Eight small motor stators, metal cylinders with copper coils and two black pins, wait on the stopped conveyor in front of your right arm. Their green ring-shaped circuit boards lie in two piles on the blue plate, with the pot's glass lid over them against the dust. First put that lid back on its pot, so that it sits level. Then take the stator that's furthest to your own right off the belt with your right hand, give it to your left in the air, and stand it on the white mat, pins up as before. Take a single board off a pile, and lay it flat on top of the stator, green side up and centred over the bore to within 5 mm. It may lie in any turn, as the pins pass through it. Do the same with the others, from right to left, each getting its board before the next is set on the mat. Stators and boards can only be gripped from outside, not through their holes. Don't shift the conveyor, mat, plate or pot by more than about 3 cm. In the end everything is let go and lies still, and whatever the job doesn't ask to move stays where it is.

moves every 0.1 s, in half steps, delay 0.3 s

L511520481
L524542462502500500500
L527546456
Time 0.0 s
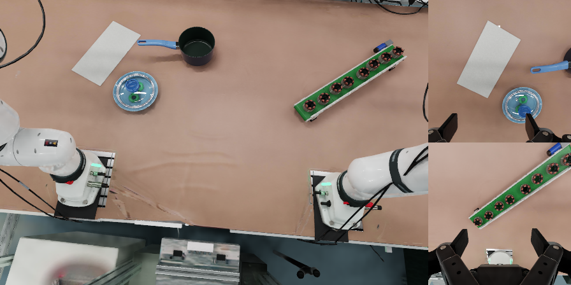C573 R647653410496599489600503492090e636592300 L385659443504599487600496497089e374598334

L534554440504500502500
L537552425506500502500
L541552417508500501500
L540554411508500501500
L540556409508500501500
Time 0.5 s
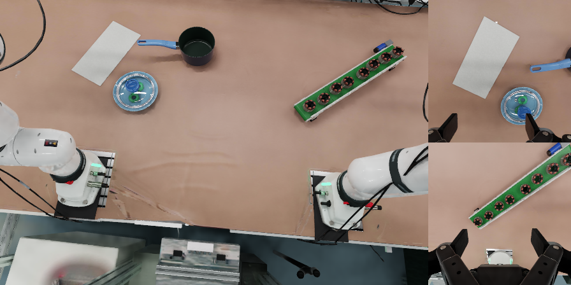C573 R647653410496599489600503492090e636592300 L388668440503599486600496496089e374596331

L538558411508500499500
L539560413508500499500
L539560413508498499500
L541560415508498497500
L543558415508498497500
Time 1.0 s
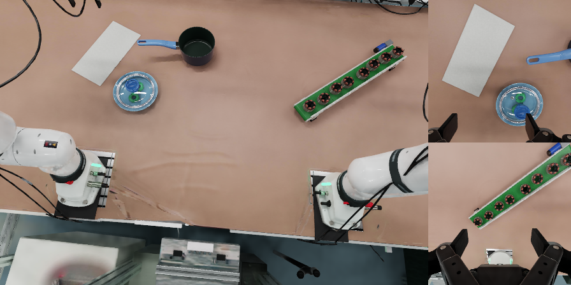C573 R647653410496599489600503492090e636592300 L395680428501599488600498494089e375593320

L543558415508498497500
L541556417508498497500
L541556417508498497500
L541554419510498497500
L541554419510498497500
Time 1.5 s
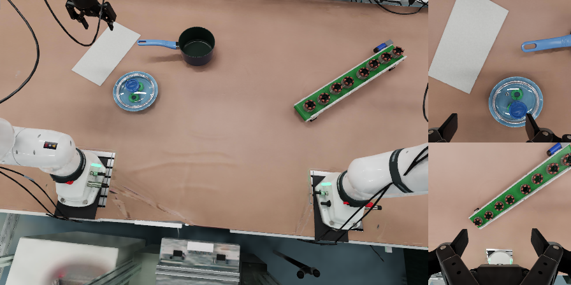C573 R647653410496599489600503492090e636592300 L402693416500600491600499493089e376591311

L541556419510498497500
L539556421508498497500
L537556423508498497500
L534560430508498497500
L532564436508498497500
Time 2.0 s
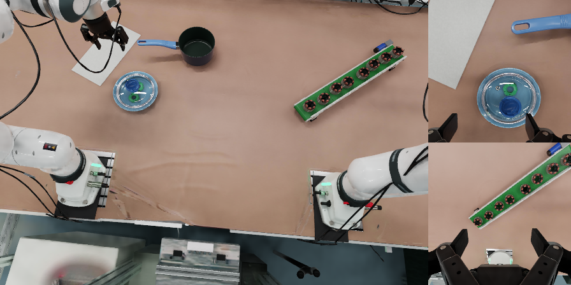C573 R647653410496599489600503492090e636592300 L410706404500600493600500492089e377591305

L528566440508498497500
L519544455508498497500
L514544469506498498500
L511542479506498498500
L511544485
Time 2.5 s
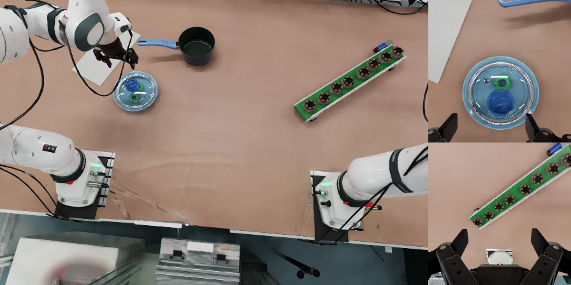C573 R647653410496599489600503492090e636592300 L416720394499600496600500491089e378591303

L511546487
L511544491
L512534493
L510528495
L510524497
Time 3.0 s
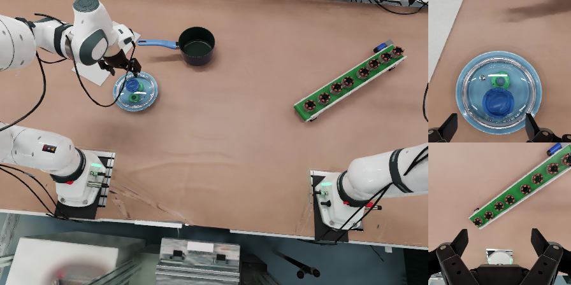C573 R647653410496599489600503492090e636592300 L416727391500600499600500491089e378591304

L508522497
L506524498504500500500
L506524498
L504522496
L504516496
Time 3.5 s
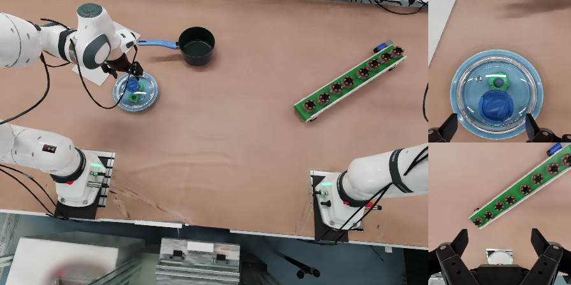C573 R647653410496599489600503492090e636592300 L417732391501600498600499491089e379591308

L502510498
L502504500
hold
hold
hold
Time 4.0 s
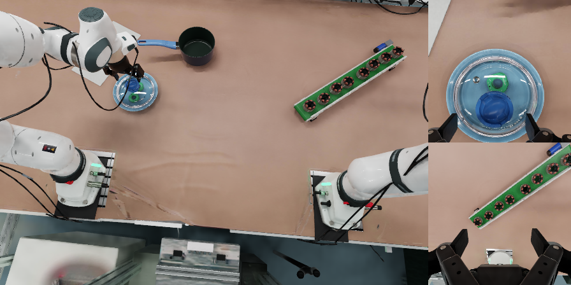C573 R647653410496599489600503492090e636592300 L417735390501600499600499491089e380591310

hold
hold
hold
hold
hold
hold
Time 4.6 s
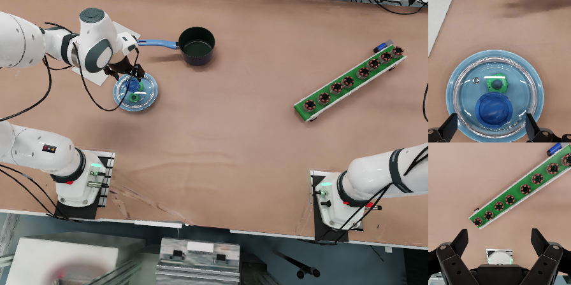C573 R647653410496599489600503492090e636592300 L418735390501600500600499491089e380591310

hold
L500526498
L502552494
L502570494
L504576494
L504556498
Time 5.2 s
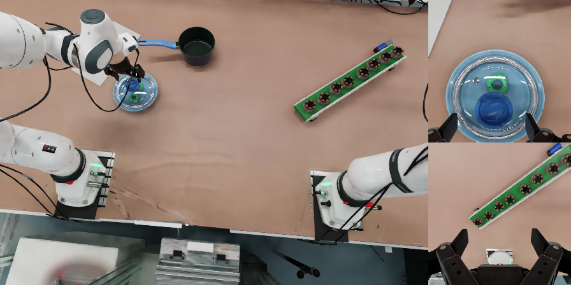C573 R647653410496599489600503492090e636592300 L418736390500600501600500491089e380592311

L502532502
L500512506
L499498510
L499494512
L499494512
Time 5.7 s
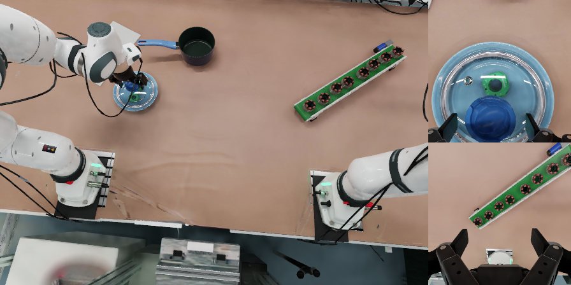C573 R647653410496599489600503492090e636592300 L418747388500600500600500491089e382593320

L499494510500498500460
L497494508500498500460
L496496504498500502460
L494498502498500502460
L496500498498500502460
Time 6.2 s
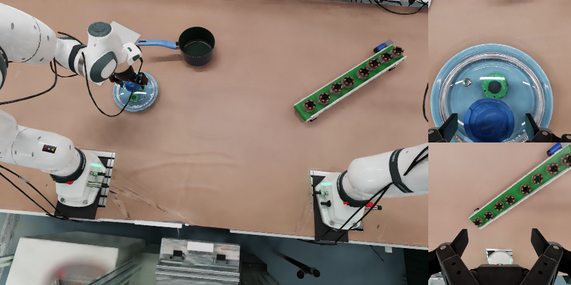C573 R647653410496599489600503492090e636592300 L418746389501600501600499491079e382594321

L498500500498500500460
L500500500500500500460
hold
R522518507500506500483 L500470500
R547534515502514498483 L502440500
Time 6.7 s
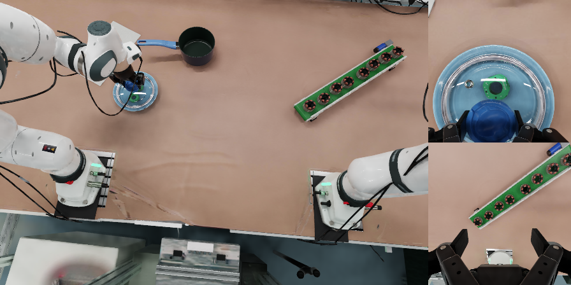C573 R647653410496599489600503492090e636592300 L418746390500600500600500491062e382594321

R555542518502516498484 L502426500
R568552522502522498500 L504400502
R572554523502524498500 L508386499
R574556525504526498500 L514378497
R553542521502520498500 L516404493504502494490
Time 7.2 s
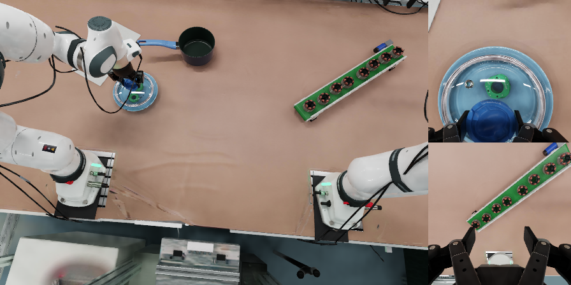C573 R652657412496599489599502488073e636592301 L417742390498600499600502491062e381593318

R553542521502520498500 L532412502502502494490
R556542522504522498500 L549422509501504492490
R566548526504524498500 L563420520499504492490
R551538521504520500500 L559436514499502490490
R555542520504520500500 L570448524499502492490
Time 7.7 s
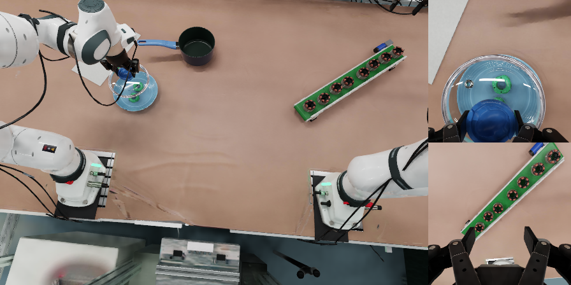C573 R664667415497599490597501476073e638594306 L417726393496600500600504493062e379591305

R556544524504522500500 L578460531499500492490
R564550528504526500500 L591466540497500492490
R548540523504522502500 L580478533495500492490
R550542525504522502500 L585490541496500494490
R554542529504522502500 L587500548496500494490
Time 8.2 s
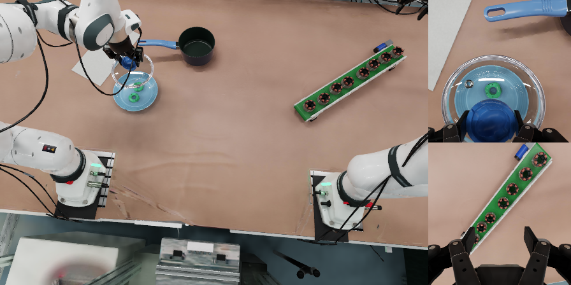C573 R676675418498600492594499465073e641596310 L424716399497600502600503491062e379591305

R562546534506526502500 L594502558
R550534531504520502500 L577504547
R554536533504522502500 L581504549
R558538536504524502500 L584504553
R567544540506526500500 L592502558
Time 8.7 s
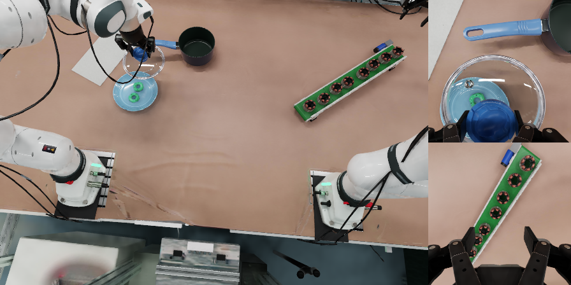C573 R687684421498600493589499455073e643598315 L436713407499600501600501492062e382592315

R554534535506520500500 L579500545
R556536534504520500500 L583502549
R558538536504522502500 L585504551
R567544540506526500500 L594502558
R556534536506522500500 L581502545
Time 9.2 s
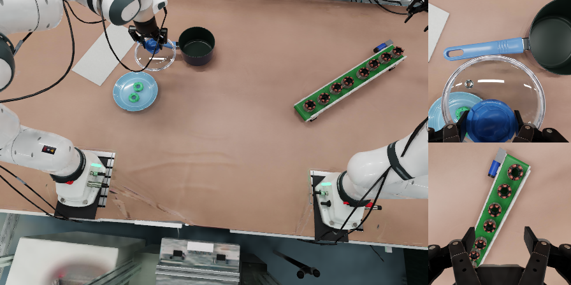C573 R697693424498600494583498445073e647602322 L446714416499600501600501492062e386596327

R556542536504522500500 L585502549
R554548537504522500500 L587502550
R561554538506526500500 L594500558
R548542533506520500500 L581500547
R544552529504522500500 L585502549
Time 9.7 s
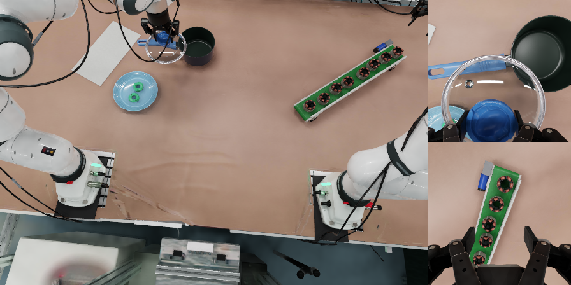C573 R708701427498600495577498436073e650608328 L457714425499600500600501492062e390602338

R538560530504522500500 L588504552
R538572530506526500500 L596502560
R530556526506520500500 L581502549
R523556521504520500500 L581504547
R513550519504518500500 L575504541
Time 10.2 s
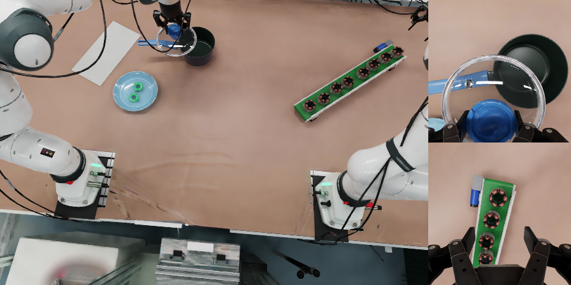C573 R715712430498600496568499427073e654614334 L468714435499600500600501492062e395609347

R509546517506518500500 L573500539
R507542518506516500500 L568498536
R505536514504516500500 L564498530
R505526510504512500500 L553500521
R503520508504512500500 L549500517
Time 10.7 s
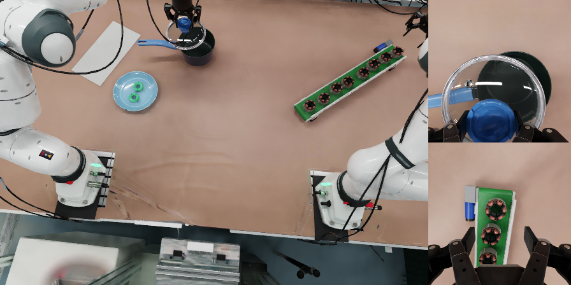C573 R718724432499600498561499421073e656619338 L477715443499600500600501493062e401619355

R501514508504510500500 L545498513
R500514506504510500500 L545496511
R500516506504510500500 L545496511
R498518504504510500500 L545496509
R498516504504510500500 L543498507
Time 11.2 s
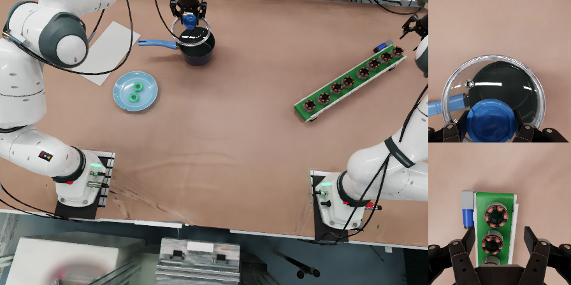C573 R719729432499600498558499418073e656621340 L482715447499600499600500493062e405625359

R498512504504508500500 L538498504
R498504506504506500500 L534498500
R496500506504506500500 L530498498
R496498506504506500500 L528498496
R496498506504506502500 L528496496
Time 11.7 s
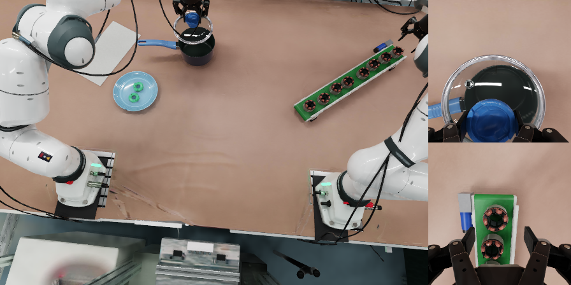C573 R719732432500600498556499417073e657622340 L484715449500600499600500493062e407629360

R496498504502506502500 L526498494
R496498502 L520498495
L510500497
hold
L496500502
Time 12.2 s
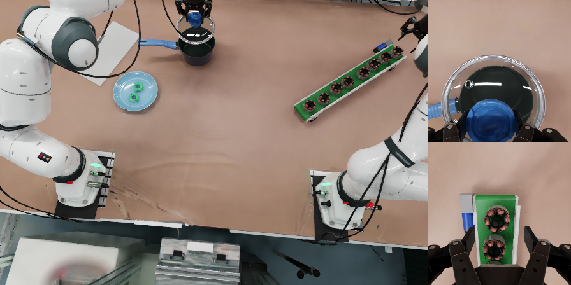C573 R719732433499600500554500416073e657622341 L487715449500600500600500492062e409630360

L494500502
hold
hold
hold
hold
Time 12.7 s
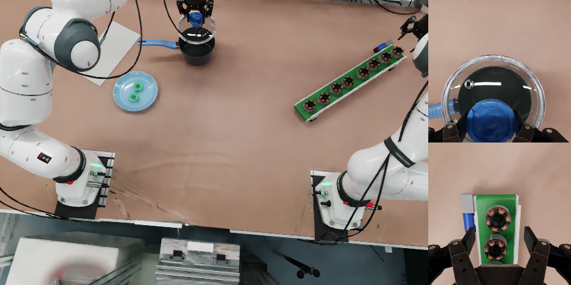C573 R719732433499600500553500415073e656622341 L488715449499600501600501492062e410631360

hold
L502500496
L502500496
L504500494
L504500494
L504500494
L502500496
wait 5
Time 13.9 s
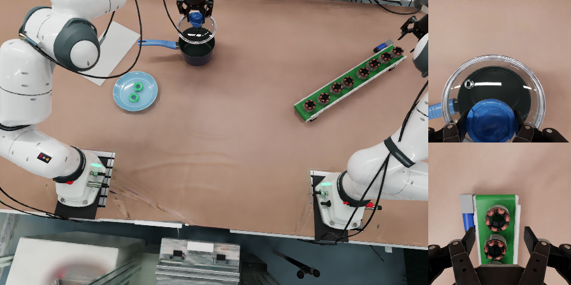C573 R719732433499600500553500415073e656622341 L488715449500600500600500491062e409631360

hold
R502520500 L497522484
R502538500 L494538474
R504544502 L494544472
R506546506 L494542476
R507542508 L493532482
R507534510 L491524489
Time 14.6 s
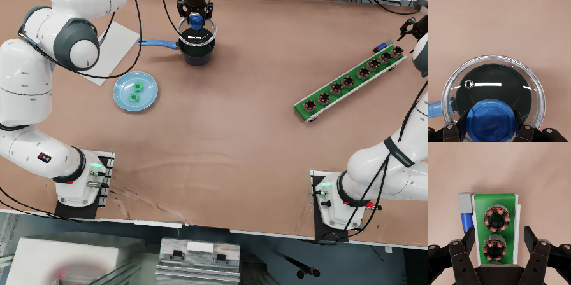C573 R719734432499600499553500415073e656623341 L488718447500600499600500491062e409631360

R507526512 L492516493
R505520512 L492512495
R505514512 L494504496
R505514512 L494504496504496500490
R505514512 L494504498504496500490
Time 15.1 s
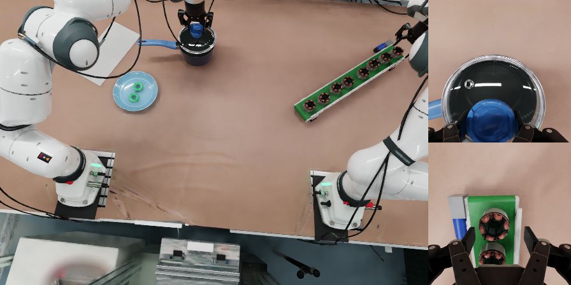C573 R719741432499600498552499415073e657626343 L488726445500600498599500490062e409631361

R505518512 L494508498504496500490
R505518512 L496510500504496500490
R505514512 L496506500506496500490
R505510512 L496502502506496500490
R505506512506496500500 L496498502506496502490
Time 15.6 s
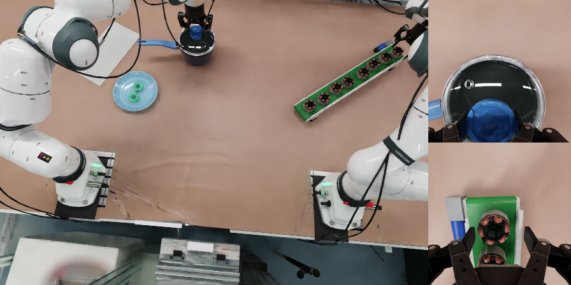C573 R719743432499600498552498415073e657626344 L487728444500600498599499489062e409631361

R505502512506496500500 L496496502504496502490
R505502510 L496496502504496502490
R502502504 L496496502504496502490
L496496502504496502490
L496496500
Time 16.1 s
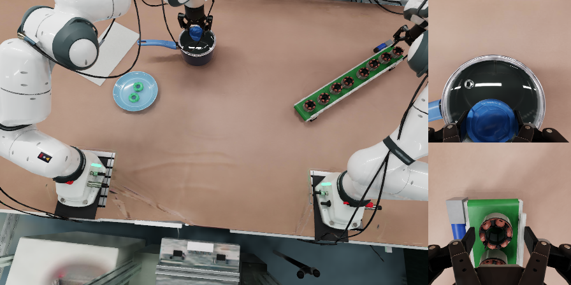C573 R719744433500600499553500415073e657627344 L487729444501600498599499489062e408631361

L494496500
L494496500
L494496502
L494496502
L498498502
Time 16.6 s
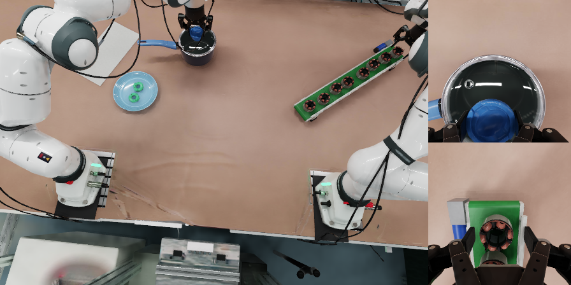C573 R720745433499600500554501416073e658627344 L488729444501600499600499491062e408630361

hold
hold
hold
hold
L498502504
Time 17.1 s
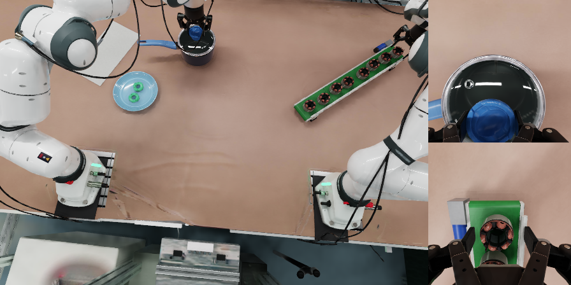C573 R720745433499600500554501416073e658627344 L487729444500600499600499491062e408629360

L498502504
hold
hold
hold
hold
hold
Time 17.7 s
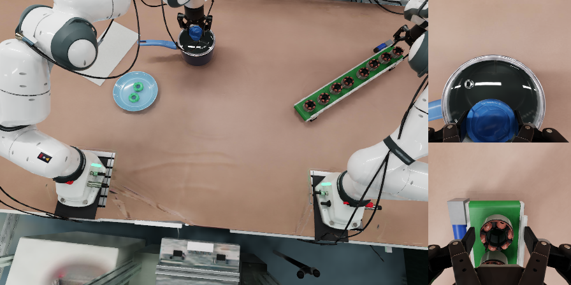C573 R720745433499600500554501416073e658627344 L487729444500600500600500491062e408629360

L502504500
L502506500
L502508500
L502508500
L502510500
L502512500
L502514500
L502514502
L502514502
L502514502
L502512504
L502512504
L502512504
L502512504
L502512504
L504512504
L502508502
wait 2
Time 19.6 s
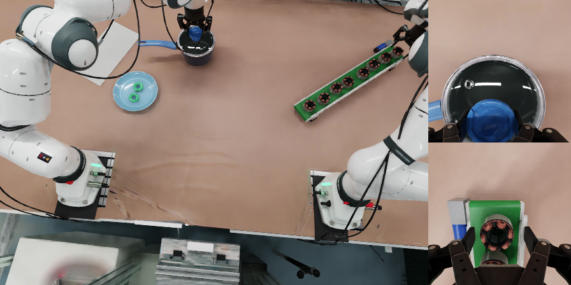C573 R720745433499600500554501416073e658627344 L487730444500600500600500491062e408630360

hold
L500500500500500500528
L500498500500500500528
L500498500500500500528
L500500500500500500521
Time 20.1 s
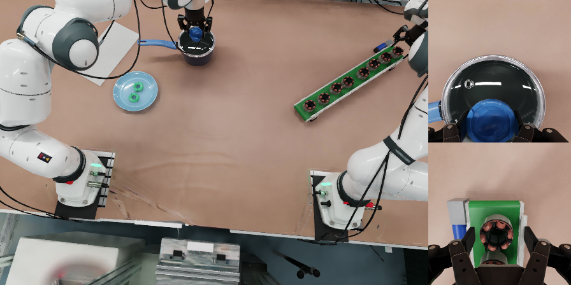C573 R720745433499600500554500416073e658627344 L487731444500600500600500491062e409630360

L500498500500500500507
hold
R500500500500500500460 L500486500
R500500500500500500460 L500472500
R500500500500500500460 L500454500
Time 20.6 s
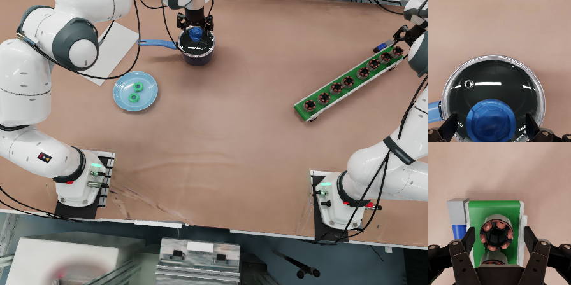C573 R720745433499600500554500416073e658627344 L487731444500600500600500491089e409630360

R500502500500500500460 L500438498
R500504498498500500460 L497434492500506500500
R500504498498500500460 L497436488500514498500
R500504498498500500460 L497442484502520496500
L493450482502526494500
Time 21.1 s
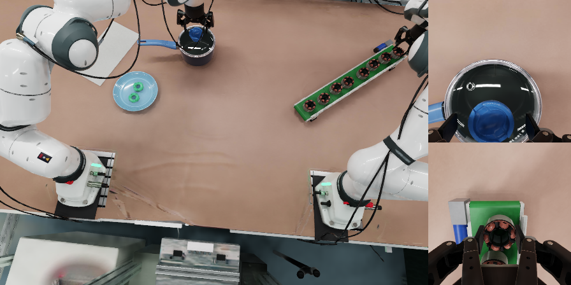C573 R720744434500600501554501416048e658627344 L487727446500600501600500492089e408630360

R500474498 L489456479500526494500
R500444498 L484462477500524494500
R500426498 L484468477500522496500
R498396498 L484472475502520496500
R496376498500498502490 L484472473502520496500
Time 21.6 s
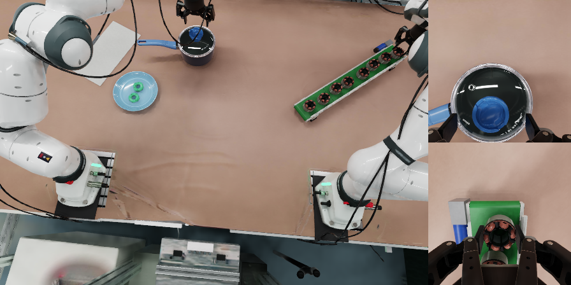C573 R720744434500600500554501416048e657627344 L488718447503600504598498482089e407626358

R494366496 L484472473502520494500
R493390492 L484478473500518496500
R481398489500494502490 L482476473500516496500
R469404488500492502490 L482476473500518494500
R457400485500488504490 L484474471500518494500
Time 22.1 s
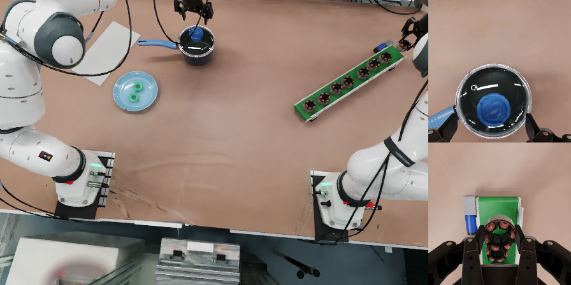C573 R719731434498600501554502416048e656622341 L487713447506600506596496473089e404622357

R463416482500490502490 L486480471500516494500
R447424479500490502490 L484478469500516494489
R432434474500488504490 L484478469500516494489
R416436471500486504490 L482476467500518494490
R428446475500488504490 L484480469498516494500
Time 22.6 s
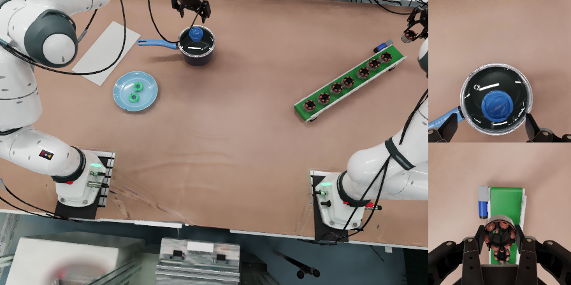C573 R714717435495600503556505417048e654616336 L485710447507599507594495466089e401619355

R422450473500488504490 L482480467497516492500
R418458471502488504490 L482480467497516492500
R408462472502488504490 L482478465499518490500
R426464475502490502490 L486480465497514492500
R424466479504490502490 L484480463497514492500
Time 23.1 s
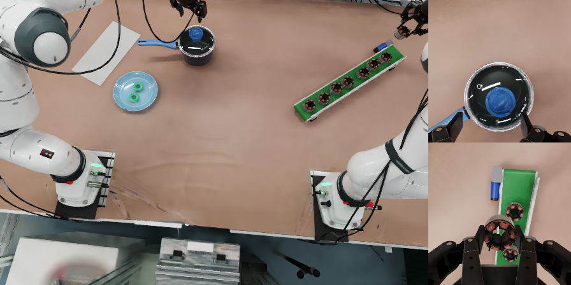C573 R701712434491600504560508420048e650610331 L483708446509599508591495458078e399616353

R423468481506492502490 L483480461497514492500
R413472482508490501490 L481480461497516490500
R429472485508492501490 L484482463497514490500
R423472483508494501490 L482482463497514490500
R419470483508494503490 L479482461497516492500
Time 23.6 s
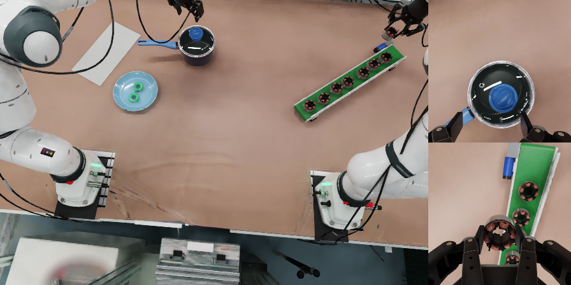C573 R686710432487599504564511424048e646605327 L481705445511599510587495451078e396613351

R407470484508494505490 L479482461497518492500
R423468487506496504490 L484484463497514492500
R419468489508496505490 L482484463497514492500
R415468491508496505490 L481484461497514490500
R405468490510496507490 L479482461499516490500
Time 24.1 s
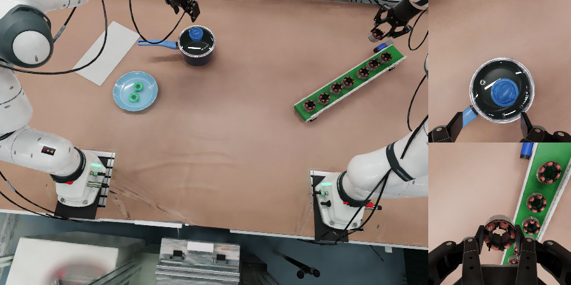C573 R672711430485599504569514429048e642602322 L478703444514599510583494445078e393610349

R421470491508498505490 L482484463499514492500
R417468489508498505490 L480484463499514492500
R415468489508496505490 L479484461499514492500
R405468490510496507490 L477484461499516490500
R421468491508498505490 L480486465497514492500
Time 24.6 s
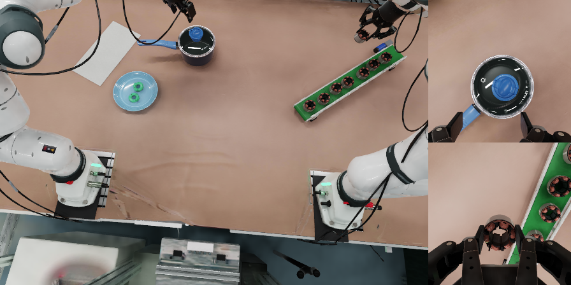C573 R657710429482598505572517433048e639599318 L476701442517598510579493439078e391607346

R419468491508498505490 L478486465499514492500
R415466489508498507490 L478486465499514492500
R405466490510496507490 L480486463499516490500
R423468493508498505490 L482488463499512492500
R421468491508496505490 L480486463499512492500
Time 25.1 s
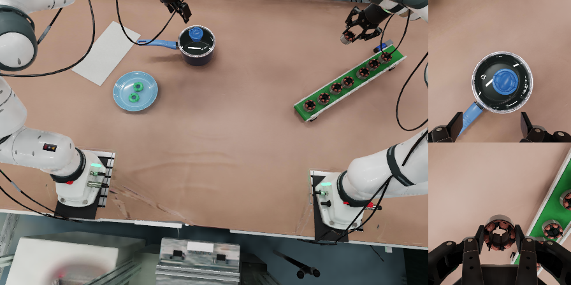C573 R642710427478597506574521436048e636598315 L473700441519598510574492433078e388605343

R417468491508496507490 L478486463501514492500
R407466492510496507490 L478484463501516492500
R423468493508498505490 L480486467501512492500
R419466491508496505490 L478486465499512492500
R417466489508496507490 L478486465501514492500
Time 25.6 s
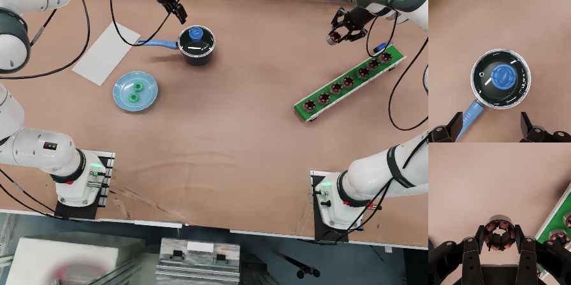C573 R627710426474596507576525440048e634596313 L471699439522597509568491427078e386602341

R407466490510496507490 L478486465501516492500
R425466493508498507490 L480486467501512492500
R421466491508496507490 L480486467501512492500
R417466491508496507490 L478486467501512492500
R407466492508496507490 L476484465501514492500
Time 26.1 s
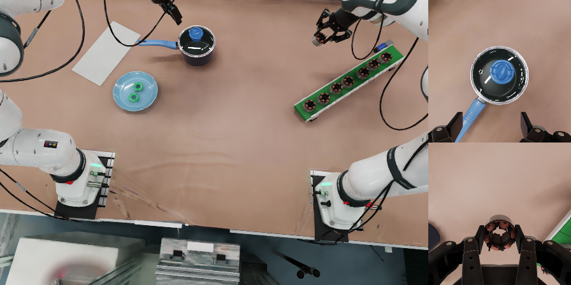C573 R612710425470595508578529445048e632596311 L468698437525596509562491422078e385600337

R423466493508496505490 L480486467502512494500
R421466493508496505490 L480486467502512494500
R417466493508496507490 L480486467501512492500
R407468492508496507490 L478486465503514492500
R425468493508498507490 L480488469503512492500
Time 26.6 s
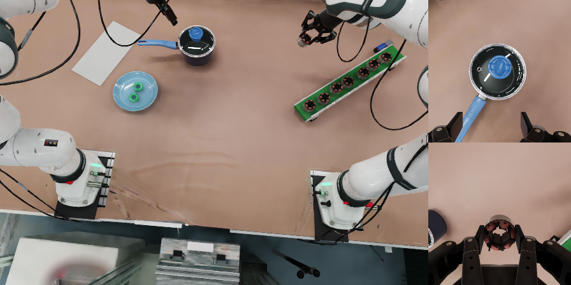C573 R597710423467594508580532449048e629596311 L465696436528596508556491418078e383599334

R422470495508498507490 L478486469503512492500
R418470495508498507490 L478486467503512492500
R408470496508496507490 L476486467503514492500
R424472499507496508490 L480488471504510494500
R418474499507496508490 L478486471504512494500
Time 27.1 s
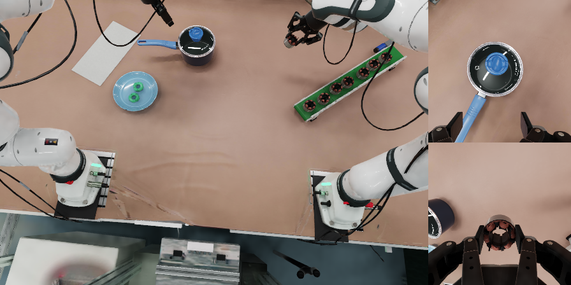C573 R583709422463593509581537454048e627596310 L462695434530595507550490414078e382597331

R416476503507496508490 L480486469503512492500
R404478504507496508490 L478486467503514492500
R418480509507498508490 L480488469502510494500
R413482512507498508490 L478488469502510494500
R407480514507496510490 L478486467501512492500
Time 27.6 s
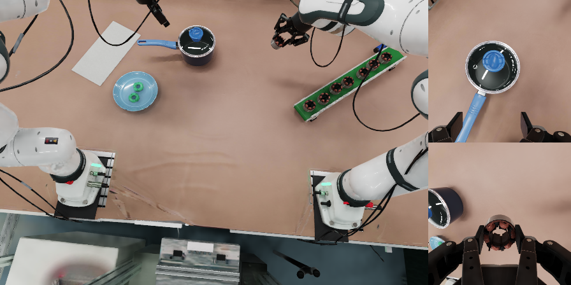C573 R569708419460591509582540459048e624596310 L459693433533594506543491410078e382596328

R395480515507496510490 L476484465501514492500
R411478518505496510490 L478486465502512494500
R407478518505496510490 L476486465502512494500
R403478520505496510490 L478486463502514494500
R393478519507496510490 L475484461501514492500
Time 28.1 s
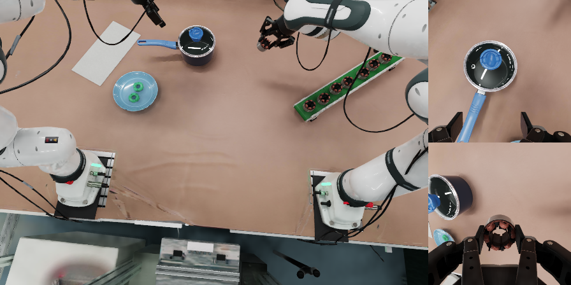C573 R555708416457590509582543464048e621597311 L457692431536593506536492407078e381595325

R409478520507498510490 L478486465502512494500
R405478516505496510490 L476486465502512494500
R401476516505496512490 L474486466502512494500
R391474517505496512490 L474484464501514492500
R407476518505498512490 L476486465501510492500
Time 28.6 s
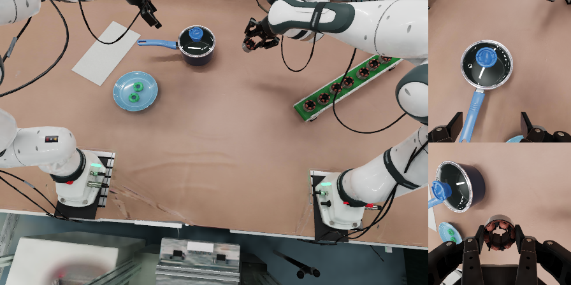C573 R540708415454588509583547469048e618599314 L454691430537593505529493404078e381594322

R403476518505496512490 L476486465501510492500
R399476517505496512490 L478486463501512492500
R389474517505496512490 L475486461501514492500
R405474518505498510490 L480486463501512492500
R401476518505496510490 L486488463501512492500
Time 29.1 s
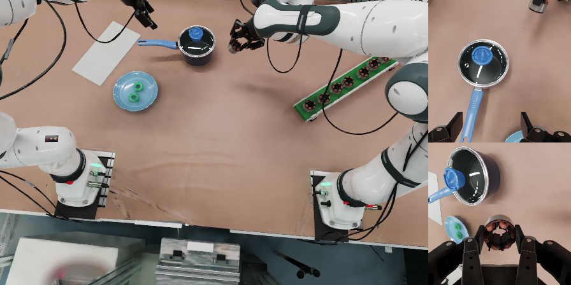C573 R526708414450586508583550474048e614601317 L451690428539592503522494403078e381593319

R399476521507496510490 L494492462501512492500
R391476521507494512490 L497494460503514492500
R407476522507496510490 L498494464501510492500
R405476522505496510490 L502496466501510492500
R401476524505496510490 L508498469503512492500
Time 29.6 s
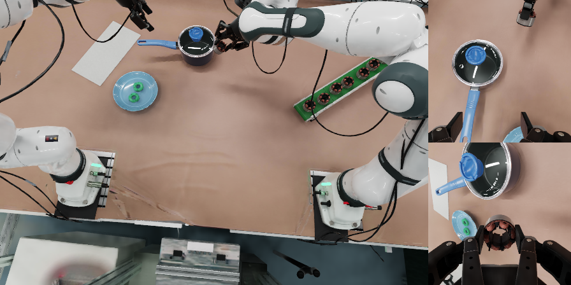C573 R511708413447584507582554478048e609605321 L450690425541591501514495401078e381593317

R391474525507494510490 L514500471503514490500
R407474526507496508490 L514498473501512490500
R404476528507496508490 L518500475501512490500
R400476531507496508490 L523502477503512490500
R394474531507496510490 L527504478503514490500
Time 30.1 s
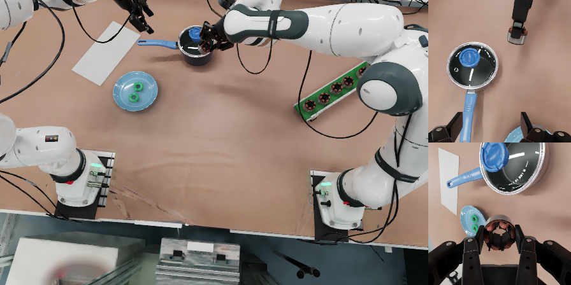C573 R496708413443582506580557483048e604610325 L450691423543590500507496400078e381593317

R408474530507496508490 L525506480501512490500
R414476530505496508490 L525506484501512490500
R424476531505498508490 L525508486501510490500
R432474530505498508490 L525510488501510490500
R438474528502498506490 L525510488499508488500
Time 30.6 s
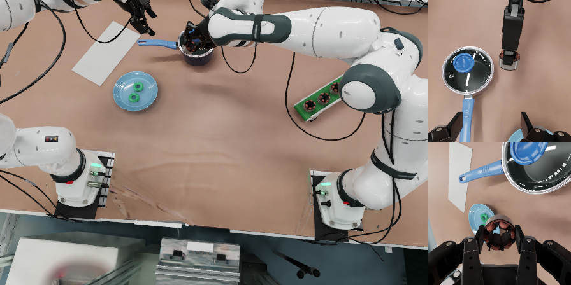C573 R481708413440580505579560488048e597617329 L453691421544590498500498400078e381593317

R446472526 L523508490499508488500
R453472523502498504490 L524508492499506490500
R461472523 L522506495501506490500
R465472522 L524506494501506490500
R469472520 L524504496501506490500
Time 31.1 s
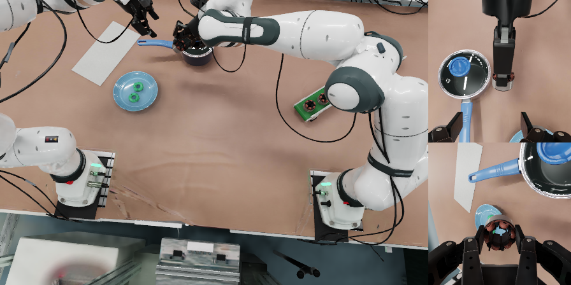C573 R471709415438578505577563491048e592624332 L454692420544590497495499400078e381593317

R469472520500500504490 L526504496501506490500
R471472520 L524504496499506488500
R479474519 L524504496499504488500
R483474517 L522502499499502490500
R487474517 L520500499499502490500
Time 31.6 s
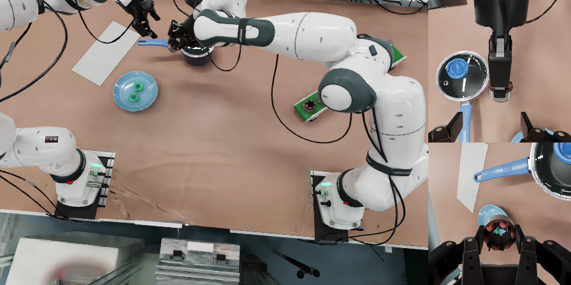C573 R467708416437577505577564493048e590627333 L455693420544590496492499400078e381593318

R489472517 L520500499499502490500
R489472515 L520498499499502490500
R491472515 L516500501499500492500
R491474513 L510500501
R493482508 L506500502
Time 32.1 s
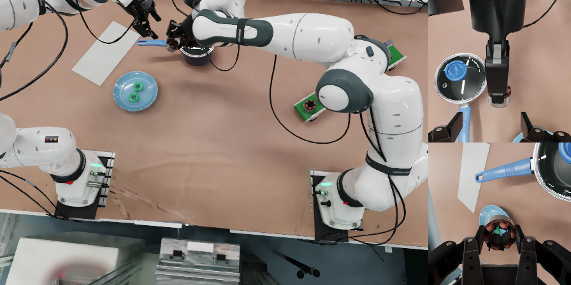C573 R466708416436577505576564493048e589628333 L456693419546589495491499400078e381593318

R496492504
hold
R500504500
R502504500
hold
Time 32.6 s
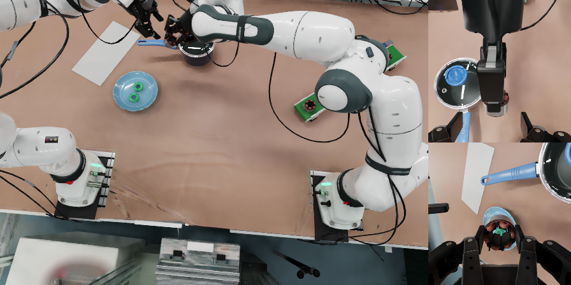C573 R464705418436577506576564493048e589629333 L458693420549587495491499400078e381593319

hold
R502496500
hold
hold
hold
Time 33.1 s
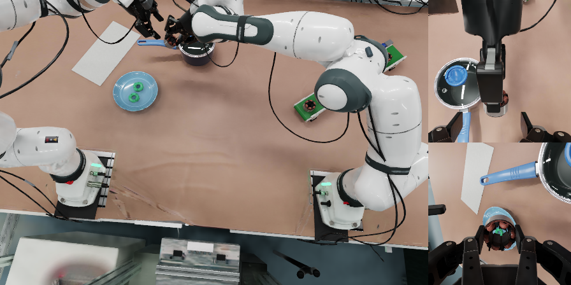C573 R464705418436576505576565492048e589629334 L458693420549587495491499400078e381593319

hold
L510522497
L520542495
L520546495
L520556493
L517556491
L515552491
L513546489
L509536489
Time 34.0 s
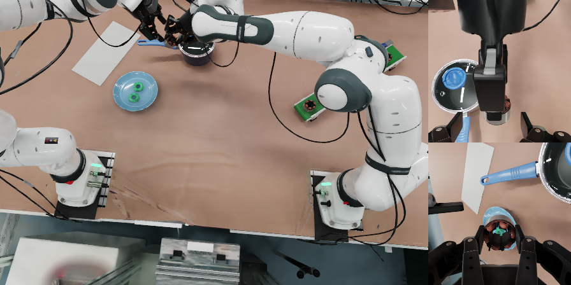C573 R464705418436576505576565492048e589629334 L461698420549587495491500400078e382594322

L505530492
L503528492
L503528492
L505528490
L505530490
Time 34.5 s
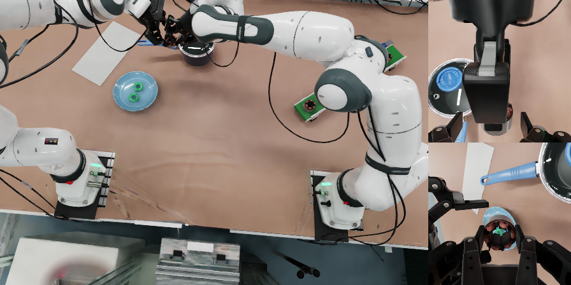C573 R464705418436576505576565492048e589629334 L464704420549587495491499400078e382595326

L503524490
L499518490
L497514490
L495510492
L495510492
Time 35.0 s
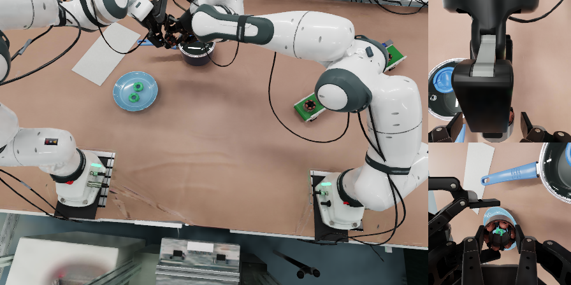C573 R464705418436576505576565492048e589629334 L465707419550587495491499400078e382596328

L495510490
L495510492
L496506494
L494502496
L494500500
L492498501
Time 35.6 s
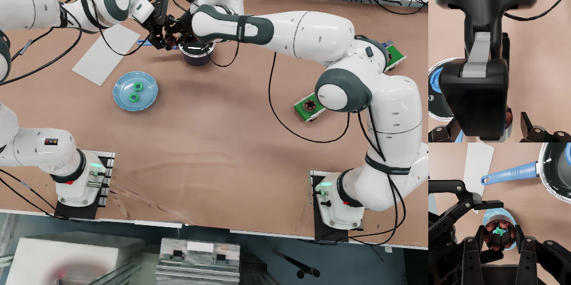C573 R464705418436576505576565492048e589629334 L466708418549587495491499400078e382596328

L494498502
L494498500
L496498498
hold
hold
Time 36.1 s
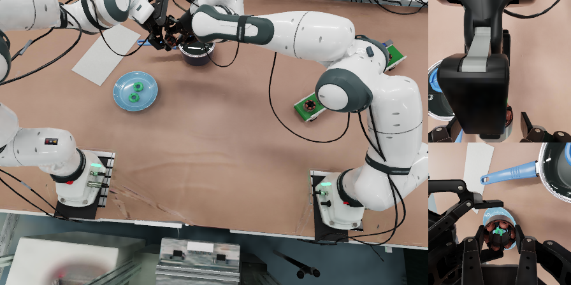C573 R464705418436576505576564492048e589629334 L465709418549587495491499400078e382596328

hold
hold
hold
hold
hold
hold
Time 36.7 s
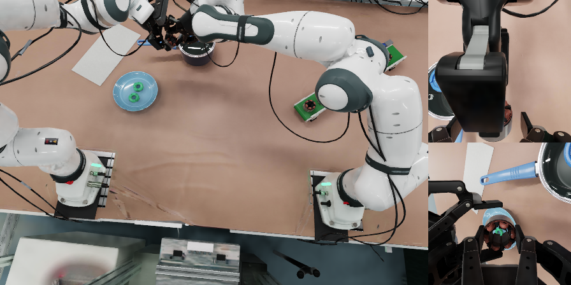C573 R465705418436577505576564492048e589629334 L465708418549587495491499400078e382596328

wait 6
L500500500500502500460
L500500500500502500460
L500500500500500500460
L500500502500500500460
L500500502500500500460
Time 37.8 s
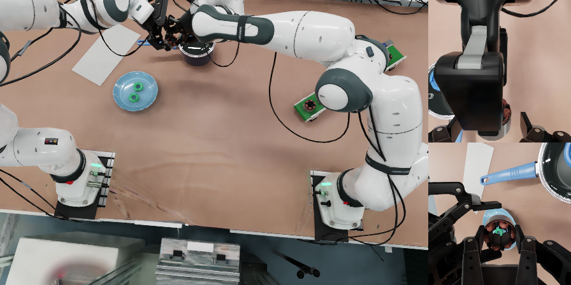C573 R465705418436576505576564493048e589629334 L465708418548587495491500400068e382596328

L500500502500500500460
L502500502500500500460
hold
hold
hold
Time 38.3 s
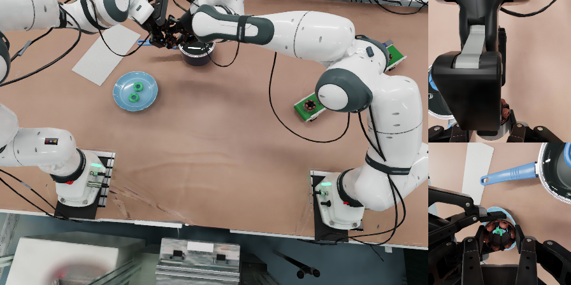C573 R465705418436576505576564493048e589629334 L465708418548587495491499400047e382596328

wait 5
R500500500500500500515
R500500500500500500515
R500500500500500500515
R500500500500500500511
hold
hold
R502504500
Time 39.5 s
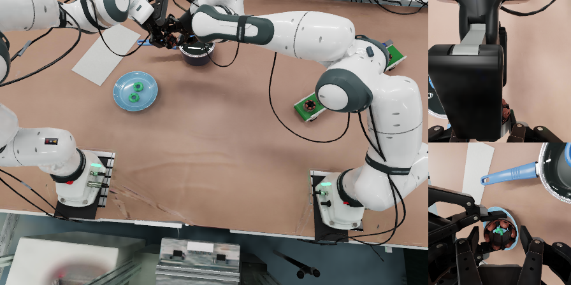C573 R464705418436576506576565493063e589629334 L465708418548588495491499400047e382596328

R502504500
R502504500
R502504500
hold
R520480499
R540456497
R554438495
R575434489498502498500 L487510509500500496490
R589440480496502496500 L471520516
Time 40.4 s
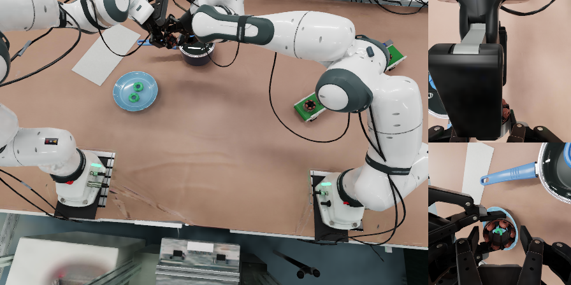C573 R465704418436577506576564493062e590628333 L465708418548588495491499400047e382596328

R599450474494504494500 L457530521500500494490
R580466471494502494500 L461530519499502492490
R582480469492502493500 L452532525499502486490
R586490468492504493500 L444530534499500480490
R596496470490506493500 L433528542500500476490
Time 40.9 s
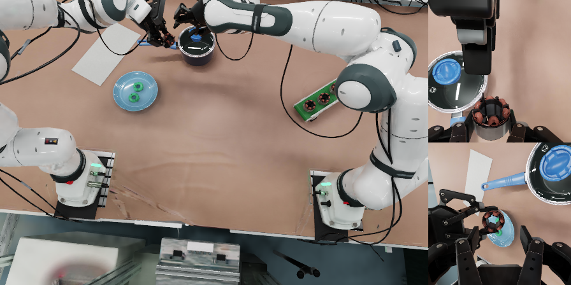C573 R477694420437577509577564491062e597618329 L461710420548588496492499400047e382596329

R580496473492504495500 L442524534501500480490
R585496475492506495500 L442522538499500478490
R587498474492506495500 L445518542498500476490
R595500474492506493500 L441514550498500472490
R577498477494504494500 L455510545500500476490
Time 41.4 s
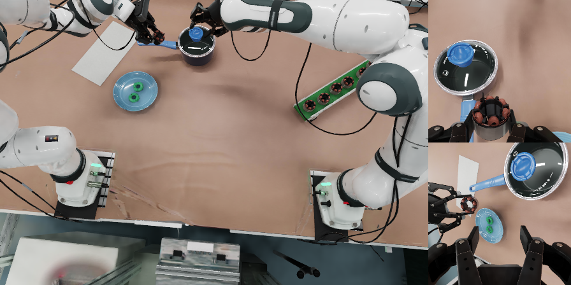C573 R492693418441580510578560485062e604609324 L450714427555583496493500400047e378598334

R579496477494504494510 L451512551500500476490
R581496479494504494510 L451512555500500474490
R591498480492506495510 L446514560500500470490
R573496481492504497500 L455512551500500474490
R575494481492504495500 L451512555502500472490
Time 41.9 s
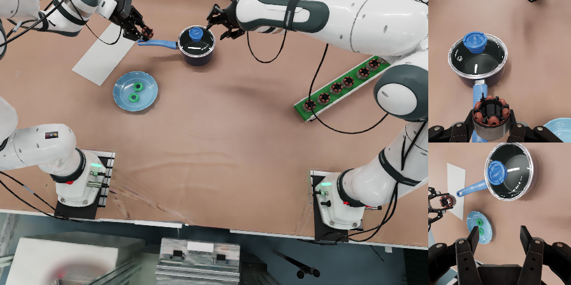C573 R507694417445583511580556479067e610603319 L438717435564577496495499400047e373600339

R577494483494504494500 L452512557502500472490
R585496484494506494500 L446510562502500470490
R569494486494504496500 L457508553502498474490
R573494485494504496500 L454510557502498472490
R575494487492504495500 L452510559502498470490
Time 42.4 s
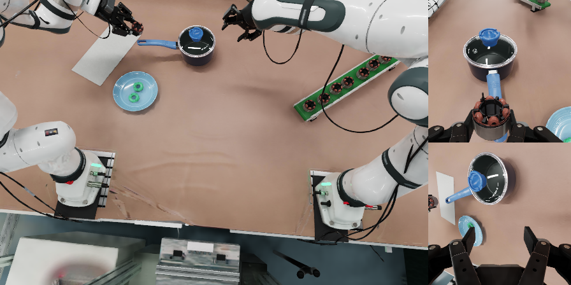C573 R523695417449585512581552472072e615600314 L427720443572569496496499400047e366606347

R585496488492506495500 L446510564504498468490
R567494490494504496500 L455508555504498472490
R571494489494504494500 L455520555504498472490
R573494489494504494500 L457530555504498470490
R583496489493504492500 L454538559504498468490
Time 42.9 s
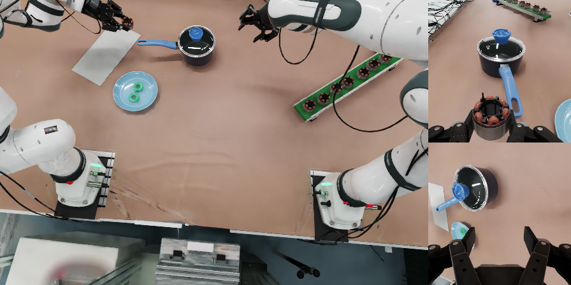C573 R539697418453587513580548466072e619597310 L415722452580560496497498400047e358613355

R569494490494502494500 L463532550504498472490
R573494489495502492500 L471546546504496472490
R578494491495502492500 L480558539504496470490
R588496492493504490500 L486570535506496468490
R572496491495502490500 L492556529506496472490
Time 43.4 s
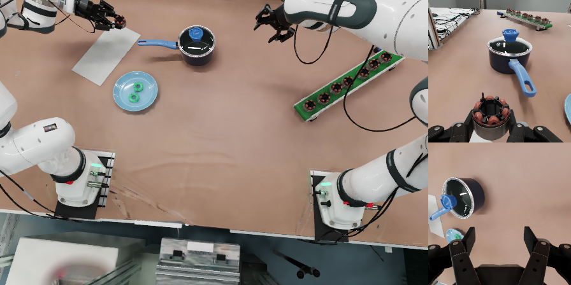C573 R553698418456589513579545460072e622595307 L405729459586550497498497400047e350625363

R576496493495502490500 L496556526506496476490
R578496493495502490500 L499554522507496482490
R590498492493504488500 L503554520507496486490
R574496493493502490500 L505538516507498488490
R576496493493504490500 L505536514507498490490
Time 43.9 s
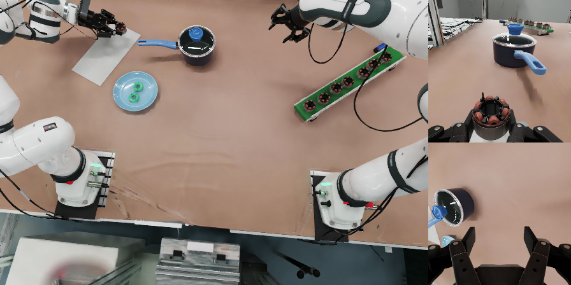C573 R567699419459590513578542454072e625594305 L402743462591541497499497400047e344639370

R578496495495504490500 L505534514507498492490
R588496494493504488500 L505536512505498492490
R572494493495502490500 L505530512506498494490
R576494493493504490500 L507524510506498494490
R578494495493504490500 L507518510508500495490
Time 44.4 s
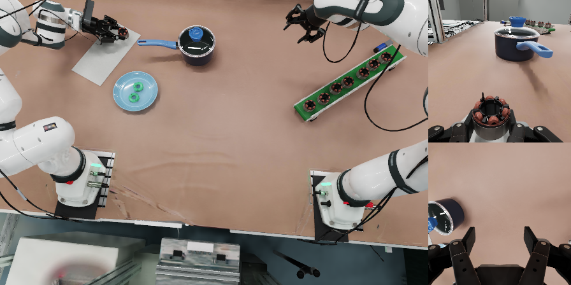C573 R582700420463592513577538449072e628593303 L402752463592538498499497400047e342647372

R590496496493506488500 L507516510508500495490
R572494495495504490500 L505512510508500495490
R576494495493504490500 L505508510506498496490
R578496495493504488500 L505504508506498496490
R588496496493506488500 L505502508506500496490
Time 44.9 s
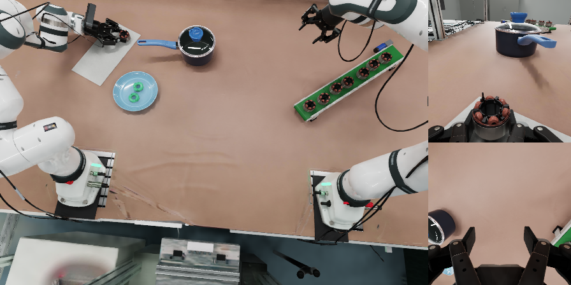C573 R598701420468594512576533444072e630593303 L402756463593537498499497400047e342651374

R572494497493504490500 L505500508506500496490
R574494497493506490500 L505500508506500496490
R578494499493506488500 L504500506506500496490
R588494502493506488500 L504500504
R572494501493504490500 L504496504
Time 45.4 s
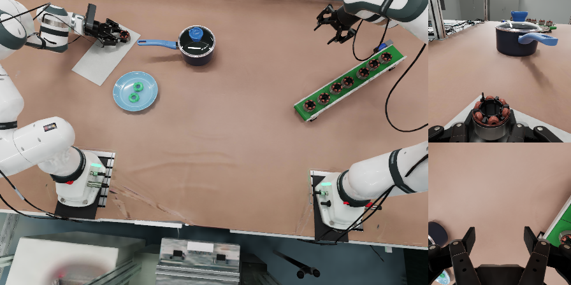C573 R612702421472595512574529439072e632593303 L402757464593537498499497400047e342652374

R574494505491506491500 L504494502
R579494507491506491500 L502494502
R589496512491506489500 L502494500
R575496513493506490500
R577500517491506489500 L500498500500498500521
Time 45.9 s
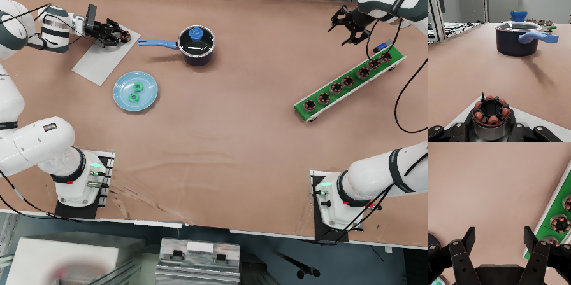C573 R627703420476597511571525434072e634593303 L402757464593536499499500400047e342653374

R581504519491506489500 L500498498500498500521
R592506522489506489500 L500498498500500500521
R578506523489506489500 L500500496500500502514
R582508525489506489500
R586510525489506489500
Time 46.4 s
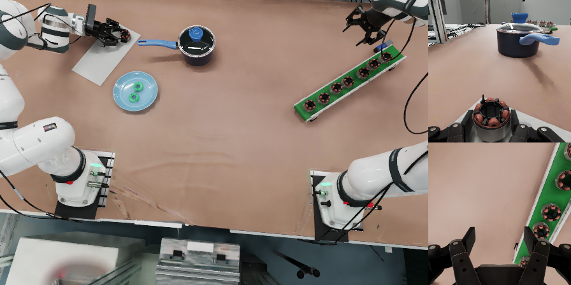C573 R641703419480598510568521430072e636593303 L402757465594535500500500400060e342653374

R596510526489508489500
R580510523489506489500
R584510525489506489500 L500480496
R588510524489506489500 L500458496498498504500
R598510526489506487500 L498438496498498504500
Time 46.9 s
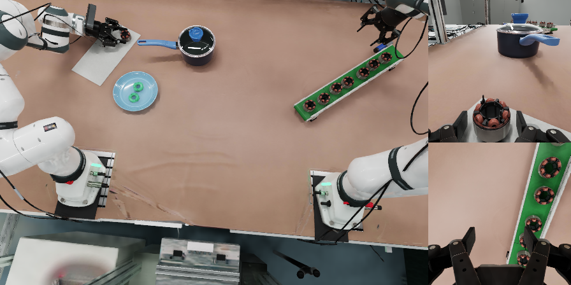C573 R656704420485598509565517426072e638594306 L402757465594535500500500400067e342652374

R582508523489506489500 L497442492496496504500
R586508523489506489500 L499442480491490511500
R588510524489506489500 L500446470487484517500
R600510524489506489500 L504444462483480523500
R584510523489504489500 L503452460485484521500
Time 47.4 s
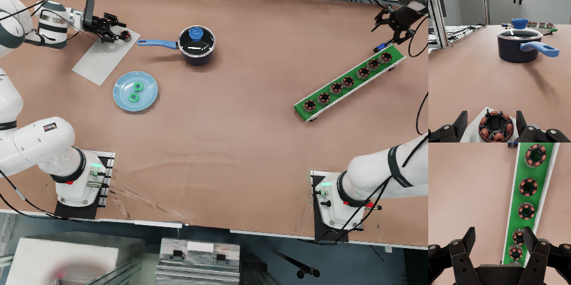C573 R671705421489599507561512422072e641596311 L403750466593536500499502400067e343648373

R588514522489504489500 L507460445485484523500
R590520522487504489500 L508470437486482525500
R600524524487506489500 L511478429484478527500
R584520523489504489500 L510482439487482523500
R576540523489502491500 L512484433487482523489
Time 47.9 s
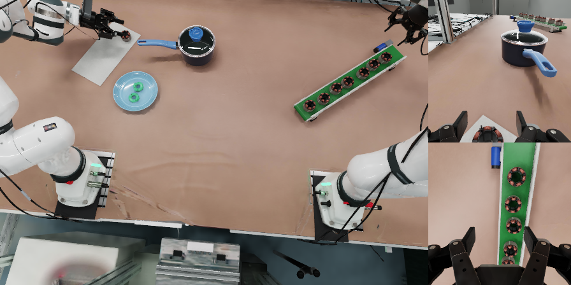C573 R685706422493600506556508418072e643598316 L404742463589546506508497400067e346633367

R568558522489500491500 L512488431486480525489
R568574522490500493500 L513492427484478527489
R556562522492498493500 L510492441487482521500
R544572525495496492500 L512490435487480523500
R528580526498496494500 L512490431488478527500
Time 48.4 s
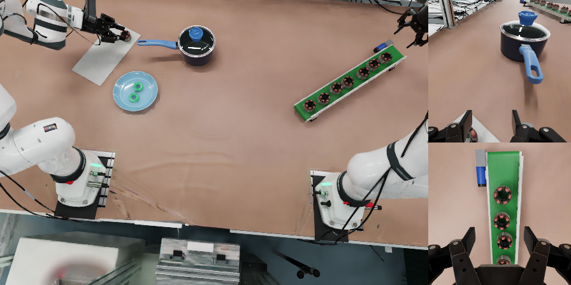C573 R698712422496600502552504415072e646602322 L406740453581558511518493402056e352619359

R518582525498496496500 L513492429488478527500
R512576523 L519490417486476531500
R507568522 L522488406484472535500
R504548524 L515486425488476529500
R502528524 L517484419488476529500
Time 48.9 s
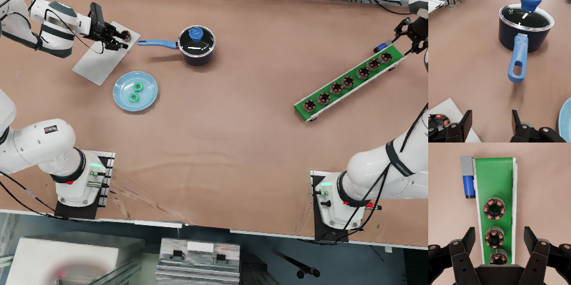C573 R704724423499600499552500414072e648608329 L409741443570570515530490405056e360609351

R500516524 L515484415486474531500
R500508524 L510486433490478525500
R500508524 L513484425490476529500
R498508524 L515484417488476533500
R499508522 L510486433490480527500
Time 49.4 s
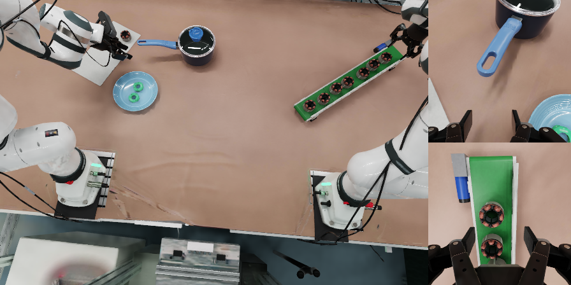C573 R704731422500600498552499415072e649610332 L412742429554582517545489411056e370601341

R503508516 L515484425490480529500
R503508510 L515486419490478533500
R502506504 L510486435492482527500
L513490427492480529500
L509492427492478531500
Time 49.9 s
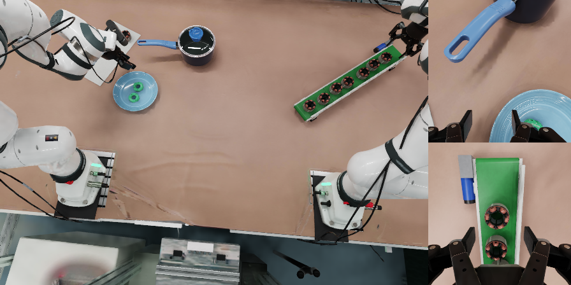C573 R704731425499600500553500415072e650611333 L416743416537591516558491419056e377597332

R498496498 L506494439492480527500
R498494496 L505504446494480526500
R498496496 L503510456496482524500
R498496496 L502514464495484522500
R498496496 L500514472495486518500
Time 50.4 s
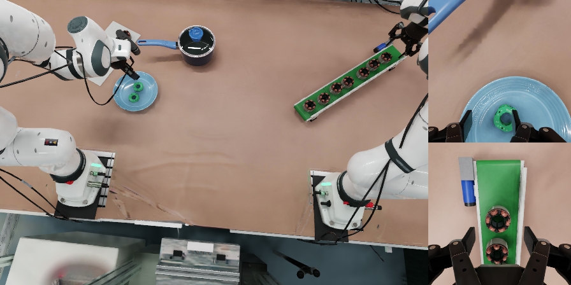C573 R705732426499600499553500415072e650612334 L419744404519597512568496427056e381595325

R498496496 L501510480497490514500
R498496496 L499514490497492510500
R498496496 L500516498499494508500
R498496496 L498520502498496506500
R498496496 L500524504498496506500
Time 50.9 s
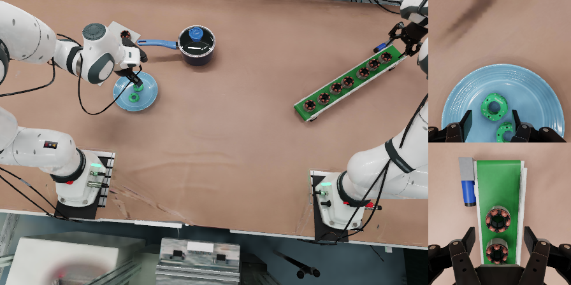C573 R705732426499600499553500415072e650612334 L420747397507599510574502433056e381594324

R498496496 L502528506498496504500
R498496496 L507526508
R498496496 L509520511
R498496496 L511514515
R498498496 L513510517
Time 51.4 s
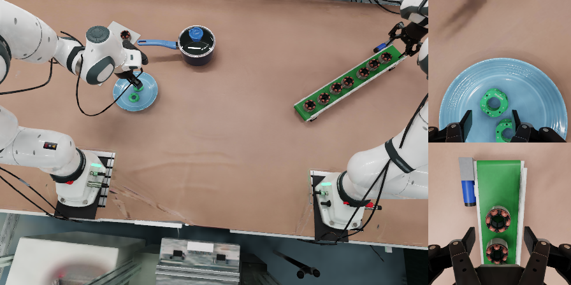C573 R705732426499600500553500415072e650612334 L418749395503600509576503435056e381595326

R498498496 L513506517
L513506515
L509506511
L505504508
L500502504
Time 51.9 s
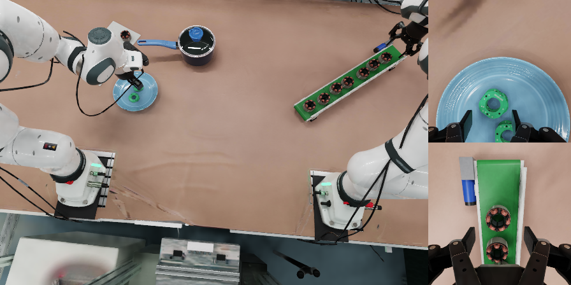C573 R704732426499600499553500415072e650612334 L419751396503600509576504435056e382596328

hold
hold
L498496498
L498496498
L498496498
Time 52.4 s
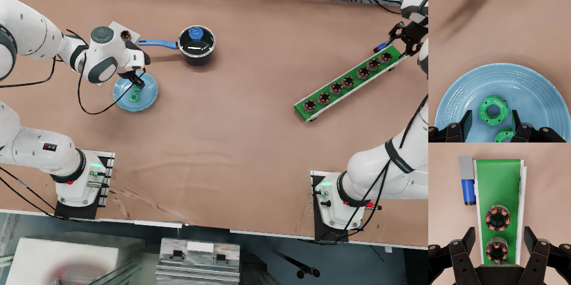C573 R704732425499600499553500415072e650612334 L420752397503600509576504435056e382597330

L498496498
L498496498
L498496498
L498496498
L498496498
L498496498
L498496498
L498496498
L498496498
L498496498
L498496498
L498496498
R502522502 L498510498496500500500
R502538502 L496522496492500501500
R502544504 L496528496490500501500
R502550506 L496532498490502501500
R503550512 L498536500492502499500
R505548514 L500536502492502499500
R505544516 L502536502494502498500
R505540516 L502534506494502498500
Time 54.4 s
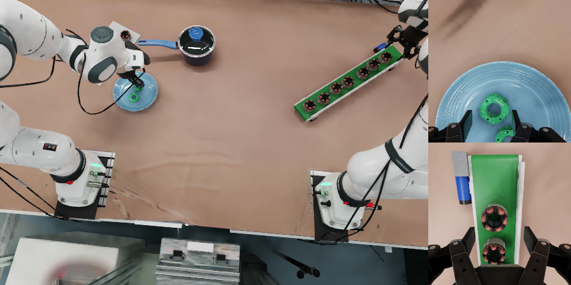C573 R704735424499600499553500415072e650612334 L419752397502600508576504436056e382597330

R505538516 L503532508
R505536516 L505528510
R505536516 L505526512
R505532516 L505526512
R505528516 L505526512
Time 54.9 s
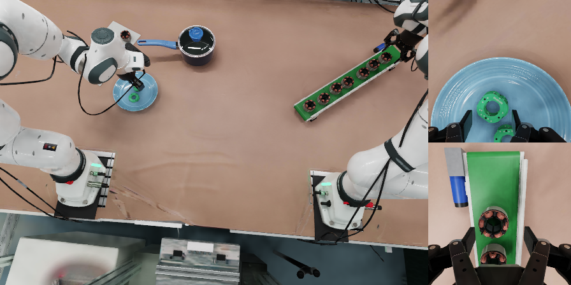C573 R704740424500600499552499415072e650614336 L419754395502600507576503436056e382597332

R505522516 L505524512
R505520516 L505522508
R505518516 L504514504
R505516514 L502506500
R507512514
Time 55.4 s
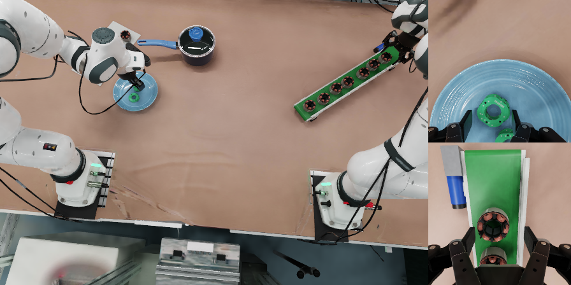C573 R704742424500600499552499415072e650615337 L419756397503600506576502435056e382598334

R507506512 L498492498
R505502508 L498492498
R502498504 L496492498
L496492498
R498496496 L496492498
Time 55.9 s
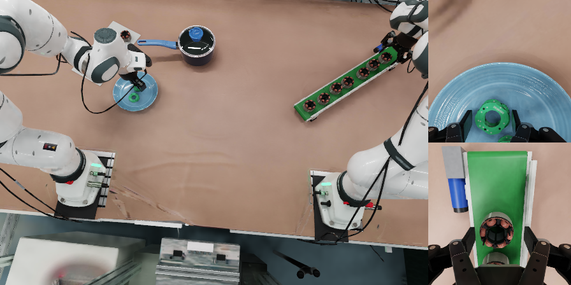C573 R704745426499600499553500415072e651617338 L420758397503600505576500435056e382600337

R496496494 L496492498
R496498494 L496492498
R496498494 L496492498
R496498494 L496492496
R496498494 L496494494
R496498494 L495498492
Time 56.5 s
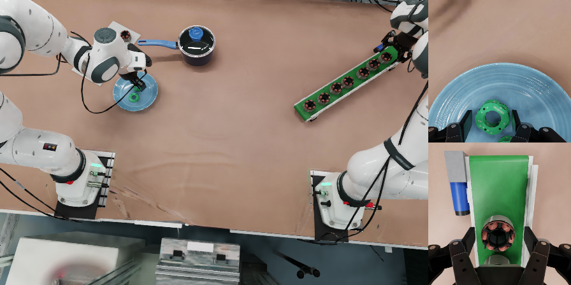C573 R705745426500600500553500415072e652617338 L420758397504600505576500435056e382600337

R498498494 L495500490
R498496494 L497502492
R498496496 L498500494
R498496496
R498496496
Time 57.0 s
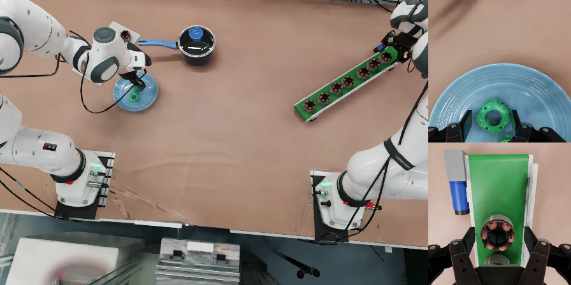C573 R705745426499600499553500415072e652617339 L419757397503600505576501435056e382599336

R498496498
R498496498
R498496498
R498496498500500500460 L502500500500500500472
R498496498500500500460 L502500500500500500472
R498498498500500500460 L502500500500500500473
R500498496500500500460 L502500500500500500486
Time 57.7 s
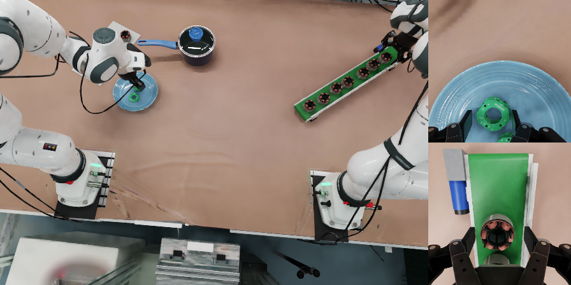C573 R705745426499600499553500415072e651617338 L419757397503600505576501435055e382599336

R500500496500500498460 L502500500500500500486
R500500498500500498460 L502500500500500500486
R502500498500500498460
hold
hold
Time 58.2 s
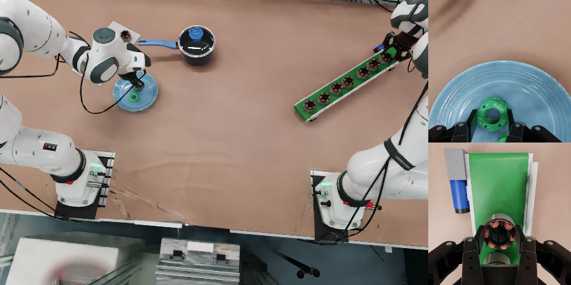C573 R704744426499600499553500415048e651617338 L419757397503600505576501435043e382599336

hold
R502462500 L500470498
R502424500 L498440498
R500380500502496500490 L490406525500510500490
R496348498502494502490 L479384549500522500490
R484354495502492504490 L473404576500528500490
R473374492502490504490 L474434592500530500490
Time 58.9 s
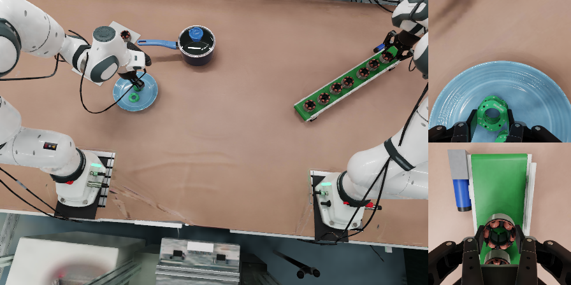C573 R704740426499600500553501415048e651615336 L419754397503600505575501434043e382598333

R465400492500488504490 L482466599496530498490
R471436492500490502490 L495494580494524494490
R457454493500490502490 L498510586494524494490
R445464493500490502490 L496522594492526495490
R429462493500488502490 L493528607492530497490
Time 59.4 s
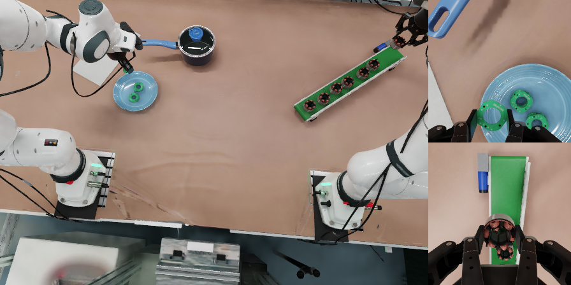C573 R699716426494600503556506417048e648606326 L412737409500600506562505421043e379594323

R439466494500490502490 L494530597492526497490
R433468494502490502490 L491530603494526496490
R429474493502490502490 L489532605494528498490
R421478491502490504490 L483528613494532498490
R435482494502494502490 L488528599494526498490
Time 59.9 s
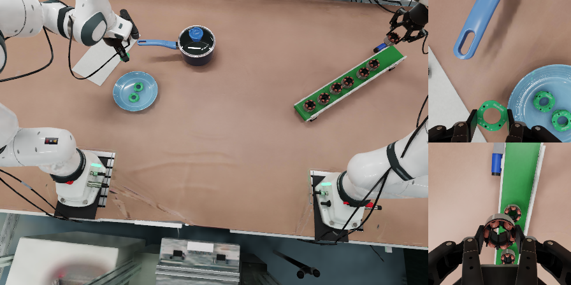C573 R687710425491600504561509421048e645602321 L409735422501600504548503412043e378596331

R432484498504494504490 L487530603494528498490
R428486501506496504490 L485532607496530498490
R420488503506496504490 L483532613496532500490
R432488506508498503490 L486534599496526500490
R426488509508498505490 L484540601494524498490
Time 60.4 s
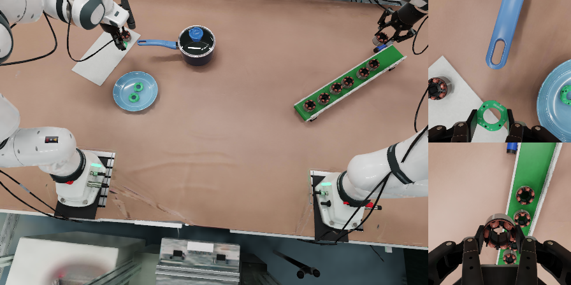C573 R673708423488599503566511426048e642598316 L406734436501600503532502405043e375601341

R420488509508498505490 L485546605494524498490
R412488510508498507490 L481550613494526498490
R429488511508500505490 L484550597496520498490
R433486510508500505490 L491564579496514498490
R441486512508500505490 L496574560498508498490
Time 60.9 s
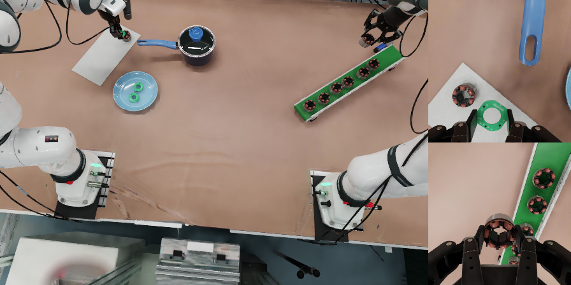C573 R659708422485599504570514430048e639596312 L402734450500600501515501401043e373607350

R443486512508500505490 L499576546
R449486513508502505490 L499572540
R455486515506502504490 L500566538
R469486516506504504490 L500556536
R475486518506504504490 L502552534
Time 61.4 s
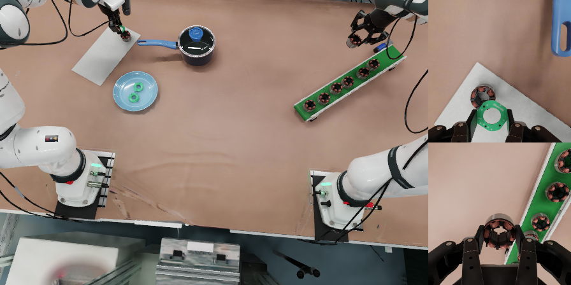C573 R646708421482598505572517433048e637595309 L400739460500600500509500400043e372614358

R479486517506504504490 L504552530
R479486517506504504490 L506552528
R477486518506504502490 L506554526
R475484518506504502490 L506554526
R475484518506504504490 L504554526
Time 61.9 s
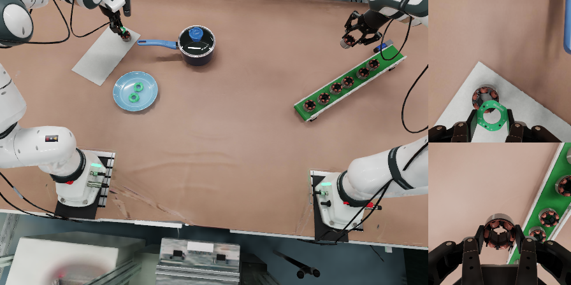C573 R641708420480598505573519435048e636595308 L399743461500600499509499400043e371617361

R483484517506506504490 L504550526
R489486519506506502490 L506546526
R495486518506506502490 L506542526
R495486518504506502490 L506540526
R495486518504506502490 L506540526
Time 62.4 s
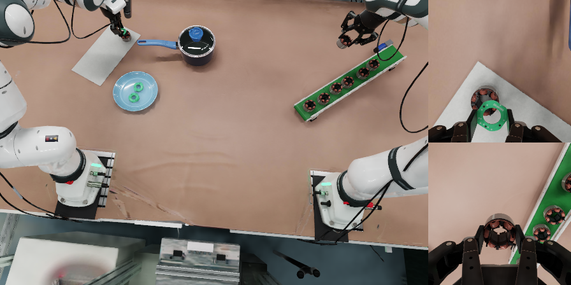C573 R637708420479598506574519436048e636594307 L399745461500600499508499400043e371618362

R495486518504506502490 L506540524
R497486518504506502490 L505540520
R499490514 L505534512
R501494510 L502524506
R503496508 L500508502
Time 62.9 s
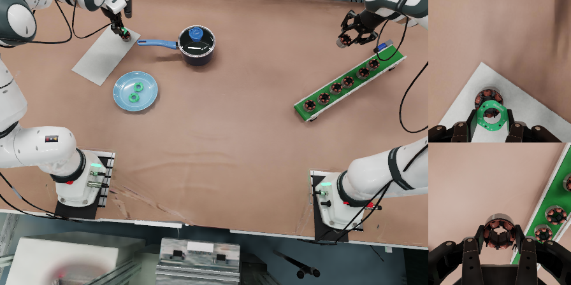C573 R637707421479598507573521435048e635594307 L399747463500600500508500400043e372619363

R502500506 L498496500
R504502504 L498494496
R502504502 L498494494
R502504500 L497496492
R500504500 L497496492
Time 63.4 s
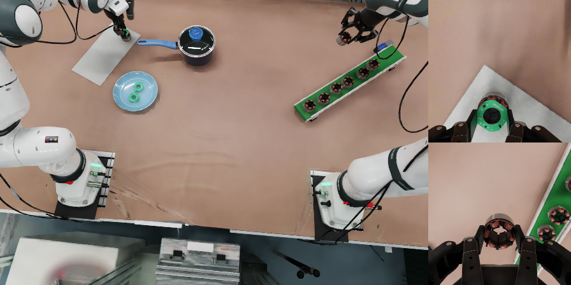C573 R636706422479597509572522434048e635594307 L400751465501600500507500400043e372623366

L497496492
L497496492
L497496492
L497496492
R500504500 L497496492
R500504500 L497496492
L497496492
L497496492
L500496494
L500496494
L500496496
hold
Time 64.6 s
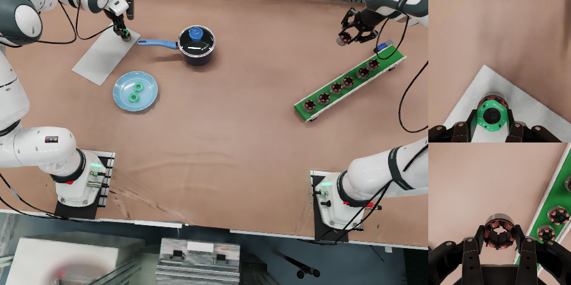C573 R637706422479597509572522434048e635594307 L400751465500600500507500400043e372623366

hold
hold
hold
hold
hold
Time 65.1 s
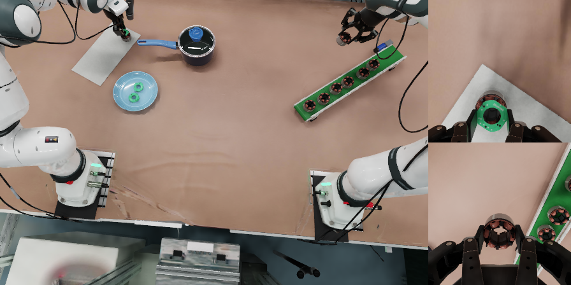C573 R637706422479597509572522434048e635594307 L399750464500600500507500400043e372622365

R472500500502496502490 L502502502500498500514
R442500498502492504490 L502504504500498500514
R424498497504492506490 L502504504500498500514
R409500494504490506490 L502504504500498500505
R405500492506490506490 L502504504
R403500490506490506490 L502504504
R425500491508494503490 L502504504
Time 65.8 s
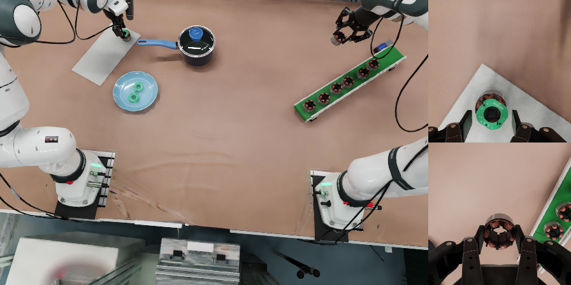C573 R629706422476597508573523436048e635594307 L399750464500600500507500400056e372622365

R425502489508494503490 L502490504
R423502489508494503490 L502478504
R413500488508494505490 L502464504
R429500489508496503490 L502462504
R427500489510494503490 L504450504
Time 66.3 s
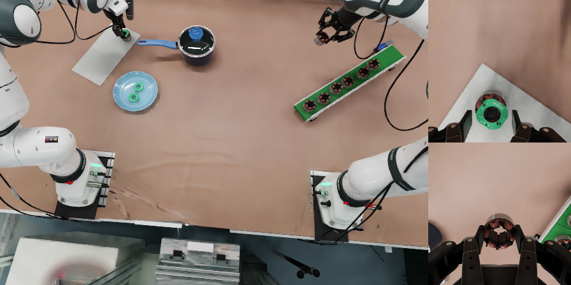C573 R612706422472596507576527441048e632594307 L399750464500600500508500400056e372622365

R423500489510494503490 L506442502
R413500488510494505490 L510436501
R429500489508496503490 L510446499
R427502489508496503490 L516444495497500492522
R425502491508496503490 L519444491497500488522
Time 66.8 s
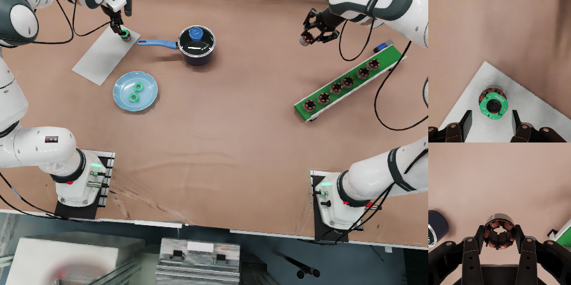C573 R597706421468594508578532446048e630594307 L399744464499600500507500400056e372619363

R415504491508494505490 L523442486497502484521
R430506495508496503490 L521450487499504486507
R426506497508496503490 L525450480499504486500
R422504499508496505490 L528452472497506486500
R412502500508494505490 L534448464497506484500
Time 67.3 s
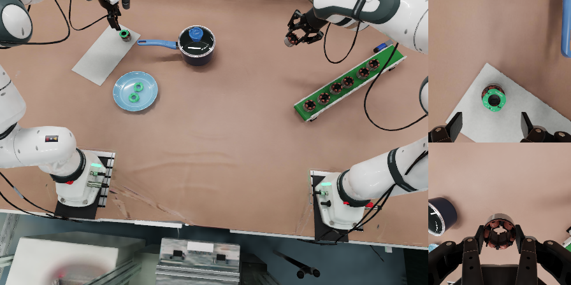C573 R581705419464593509580536452048e627594307 L400735464500600500508500400079e372615359

R426502503508496505490 L528456466497506486500
R422502505508496505490 L530454464499506486500
R420502505508496505490 L531456460499506486500
R410502506508494505490 L535454456499506484500
R424500507508496503490 L530460462499506486500
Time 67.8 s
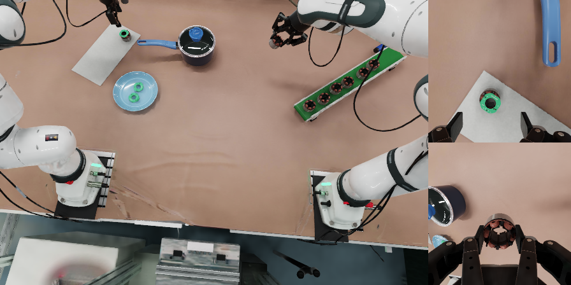C573 R567705417460591509581540457048e624595308 L404727462505600500507500400078e371611355

R420500507508496505490 L529460460499506486500
R416500507508496505490 L531460458499506486500
R408500506508494507490 L537458456499506484500
R422500505506496506490 L531462460499506486500
R418502505506496506490 L531462460499506486500
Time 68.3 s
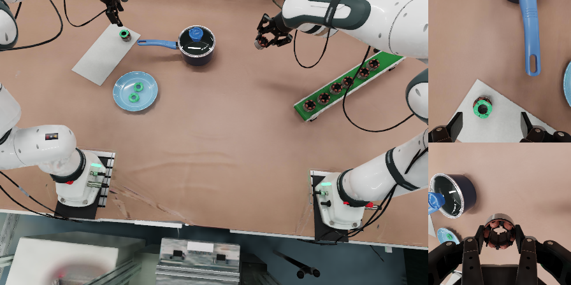C573 R552705417456590509582544462048e621597311 L408721457510600500505499400078e371607350

R416502507508496505490 L533460458499506486500
R406500508508496507490 L537458456499506486500
R420500507508498505490 L532464462501504488500
R416500507506496506490 L531464460501504488500
R414500508506496506490 L533462458501506486500
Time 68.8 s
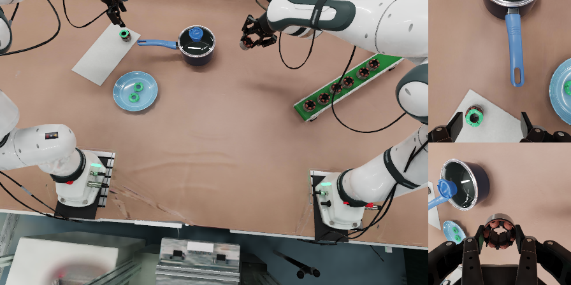C573 R537705416452588508582547468048e618599314 L414715451515599499503498400078e372603345

R404498508508496507490 L537460456501506484500
R418500509508498505490 L530464464501506486500
R416500507508498505490 L530464462501504488500
R412500508508496505490 L532462462501504486500
R404498508508496507490 L537460458501506486500
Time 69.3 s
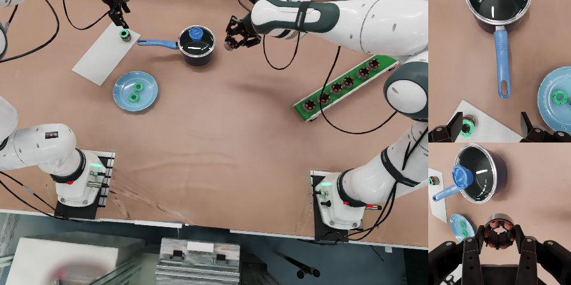C573 R521705415449585507582551473048e614602319 L420710445520598498501498400078e373600339

R419500511508498505490 L530464464501506488500
R415500512508498505490 L530462462501506488500
R413502514508496505490 L534460462503504486500
R403500514508494505490 L537458460503504484500
R419500513508496503490 L530464464503504488500
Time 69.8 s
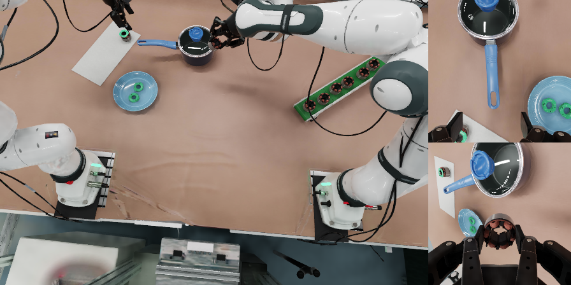C573 R506705414444583506580555478048e609606323 L425706439525597497500497400078e375597333

R415502516510496503490 L530462464503506488500
R411502518510496503490 L532460462503506488500
R401502518510494503490 L538458462501506486500
R415502518510496503490 L532464468503504488500
R411502518510496503490 L536462466503504486500
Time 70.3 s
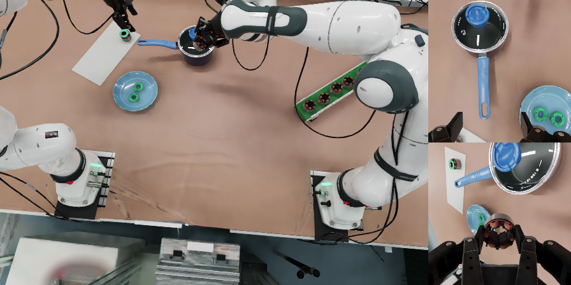C573 R492705414440580505579559483048e603612327 L431701433529596497498498400078e377595327

R409502518510494503490 L542462463503506486500
R403500520510494503490 L545460459503506484500
R409500518508494503490 L559456454503506484500
R417502515506494502490 L571454449503506482500
R443502514506498500490 L583470455505508480500
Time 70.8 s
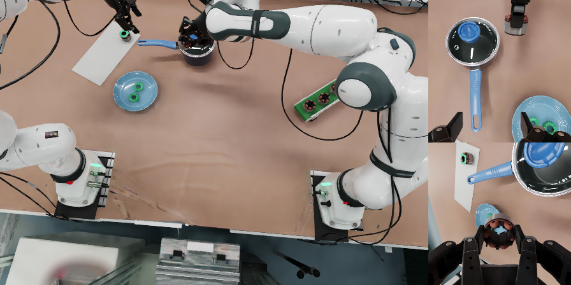C573 R476705416437578504577563488048e596620331 L437696428534594496496497400078e378594322

R467500512 L592486464505508480500
R483498509506500498490 L589514476505506480500
R492498505506500496490 L584536491505506482500
R496496502506500496490 L562532500505504484500
R496498500504500496490 L557542506503504486500
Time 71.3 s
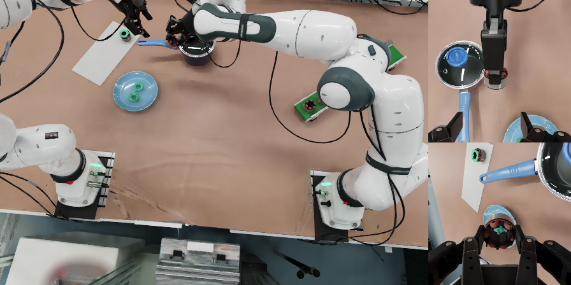C573 R465705418435576504575565492048e590629334 L449692419542591494493497400078e381593317

R496500498 L551542513503502488500
L551542515503502488500
L545532513503502488500
L541528513503502490500
L535522514503500490500
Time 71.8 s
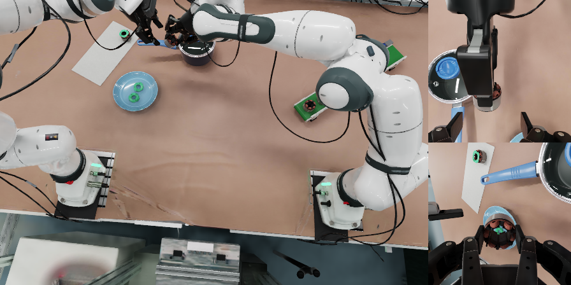C573 R465705418435576505576565493048e590629334 L457699417545589494491498400078e381593319

L533520514503500492500
L533518512503500492500
L531516512503502492500
L531516512503502492500
L529516512503500492500
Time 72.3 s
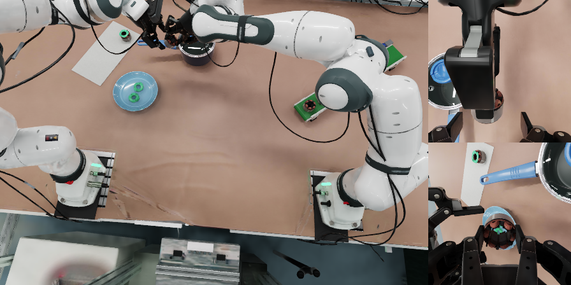C573 R465705418436577505576564493048e590629334 L461705417546589494491498400078e381594324

L529516512504500494500
L525512512504500494500
L523508513502500494500
L521504513502500494500
L519502515504500494500
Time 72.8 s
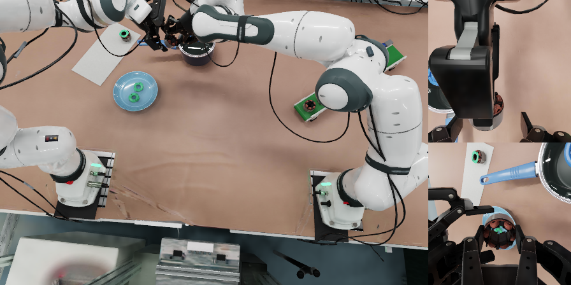C573 R465705418436577505576564493048e590629334 L463707416546588494491498400078e381595326

L519500515504500494500
L519500515504500494500
L517500511502502494500
L515500509
L513496509
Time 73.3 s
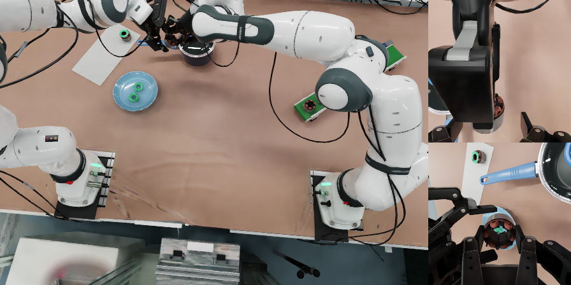C573 R465705418436577505576564493048e589629334 L463708417546588495491499400078e382595327

L510494507
L508494505
L504496502
hold
hold
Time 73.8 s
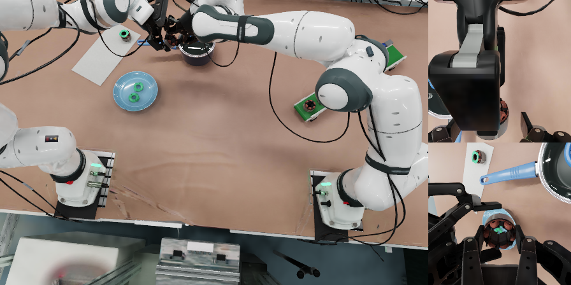C573 R465705418436577505576564493048e589629334 L465709418548587495491500400078e382596328

hold
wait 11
L498498500500498500460
L498498500500498500460
L498498500500498500460
L496498500500500502460
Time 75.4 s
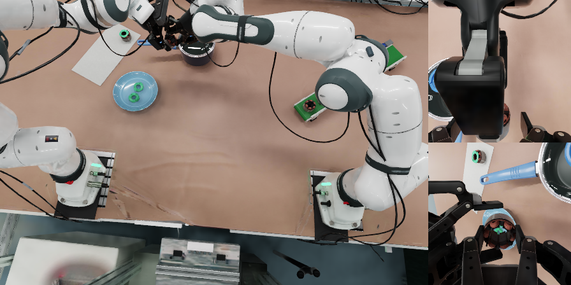C573 R464705418436577505576564493048e589629334 L466708418549587495490499400077e381596329

L496498500500500502460
L496498500500500502460
L496498500500500502460
hold
hold
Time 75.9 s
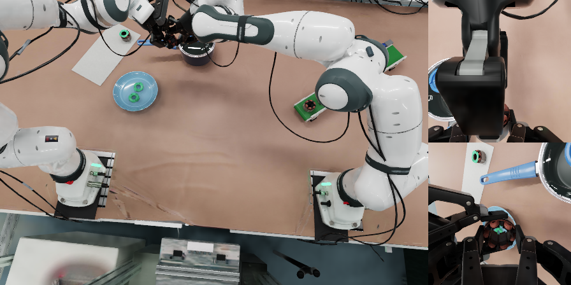C573 R464705418436577505576564493048e589629334 L466708418549587495491499400047e381596329

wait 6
R500500500502500500515
R502500500500500500515
R502500500500500500515
R502502500500500498511
R502504498
R502504498
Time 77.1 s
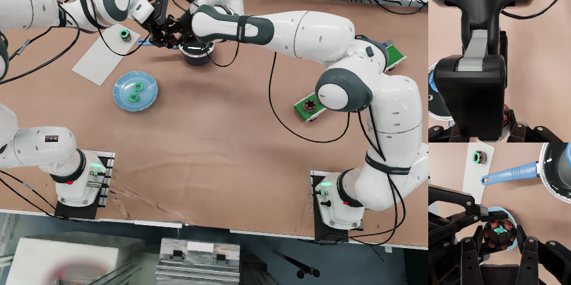C573 R464705418436576505576565493057e589629334 L465708418549587494490499400047e381596329

R502504498
R502504498
R502504498
R502504498
R502504498
R522482495
R542458493
R560438492
R585432486498502496500 L486512505502498498490
R605434477496504494500 L472524508502498496490
R616442470495508492500 L458534509
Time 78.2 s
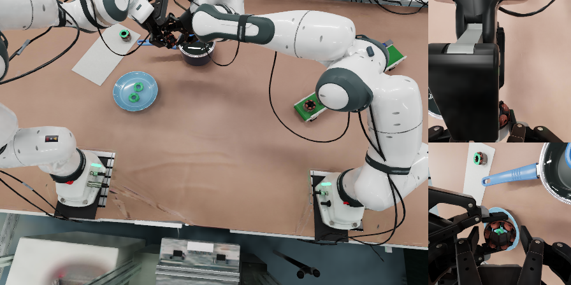C573 R465703419435576506576565493063e590628334 L465708418548587494490499400047e381596328

R600458465493506492500 L460534509500500494490
R602474459492508493500 L449534515499500486490
R604486459492510493500 L443534522501500478490
R614494463492512493500 L434538528500500474490
R600494465494510494500 L443534524498500476490
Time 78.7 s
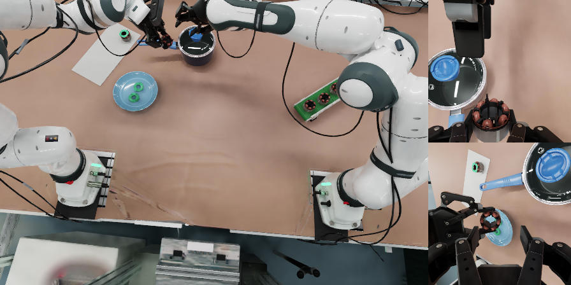C573 R479693420438578508578562490063e598618330 L460711420548588495492499400047e381596329

R604494467494510494500 L444534526498498476490
R608496469494510494500 L446534528496498472490
R616498468493512492500 L442534530496500470490
R600496469496510494500 L452532525496500472490
R602496469496510494510 L450532529498500472490
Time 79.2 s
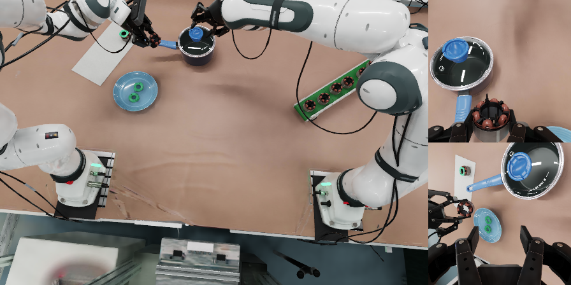C573 R493693418442581508579558483063e605609325 L447715424556583497493501400047e377596331

R604496467494510494510 L450530533498498470490
R612496469493510492510 L446528540498498466490
R598496472494510494500 L458522539500498468490
R600494471494510494500 L457522545500498468490
R602494471494510494500 L455524547500498466490
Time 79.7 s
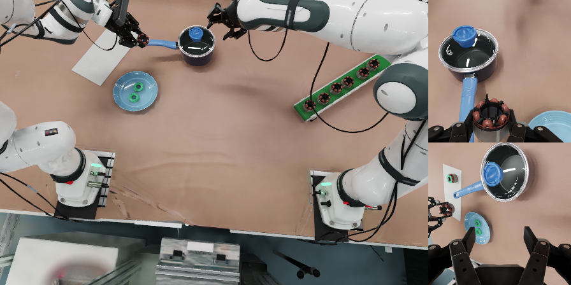C573 R509695418447584510581554476072e610604319 L434720428564577496494500400047e372598335

R608496471494512494500 L449524549500498464490
R594494472494510496500 L459522547502498468490
R596494472494510496500 L455524549502496466490
R598494472494510496500 L453524551502496466490
R606496473494512494500 L447524553502496464490
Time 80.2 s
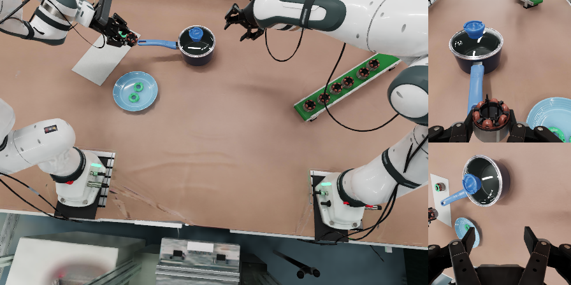C573 R526696418452587511582549470073e615600315 L421723432572569496495499400047e364602342

R590496472496510496500 L457520549504496466490
R594496472496510496500 L455526551504496466490
R596496472496510494500 L453530551504496466490
R606496471494510494500 L445534552504496464490
R592494472496508494500 L455530547504496468490
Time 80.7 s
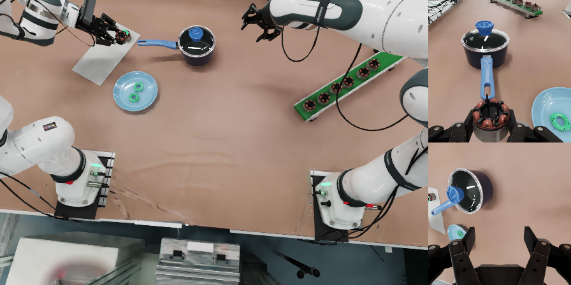C573 R541697418456589511581545463073e619597311 L409727438580560496497498400047e355608349

R597496474495508492500 L459544545504496468490
R599496474497508492500 L463556540504496468490
R608500473495510490500 L465566540504498466490
R594498472497508492500 L472560536506498470490
R596498472495508490500 L480564529506498474490
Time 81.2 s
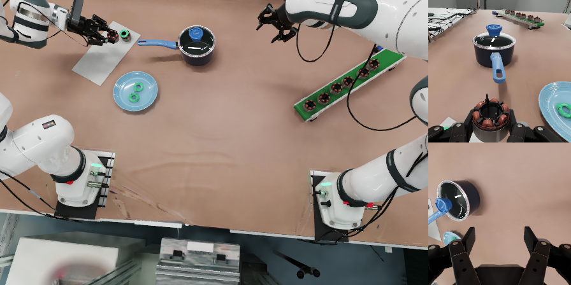C573 R556698418459591511580541456073e623595307 L398732443587549498499497400047e346618355

R598498472495508490500 L490568525507500480490
R606498473495510490500 L497570518507500486490
R591496474497508492500 L501558514507502488490
R592496472497508492500 L503554512505502490490
R594496472495508492500 L503552510505502492490
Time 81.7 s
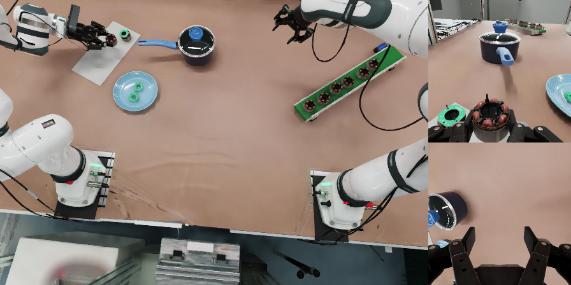C573 R572700418464593511579536450073e626594305 L393743447592540499500497400047e339630362

R602498471495510490500 L503552510505502492490
R586496472495508492500 L505546508507502492490
R588496472495510492500 L507542508508500493490
R590496472495510492500 L507538508508500493490
R600498471495510492500 L507534508506500494490
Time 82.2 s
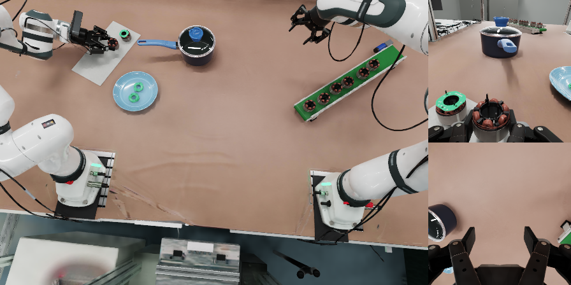C573 R588701419469595510577531445073e628593303 L392750447592538499500496400047e337636365

R584496473497508492500 L507530508506500496490
R586496472497508492500 L507526508506500496490
R586496470495508492500 L507524508506500496490
R594498470495510492500 L507522508506500496490
R580496471496508494500 L507522508506500496490
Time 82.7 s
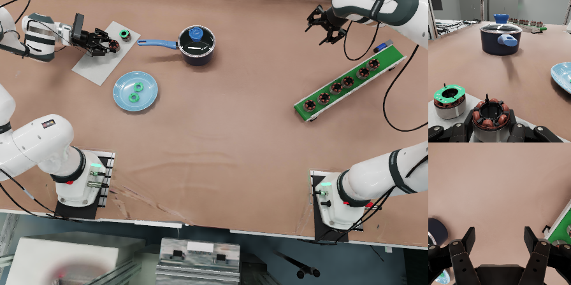C573 R604702419474596510575526439073e631593302 L392754447593537499500497400047e336639366

R582496473496508494500 L507520508506500496490
R584496473495508492500 L506514506504500496490
R595498476495510492500 L504506506
R579496477495508492500 L502498506
R579496479496508494500 L502496504
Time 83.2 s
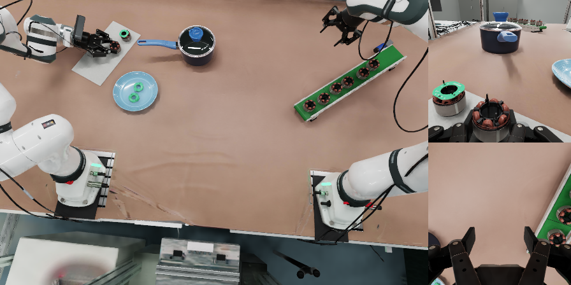C573 R619703419479597508572521434073e633593302 L392756448593537499499498400047e336641367

R581498481495508492500 L502496502
R589498484495510492500 L502496502
R575498487496508494500 L502496500
R579500489496508494500 L502496500500500498520
R584502493493508492500 L500496500500500498520
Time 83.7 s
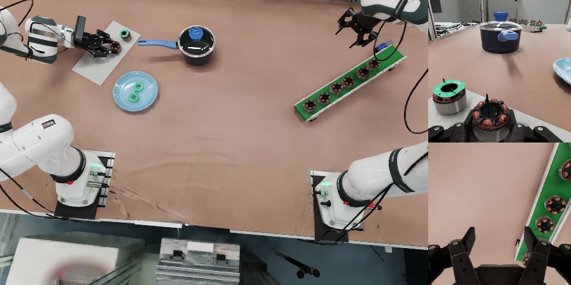C573 R635704418484598507568517429073e635593302 L393757448593536499499499400047e336643368

R592506494493508492500 L500496500500500498520
R576506497493508492500 L498496498500498500514
R580510501493508492500 L498498498
R582512501493508492500 L498500496
R592512502492510493500 L498500496
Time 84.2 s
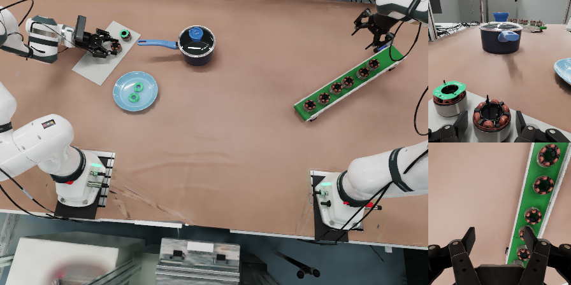C573 R651704416489599506564512424073e637593303 L393757449593536499499499400066e336643368

R578510501494508494500
R582512501494508494500 L500478496
R584516501493508492500 L502456496498498504500
R592520500492508493500 L502434494498498506500
R576518499493506492500 L501434492496498506500
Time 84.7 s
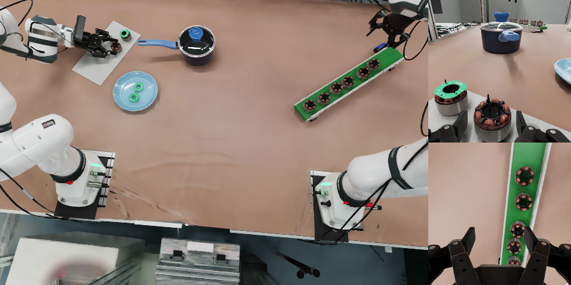C573 R666706416493600504559508420073e639594307 L393756449593536499500500400067e335642367

R568534502494506494500 L505430478493494516500
R562552500494504494500 L508432463488490525500
R564566502494504494500 L511432453486488531500
R554558505496502494500 L511444453488490527500
R541570507 L516452439488488531500
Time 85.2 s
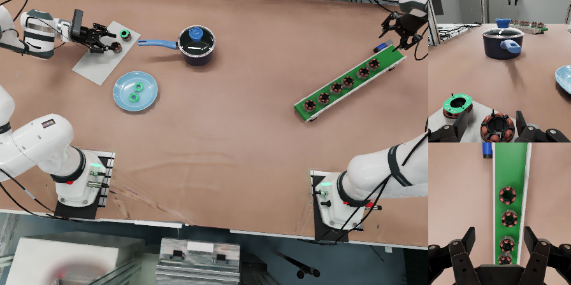C573 R680709416497600502555503416073e642597312 L393749450593538500500500400067e337637365

R527580508 L519464429486486535500
R516584507 L523472422486484537500
R510578503 L528478408485484543489
R506568502 L529480398485482547489
R502546500504496504500 L522480412487484541489
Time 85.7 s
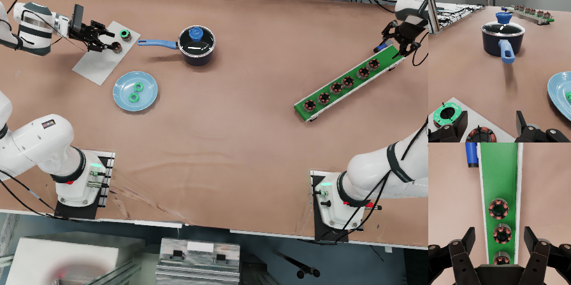C573 R687721416500600498552499415073e643601319 L395742444586552503506495400067e344621357

R498526500506496504500 L522482408489482541500
R496510500506496506500 L520482407489482543500
R494502498506496506500 L515486421490484537500
R492502499506496506500 L519484415488482539500
R492502499506496506500 L520484409489482543500
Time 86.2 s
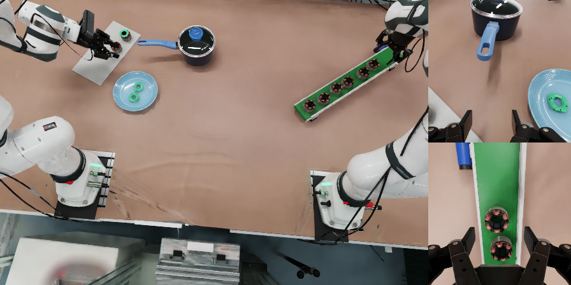C573 R689731417502600497552496415073e644604325 L401741430571571503516489402056e357607347

R492502497504496506500 L515484423490484537500
R494500494 L516482413491486541500
R496498494 L512482409491486545500
R496494496 L505482424492488539500
R496494496 L511482417493488541500
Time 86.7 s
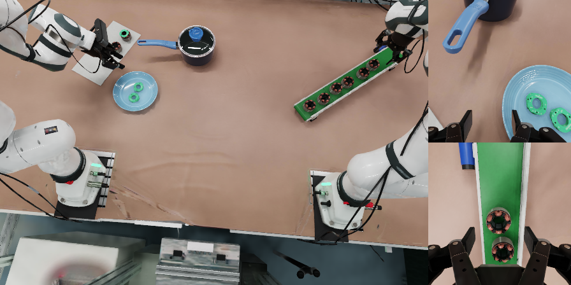C573 R689732417500600499553499415073e645604325 L407742417554584503528486405056e368599336

R496492496 L510482413493488543500
R496494496 L507482427494488538500
R498494496 L511484423495488540500
R498496498 L511488421495486542500
L506490433496488536500
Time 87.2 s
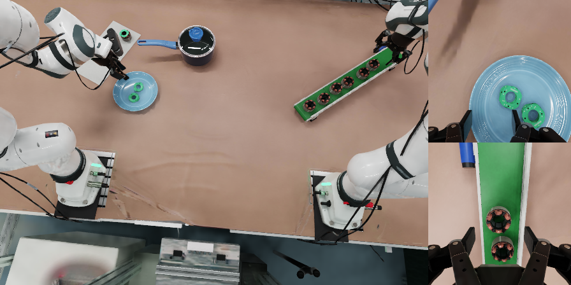C573 R689732417499600499554500416073e645604325 L411743402534594499537485408056e376595326

L504500442498488534500
L499506450498490532500
L497510458498490532500
L500510466498490526500
L500506476497492520500
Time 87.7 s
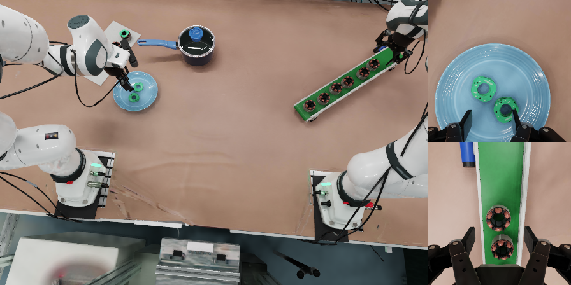C573 R688731417499600500554500416073e645603324 L415745390513599494546489412056e380593319

L499512486499496514500
L498516494499498510500
L498520498499498508500
L500522500498496506500
L502522504498496506500
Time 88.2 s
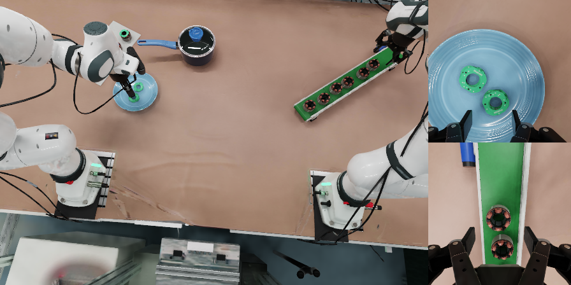C573 R688731417499600500554500416073e645603324 L415747384501600493551494414056e381593319

L503522510500496506500
L505516514
L507510518
L507506518
L505502518
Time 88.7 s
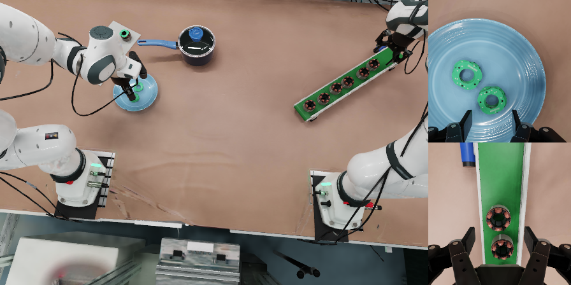C573 R688731417499600500554500416073e645603324 L414750382496600491552494415056e381594322

L505500518
L505500518
L505500514
L507502510
L504502504
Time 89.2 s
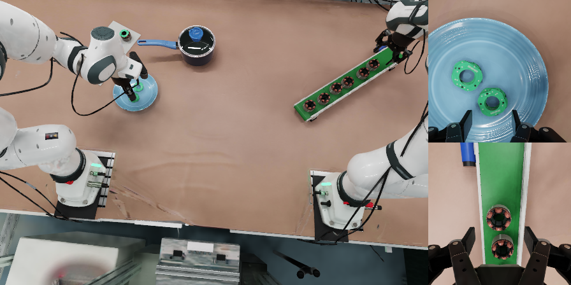C573 R688731417499600500554500416073e645603324 L414751383496600491553495415056e380594324

hold
hold
hold
hold
hold
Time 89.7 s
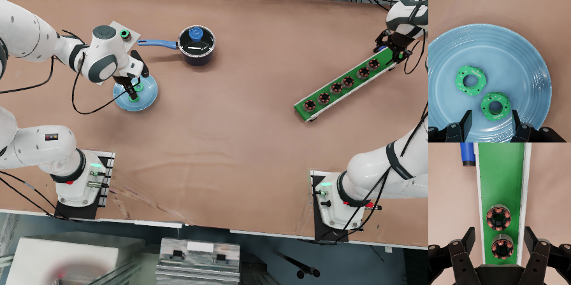C573 R688731416499600500554500416073e645604324 L415751384496600492553495415056e380595326

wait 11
R502522500 L500508498504500498500
R500538500 L502516496506500494500
R500544502 L501520492508500493500
R502546506 L497526486504500496500
R501542510 L497526486
R501534512 L499526488500498496500
R499528512506500500500 L503524492
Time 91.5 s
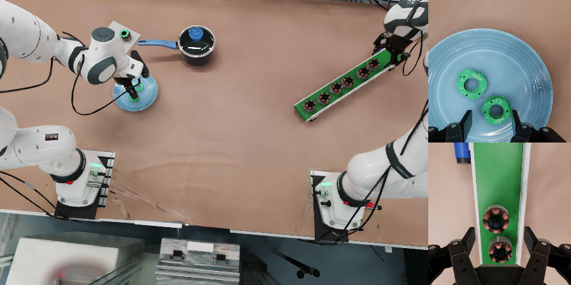C573 R688736415499600497554498416073e645605326 L416752385498600495552497415056e380595326

R497520512506500500500 L503524490
R495518512506500502500 L503522490
R495518510506500502500 L503522490
R497520510506500502500 L505522490
R497516510506500502500 L505520490
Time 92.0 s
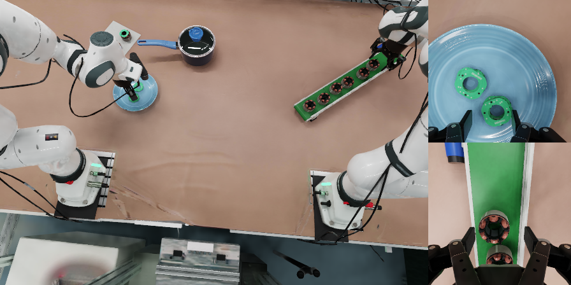C573 R689741415500600497554497416073e645607329 L415754385499600497552498415056e379596328

R495512510506500502500 L505516490
R495506512508500501500 L505514492
R495502512508500501500 L505512492
R495502510506500502500 L504512494
R495502510506498502500 L504510494
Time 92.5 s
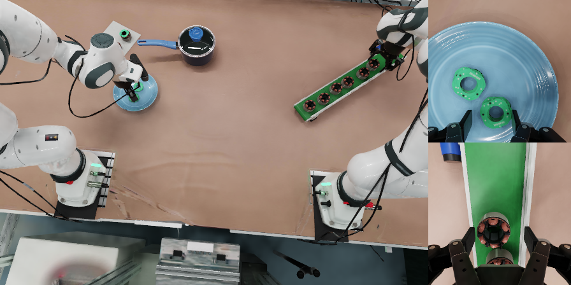C573 R689744415500600496553497415073e646609331 L415756384499600497552498415056e379596330

R494502506 L504508494
R498502502 L502504498
hold
R502502494
R502500494
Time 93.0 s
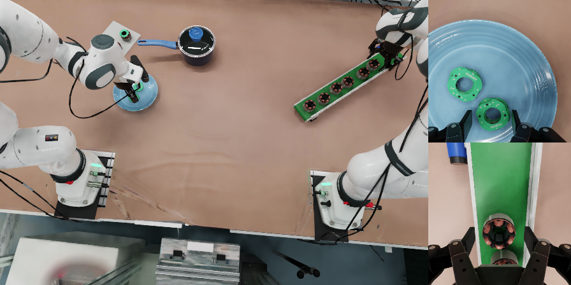C573 R688744417500600499553499415073e646609331 L416757383500600496553496415056e379597331

R500500494
R498498496
R498498498
R498496498
R498496500
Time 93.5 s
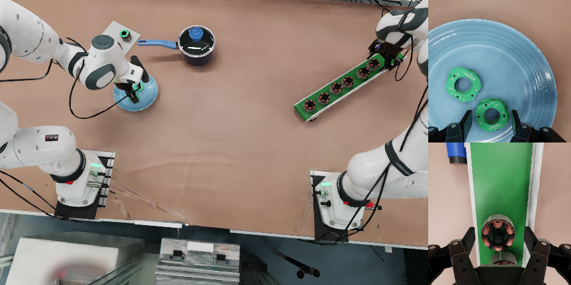C573 R689745417499600499554500416073e646609331 L416758383500600496553496415056e379597332

R498496498
R498496498
R498496498
R498496498
R498496498
R498496498
R498496498
R498496498
R498496498
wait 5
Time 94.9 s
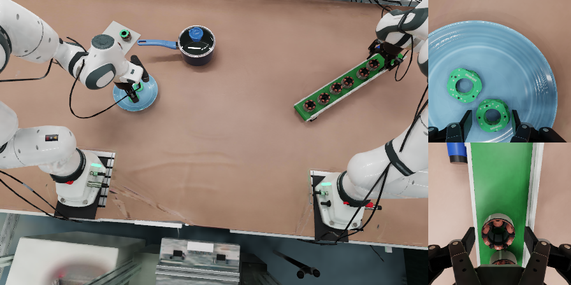C573 R688744417499600500554500416073e646609331 L416758383500600496553496415056e379597332

hold
R500500502500502500460 L498498498500500500472
R500500502500502500460 L498498498500500500472
R500500502500502500460 L498498498500500500473
R500500502500500500460 L498498498500500500486
R502502498498500500460 L498498498500500500486
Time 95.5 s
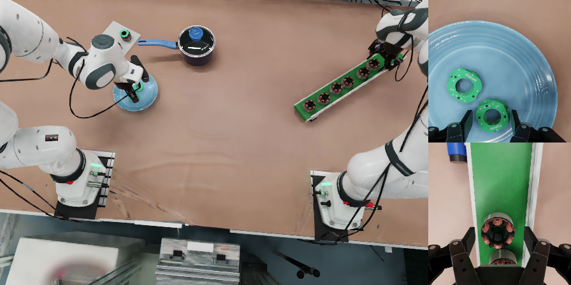C573 R688744417499600500554500416065e646608330 L416758383500600496553496415049e379597332

R504502500500500498460 L498498498500500500486
R502502500500500498460
hold
hold
hold
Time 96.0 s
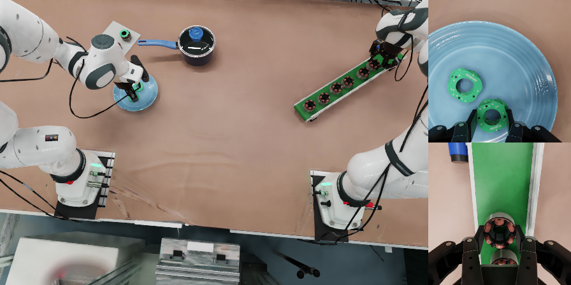C573 R688744417499600500554500416048e646608330 L416757383500600496553497415042e379597332

hold
hold
hold
hold
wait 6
R502464500 L502470502
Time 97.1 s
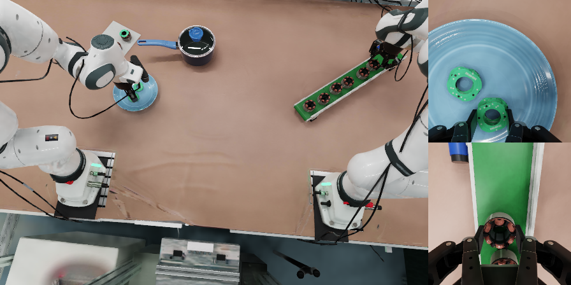C573 R688744417499600500554500416048e646608330 L416757383500600496553496415042e379597331

R502426500 L502440504
R500382500500498502490 L488408529502510502490
R494344496500494506490 L472386556506518504490
R480342493501492510490 L461404581508522505490
R467356492503490510490 L464430597506524504490
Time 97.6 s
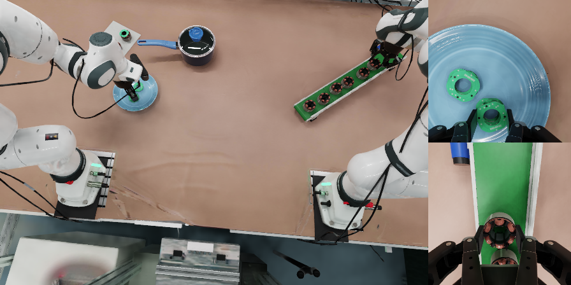C573 R688742417501600500554500416048e645607329 L417754383502600494553494415042e379596328

R457378491503488510490 L471460602502524500490
R463416490501488508490 L481486583498518498490
R447438489501486508490 L476502588496520498490
R433448488501484508490 L476512594496522498490
R419448489501482510490 L475518606494524498490
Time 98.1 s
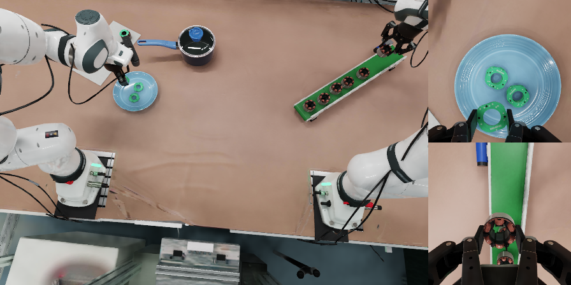C573 R684718418497600503555505417048e643599317 L410738395499600499541500409042e381592314

R429452489501484510490 L480522593494520496490
R423456489503486510490 L478526598494520496490
R417460487503486510490 L474528602494522498490
R405464488503486512490 L469526610496524498490
R417468489503488512490 L474524596496520498490
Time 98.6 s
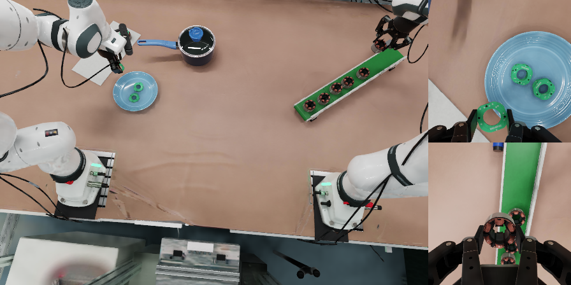C573 R674712418494600504560507420048e641596312 L405735408499600501529501404042e378593321

R413470492503490514490 L472526600496520498490
R411474494505492514490 L467528602496520500490
R401474494505490514490 L463528613496524502490
R416476495505492512490 L466530598496518502490
R412476498507492514490 L464538600496518500490
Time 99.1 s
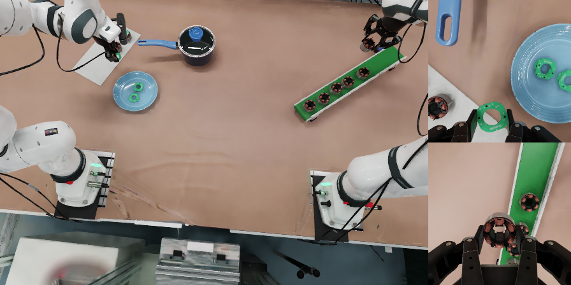C573 R660710417491600505566509425048e638595308 L401735421501600501517501401042e373596330

R410476500509492513490 L463548603496518500490
R402476500509492513490 L455552611496520502490
R420474499507494512490 L462552593496514502490
R422474499507494512490 L469564576496508502490
R430474501507494512490 L474572558496504502490
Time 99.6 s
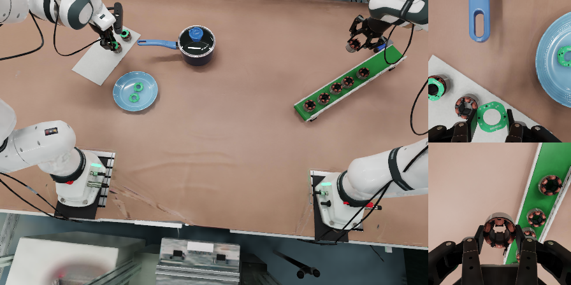C573 R645710416487599505569513429048e636594305 L396734435502600501504501400042e369600339

R434474502507496512490 L477576546
R438476502507496512490 L479572541
R444476502505496512490 L480568539
R458474501505498510490 L482560537
R464474502505498510490 L484556535
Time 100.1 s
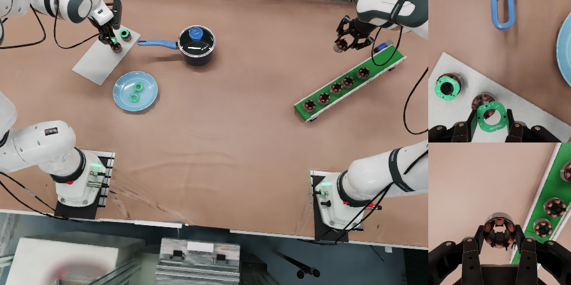C573 R633710416484598507572517433048e634593304 L393739444503600500500500400042e366606348

R468474502505498508490 L486554533
R466474502505498508490 L486554531
R464474502505498510490 L486556529
R464474502505498510490 L486558527
R466474502505498510490 L486556527
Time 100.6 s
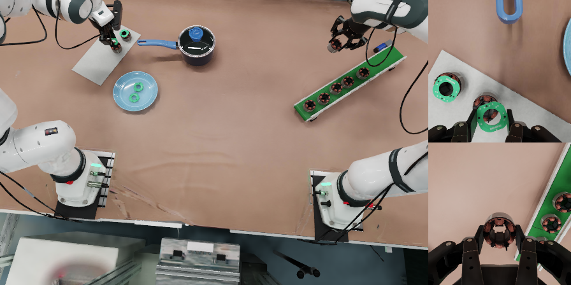C573 R627710416482598507573518434048e634593303 L392742445503600499500499400042e364608351

R474474502505498508490 L486554527
R478476503505500508490 L488548527500500506490
R482476503505500508490 L488546527500500506490
R484476503505500508490 L488544527500500506490
R484474501505500508490 L486544527500498506490
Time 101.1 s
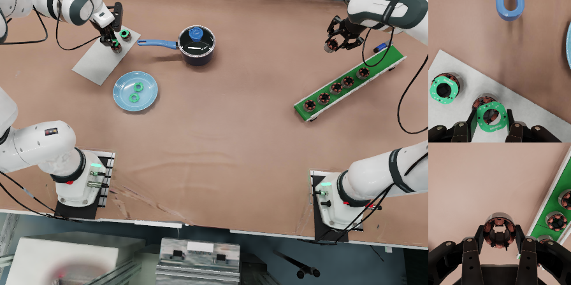C573 R624709416481598507574519435048e633593303 L392744445503600499499499400042e364609352

R484474501505500508490 L489542523
R488476501502500506490 L495538514
R494484498 L500530504
R500492498 L502518498
R504500496 L502504496
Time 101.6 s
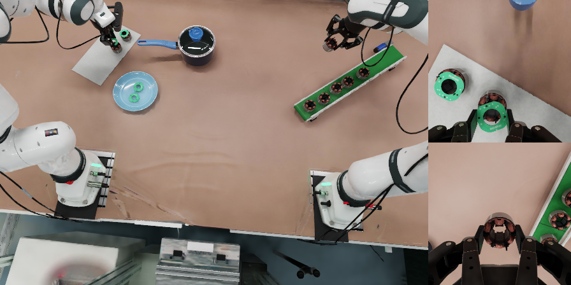C573 R622708416479597509573521435048e633593302 L390747448501600500500500400042e364611354

R504504496 L500494496
R504504498 L500492494
L498492494
L498492494
L498492494
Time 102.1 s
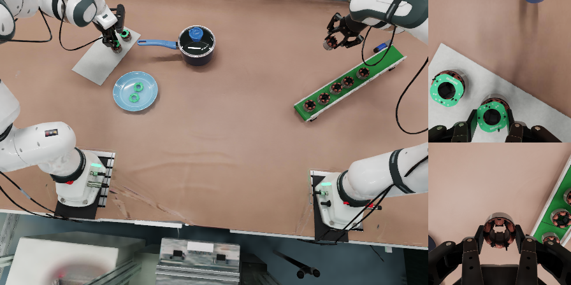C573 R622706416478597510573523435048e633592301 L391751449501600499500499400042e364614357

R498500504 L498492494
R498500504 L498492494
R500500504 L498492494
R500500506 L498494494
R500500506 L497496492
R500500504 L499498490
R500502504 L499500490
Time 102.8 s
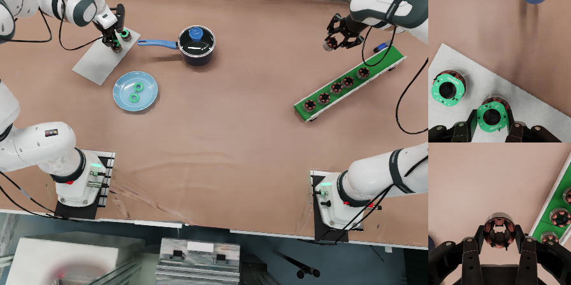C573 R622706416478597509573522435048e633592301 L391750450501600500500500400042e364614357

R500502504 L499502490
R500504504 L500500494
R500504504 L500500496
R500504502
R500504502
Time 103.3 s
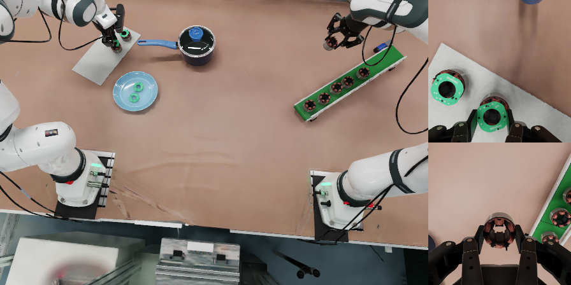C573 R622706416478597509573523435048e633592301 L391750449500600500500500400042e364613357

R500504502
R500502502
hold
hold
hold
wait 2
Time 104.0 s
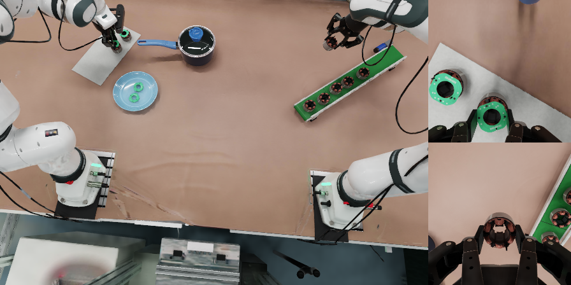C573 R622706416478597509573522435048e633592301 L391750448500600500500500400042e364613356

R470500500502496502490 L500500500500500500514
R440500500504494504490 L500500502500500500514
R424500499504492506490 L500500502500500500514
R408500500506490506490 L500500502500500500506
R404500502506490506490
R402500502508490507490
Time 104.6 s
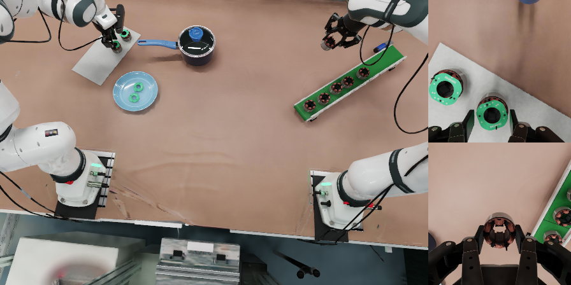C573 R618706416476597508573523436048e633592301 L391750448500600500500500400053e364613356

R426502505508492505490
R426504505508492505490 L500486502
R424504505508492505490 L500472502
R412504506508490505490 L500458502
R426504507508492505490 L502462502
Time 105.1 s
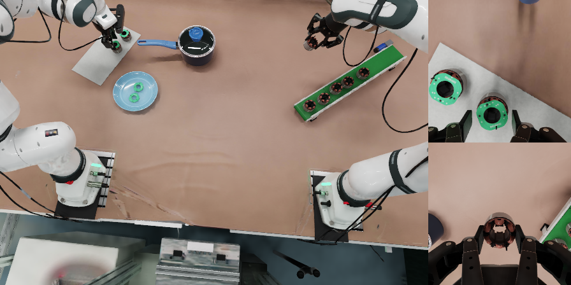C573 R601705415471595508576528442048e630592302 L391750448500600500500500400056e364613356

R422504509508492505490 L504454500
R418502509510492505490 L508450497
R408502510510490505490 L510442495500500494500
R424502509508492505490 L512452495499500492500
R420502509508490505490 L515450491499502490522
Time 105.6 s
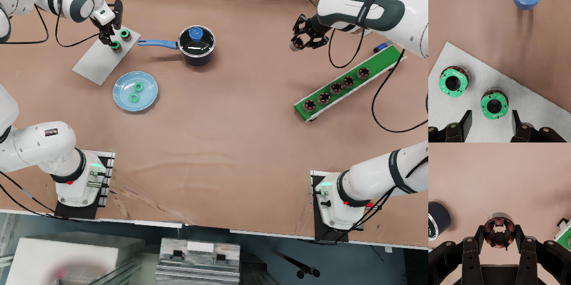C573 R587706415467594508578532446048e628593303 L390744449498600500500500400056e364610353

R418502509508492505490 L521450487497504488522
R410502510510490507490 L525448482497506486520
R424502509508492505490 L523456484497506488507
R420504509508492505490 L527456480499506486500
R419502511508490505490 L533456478499504486500
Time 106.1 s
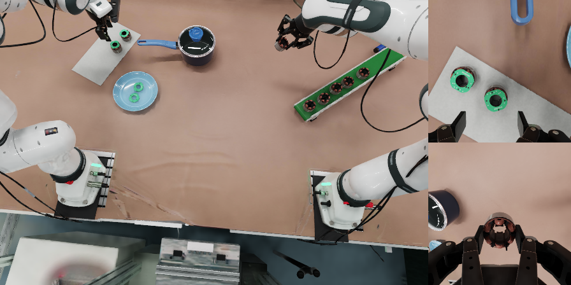C573 R572705415463593509580536451048e626594305 L391734449500600500501500400075e365607349

R407502512510490507490 L536454474499504484500
R423502511508492507490 L531462478499504488500
R420502509510492507490 L533462476499506488500
R416502509510490507490 L537460476499506486500
R408500510510490507490 L542458473499506484500
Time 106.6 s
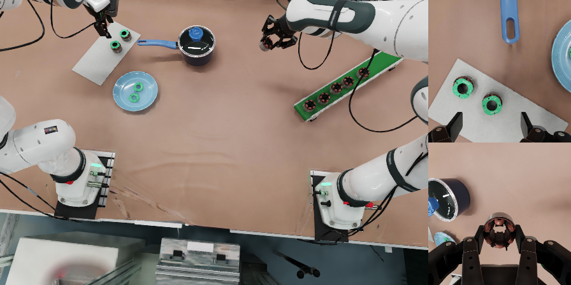C573 R556705414459591509581540457048e622595308 L396726447506600500500500400078e366603344

R422500509508492505490 L535464478499504486500
R419500511508492505490 L535464478501504488500
R415502512508492507490 L539464475501504486500
R405500512510492507490 L546460473501506484500
R418502509508494507490 L537466478501506488500
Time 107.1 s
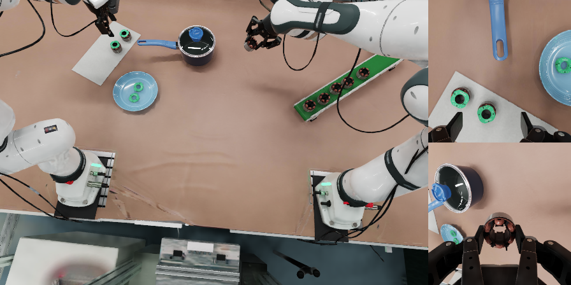C573 R542705414455589508581544463048e619597312 L402719443511599499499499400078e368600339

R416502509508492507490 L537464478501504488500
R412500510508492507490 L541464477501504486500
R403498512511492509490 L546462475501504484500
R419498511508494507490 L537468480501504486500
R415500512508492507490 L537466478501504488500
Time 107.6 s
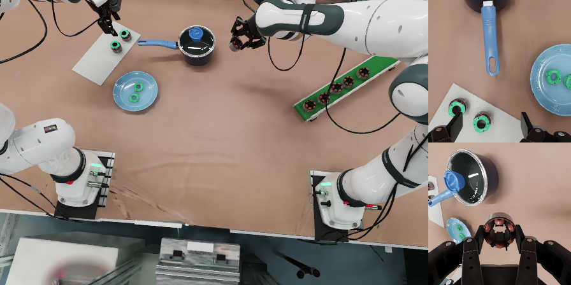C573 R527705414452587508582548468048e615600316 L409714439516599498498499400078e370598334

R411500512508492507490 L541464477501504486500
R401500512510492507490 L546460475501506486500
R417500513510494507490 L539466481503506488500
R415502514510492507490 L539464481503504488500
R411502514510492505490 L543464479503504486500
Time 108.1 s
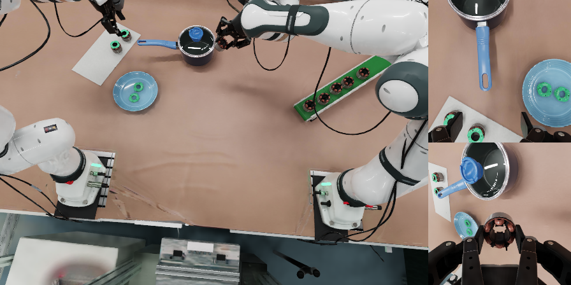C573 R512705414447585507581552474048e611604321 L416709435521598497497498400078e373596330

R403500516510490507490 L547460477503504484500
R419500515510492505490 L539466481503504486500
R415502518512492505490 L541464481503504486500
R411502520512490503490 L545462479503504486500
R401500520514490505490 L551460479503506484500
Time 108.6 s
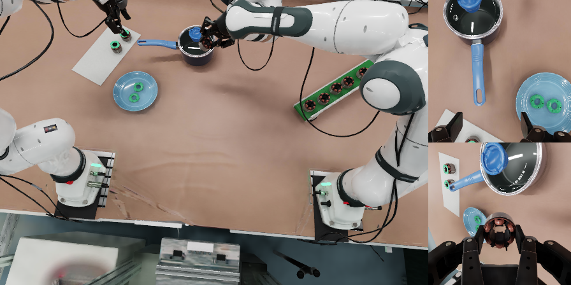C573 R497705414443582506579557478048e605610325 L423704431526597496496497400078e376594325

R415500518512492503490 L543464483503506486500
R413502518510492505490 L549462481505504486500
R409502518510492505490 L555460480505504486500
R405500520510492505490 L559460478505504484500
R411500518510492503490 L572456473505506482500
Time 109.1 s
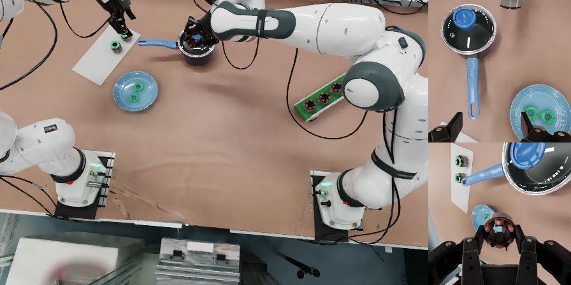C573 R482705415439579505578561485048e598617330 L430699427531595496495497400078e378593321

R419500515508492503490 L582454471505506480500
R443500512506496502490 L565462478505506484500
R465500510 L571474483505504484500
R482498507 L579486487503504482500
R490498505 L588510490503504478500
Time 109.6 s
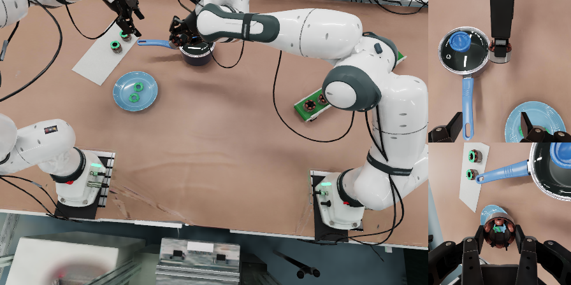C573 R468705417436576504576564491048e592626333 L441693422537593495494497400078e381592316

R494496500 L590532498504504476500
R494496498 L571532507505502480500
R494500496 L561544512503502482500
R496502498 L555546518501502486500
L555546520501502486500
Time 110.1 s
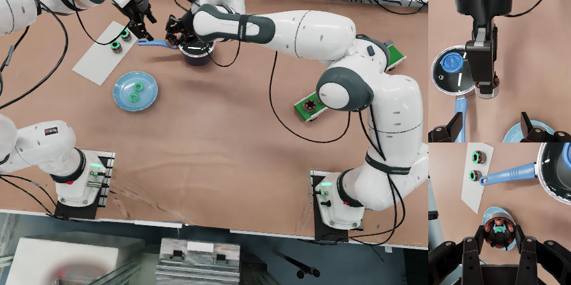C573 R465705418435576505576565493048e590629334 L453694417542590495492498400078e382592315

R502502504 L547534521501502488500
R502502504 L543532519503502488500
R502500504 L535528520503500490500
L533526520503500492500
L531524518504502494500
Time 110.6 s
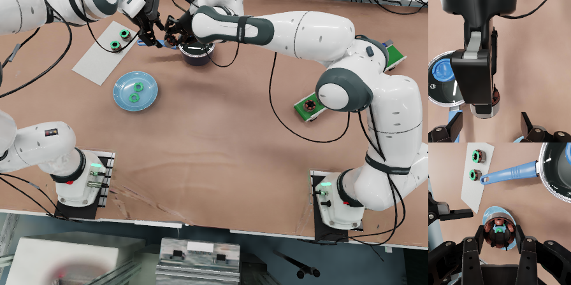C573 R464705418436577505576564493048e590629334 L459701416545589494491498400078e381593321

L529522520504502494500
L527522520504500494500
L525522520504500494500
L525524520
L523520519
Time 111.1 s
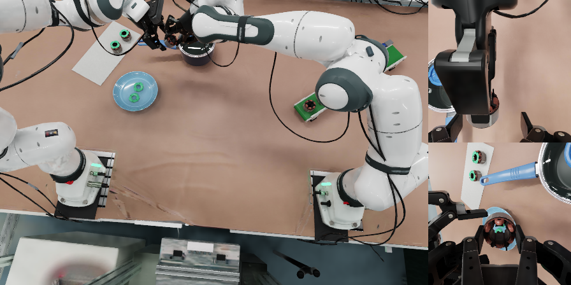C573 R464705418436577506576564493048e590629334 L462705416547588494491498400078e381594324

L521514519
L517510521
L515508521
L515506521
L515506521
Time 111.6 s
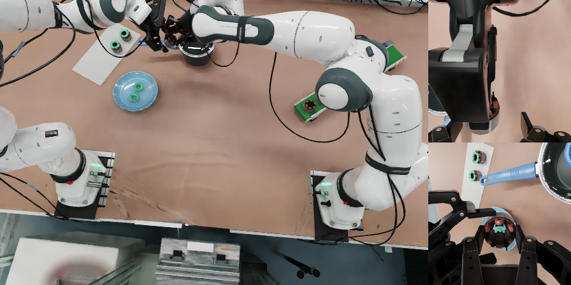C573 R464705418436577506576564493048e590629334 L463707416548588494492498400078e380595326

L515506517
L513504513
L509500511
L505496510
L501494508
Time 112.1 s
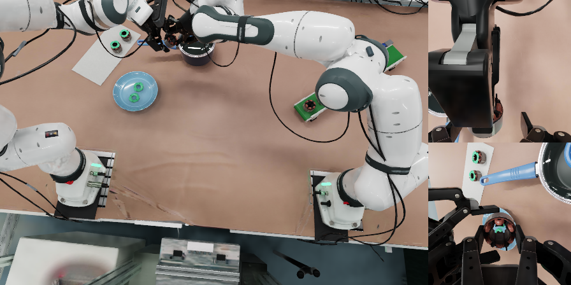C573 R464705418436577506576564493048e590629334 L464709417548588496492499400078e380595328

L498494504
L498496498
L498498496
L498500494
L496500494
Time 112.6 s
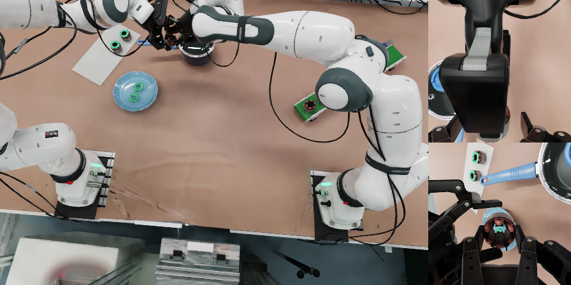C573 R464705418436577506576564493048e590629334 L465708419549587496492500400078e380596330

L496500496
L496500496
L498498496
L498498498
hold
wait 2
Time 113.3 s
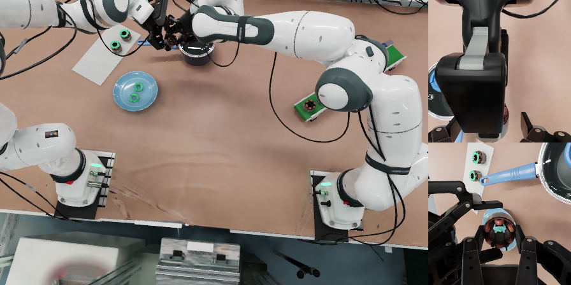C573 R464705418436577506576564493048e590629334 L465709419549587495491500400078e380596330

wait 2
L498498498500500502460
L498498498500500502460
L498498498500500502460
L498498500500500502460
L500498496500500502460
L500498496500500500460
L500498496500500500460
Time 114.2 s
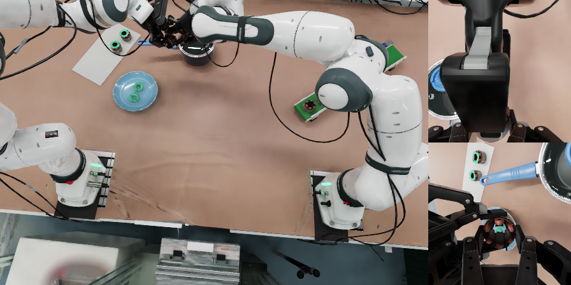C573 R464705418436577506576564493048e589629334 L465709419549587495491500400048e380596330

L500498496
L500498496
L500498496
L500498496
L500498496
L500498496
L500498496
L500498496
L500500496
L502500496
R502504500 L502500496
R502504500 L502502496
R502504500500500500515 L502502496
R502504500500500500515 L502502496
R502504500500500500515 L502502496
R502502500500500500510
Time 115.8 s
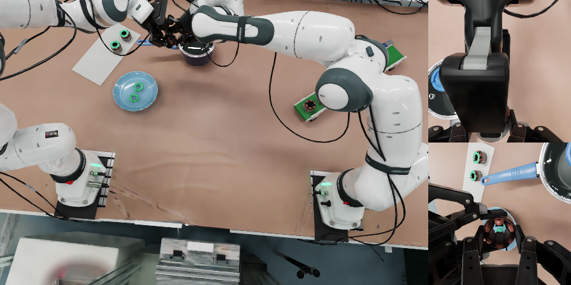C573 R464705418436576506576564493048e590629334 L465708419549587495491500400048e380596329

L501498508
R498500494 L499498512
R498500494 L499498512
R498498496 L499498512
R496498496 L499500512
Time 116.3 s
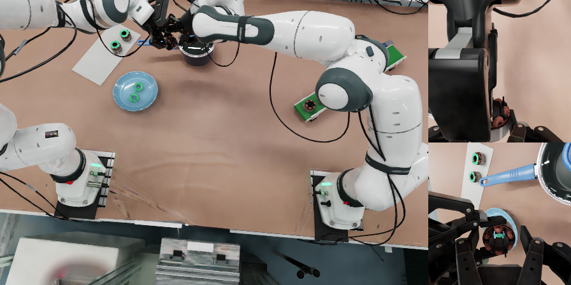C573 R465705419436577506576564493063e590629334 L465708417548587494489499401048e380596329

R496496496 L499500508
R496496496 L500500506
R518474495
R540452495
R558436492
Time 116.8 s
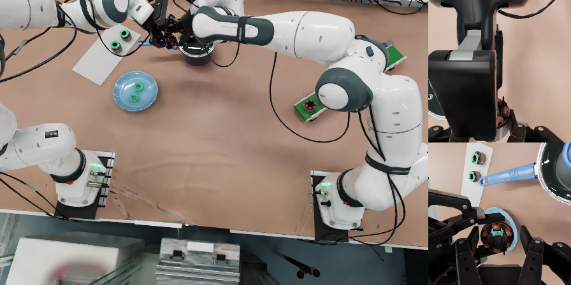C573 R465706418436577506576564493063e590629334 L465708418549587495491500400048e380596329

R581432487496502496500 L486512507
R595440480494506494500 L471524514
R606450473489508491500 L457534519500500496490
R588468470489506491500 L463534516
R592482468489508491500 L456536527499502490490
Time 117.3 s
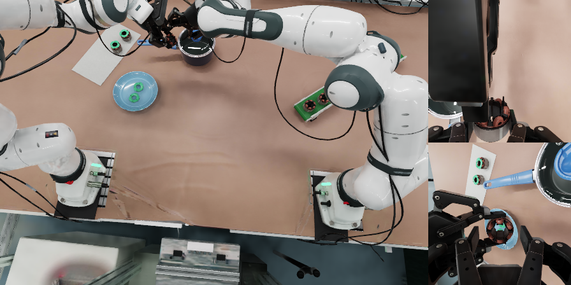C573 R470698420436576508576565493063e594623332 L464708419549587496492500400048e380596329

R596492472489510491500 L450534537499502486490
R606498473487512491500 L443536548499502480490
R593498478489512491500 L453532541499504482490
R597498478489512491510 L453532543497504482490
R599498478489514491510 L453528545497504480490
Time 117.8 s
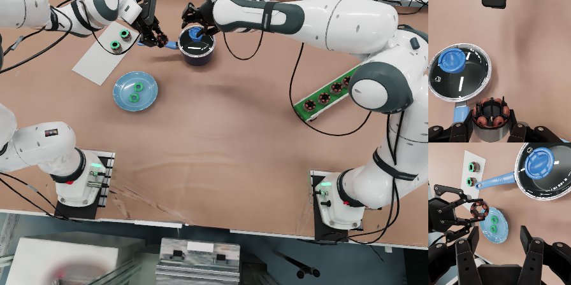C573 R485693418439579509578561488063e602613327 L454712423552585497494500400048e377596331

R607500475487514491510 L451524551496504476490
R591496478490514493500 L463518546497504478490
R593496478490514493500 L461518551496504476490
R595496476488514493500 L461518555496504474490
R603496477488516493500 L454518559496504472490
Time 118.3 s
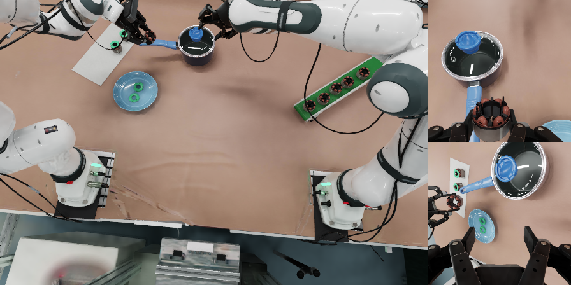C573 R501694417444582510580557482073e608606321 L441717431559581498496501400048e371599336

R587494478488514495500 L463516552496504476490
R589494478488514495500 L461518555496504474490
R591494478488514493500 L460520557496504474490
R599496478488516493500 L454520561498504472490
R583492481490514495500 L463518552498504476490
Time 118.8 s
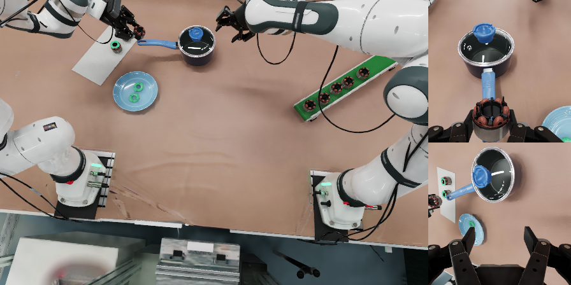C573 R517696416449585512582552475073e613601316 L429720439567574499497501400048e363603343

R587492480490514495500 L459520555498504474490
R589492478490516493500 L455522555498504474490
R599494480490516493500 L448522561498504472490
R583492481490514495500 L457520553498504476490
R587492480490514493500 L453524555498506476490
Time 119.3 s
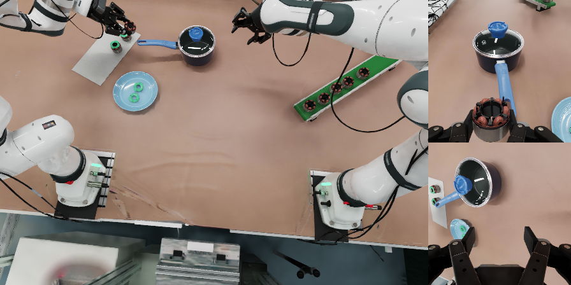C573 R532697415454588512582548468073e618597311 L418723447574567499499501400048e355610350

R591492480490514493500 L451526555498506476490
R599494482489516491500 L444528558498506474490
R585492482492514493500 L451528547499506478490
R589492482491514491500 L447534548499506480490
R591494482491514489500 L443540548499506480490
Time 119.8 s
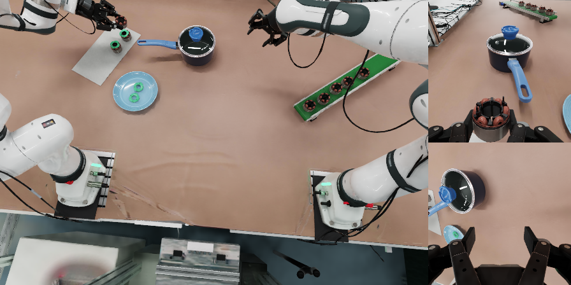C573 R547699414457590512581544461073e621595306 L407725457582557500500500400048e346619357

R601494481491514489500 L437542552499508478490
R585492484491512491500 L447540544499508482490
R589492482491512491500 L449556541499508482490
R591492482491514491500 L450570537499508482490
R601494483491516489500 L450582537499508480490
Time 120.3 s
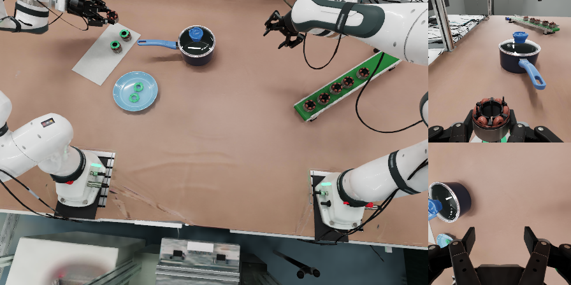C573 R563700413462592512580539454073e625593302 L396727466589546502503500400048e339630362

R585492484491514491500 L458576529499508484490
R587492482491514491500 L469584520499508490490
R589492482491514491500 L481590511500508494490
R599492484491514489500 L490594505500508498490
R583490485491512491500 L496582500500510500490
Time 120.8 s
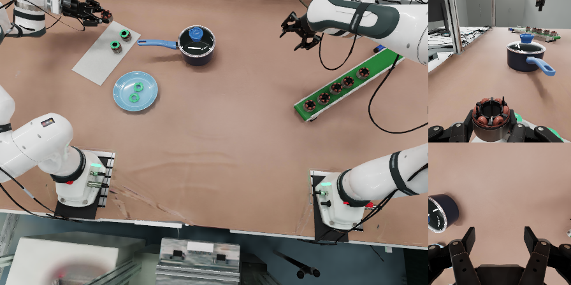C573 R578702412467594512578534448073e628592299 L387735473593537503503499400048e334646368

R587490484491514491500 L500578496500510502490
R589490484491514491500 L502574494500510502490
R599492484491516489500 L501574490498510502490
R583492485491514491500 L503564488498510502490
R585492482491514491500 L503558486498510502490
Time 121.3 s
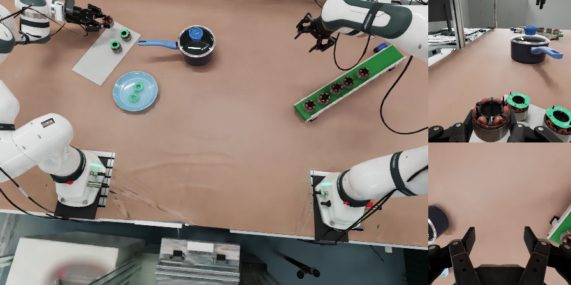C573 R593703411472595511576529442073e630591297 L385746476594534504504500400048e333658371

R589492482491514491500 L503552486498510504490
R599492484491516489500 L501548486498510504490
R583490485493514490500 L501542486500510504490
R585488484493516490500 L503538484500510502490
R587490484493516490500 L503536484498510502490
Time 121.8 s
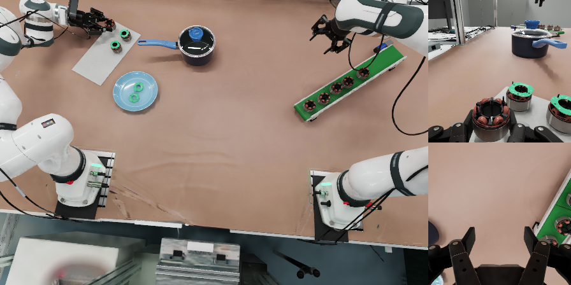C573 R609704411477597509574523436073e632591296 L385752476594534504504500400048e333663372

R597490482491516489500 L503534482498510502490
R583490483491514491500 L503534484498510502490
R585490484491514491500 L503534482498510504490
R587490486491514491500 L503530488498508502490
R597492488491516489500 L504520494
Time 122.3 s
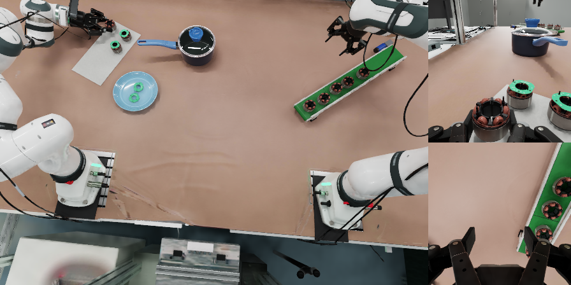C573 R625706410483598508570518431073e634591295 L385753476594534503503500400048e334665372

R583490489491514491500 L502510498
R586492490491516491500
R590492494491516491500
R600494496491516489500
R586494498491514491500
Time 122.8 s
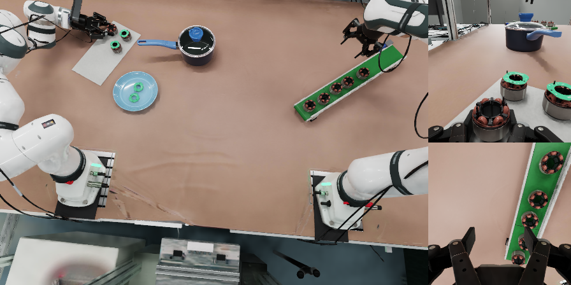C573 R640707408487599507566513426073e635591295 L385757474594535499499500400048e334669373

R588500500491514491500 L500498500498498500520
R590506504489516489500 L500498500498498500520
R601512506489516489500 L500498500498498500520
R587512508489514489500 L500498500500498500513
R583530511489514491500
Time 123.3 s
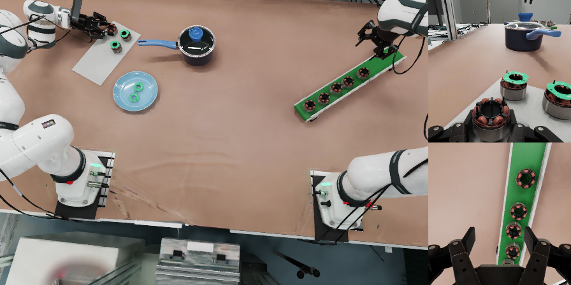C573 R654707405492599506562510422073e637591295 L385757474594535499499500400051e334669373

R577546511489512491500
R581562511489514489500
R569554516491510491500 L502496498
R553566519495508492500 L502470498
R537576522495506492500 L502444496498498500500
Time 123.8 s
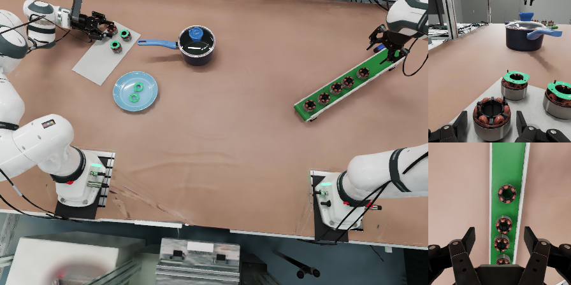C573 R667712404495600502557505418073e639592299 L385757474594535499499500400068e334669373

R527582520498504494500 L502426494
R521576517498504494500 L506414476493492512500
R517564513 L513412455489486523500
R515544511 L516424445489484523500
R511524511 L527440416486482527500
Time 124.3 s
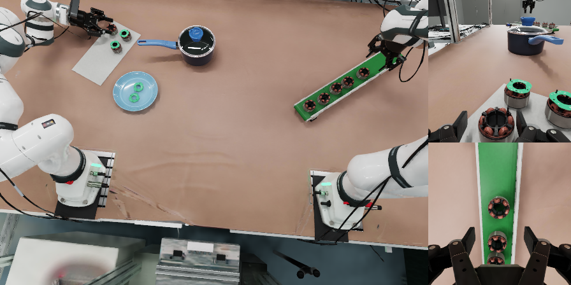C573 R673725404498600500555501416073e641595308 L385752476593536500500500400068e334664372

R509510511 L531458398484478527500
R509502511 L529474398486478525500
R507500512 L531486390484478527489
R507500512 L531492388484476529489
R507502510 L526492400486478527489
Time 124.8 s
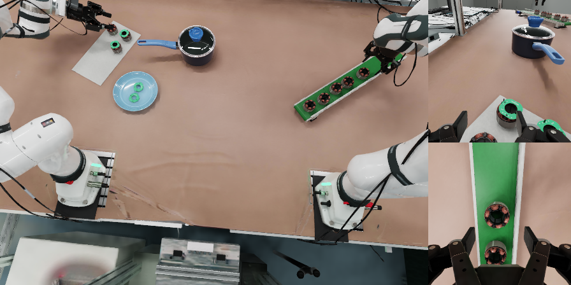C573 R674732404499600499555500416073e641597313 L389741470586550506510495401068e336639366

R507502510 L527492398488476527500
R507502508 L529490398486476529500
R504502504 L526492410488476527500
L530490408488476529500
L532488408488476531500
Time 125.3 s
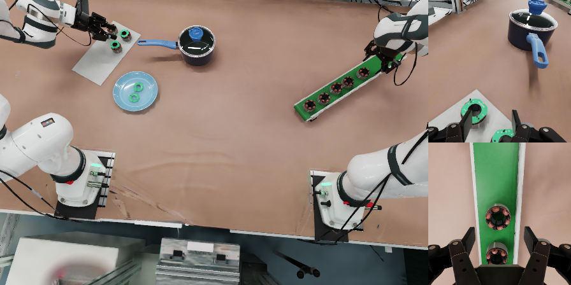C573 R675731405500600500554500416073e641597314 L396741454576564511524489403056e344620356

L529488416490478529500
R496498498 L528486412488478531500
R496498498 L530484410488476531500
R496498498 L527484418490478527500
R496498498 L529484414490478529500
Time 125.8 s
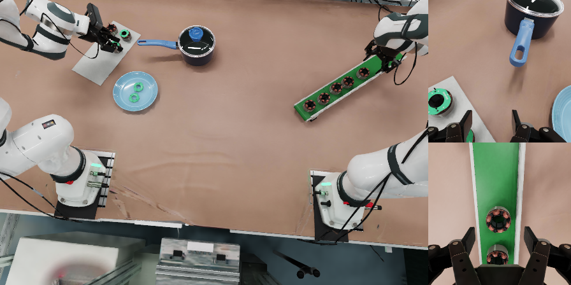C573 R675732406500600500553500415073e641598315 L402742439561578514538487408056e356607347

R496498498 L528484412490476531500
R496498498 L525486420492478529500
R496498498 L527486414492480531500
R498498498 L524486412490480531500
L519486421490482529500
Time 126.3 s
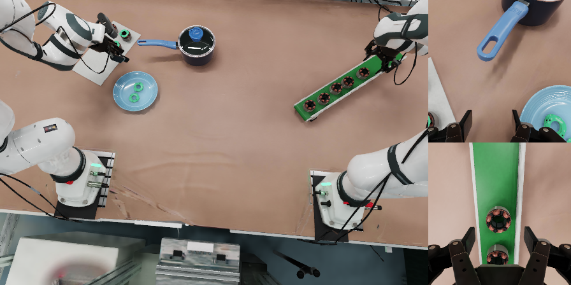C573 R675732406500600500553500415073e641598315 L409743425544588514552488416056e368600338

L519488419490480531500
L519492419490480531500
L515492427492480529500
L512504437494482526500
L505510450494484524500
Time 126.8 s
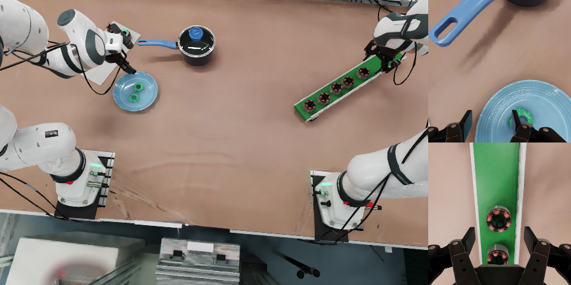C573 R675732406500600500553500415073e641598315 L416743410526596511564491424056e377596329

L499516460493486522500
L498516468493488518500
L498516476495490514500
L499518486497494510500
L498520494496496506500
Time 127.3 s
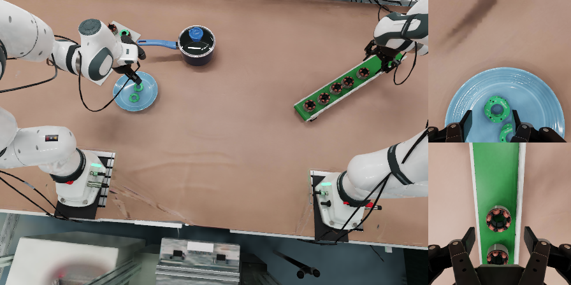C573 R675732406500600500553500415073e641598315 L420746398510599508572499431056e380595325

L496524498496496504500
L496528502496498504500
L498530504
L502528506
L507520510
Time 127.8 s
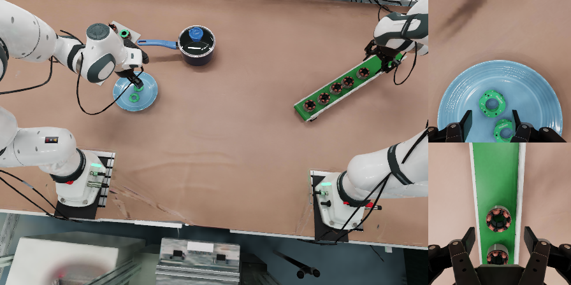C573 R675732406500600500553500415073e641598315 L419748395504600508575502434056e380595326

L507514514
L507508516
L505506516
L505506516
L507506516
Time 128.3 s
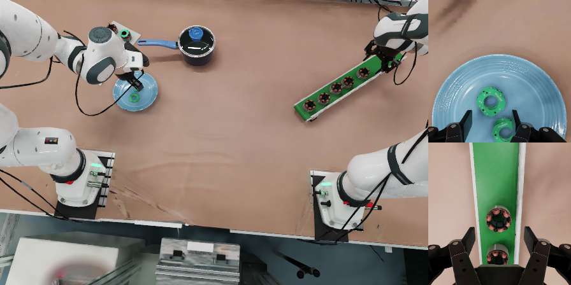C573 R675732406500600500553500415073e641598315 L419751394503600506575502434056e380596329

L507506512
L504506506
hold
hold
L498496498
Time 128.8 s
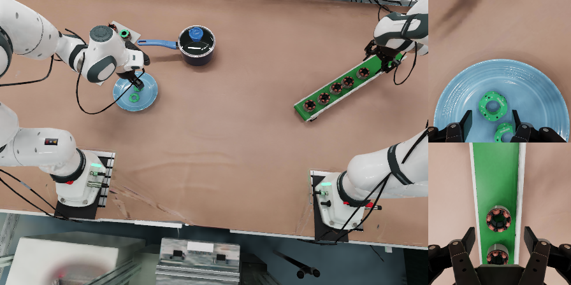C573 R675732406500600500553500415073e641598315 L419752396503600507575502434056e380596330

L498496498
L498494498
L498494498
L498494498
L498494498
L498494498
L498494498
L498494498
L498494498
L498494498
L498496498
L498496498
L498498496
L498498496
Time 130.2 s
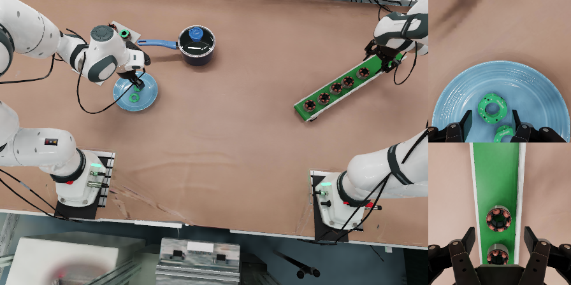C573 R675732406500600500553500415073e641598314 L420752396503600506575502434056e380597331

L498500496
L498500496
L498502496
L498502496
R500520500 L498516498
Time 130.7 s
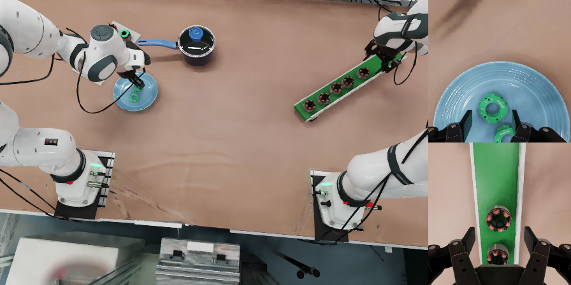C573 R675732406500600500553500415073e641598314 L420752396503600507575502434056e380597331

R500536500 L498526498
R500544502 L500532500
R503550508 L502534504
R505552514 L506536506
R507552518 L508538505
R507550518 L510538507
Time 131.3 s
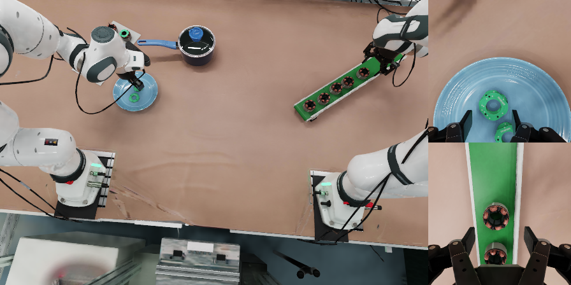C573 R674734404499600499553499415073e641598315 L419753395501600507575503434056e380597331

R507544520 L510536507
R507542520 L512532507
R505540520 L513528509
R505540520 L513526509
R505536520 L511524511
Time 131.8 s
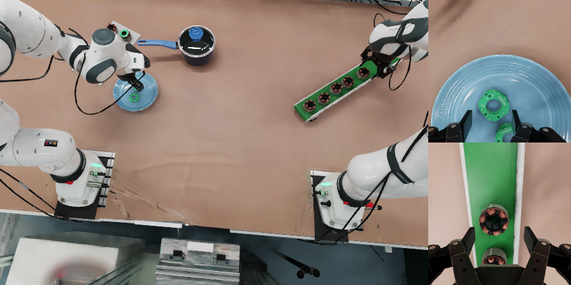C573 R674739403499600498553499415073e642599317 L418754395501600507575504434056e380597333

R505532520 L511524511
R503526520 L511524509
R503524520 L508520507
R503522520 L508514505
R503520518 L504506506
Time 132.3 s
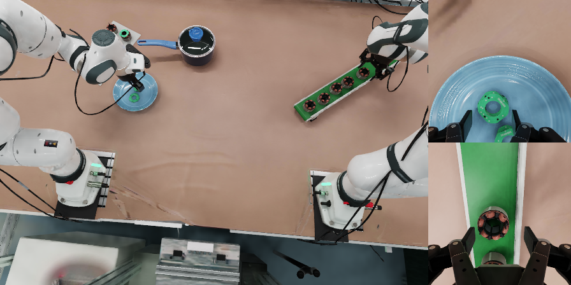C573 R674741403499600498553499415073e642600319 L419756395502600507575503434056e380598334

R505516514 L502498504
R505508512 L500494502
R505500508 L498492498
R504496504 L496494496
R502494500 L496494496
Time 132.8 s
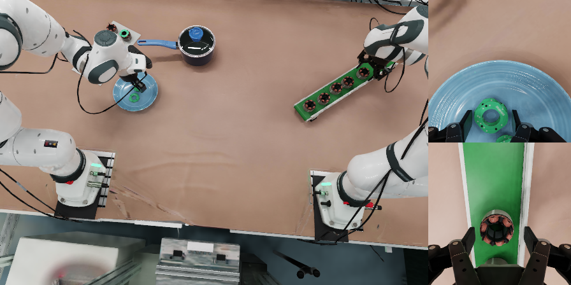C573 R674745405500600499553500415073e642601321 L420759396504600506575501434056e381600338

R502496496 L496494496
R500496494 L496494496
R498496494 L496494496
R498496494 L496494496
R496496496 L496494496
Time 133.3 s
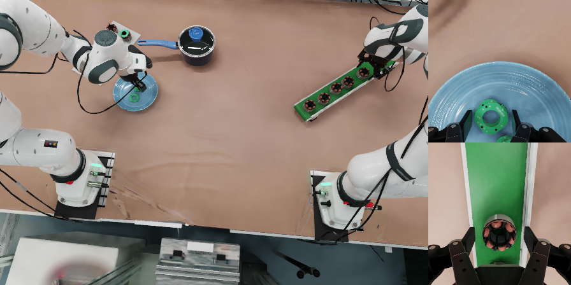C573 R675745406500600500553500415073e642602323 L420759397504600506575501434056e381600338

R498496494 L496494496
R498496494 L496494496
R498496494 L496494496
R498496494 L496496494
R498496494 L496498494
R498496496 L498500494
R498496496
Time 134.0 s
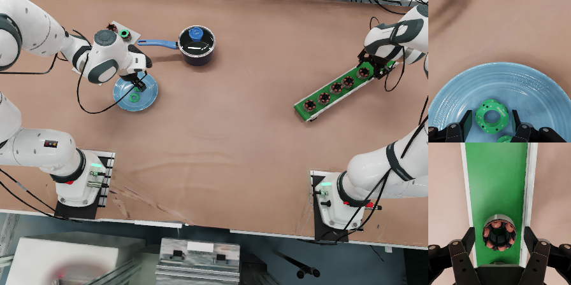C573 R675745406500600500553500415073e642602322 L420758397504600507575502434056e381600338

R500496496
R500496498
R500496498
hold
hold
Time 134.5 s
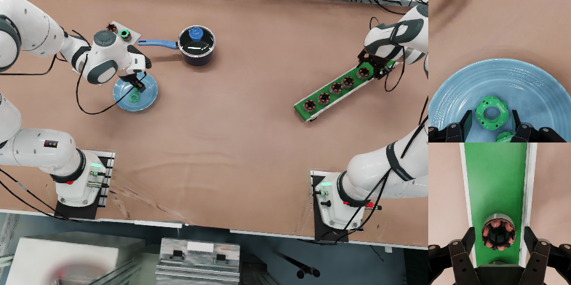C573 R675745406500600499553500415073e642602322 L419758396503600506575502434056e381600337

hold
hold
hold
hold
hold
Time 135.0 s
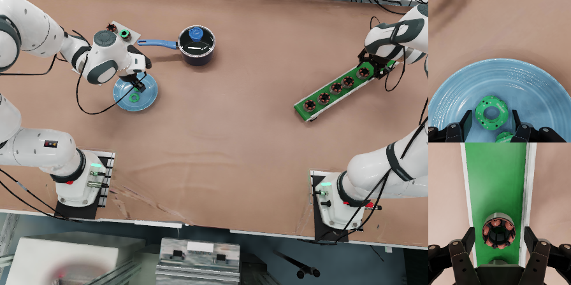C573 R675744406500600500553500415073e642602322 L419758396503600506575502434056e381600337

hold
R500500500500500500460 L502500502500498500472
R500500500500500500460 L502500502500498500472
R500500500500500500460 L500500502500500500473
R500500500500500500460 L500500502500500500485
R502502500500500500460 L500500502500500500485
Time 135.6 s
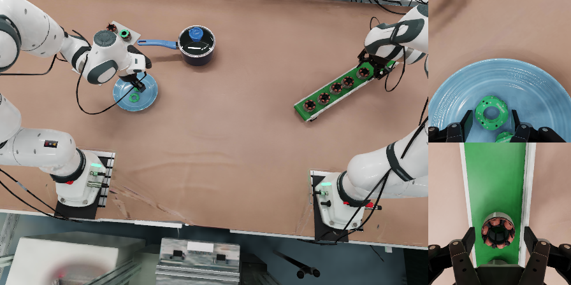C573 R675744406500600499553500415065e642602322 L419758396503600506575502434049e381600337

R502500500500500500460 L500500502500500500485
R502500500500500500460
R502464500 L500472500
R502426500 L498444500
R498380502500498502490 L487410519500506500490
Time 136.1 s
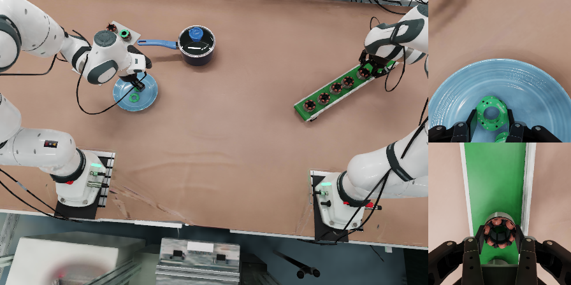C573 R675744406500600499553500415047e642601321 L420758396503600506575502434043e381599336

R496346504502496502490 L471384540502512500490
R482348505504492502490 L454400563502520502490
R472368504504488502490 L447428580502524502490
R462392502504486502490 L451458585498528500490
R470434504502488500490 L472486564496520496490
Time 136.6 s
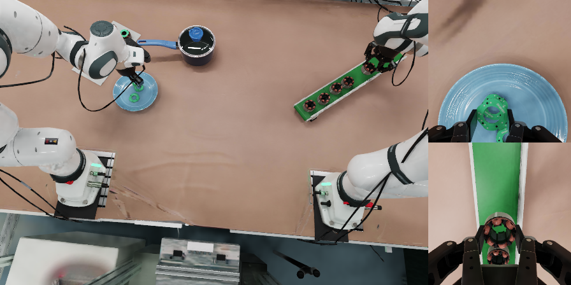C573 R673730406497600500553502415047e641597314 L419747399503600506573502432043e380596329

R454452507502488500490 L476502568494522494490
R439462510502488502490 L477512576494524494490
R422462509504488504490 L472518590492528495490
R434468508504490504490 L477522578492522495490
R426472507504492506490 L473526584492524495490
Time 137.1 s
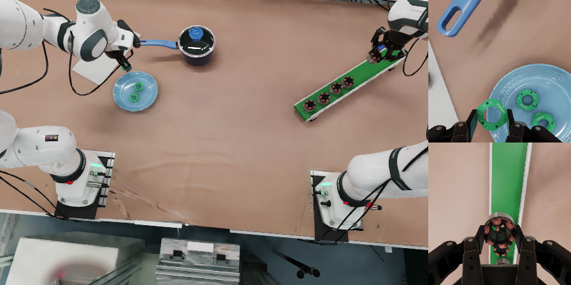C573 R667713406493600503558506419047e639593302 L410737411500600508563506423043e378594324

R418476505504492506490 L470528590494526496490
R404478506505490508490 L464524599494530496490
R422482507504492506490 L469524582496524496490
R420486507504492506490 L467524586494524496490
R416488507507494508490 L466526588494526498490
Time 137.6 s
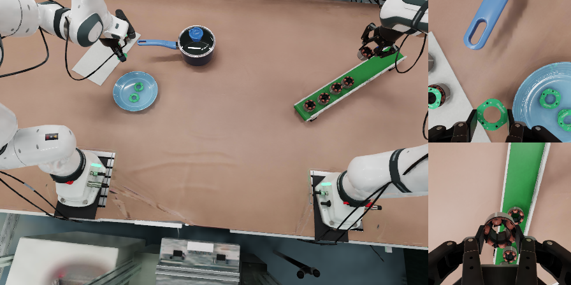C573 R655709407490599504564509423047e637592298 L405736423501600505552504414043e375597331

R406490510507492508490 L462524599494530498490
R425492511506494506490 L469524584496524498490
R423492513508492505490 L467526586496524496490
R419492515508494505490 L464528591496528498490
R407492516510492507490 L458528599496532498490
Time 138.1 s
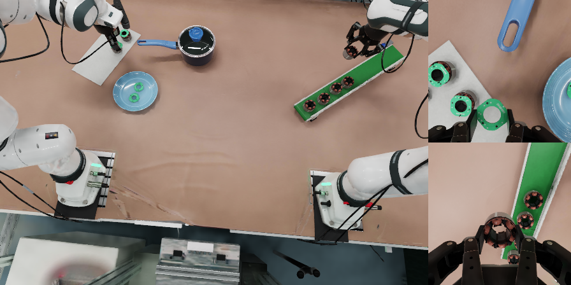C573 R639708406486599504568513428047e635591296 L399735436500600504539503408043e372601340

R425492517510494505490 L467528582496524498490
R421492515510494505490 L465530586496524496490
R417490515510492507490 L464532591494526496490
R407490516510492507490 L458530601494530496490
R425490515508494505490 L463530585496524496490
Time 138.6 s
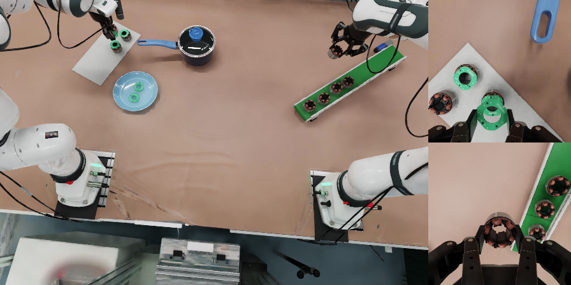C573 R625708407482598505571517432047e634591295 L393735449499600503526503403043e369606348

R421492515508492505490 L463540587496520496490
R417492517508494507490 L463548587496516496490
R405494518509492509490 L460552593496516498490
R423496519508494507490 L467550578498514496490
R427498519508494505490 L476560562498510496490
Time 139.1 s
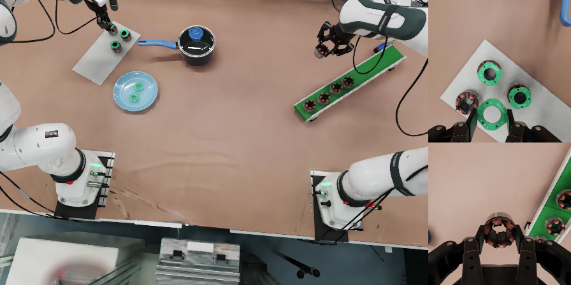C573 R611707407477597507574522437047e632591295 L387735462499600501513501401043e366613356

R435500522508494505490 L485566543498508496490
R437500522506494506490 L488568531498506498490
R439502522506496506490 L490564527498506498490
R447504523506496506490 L490558527
R458506527506498504490 L492550525
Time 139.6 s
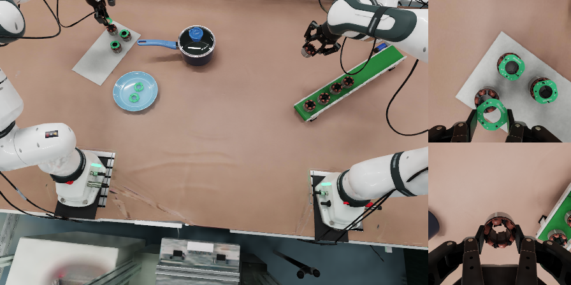C573 R598706407473596508576526441047e631591295 L383739471500600500509500400043e364621363

R464506526504498504490 L493546522
R466508526 L493544520
R466508528 L493544518
R464508528504498504490 L493544518
R462508531 L493546518
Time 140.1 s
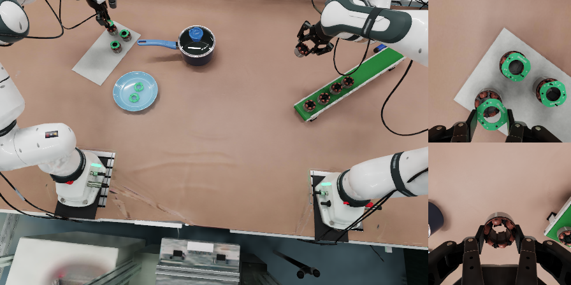C573 R591705407471595509577529444047e630591295 L383744472500600499509499400043e363624366

R464508530 L493546520
R470510532 L493542520502504498490
R476508532 L493538520502504498490
R478508531 L493536520502504498490
R480508531 L495534520502504498490
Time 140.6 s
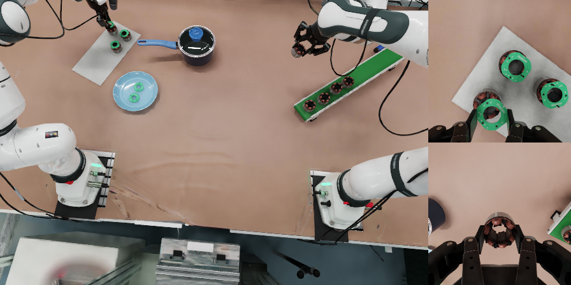C573 R588705407470595509578530445047e629591295 L383746472499600499509499400043e363625367

R480506531 L495534518502506498490
R482508529 L495532516502506498490
R487506523 L497524512
R493504514 L499512508
R498500506
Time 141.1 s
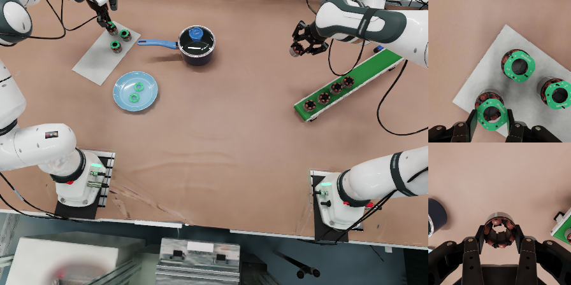C573 R587705408470595510578531445047e629591296 L382748473500600499508499400043e363626368

R500496498 L500494498
R502494494 L500496494
R502494494 L500496494
R501494492 L500496494
R501494492 L500496494
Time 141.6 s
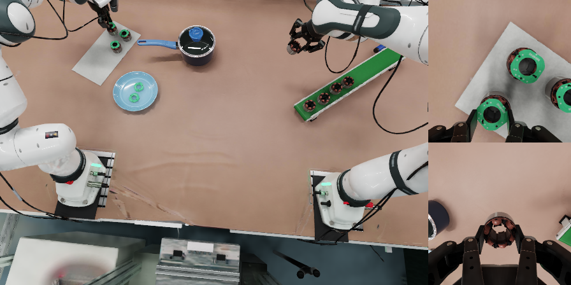C573 R585707411469595510578531445047e628592300 L382751475501600500506500400043e363629370

R501494492 L500496494
R501494492 L500496494
R501494492 L500496494
R501494492 L500496494
R503496492 L500496494
R503498492 L500496494
R503502492 L500496494
R502502494 L500496494
R502502496 L500496496
L500496496
L500498496
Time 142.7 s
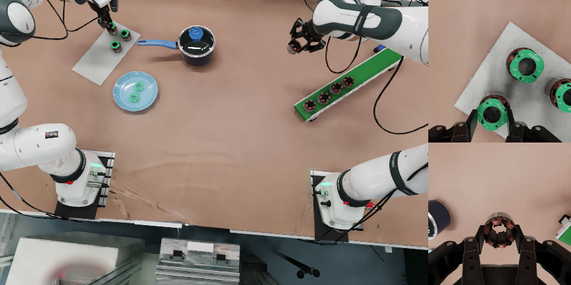C573 R585706411469595511577531445047e628592299 L382751475500600500506500400043e363629369

L500498496
L500500496
L500502496
hold
hold
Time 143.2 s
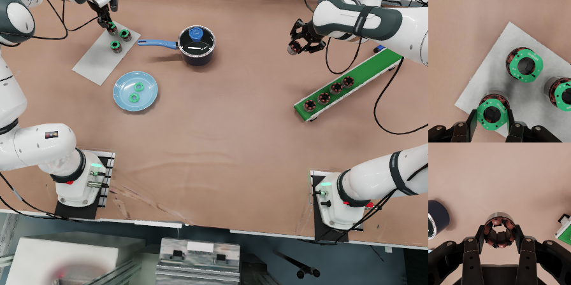C573 R585706410469595510577531445047e628592299 L382750475500600500506500400043e363629369

hold
hold
hold
L498500504502498500514
L498500504502498500513
L498500504502498500513
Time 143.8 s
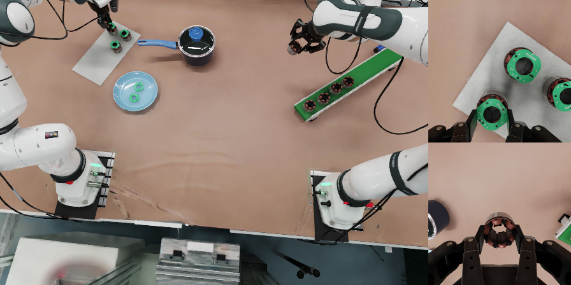C573 R585706410469595510577531445047e628592299 L382750474500600499506499400043e363629369

L498500504502498500505
L498502504
hold
hold
hold
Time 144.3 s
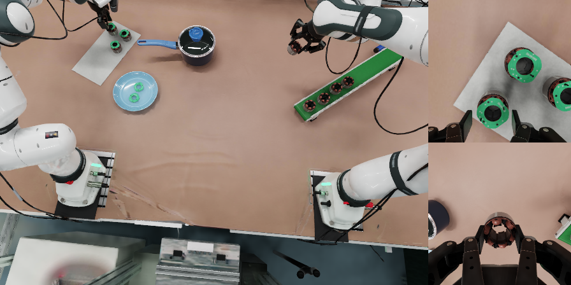C573 R585706410469595510577531445047e628592299 L382750474500600500506500400056e363629369

hold
hold
R470500502502496502490 L502474500
R440500504504492506490 L502448500
R424498507504490506490 L502434500
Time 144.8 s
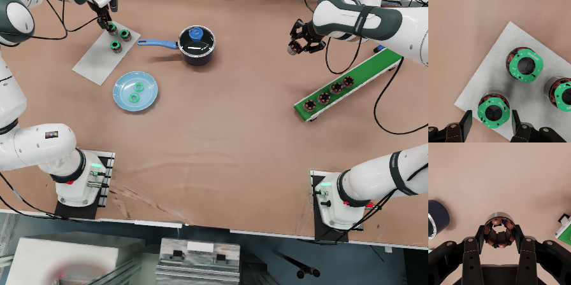C573 R585706410469595510577531445047e628592299 L382750475500600500507500400056e363628369

R407500512507490508490 L507418490498502496500
R401504518507490508490 L517412481496502494500
R397510525507490510490 L524410472493502490500
R418516527507494508490 L524432472493502490500
R416520531507494508490 L536438464493504486522
R412522534507492508490 L547442455493504482522
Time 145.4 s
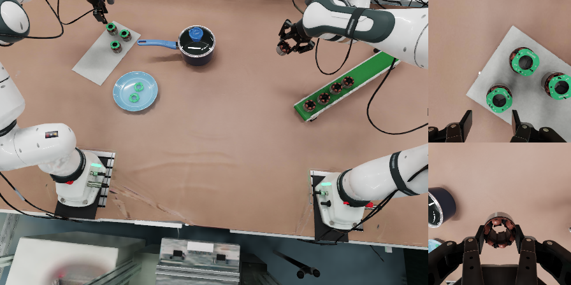C573 R572704408466593510580534451047e627592299 L381739476498600502507503400056e364623366

R400520533507490510490 L557440448493506480521
R416518531505492510490 L547448453495506482507
R412520532507492510490 L551448449495508482500
R410520534507490510490 L557450444495508482500
R400518535509490509490 L564448438495508480500
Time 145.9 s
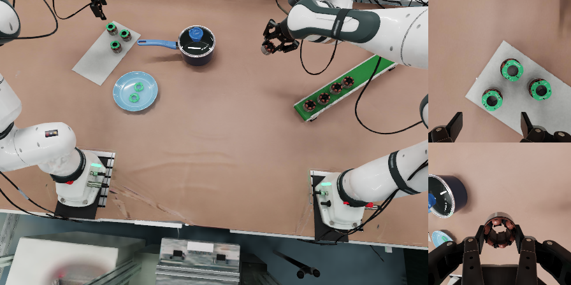C573 R557703408462592510581539456047e624593302 L386727472502600502507502400078e364617360

R414518532507490508490 L555456448495508482500
R410520532507490510490 L555456446497508482500
R406520532507490510490 L559456444497508482500
R398520533509490511490 L566454440497508480500
R414520532509490509490 L557462450497508482500
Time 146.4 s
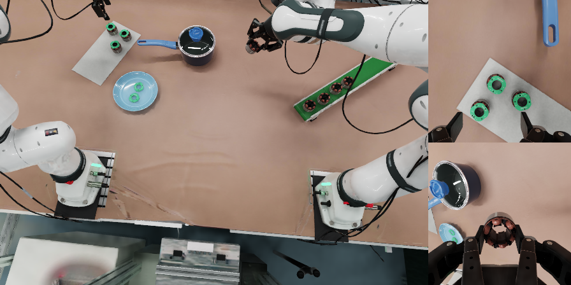C573 R542703409457590510582543461047e620595307 L394720464508600501505500400078e365610353

R410522532507490510490 L559460450499508482500
R406522532507490510490 L561458450499508482500
R396520533509488511490 L569454445501508480500
R410520532509490509490 L557458456501506482500
R408522532509490509490 L557456456501506482500
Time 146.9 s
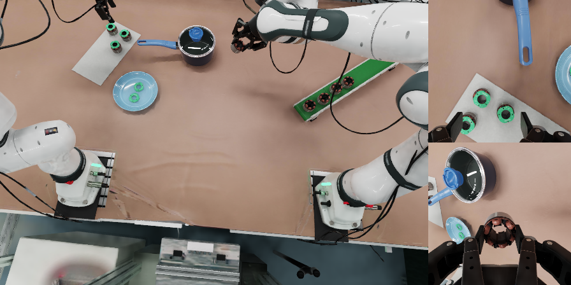C573 R528703410453588509582547466047e616598312 L403714455515599499503498400078e367605346

R404522532509488509490 L559454454501508482500
R396522533509488509490 L567450450501508480500
R412522532509490509490 L557456458503508482500
R410524534509490509490 L559454456503508484500
R406526534509488509490 L561452454503508482500
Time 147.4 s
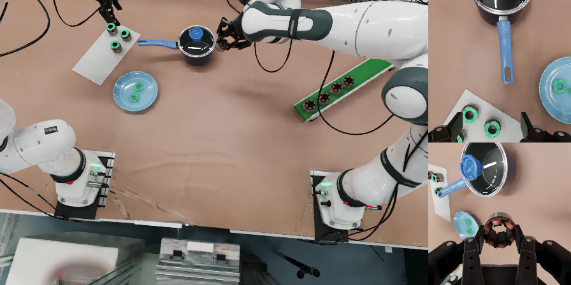C573 R513702411449586508581551472047e611602317 L412709447521598498501498400078e369600339

R396524535511488509490 L569448449503508480500
R412524534510490507490 L558454460503508484500
R410526536510490507490 L557454458503508484500
R406528536510488507490 L563450456503508482500
R398526539510488507490 L573448449501508480500
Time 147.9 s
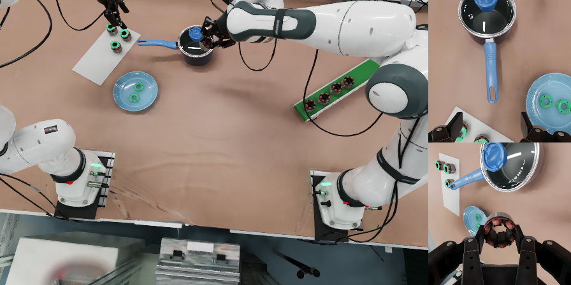C573 R497702412444583507580556478047e606607322 L422703438528596497499498400078e373596331

R414528536510488505490 L559452458501508484500
R410530536510488505490 L567450454501508484500
R406530536508488507490 L575448449501510482500
R402528534508488507490 L585446446501510480500
R412528532508490505490 L597452448503510478500
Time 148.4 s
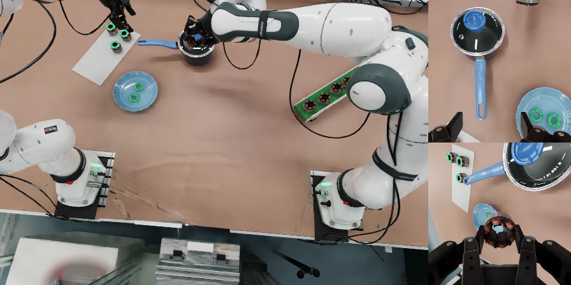C573 R482701413440580506578560484047e599614327 L430698431533594497498498400078e377594323

R426530531506490506490 L607458451503510478500
R440532528506492504490 L605466455503510478500
R462530527504494502490 L602490469503510480500
R476530526 L599514484503510482500
R487528523 L596528492503508482500
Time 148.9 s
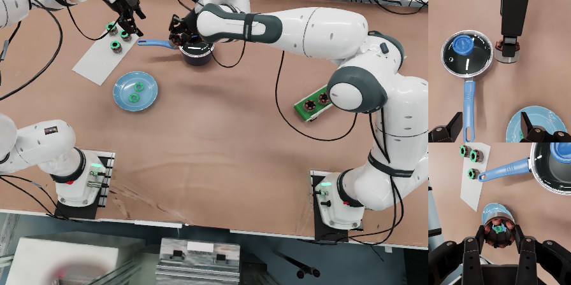C573 R468701415437577505577564490047e593623331 L443694422540592496496498400078e380593317

R491528521 L590538498501508482500
R493528516 L584538505499506482500
R495530516 L575534509497504482500
R495528514 L567526510497504484500
R495520510 L561520510497504486500
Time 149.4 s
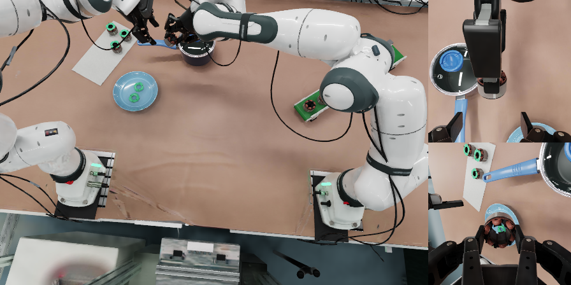C573 R465701416436576505576564492047e591627333 L454699417542591497493500400078e382593317

R494510506 L555510510499504488500
R496498502 L551506511499504488500
R498492498 L547504509499504490500
R500492498 L545504509499504490500
R502496496 L545506509499504492500
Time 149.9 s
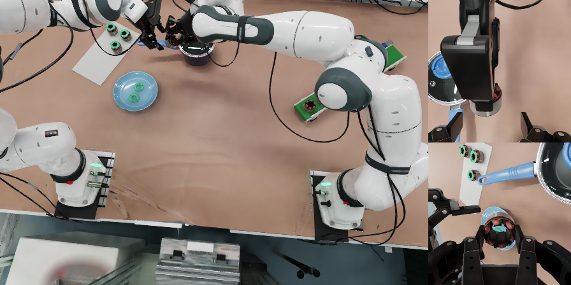C573 R465706418436577505577564493047e589630335 L459706417545589496492500400078e381594323

R504498498 L545506509499504492500
R504500498 L543504509499504492500
R504500498 L539500510499504492500
R504500498 L535496512499504492500
R504500498 L533492512499504492500
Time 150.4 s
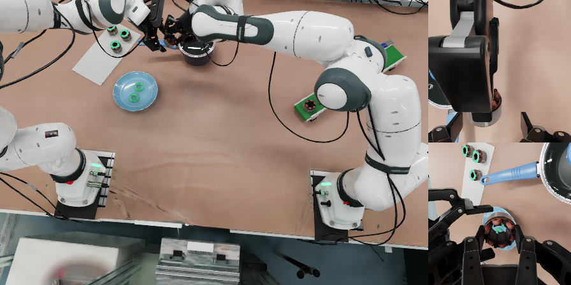C573 R464705418436577505576564493047e589630335 L461709417546589496492500400078e380595325

R504500498 L533492512500504494500
R504500498 L533490512500504494500
R504500498 L533490512500504494500
R504500498 L527490512498502494500
R504500498 L517494511
R504498498 L508496507
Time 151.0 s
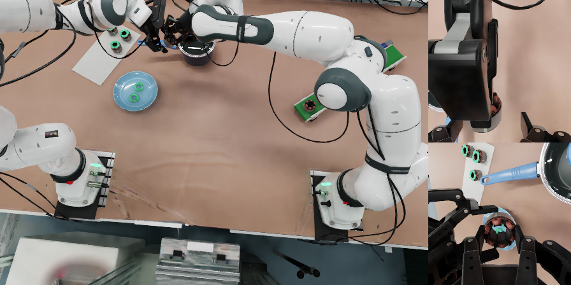C573 R464705418436577505576564493047e589630335 L463709417547588496492500400078e380595327

R504498498
R504496498
R504498498 L496498496
L494498494
L494498494
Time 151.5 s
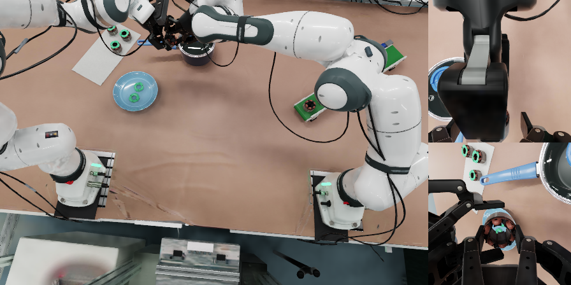C573 R464705418436577505576564493047e589630335 L466708419549587495491500400078e380596330

L494498494
L494498496
L494496496
L494496498
L494496498
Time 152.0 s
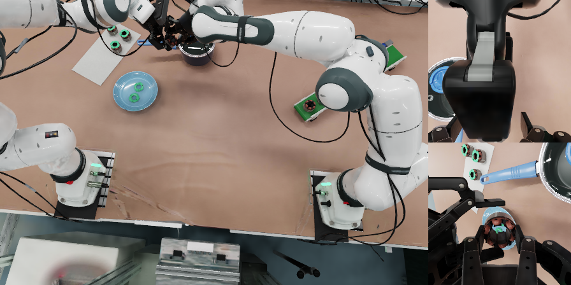C573 R464705418436577505577564493047e590629334 L466709419549587495491499400078e380596330

L494496498
L494496498
L494496498
L494498498
L494500498
L496502498
L496504498
L498504498
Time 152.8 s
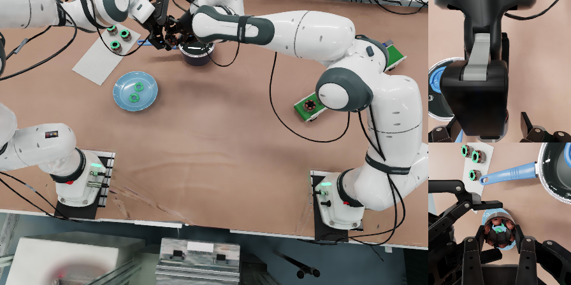C573 R465705418436577505577564493047e590629334 L466708418549587495491499400078e380596330

L498504498
L498504496500500500460
L498504498500500500460
L500502498500500500460
L500500500502500500460
L502500498500502500460
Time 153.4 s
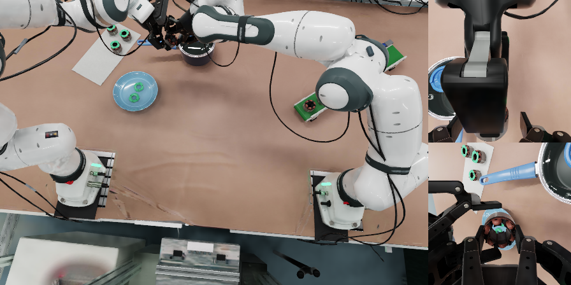C573 R465705418436577505577564493047e590629334 L465708418548587495491499400068e380596329

L502500498500502500460
L502500498500502500460
hold
hold
hold
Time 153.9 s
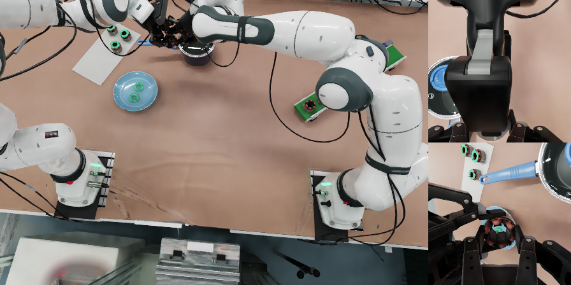C573 R464705418436577505577564493047e590629334 L465708419548587495491499400046e380596329

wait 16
R500498504500500500516
R500498504500500500516
R500498504500500500516
R500500502500500500512
R495504492 L501498512
R495504492 L501498510
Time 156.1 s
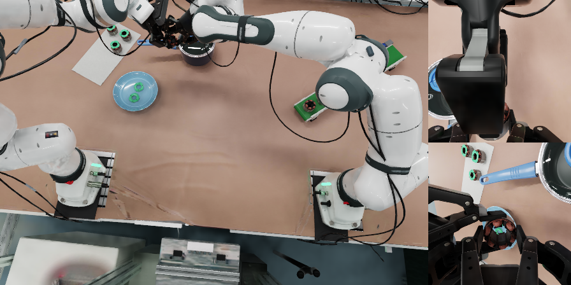C573 R465705418436577505576564493057e590629334 L465708418548588494490499401046e380596329

R495504492 L501498510
R495504492 L501498510
R495504492 L501498510
R495506492 L501498508
R495506492 L500500506
R518482493
R538460492
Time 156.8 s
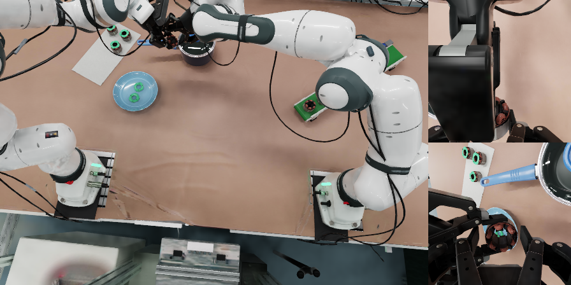C573 R465705419436577506576564493063e590629334 L465708418548588494490499401046e380596329

R556442492
R581438487498504496500 L484512501500498498490
R601442477495506492500 L468524504500498496490
R612450473493508488500 L452534503498498494490
R596466470493506488500 L456530505497498492490
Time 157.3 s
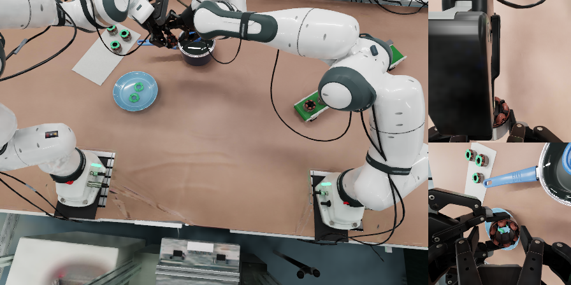C573 R467700420435576507576565492063e591627333 L465708419548588495490500400046e380596329

R600482469491510489500 L444526508499498486490
R606496471491512489500 L437524512499500480490
R616504472489514487500 L423526513500500476490
R601504475491512489500 L435520510499500482490
R603502475491514489510 L432520508499500480490
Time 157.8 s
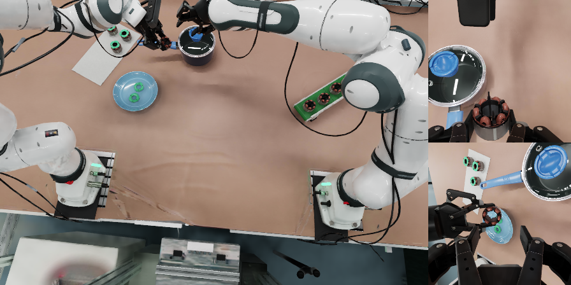C573 R480692419438578508577562489063e599615328 L457713419551586495492499400046e378596330

R606502471491514489510 L434516506497500478490
R614504471491516489510 L428518509496500472490
R598502472491512491500 L442514506496500476490
R602502471491514489500 L439516510498500474490
R604502471491514489500 L441518512498500472490
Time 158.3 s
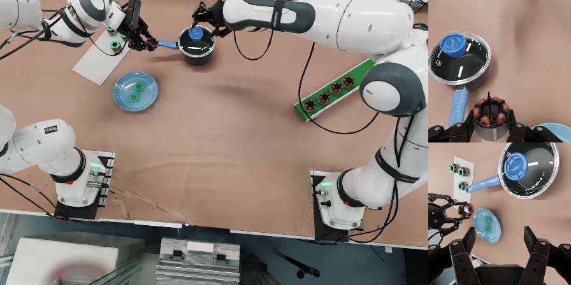C573 R495693417443582509579558481073e605608323 L443717422559581497494501400046e374596331

R612504469491514489500 L433520512498500470490
R596502472491512491500 L449518511496500474490
R600502469491512491500 L445518514496500472490
R602502467491514491500 L445516516498500470490
R610504467491516489500 L437514522500500466490
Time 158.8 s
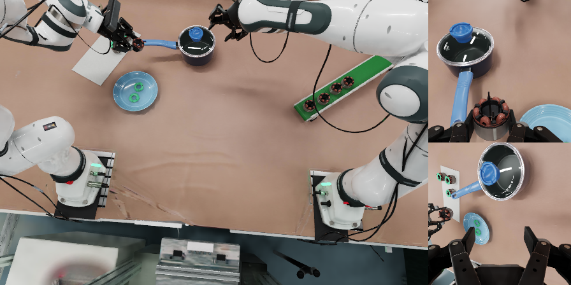C573 R511695416448585511581553474073e611602317 L428721424567574497495501400046e369597333

R592502468491514491500 L452508525500500470490
R596500468491512491500 L448510529500498468490
R600500467491512491500 L446510532500498466490
R610502467491514489500 L436514532500500464490
R594502470493512490500 L448510529502500468490
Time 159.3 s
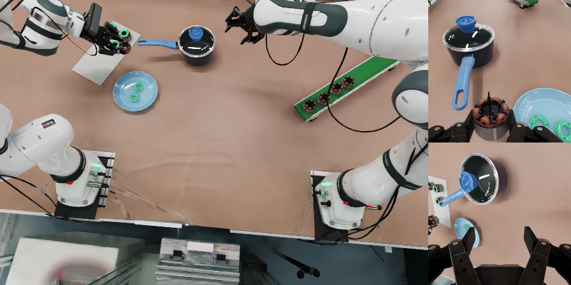C573 R526696414453587511581548466073e616598312 L413726424574567497497500400046e361600337

R596502468493514488500 L444516532502500470490
R600502467493514488500 L440520530502500470490
R610504467491514487500 L432524528500502468490
R596502470493512488500 L443520522500504472490
R600500471493512486500 L443536520500504472490
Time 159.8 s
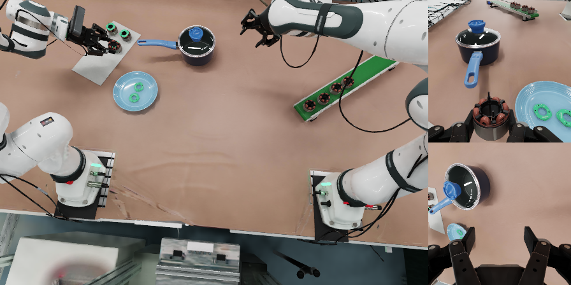C573 R540697412457590511580544459073e620595307 L401729428583556499500499400046e351606343

R604502469495512486500 L447550519502504472490
R614504469493514484500 L445562518502504470490
R596502470495510486500 L459552515502504474490
R598502470495512486500 L471558512503506478490
R602500467493512484500 L483562509503506484490
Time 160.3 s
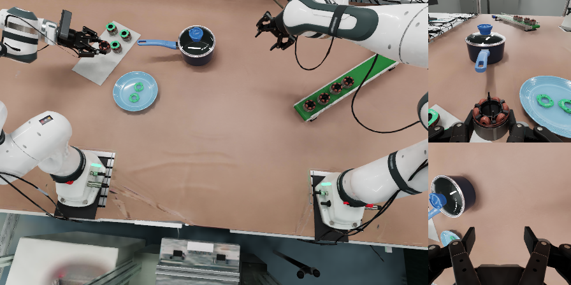C573 R555699410461592511578539452073e623593302 L389734430589546501502499400046e340614348

R612502467493514484500 L491568509503506488490
R594500470493512486500 L496554506503506490490
R596500470495512486500 L498550504503506492490
R600502467495512486500 L500550504504506494490
R610502467493514484500 L502552502504506494490
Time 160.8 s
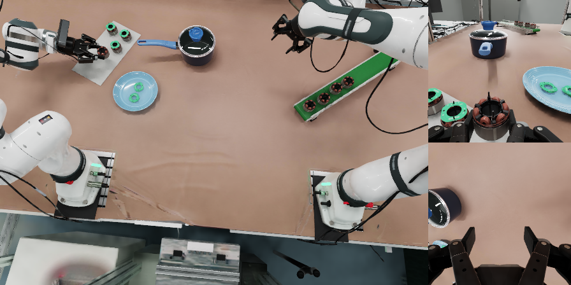C573 R570701408467594511577533445073e627592297 L384745432592539502502498400046e331625354

R594500470493510486500 L502544502504506496490e475550516
R596500470493512486500 L504538502502506496490e477546512
R598500470495512486500 L504530504504506496490
R608502467493514486500 L504524506504504496490
R590500468495512488500 L504516506504504494490
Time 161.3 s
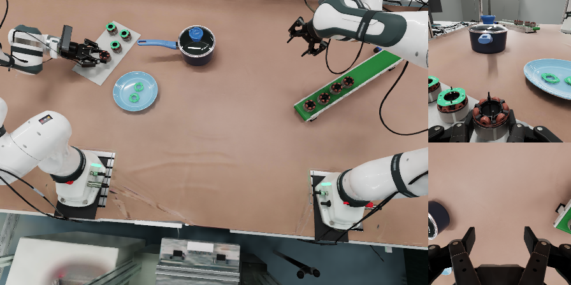C573 R585702406473596510574527439073e629591294 L383753432593537501502498400046e329632357

R594498468495512486500 L506512504504504494490
R596498466495512486500 L506508504504504494490
R606500465493514484500 L506506502504504494490
R588498468493512486500 L506504502504504494490
R592500468493512486500 L506504502504504494490e474524496
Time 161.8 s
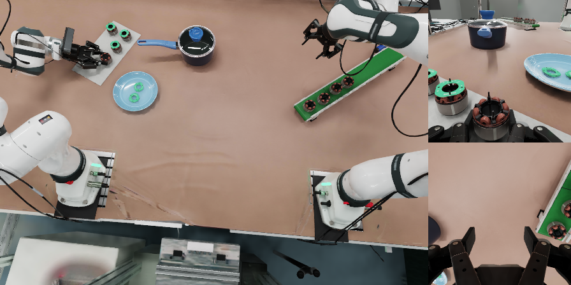C573 R600704405478597509571522433073e631590291 L383756432593538501501498400046e327635358

R594500468493512486500 L506504502504502494490e474524494
R606502467493514486500 L502502504
R588498468495512488500 L498502502
R590498468495512486500
R592498466493512486500
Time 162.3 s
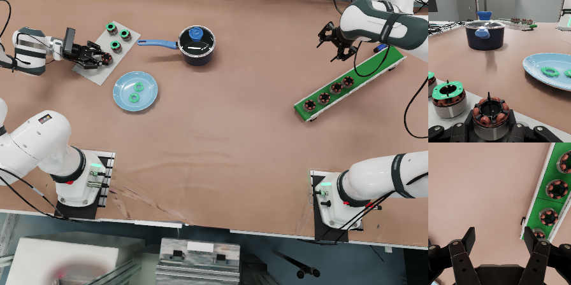C573 R615705402483598507567516428073e633590289 L384756432593536499499500400046e326636358

R602498463493514484500
R586498466493512488500
R588502468493512486500 L502498498498502502521
R590506466493512486500 L500500498498502502521e494498494
R600512465493512484500 L500500498498502502521e494500494
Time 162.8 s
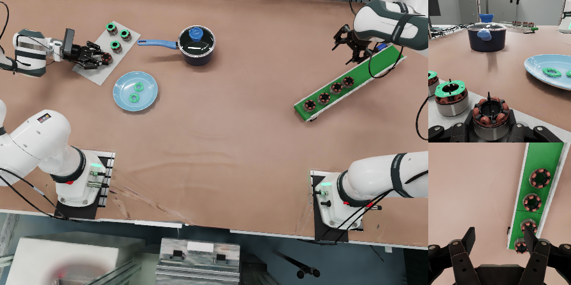C573 R630707400489599505563511423073e634590289 L383757433594534500500500400046e324638357

R582510471493510488500 L500498500498500502514
R574530473493510488500
R569548476493510488500 L496504498
R571568479493510486500 L498504496
R559562488495508488500 L500502496
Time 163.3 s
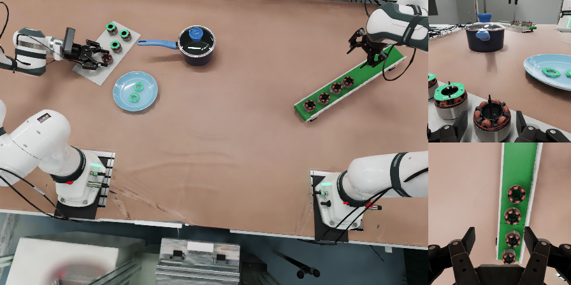C573 R645709398493600503558506418073e636590289 L384756433594535499499500400067e323638357

R544576495497506490500 L502476496498498502500
R530586498497504492500 L504452498496496506500
R524590498497502492500 L504436496497496508500
R520584499497502492500 L507420480491490523500e545388451
R518574499500500494500 L514410463488484535500e578348433
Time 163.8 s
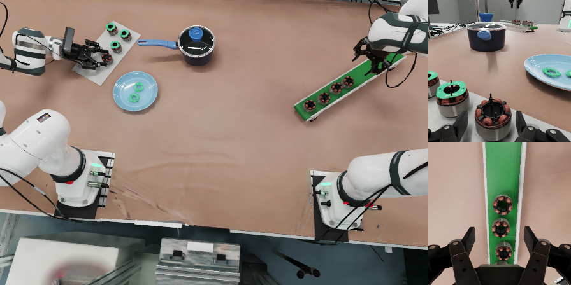C573 R653718395496600500554502416073e637591293 L383756433594535500500499400067e323637356

R516548499 L528418436485480545500
R514528499 L541428413481476551500
R512512499 L547450397481474553489
R512504499 L549470389480472555489
R510504497 L549486387482472555490
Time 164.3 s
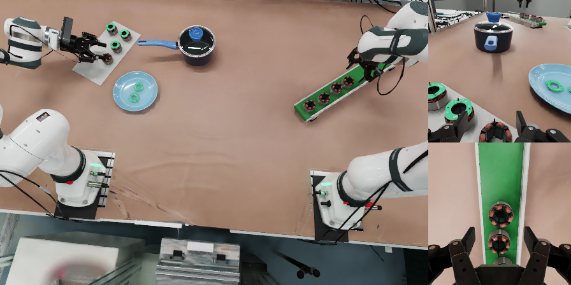C573 R654731395498600500554501416073e637593302 L386744433588547503507494400067e330624350

R510504497 L547492391482472555500
R510504497 L545492397484472555500
R510504495 L542490401483472553500
R508504495 L540488405485472553500
R506502498 L538486407487470553500
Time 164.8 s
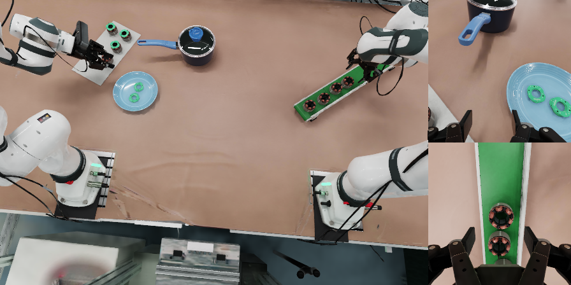C573 R654731395498600500553501415073e637593303 L397742417568573506524486404056e353602337

L538486409487470553500
L536488409487472553500
L530494410487476553500
L525498416489476551500
L508498439494482538500
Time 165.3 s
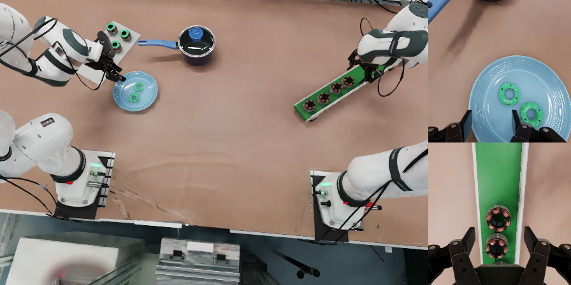C573 R656732394499600500554500416073e637593303 L408743400542591504544484412056e374594324

L501506454496484534500
L494514466496486532500
L494520472496486530500
L495520480496488524500
L495514488497492514500
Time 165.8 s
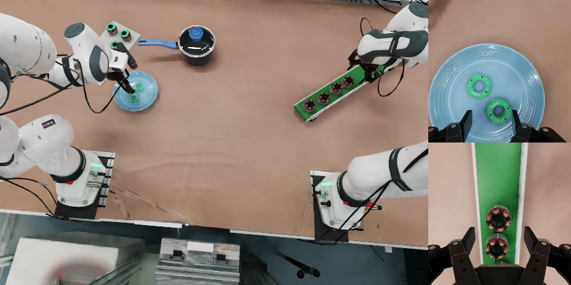C573 R656732394499600500554500416073e637593303 L416745387517599499557490419056e386593313

L498516494496494506500
L500518496496494502500
L504522498496494498500
L512524497494494494500
L518524497493494492500
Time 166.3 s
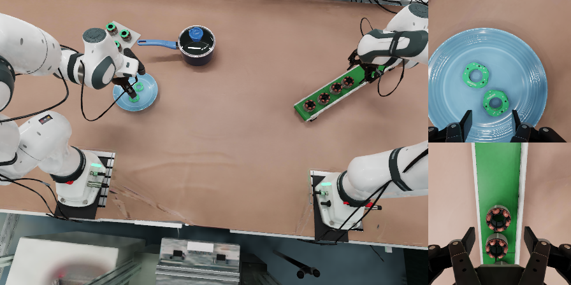C573 R656732394499600500554500416073e637593303 L415747384500600499562499422056e386593315

L518524497492494493500
L518518499494494494500
L516510503494496496500
L510504505
L505500508
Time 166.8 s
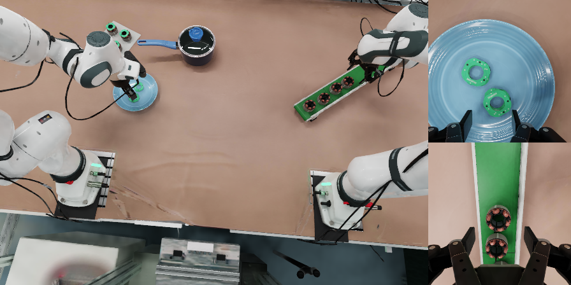C573 R656732394499600500554500416073e637593303 L414751383499600498564499423056e375594324

L503500508
L501500508
L500500506
hold
hold
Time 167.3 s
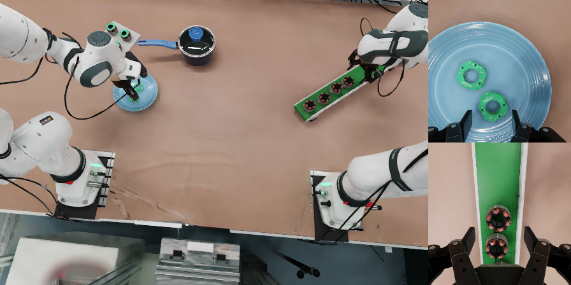C573 R656732394499600500554500416073e637593303 L415752383500600497565498424056e373595327

hold
hold
hold
hold
hold
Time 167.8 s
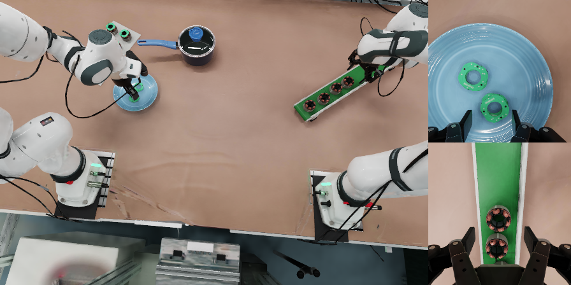C573 R656732394499600500554500416073e637593303 L416752383500600496565497424056e373595328

hold
R498520500 L500510500
R498536500 L500518498504500500500
R500544500 L504520498
R498550498 L510520495
R498548498 L512518495
R496542498 L512516499
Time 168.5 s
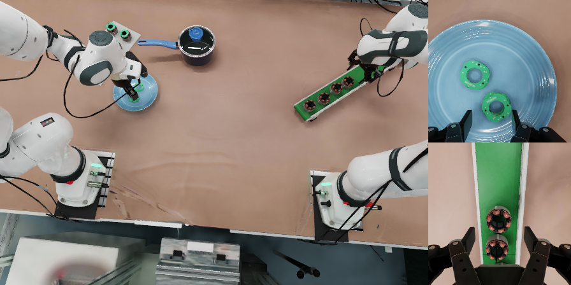C573 R656733395499600500554500416073e637593304 L414753383498600497565499424056e372596330

R496534498 L512512501
R494526498 L512508503
R494524498 L512508503
R494522498 L510506503
R494524498 L510508501
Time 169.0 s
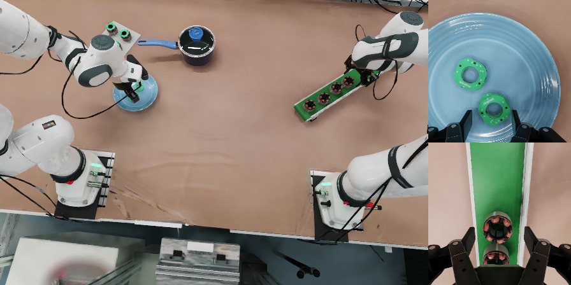C573 R656740395500600499554499416073e638595309 L414757382498600496565498424056e370598334

R494520498 L510504501
R494516496 L512502503
R494510496 L512500503
R494506498 L510498505
R494504498 L510498503
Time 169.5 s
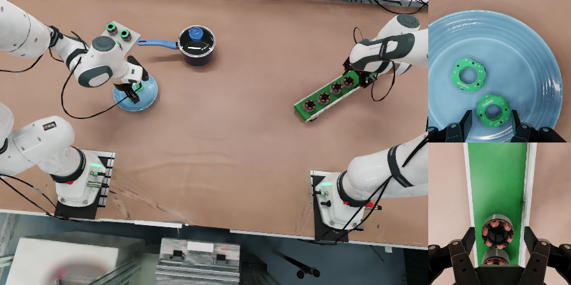C573 R657743395501600499554499416073e638596312 L414758382498600496565498424056e370598336

R494504498 L510498503
R494504498 L508498501
R494504496 L504500500
R496504496
R498504496
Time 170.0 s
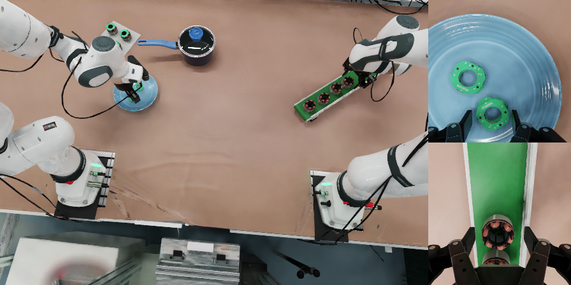C573 R656744395500600500553499415073e638596312 L415758383500600497565498424056e370599336

hold
hold
hold
hold
hold
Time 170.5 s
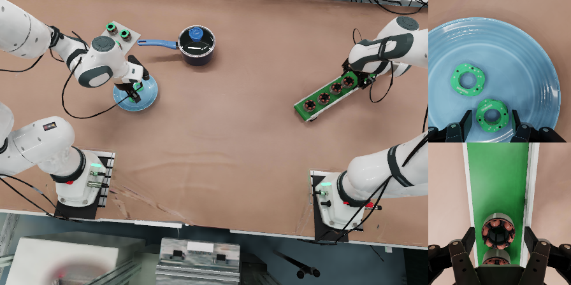C573 R656744394499600500554500416073e638596312 L416758383500600497565498424056e370599336

hold
R502498500500502500460 L500500498500500500472
R502498500500502500460 L500500498500500500472
R502498500500500500460 L500500500500500500473
R502498500500500500460 L498500500500500502486
R502498498498500500460 L498500500500500502486
R502498500498500500460 L498498500500500502486
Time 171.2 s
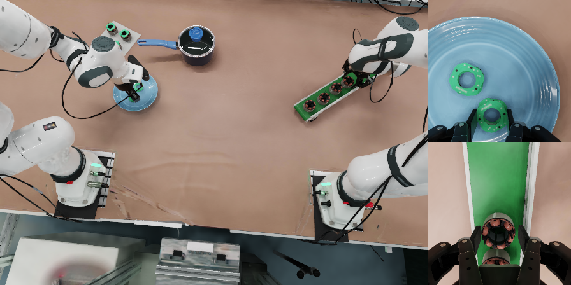C573 R656744395499600500554500416052e638596312 L416758383500600497565498424042e370599336

R502498500498500500460
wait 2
R502460498 L498472500
R502422500 L498446502
R498376500500498502490 L485412519502512502490
R496338500504494504490 L454388539506524506490
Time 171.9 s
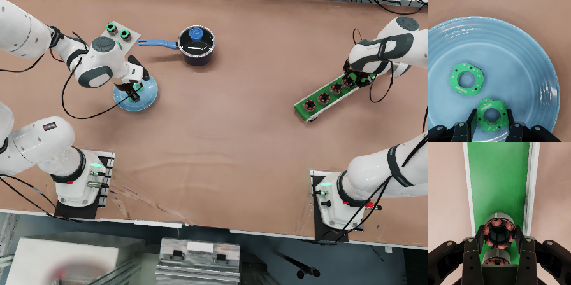C573 R655744395499600500554500416047e638596311 L416758383500600497565498424042e371598335

R482336497508490505490 L420404559511532511490e647468324
R470352494508488505490 L404422572513538515490e616480370
R457374491508486507490 L407434584513542513490
R461416490506490506490 L436452564507530510490
R442438498506490506490 L450470563502526502490
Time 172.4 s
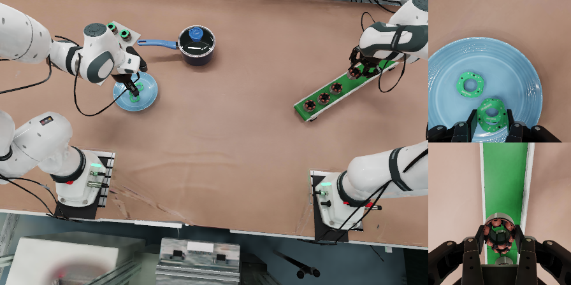C573 R654726396496600500556502417047e637593301 L417747386505600494560492420042e378594322

R426450501505488508490 L452482567498528498490
R410450504505488508490 L445488576498532498490
R426456501505490508490 L464494560496526494490
R424458503507490508490 L472498564493526488490
R420462503507490508490 L472500566493530488490
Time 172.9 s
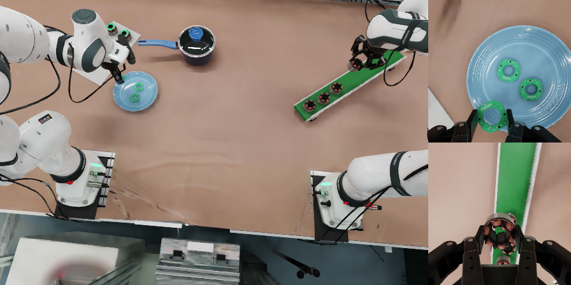C573 R646713397492600503561507421047e636590291 L404740398496600501543503410042e384593315

R408464506507488510490 L463498577493534490490
R424468503507490508490 L472498564493526490490
R420472505507490508490 L470498566493526490490
R418474507507490508490 L466498570493530492490
R406476510508488507490 L457496579495534492490
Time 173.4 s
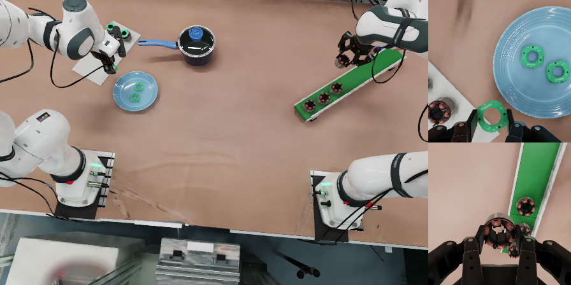C573 R631710398488599504566512425047e634590289 L395739409496600502528503404042e372594324

R425478511508490505490 L468496566495528492490
R423480513508490507490 L468506568495524492490
R419482517510492507490 L466514568496524494490
R409482520511490509490 L463520575498526494490
R425484519508492507490 L474518562496522494490
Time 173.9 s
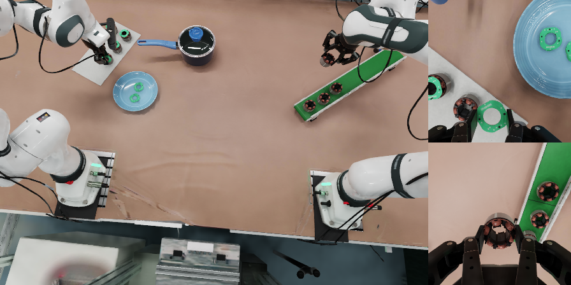C573 R616709399483598505570516430047e633590289 L388739420498600501513501401042e361598332

R427488519508492505490 L485526547496514494490
R435490522508492505490 L494532534496510496490
R437492524506494506490 L500532526498508496490
R441496524506494506490 L500528524498506498490
R448496525506494506490 L500522524
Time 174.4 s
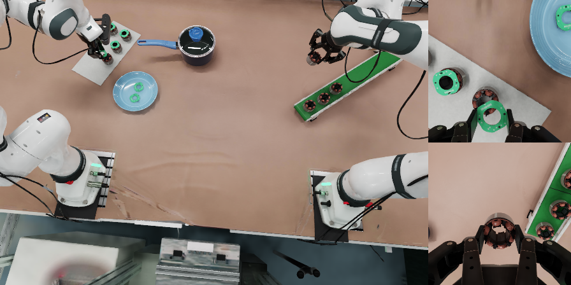C573 R603707399478597507573521435047e632590289 L381742429499600501503501400042e352603339

R460498525504496504490 L500514524
R467498522504496504490 L502512524
R469496522504498504490 L501510522
R469496520504498504490 L503510520
R469496520506498504490 L503510520
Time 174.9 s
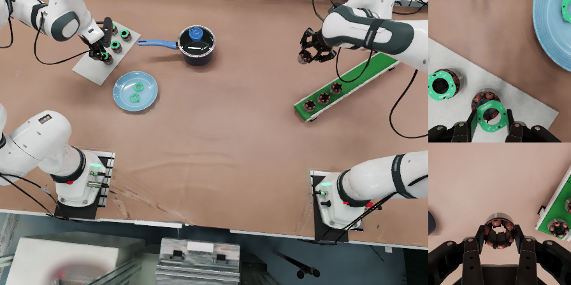C573 R594707400476597508575524438047e631590290 L381748430499600499500499400042e350606344

R469496520506498504490 L503510520
R469496520504498502490 L503510522
R475496518 L503506522
R481496517 L503502522
R485496517 L503500522
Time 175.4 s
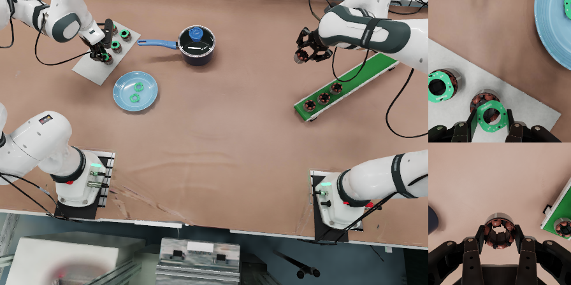C573 R591707401474596508575525439047e630590291 L381750430499600499499499400042e349608345

R487496517 L503498520
R489496517 L503498520
R489496515 L503500518
R493498510 L503502512
R496500506 L502502506
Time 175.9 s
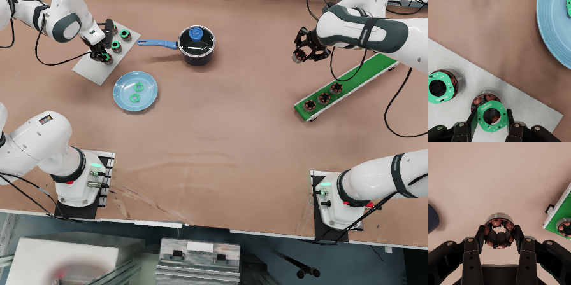C573 R589706402474596508576526440047e630590292 L381750431499600499499499400042e349608346

hold
hold
hold
L498498498
L498498498
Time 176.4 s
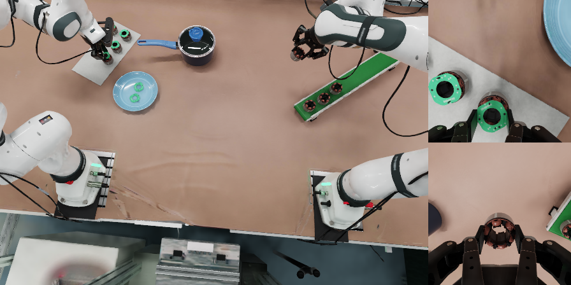C573 R588706404474596509576527441047e629591293 L381751433501600500500500400042e348609347

L498496498
L498498498
L498498498
L498498498
L498498498
L498498498
L498498498
L498498498
L498498498
L498498498
L498498498
L498498498
R470498502502496504490 L498498498500500500514
R440498506504492506490 L498500498500500500514
R424498507505490508490 L500500498500500500514
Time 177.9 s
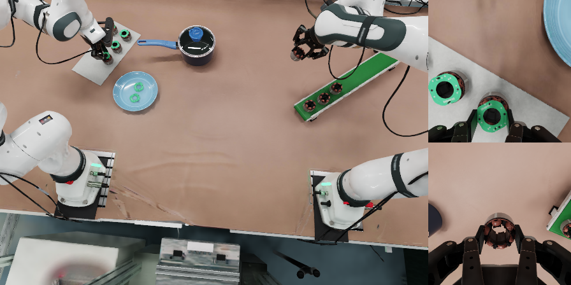C573 R588706404474596509575527440047e629591293 L381751433501600500500500400042e348609347

R409500512505486508490 L500500498500500500506
R405504516505486508490
R399510523507484508490
R419512523504486506490
R417514525504486506490 L500482498
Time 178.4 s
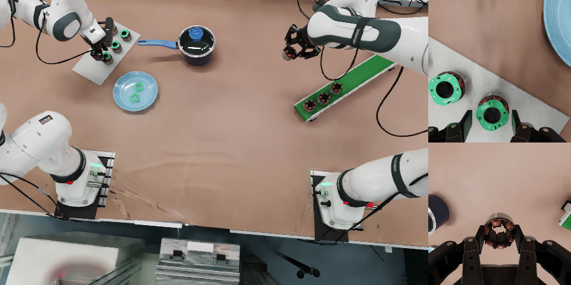C573 R578704403470595511576531443047e628591293 L381751433501600500500500400056e348609347

R415512525505484508490 L500464498
R406510528505484510490 L500446498
R419510523505486508490 L500446496
R415512523505486508490 L505434490
R411512524505484508490 L509428485496502494500
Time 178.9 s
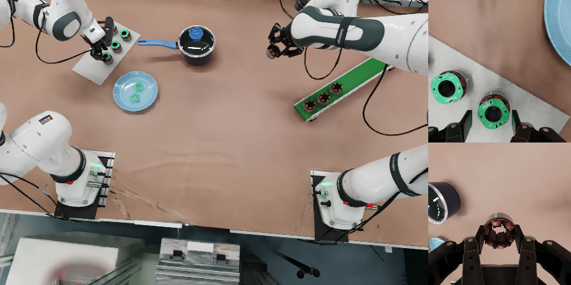C573 R562704405465593512578536449047e625592298 L381749433500600501500501400056e348609346

R401510524505482508490 L513422483495502492500
R415510523505486508490 L509434481495502492500
R411510526505486508490 L517436479495504490522
R409510526505486510490 L529438476495504488522
R401510526507484510490 L538436473497504484521
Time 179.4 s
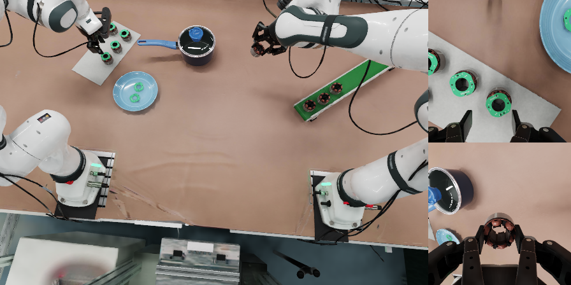C573 R547704407461591511580540455047e621594304 L382738435500600501500501400056e351604341

R415510523505486508490 L533446476497504488507
R411510524505484508490 L535448476497504488500
R407510524505484510490 L540448475497504488500
R399510527507484510490 L551444477497504486500
R413510524507486510490 L541454479497504488500
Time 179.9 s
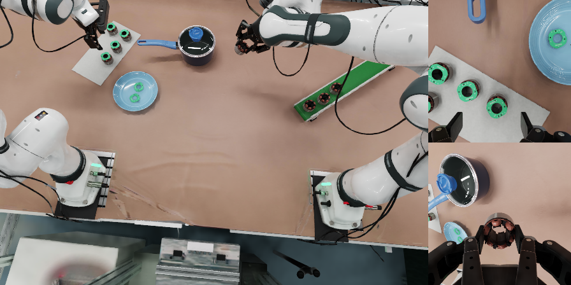C573 R532704409456589511581545461047e617597309 L388727433506600501500501400078e355600334

R411512524505486510490 L541454481497504490500
R407510524505484510490 L547454481499504488500
R399508525507484510490 L555450480499504486500
R411508524505486510490 L543458483499504490500
R409510524507486510490 L541460485499504492500
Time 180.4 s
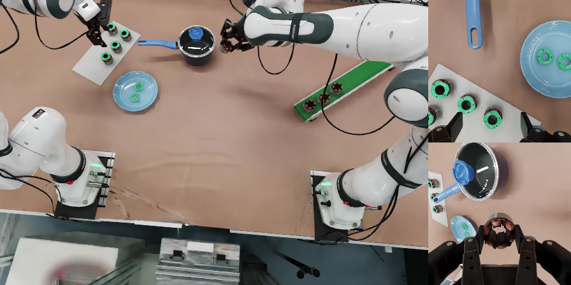C573 R517704411452587511581549468047e612601315 L396719431513599499499500400078e360596329

R407510526507486510490 L547460485499504490500
R399510527507484510490 L555456486499504488500e621488454
R413510526507486508490 L542462491501504490500e617490456
R411510526507486508490 L538460496502506496500
R408512528507484508490 L546454499504506496500
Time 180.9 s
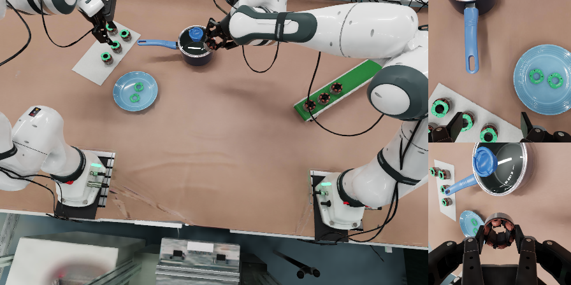C573 R502704412447584509580554475047e606606321 L407712427521598498498498400078e368594324

R402510528509484509490 L562444500503506490500
R416512527508486507490 L554446505505506490500
R414512528508484505490 L558442502505506488500
R412512528508484505490 L566440500503506484500
R404510528508484507490 L574438497503506482500
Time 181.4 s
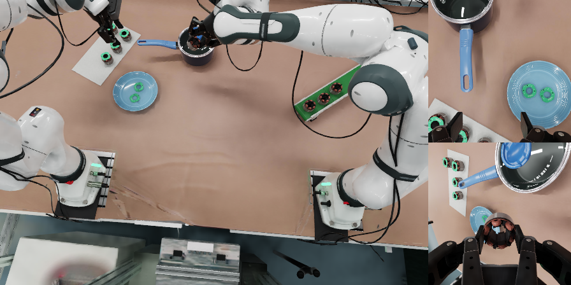C573 R485703414441581508579559481047e600613326 L415708424524597497497497400078e383593318

R413510526507484508490 L584434497503506480500
R425512523504486506490 L590432494503506480500
R445514524504488504490 L584436495503506480500
R467512522502490502490 L586440492503506480500
R485510519502492500490 L590442492503506480500
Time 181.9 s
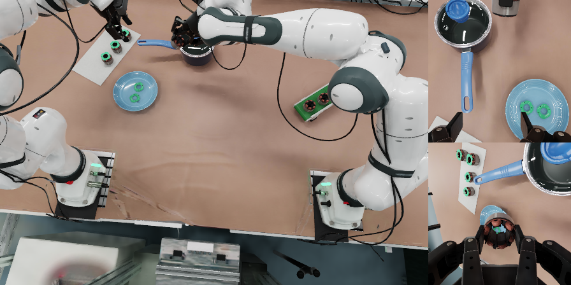C573 R470703415437578507577563488047e593622331 L427701423530595497496498400078e389593314

R495508516502492498490 L584446493501506480500e501500490
R501508514502494498490 L590462494501504478500e486498505
R503508512502494498490 L598476496500504476500
R503510510502494498490 L592486498498502476500
R503510510 L594510500498502474500
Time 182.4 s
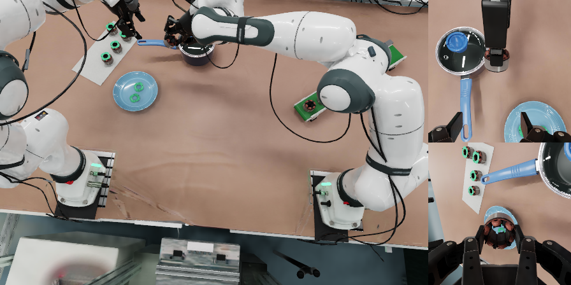C573 R464704417436576506576565490047e590628333 L441694420536593496493499400078e392594311

R503508508 L590528502496500472500
R500504506 L578538503496502474500
L570536501492504472500
L564530502490504471500
R500496496 L554530503490502475500
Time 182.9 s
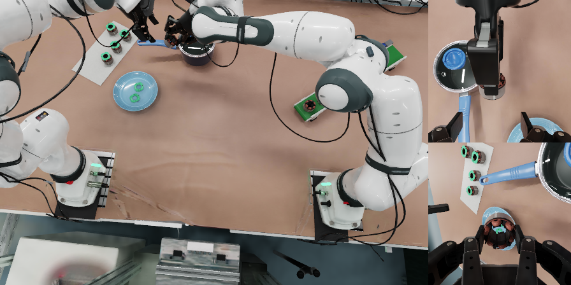C573 R465705418436577506577564493047e589629334 L453698419537593499492502400078e388593314

R500498494 L544528503493502480500
R502498496 L536522504495502486500
L530512506497500490500
R504500498 L527510508499500492500
R504500498 L525510508499500492500
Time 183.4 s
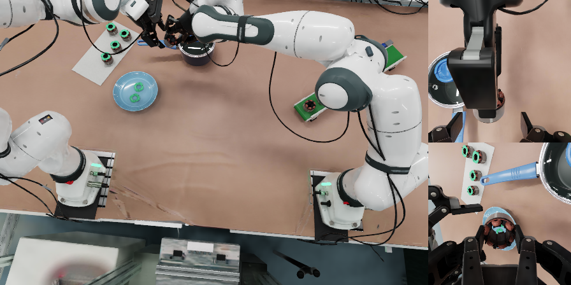C573 R464705418436577505576564493047e590630335 L460705418545589496491500400078e373595328

R504500498 L523512509499500492500
R504500498 L525514508497500490500
R504500498 L523512509497500490500
R504500498 L521508509497500490500
R504500498 L517504511497498490500
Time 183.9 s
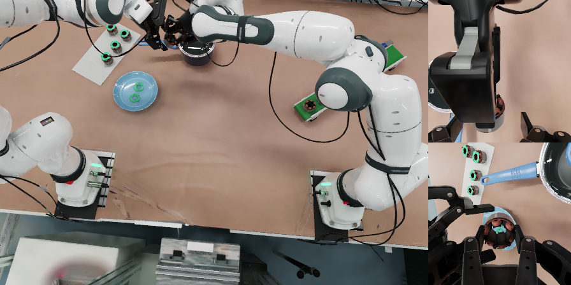C573 R464705418436577505576564493047e590630335 L462707417545589496491501400078e372596331

R504500498 L515502511497498490500
R504500498 L515500511497500492500
R504500498 L515500509497500492500
L514498507497500492500
L512496507497500492500
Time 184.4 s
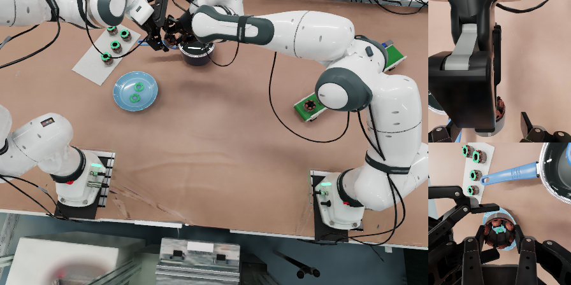C573 R464705418436577505576564493047e590630335 L463708418546589496491500400078e371597333

R504498500 L508494507
R502496500 L506492506
R502496500 L502492504
R502498502 L500494502
L498496498
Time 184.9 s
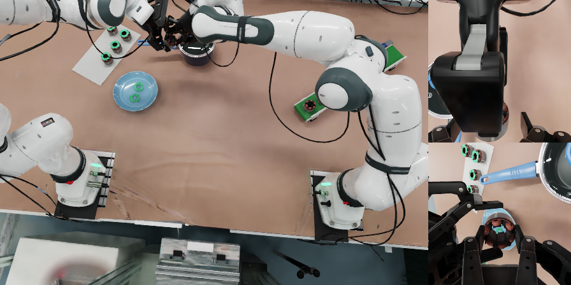C573 R464705418436577505576564493047e590630334 L465709418549587495491499400078e369598336

L496498496
L496500496
L496500496
L496500496
L496500496
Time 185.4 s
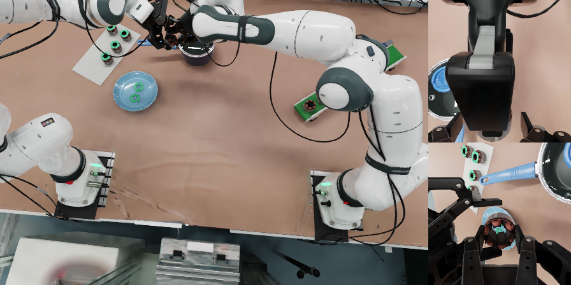C573 R465705418436577505577564493047e590629334 L465708419550587495491499400078e368599337

L496500496
L496500498
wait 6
L496498500502500502460
L498498498502500502460
L498500498500500502460
L498502498500498500460
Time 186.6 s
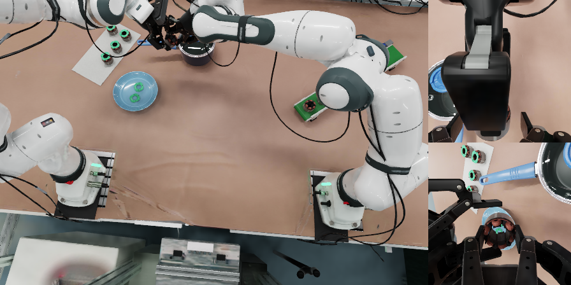C573 R465705418436577505577564493047e590629334 L465708419549587495491499400077e369599336

L498502498500498500460
L498502498500498500460
L498502498500498500460
hold
hold
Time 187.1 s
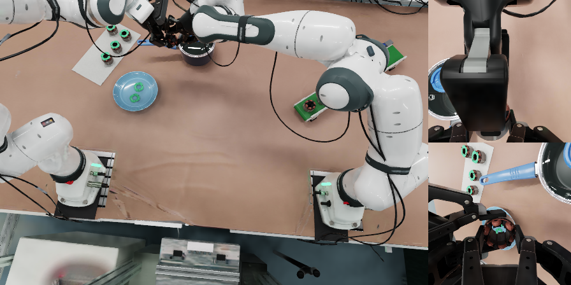C573 R465705418436577505577564493047e590629334 L465708419549587495490500400047e369598336

hold
hold
hold
hold
hold
hold
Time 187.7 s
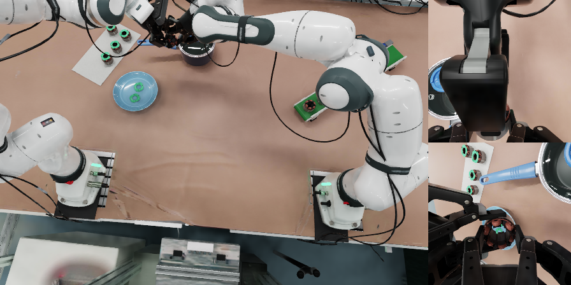C573 R465705418436577505577564493047e590629334 L465708418548587495490500400047e369598335

R500500502500500500516
R500500502500500500516
R500500502500500500516
R500500502500500500512
L506494506
R500504498 L508490505
R500504498 L508490505
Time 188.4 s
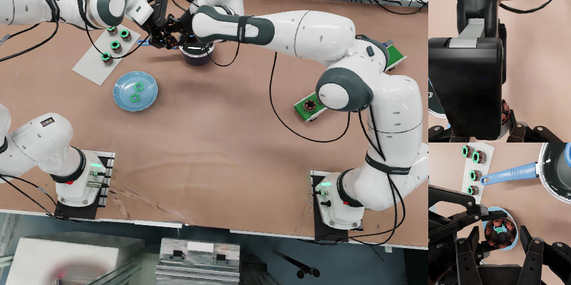C573 R464705418436577506576564493063e590629334 L464709418548588495491500400047e369598335

R500504498 L508490505
R500504498 L508492503
R500504498 L508492503
R500504498 L508494501
R520482497 L508496499
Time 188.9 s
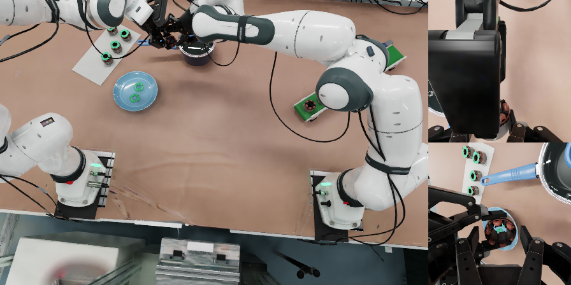C573 R464705418436577506576564493063e590629334 L464709418548588496492500400047e369598335

R540458493 L506500498
R556442492
R579434485496504496500 L482514503
R597438474493506492500 L464526508498500496490
R610442471491510491500 L449536511
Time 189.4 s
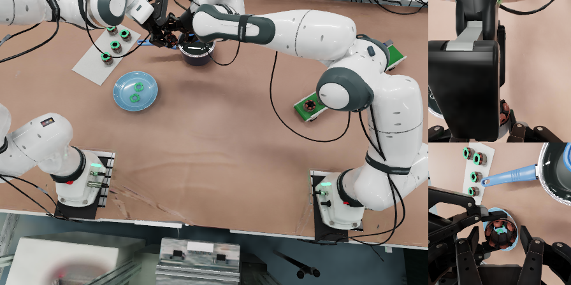C573 R465703419436576507576564493063e591628334 L465708419549587497491501400047e369598335

R592460468493508490500 L454536509
R598476466491510489500 L443538514497504490490
R602490463491510489500 L435536520497504482490
R612498465491512489500 L424538527498504476490
R594498468493510490500 L439534522499504478490
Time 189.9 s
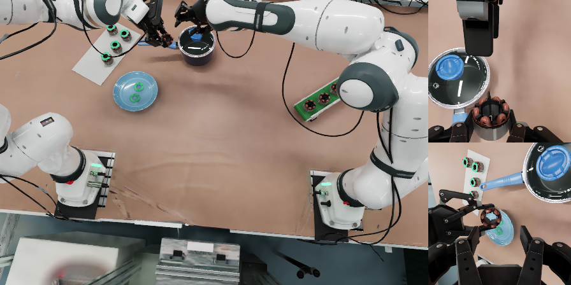C573 R478693420438578508577562488063e598618330 L459710421548588497493500400047e368598335

R598498468493510490510 L441532522498504474490
R600498465493512490510 L445528522498502472490
R608500463491512489510 L440528526498502470490
R594498466493510490500 L451524521500502474490
R596498464493510490500 L447524521500504474490
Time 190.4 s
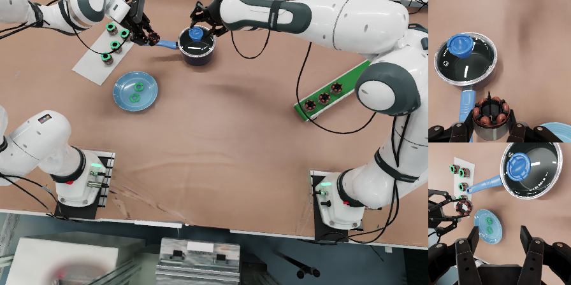C573 R493693418443582509580557480068e604610324 L445715427554584497494500400047e360601338

R598500462493512490500 L445524524500504472490
R608502459491512491500 L438524530500504472490
R592500460493510492500 L452516527500504474490
R593498458493510492500 L450514531500502472490
R595500458493512490500 L446514534500502470490
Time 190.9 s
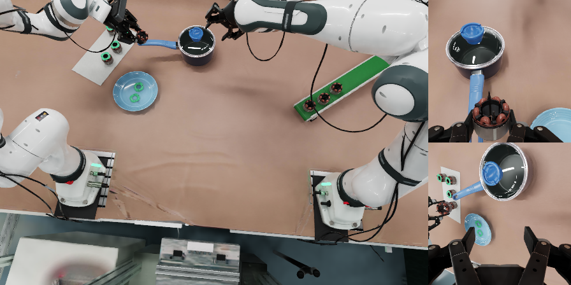C573 R508694417449585511581552472073e609604319 L432719432563578497496500400047e348606341

R603502455491512491500 L438516538500504470490
R587500458493510492500 L450514531502504472490
R591500458493510490500 L448516533502504472490e413576520
R595500456493510490500 L446518534502502472490
R605502455493512488500 L436522536502504470490
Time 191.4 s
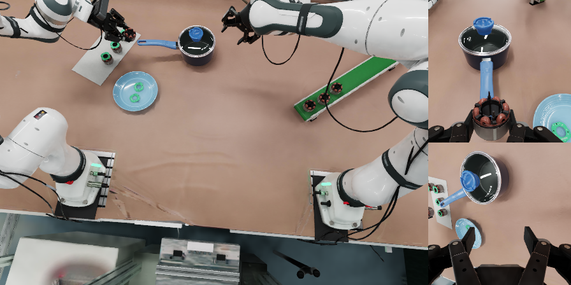C573 R523696414454588511581547464073e614599313 L418722438571571497497499400047e337612344

R590500460495508490500 L448520529502504476490
R594500460495510488500 L442524532504504476490
R597500458495510488500 L438526534504504476490
R605502457495510486500 L430528535504506474490
R592502460497508488500 L444526528505506478490
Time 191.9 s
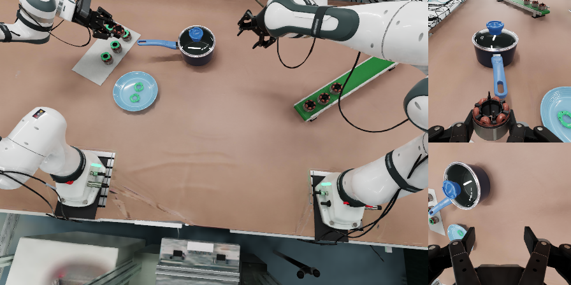C573 R537698411458590511579542456073e619595307 L406724444579561499500498400046e327621345

R596500460495508486500 L440532530505506478490
R599502458495510486500 L438536532504504476490
R607504457495510484500 L430540535504504476490
R592502462497508486500 L444538528505504480490
R594500460497508486500 L448554525505504480490
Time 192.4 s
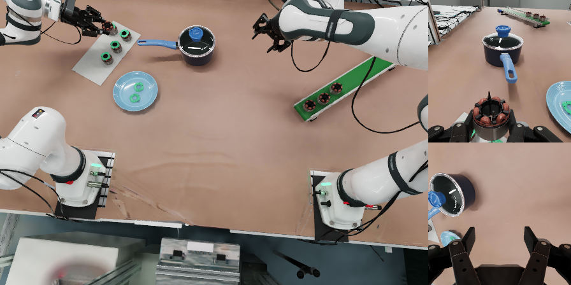C573 R551699408463592511578537449073e623593301 L393726450586552500501498400046e320630347

R596500460495510486500 L451568523503504478490
R605502457495510486500 L449580523503504478490
R590500462497508488500 L461574521503504482490
R592500462497508486500 L479584515505506486490
R596502460495510486500 L493592508503506492490
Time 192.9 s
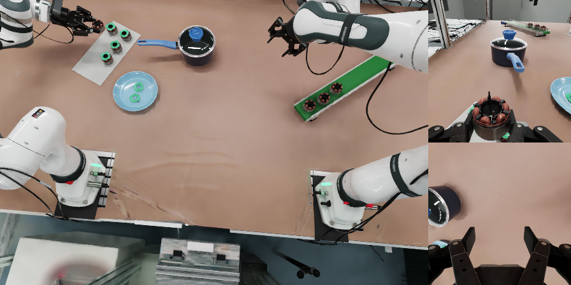C573 R566701405469594510575531442073e626591296 L381731456591542501502498400046e314642350

R603502457495510484500 L500600504504506496490
R588500460497508488500 L504586500504506498490
R590500460497508488500 L508578495504508498490
R593500458495510486500 L508572493504508498490
R603502457495510484500 L507574492504508500490
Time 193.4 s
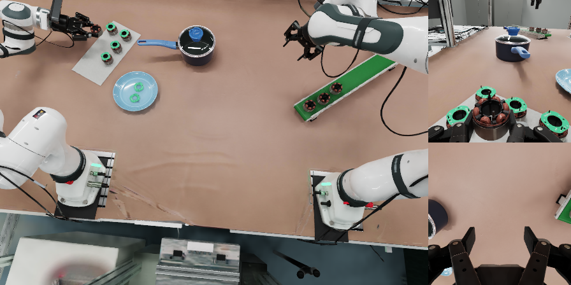C573 R582702402475596509572525436073e629590291 L375742459593536502503498400046e312655353

R586500462497508486500 L507564490504506500490
R588500462497508488500 L509558487502506500490
R590500460495510486500 L509552487502506500490
R601502457495510486500 L509550487504506500490
R584498463497508488500 L509546487504506500490
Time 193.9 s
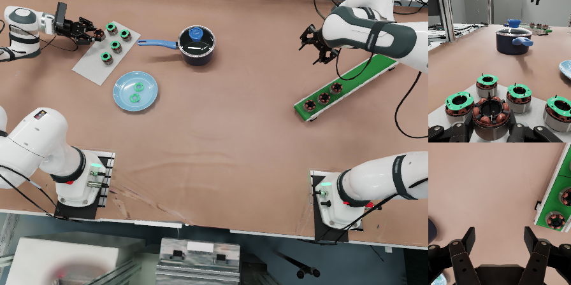C573 R596704399480598507569519430073e631590287 L374750460593536502502498400046e313661356

R586498460497508488500 L511542485504506500490
R589498458495508486500 L511538485502506500490
R599500458495510484500 L511536485502506500490
R582498463497508486500 L509536485502506500490
R582504463497508486500 L509536485502506500490
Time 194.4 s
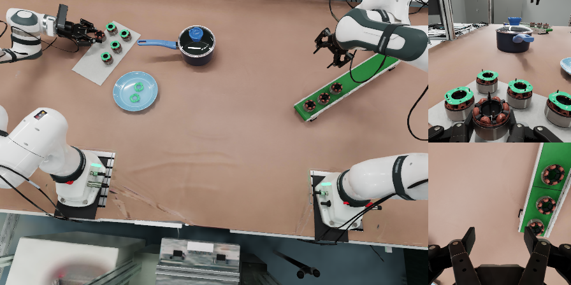C573 R611706396485599505564514425073e633589284 L374752460593536502503498400046e313663356

R586508460495510486500 L509530489502506498490
R595512458495510486500 L508520493
R578508463495508488500 L506506500
R570526463495508488500 L502496504
R562542466495508488500 L502496504
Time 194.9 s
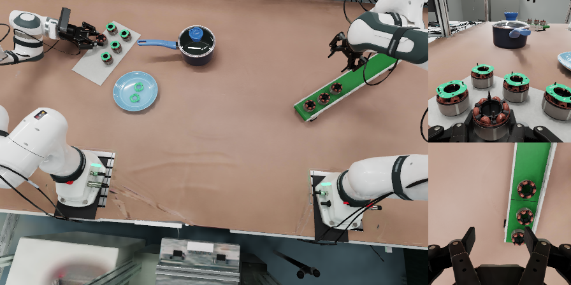C573 R626708392491600503559507420073e634589283 L375757458593536499500498400046e313665357

R564560468495508486500 L502496502
R551552479497504488500 L502496502
R535568488499502490500 L500496502500498500521
R522584497501498492500 L500498502500498500521
R516590499502498494500 L500498500500498500521
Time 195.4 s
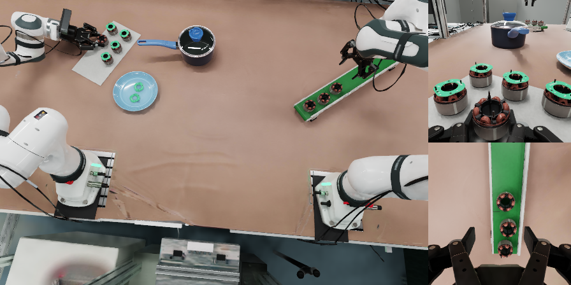C573 R638713388496600500553502415073e635589283 L376757458594535499499499400047e313667357

R514588499500498494500 L498500500500498500514
R512578499500496494500
R512550501 L498472496498496502500
R510530499 L498442496
R508512499 L499430492496496504500
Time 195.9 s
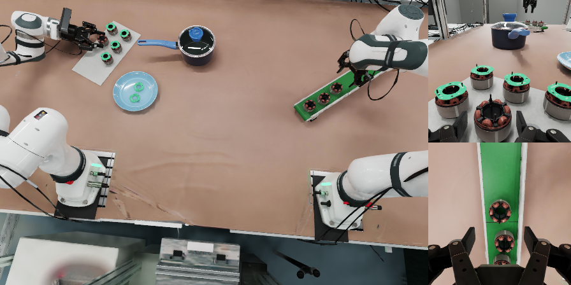C573 R640726387497600499552501415073e635590290 L376756459594535499499500400067e313667357

R508504499 L510420471489488517500
R508502499 L521418453484482529500
R508502499 L522434444484484527500
R508502497 L535448418480480531500
R506504496 L540466399476476534500
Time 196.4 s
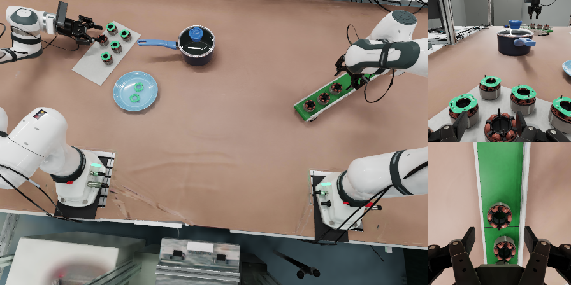C573 R640731387498600499552500415073e635591295 L376748462593536504504500400067e312662355

R502504496 L534482406478478529500
R500502496 L539494393476476532489
L537502391476472534489
L528504406478474529489
L531506398476474534500
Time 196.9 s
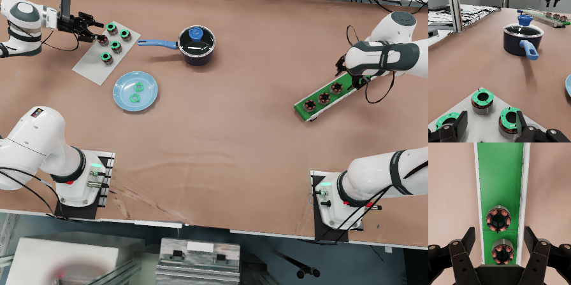C573 R642732387500600500554500416073e635591295 L383739455585551511516494401067e313641347

L529508396476472538500
L520508409480474533500
L520508403478474535500
L520512399476470540500
L508512413478474535500
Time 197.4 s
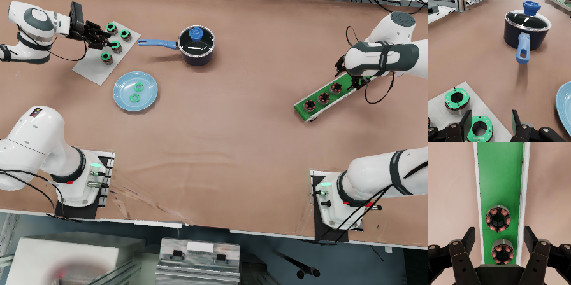C573 R641732387500600500554500416073e635591295 L393739443575564517531488406056e320624342

L512512409478472539500
L514514407479470541500
L507512421482472537500
L509512417481472541500
L509512415481468545500
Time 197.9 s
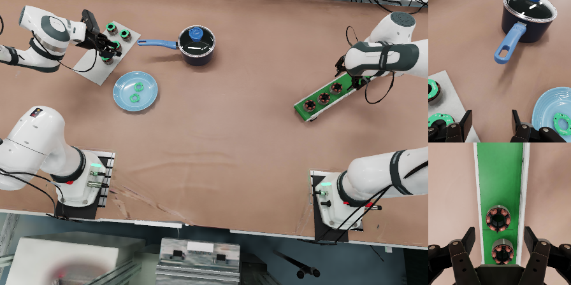C573 R642732387500600500554500416073e635591295 L402739431562576518545484412056e334611338

L499508430485472541500
L503504426485470543500
L503502424485468545500
L492500438489470541500
L492502438489470543500
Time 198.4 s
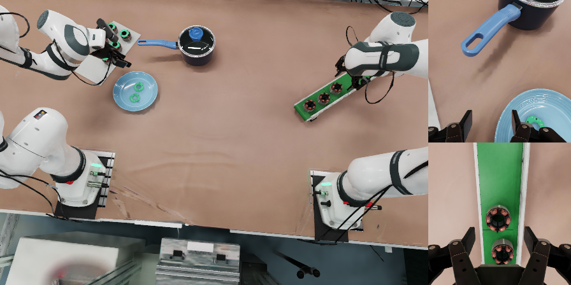C573 R642732387500600500554500416073e635591295 L412741417546587516558483421056e353601335

L492502440491470545500
L489502449492474539500
L489510453492474535500
L483516461492476531500
L478520469492476529500
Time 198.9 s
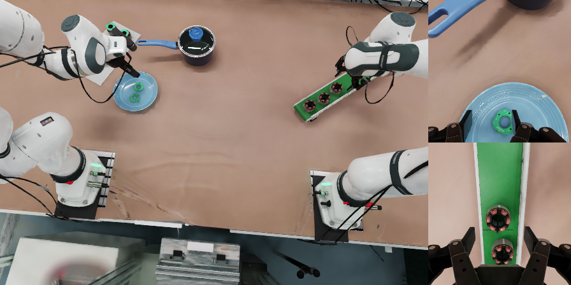C573 R642732387500600500554500416073e635591295 L420744405526596511572489432056e372596329

L478518477494478524500
L483514487495482518500
L486514497497488512500
L484514507497490508500
L485518511496492506500
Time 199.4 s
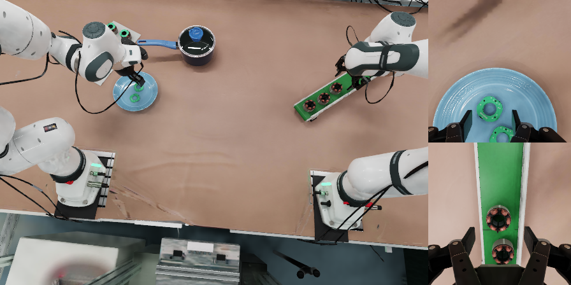C573 R642731387500600500554500416073e635591295 L422748396509599508580497441056e376595328

L485520513496492506500
L489522513496492504500
L491522513496492504500
L491516513498492504500
L489510513498492504500
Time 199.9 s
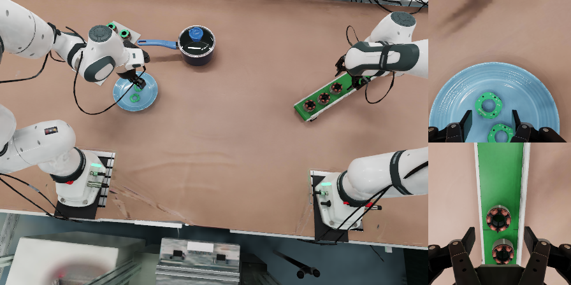C573 R642731387500600500554500416073e635591295 L421750395505600508582500443056e376596331

L489504515498494504500
L487500515500494504500
L485500515500494504500
L485500513500494504500
L487500511500496504500
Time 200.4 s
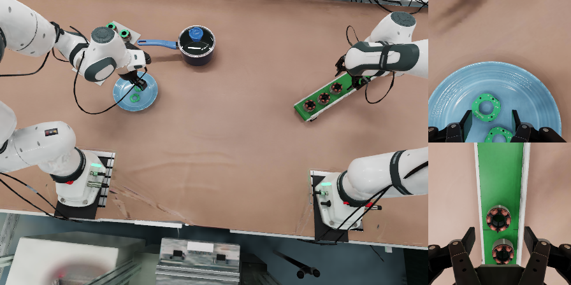C573 R642731387500600500554500416073e635591295 L422753395505600506583499444056e375598334

L493498508
L498498504
hold
hold
hold
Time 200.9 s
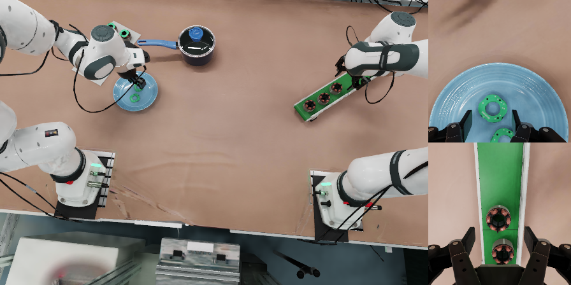C573 R642731387500600500554500416073e635591295 L420753397503600506584501445056e375598334

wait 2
R500520500 L498514500
R500536500 L498526500
R500544502 L502530500
R499550508 L508530501
R499554514 L514524503
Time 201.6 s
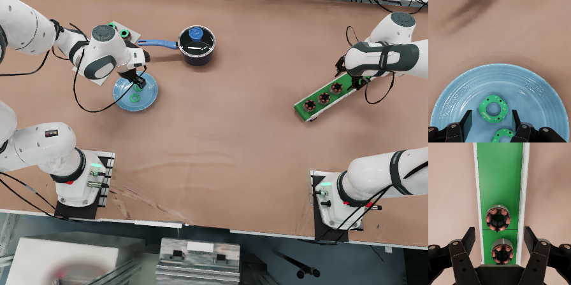C573 R641732386500600500554500416073e635591295 L419753397502600507584502445056e375598335

R499554518 L514520505
R499550518 L512514505
R499546518 L512510505
R499542518 L512506505
R499542518 L510504505
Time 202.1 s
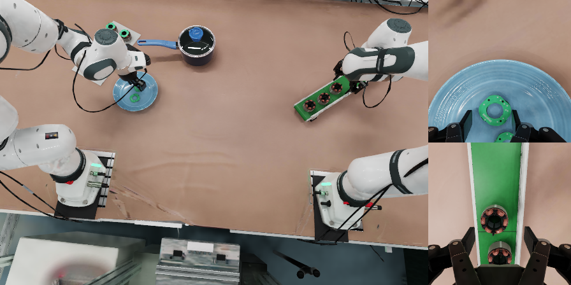C573 R641737385500600500554500416073e635591297 L419758396501600506584502445056e375600339

R499542518 L510502503
R497536518 L510500503
R497532518 L510500503
R497526518 L508502501
R497524518 L506502500
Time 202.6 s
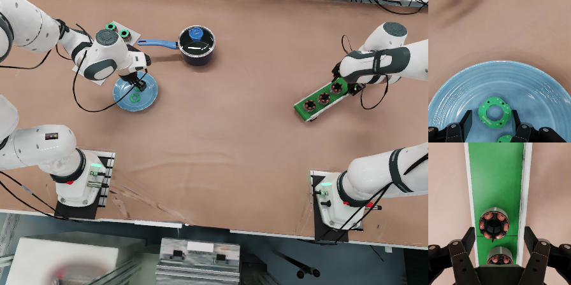C573 R642740385500600499554499416073e635592301 L419758397501600506584502445056e375601340

R499522518
R499522518
R499522516
R497516514
R497510512
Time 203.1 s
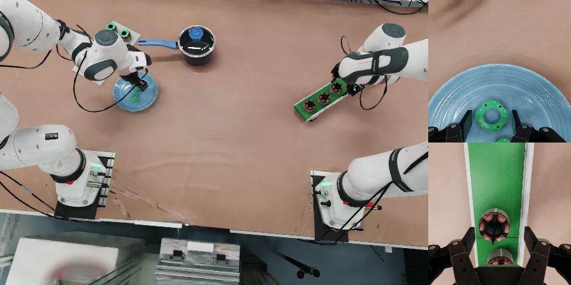C573 R642742385500600500554500416073e635593303 L420759397503600506584501445056e375601341

R497502508
R496496504
R498494500
R498494496
R498494494
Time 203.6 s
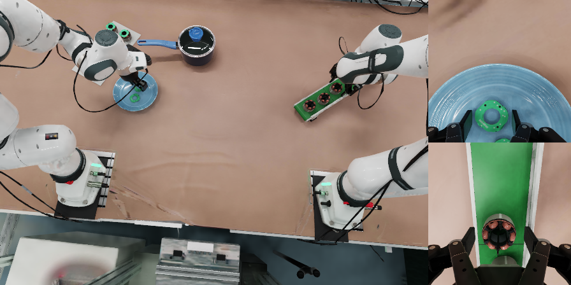C573 R642745387500600500554499416073e635594307 L420759397503600506584501445056e375601341

R498494494
R500496494
R500496494
R500496494
R500496494
R500496494
R500496494
R502496494
R502496494
R502494494
R502494496
R502496496
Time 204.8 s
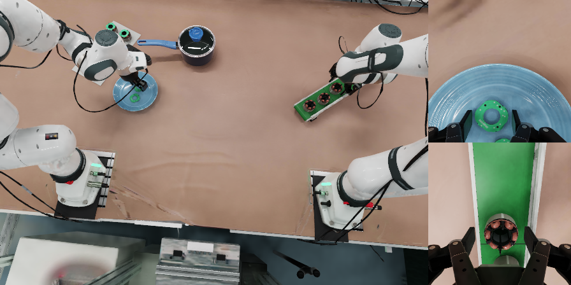C573 R641745388500600500554500416073e635594307 L420759397503600506584501445056e375601341

hold
hold
hold
hold
hold
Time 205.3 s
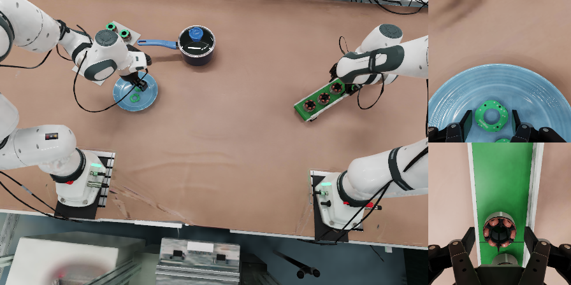C573 R641744387500600500554500416073e635594306 L420759397503600506584501445056e375601341

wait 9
R500500502500500500460 L498498500500500502472
R500500502500500500460 L498498500500500502472
R500500502500500500460 L498498500500500500473
R500500502500500500460 L498498500500500500485
R500500502500500500460 L498498500500500500485
R500500502500500500460 L498498500500500500485
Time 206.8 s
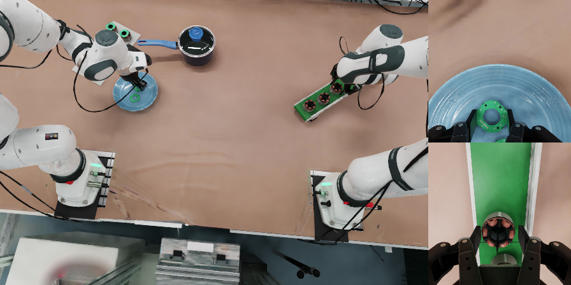C573 R641744387500600500554500416051e635594306 L420759397503600506584501445043e375601341

R500500502500500500460
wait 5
R500462502 L498472496
R500424502 L496442494
R496380502502498502490 L481410511500508502490
R494344502504496504490 L460388525500518504490
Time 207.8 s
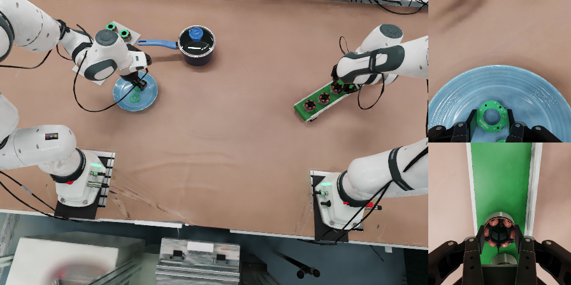C573 R641744387500600500554500416045e635593304 L420758397503600507584501446044e375601340

R478348501508492507490 L437408542502526506490
R464366500511488509490 L427436555502530506490
R454390499511488509490 L430464563500530504490
R464430498506490506490 L461484547496522498490
R452450503504490506490 L472496556494524494490
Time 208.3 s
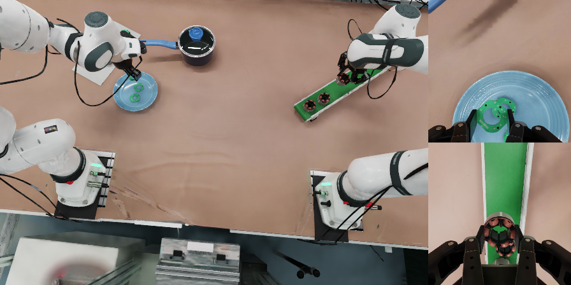C573 R640724388497600499556501417045e635590292 L416743403503600506579502439044e376595328

R439460510505490508490 L472500566492526495490
R423460517507488508490 L467506578492530495490
R437466516506492506490 L476512568492524493490
R433470516506492506490 L475520572492526493490
R427476515507490508490 L471522576492528493490
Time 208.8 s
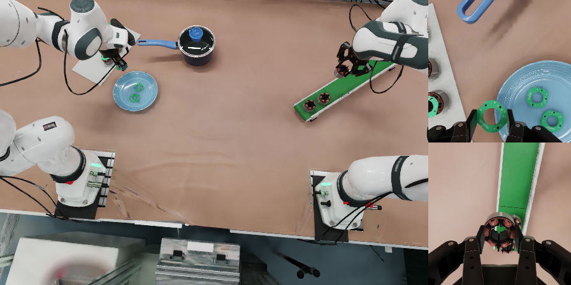C573 R630712389492600503562507422045e635589281 L404738412499600507569506427044e375594325

R415478518507488508490 L463522585492532493490
R433482514506492506490 L473520572493526492490
R429486519506492506490 L471522576493526492490
R425492521506492506490 L467522578494530494490
R415496525508490507490 L461520587494534494490
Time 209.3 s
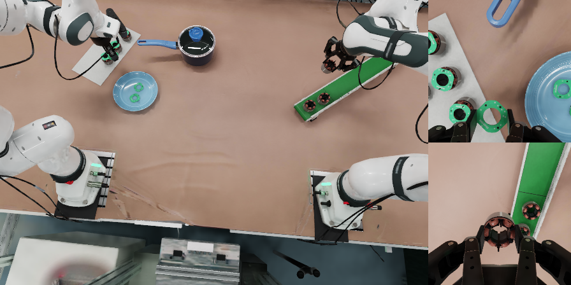C573 R616708391486599505567513427045e634589281 L396736424498600505556505418044e369597332

R432500526508492505490 L471522574494526494490
R428504533508492505490 L467524578494526494490
R424508537508492507490 L465526580494528494490
R413510542508490507490 L458526589494532494490
R430512541506492506490 L467526574494526494490
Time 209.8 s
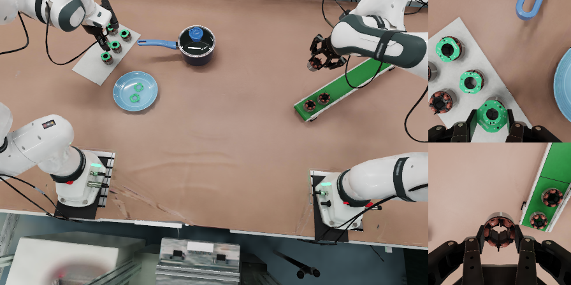C573 R602705392481598506571518432045e633589281 L387736435498600504543504410044e362601339

R426514541506492506490 L465534576493522492490e460556567
R421512543508492507490 L465542576494520494490
R409512546508490507490 L459548583496522494490
R426512539508492505490 L472546570496518494490
R428512539506494506490 L486558555496512494490
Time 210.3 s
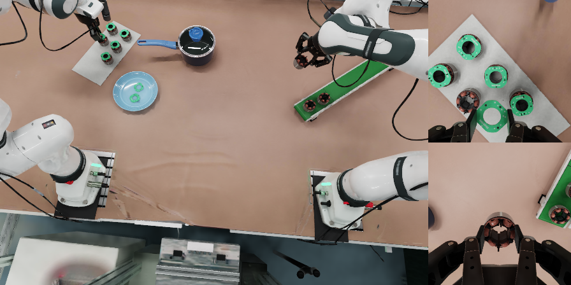C573 R588705394476597507574523437045e631590285 L379735447498600502529502404044e357606346

R436512538506494506490 L495566540496508496490
R438510538506494506490 L500568530496506496490
R444512536506496506490 L502566526496506496490
R450512535506496504490 L502558526498504496490
R462512531506498504490 L502550524
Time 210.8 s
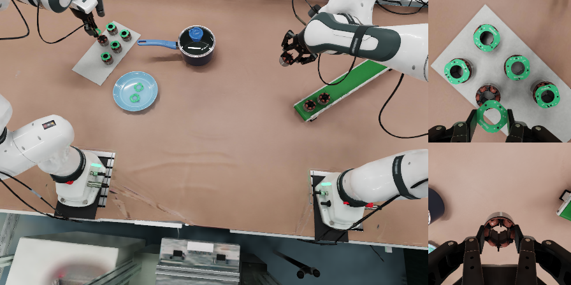C573 R575704397471595508577528443045e629590289 L373739455499600501523501403044e353612353

R468512530506500504490 L503546522
R472512528506500504490 L505544520
R474512528 L507546518
R472512526 L507546518
R472510528504500502490 L507548518
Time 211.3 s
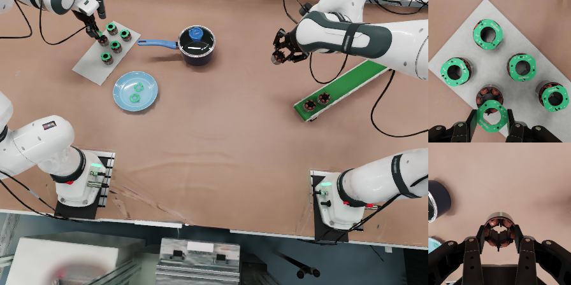C573 R568704399469595509578531446045e627591293 L372744456499600500522500403044e352615356

R472510528 L507548520
R478512525 L507544520
R484512525 L507540520
R487512523 L507536518
R489512523 L507534518
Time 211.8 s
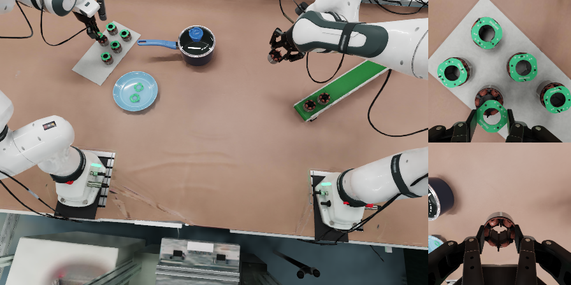C573 R565704399468594509579532448045e626591294 L372746456499600500522500402044e352616357

R491512521 L507532516
R491512521 L507526510
R491512519 L504516506
R495508514 L500506502
R497504510 L498496500
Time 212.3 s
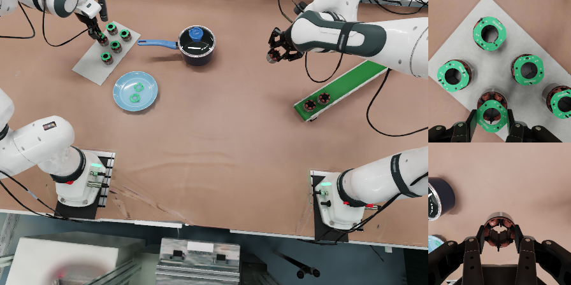C573 R564705400468594509579532448045e626591295 L373749458500600500521500402044e351618359

R500500504 L498494498
R504496500 L498496496
R504496498 L500496496
R504496496 L500496496
R504496496 L500496496
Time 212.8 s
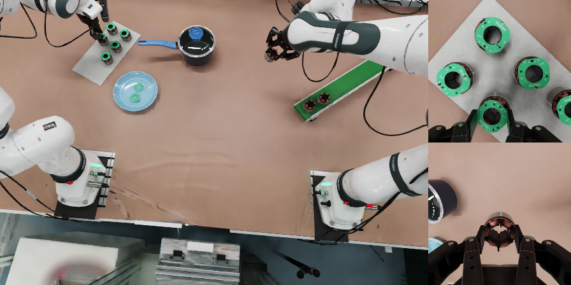C573 R562706403468594510579533448045e625592298 L373751459501600500521500402044e351620360

R502496496 L500496496
R502496496 L500496496
R504496496 L500496496
R504496496 L500496496
R504496496 L500496496
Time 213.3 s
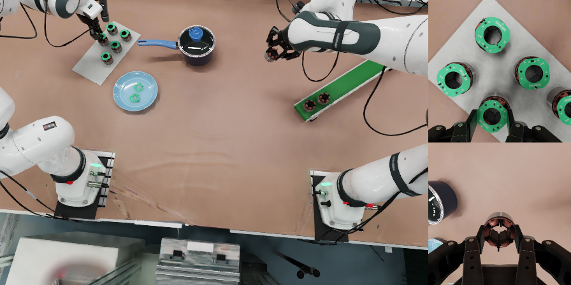C573 R563706403468594511578533447045e625592298 L373751459501600500521500402044e351620360

R504496496 L500496496
R504496496 L500496496
R504496496 L500496496
R504496496 L500496496
R504498496 L500496496
R504500494 L500496496
R504502494 L500498494
R504504494 L500500494
R502502494 L500500494
R502502496 L500500494
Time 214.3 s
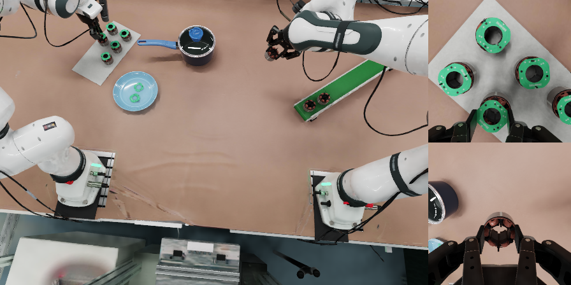C573 R563705403467594511578533447045e625592297 L373750459501600500521500402044e351620360

L500500496
hold
hold
hold
hold
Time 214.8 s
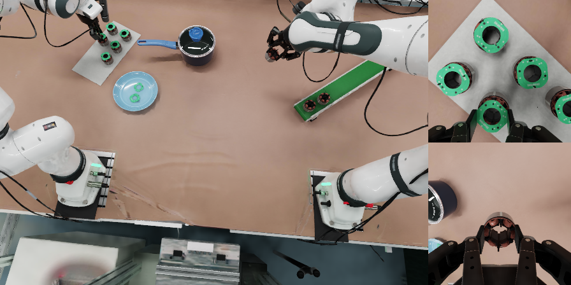C573 R563706402468594511578533447045e625592297 L373750459501600500521500402044e351620360

R470500506502494504490 L498500500500500500514
R441498512504490506490 L498500498500500500513
R423498517505488508490 L500498498500500500513
R401500526507486512490 L500498498500500500505
R390504535507486512490 L498498500
R383512546507486514490 L500500500
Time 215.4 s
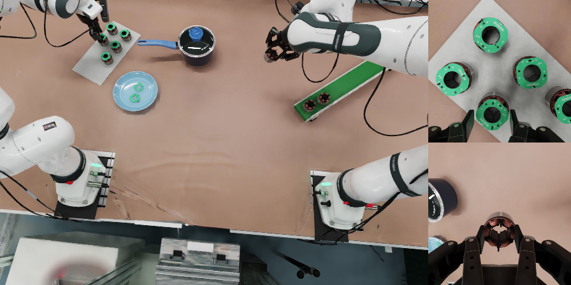C573 R561705401467594511579533448045e625592297 L373750458501600500521500402054e351620360

R401518546507488512490
R399522549507488512490 L500478500
R395522551507486512490 L500456500
R385520550507484514490 L500434498
R399518547507488512490 L502438498
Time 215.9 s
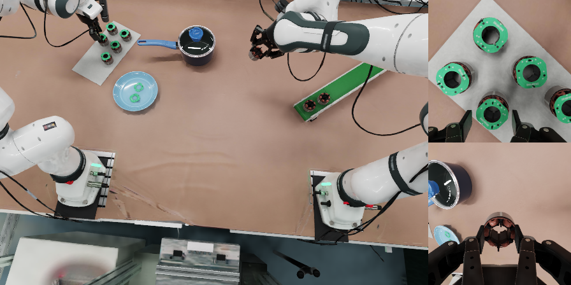C573 R545703402462592511581538455045e622593300 L373750458500600500521500402057e351619359

R397520547507488514490 L511430491498500494522
R393520547507488514490 L523426484497502490522
R385518548507486514490 L533420480497504486521
R399518545507488512490 L529432482497502488507
R395520545507488512490 L539436475499504486500
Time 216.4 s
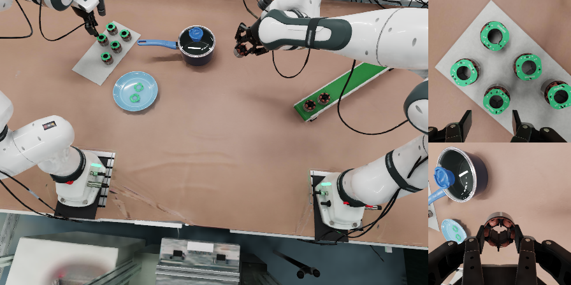C573 R531703405457590510582543462045e617596307 L372740459498600501520501402064e352615355

R393522545507486514490 L550440471499504484500
R385522546509486513490 L562438466499506482500
R399522543507488512490 L550448469499504484500
R397524543507488512490 L554450468499506486500
R393524543509486511490 L560450464499506484500
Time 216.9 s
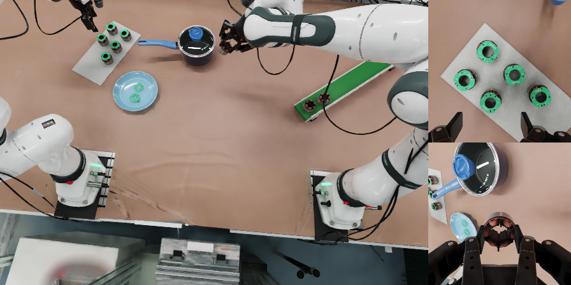C573 R516702408452587509582548469045e612600314 L378728456504600501518500402078e354609349

R385524544509486513490 L570448461499506482500
R398524541509488511490 L558454468499504484500
R396526541509488511490 L558454468501504486500
R392528541509488511490 L562454466501506484500
R385528544509486511490 L572452463501506482500
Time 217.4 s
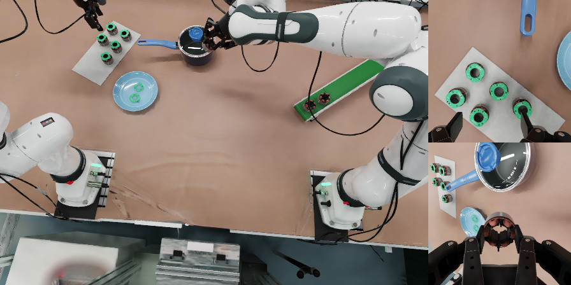C573 R500702410447584508581553476045e607606320 L389720450511599500513499401078e357604343

R400528540509488509490 L558458470501504486500
R400532540509488509490 L560454470503504486500
R398532539509486509490 L566450468503506484500
R390532537511486509490 L574446465503506482500
R412532532508488507490 L554454474503504486500
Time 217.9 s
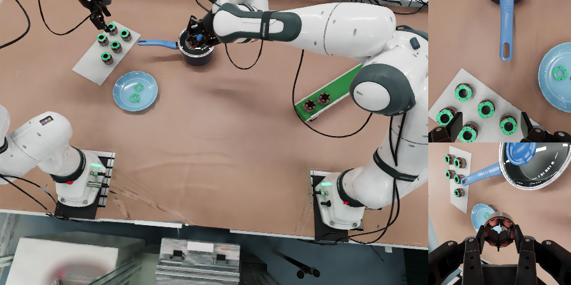C573 R485701413441581507579559482045e601613326 L400714443517599499510497401078e361600337

R426534529506490506490 L556452474503504488500
R438534526506490504490 L562450472503506486500
R444532526506490504490 L574444469503506482500
R453530523504492504490 L557452478503504486500
R465532522504494502490 L557450478505504488500
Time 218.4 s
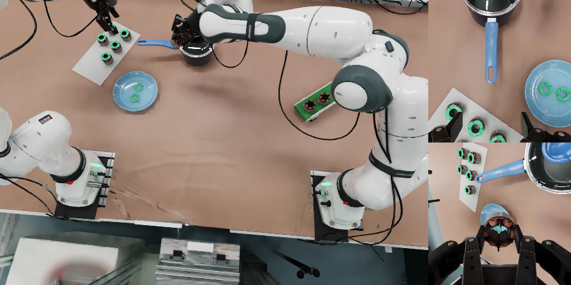C573 R471701415437578506577563488045e594621331 L411708437524597498506497400078e367596330

R475534520 L563446476505506486500
R483534517 L574440471505508484500
R485534515 L557450480505506488500
R485534515 L561448480505504488500
R485532513 L569448480505504486500
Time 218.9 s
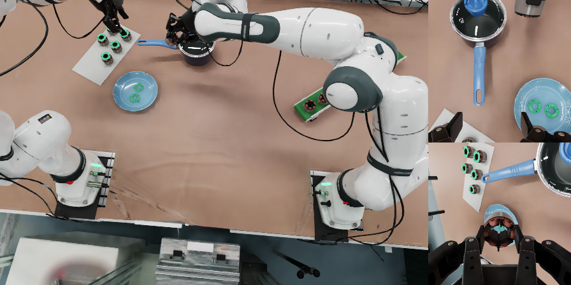C573 R466701416436577506576564491045e592625332 L423702430531595497502496400078e374594324

R489526511 L583444475505506482500
R493516508 L567452484507506486500
R496504506 L575454485507506486500
R500496502 L585458484507508484500
R502492500 L599456480505508482500
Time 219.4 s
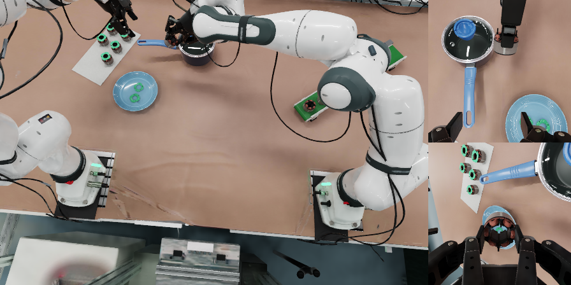C573 R465705417436577505577564493045e590628334 L434697424537593495498496400078e381593317

R504494496 L605480485505508480500
R506498496 L604500493505508480500
R506498496 L602518501507506480500
R508498495 L583514511503504480500
R508498495 L575520513501500480500
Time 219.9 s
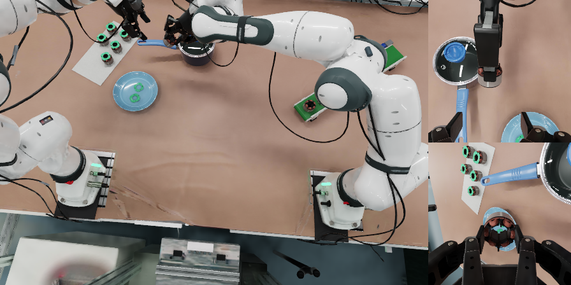C573 R464705418436576506576565493045e589630335 L446694418541591494493497400078e385593314

R508500495 L565522520499498482500
R508498495 L561526520499498484500
R508500495 L561524518497500486500
R508500495 L557518518497500486500
R506500496 L549508521497498486500e468516562
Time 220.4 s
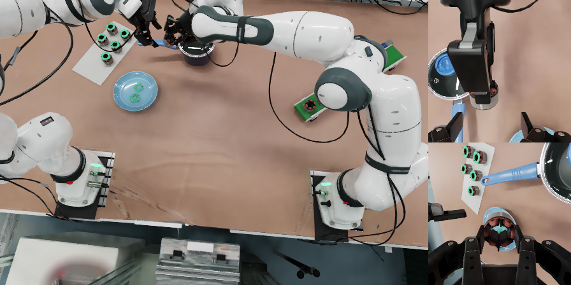C573 R464705418436576506576565493045e589630335 L455701416543590496490501400078e382593318

R506500498 L544504523497498486500e475516554
L538502526499496490500
L538502524499498490500
L538502524499498492500
L538506524499496492500
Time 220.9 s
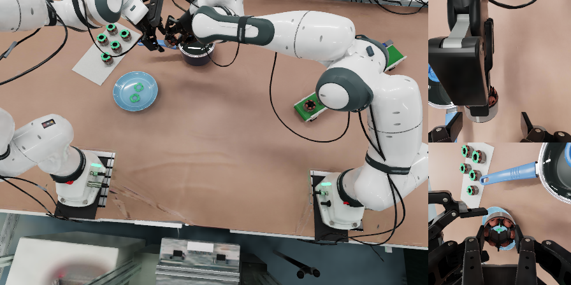C573 R465705418436577506577564493045e590629334 L460707416545589495490499401078e377594325

L536504526499496490500
L532500526499496490500
L528496524499496490500
L526494524499496492500
L526492524499498492500
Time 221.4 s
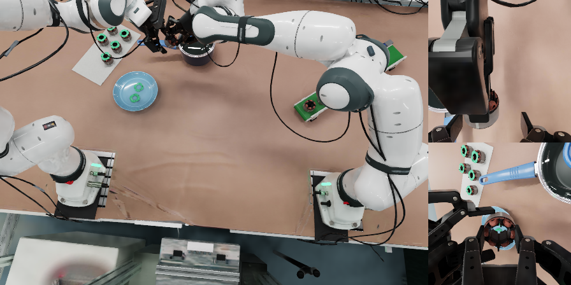C573 R465705418437577506577564493045e590629334 L462709415545589495490500401078e377595328

L526492524499498492500
L523492521499498492500
L521492519497498492500
L515492513
L507494508
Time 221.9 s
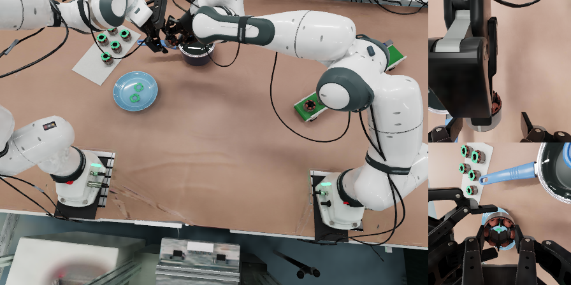C573 R465705418437577506577564493045e590629334 L463709417546588496490500400078e376596330

L502496502
L498498498
L498498494
L496498494
L496498494
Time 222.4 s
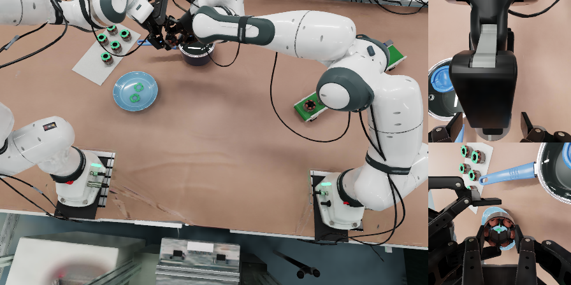C573 R465705418437577506577564493045e590629334 L465709419550586495491499400078e374597333

L496498496
L496498496
L496498496
L496498496
L494498496
L494498496
L494498496
L496498498
L496498498
L496500498
L496502498
L498504498
L498504498
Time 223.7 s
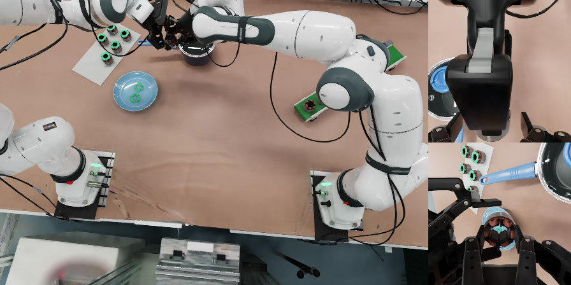C573 R465705418436577506577564493045e590629334 L465708419549587495491499400078e375597333

L498504498
L498504498
hold
hold
hold
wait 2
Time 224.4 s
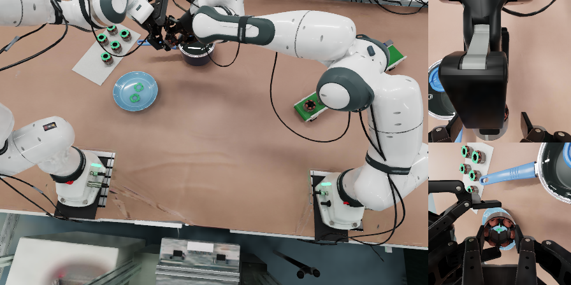C573 R465705418436577506576564493045e590629334 L465708418549587495491499400078e375597332

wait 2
L502498502502500500460
L502498502502500500460
L502498502502500500460
L500500500502500500460
L500500500500500500460
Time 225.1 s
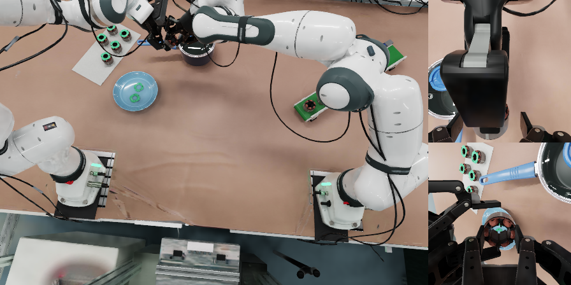C573 R465705418436577506577564493045e590629334 L465708418549587495491499400069e375597332

L500500500500500500460
L500500500500500500460
hold
hold
hold
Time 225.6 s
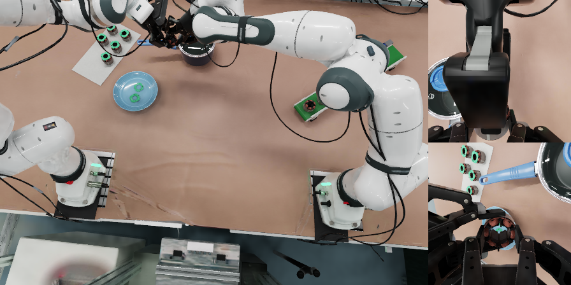C573 R465705418436577506576564493045e590629334 L465708419549587495491500400047e375597332

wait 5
R500498500500500500518
R500498500500500500518
R500498500500500500518
R500500498500500500514
R502506496 L502496502
R501512492 L502494504
R504510494 L502494504
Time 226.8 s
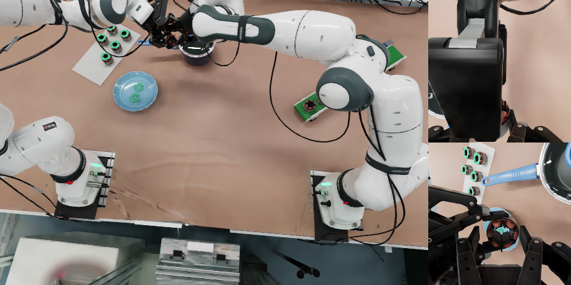C573 R464704419436576506576565493062e590629334 L465709418549587495491499400047e375597332

R504508494 L504494504
R504504496 L504494504
R504502496 L504496504
R504500496 L504496502
R504500496 L504496502
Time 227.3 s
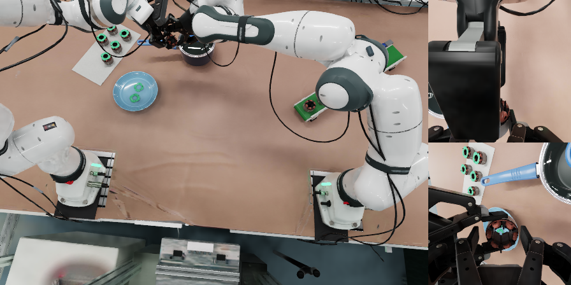C573 R464705418436576506576565493063e590629334 L465709418548587495491500400047e375597332

R522478495 L504496502
R542454493 L504498502
R558438492
R581432487498504494500 L486510501
R599436478495508490500 L470522500500500496490
R608444471493510486500 L454534501
R592462470491510487500 L452534499
R598476472491512487500 L436538496499500492490
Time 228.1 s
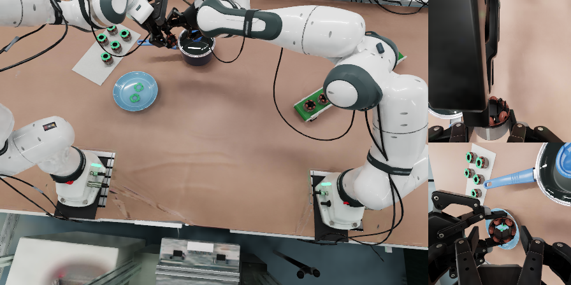C573 R469698420435576507575565491063e593624333 L465708419549587496491500400047e375597332

R604488473491514487500 L426536495499500486490
R615496475489516485500 L411538494501500484490
R599494478491514487500 L423534491501500488490
R601494475491514487510 L419532487501500488490
R602494471491516487510 L419528485499500486490
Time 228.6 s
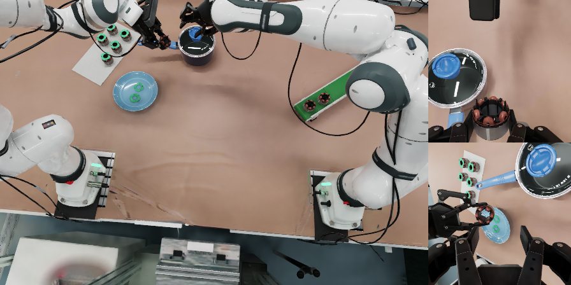C573 R483693418440579509578561485063e601614327 L456712420554584495492499400047e372597332

R612498469489518487510 L411528482499500484490
R594496472491514489500 L427522481499500488490
R598494470491514489500 L425522481499502488490
R602494465491516489500 L424522479499502486490
R610496463491518489500 L416524477499502482490
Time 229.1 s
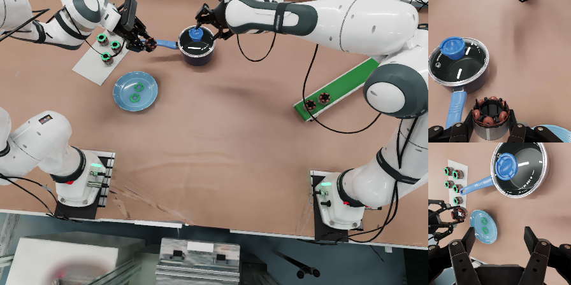C573 R499694416446583510580555477073e606607322 L442717421563578497494501400047e367597331

R594494466491514491500 L430520478499502484490
R596494464491516489500 L429522481497502482490
R598494460491516489500 L429522483497502480490
R605496457491518489500 L423524483496500476490e441518516
R590494462493514488500 L443522486498500476490e445518518
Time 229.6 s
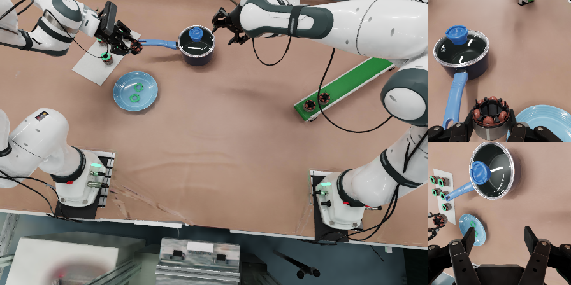C573 R513696413451587511581550469073e612601315 L427720420569573498496501400047e362597330

R596494460493514488500 L441524486498500474490
R600494460493516488500 L441526486498502472490
R609496457491518487500 L433528486498502470490
R592494462493514488500 L447524487498502472490
R596492462493514486500 L443526490498504472490
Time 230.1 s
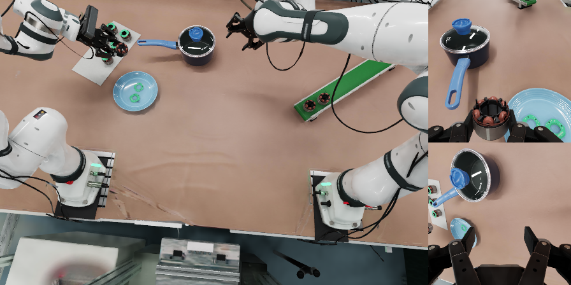C573 R527698409456589511580545461073e616597308 L412723419574567499497501400047e357598330

R600492460495514486500 L439526492498504472490
R609496457493516484500 L427526493498506470490
R594494464495514486500 L441524492498506474490
R598494462495514484500 L439528492498506472490
R600494462495516484500 L439534490498506472490
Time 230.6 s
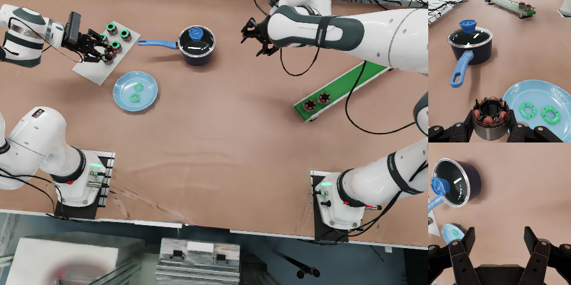C573 R541699404461591511579539453073e621593302 L399726418581559501501501400047e346601332

R610494459493516484500 L431540488498508470490
R592492464495514486500 L445536490500508474490
R596490464495514486500 L451550491500506474490
R598492462495516486500 L457562491500506474490
R607494457495516484500 L457574487500506472490
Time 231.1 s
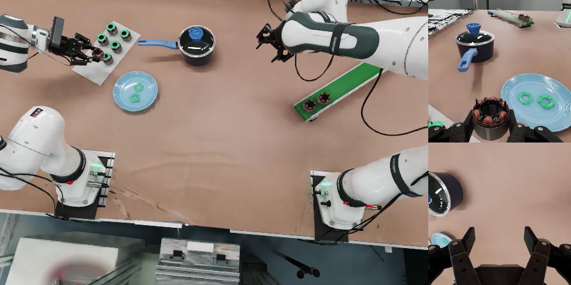C573 R556702399467594510577532445073e625591295 L385729418587549502502500400047e334608334

R592492464497514486500 L471566488500508476490
R594490462495514486500 L483572487501508480490
R596490462495516486500 L497576488499508486490
R606492459495516484500 L503580486499510490490
R590490466497514486500 L509570485499510492490
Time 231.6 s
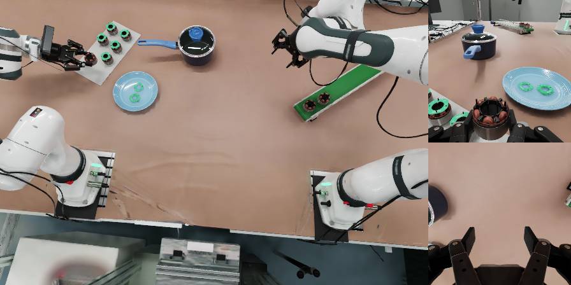C573 R570703394473596509574526438073e628590288 L374738418591540503504500400047e322619337

R592492462497514486500 L511568485502510494490
R596492460495516486500 L513568487502510496490
R605494457495518484500 L515570485500510498490
R590490464495514486500 L515560483500508498490
R592488464497514486500 L515554483500508496490
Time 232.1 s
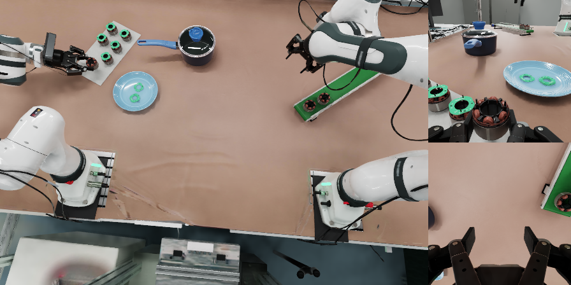C573 R584705389480598507571520432073e631589282 L372747418593536503504499400047e316628340

R594490462497516486500 L515546481502508496490
R604492459495518486500 L515544481502510496490
R588490464497514488500 L515540481500510498490
R590494464497514486500 L515538481500510498490e476540504
R592498462497514486500 L515534481500510498490e476538500
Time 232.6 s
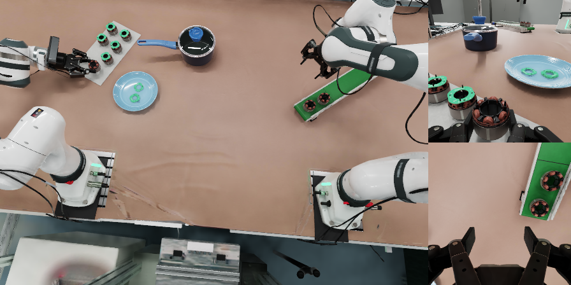C573 R598707385486599505566513426073e632589277 L372752419593536504504499400047e314632342

R601502457495516484500 L517530481500508496490
R584498465497514486500 L519524483500506496490
R576514467497516486500 L519522483500506496490
R570532469497516486500 L515516487500504494490
R572550469495516484500 L511510491
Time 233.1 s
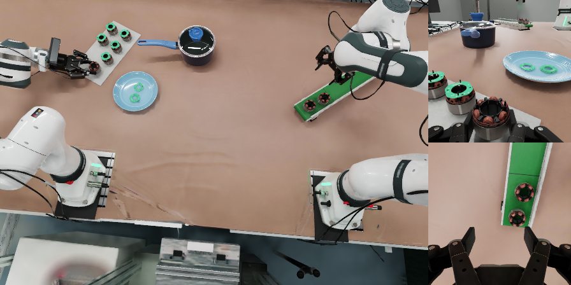C573 R613710380491600502561507421073e633590273 L372754418593537502502500400047e313634342

R559538480499512488500 L504504498
R542554491501508490500
R528568502501506492500
R522578507502504494500
R519578509500504494500 L500498500498502502520
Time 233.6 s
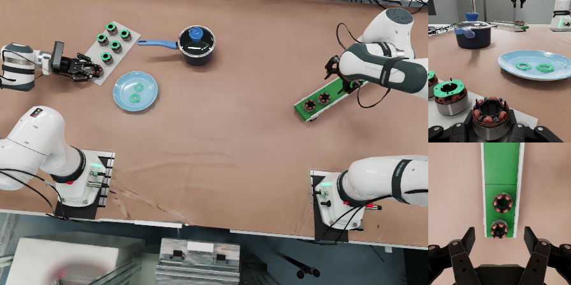C573 R623717374496600499555501416073e633590273 L374757416594534500500500400047e310638342

R517572511500502494500 L502498498498502502520
R515548511 L502500496498502502520e500498496
R515526511 L502500496498502502513e500498496
R513508511 L500472494498498506500
R513498511 L498442496497494508500
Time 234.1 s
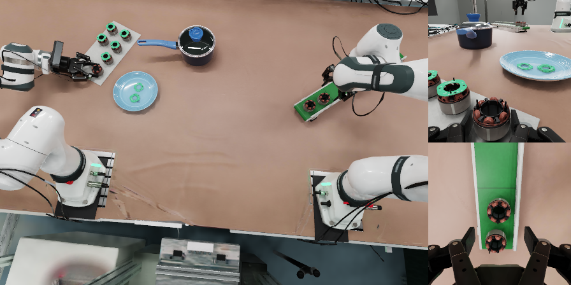C573 R624729373497600499554501416073e632589280 L374757417594534500500500400060e310638341

R513496513502502494500 L496442494497494508500
R511496511 L503432482491488521500
R509496509 L510428469486480531500
R506498506 L529432454481472541500
L542438437477468548500
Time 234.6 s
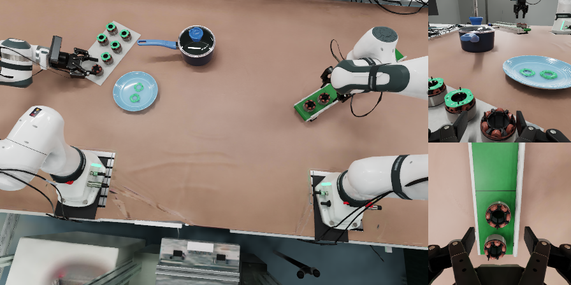C573 R625732373499600499554500416073e632589284 L374751419593536500501499400067e312634340

L551460419475468552489
L552478408473468554489
L548496405473468554490
L542508405473466554500
L536514409476466556500
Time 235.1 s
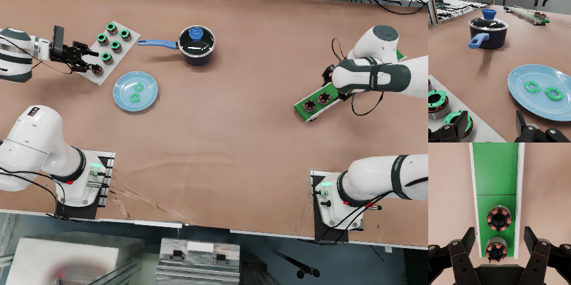C573 R626731374500600500553500415073e632589284 L383740417584553509517490402061e326614333

L533516416476466556500
L529516420476468558500
L527514426478468558500
L526512432480466559500
L522510436482466559500
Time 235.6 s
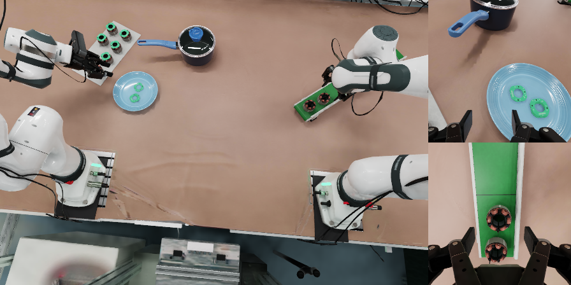C573 R626732374500600500553500415073e632589284 L397739405567574512537481409056e357597325

L520510441484466559500e708524366
L521508447488466557500e682540362
L521510451490466555500
L517512455489470553500
L496510468493478543500
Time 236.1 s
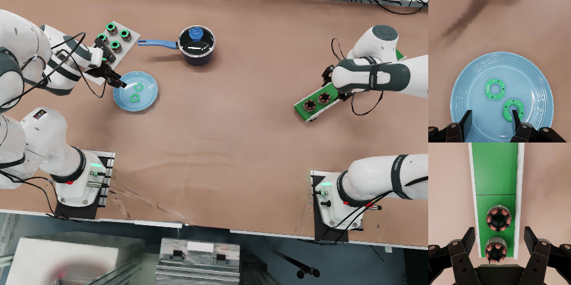C573 R626732374500600499553500415073e632589284 L409742392540591506558480421056e391594312

L489516479494480536500
L485518489494482532500
L492520495494484528500
L492516503494486524500
L487514511497490518500
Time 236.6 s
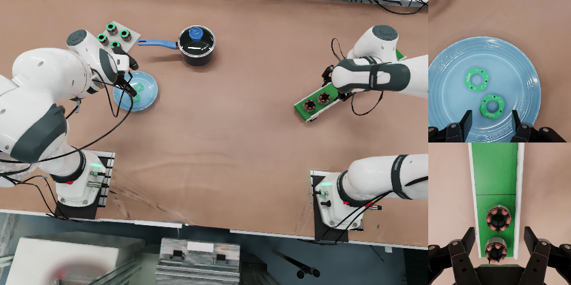C573 R626732374500600499553499415073e632589284 L417746383516599502573490433056e411600296

L481514515499492516500
L477514518501494514500
L479514517501494512500
L481514517501494510500
L483512517501496510500
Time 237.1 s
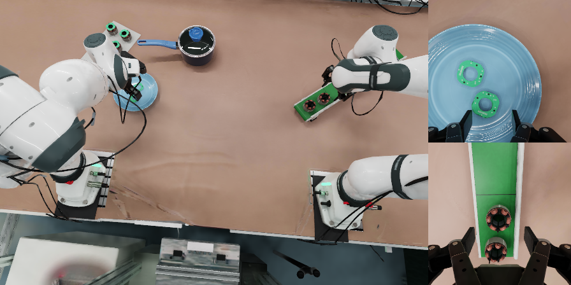C573 R626732374500600499553499415073e632589284 L418750381506600498579495438056e418605295

L483506519501496508500
L483502519503498508500
L483498519502498506500
L485496517502498506500
L485496517502498506500
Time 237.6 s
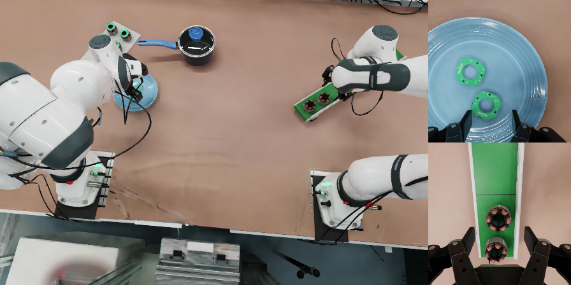C573 R626732374500600499553499415073e632589284 L418753380503600496580496440056e421607296

L485496517504498506500
L485496517504498506500
L489496513
L493496508
L498496504
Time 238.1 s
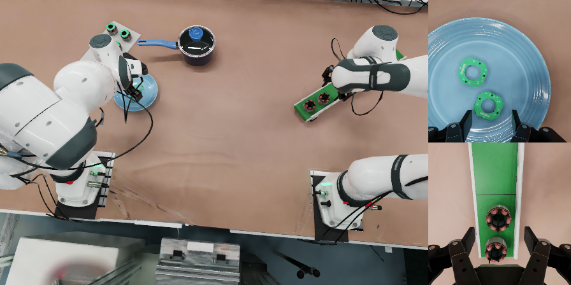C573 R626732374500600499553499415073e632589284 L417753381501600497580497440056e422608296

L502498502
L506498498
L508498495
L508500495
L508500495
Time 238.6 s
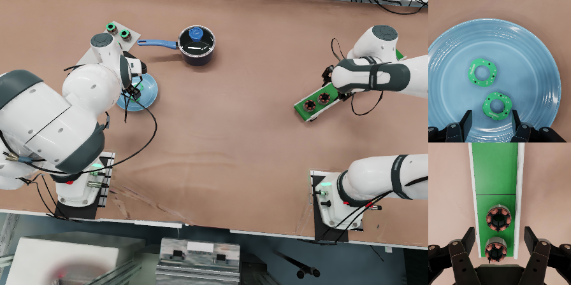C573 R626732374500600499553499415073e632589284 L415753383498600498580500441056e425611295

L506500494
L506500494
L504500496
L502500496
hold
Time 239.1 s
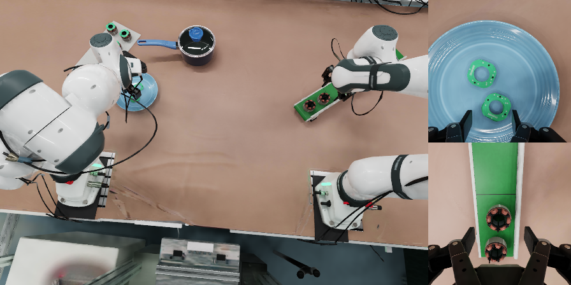C573 R626732374500600499553499415073e632589284 L415753383499600498581500441056e425610295

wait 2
L500500496
L500500496
L500502496
R498520502 L502510496494502498500
R498536502 L506518498492500499500
R498544502 L506522500490500499500
R498554504 L506524506492500499500
R498558506 L511522511494500498500
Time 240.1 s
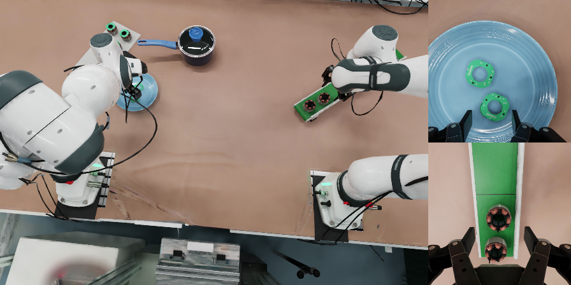C573 R626732374500600499553499415073e632590285 L416753383499600498581499441056e425610295

R500556506 L513518513
R500550506 L513516513
R500544506 L511514511
R501540508 L509516511
R501538508 L507516512
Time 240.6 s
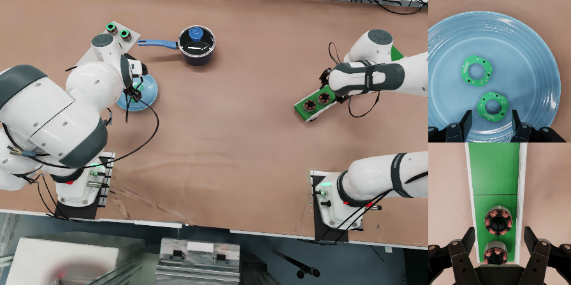C573 R626737374500600499553499415073e632590289 L415756382500600494581497441056e426611298

R501540508 L507516512
R501534508 L505514514
R500530506 L505512516
R500524506 L505510516
R501522508 L503508518
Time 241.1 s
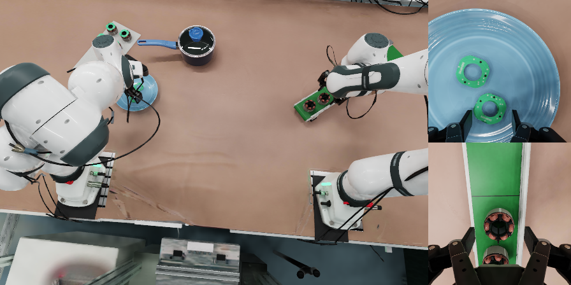C573 R626741374500600499553499415073e632591293 L416758381501600493581495441056e427612299

R503520508 L503508516
R503520508 L503508516
R502518506 L501506516
R502514502 L499506514
R502508502 L497504510
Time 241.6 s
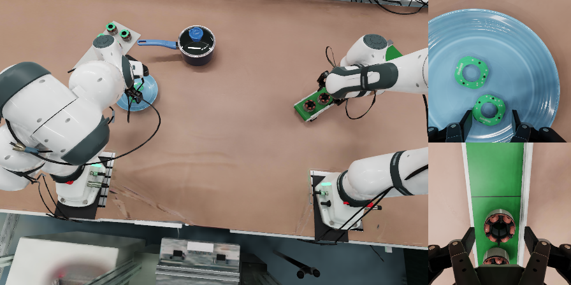C573 R625742375500600499553499415073e632591295 L417758381501600493581495441056e427612300

L494502504
R502496504 L494502502
R502494504 L494502500
R502494502 L494502500
R502496500 L496500500
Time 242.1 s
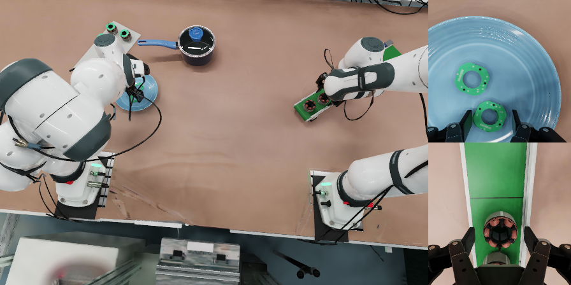C573 R625745375500600499553499415073e632591298 L417759383502600493581494441056e427612302

R502496498
R502496498
R502496498
L502498498
hold
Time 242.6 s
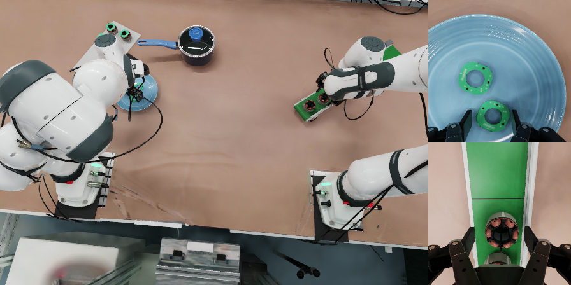C573 R625744375500600499553500415073e632591298 L416759383500600493581496441056e428613301

hold
hold
hold
hold
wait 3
L502500496
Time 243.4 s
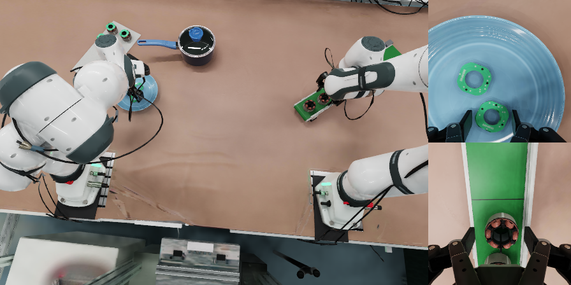C573 R626744375500600500553500415073e632591298 L417759383500600494580496441056e429613301

L502500496
R500498500502500502460 L502500496498500500472
R500498500502500502460 L500500496498500500472
R500500498500500502460 L500500496498500500473
R500500498500500500460 L500500498498500500486
R500502498500500502460 L500500498498500500486
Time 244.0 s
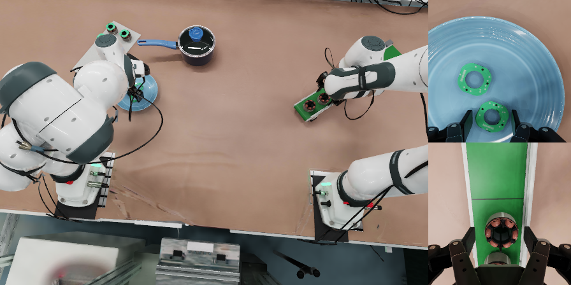C573 R626744375500600499553500415065e632591298 L417759383500600494580496441049e429613301

R500502498500500502460 L500500498498500500486
R500502498500500502460
hold
hold
hold
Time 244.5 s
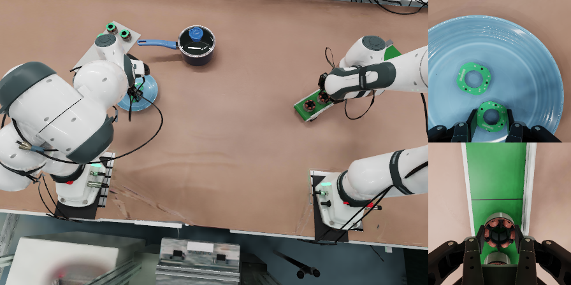C573 R626744375500600499553500415045e632591297 L417759383500600493581496441042e428613301

hold
hold
hold
hold
hold
R498464500 L498472502
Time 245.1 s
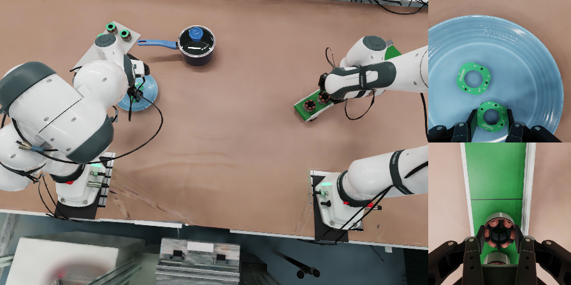C573 R626744375499600499553500415045e632591297 L417759383500600493581496441042e428613301

R498426500 L498444506
R496380500502496502490 L487414519502512498490
R492344503504492504490 L480396527504524496490
R477344510508488507490 L464418530504532494490
R463360510509486509490 L454446529501536492490
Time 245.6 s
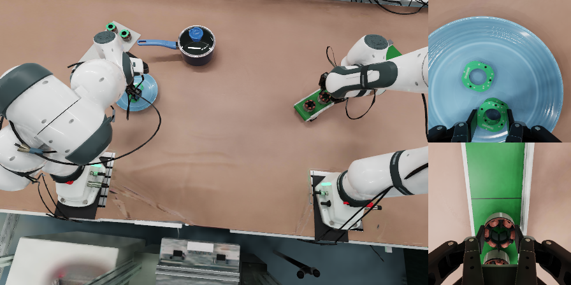C573 R626741375499600499553500415045e632591293 L415755384499600492580496440042e427612299

R453384513509486509490 L444472528499536492490
R463424510505490508490 L459492513497528492490
R451444519503490508490 L457500517497528490490
R439452524503488508490 L454504525499530490490
R424452531503486510490 L444504536501534488490
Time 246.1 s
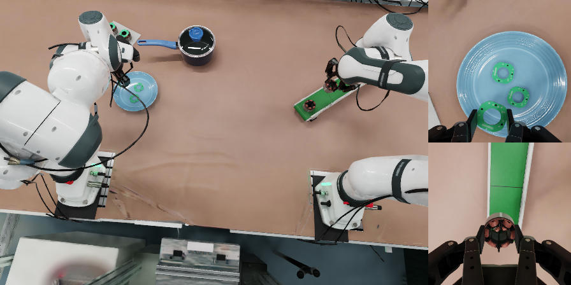C573 R621717376494600504559506420045e633590272 L407740392496600496568500427042e423609295

R438458528500490506490 L458504531501526488490e434456566
R430466531500490506490 L460504535501528488490
R424472533503490508490 L462504538501530486490
R408478538503488508490 L459504547501536486490
R426486535500490506490 L473504540501528486490
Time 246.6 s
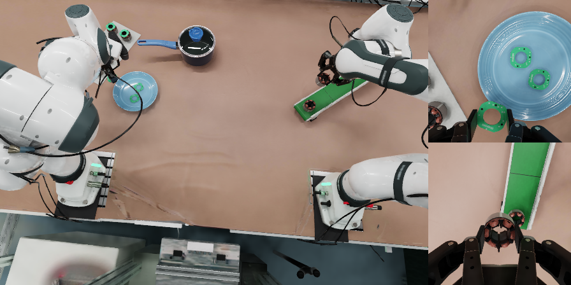C573 R611710379489599507564512424045e634590269 L396739397494600497555500416042e420607302

R422492541502490506490 L473504544503528486490
R417500547502488506490 L471504548503532486490
R405504554503486508490 L463504554505536488490
R421508551500490506490 L475504546505528488490
R415510554502490506490 L473508550505528486490
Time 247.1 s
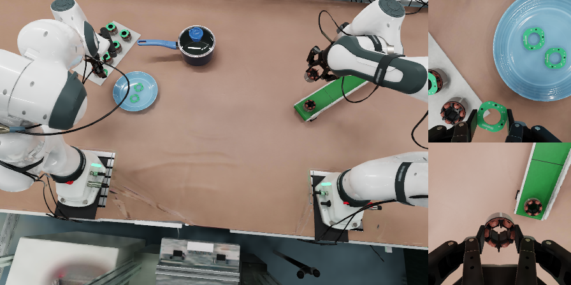C573 R598705381483598508569518430045e634590270 L386738403495600497540499409042e414603311

R411510556503490508490 L471512552505530486490
R400508559505488510490 L466514558507532488490
R417508551503490508490 L475508552507526488490
R419508549502490506490 L489516543507518488490
R425508549502492506490 L502520536507512490490
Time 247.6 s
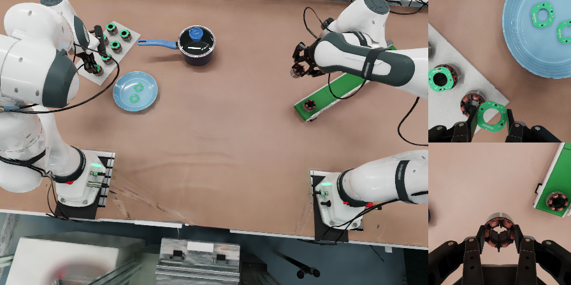C573 R584705385478597510573523435045e632589276 L376740409495600497524498403042e409602321

R427508547502492506490 L510526531507508490490
R431508545502492506490 L512524529509506491490
R438510540500494504490 L510520529509504491490
R450510537 L510512529511502491490
R456510535500498502490 L510510529512502493490
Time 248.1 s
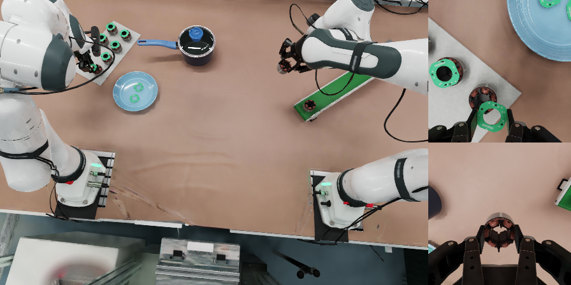C573 R573705389473596511576528441045e630589282 L371745413497600495516496401042e406603329

R460508535500498504490 L510508529512502493490
R460508533 L510508527510502495490
R460508531500498504490 L508510528510502495490
R460510531 L506510530510500495490
R460510531500496502490 L504510530510500497490
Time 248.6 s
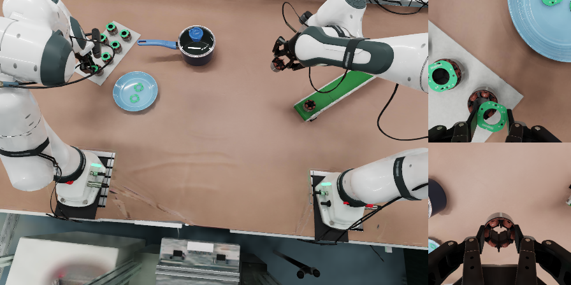C573 R567705391471595511577530443045e628590286 L371748413499600496515496401042e405604332

R466510530 L502508530510502497490
R470510528 L502506530510502499490
R476510528 L502504530510502499490
R478510525 L504502530512502499490
R478510525 L504500530512502499490
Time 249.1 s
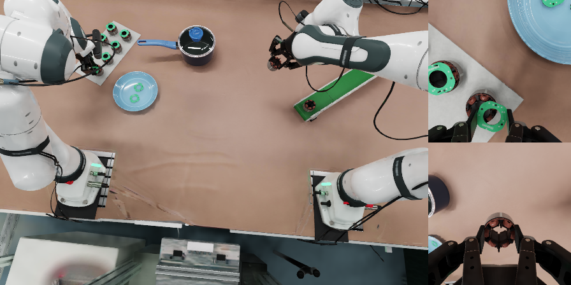C573 R564705392470595511578531445045e628590288 L372750413500600495516495401042e404605333

R479510523 L504500528510502499490
R481512521 L501500522508500499490
R485512517 L499500514
R493508510 L499500508
R496502504
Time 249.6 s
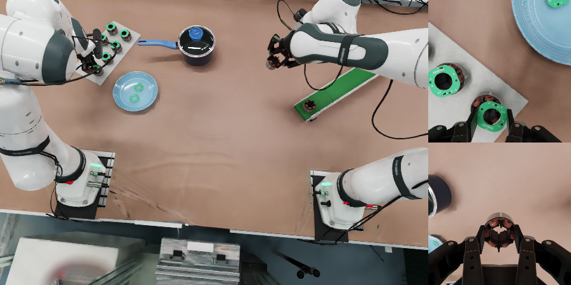C573 R563705394470595511578531445045e627590289 L372750415500600498515498401042e405605334

R502496498
R504494494
R504494494
R506494494
R506494494
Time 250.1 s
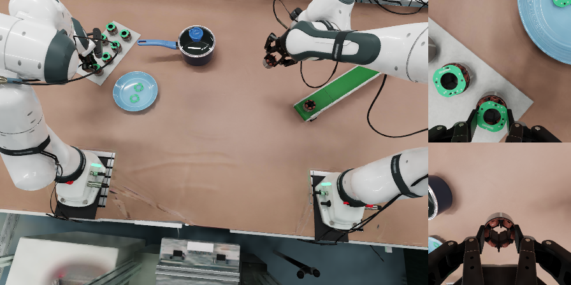C573 R561707396469595510578531445045e626591293 L372750416500600500515500401042e405606334

R506494494
R506494494
R504494494
R505494492
R505496492
R505500492
R504502494
R502502496
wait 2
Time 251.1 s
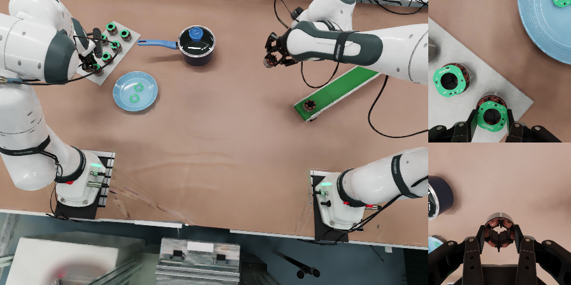C573 R561706396469595510577531445045e626591292 L372750416500600500515500401042e405606334

hold
R471500510502496504490 L502500500500500498514
R441500518504492506490 L500500498500500498514
R423500525505490508490 L500500498500500498514
R406502536507488510490 L500500498500500498506
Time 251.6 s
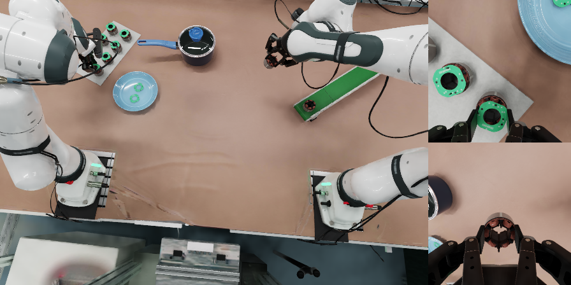C573 R561706395470595510577531445045e626591292 L372750416500600500515500401042e405606334

R397508547507486512490
R391514557507484512490
R409520554505486510490
R407522556505484510490 L500476498
R404520558505484510490 L502452498
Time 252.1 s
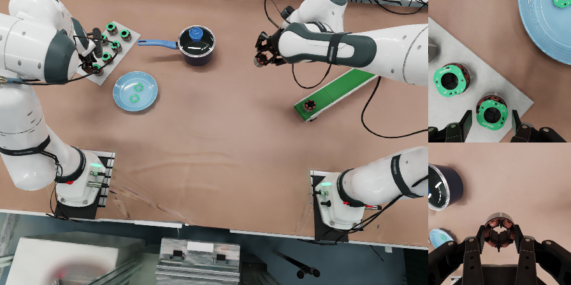C573 R549703395465593512579536450045e624591294 L372750417500600500515500401056e405606334

R396518559505482512490 L504430498
R407518552505484510490 L510432493
R405518552505484510490 L523426490498502494522
R401520554507484512490 L533422486495502492522
R393518557507482512490 L537416484495502490520
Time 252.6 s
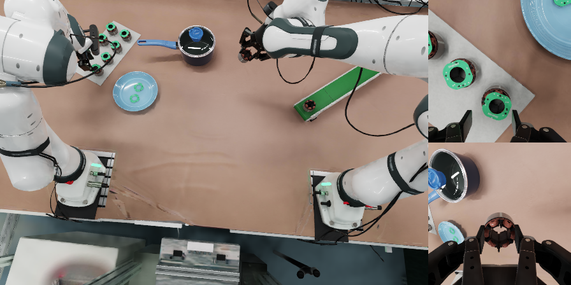C573 R535703400460591512580541456045e619594302 L370745418500600502515502401056e405604332

R407520552507486512490 L535432482495502490507
R405520552507486512490 L547438483495502488500
R401522552507484512490 L555442484495504488500
R393520553507482512490 L565438486495504488500
R407520548505486512490 L555448490495504492500
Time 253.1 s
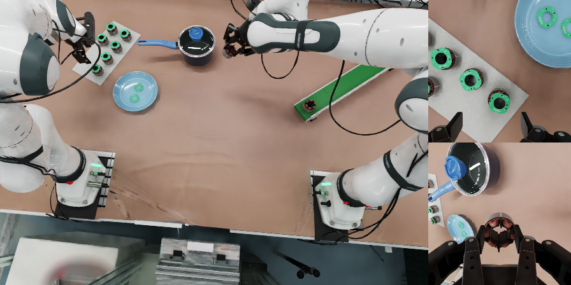C573 R520703405455588511581546464045e614598310 L374730419504600502512502401078e400598322

R403522548505486512490 L562450494495502492500
R401524548507486512490 L566450498495502490500
R391522551507484512490 L574446499497502488500
R407522546507486512490 L562452500497500490500
R405524546507486512490 L564454498497500492500
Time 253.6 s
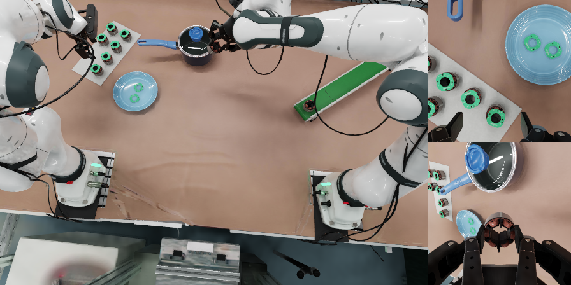C573 R506702408450586510581551471045e609603317 L385721418512599501508500400078e398596314

R403526546509484511490 L568454498497500492500
R395526547509484511490 L576450497497500490500e502498472
R409526544509486509490 L562456498498498494500e502498476
R407528544509486509490 L566454498498498494500
R407530542508484507490 L570452497497500492500
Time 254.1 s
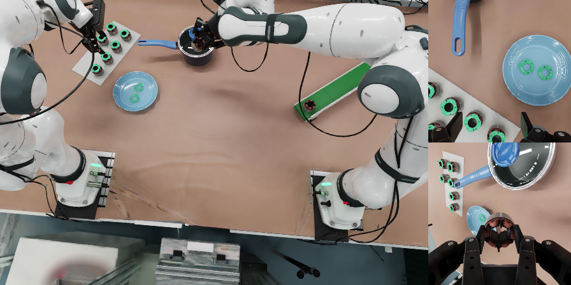C573 R490702411444582508580556479045e603610324 L398714419520598500504499400078e398595311

R401528542509484509490 L580448497497500488500
R420530539506486506490 L562456496497498492500
R436532536506488506490 L562456496497498492500
R450532535506488504490 L566456496497500492500e491496489
R454530533506488504490 L576450497497500490500e487496491
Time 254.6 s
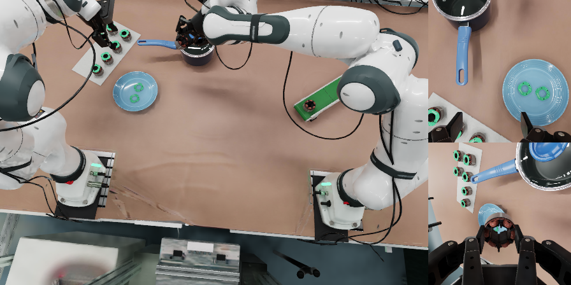C573 R474701413438578507577562486045e596618329 L412706420527596500500500400078e398595308

R466530530504490502490 L564458496495498490500
R476530528504492500490 L570458495495500488500
R486532525502494498490 L574460497495500486500
R494532524 L584456499495500484500
R495532522 L570464497493500486500
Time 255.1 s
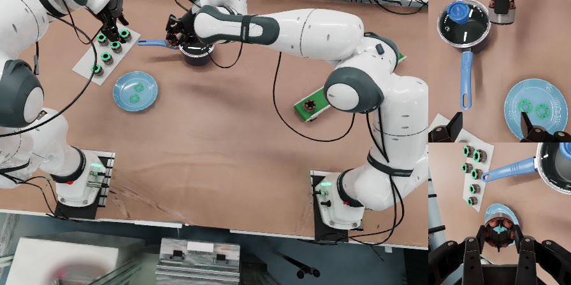C573 R466701415436576506576565490045e592624332 L424699420532595500497501400078e398595306

R498532524 L578470495493500486500
R497530522 L586472494491502485500
R499522518 L598472496493502482500
R499510514 L580478497493500484500
R500500506 L578498497493500484500e441490544
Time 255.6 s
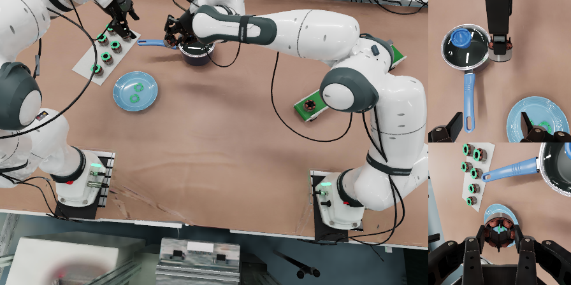C573 R465703416436577505576564492045e591627333 L436693421538593500494502400078e397595306

R502492500 L578522497495500484500e420490561
R504492496 L588538492495502484500
R504494494 L566536492493502488500
R504496494 L552544491491500491500
R504498494 L538546496492500493500
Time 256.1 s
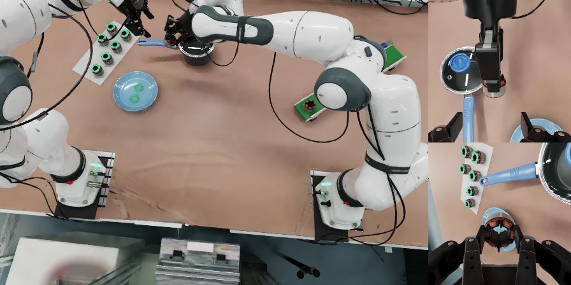C573 R464706419436577505576564492045e589631335 L451692420545589499491503400078e392594310

R504498494 L536550496493498492500
R504498494 L539552489493500492500
R504498494 L535550488494500496500
R506498494 L523542490
R506498494 L520534495
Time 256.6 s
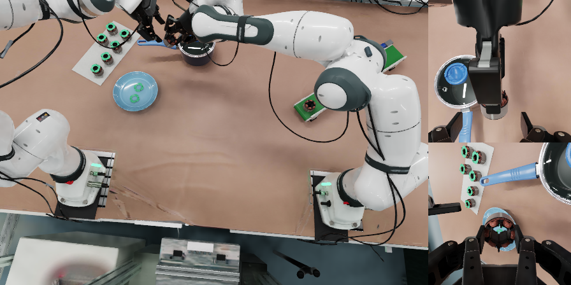C573 R464705419436577505576564492045e589630335 L459698420548588498491502400078e376594323

R506498496 L514530497
R506500496 L512530499
R506500498 L512532499
R504502500 L512532497
L512532497
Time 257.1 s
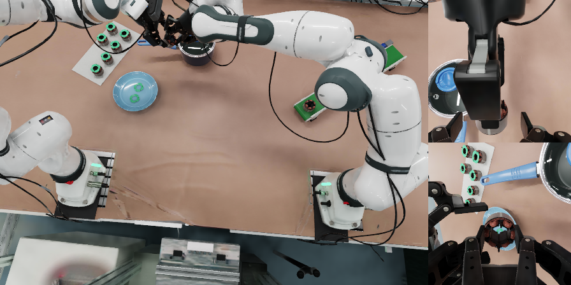C573 R464705418436577505576564493045e589630335 L463704419551586495490501401078e371596331

L510526497
L508522497
L506518500
L504516500
L504516500
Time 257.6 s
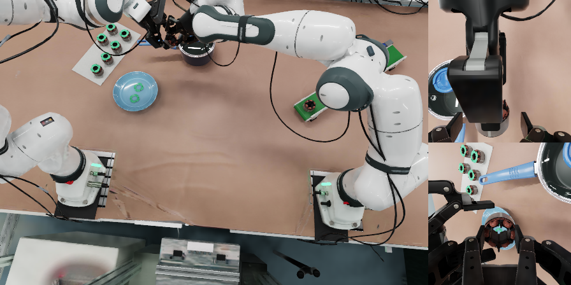C573 R465705418437577505577564492045e590629334 L465706419550586495490500401078e370597333

L504514500
L504512498
L502510498
L500506500
hold
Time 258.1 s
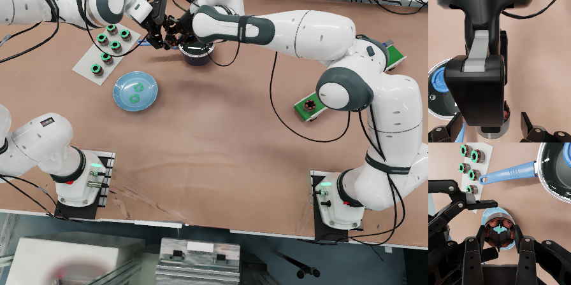C573 R465705418437577505577564492045e590629334 L465707418549587495490500400078e370598334

hold
hold
hold
hold
L498498500500500500460
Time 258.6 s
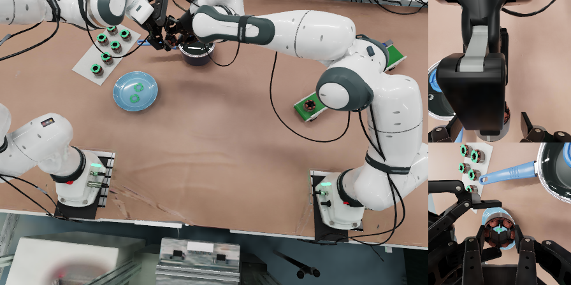C573 R465705418437577505577564492045e590629334 L465709418549587495491500400078e369598336

L498498500500500500460
L498498500500500500460
L498498500500500500460
L498498500500500500460
L498498500500500500460
L498498500500500500460
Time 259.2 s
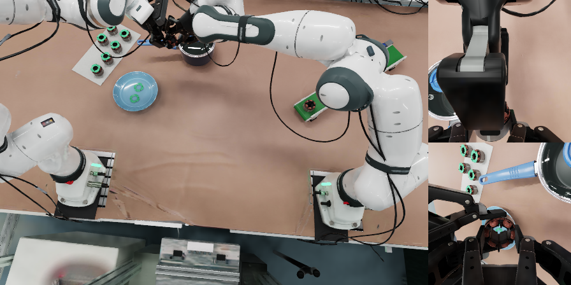C573 R465705418437577505577564492045e590629334 L465709418549587495491500400048e369598336

hold
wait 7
R498498500500500502518
R498498500500500502518
R498500500500500502518
R500502498500500500514
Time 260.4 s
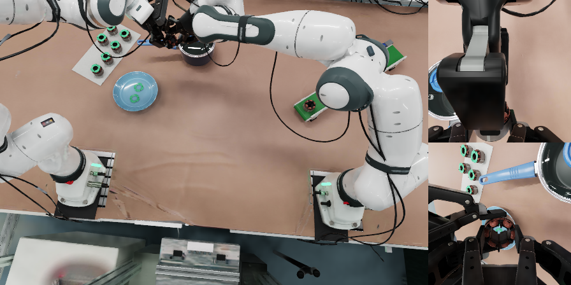C573 R465705418436577505577564493045e590629334 L465709418549587495491500400048e369598336

R504508496 L502498496
R504508496 L504498496
R504508496 L504498496
R504508496 L502498496
R504508496
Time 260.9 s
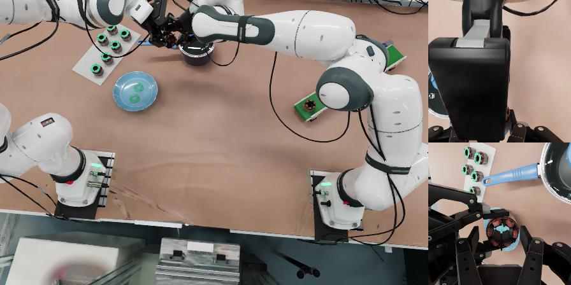C573 R464704418436576506576565493063e590629334 L465708419549587495491500400048e369598336

R504508496
R504506496
R504504498
R524480496
R544456497
R558438494500502498500
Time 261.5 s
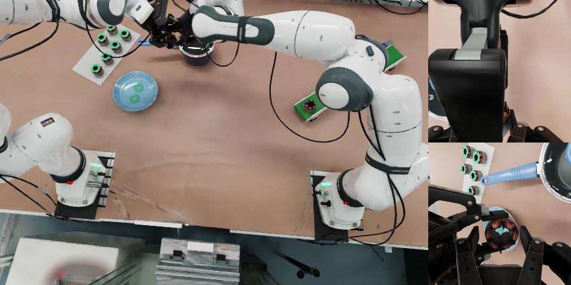C573 R464705418436577506576564493063e590629334 L465708418549587495491500400048e369598336

R579432485498506494500 L482510503
R593432476495508490500 L466520506
R604440471493512488500 L452532509
R588458472495512488500 L460530507
R595474474493514486500 L450528509499498492490
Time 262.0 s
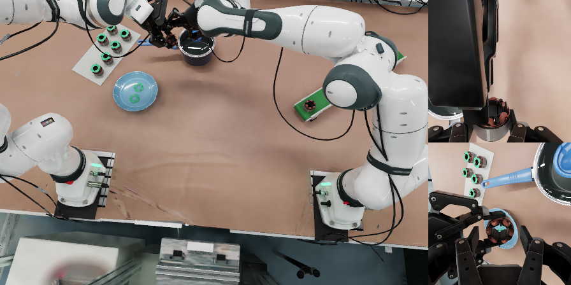C573 R470699420436577506576564490063e593625333 L464709419549587495491500400048e369598336

R598486472493516486500 L441526514501498486490
R608492473491518487500 L429528521501498482490
R591492476493514488500 L443524518501498484490
R595492474493514488510 L447522517501496480490
R596494470493516488510 L453518517498498476490
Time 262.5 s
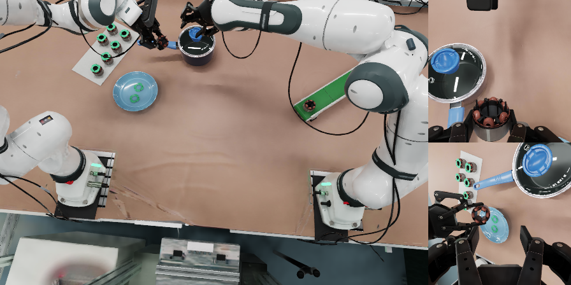C573 R484693418441580508579559483063e601614327 L454713420551586495491499400048e365598335

R606496467493518486510 L449518521498498472490
R588494470495516490500 L465514518498498474490
R590494464495516490500 L463514520498498472490
R594494460495516488500 L461514519498498470490
R601496457493518488500 L451516521498498468490
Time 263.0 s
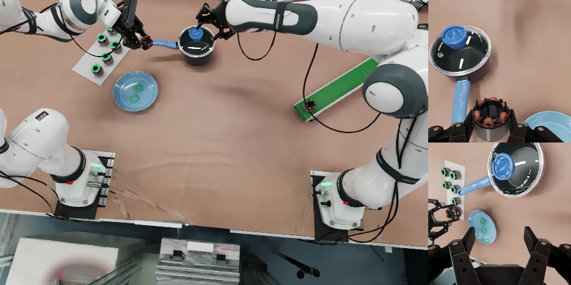C573 R499695416447584509581553474073e606607322 L438717424555583496493501400048e358599334

R586494462495514490500 L465512516498500472490
R587494458495516488500 L461514517496500470490
R591496454495516488500 L457516519496500470490
R599498450495518486500 L447518523496500470490
R583496457497514488500 L461512525498500472490
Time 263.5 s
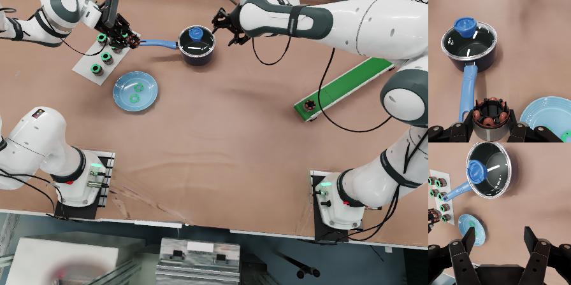C573 R514696412453588510581548466073e611601315 L425720427564577498495501400048e346603336

R589494454497514488500 L458510529498500472490
R593496452497516486500 L454512531498500470490
R603498447497516484500 L444516532498500470490
R587496456497514486500 L458516529498500474490
R589496454499514486500 L454518529498500474490
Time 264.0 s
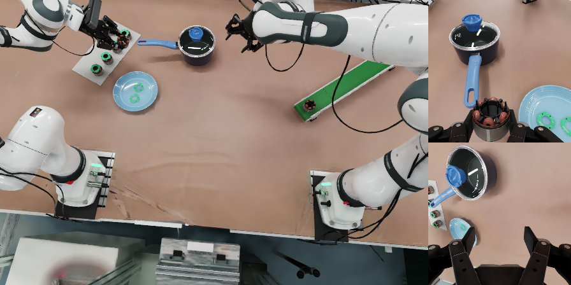C573 R526698406457590510580542457073e616596307 L412723429571570498496501400048e336608336

R593496454499514484500 L450522527498502474490e411586518
R603498451497516482500 L440526530498502472490e409592518
R586496458499514484500 L452526525498504476490
R587494458499514486500 L448530525498502476490
R591494456499514486500 L446534526498504476490
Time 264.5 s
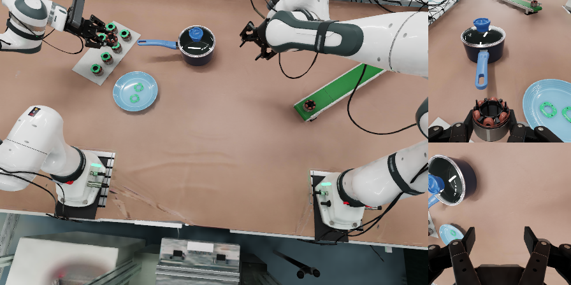C573 R540700399464593509578536449073e621593300 L400724433579562499499501400048e327614336

R601498451497516484500 L438538526498504474490
R586494458499512486500 L451536521499504478490
R587494458501514486500 L447544521499502478490
R591494456501514484500 L445550522499502478490
R601496451499516482500 L439556522498504476490
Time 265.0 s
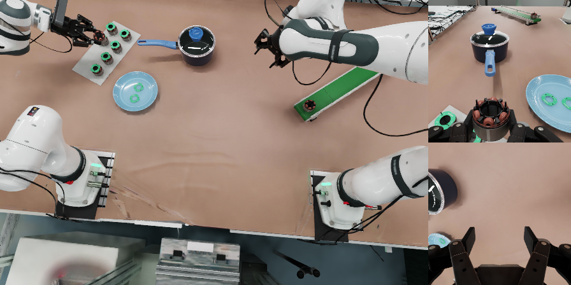C573 R554702393470595507575528441073e625591292 L386725437585553500500501400048e318622336

R586494460499514486500 L453554517497504480490
R588492460501514486500 L459570517497504480490
R591494458501514486500 L467588514497504482490
R601496453499516484500 L467602512497504482490
R584492461501512486500 L481596509495506486490
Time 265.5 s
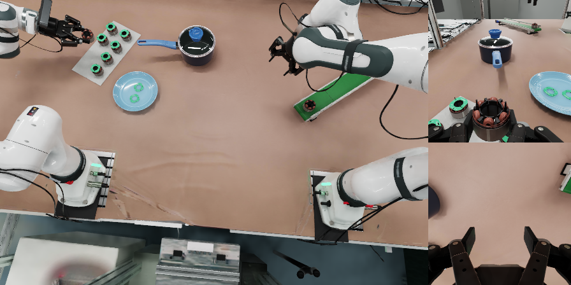C573 R567704386476597506572521434073e629590284 L373728440590544502502501400048e311632337

R588492460501514484500 L497602508495506488490
R589492458501514484500 L510606505496508494490
R599496456499516482500 L516614501496508496490
R584494463501514486500 L520602497494508498490
R586496462501514486500 L522596495494508498490
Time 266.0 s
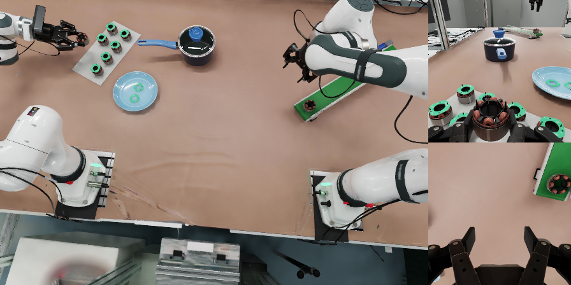C573 R580706380483598504568515428073e632589277 L364736443593536504503502400048e306644339

R590502460501514484500 L522592493494508498490
R597506458501516482500 L521594491494508500490
R580502465503512486500 L523586488494508500490
R574518469503514486500 L525580486494508500490
R568534472501514484500 L525574486494508500490
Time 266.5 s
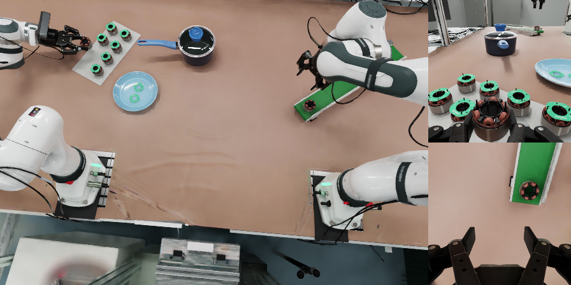C573 R594709373489599501562507422073e634590270 L363745444594535504503502400048e305651342

R572552471501516482500 L525572486494508500490
R557540482503512486500 L525568486494508500490
R540552495505508490500 L525566486494508500490
R524566504507504492500 L527562486494508500490
R517576509507502492500 L527560484494508500490
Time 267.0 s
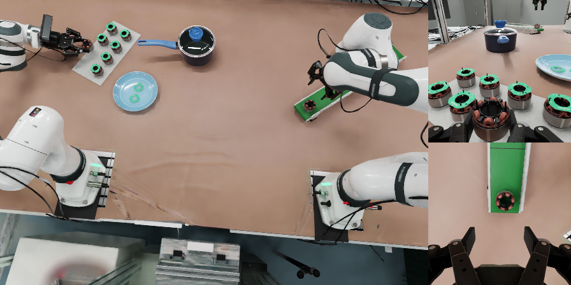C573 R605715366495600497555500417073e634590268 L363749444594535504503502400048e305654344

R513578511505500492500 L527560484494508500490
R509574513505500492500 L527560482494508500490
R507550516505498492500 L525554486494506498490
R505528518506498494500 L522538493496502498490
R505512516506498494500 L512522497496500498520
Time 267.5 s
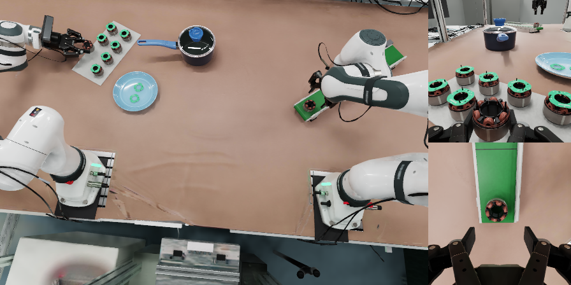C573 R609727364496600498553500415073e633590272 L363751444593536502502502400048e305655344

R505500518506498494500 L504506500498498498520
R505498518506498494500 L496498502498498502520
R505498518506498494500 L498498500498498502513
R503498516506500496500
R501498512
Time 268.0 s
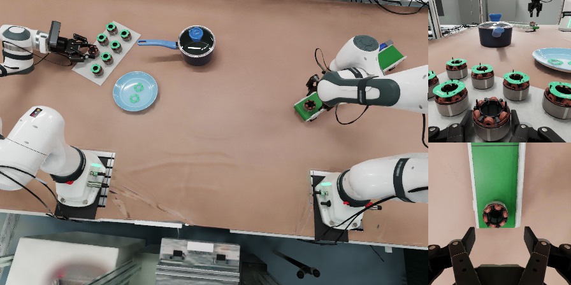C573 R609732364497600497553499415073e631589278 L367757443594534500499500400060e305660346

R501500508
L502496498
L502496496
L502498494
L500498494
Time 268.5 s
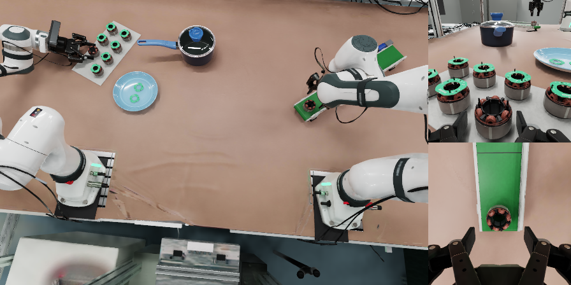C573 R610731366500600500553500415073e631589278 L366757443594535500500500400068e305660346

L500498494
L500498494
L502468494498500502500
L500438494498498504500
L500432494
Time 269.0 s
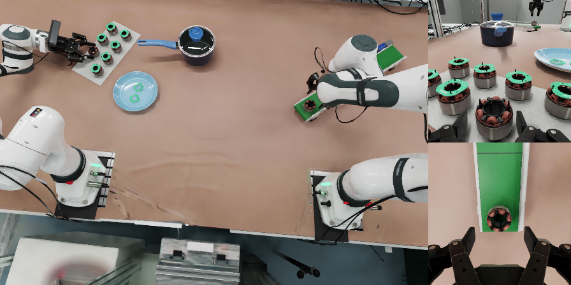C573 R610732366500600500553500415073e631589278 L366757443594535500500500400068e305660346

L507422484491488515500
L516422473484478525500
L537430456480470531500
L554438436476466534500
L563460420474464536489
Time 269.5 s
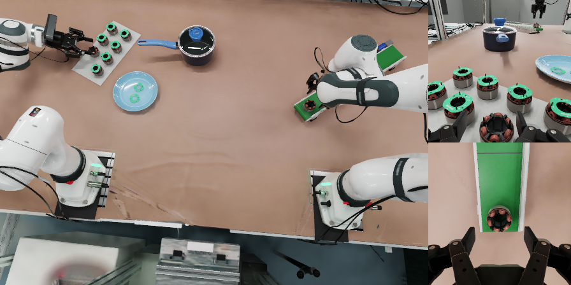C573 R610732366500600500553500415073e631589279 L367749444593538502503498400068e305653343

L564478412472464536489
L562492412472462538489
L561498418472462538500
L557500422472462538500
L556500428472462538500
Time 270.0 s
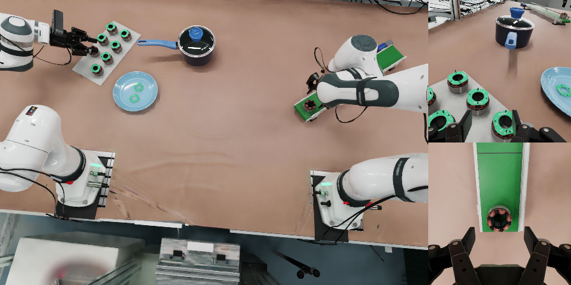C573 R610732366500600500553500415073e631589279 L378740436582556514525488404056e312629334

L554498432475462540500
L552498437475462540500
L552498439475462542500
L552498443475464542500
L555496448477464544500
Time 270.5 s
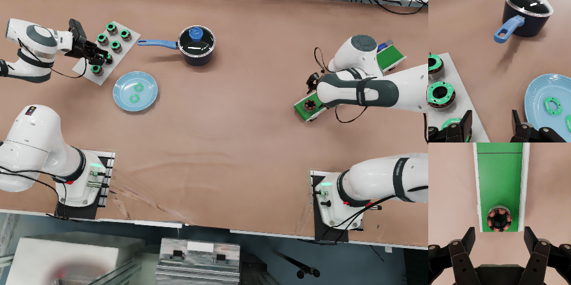C573 R610732366500600500553500415073e631589279 L392741422565574520549480415056e329610331

L555494452479464543500
L557492458479462543500
L560490460481462543500
L560490464483464543500
L554490470487466541500
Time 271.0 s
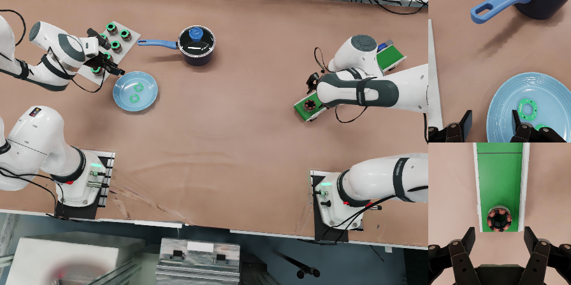C573 R610732366500600500553500415073e631589279 L405744408543589517570479432056e354598329

L539490483490474531500
L533502488490476525500
L528512492489478521500
L524516498489478517500
L530516502489482513500
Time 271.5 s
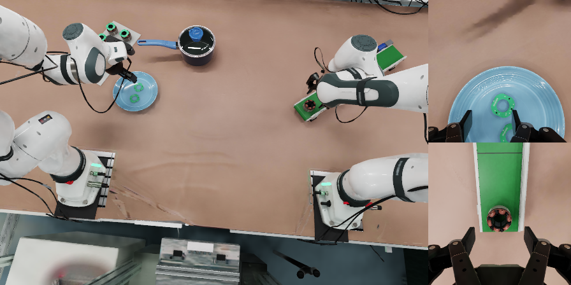C573 R610732366500600500553500415073e631589279 L415745398518598512586491449056e376594324

L533510512490488507500
L529510522492492503500
L524512529494494500500
L518516529494496498500
L518518529494496498500
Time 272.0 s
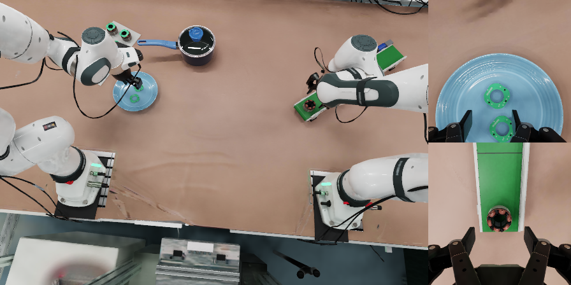C573 R610732366500600500553500415073e631589279 L417749393505600509591499459056e376595326

L520520529494496498500
L520518529496496500500
L520512529
L520506531
L518502531
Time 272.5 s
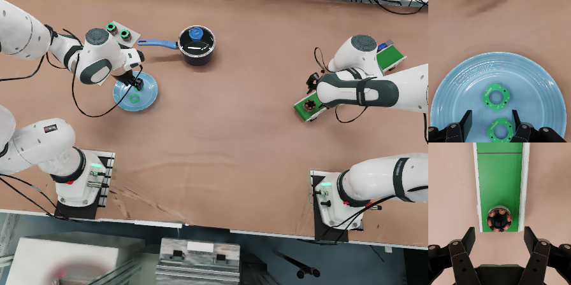C573 R610732366500600500553500415073e631589279 L417752393504600507592499462056e375596330

L516498533
L514498531
L514498531
L514498527
L511500521
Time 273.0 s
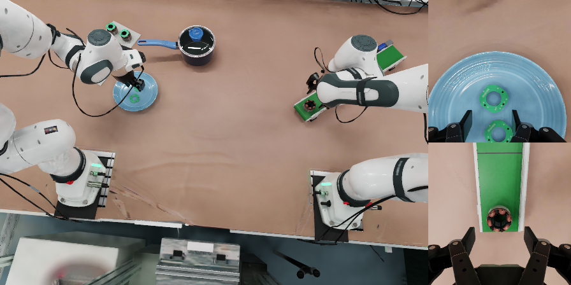C573 R610732366500600500553500415073e631589279 L418753393503600506593499462056e374597333

L507502514
L502502506
hold
L498498498
L498496498
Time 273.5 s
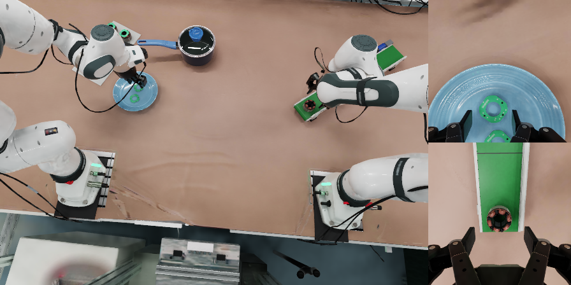C573 R610732366500600500553500415073e631589279 L420753397503600506593499463056e374598335

L498496498
L498496498
L498496498
L498496498
L498496498
L498496498
L498496498
L498496498
L498496498
L498496498
L498496498
L496496498
L496496498
L496496498
L496498496
L496498498
L498500498
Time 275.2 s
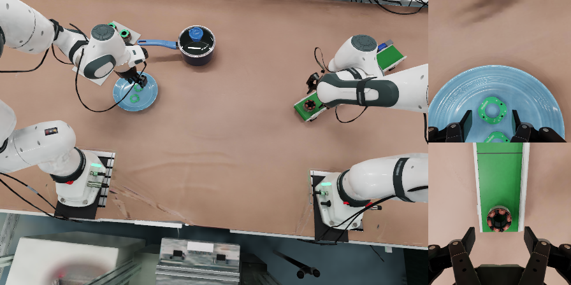C573 R610732366500600500553500415073e631589279 L420753397504600506593499462056e374598336

hold
hold
hold
R500520500 L502512502
R498536500 L502520502498500498500
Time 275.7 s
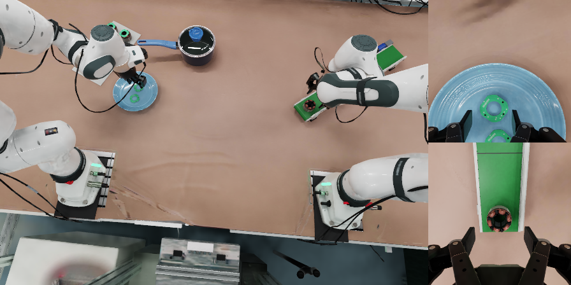C573 R610732366500600500553500415073e631589279 L419753396503600506593500462056e374598335

R498544500 L502524502
R498554500 L504528502
R498556502 L508532499
R496554504 L512534499494500496500
R496550504 L514536497494500494500
R498544504 L514534499494500494500
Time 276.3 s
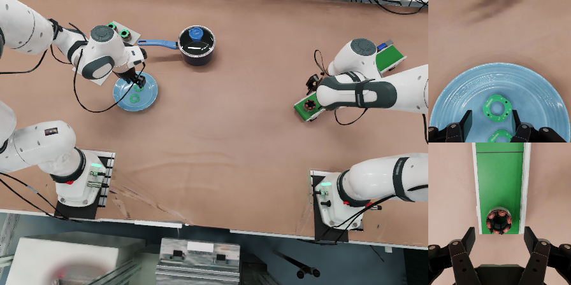C573 R610734366499600502553502415073e631589280 L418753397502600507593501463056e374598335

R498542504 L514534503496502494500
R498540506 L514534503496502496500
R498542506 L514534503496502496500
R498536506 L516530503494500496500
R500532504 L516528505494500496500
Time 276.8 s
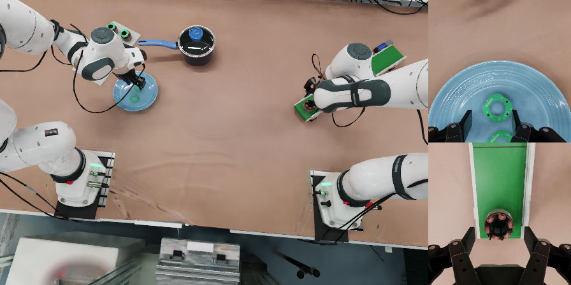C573 R609739366499600501553502415073e630590286 L418755396502600507593501463056e374599337

R500526504 L514526507496500496500
R500522506 L515524509496502496500
R500520506 L515524509496502496500
R500520506 L514524507496502496500
R500520506 L512522503496500496500
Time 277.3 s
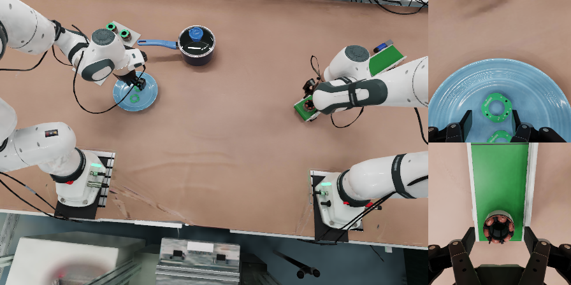C573 R609742366499600501553501415073e629590289 L418756395502600506593501463056e374600338

R498516506 L510516499
R498510506 L506510498
R498502506
R498498504 L498500496
R500494500 L498500494
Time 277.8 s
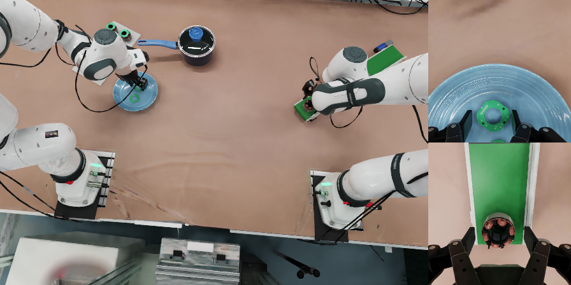C573 R610744366500600500553500415073e629590292 L420759397503600505593499463056e373602342

R500494498 L498500494
R502496496 L498500494
R502496496 L498500494
R502496496 L498500494
R502496496 L498500494
R502496496 L498500494
R502496496 L498500494
R502496496 L498500494
R502496496 L498500494
R502496496 L498500494
R502496496 L498500494
R502496496 L498500494
R502496496 L498500494
R502496496 L498500494
R502496496 L498500494
R502496498 L498500494
L498500494
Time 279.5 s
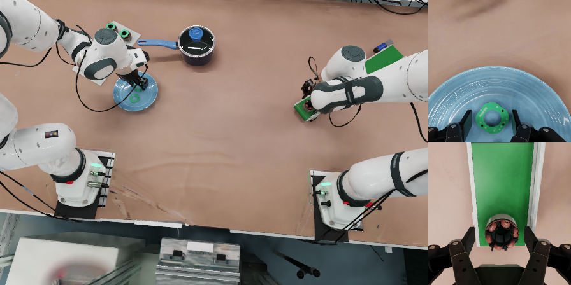C573 R609745367500600500553500415073e629591294 L420759397504600505593498463056e373602343

L498500494
L498500494
L498500494
L498500494
L498500494
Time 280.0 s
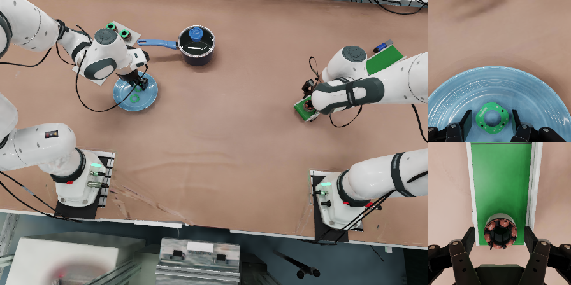C573 R609744367500600500553500415073e629590292 L420759397504600505593498463056e373602343

L498500494
L498500494
R498500502500500500460 L498500494498500500472
R498500502500500500460 L498500494498500500472
R498500502500500500460 L498500494498500500473
R498500502500500500460 L497502492498500500485
R498500502500500500460 L497502492498500500485
R498500502500500500460 L497502492498500500485
R498500502500500500460 L497502492
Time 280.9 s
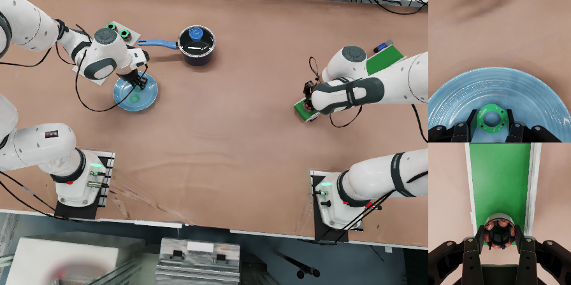C573 R610744366500600500553500415047e629590292 L420759397504600505593499463043e373602342

L497502492
L497502492
L497502492
L497502492
L497502492
L497502492
R498462502 L497474490
R498426502 L495448488
R496380502502496504490 L478412501498508500490
R492348503506494506490 L451382521502518504490
R476350504509488511490 L419388545507526510490
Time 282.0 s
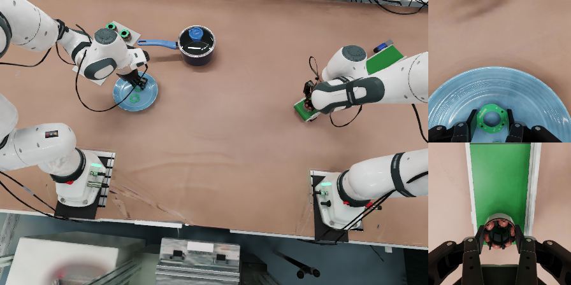C573 R610743367500600499553499415047e629590290 L421759397504600504593498463043e373601341

R462368502509484515490 L397412555509530513490
R450390505509482519490 L397436555507532514490
R456432503505484518490 L430458539503524508490
R445452514503484518490 L443470544500524504490
R429462521503484518490 L445472554498526502490
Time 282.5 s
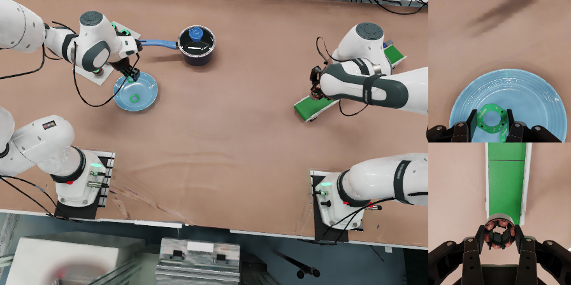C573 R608720369500600502556502417047e632590271 L414745402505600503588497452043e373596329

R414462530503482520490 L436472568498530502490
R427470525501484518490 L448476561500526502490
R422480529501484516490 L446480568498526500490
R416490535501482516490 L446486568498530498490
R403494542501480518490 L439488576496534498490
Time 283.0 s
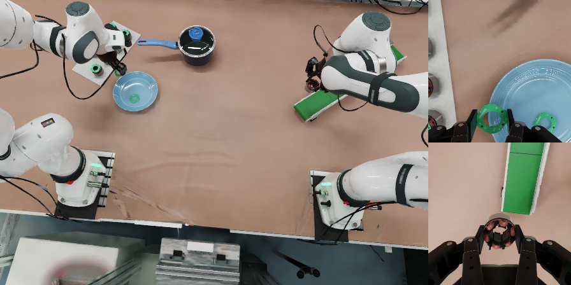C573 R599709372494600507562509422047e634591265 L401742408502600503580500439043e372595327

R414502540499484516490 L452490565496526498490
R411510546501484516490 L450490569496526496490
R405516552503484518490 L448490571498530496490
R395516557505482518490 L439486578498534498490
R413516548503484516490 L448486567498528498490
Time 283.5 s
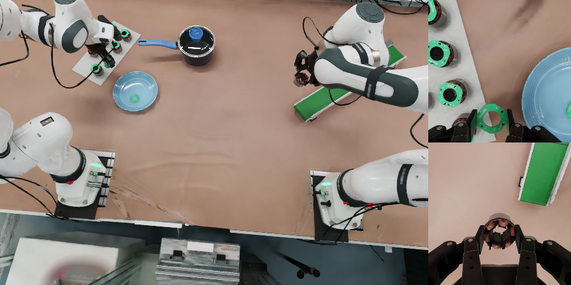C573 R587704375488599508568514428047e634590268 L391741417500600502569501428043e367596330

R409516550503484516490 L446488570498528498490
R405516552503484518490 L443488572498530498490
R395514557505482518490 L435488578498534500490
R413516550503486516490 L446488568498526498490
R411518552503486516490 L446496568498522498490
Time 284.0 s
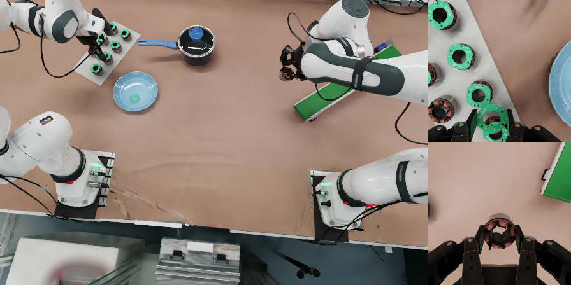C573 R573704381481598510573520434047e632589276 L381740426500600502557501418043e360599335

R407518554505484516490 L446502568498520498490e463534540
R398516559507482518490 L439506574498520498490e461538545
R415516550505486516490 L452504563498516498490
R417518547503486514490 L467514552498512498490
R425518547503488514490 L485518541498510498490
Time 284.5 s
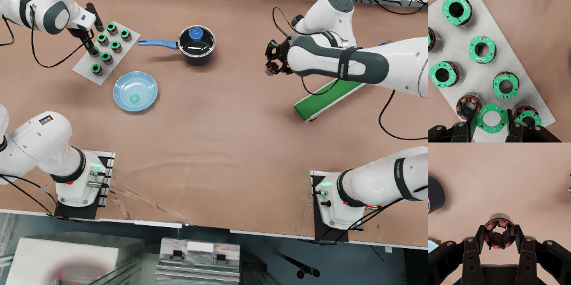C573 R559704387475596511576527441047e628590285 L371741434500600501545501411043e354603340

R427516547505488514490 L492520535500508498490
R431518543505490514490 L494516532500506500490
R440518538503492512490 L492512533
R452520533503494512490 L492504533
R458518531503494510490 L494500532
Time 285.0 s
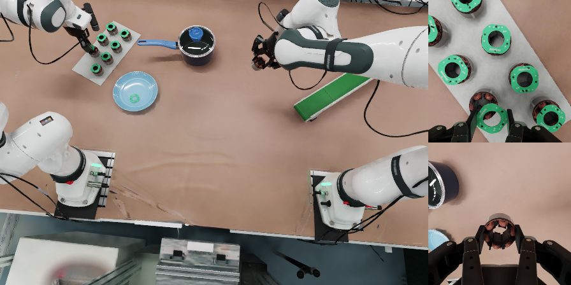C573 R548703392470595511579531448047e624591293 L366746439500600499541499409043e349608346

R462518531503494510490 L494498532
R464516528503494510490 L494496530
R462518529503494510490 L496498530
R462518529503494510490 L496498530
R464518526503496510490 L496498530
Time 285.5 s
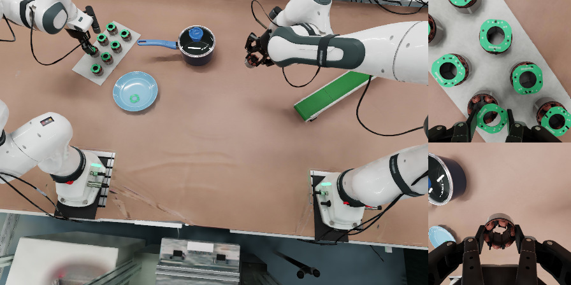C573 R542703394467594511580534450047e622592296 L365750439500600498540498408043e348610348

R469520524503496510490 L496494530
R475520522503498510490 L498492530
R479520521501498508490 L498492530
R481518519501498508490 L498492530
R481518519501498508490 L498494526
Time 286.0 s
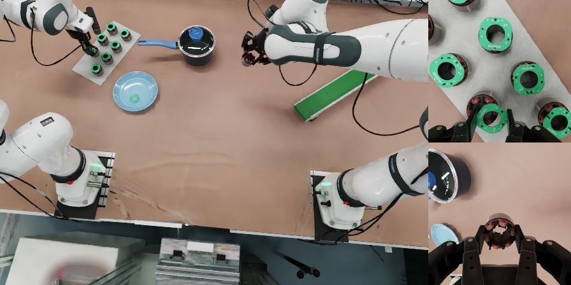C573 R539703396466593511581535452047e621593298 L365751439500600498539499408043e348611349

R485518517502498506490 L497494518
R491514513 L499496510
R495508508
L498498496
R500494500 L500498494
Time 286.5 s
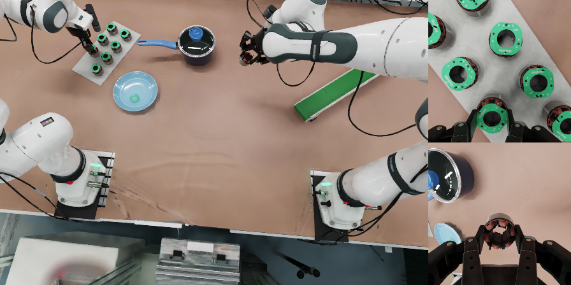C573 R537705397463592511580538453047e620593301 L365750443501600500540500408043e347612350

R502492498 L498498494
R504494496 L498498494
R506496496 L498498494
R506496496 L498498494
R506496496 L500498496
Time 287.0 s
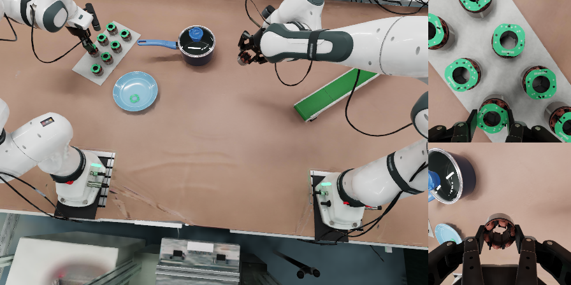C573 R536706399462592511580538454047e619594302 L365750443501600501540500408043e347612350

R506496496 L500498496
R506496494 L500498498
R506496494
R506496494
R506496494
R506498494
R506500494
R504502494
R504502496
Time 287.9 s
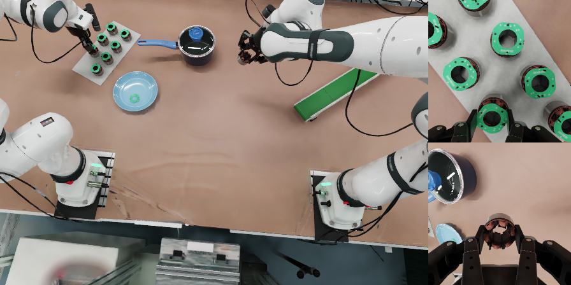C573 R536706399462592512580539454047e619594302 L365750443500600500540500408043e347612350

hold
L500496498
L500496498
hold
R471500512500496504490 L498498498500500500514
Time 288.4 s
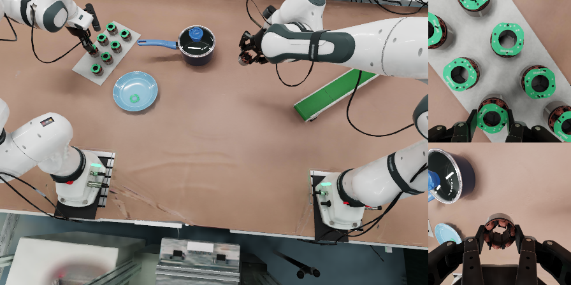C573 R537706398463592512580538454047e619594301 L365750443500600500539500408043e347612350

R443498522502492506490 L498498498500500500514
R426498531505488508490 L498498498500500500513
R405502542505486510490 L498498498500500500505
R393512553505486512490
R384518562505484514490
R402522558503488512490
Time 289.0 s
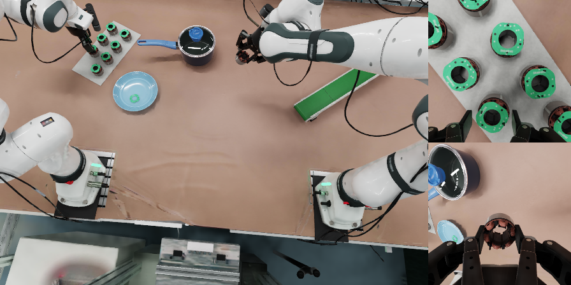C573 R533703398461591512581541457047e618594302 L365750443500600500539500408056e347612350

R400522561505488512490 L500478498
R396520559505488512490 L500456496
R386516559507488514490 L502434496
R399516553505490512490 L504436496
R397518553507490514490 L515428491500502494522
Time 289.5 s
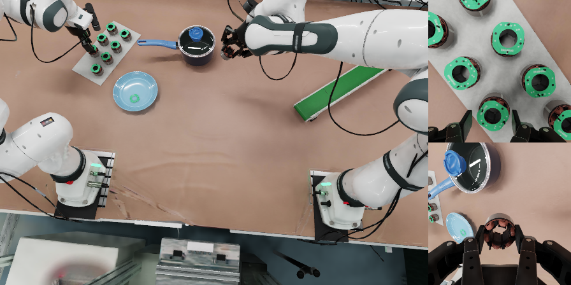C573 R518703403455589510582545465047e613598310 L364749443500600500539500408056e348611349

R395518555507488514490 L525426486499506490522
R385518557507488514490 L533420484499508486521
R401518552505490514490 L527434484499506488507
R397520551505490514490 L537436480501506486500
R395520549507488514490 L551440477501508484500
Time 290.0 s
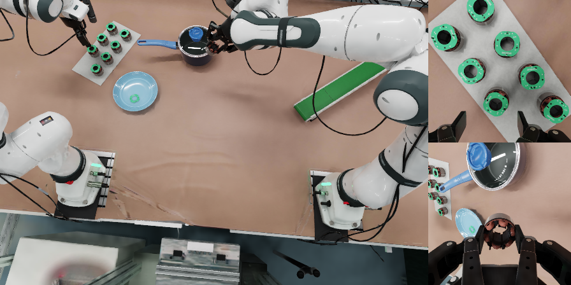C573 R503703408450586509582551474047e607604318 L365737444499600501538501408074e351606344

R387518547507488514490 L564438474501512482500
R403518544505490512490 L555450478501510486500
R401520542505490512490 L559450478501510486500
R400522540507488512490 L567450478503510484500
R394522541507488512490 L577448475503512482500
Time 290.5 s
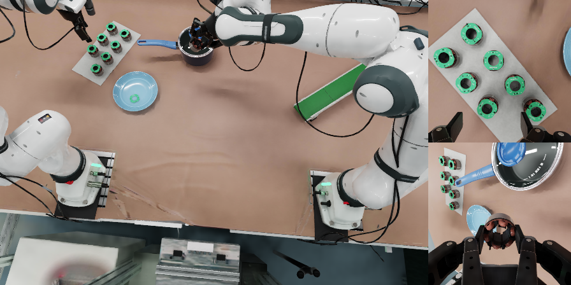C573 R488702412444582508580557482047e601611325 L373725441505600501533499406078e355601336

R416524537505490510490 L557458480503510486500
R430526537505492508490 L557458480503510488500
R442526536502494506490 L565456480503510486500
R448522533502494504490 L577452479505512484500
R458520531 L559460486505508486500
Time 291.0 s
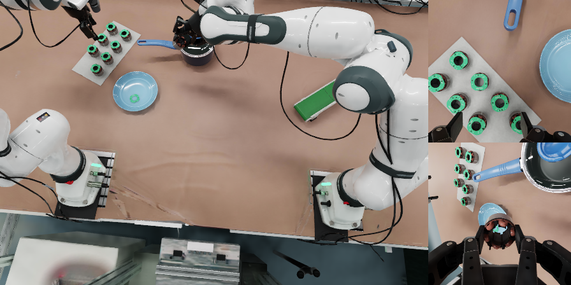C573 R472702414438578506578562489047e595620330 L385718437512599500527497404078e362597331

R470522530 L559458484505508488500
R482524529 L563456484505510488500
R490526529 L575452483505512484500
R494524526 L557458488505510488500
R494524524 L559456488505510488500
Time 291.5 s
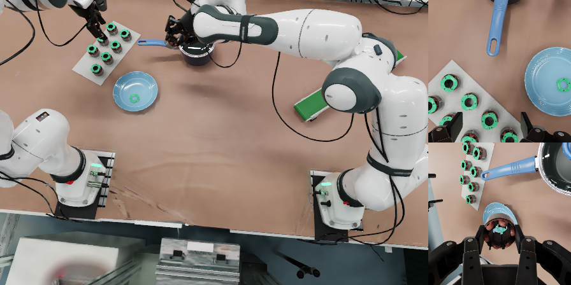C573 R466702415436577505577564493047e591625332 L398712433519598500521496402078e369594325

R493522522 L565454488505510486500
R495516518 L579448487507512484500
R497508512 L564456492507508486500
R498500506 L568452492507510488500
R500494498 L574450491507510486500
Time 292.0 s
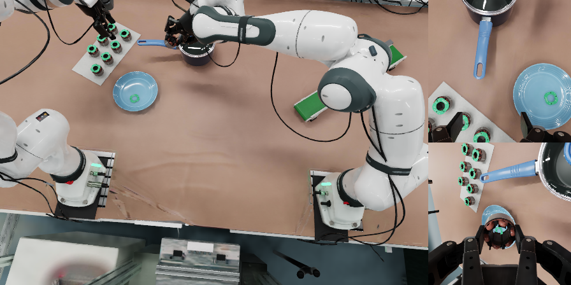C573 R465705417437577505577563494047e590628333 L410706428526597499514495401078e377593320

R500492494 L587446488507512484500
R501494492 L570452495507510486500
R504498494 L574448495507510484500e517498479
R506500496 L580444497507512482500e511498481
R506500496 L594440494507514478500
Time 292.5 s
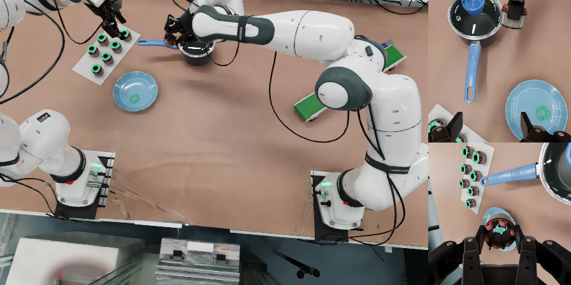C573 R464705419436576505576564493047e590630335 L422701424531595498508495400078e383593315

R506500496 L576446501505510480500
R506500496 L578450501505510480500
R506500496 L584452501505512480500
R506500496 L598452498507514478500
R506500496 L582456501505510480500
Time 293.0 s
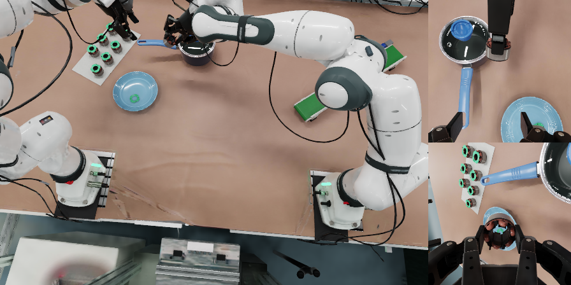C573 R464705418436576505576564492047e590630335 L435696421536593497501496400078e386592312

R506500496 L584480505505510480500
R506500498 L585502509505510480500
R506500500 L595520514504510476500
L581518515502508476500
L571532515501504478500
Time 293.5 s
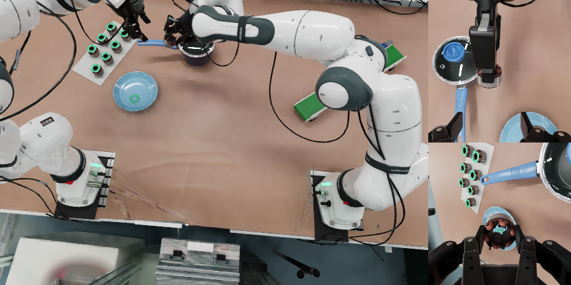C573 R464705418436577505576564492047e590630335 L447694417540592496494498400078e386593311

L557536518499502482500
L551540521499502486500
L551536519497500486500
L549528519497498486500
L543518519497498486500
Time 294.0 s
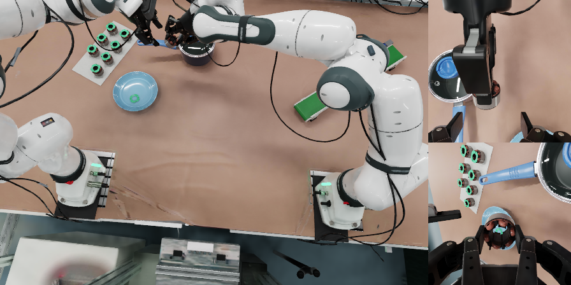C573 R465705418437577505577564493047e590629335 L456700416544590496490500400078e383593317

L535514522499498488500
L529512522499498490500
L527512522499496492500
L527514522499496492500
L527516522499496492500
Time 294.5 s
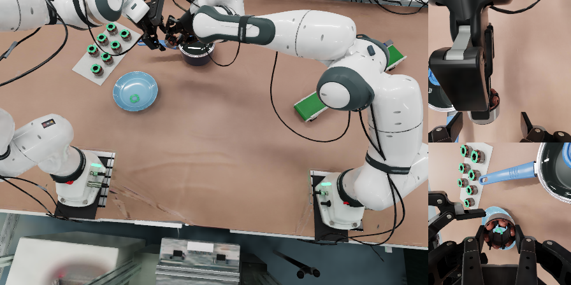C573 R465705418437577505577564493047e590629335 L461705416545589495489500401078e378594325

L525514522499496490500
L523508523499496490500
L520504523499496490500
L518500523501496492500
L518500523501498492500
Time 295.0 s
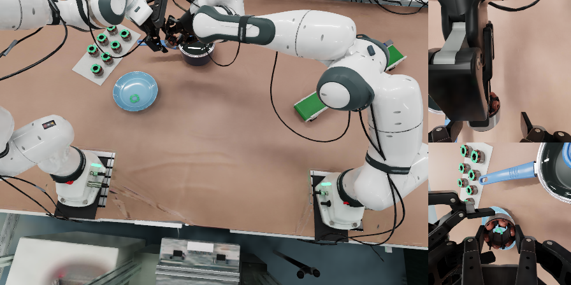C573 R465705418437577505577564493047e590629335 L463708415545589495489499401078e376595328

L518498523501498492500
L515500519500498494500
L513498515498498494500
L511494511
L508492507
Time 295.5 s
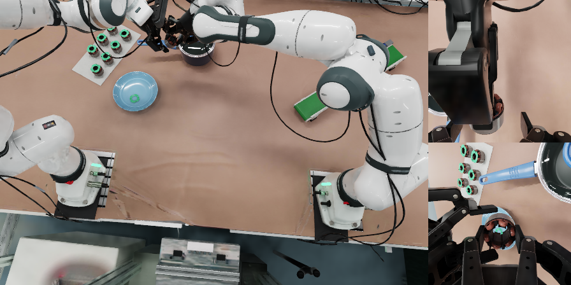C573 R465705418437577505577564493047e590629335 L464709417547588496490501401078e375596330

L504492504
L502494500
L498496498
L498498496
L496500496
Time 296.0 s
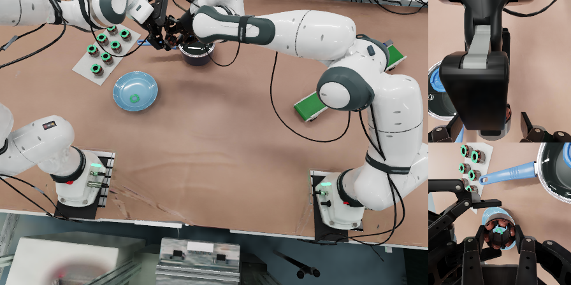C573 R465705418436577505577564493047e590629335 L465708419549587495491500400078e374597333

L496500496
L496500496
L496500496
L496500496
L496500498
L496498498
L496498498
L496498498
L496498500
L496498500
L496498500
L496498500502500502460
L496500500500500502460
L496500498500500500460
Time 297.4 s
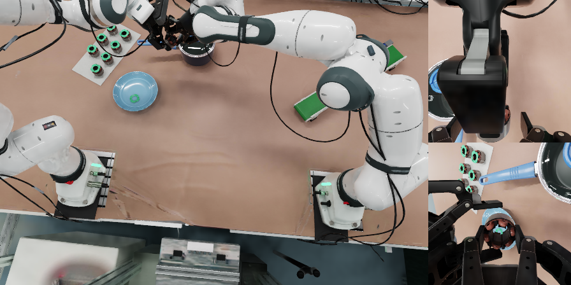C573 R465705418436577505577564493047e590629335 L466708418549587495491500400078e374597333

L498502498500500500460
L498502500500500500460
L498502500500500500460
L498502500500500500460
hold
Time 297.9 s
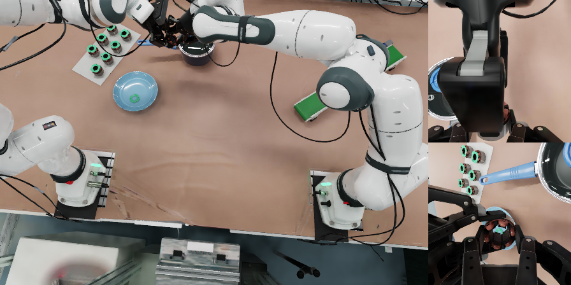C573 R465705418436577505577564492047e590629335 L465708418548587495490500400047e374597332

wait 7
R500500500500500500516
R500498500500500500516
R500498500500500500516
R500500500500500500512
hold
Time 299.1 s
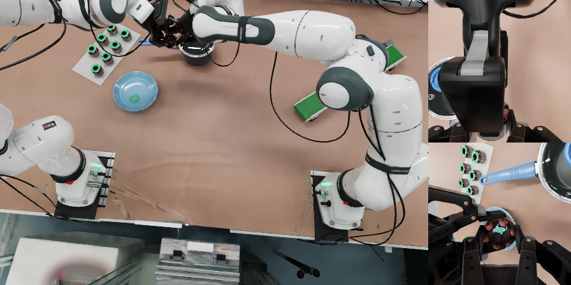C573 R464705418436577505576564492049e590629335 L465708418548587495491500400047e374597332

R502506496 L502496504
R502504496 L502496504
R502504496 L502496504
R502502496 L502496504
L502496504
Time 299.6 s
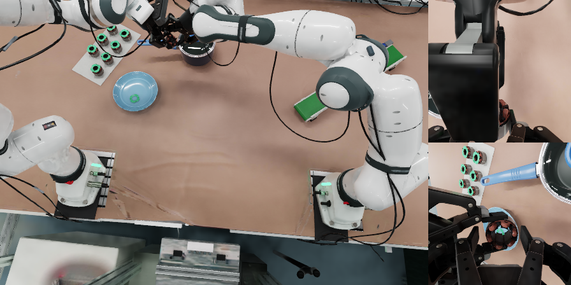C573 R464705418436577506576564492063e590629335 L465709418548587495491499400047e374597333

L502496504
R522478497 L502496502
R542456495 L502496502
R554442493 L502496502
R577434485499500492500 L484508503
R595434474497500484500 L466520504500500498490
R608436467495500478500 L450534501
R590454468495502480500 L458532497
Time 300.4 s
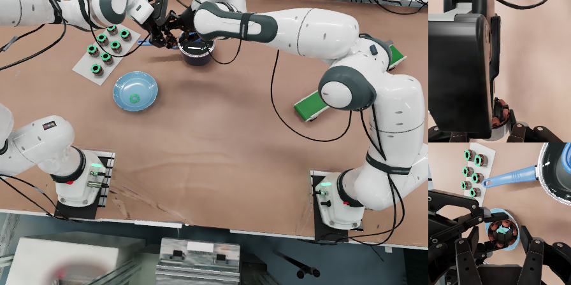C573 R466701420435576507576565491063e592627334 L465708418548587495491500400047e374597332

R596468466494504476527 L445532493497498490490
R604480465494504470527 L437530494497496484490
R616486464494506466526 L424530495497496478490
R598488472496504470514 L437526494497496484490
R600486469498506470500 L435522492497496484490
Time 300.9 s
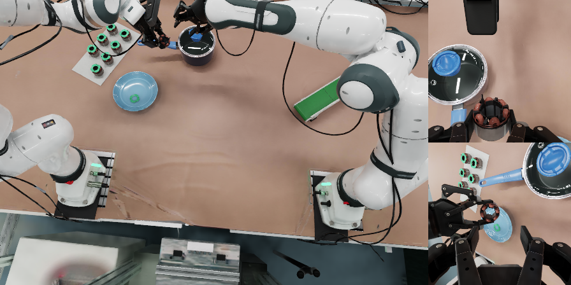C573 R478691418441581506580559489069e597617329 L456712420549587496490501401047e372597332

R604490467498506468500 L437518490497496482490
R614492465496506466500 L431518488497496478490
R598492468498506472500 L443516486495498482490
R602490467498506470500 L439516488495498482490
R608490467498506468500 L441514490495498480490
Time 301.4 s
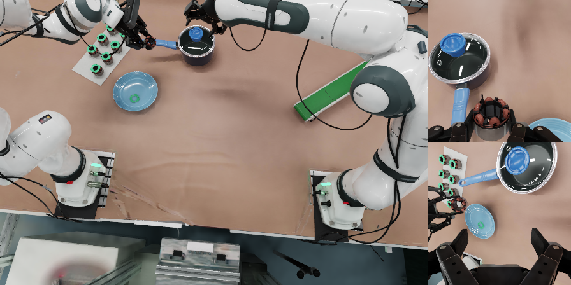C573 R492690415453588504587547485090e602611324 L441716422557582497492502400047e367597331

R618490464496506464500 L435514492494496476490
R598490470498506470500 L451512491494496476490
R602488469498506470500 L447514493494496474490
R606488467498506470500 L448516495494498472490
R616490464498508466500 L442518498496498468490
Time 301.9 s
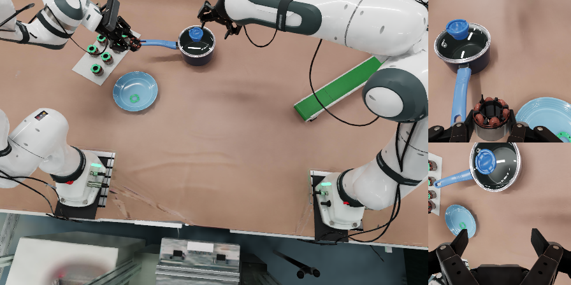C573 R507689412467594503593533481090e605606319 L425719423562578497493502400047e361597330

R598488470498506472500 L460516499496498470490
R598488470500506472500 L456516501496498468490
R600488469500506470500 L454516503494498466490
R608488469498508468500 L444514506496498466490
R590488472498506474500 L458510507496500470490e421540525
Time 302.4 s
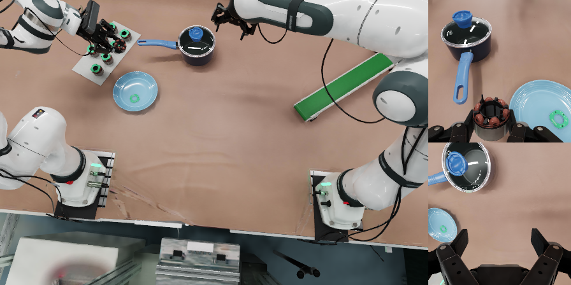C573 R521687408480598501596520478090e608602316 L410722423568573498495502400047e354598330

R579488477501504478500 L452510509496500470490
R569488480503504480500 L448514509496502470490
R567490478503504480500 L437516510496502468490
R559490480501504482500 L452514509496502472490
R549490483501502486500 L448518509496502470490
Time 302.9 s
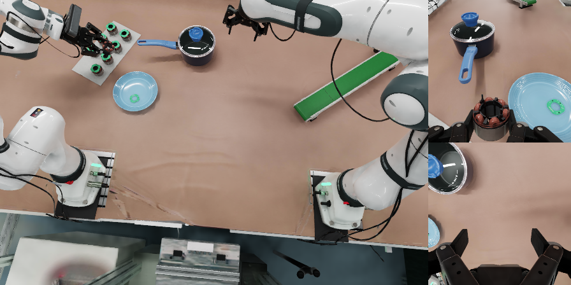C573 R532687406491600499597508475090e611600313 L397724423576565499498502400047e344602332

R539492485503502488500 L446520509498502470490
R535492488503502490500 L437522510498502468490
R533492488503502490500 L450518509498502472490
R533492488503502490500 L446522509498502470490
R527490488503502492500 L446526509498502470490
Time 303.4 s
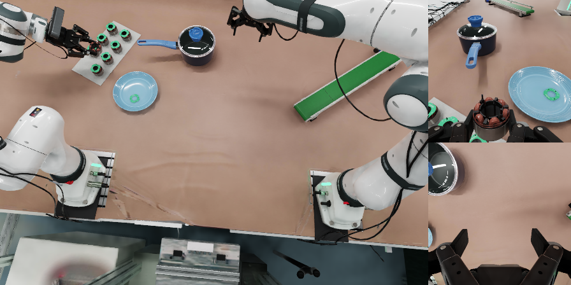C573 R536686405495600498596504474090e611599312 L382727424582557500499501400047e334608333

R519492489 L437530510498502470490
R510496493 L452528509498502472490
R504500498 L456542509498502472490
R500504502 L460558507498502474490
R496504504 L458572507498502474490
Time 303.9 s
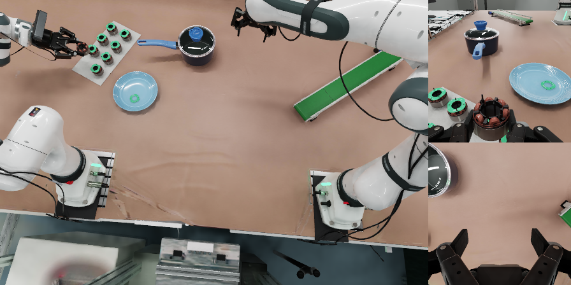C573 R540685403499600499596501473090e613598310 L368729425587549500500501400047e323617335

R496504506 L474562506498502476490
R494502506 L490574507499504480490
R494502506 L504588506499504484490
R494502506 L512586503497506488490
R494502506 L518590503497506488490
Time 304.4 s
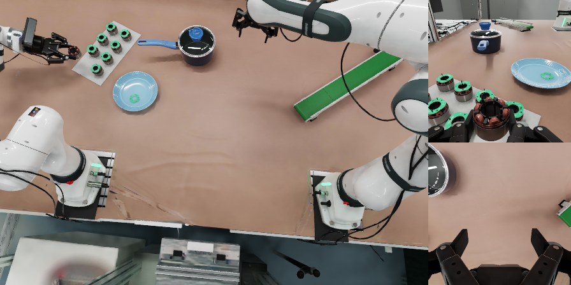C573 R541685402500600500596500473090e613598309 L356737426591541502502501400047e314628336

R494502506 L522590503497506490490
R494502506 L524578502499504492490
R494502506 L526568500499504492490
R494502506 L526550500499504492490
R494502506 L524536498498504494490
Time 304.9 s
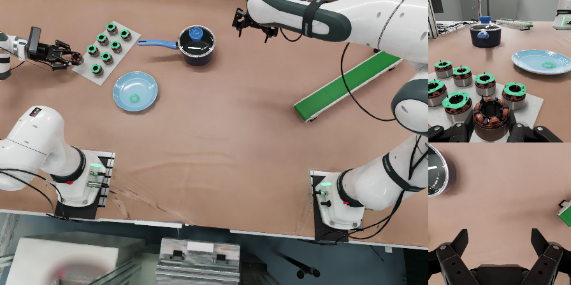C573 R541685402500600500596500473090e613598309 L354749426592538501501501400047e309638340

R494502506 L524528498498504494490
R494502504 L524526496498504494490
R496500502 L526526494498504494490
L526526492498504494490
L524524494498504494521
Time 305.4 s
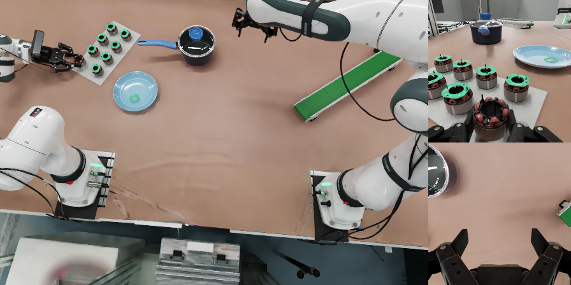C573 R540685403500600499596500473090e613598309 L354753427593537502502501400047e308643341

L516516497498502496521
L508508501500502498521
L500500500500500500514
L496496498
L496496496
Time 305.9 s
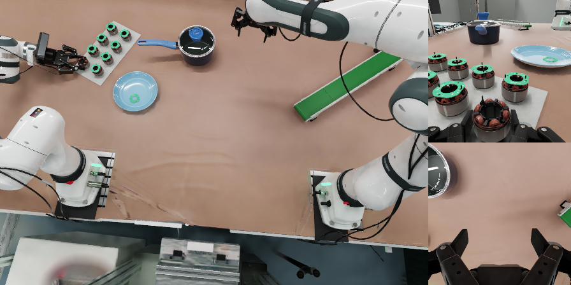C573 R540685403500600500596500473090e613598310 L357757427594535500500500400060e307645343

L498496494
L498496494
L500496494
L500496494
L500496496
L498496496
L498496496
L500466496
L500436496498498502500
L502430496
L513420489489486513500
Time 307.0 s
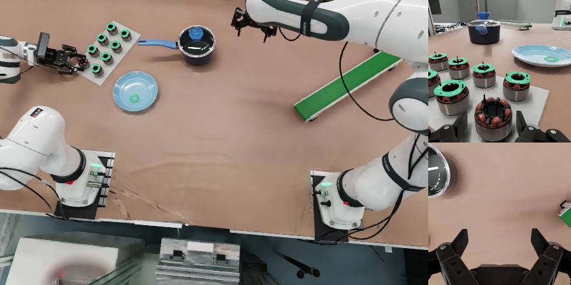C573 R540685403500600500596500473090e613598310 L357757427594535500500500400067e307645343

L529416482481476521500
L550426471476466530500
L567438456472462536500
L578460439470460538489
L582478429471460540489
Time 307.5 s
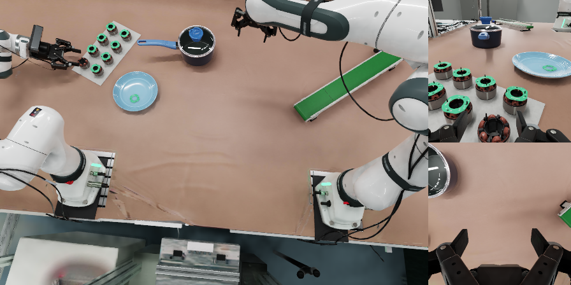C573 R540685403500600500596500473090e613598310 L357746427592540502503497400067e311635339

L579494427471458540489
L573502427471458540500
L570504429471458540500
L564506432471460542500e678408462
L562504434471460542500
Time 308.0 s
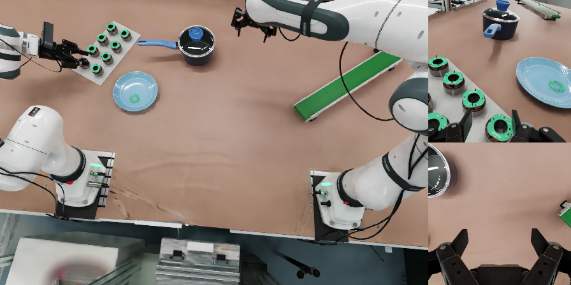C573 R540685403500600500596500473090e613598310 L371739420580558512525485404056e329611332

L560504438471460544500
L562500442473460546500
L560500442473460546500
L559500444475460546500
L557498444477460544500
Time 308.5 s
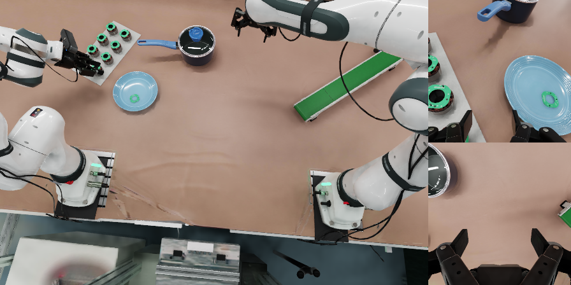C573 R540685403500600500596500473090e613598310 L386741408564576515548476416056e354597327

L557498448479460543500
L557496450481460541500
L557498452481460543500
L555498452481460543500
L553504452481462545500
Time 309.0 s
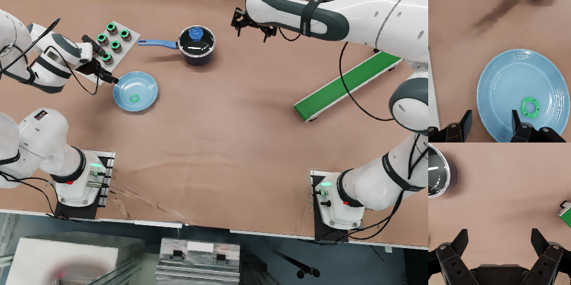C573 R540685403500600500596500473090e613598310 L400743397541591509570475433056e380593317

L549508455481466541500e613534419
L532504470488474533500e588530438
L525510484490478527500
L524514498491480523500
L528516502491480519500
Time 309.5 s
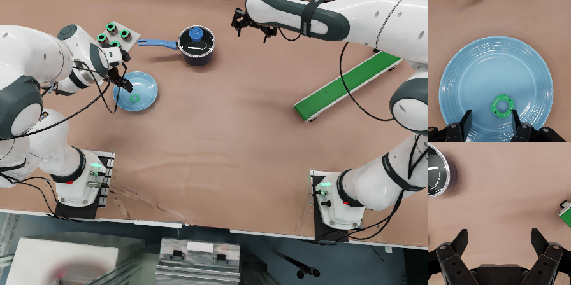C573 R540685403500600500596500473090e613598309 L412745386517599500587485453056e400596305

L529514508493482516500
L521506515497488512500
L515506519499492510500
L513506521500494506500
L513508521500494506500
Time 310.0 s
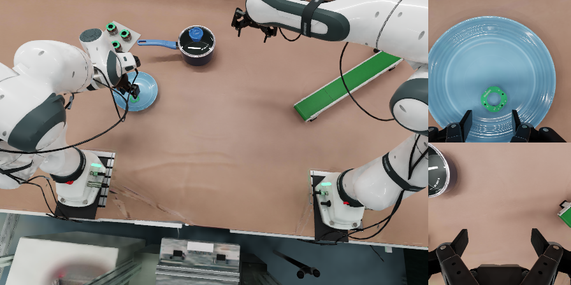C573 R540685403500600500596500473090e613598309 L415749381505600494593493464056e409600302

L516510523502494504500
L518510523502494504500
L520508523502494502500
L522504525504496502500
L524498525504496500500
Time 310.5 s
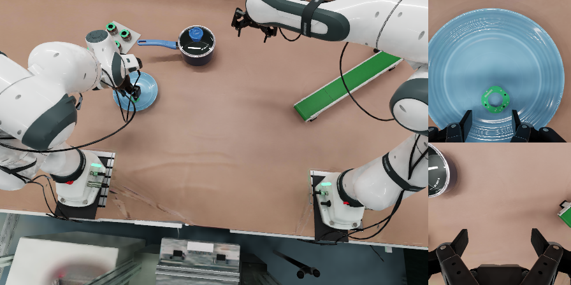C573 R540685403500600500596500473090e613598309 L414753380501600492594496466056e413602304

L526494526506496500500
L526494524506496500500
L526494524506496498500
L526494524506496498500
L523494523504496498500
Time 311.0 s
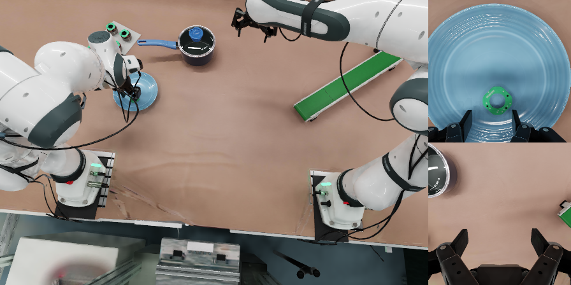C573 R540685403500600500596500473090e613598309 L413754380499600491594497466056e415603305

L515496515
L507498508
hold
hold
hold
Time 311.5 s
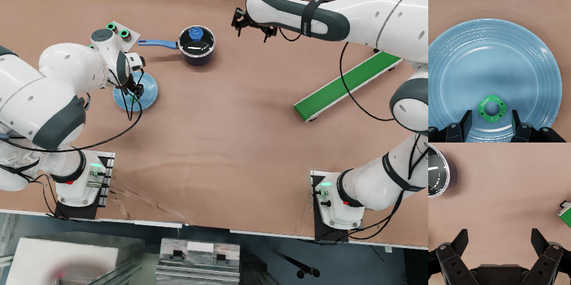C573 R540685403500600500596500473090e613598309 L417753383500600493594497467056e417604305

hold
hold
L500510496
L500518496
L500522496
L498522500
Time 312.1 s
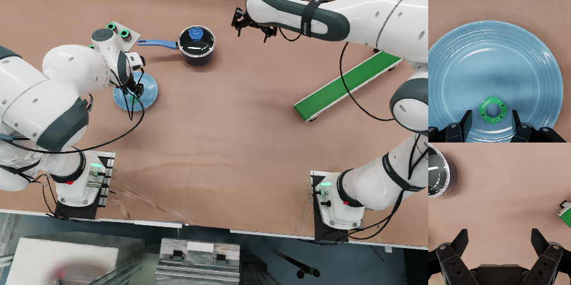C573 R540685403500600500596500473090e613598309 L416753383500600493595498468056e418605304

L496518506
L495518508504504500500
L495512510504506500500
L495512510504506500500
L497510512506506502500
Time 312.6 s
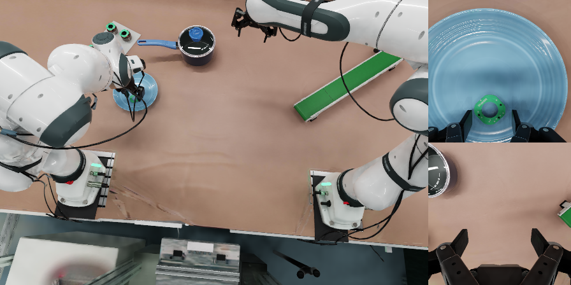C573 R540685403500600500596500473090e613598309 L417757381501600491595496470056e419606307

L499508512506506502500
L499504512506506502500
L499502510504506500500
L499502510504506500500
L499502510504506500500
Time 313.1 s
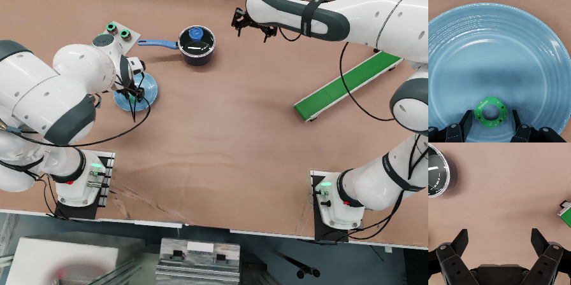C573 R540685403500600500596500473090e613598309 L416759381501600491595496471056e420607308

L499502508504506502500
L497502508504506502500
L496502504
L496502504
hold
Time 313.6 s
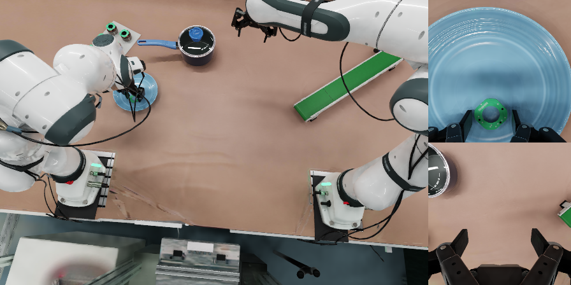C573 R540685403500600500596500473090e613598309 L416759382501600492595496469056e420607308

hold
hold
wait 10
L498502500500498500472
L498502500500498500472
L498502498500500500473
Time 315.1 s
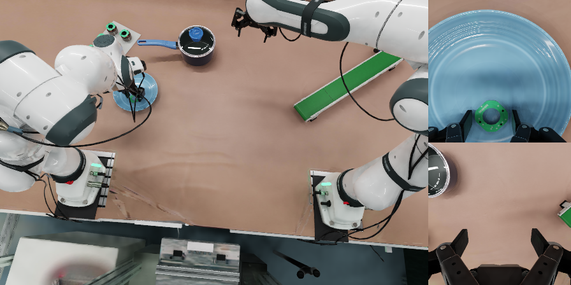C573 R540685403500600500596500473090e613598309 L416759382501600493595497468056e421607308

L499498488496500500485e496496496
L499498490496500500485
L499498490496500500485
L499498490
L499498490
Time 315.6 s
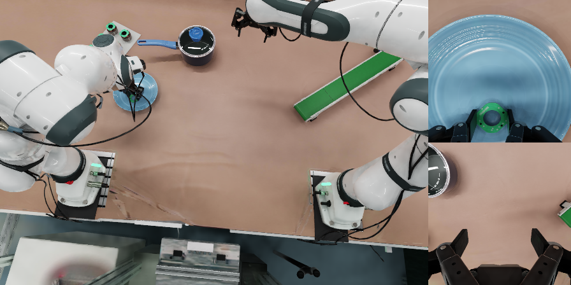C573 R540685403500600500596500473090e613598309 L416759383501600494595497468043e421607308

L499498490
L499498490
L499498490
L499498490
L499498490
L499498490
L497498492
L498498494
L498498496
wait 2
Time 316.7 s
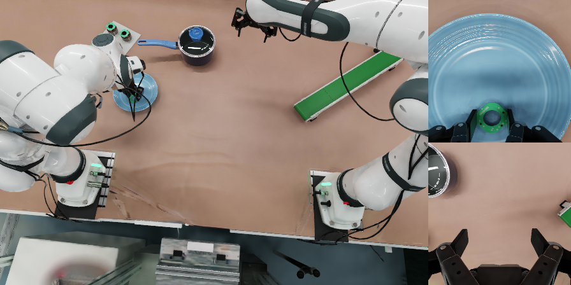C573 R540685403500600500596500473090e613598309 L416759383501600492595496468043e421607308

hold
L496498500
hold
hold
hold
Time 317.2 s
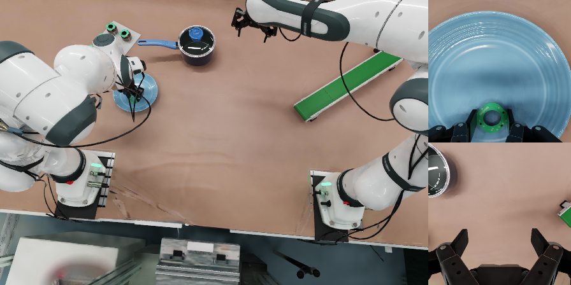C573 R540685403500600500596500473090e613598309 L416759382501600492594497467043e421607308

L500498504
L500470506
L501444508
L489412519502508496490
L481396521499514492490
L466418526497522488490
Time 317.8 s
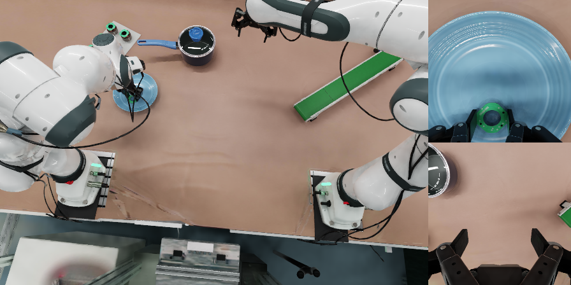C573 R540685403500600500596500473090e613598309 L414757383498600493595499467043e420606307

L452448529495526488490
L442474534495532488490
L459490523495524488490
L458496529495526488490
L452500539497530490490
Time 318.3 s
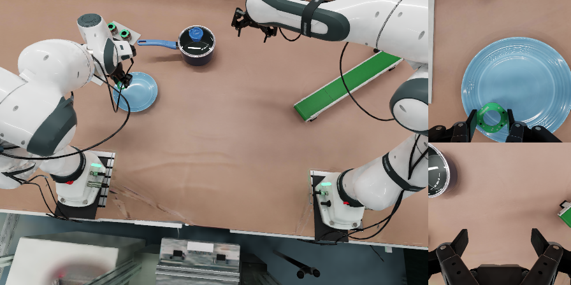C573 R540685403500600500596500473090e613598309 L406741391496600497591503458043e413601300

L441500552499534490490
L461500547499526488490
L465498552499526486490e428478571
L466496560499530486490e423478573
L456496569501534486490
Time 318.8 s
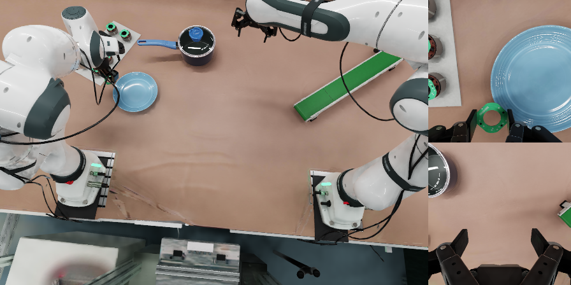C573 R540685403500600500596500473090e613598309 L393740396494600496583503444043e409599306

L472496558501526484490
L468492560503526484490
L464490564503530484490
L452490571503534486490
L466490562503526488490
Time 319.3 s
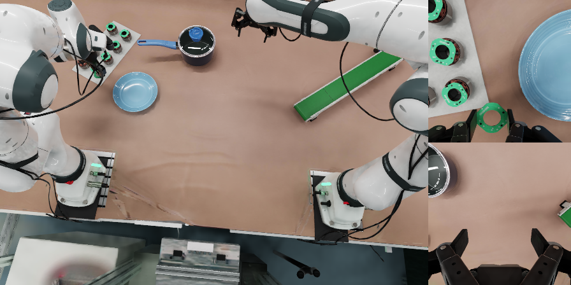C573 R540685403500600500596500473090e613598309 L381740403494600496573502432043e402598316

L460486567505526488490
L458484569505530488490
L449484575507534488490
L460486563505526490490
L454492565505522492490
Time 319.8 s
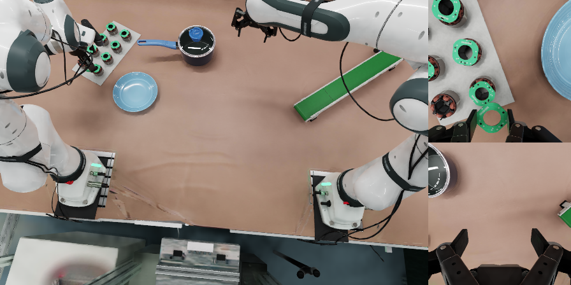C573 R540685403500600500596500473090e613598309 L371740411496600497562500421043e396598324

L454500565505520492490
L452506567506520494490
L456508561504514494490
L465522552502510496490
L481532543502506498490
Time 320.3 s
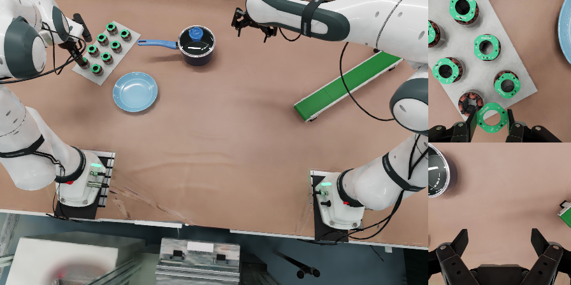C573 R540685403500600500596500473090e613598309 L361739419498600499549500413043e392599331

L490538539
L494538536
L492532537
L492524539
L492520537506502496490
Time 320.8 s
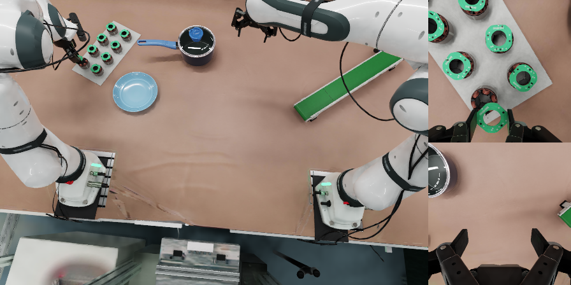C573 R540685403500600500596500473090e613598309 L356743422499600498545499411043e393602337

L496518536506502496490
L498520534506502496490
L498518534508500495490
L498514534508500495490
L498510534508502495490
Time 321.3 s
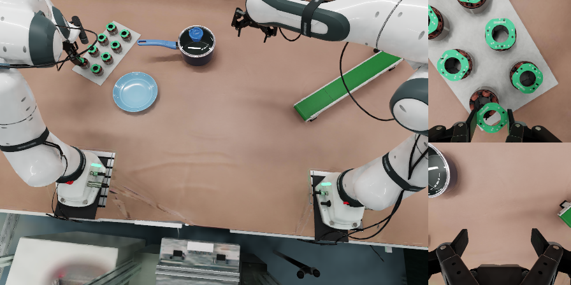C573 R540685403500600500596500473090e613598309 L355747423498600497545498411043e395605341

L498506534506502496490
L500504534506502496490
L500504534506502496490
L500504534506502496490
L500504530506500496490
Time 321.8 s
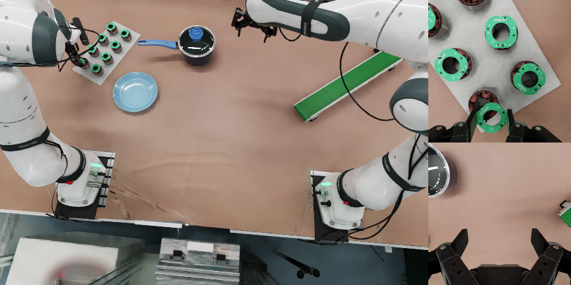C573 R540685403500600500596500473090e613598309 L355749423498600497545498411043e396606343

L499504520
L499502510
hold
L502498500
L504496498
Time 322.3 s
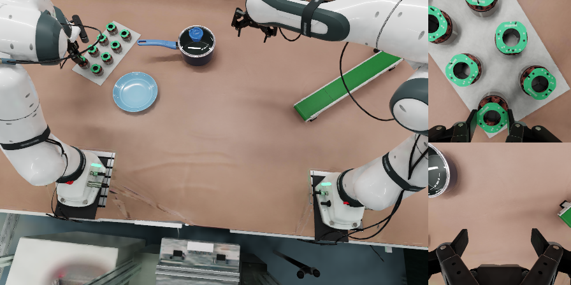C573 R540685403500600500596500473090e613598309 L354749427500600500544500410043e396608345

L504496498
L504496498
L504496498
L504496498
L504496498
L504496498
L504496498
L504496498
L504496498
L504496498
L504496498
L504496498
L504496498
L502496498
L502498496
L500498496
L500500494
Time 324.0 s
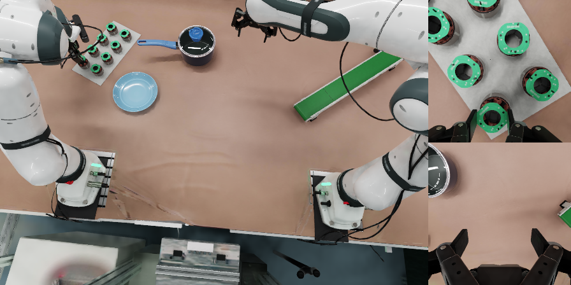C573 R540685403500600500596500473090e613598309 L355749427500600500544500410043e396608345

L500502494
L500502494
L500502494
hold
hold
hold
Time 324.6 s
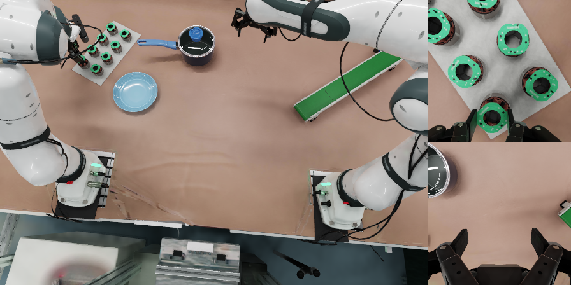C573 R540685403500600500596500473090e613598309 L355749427500600500545500410043e396608345

hold
hold
hold
L500502498
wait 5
L500500500500502500514
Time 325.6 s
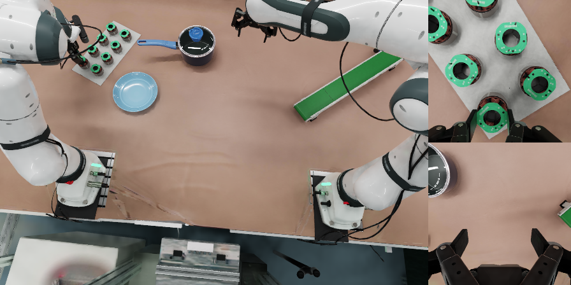C573 R540685403500600500596500473090e613598309 L355749426501600500545500411043e396608345

L500500500500502500513
L500500500500502500513
L500500500500502500505
L500468500
L500434500
L500394498500500500532
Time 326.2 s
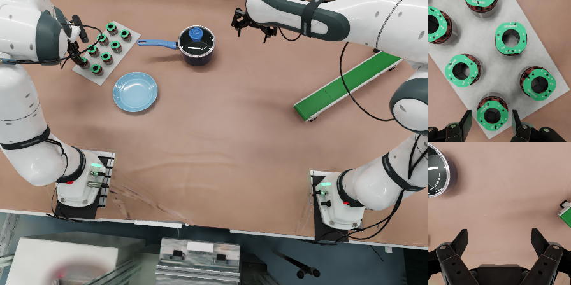C573 R540685403500600500596500473090e613598309 L355749426501600500545500411057e396607344

L502368494498500500532
L505360490498498498532
L509364487498498496518
L509394487498498496505
L507418490e436468440
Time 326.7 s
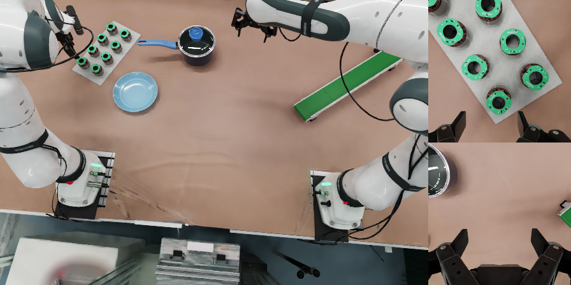C573 R540685403500600500596500473090e613598309 L354735428498600501543502410077e393602337

L504452494e462484466
L496474496
L492486501496498506500
L488488503497498508500
L486488505499496508500
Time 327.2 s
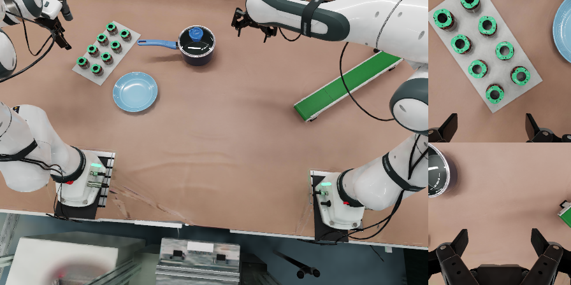C573 R540685403500600500596500473090e613598309 L356718426504600501543500410089e382594324

L484486507499496508500
L489486509499498508500
L491486511
L495488508
L496492506
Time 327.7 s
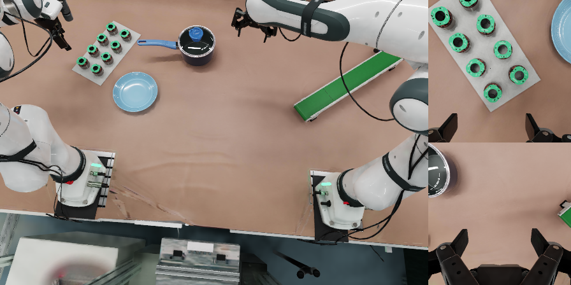C573 R540685403500600500596500473090e613598309 L356718425502600500544499410089e381594323

L496496502
hold
L496502498
L496502498
L496502498
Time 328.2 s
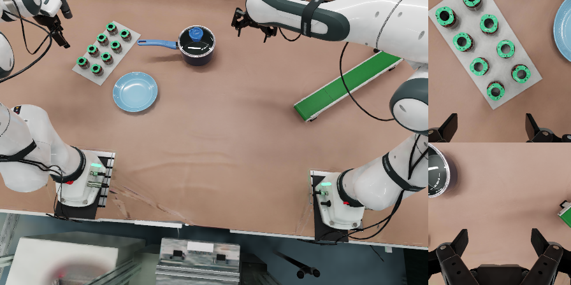C573 R540685403500600500596500473090e613598309 L355717427501600500544500410089e381594323

L496502500
L496502500
L496502500
hold
hold
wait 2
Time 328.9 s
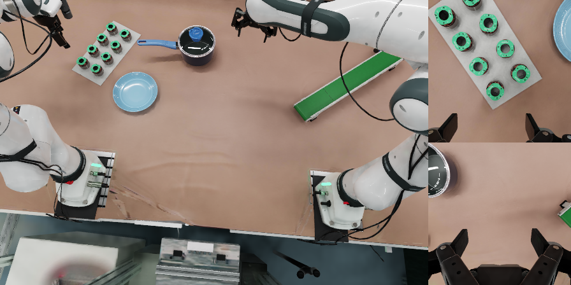C573 R540685403500600500596500473090e613598309 L355717426501600500544500410089e381594323

hold
hold
hold
hold
hold
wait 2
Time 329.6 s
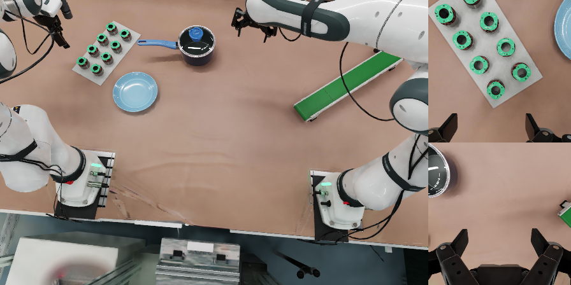C573 R540685403500600500596500473090e613598309 L355717427500600500544500410089e382594323

hold
hold
hold
hold
hold
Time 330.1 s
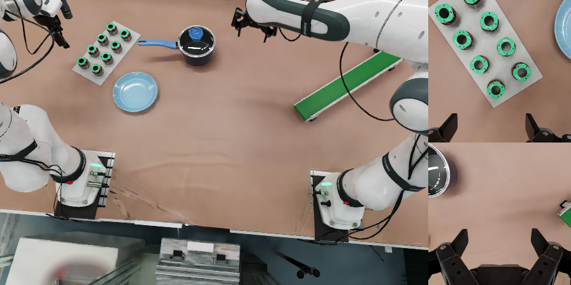C573 R540685403500600500596500473090e613598309 L355717427500600500544500410089e382594323

done
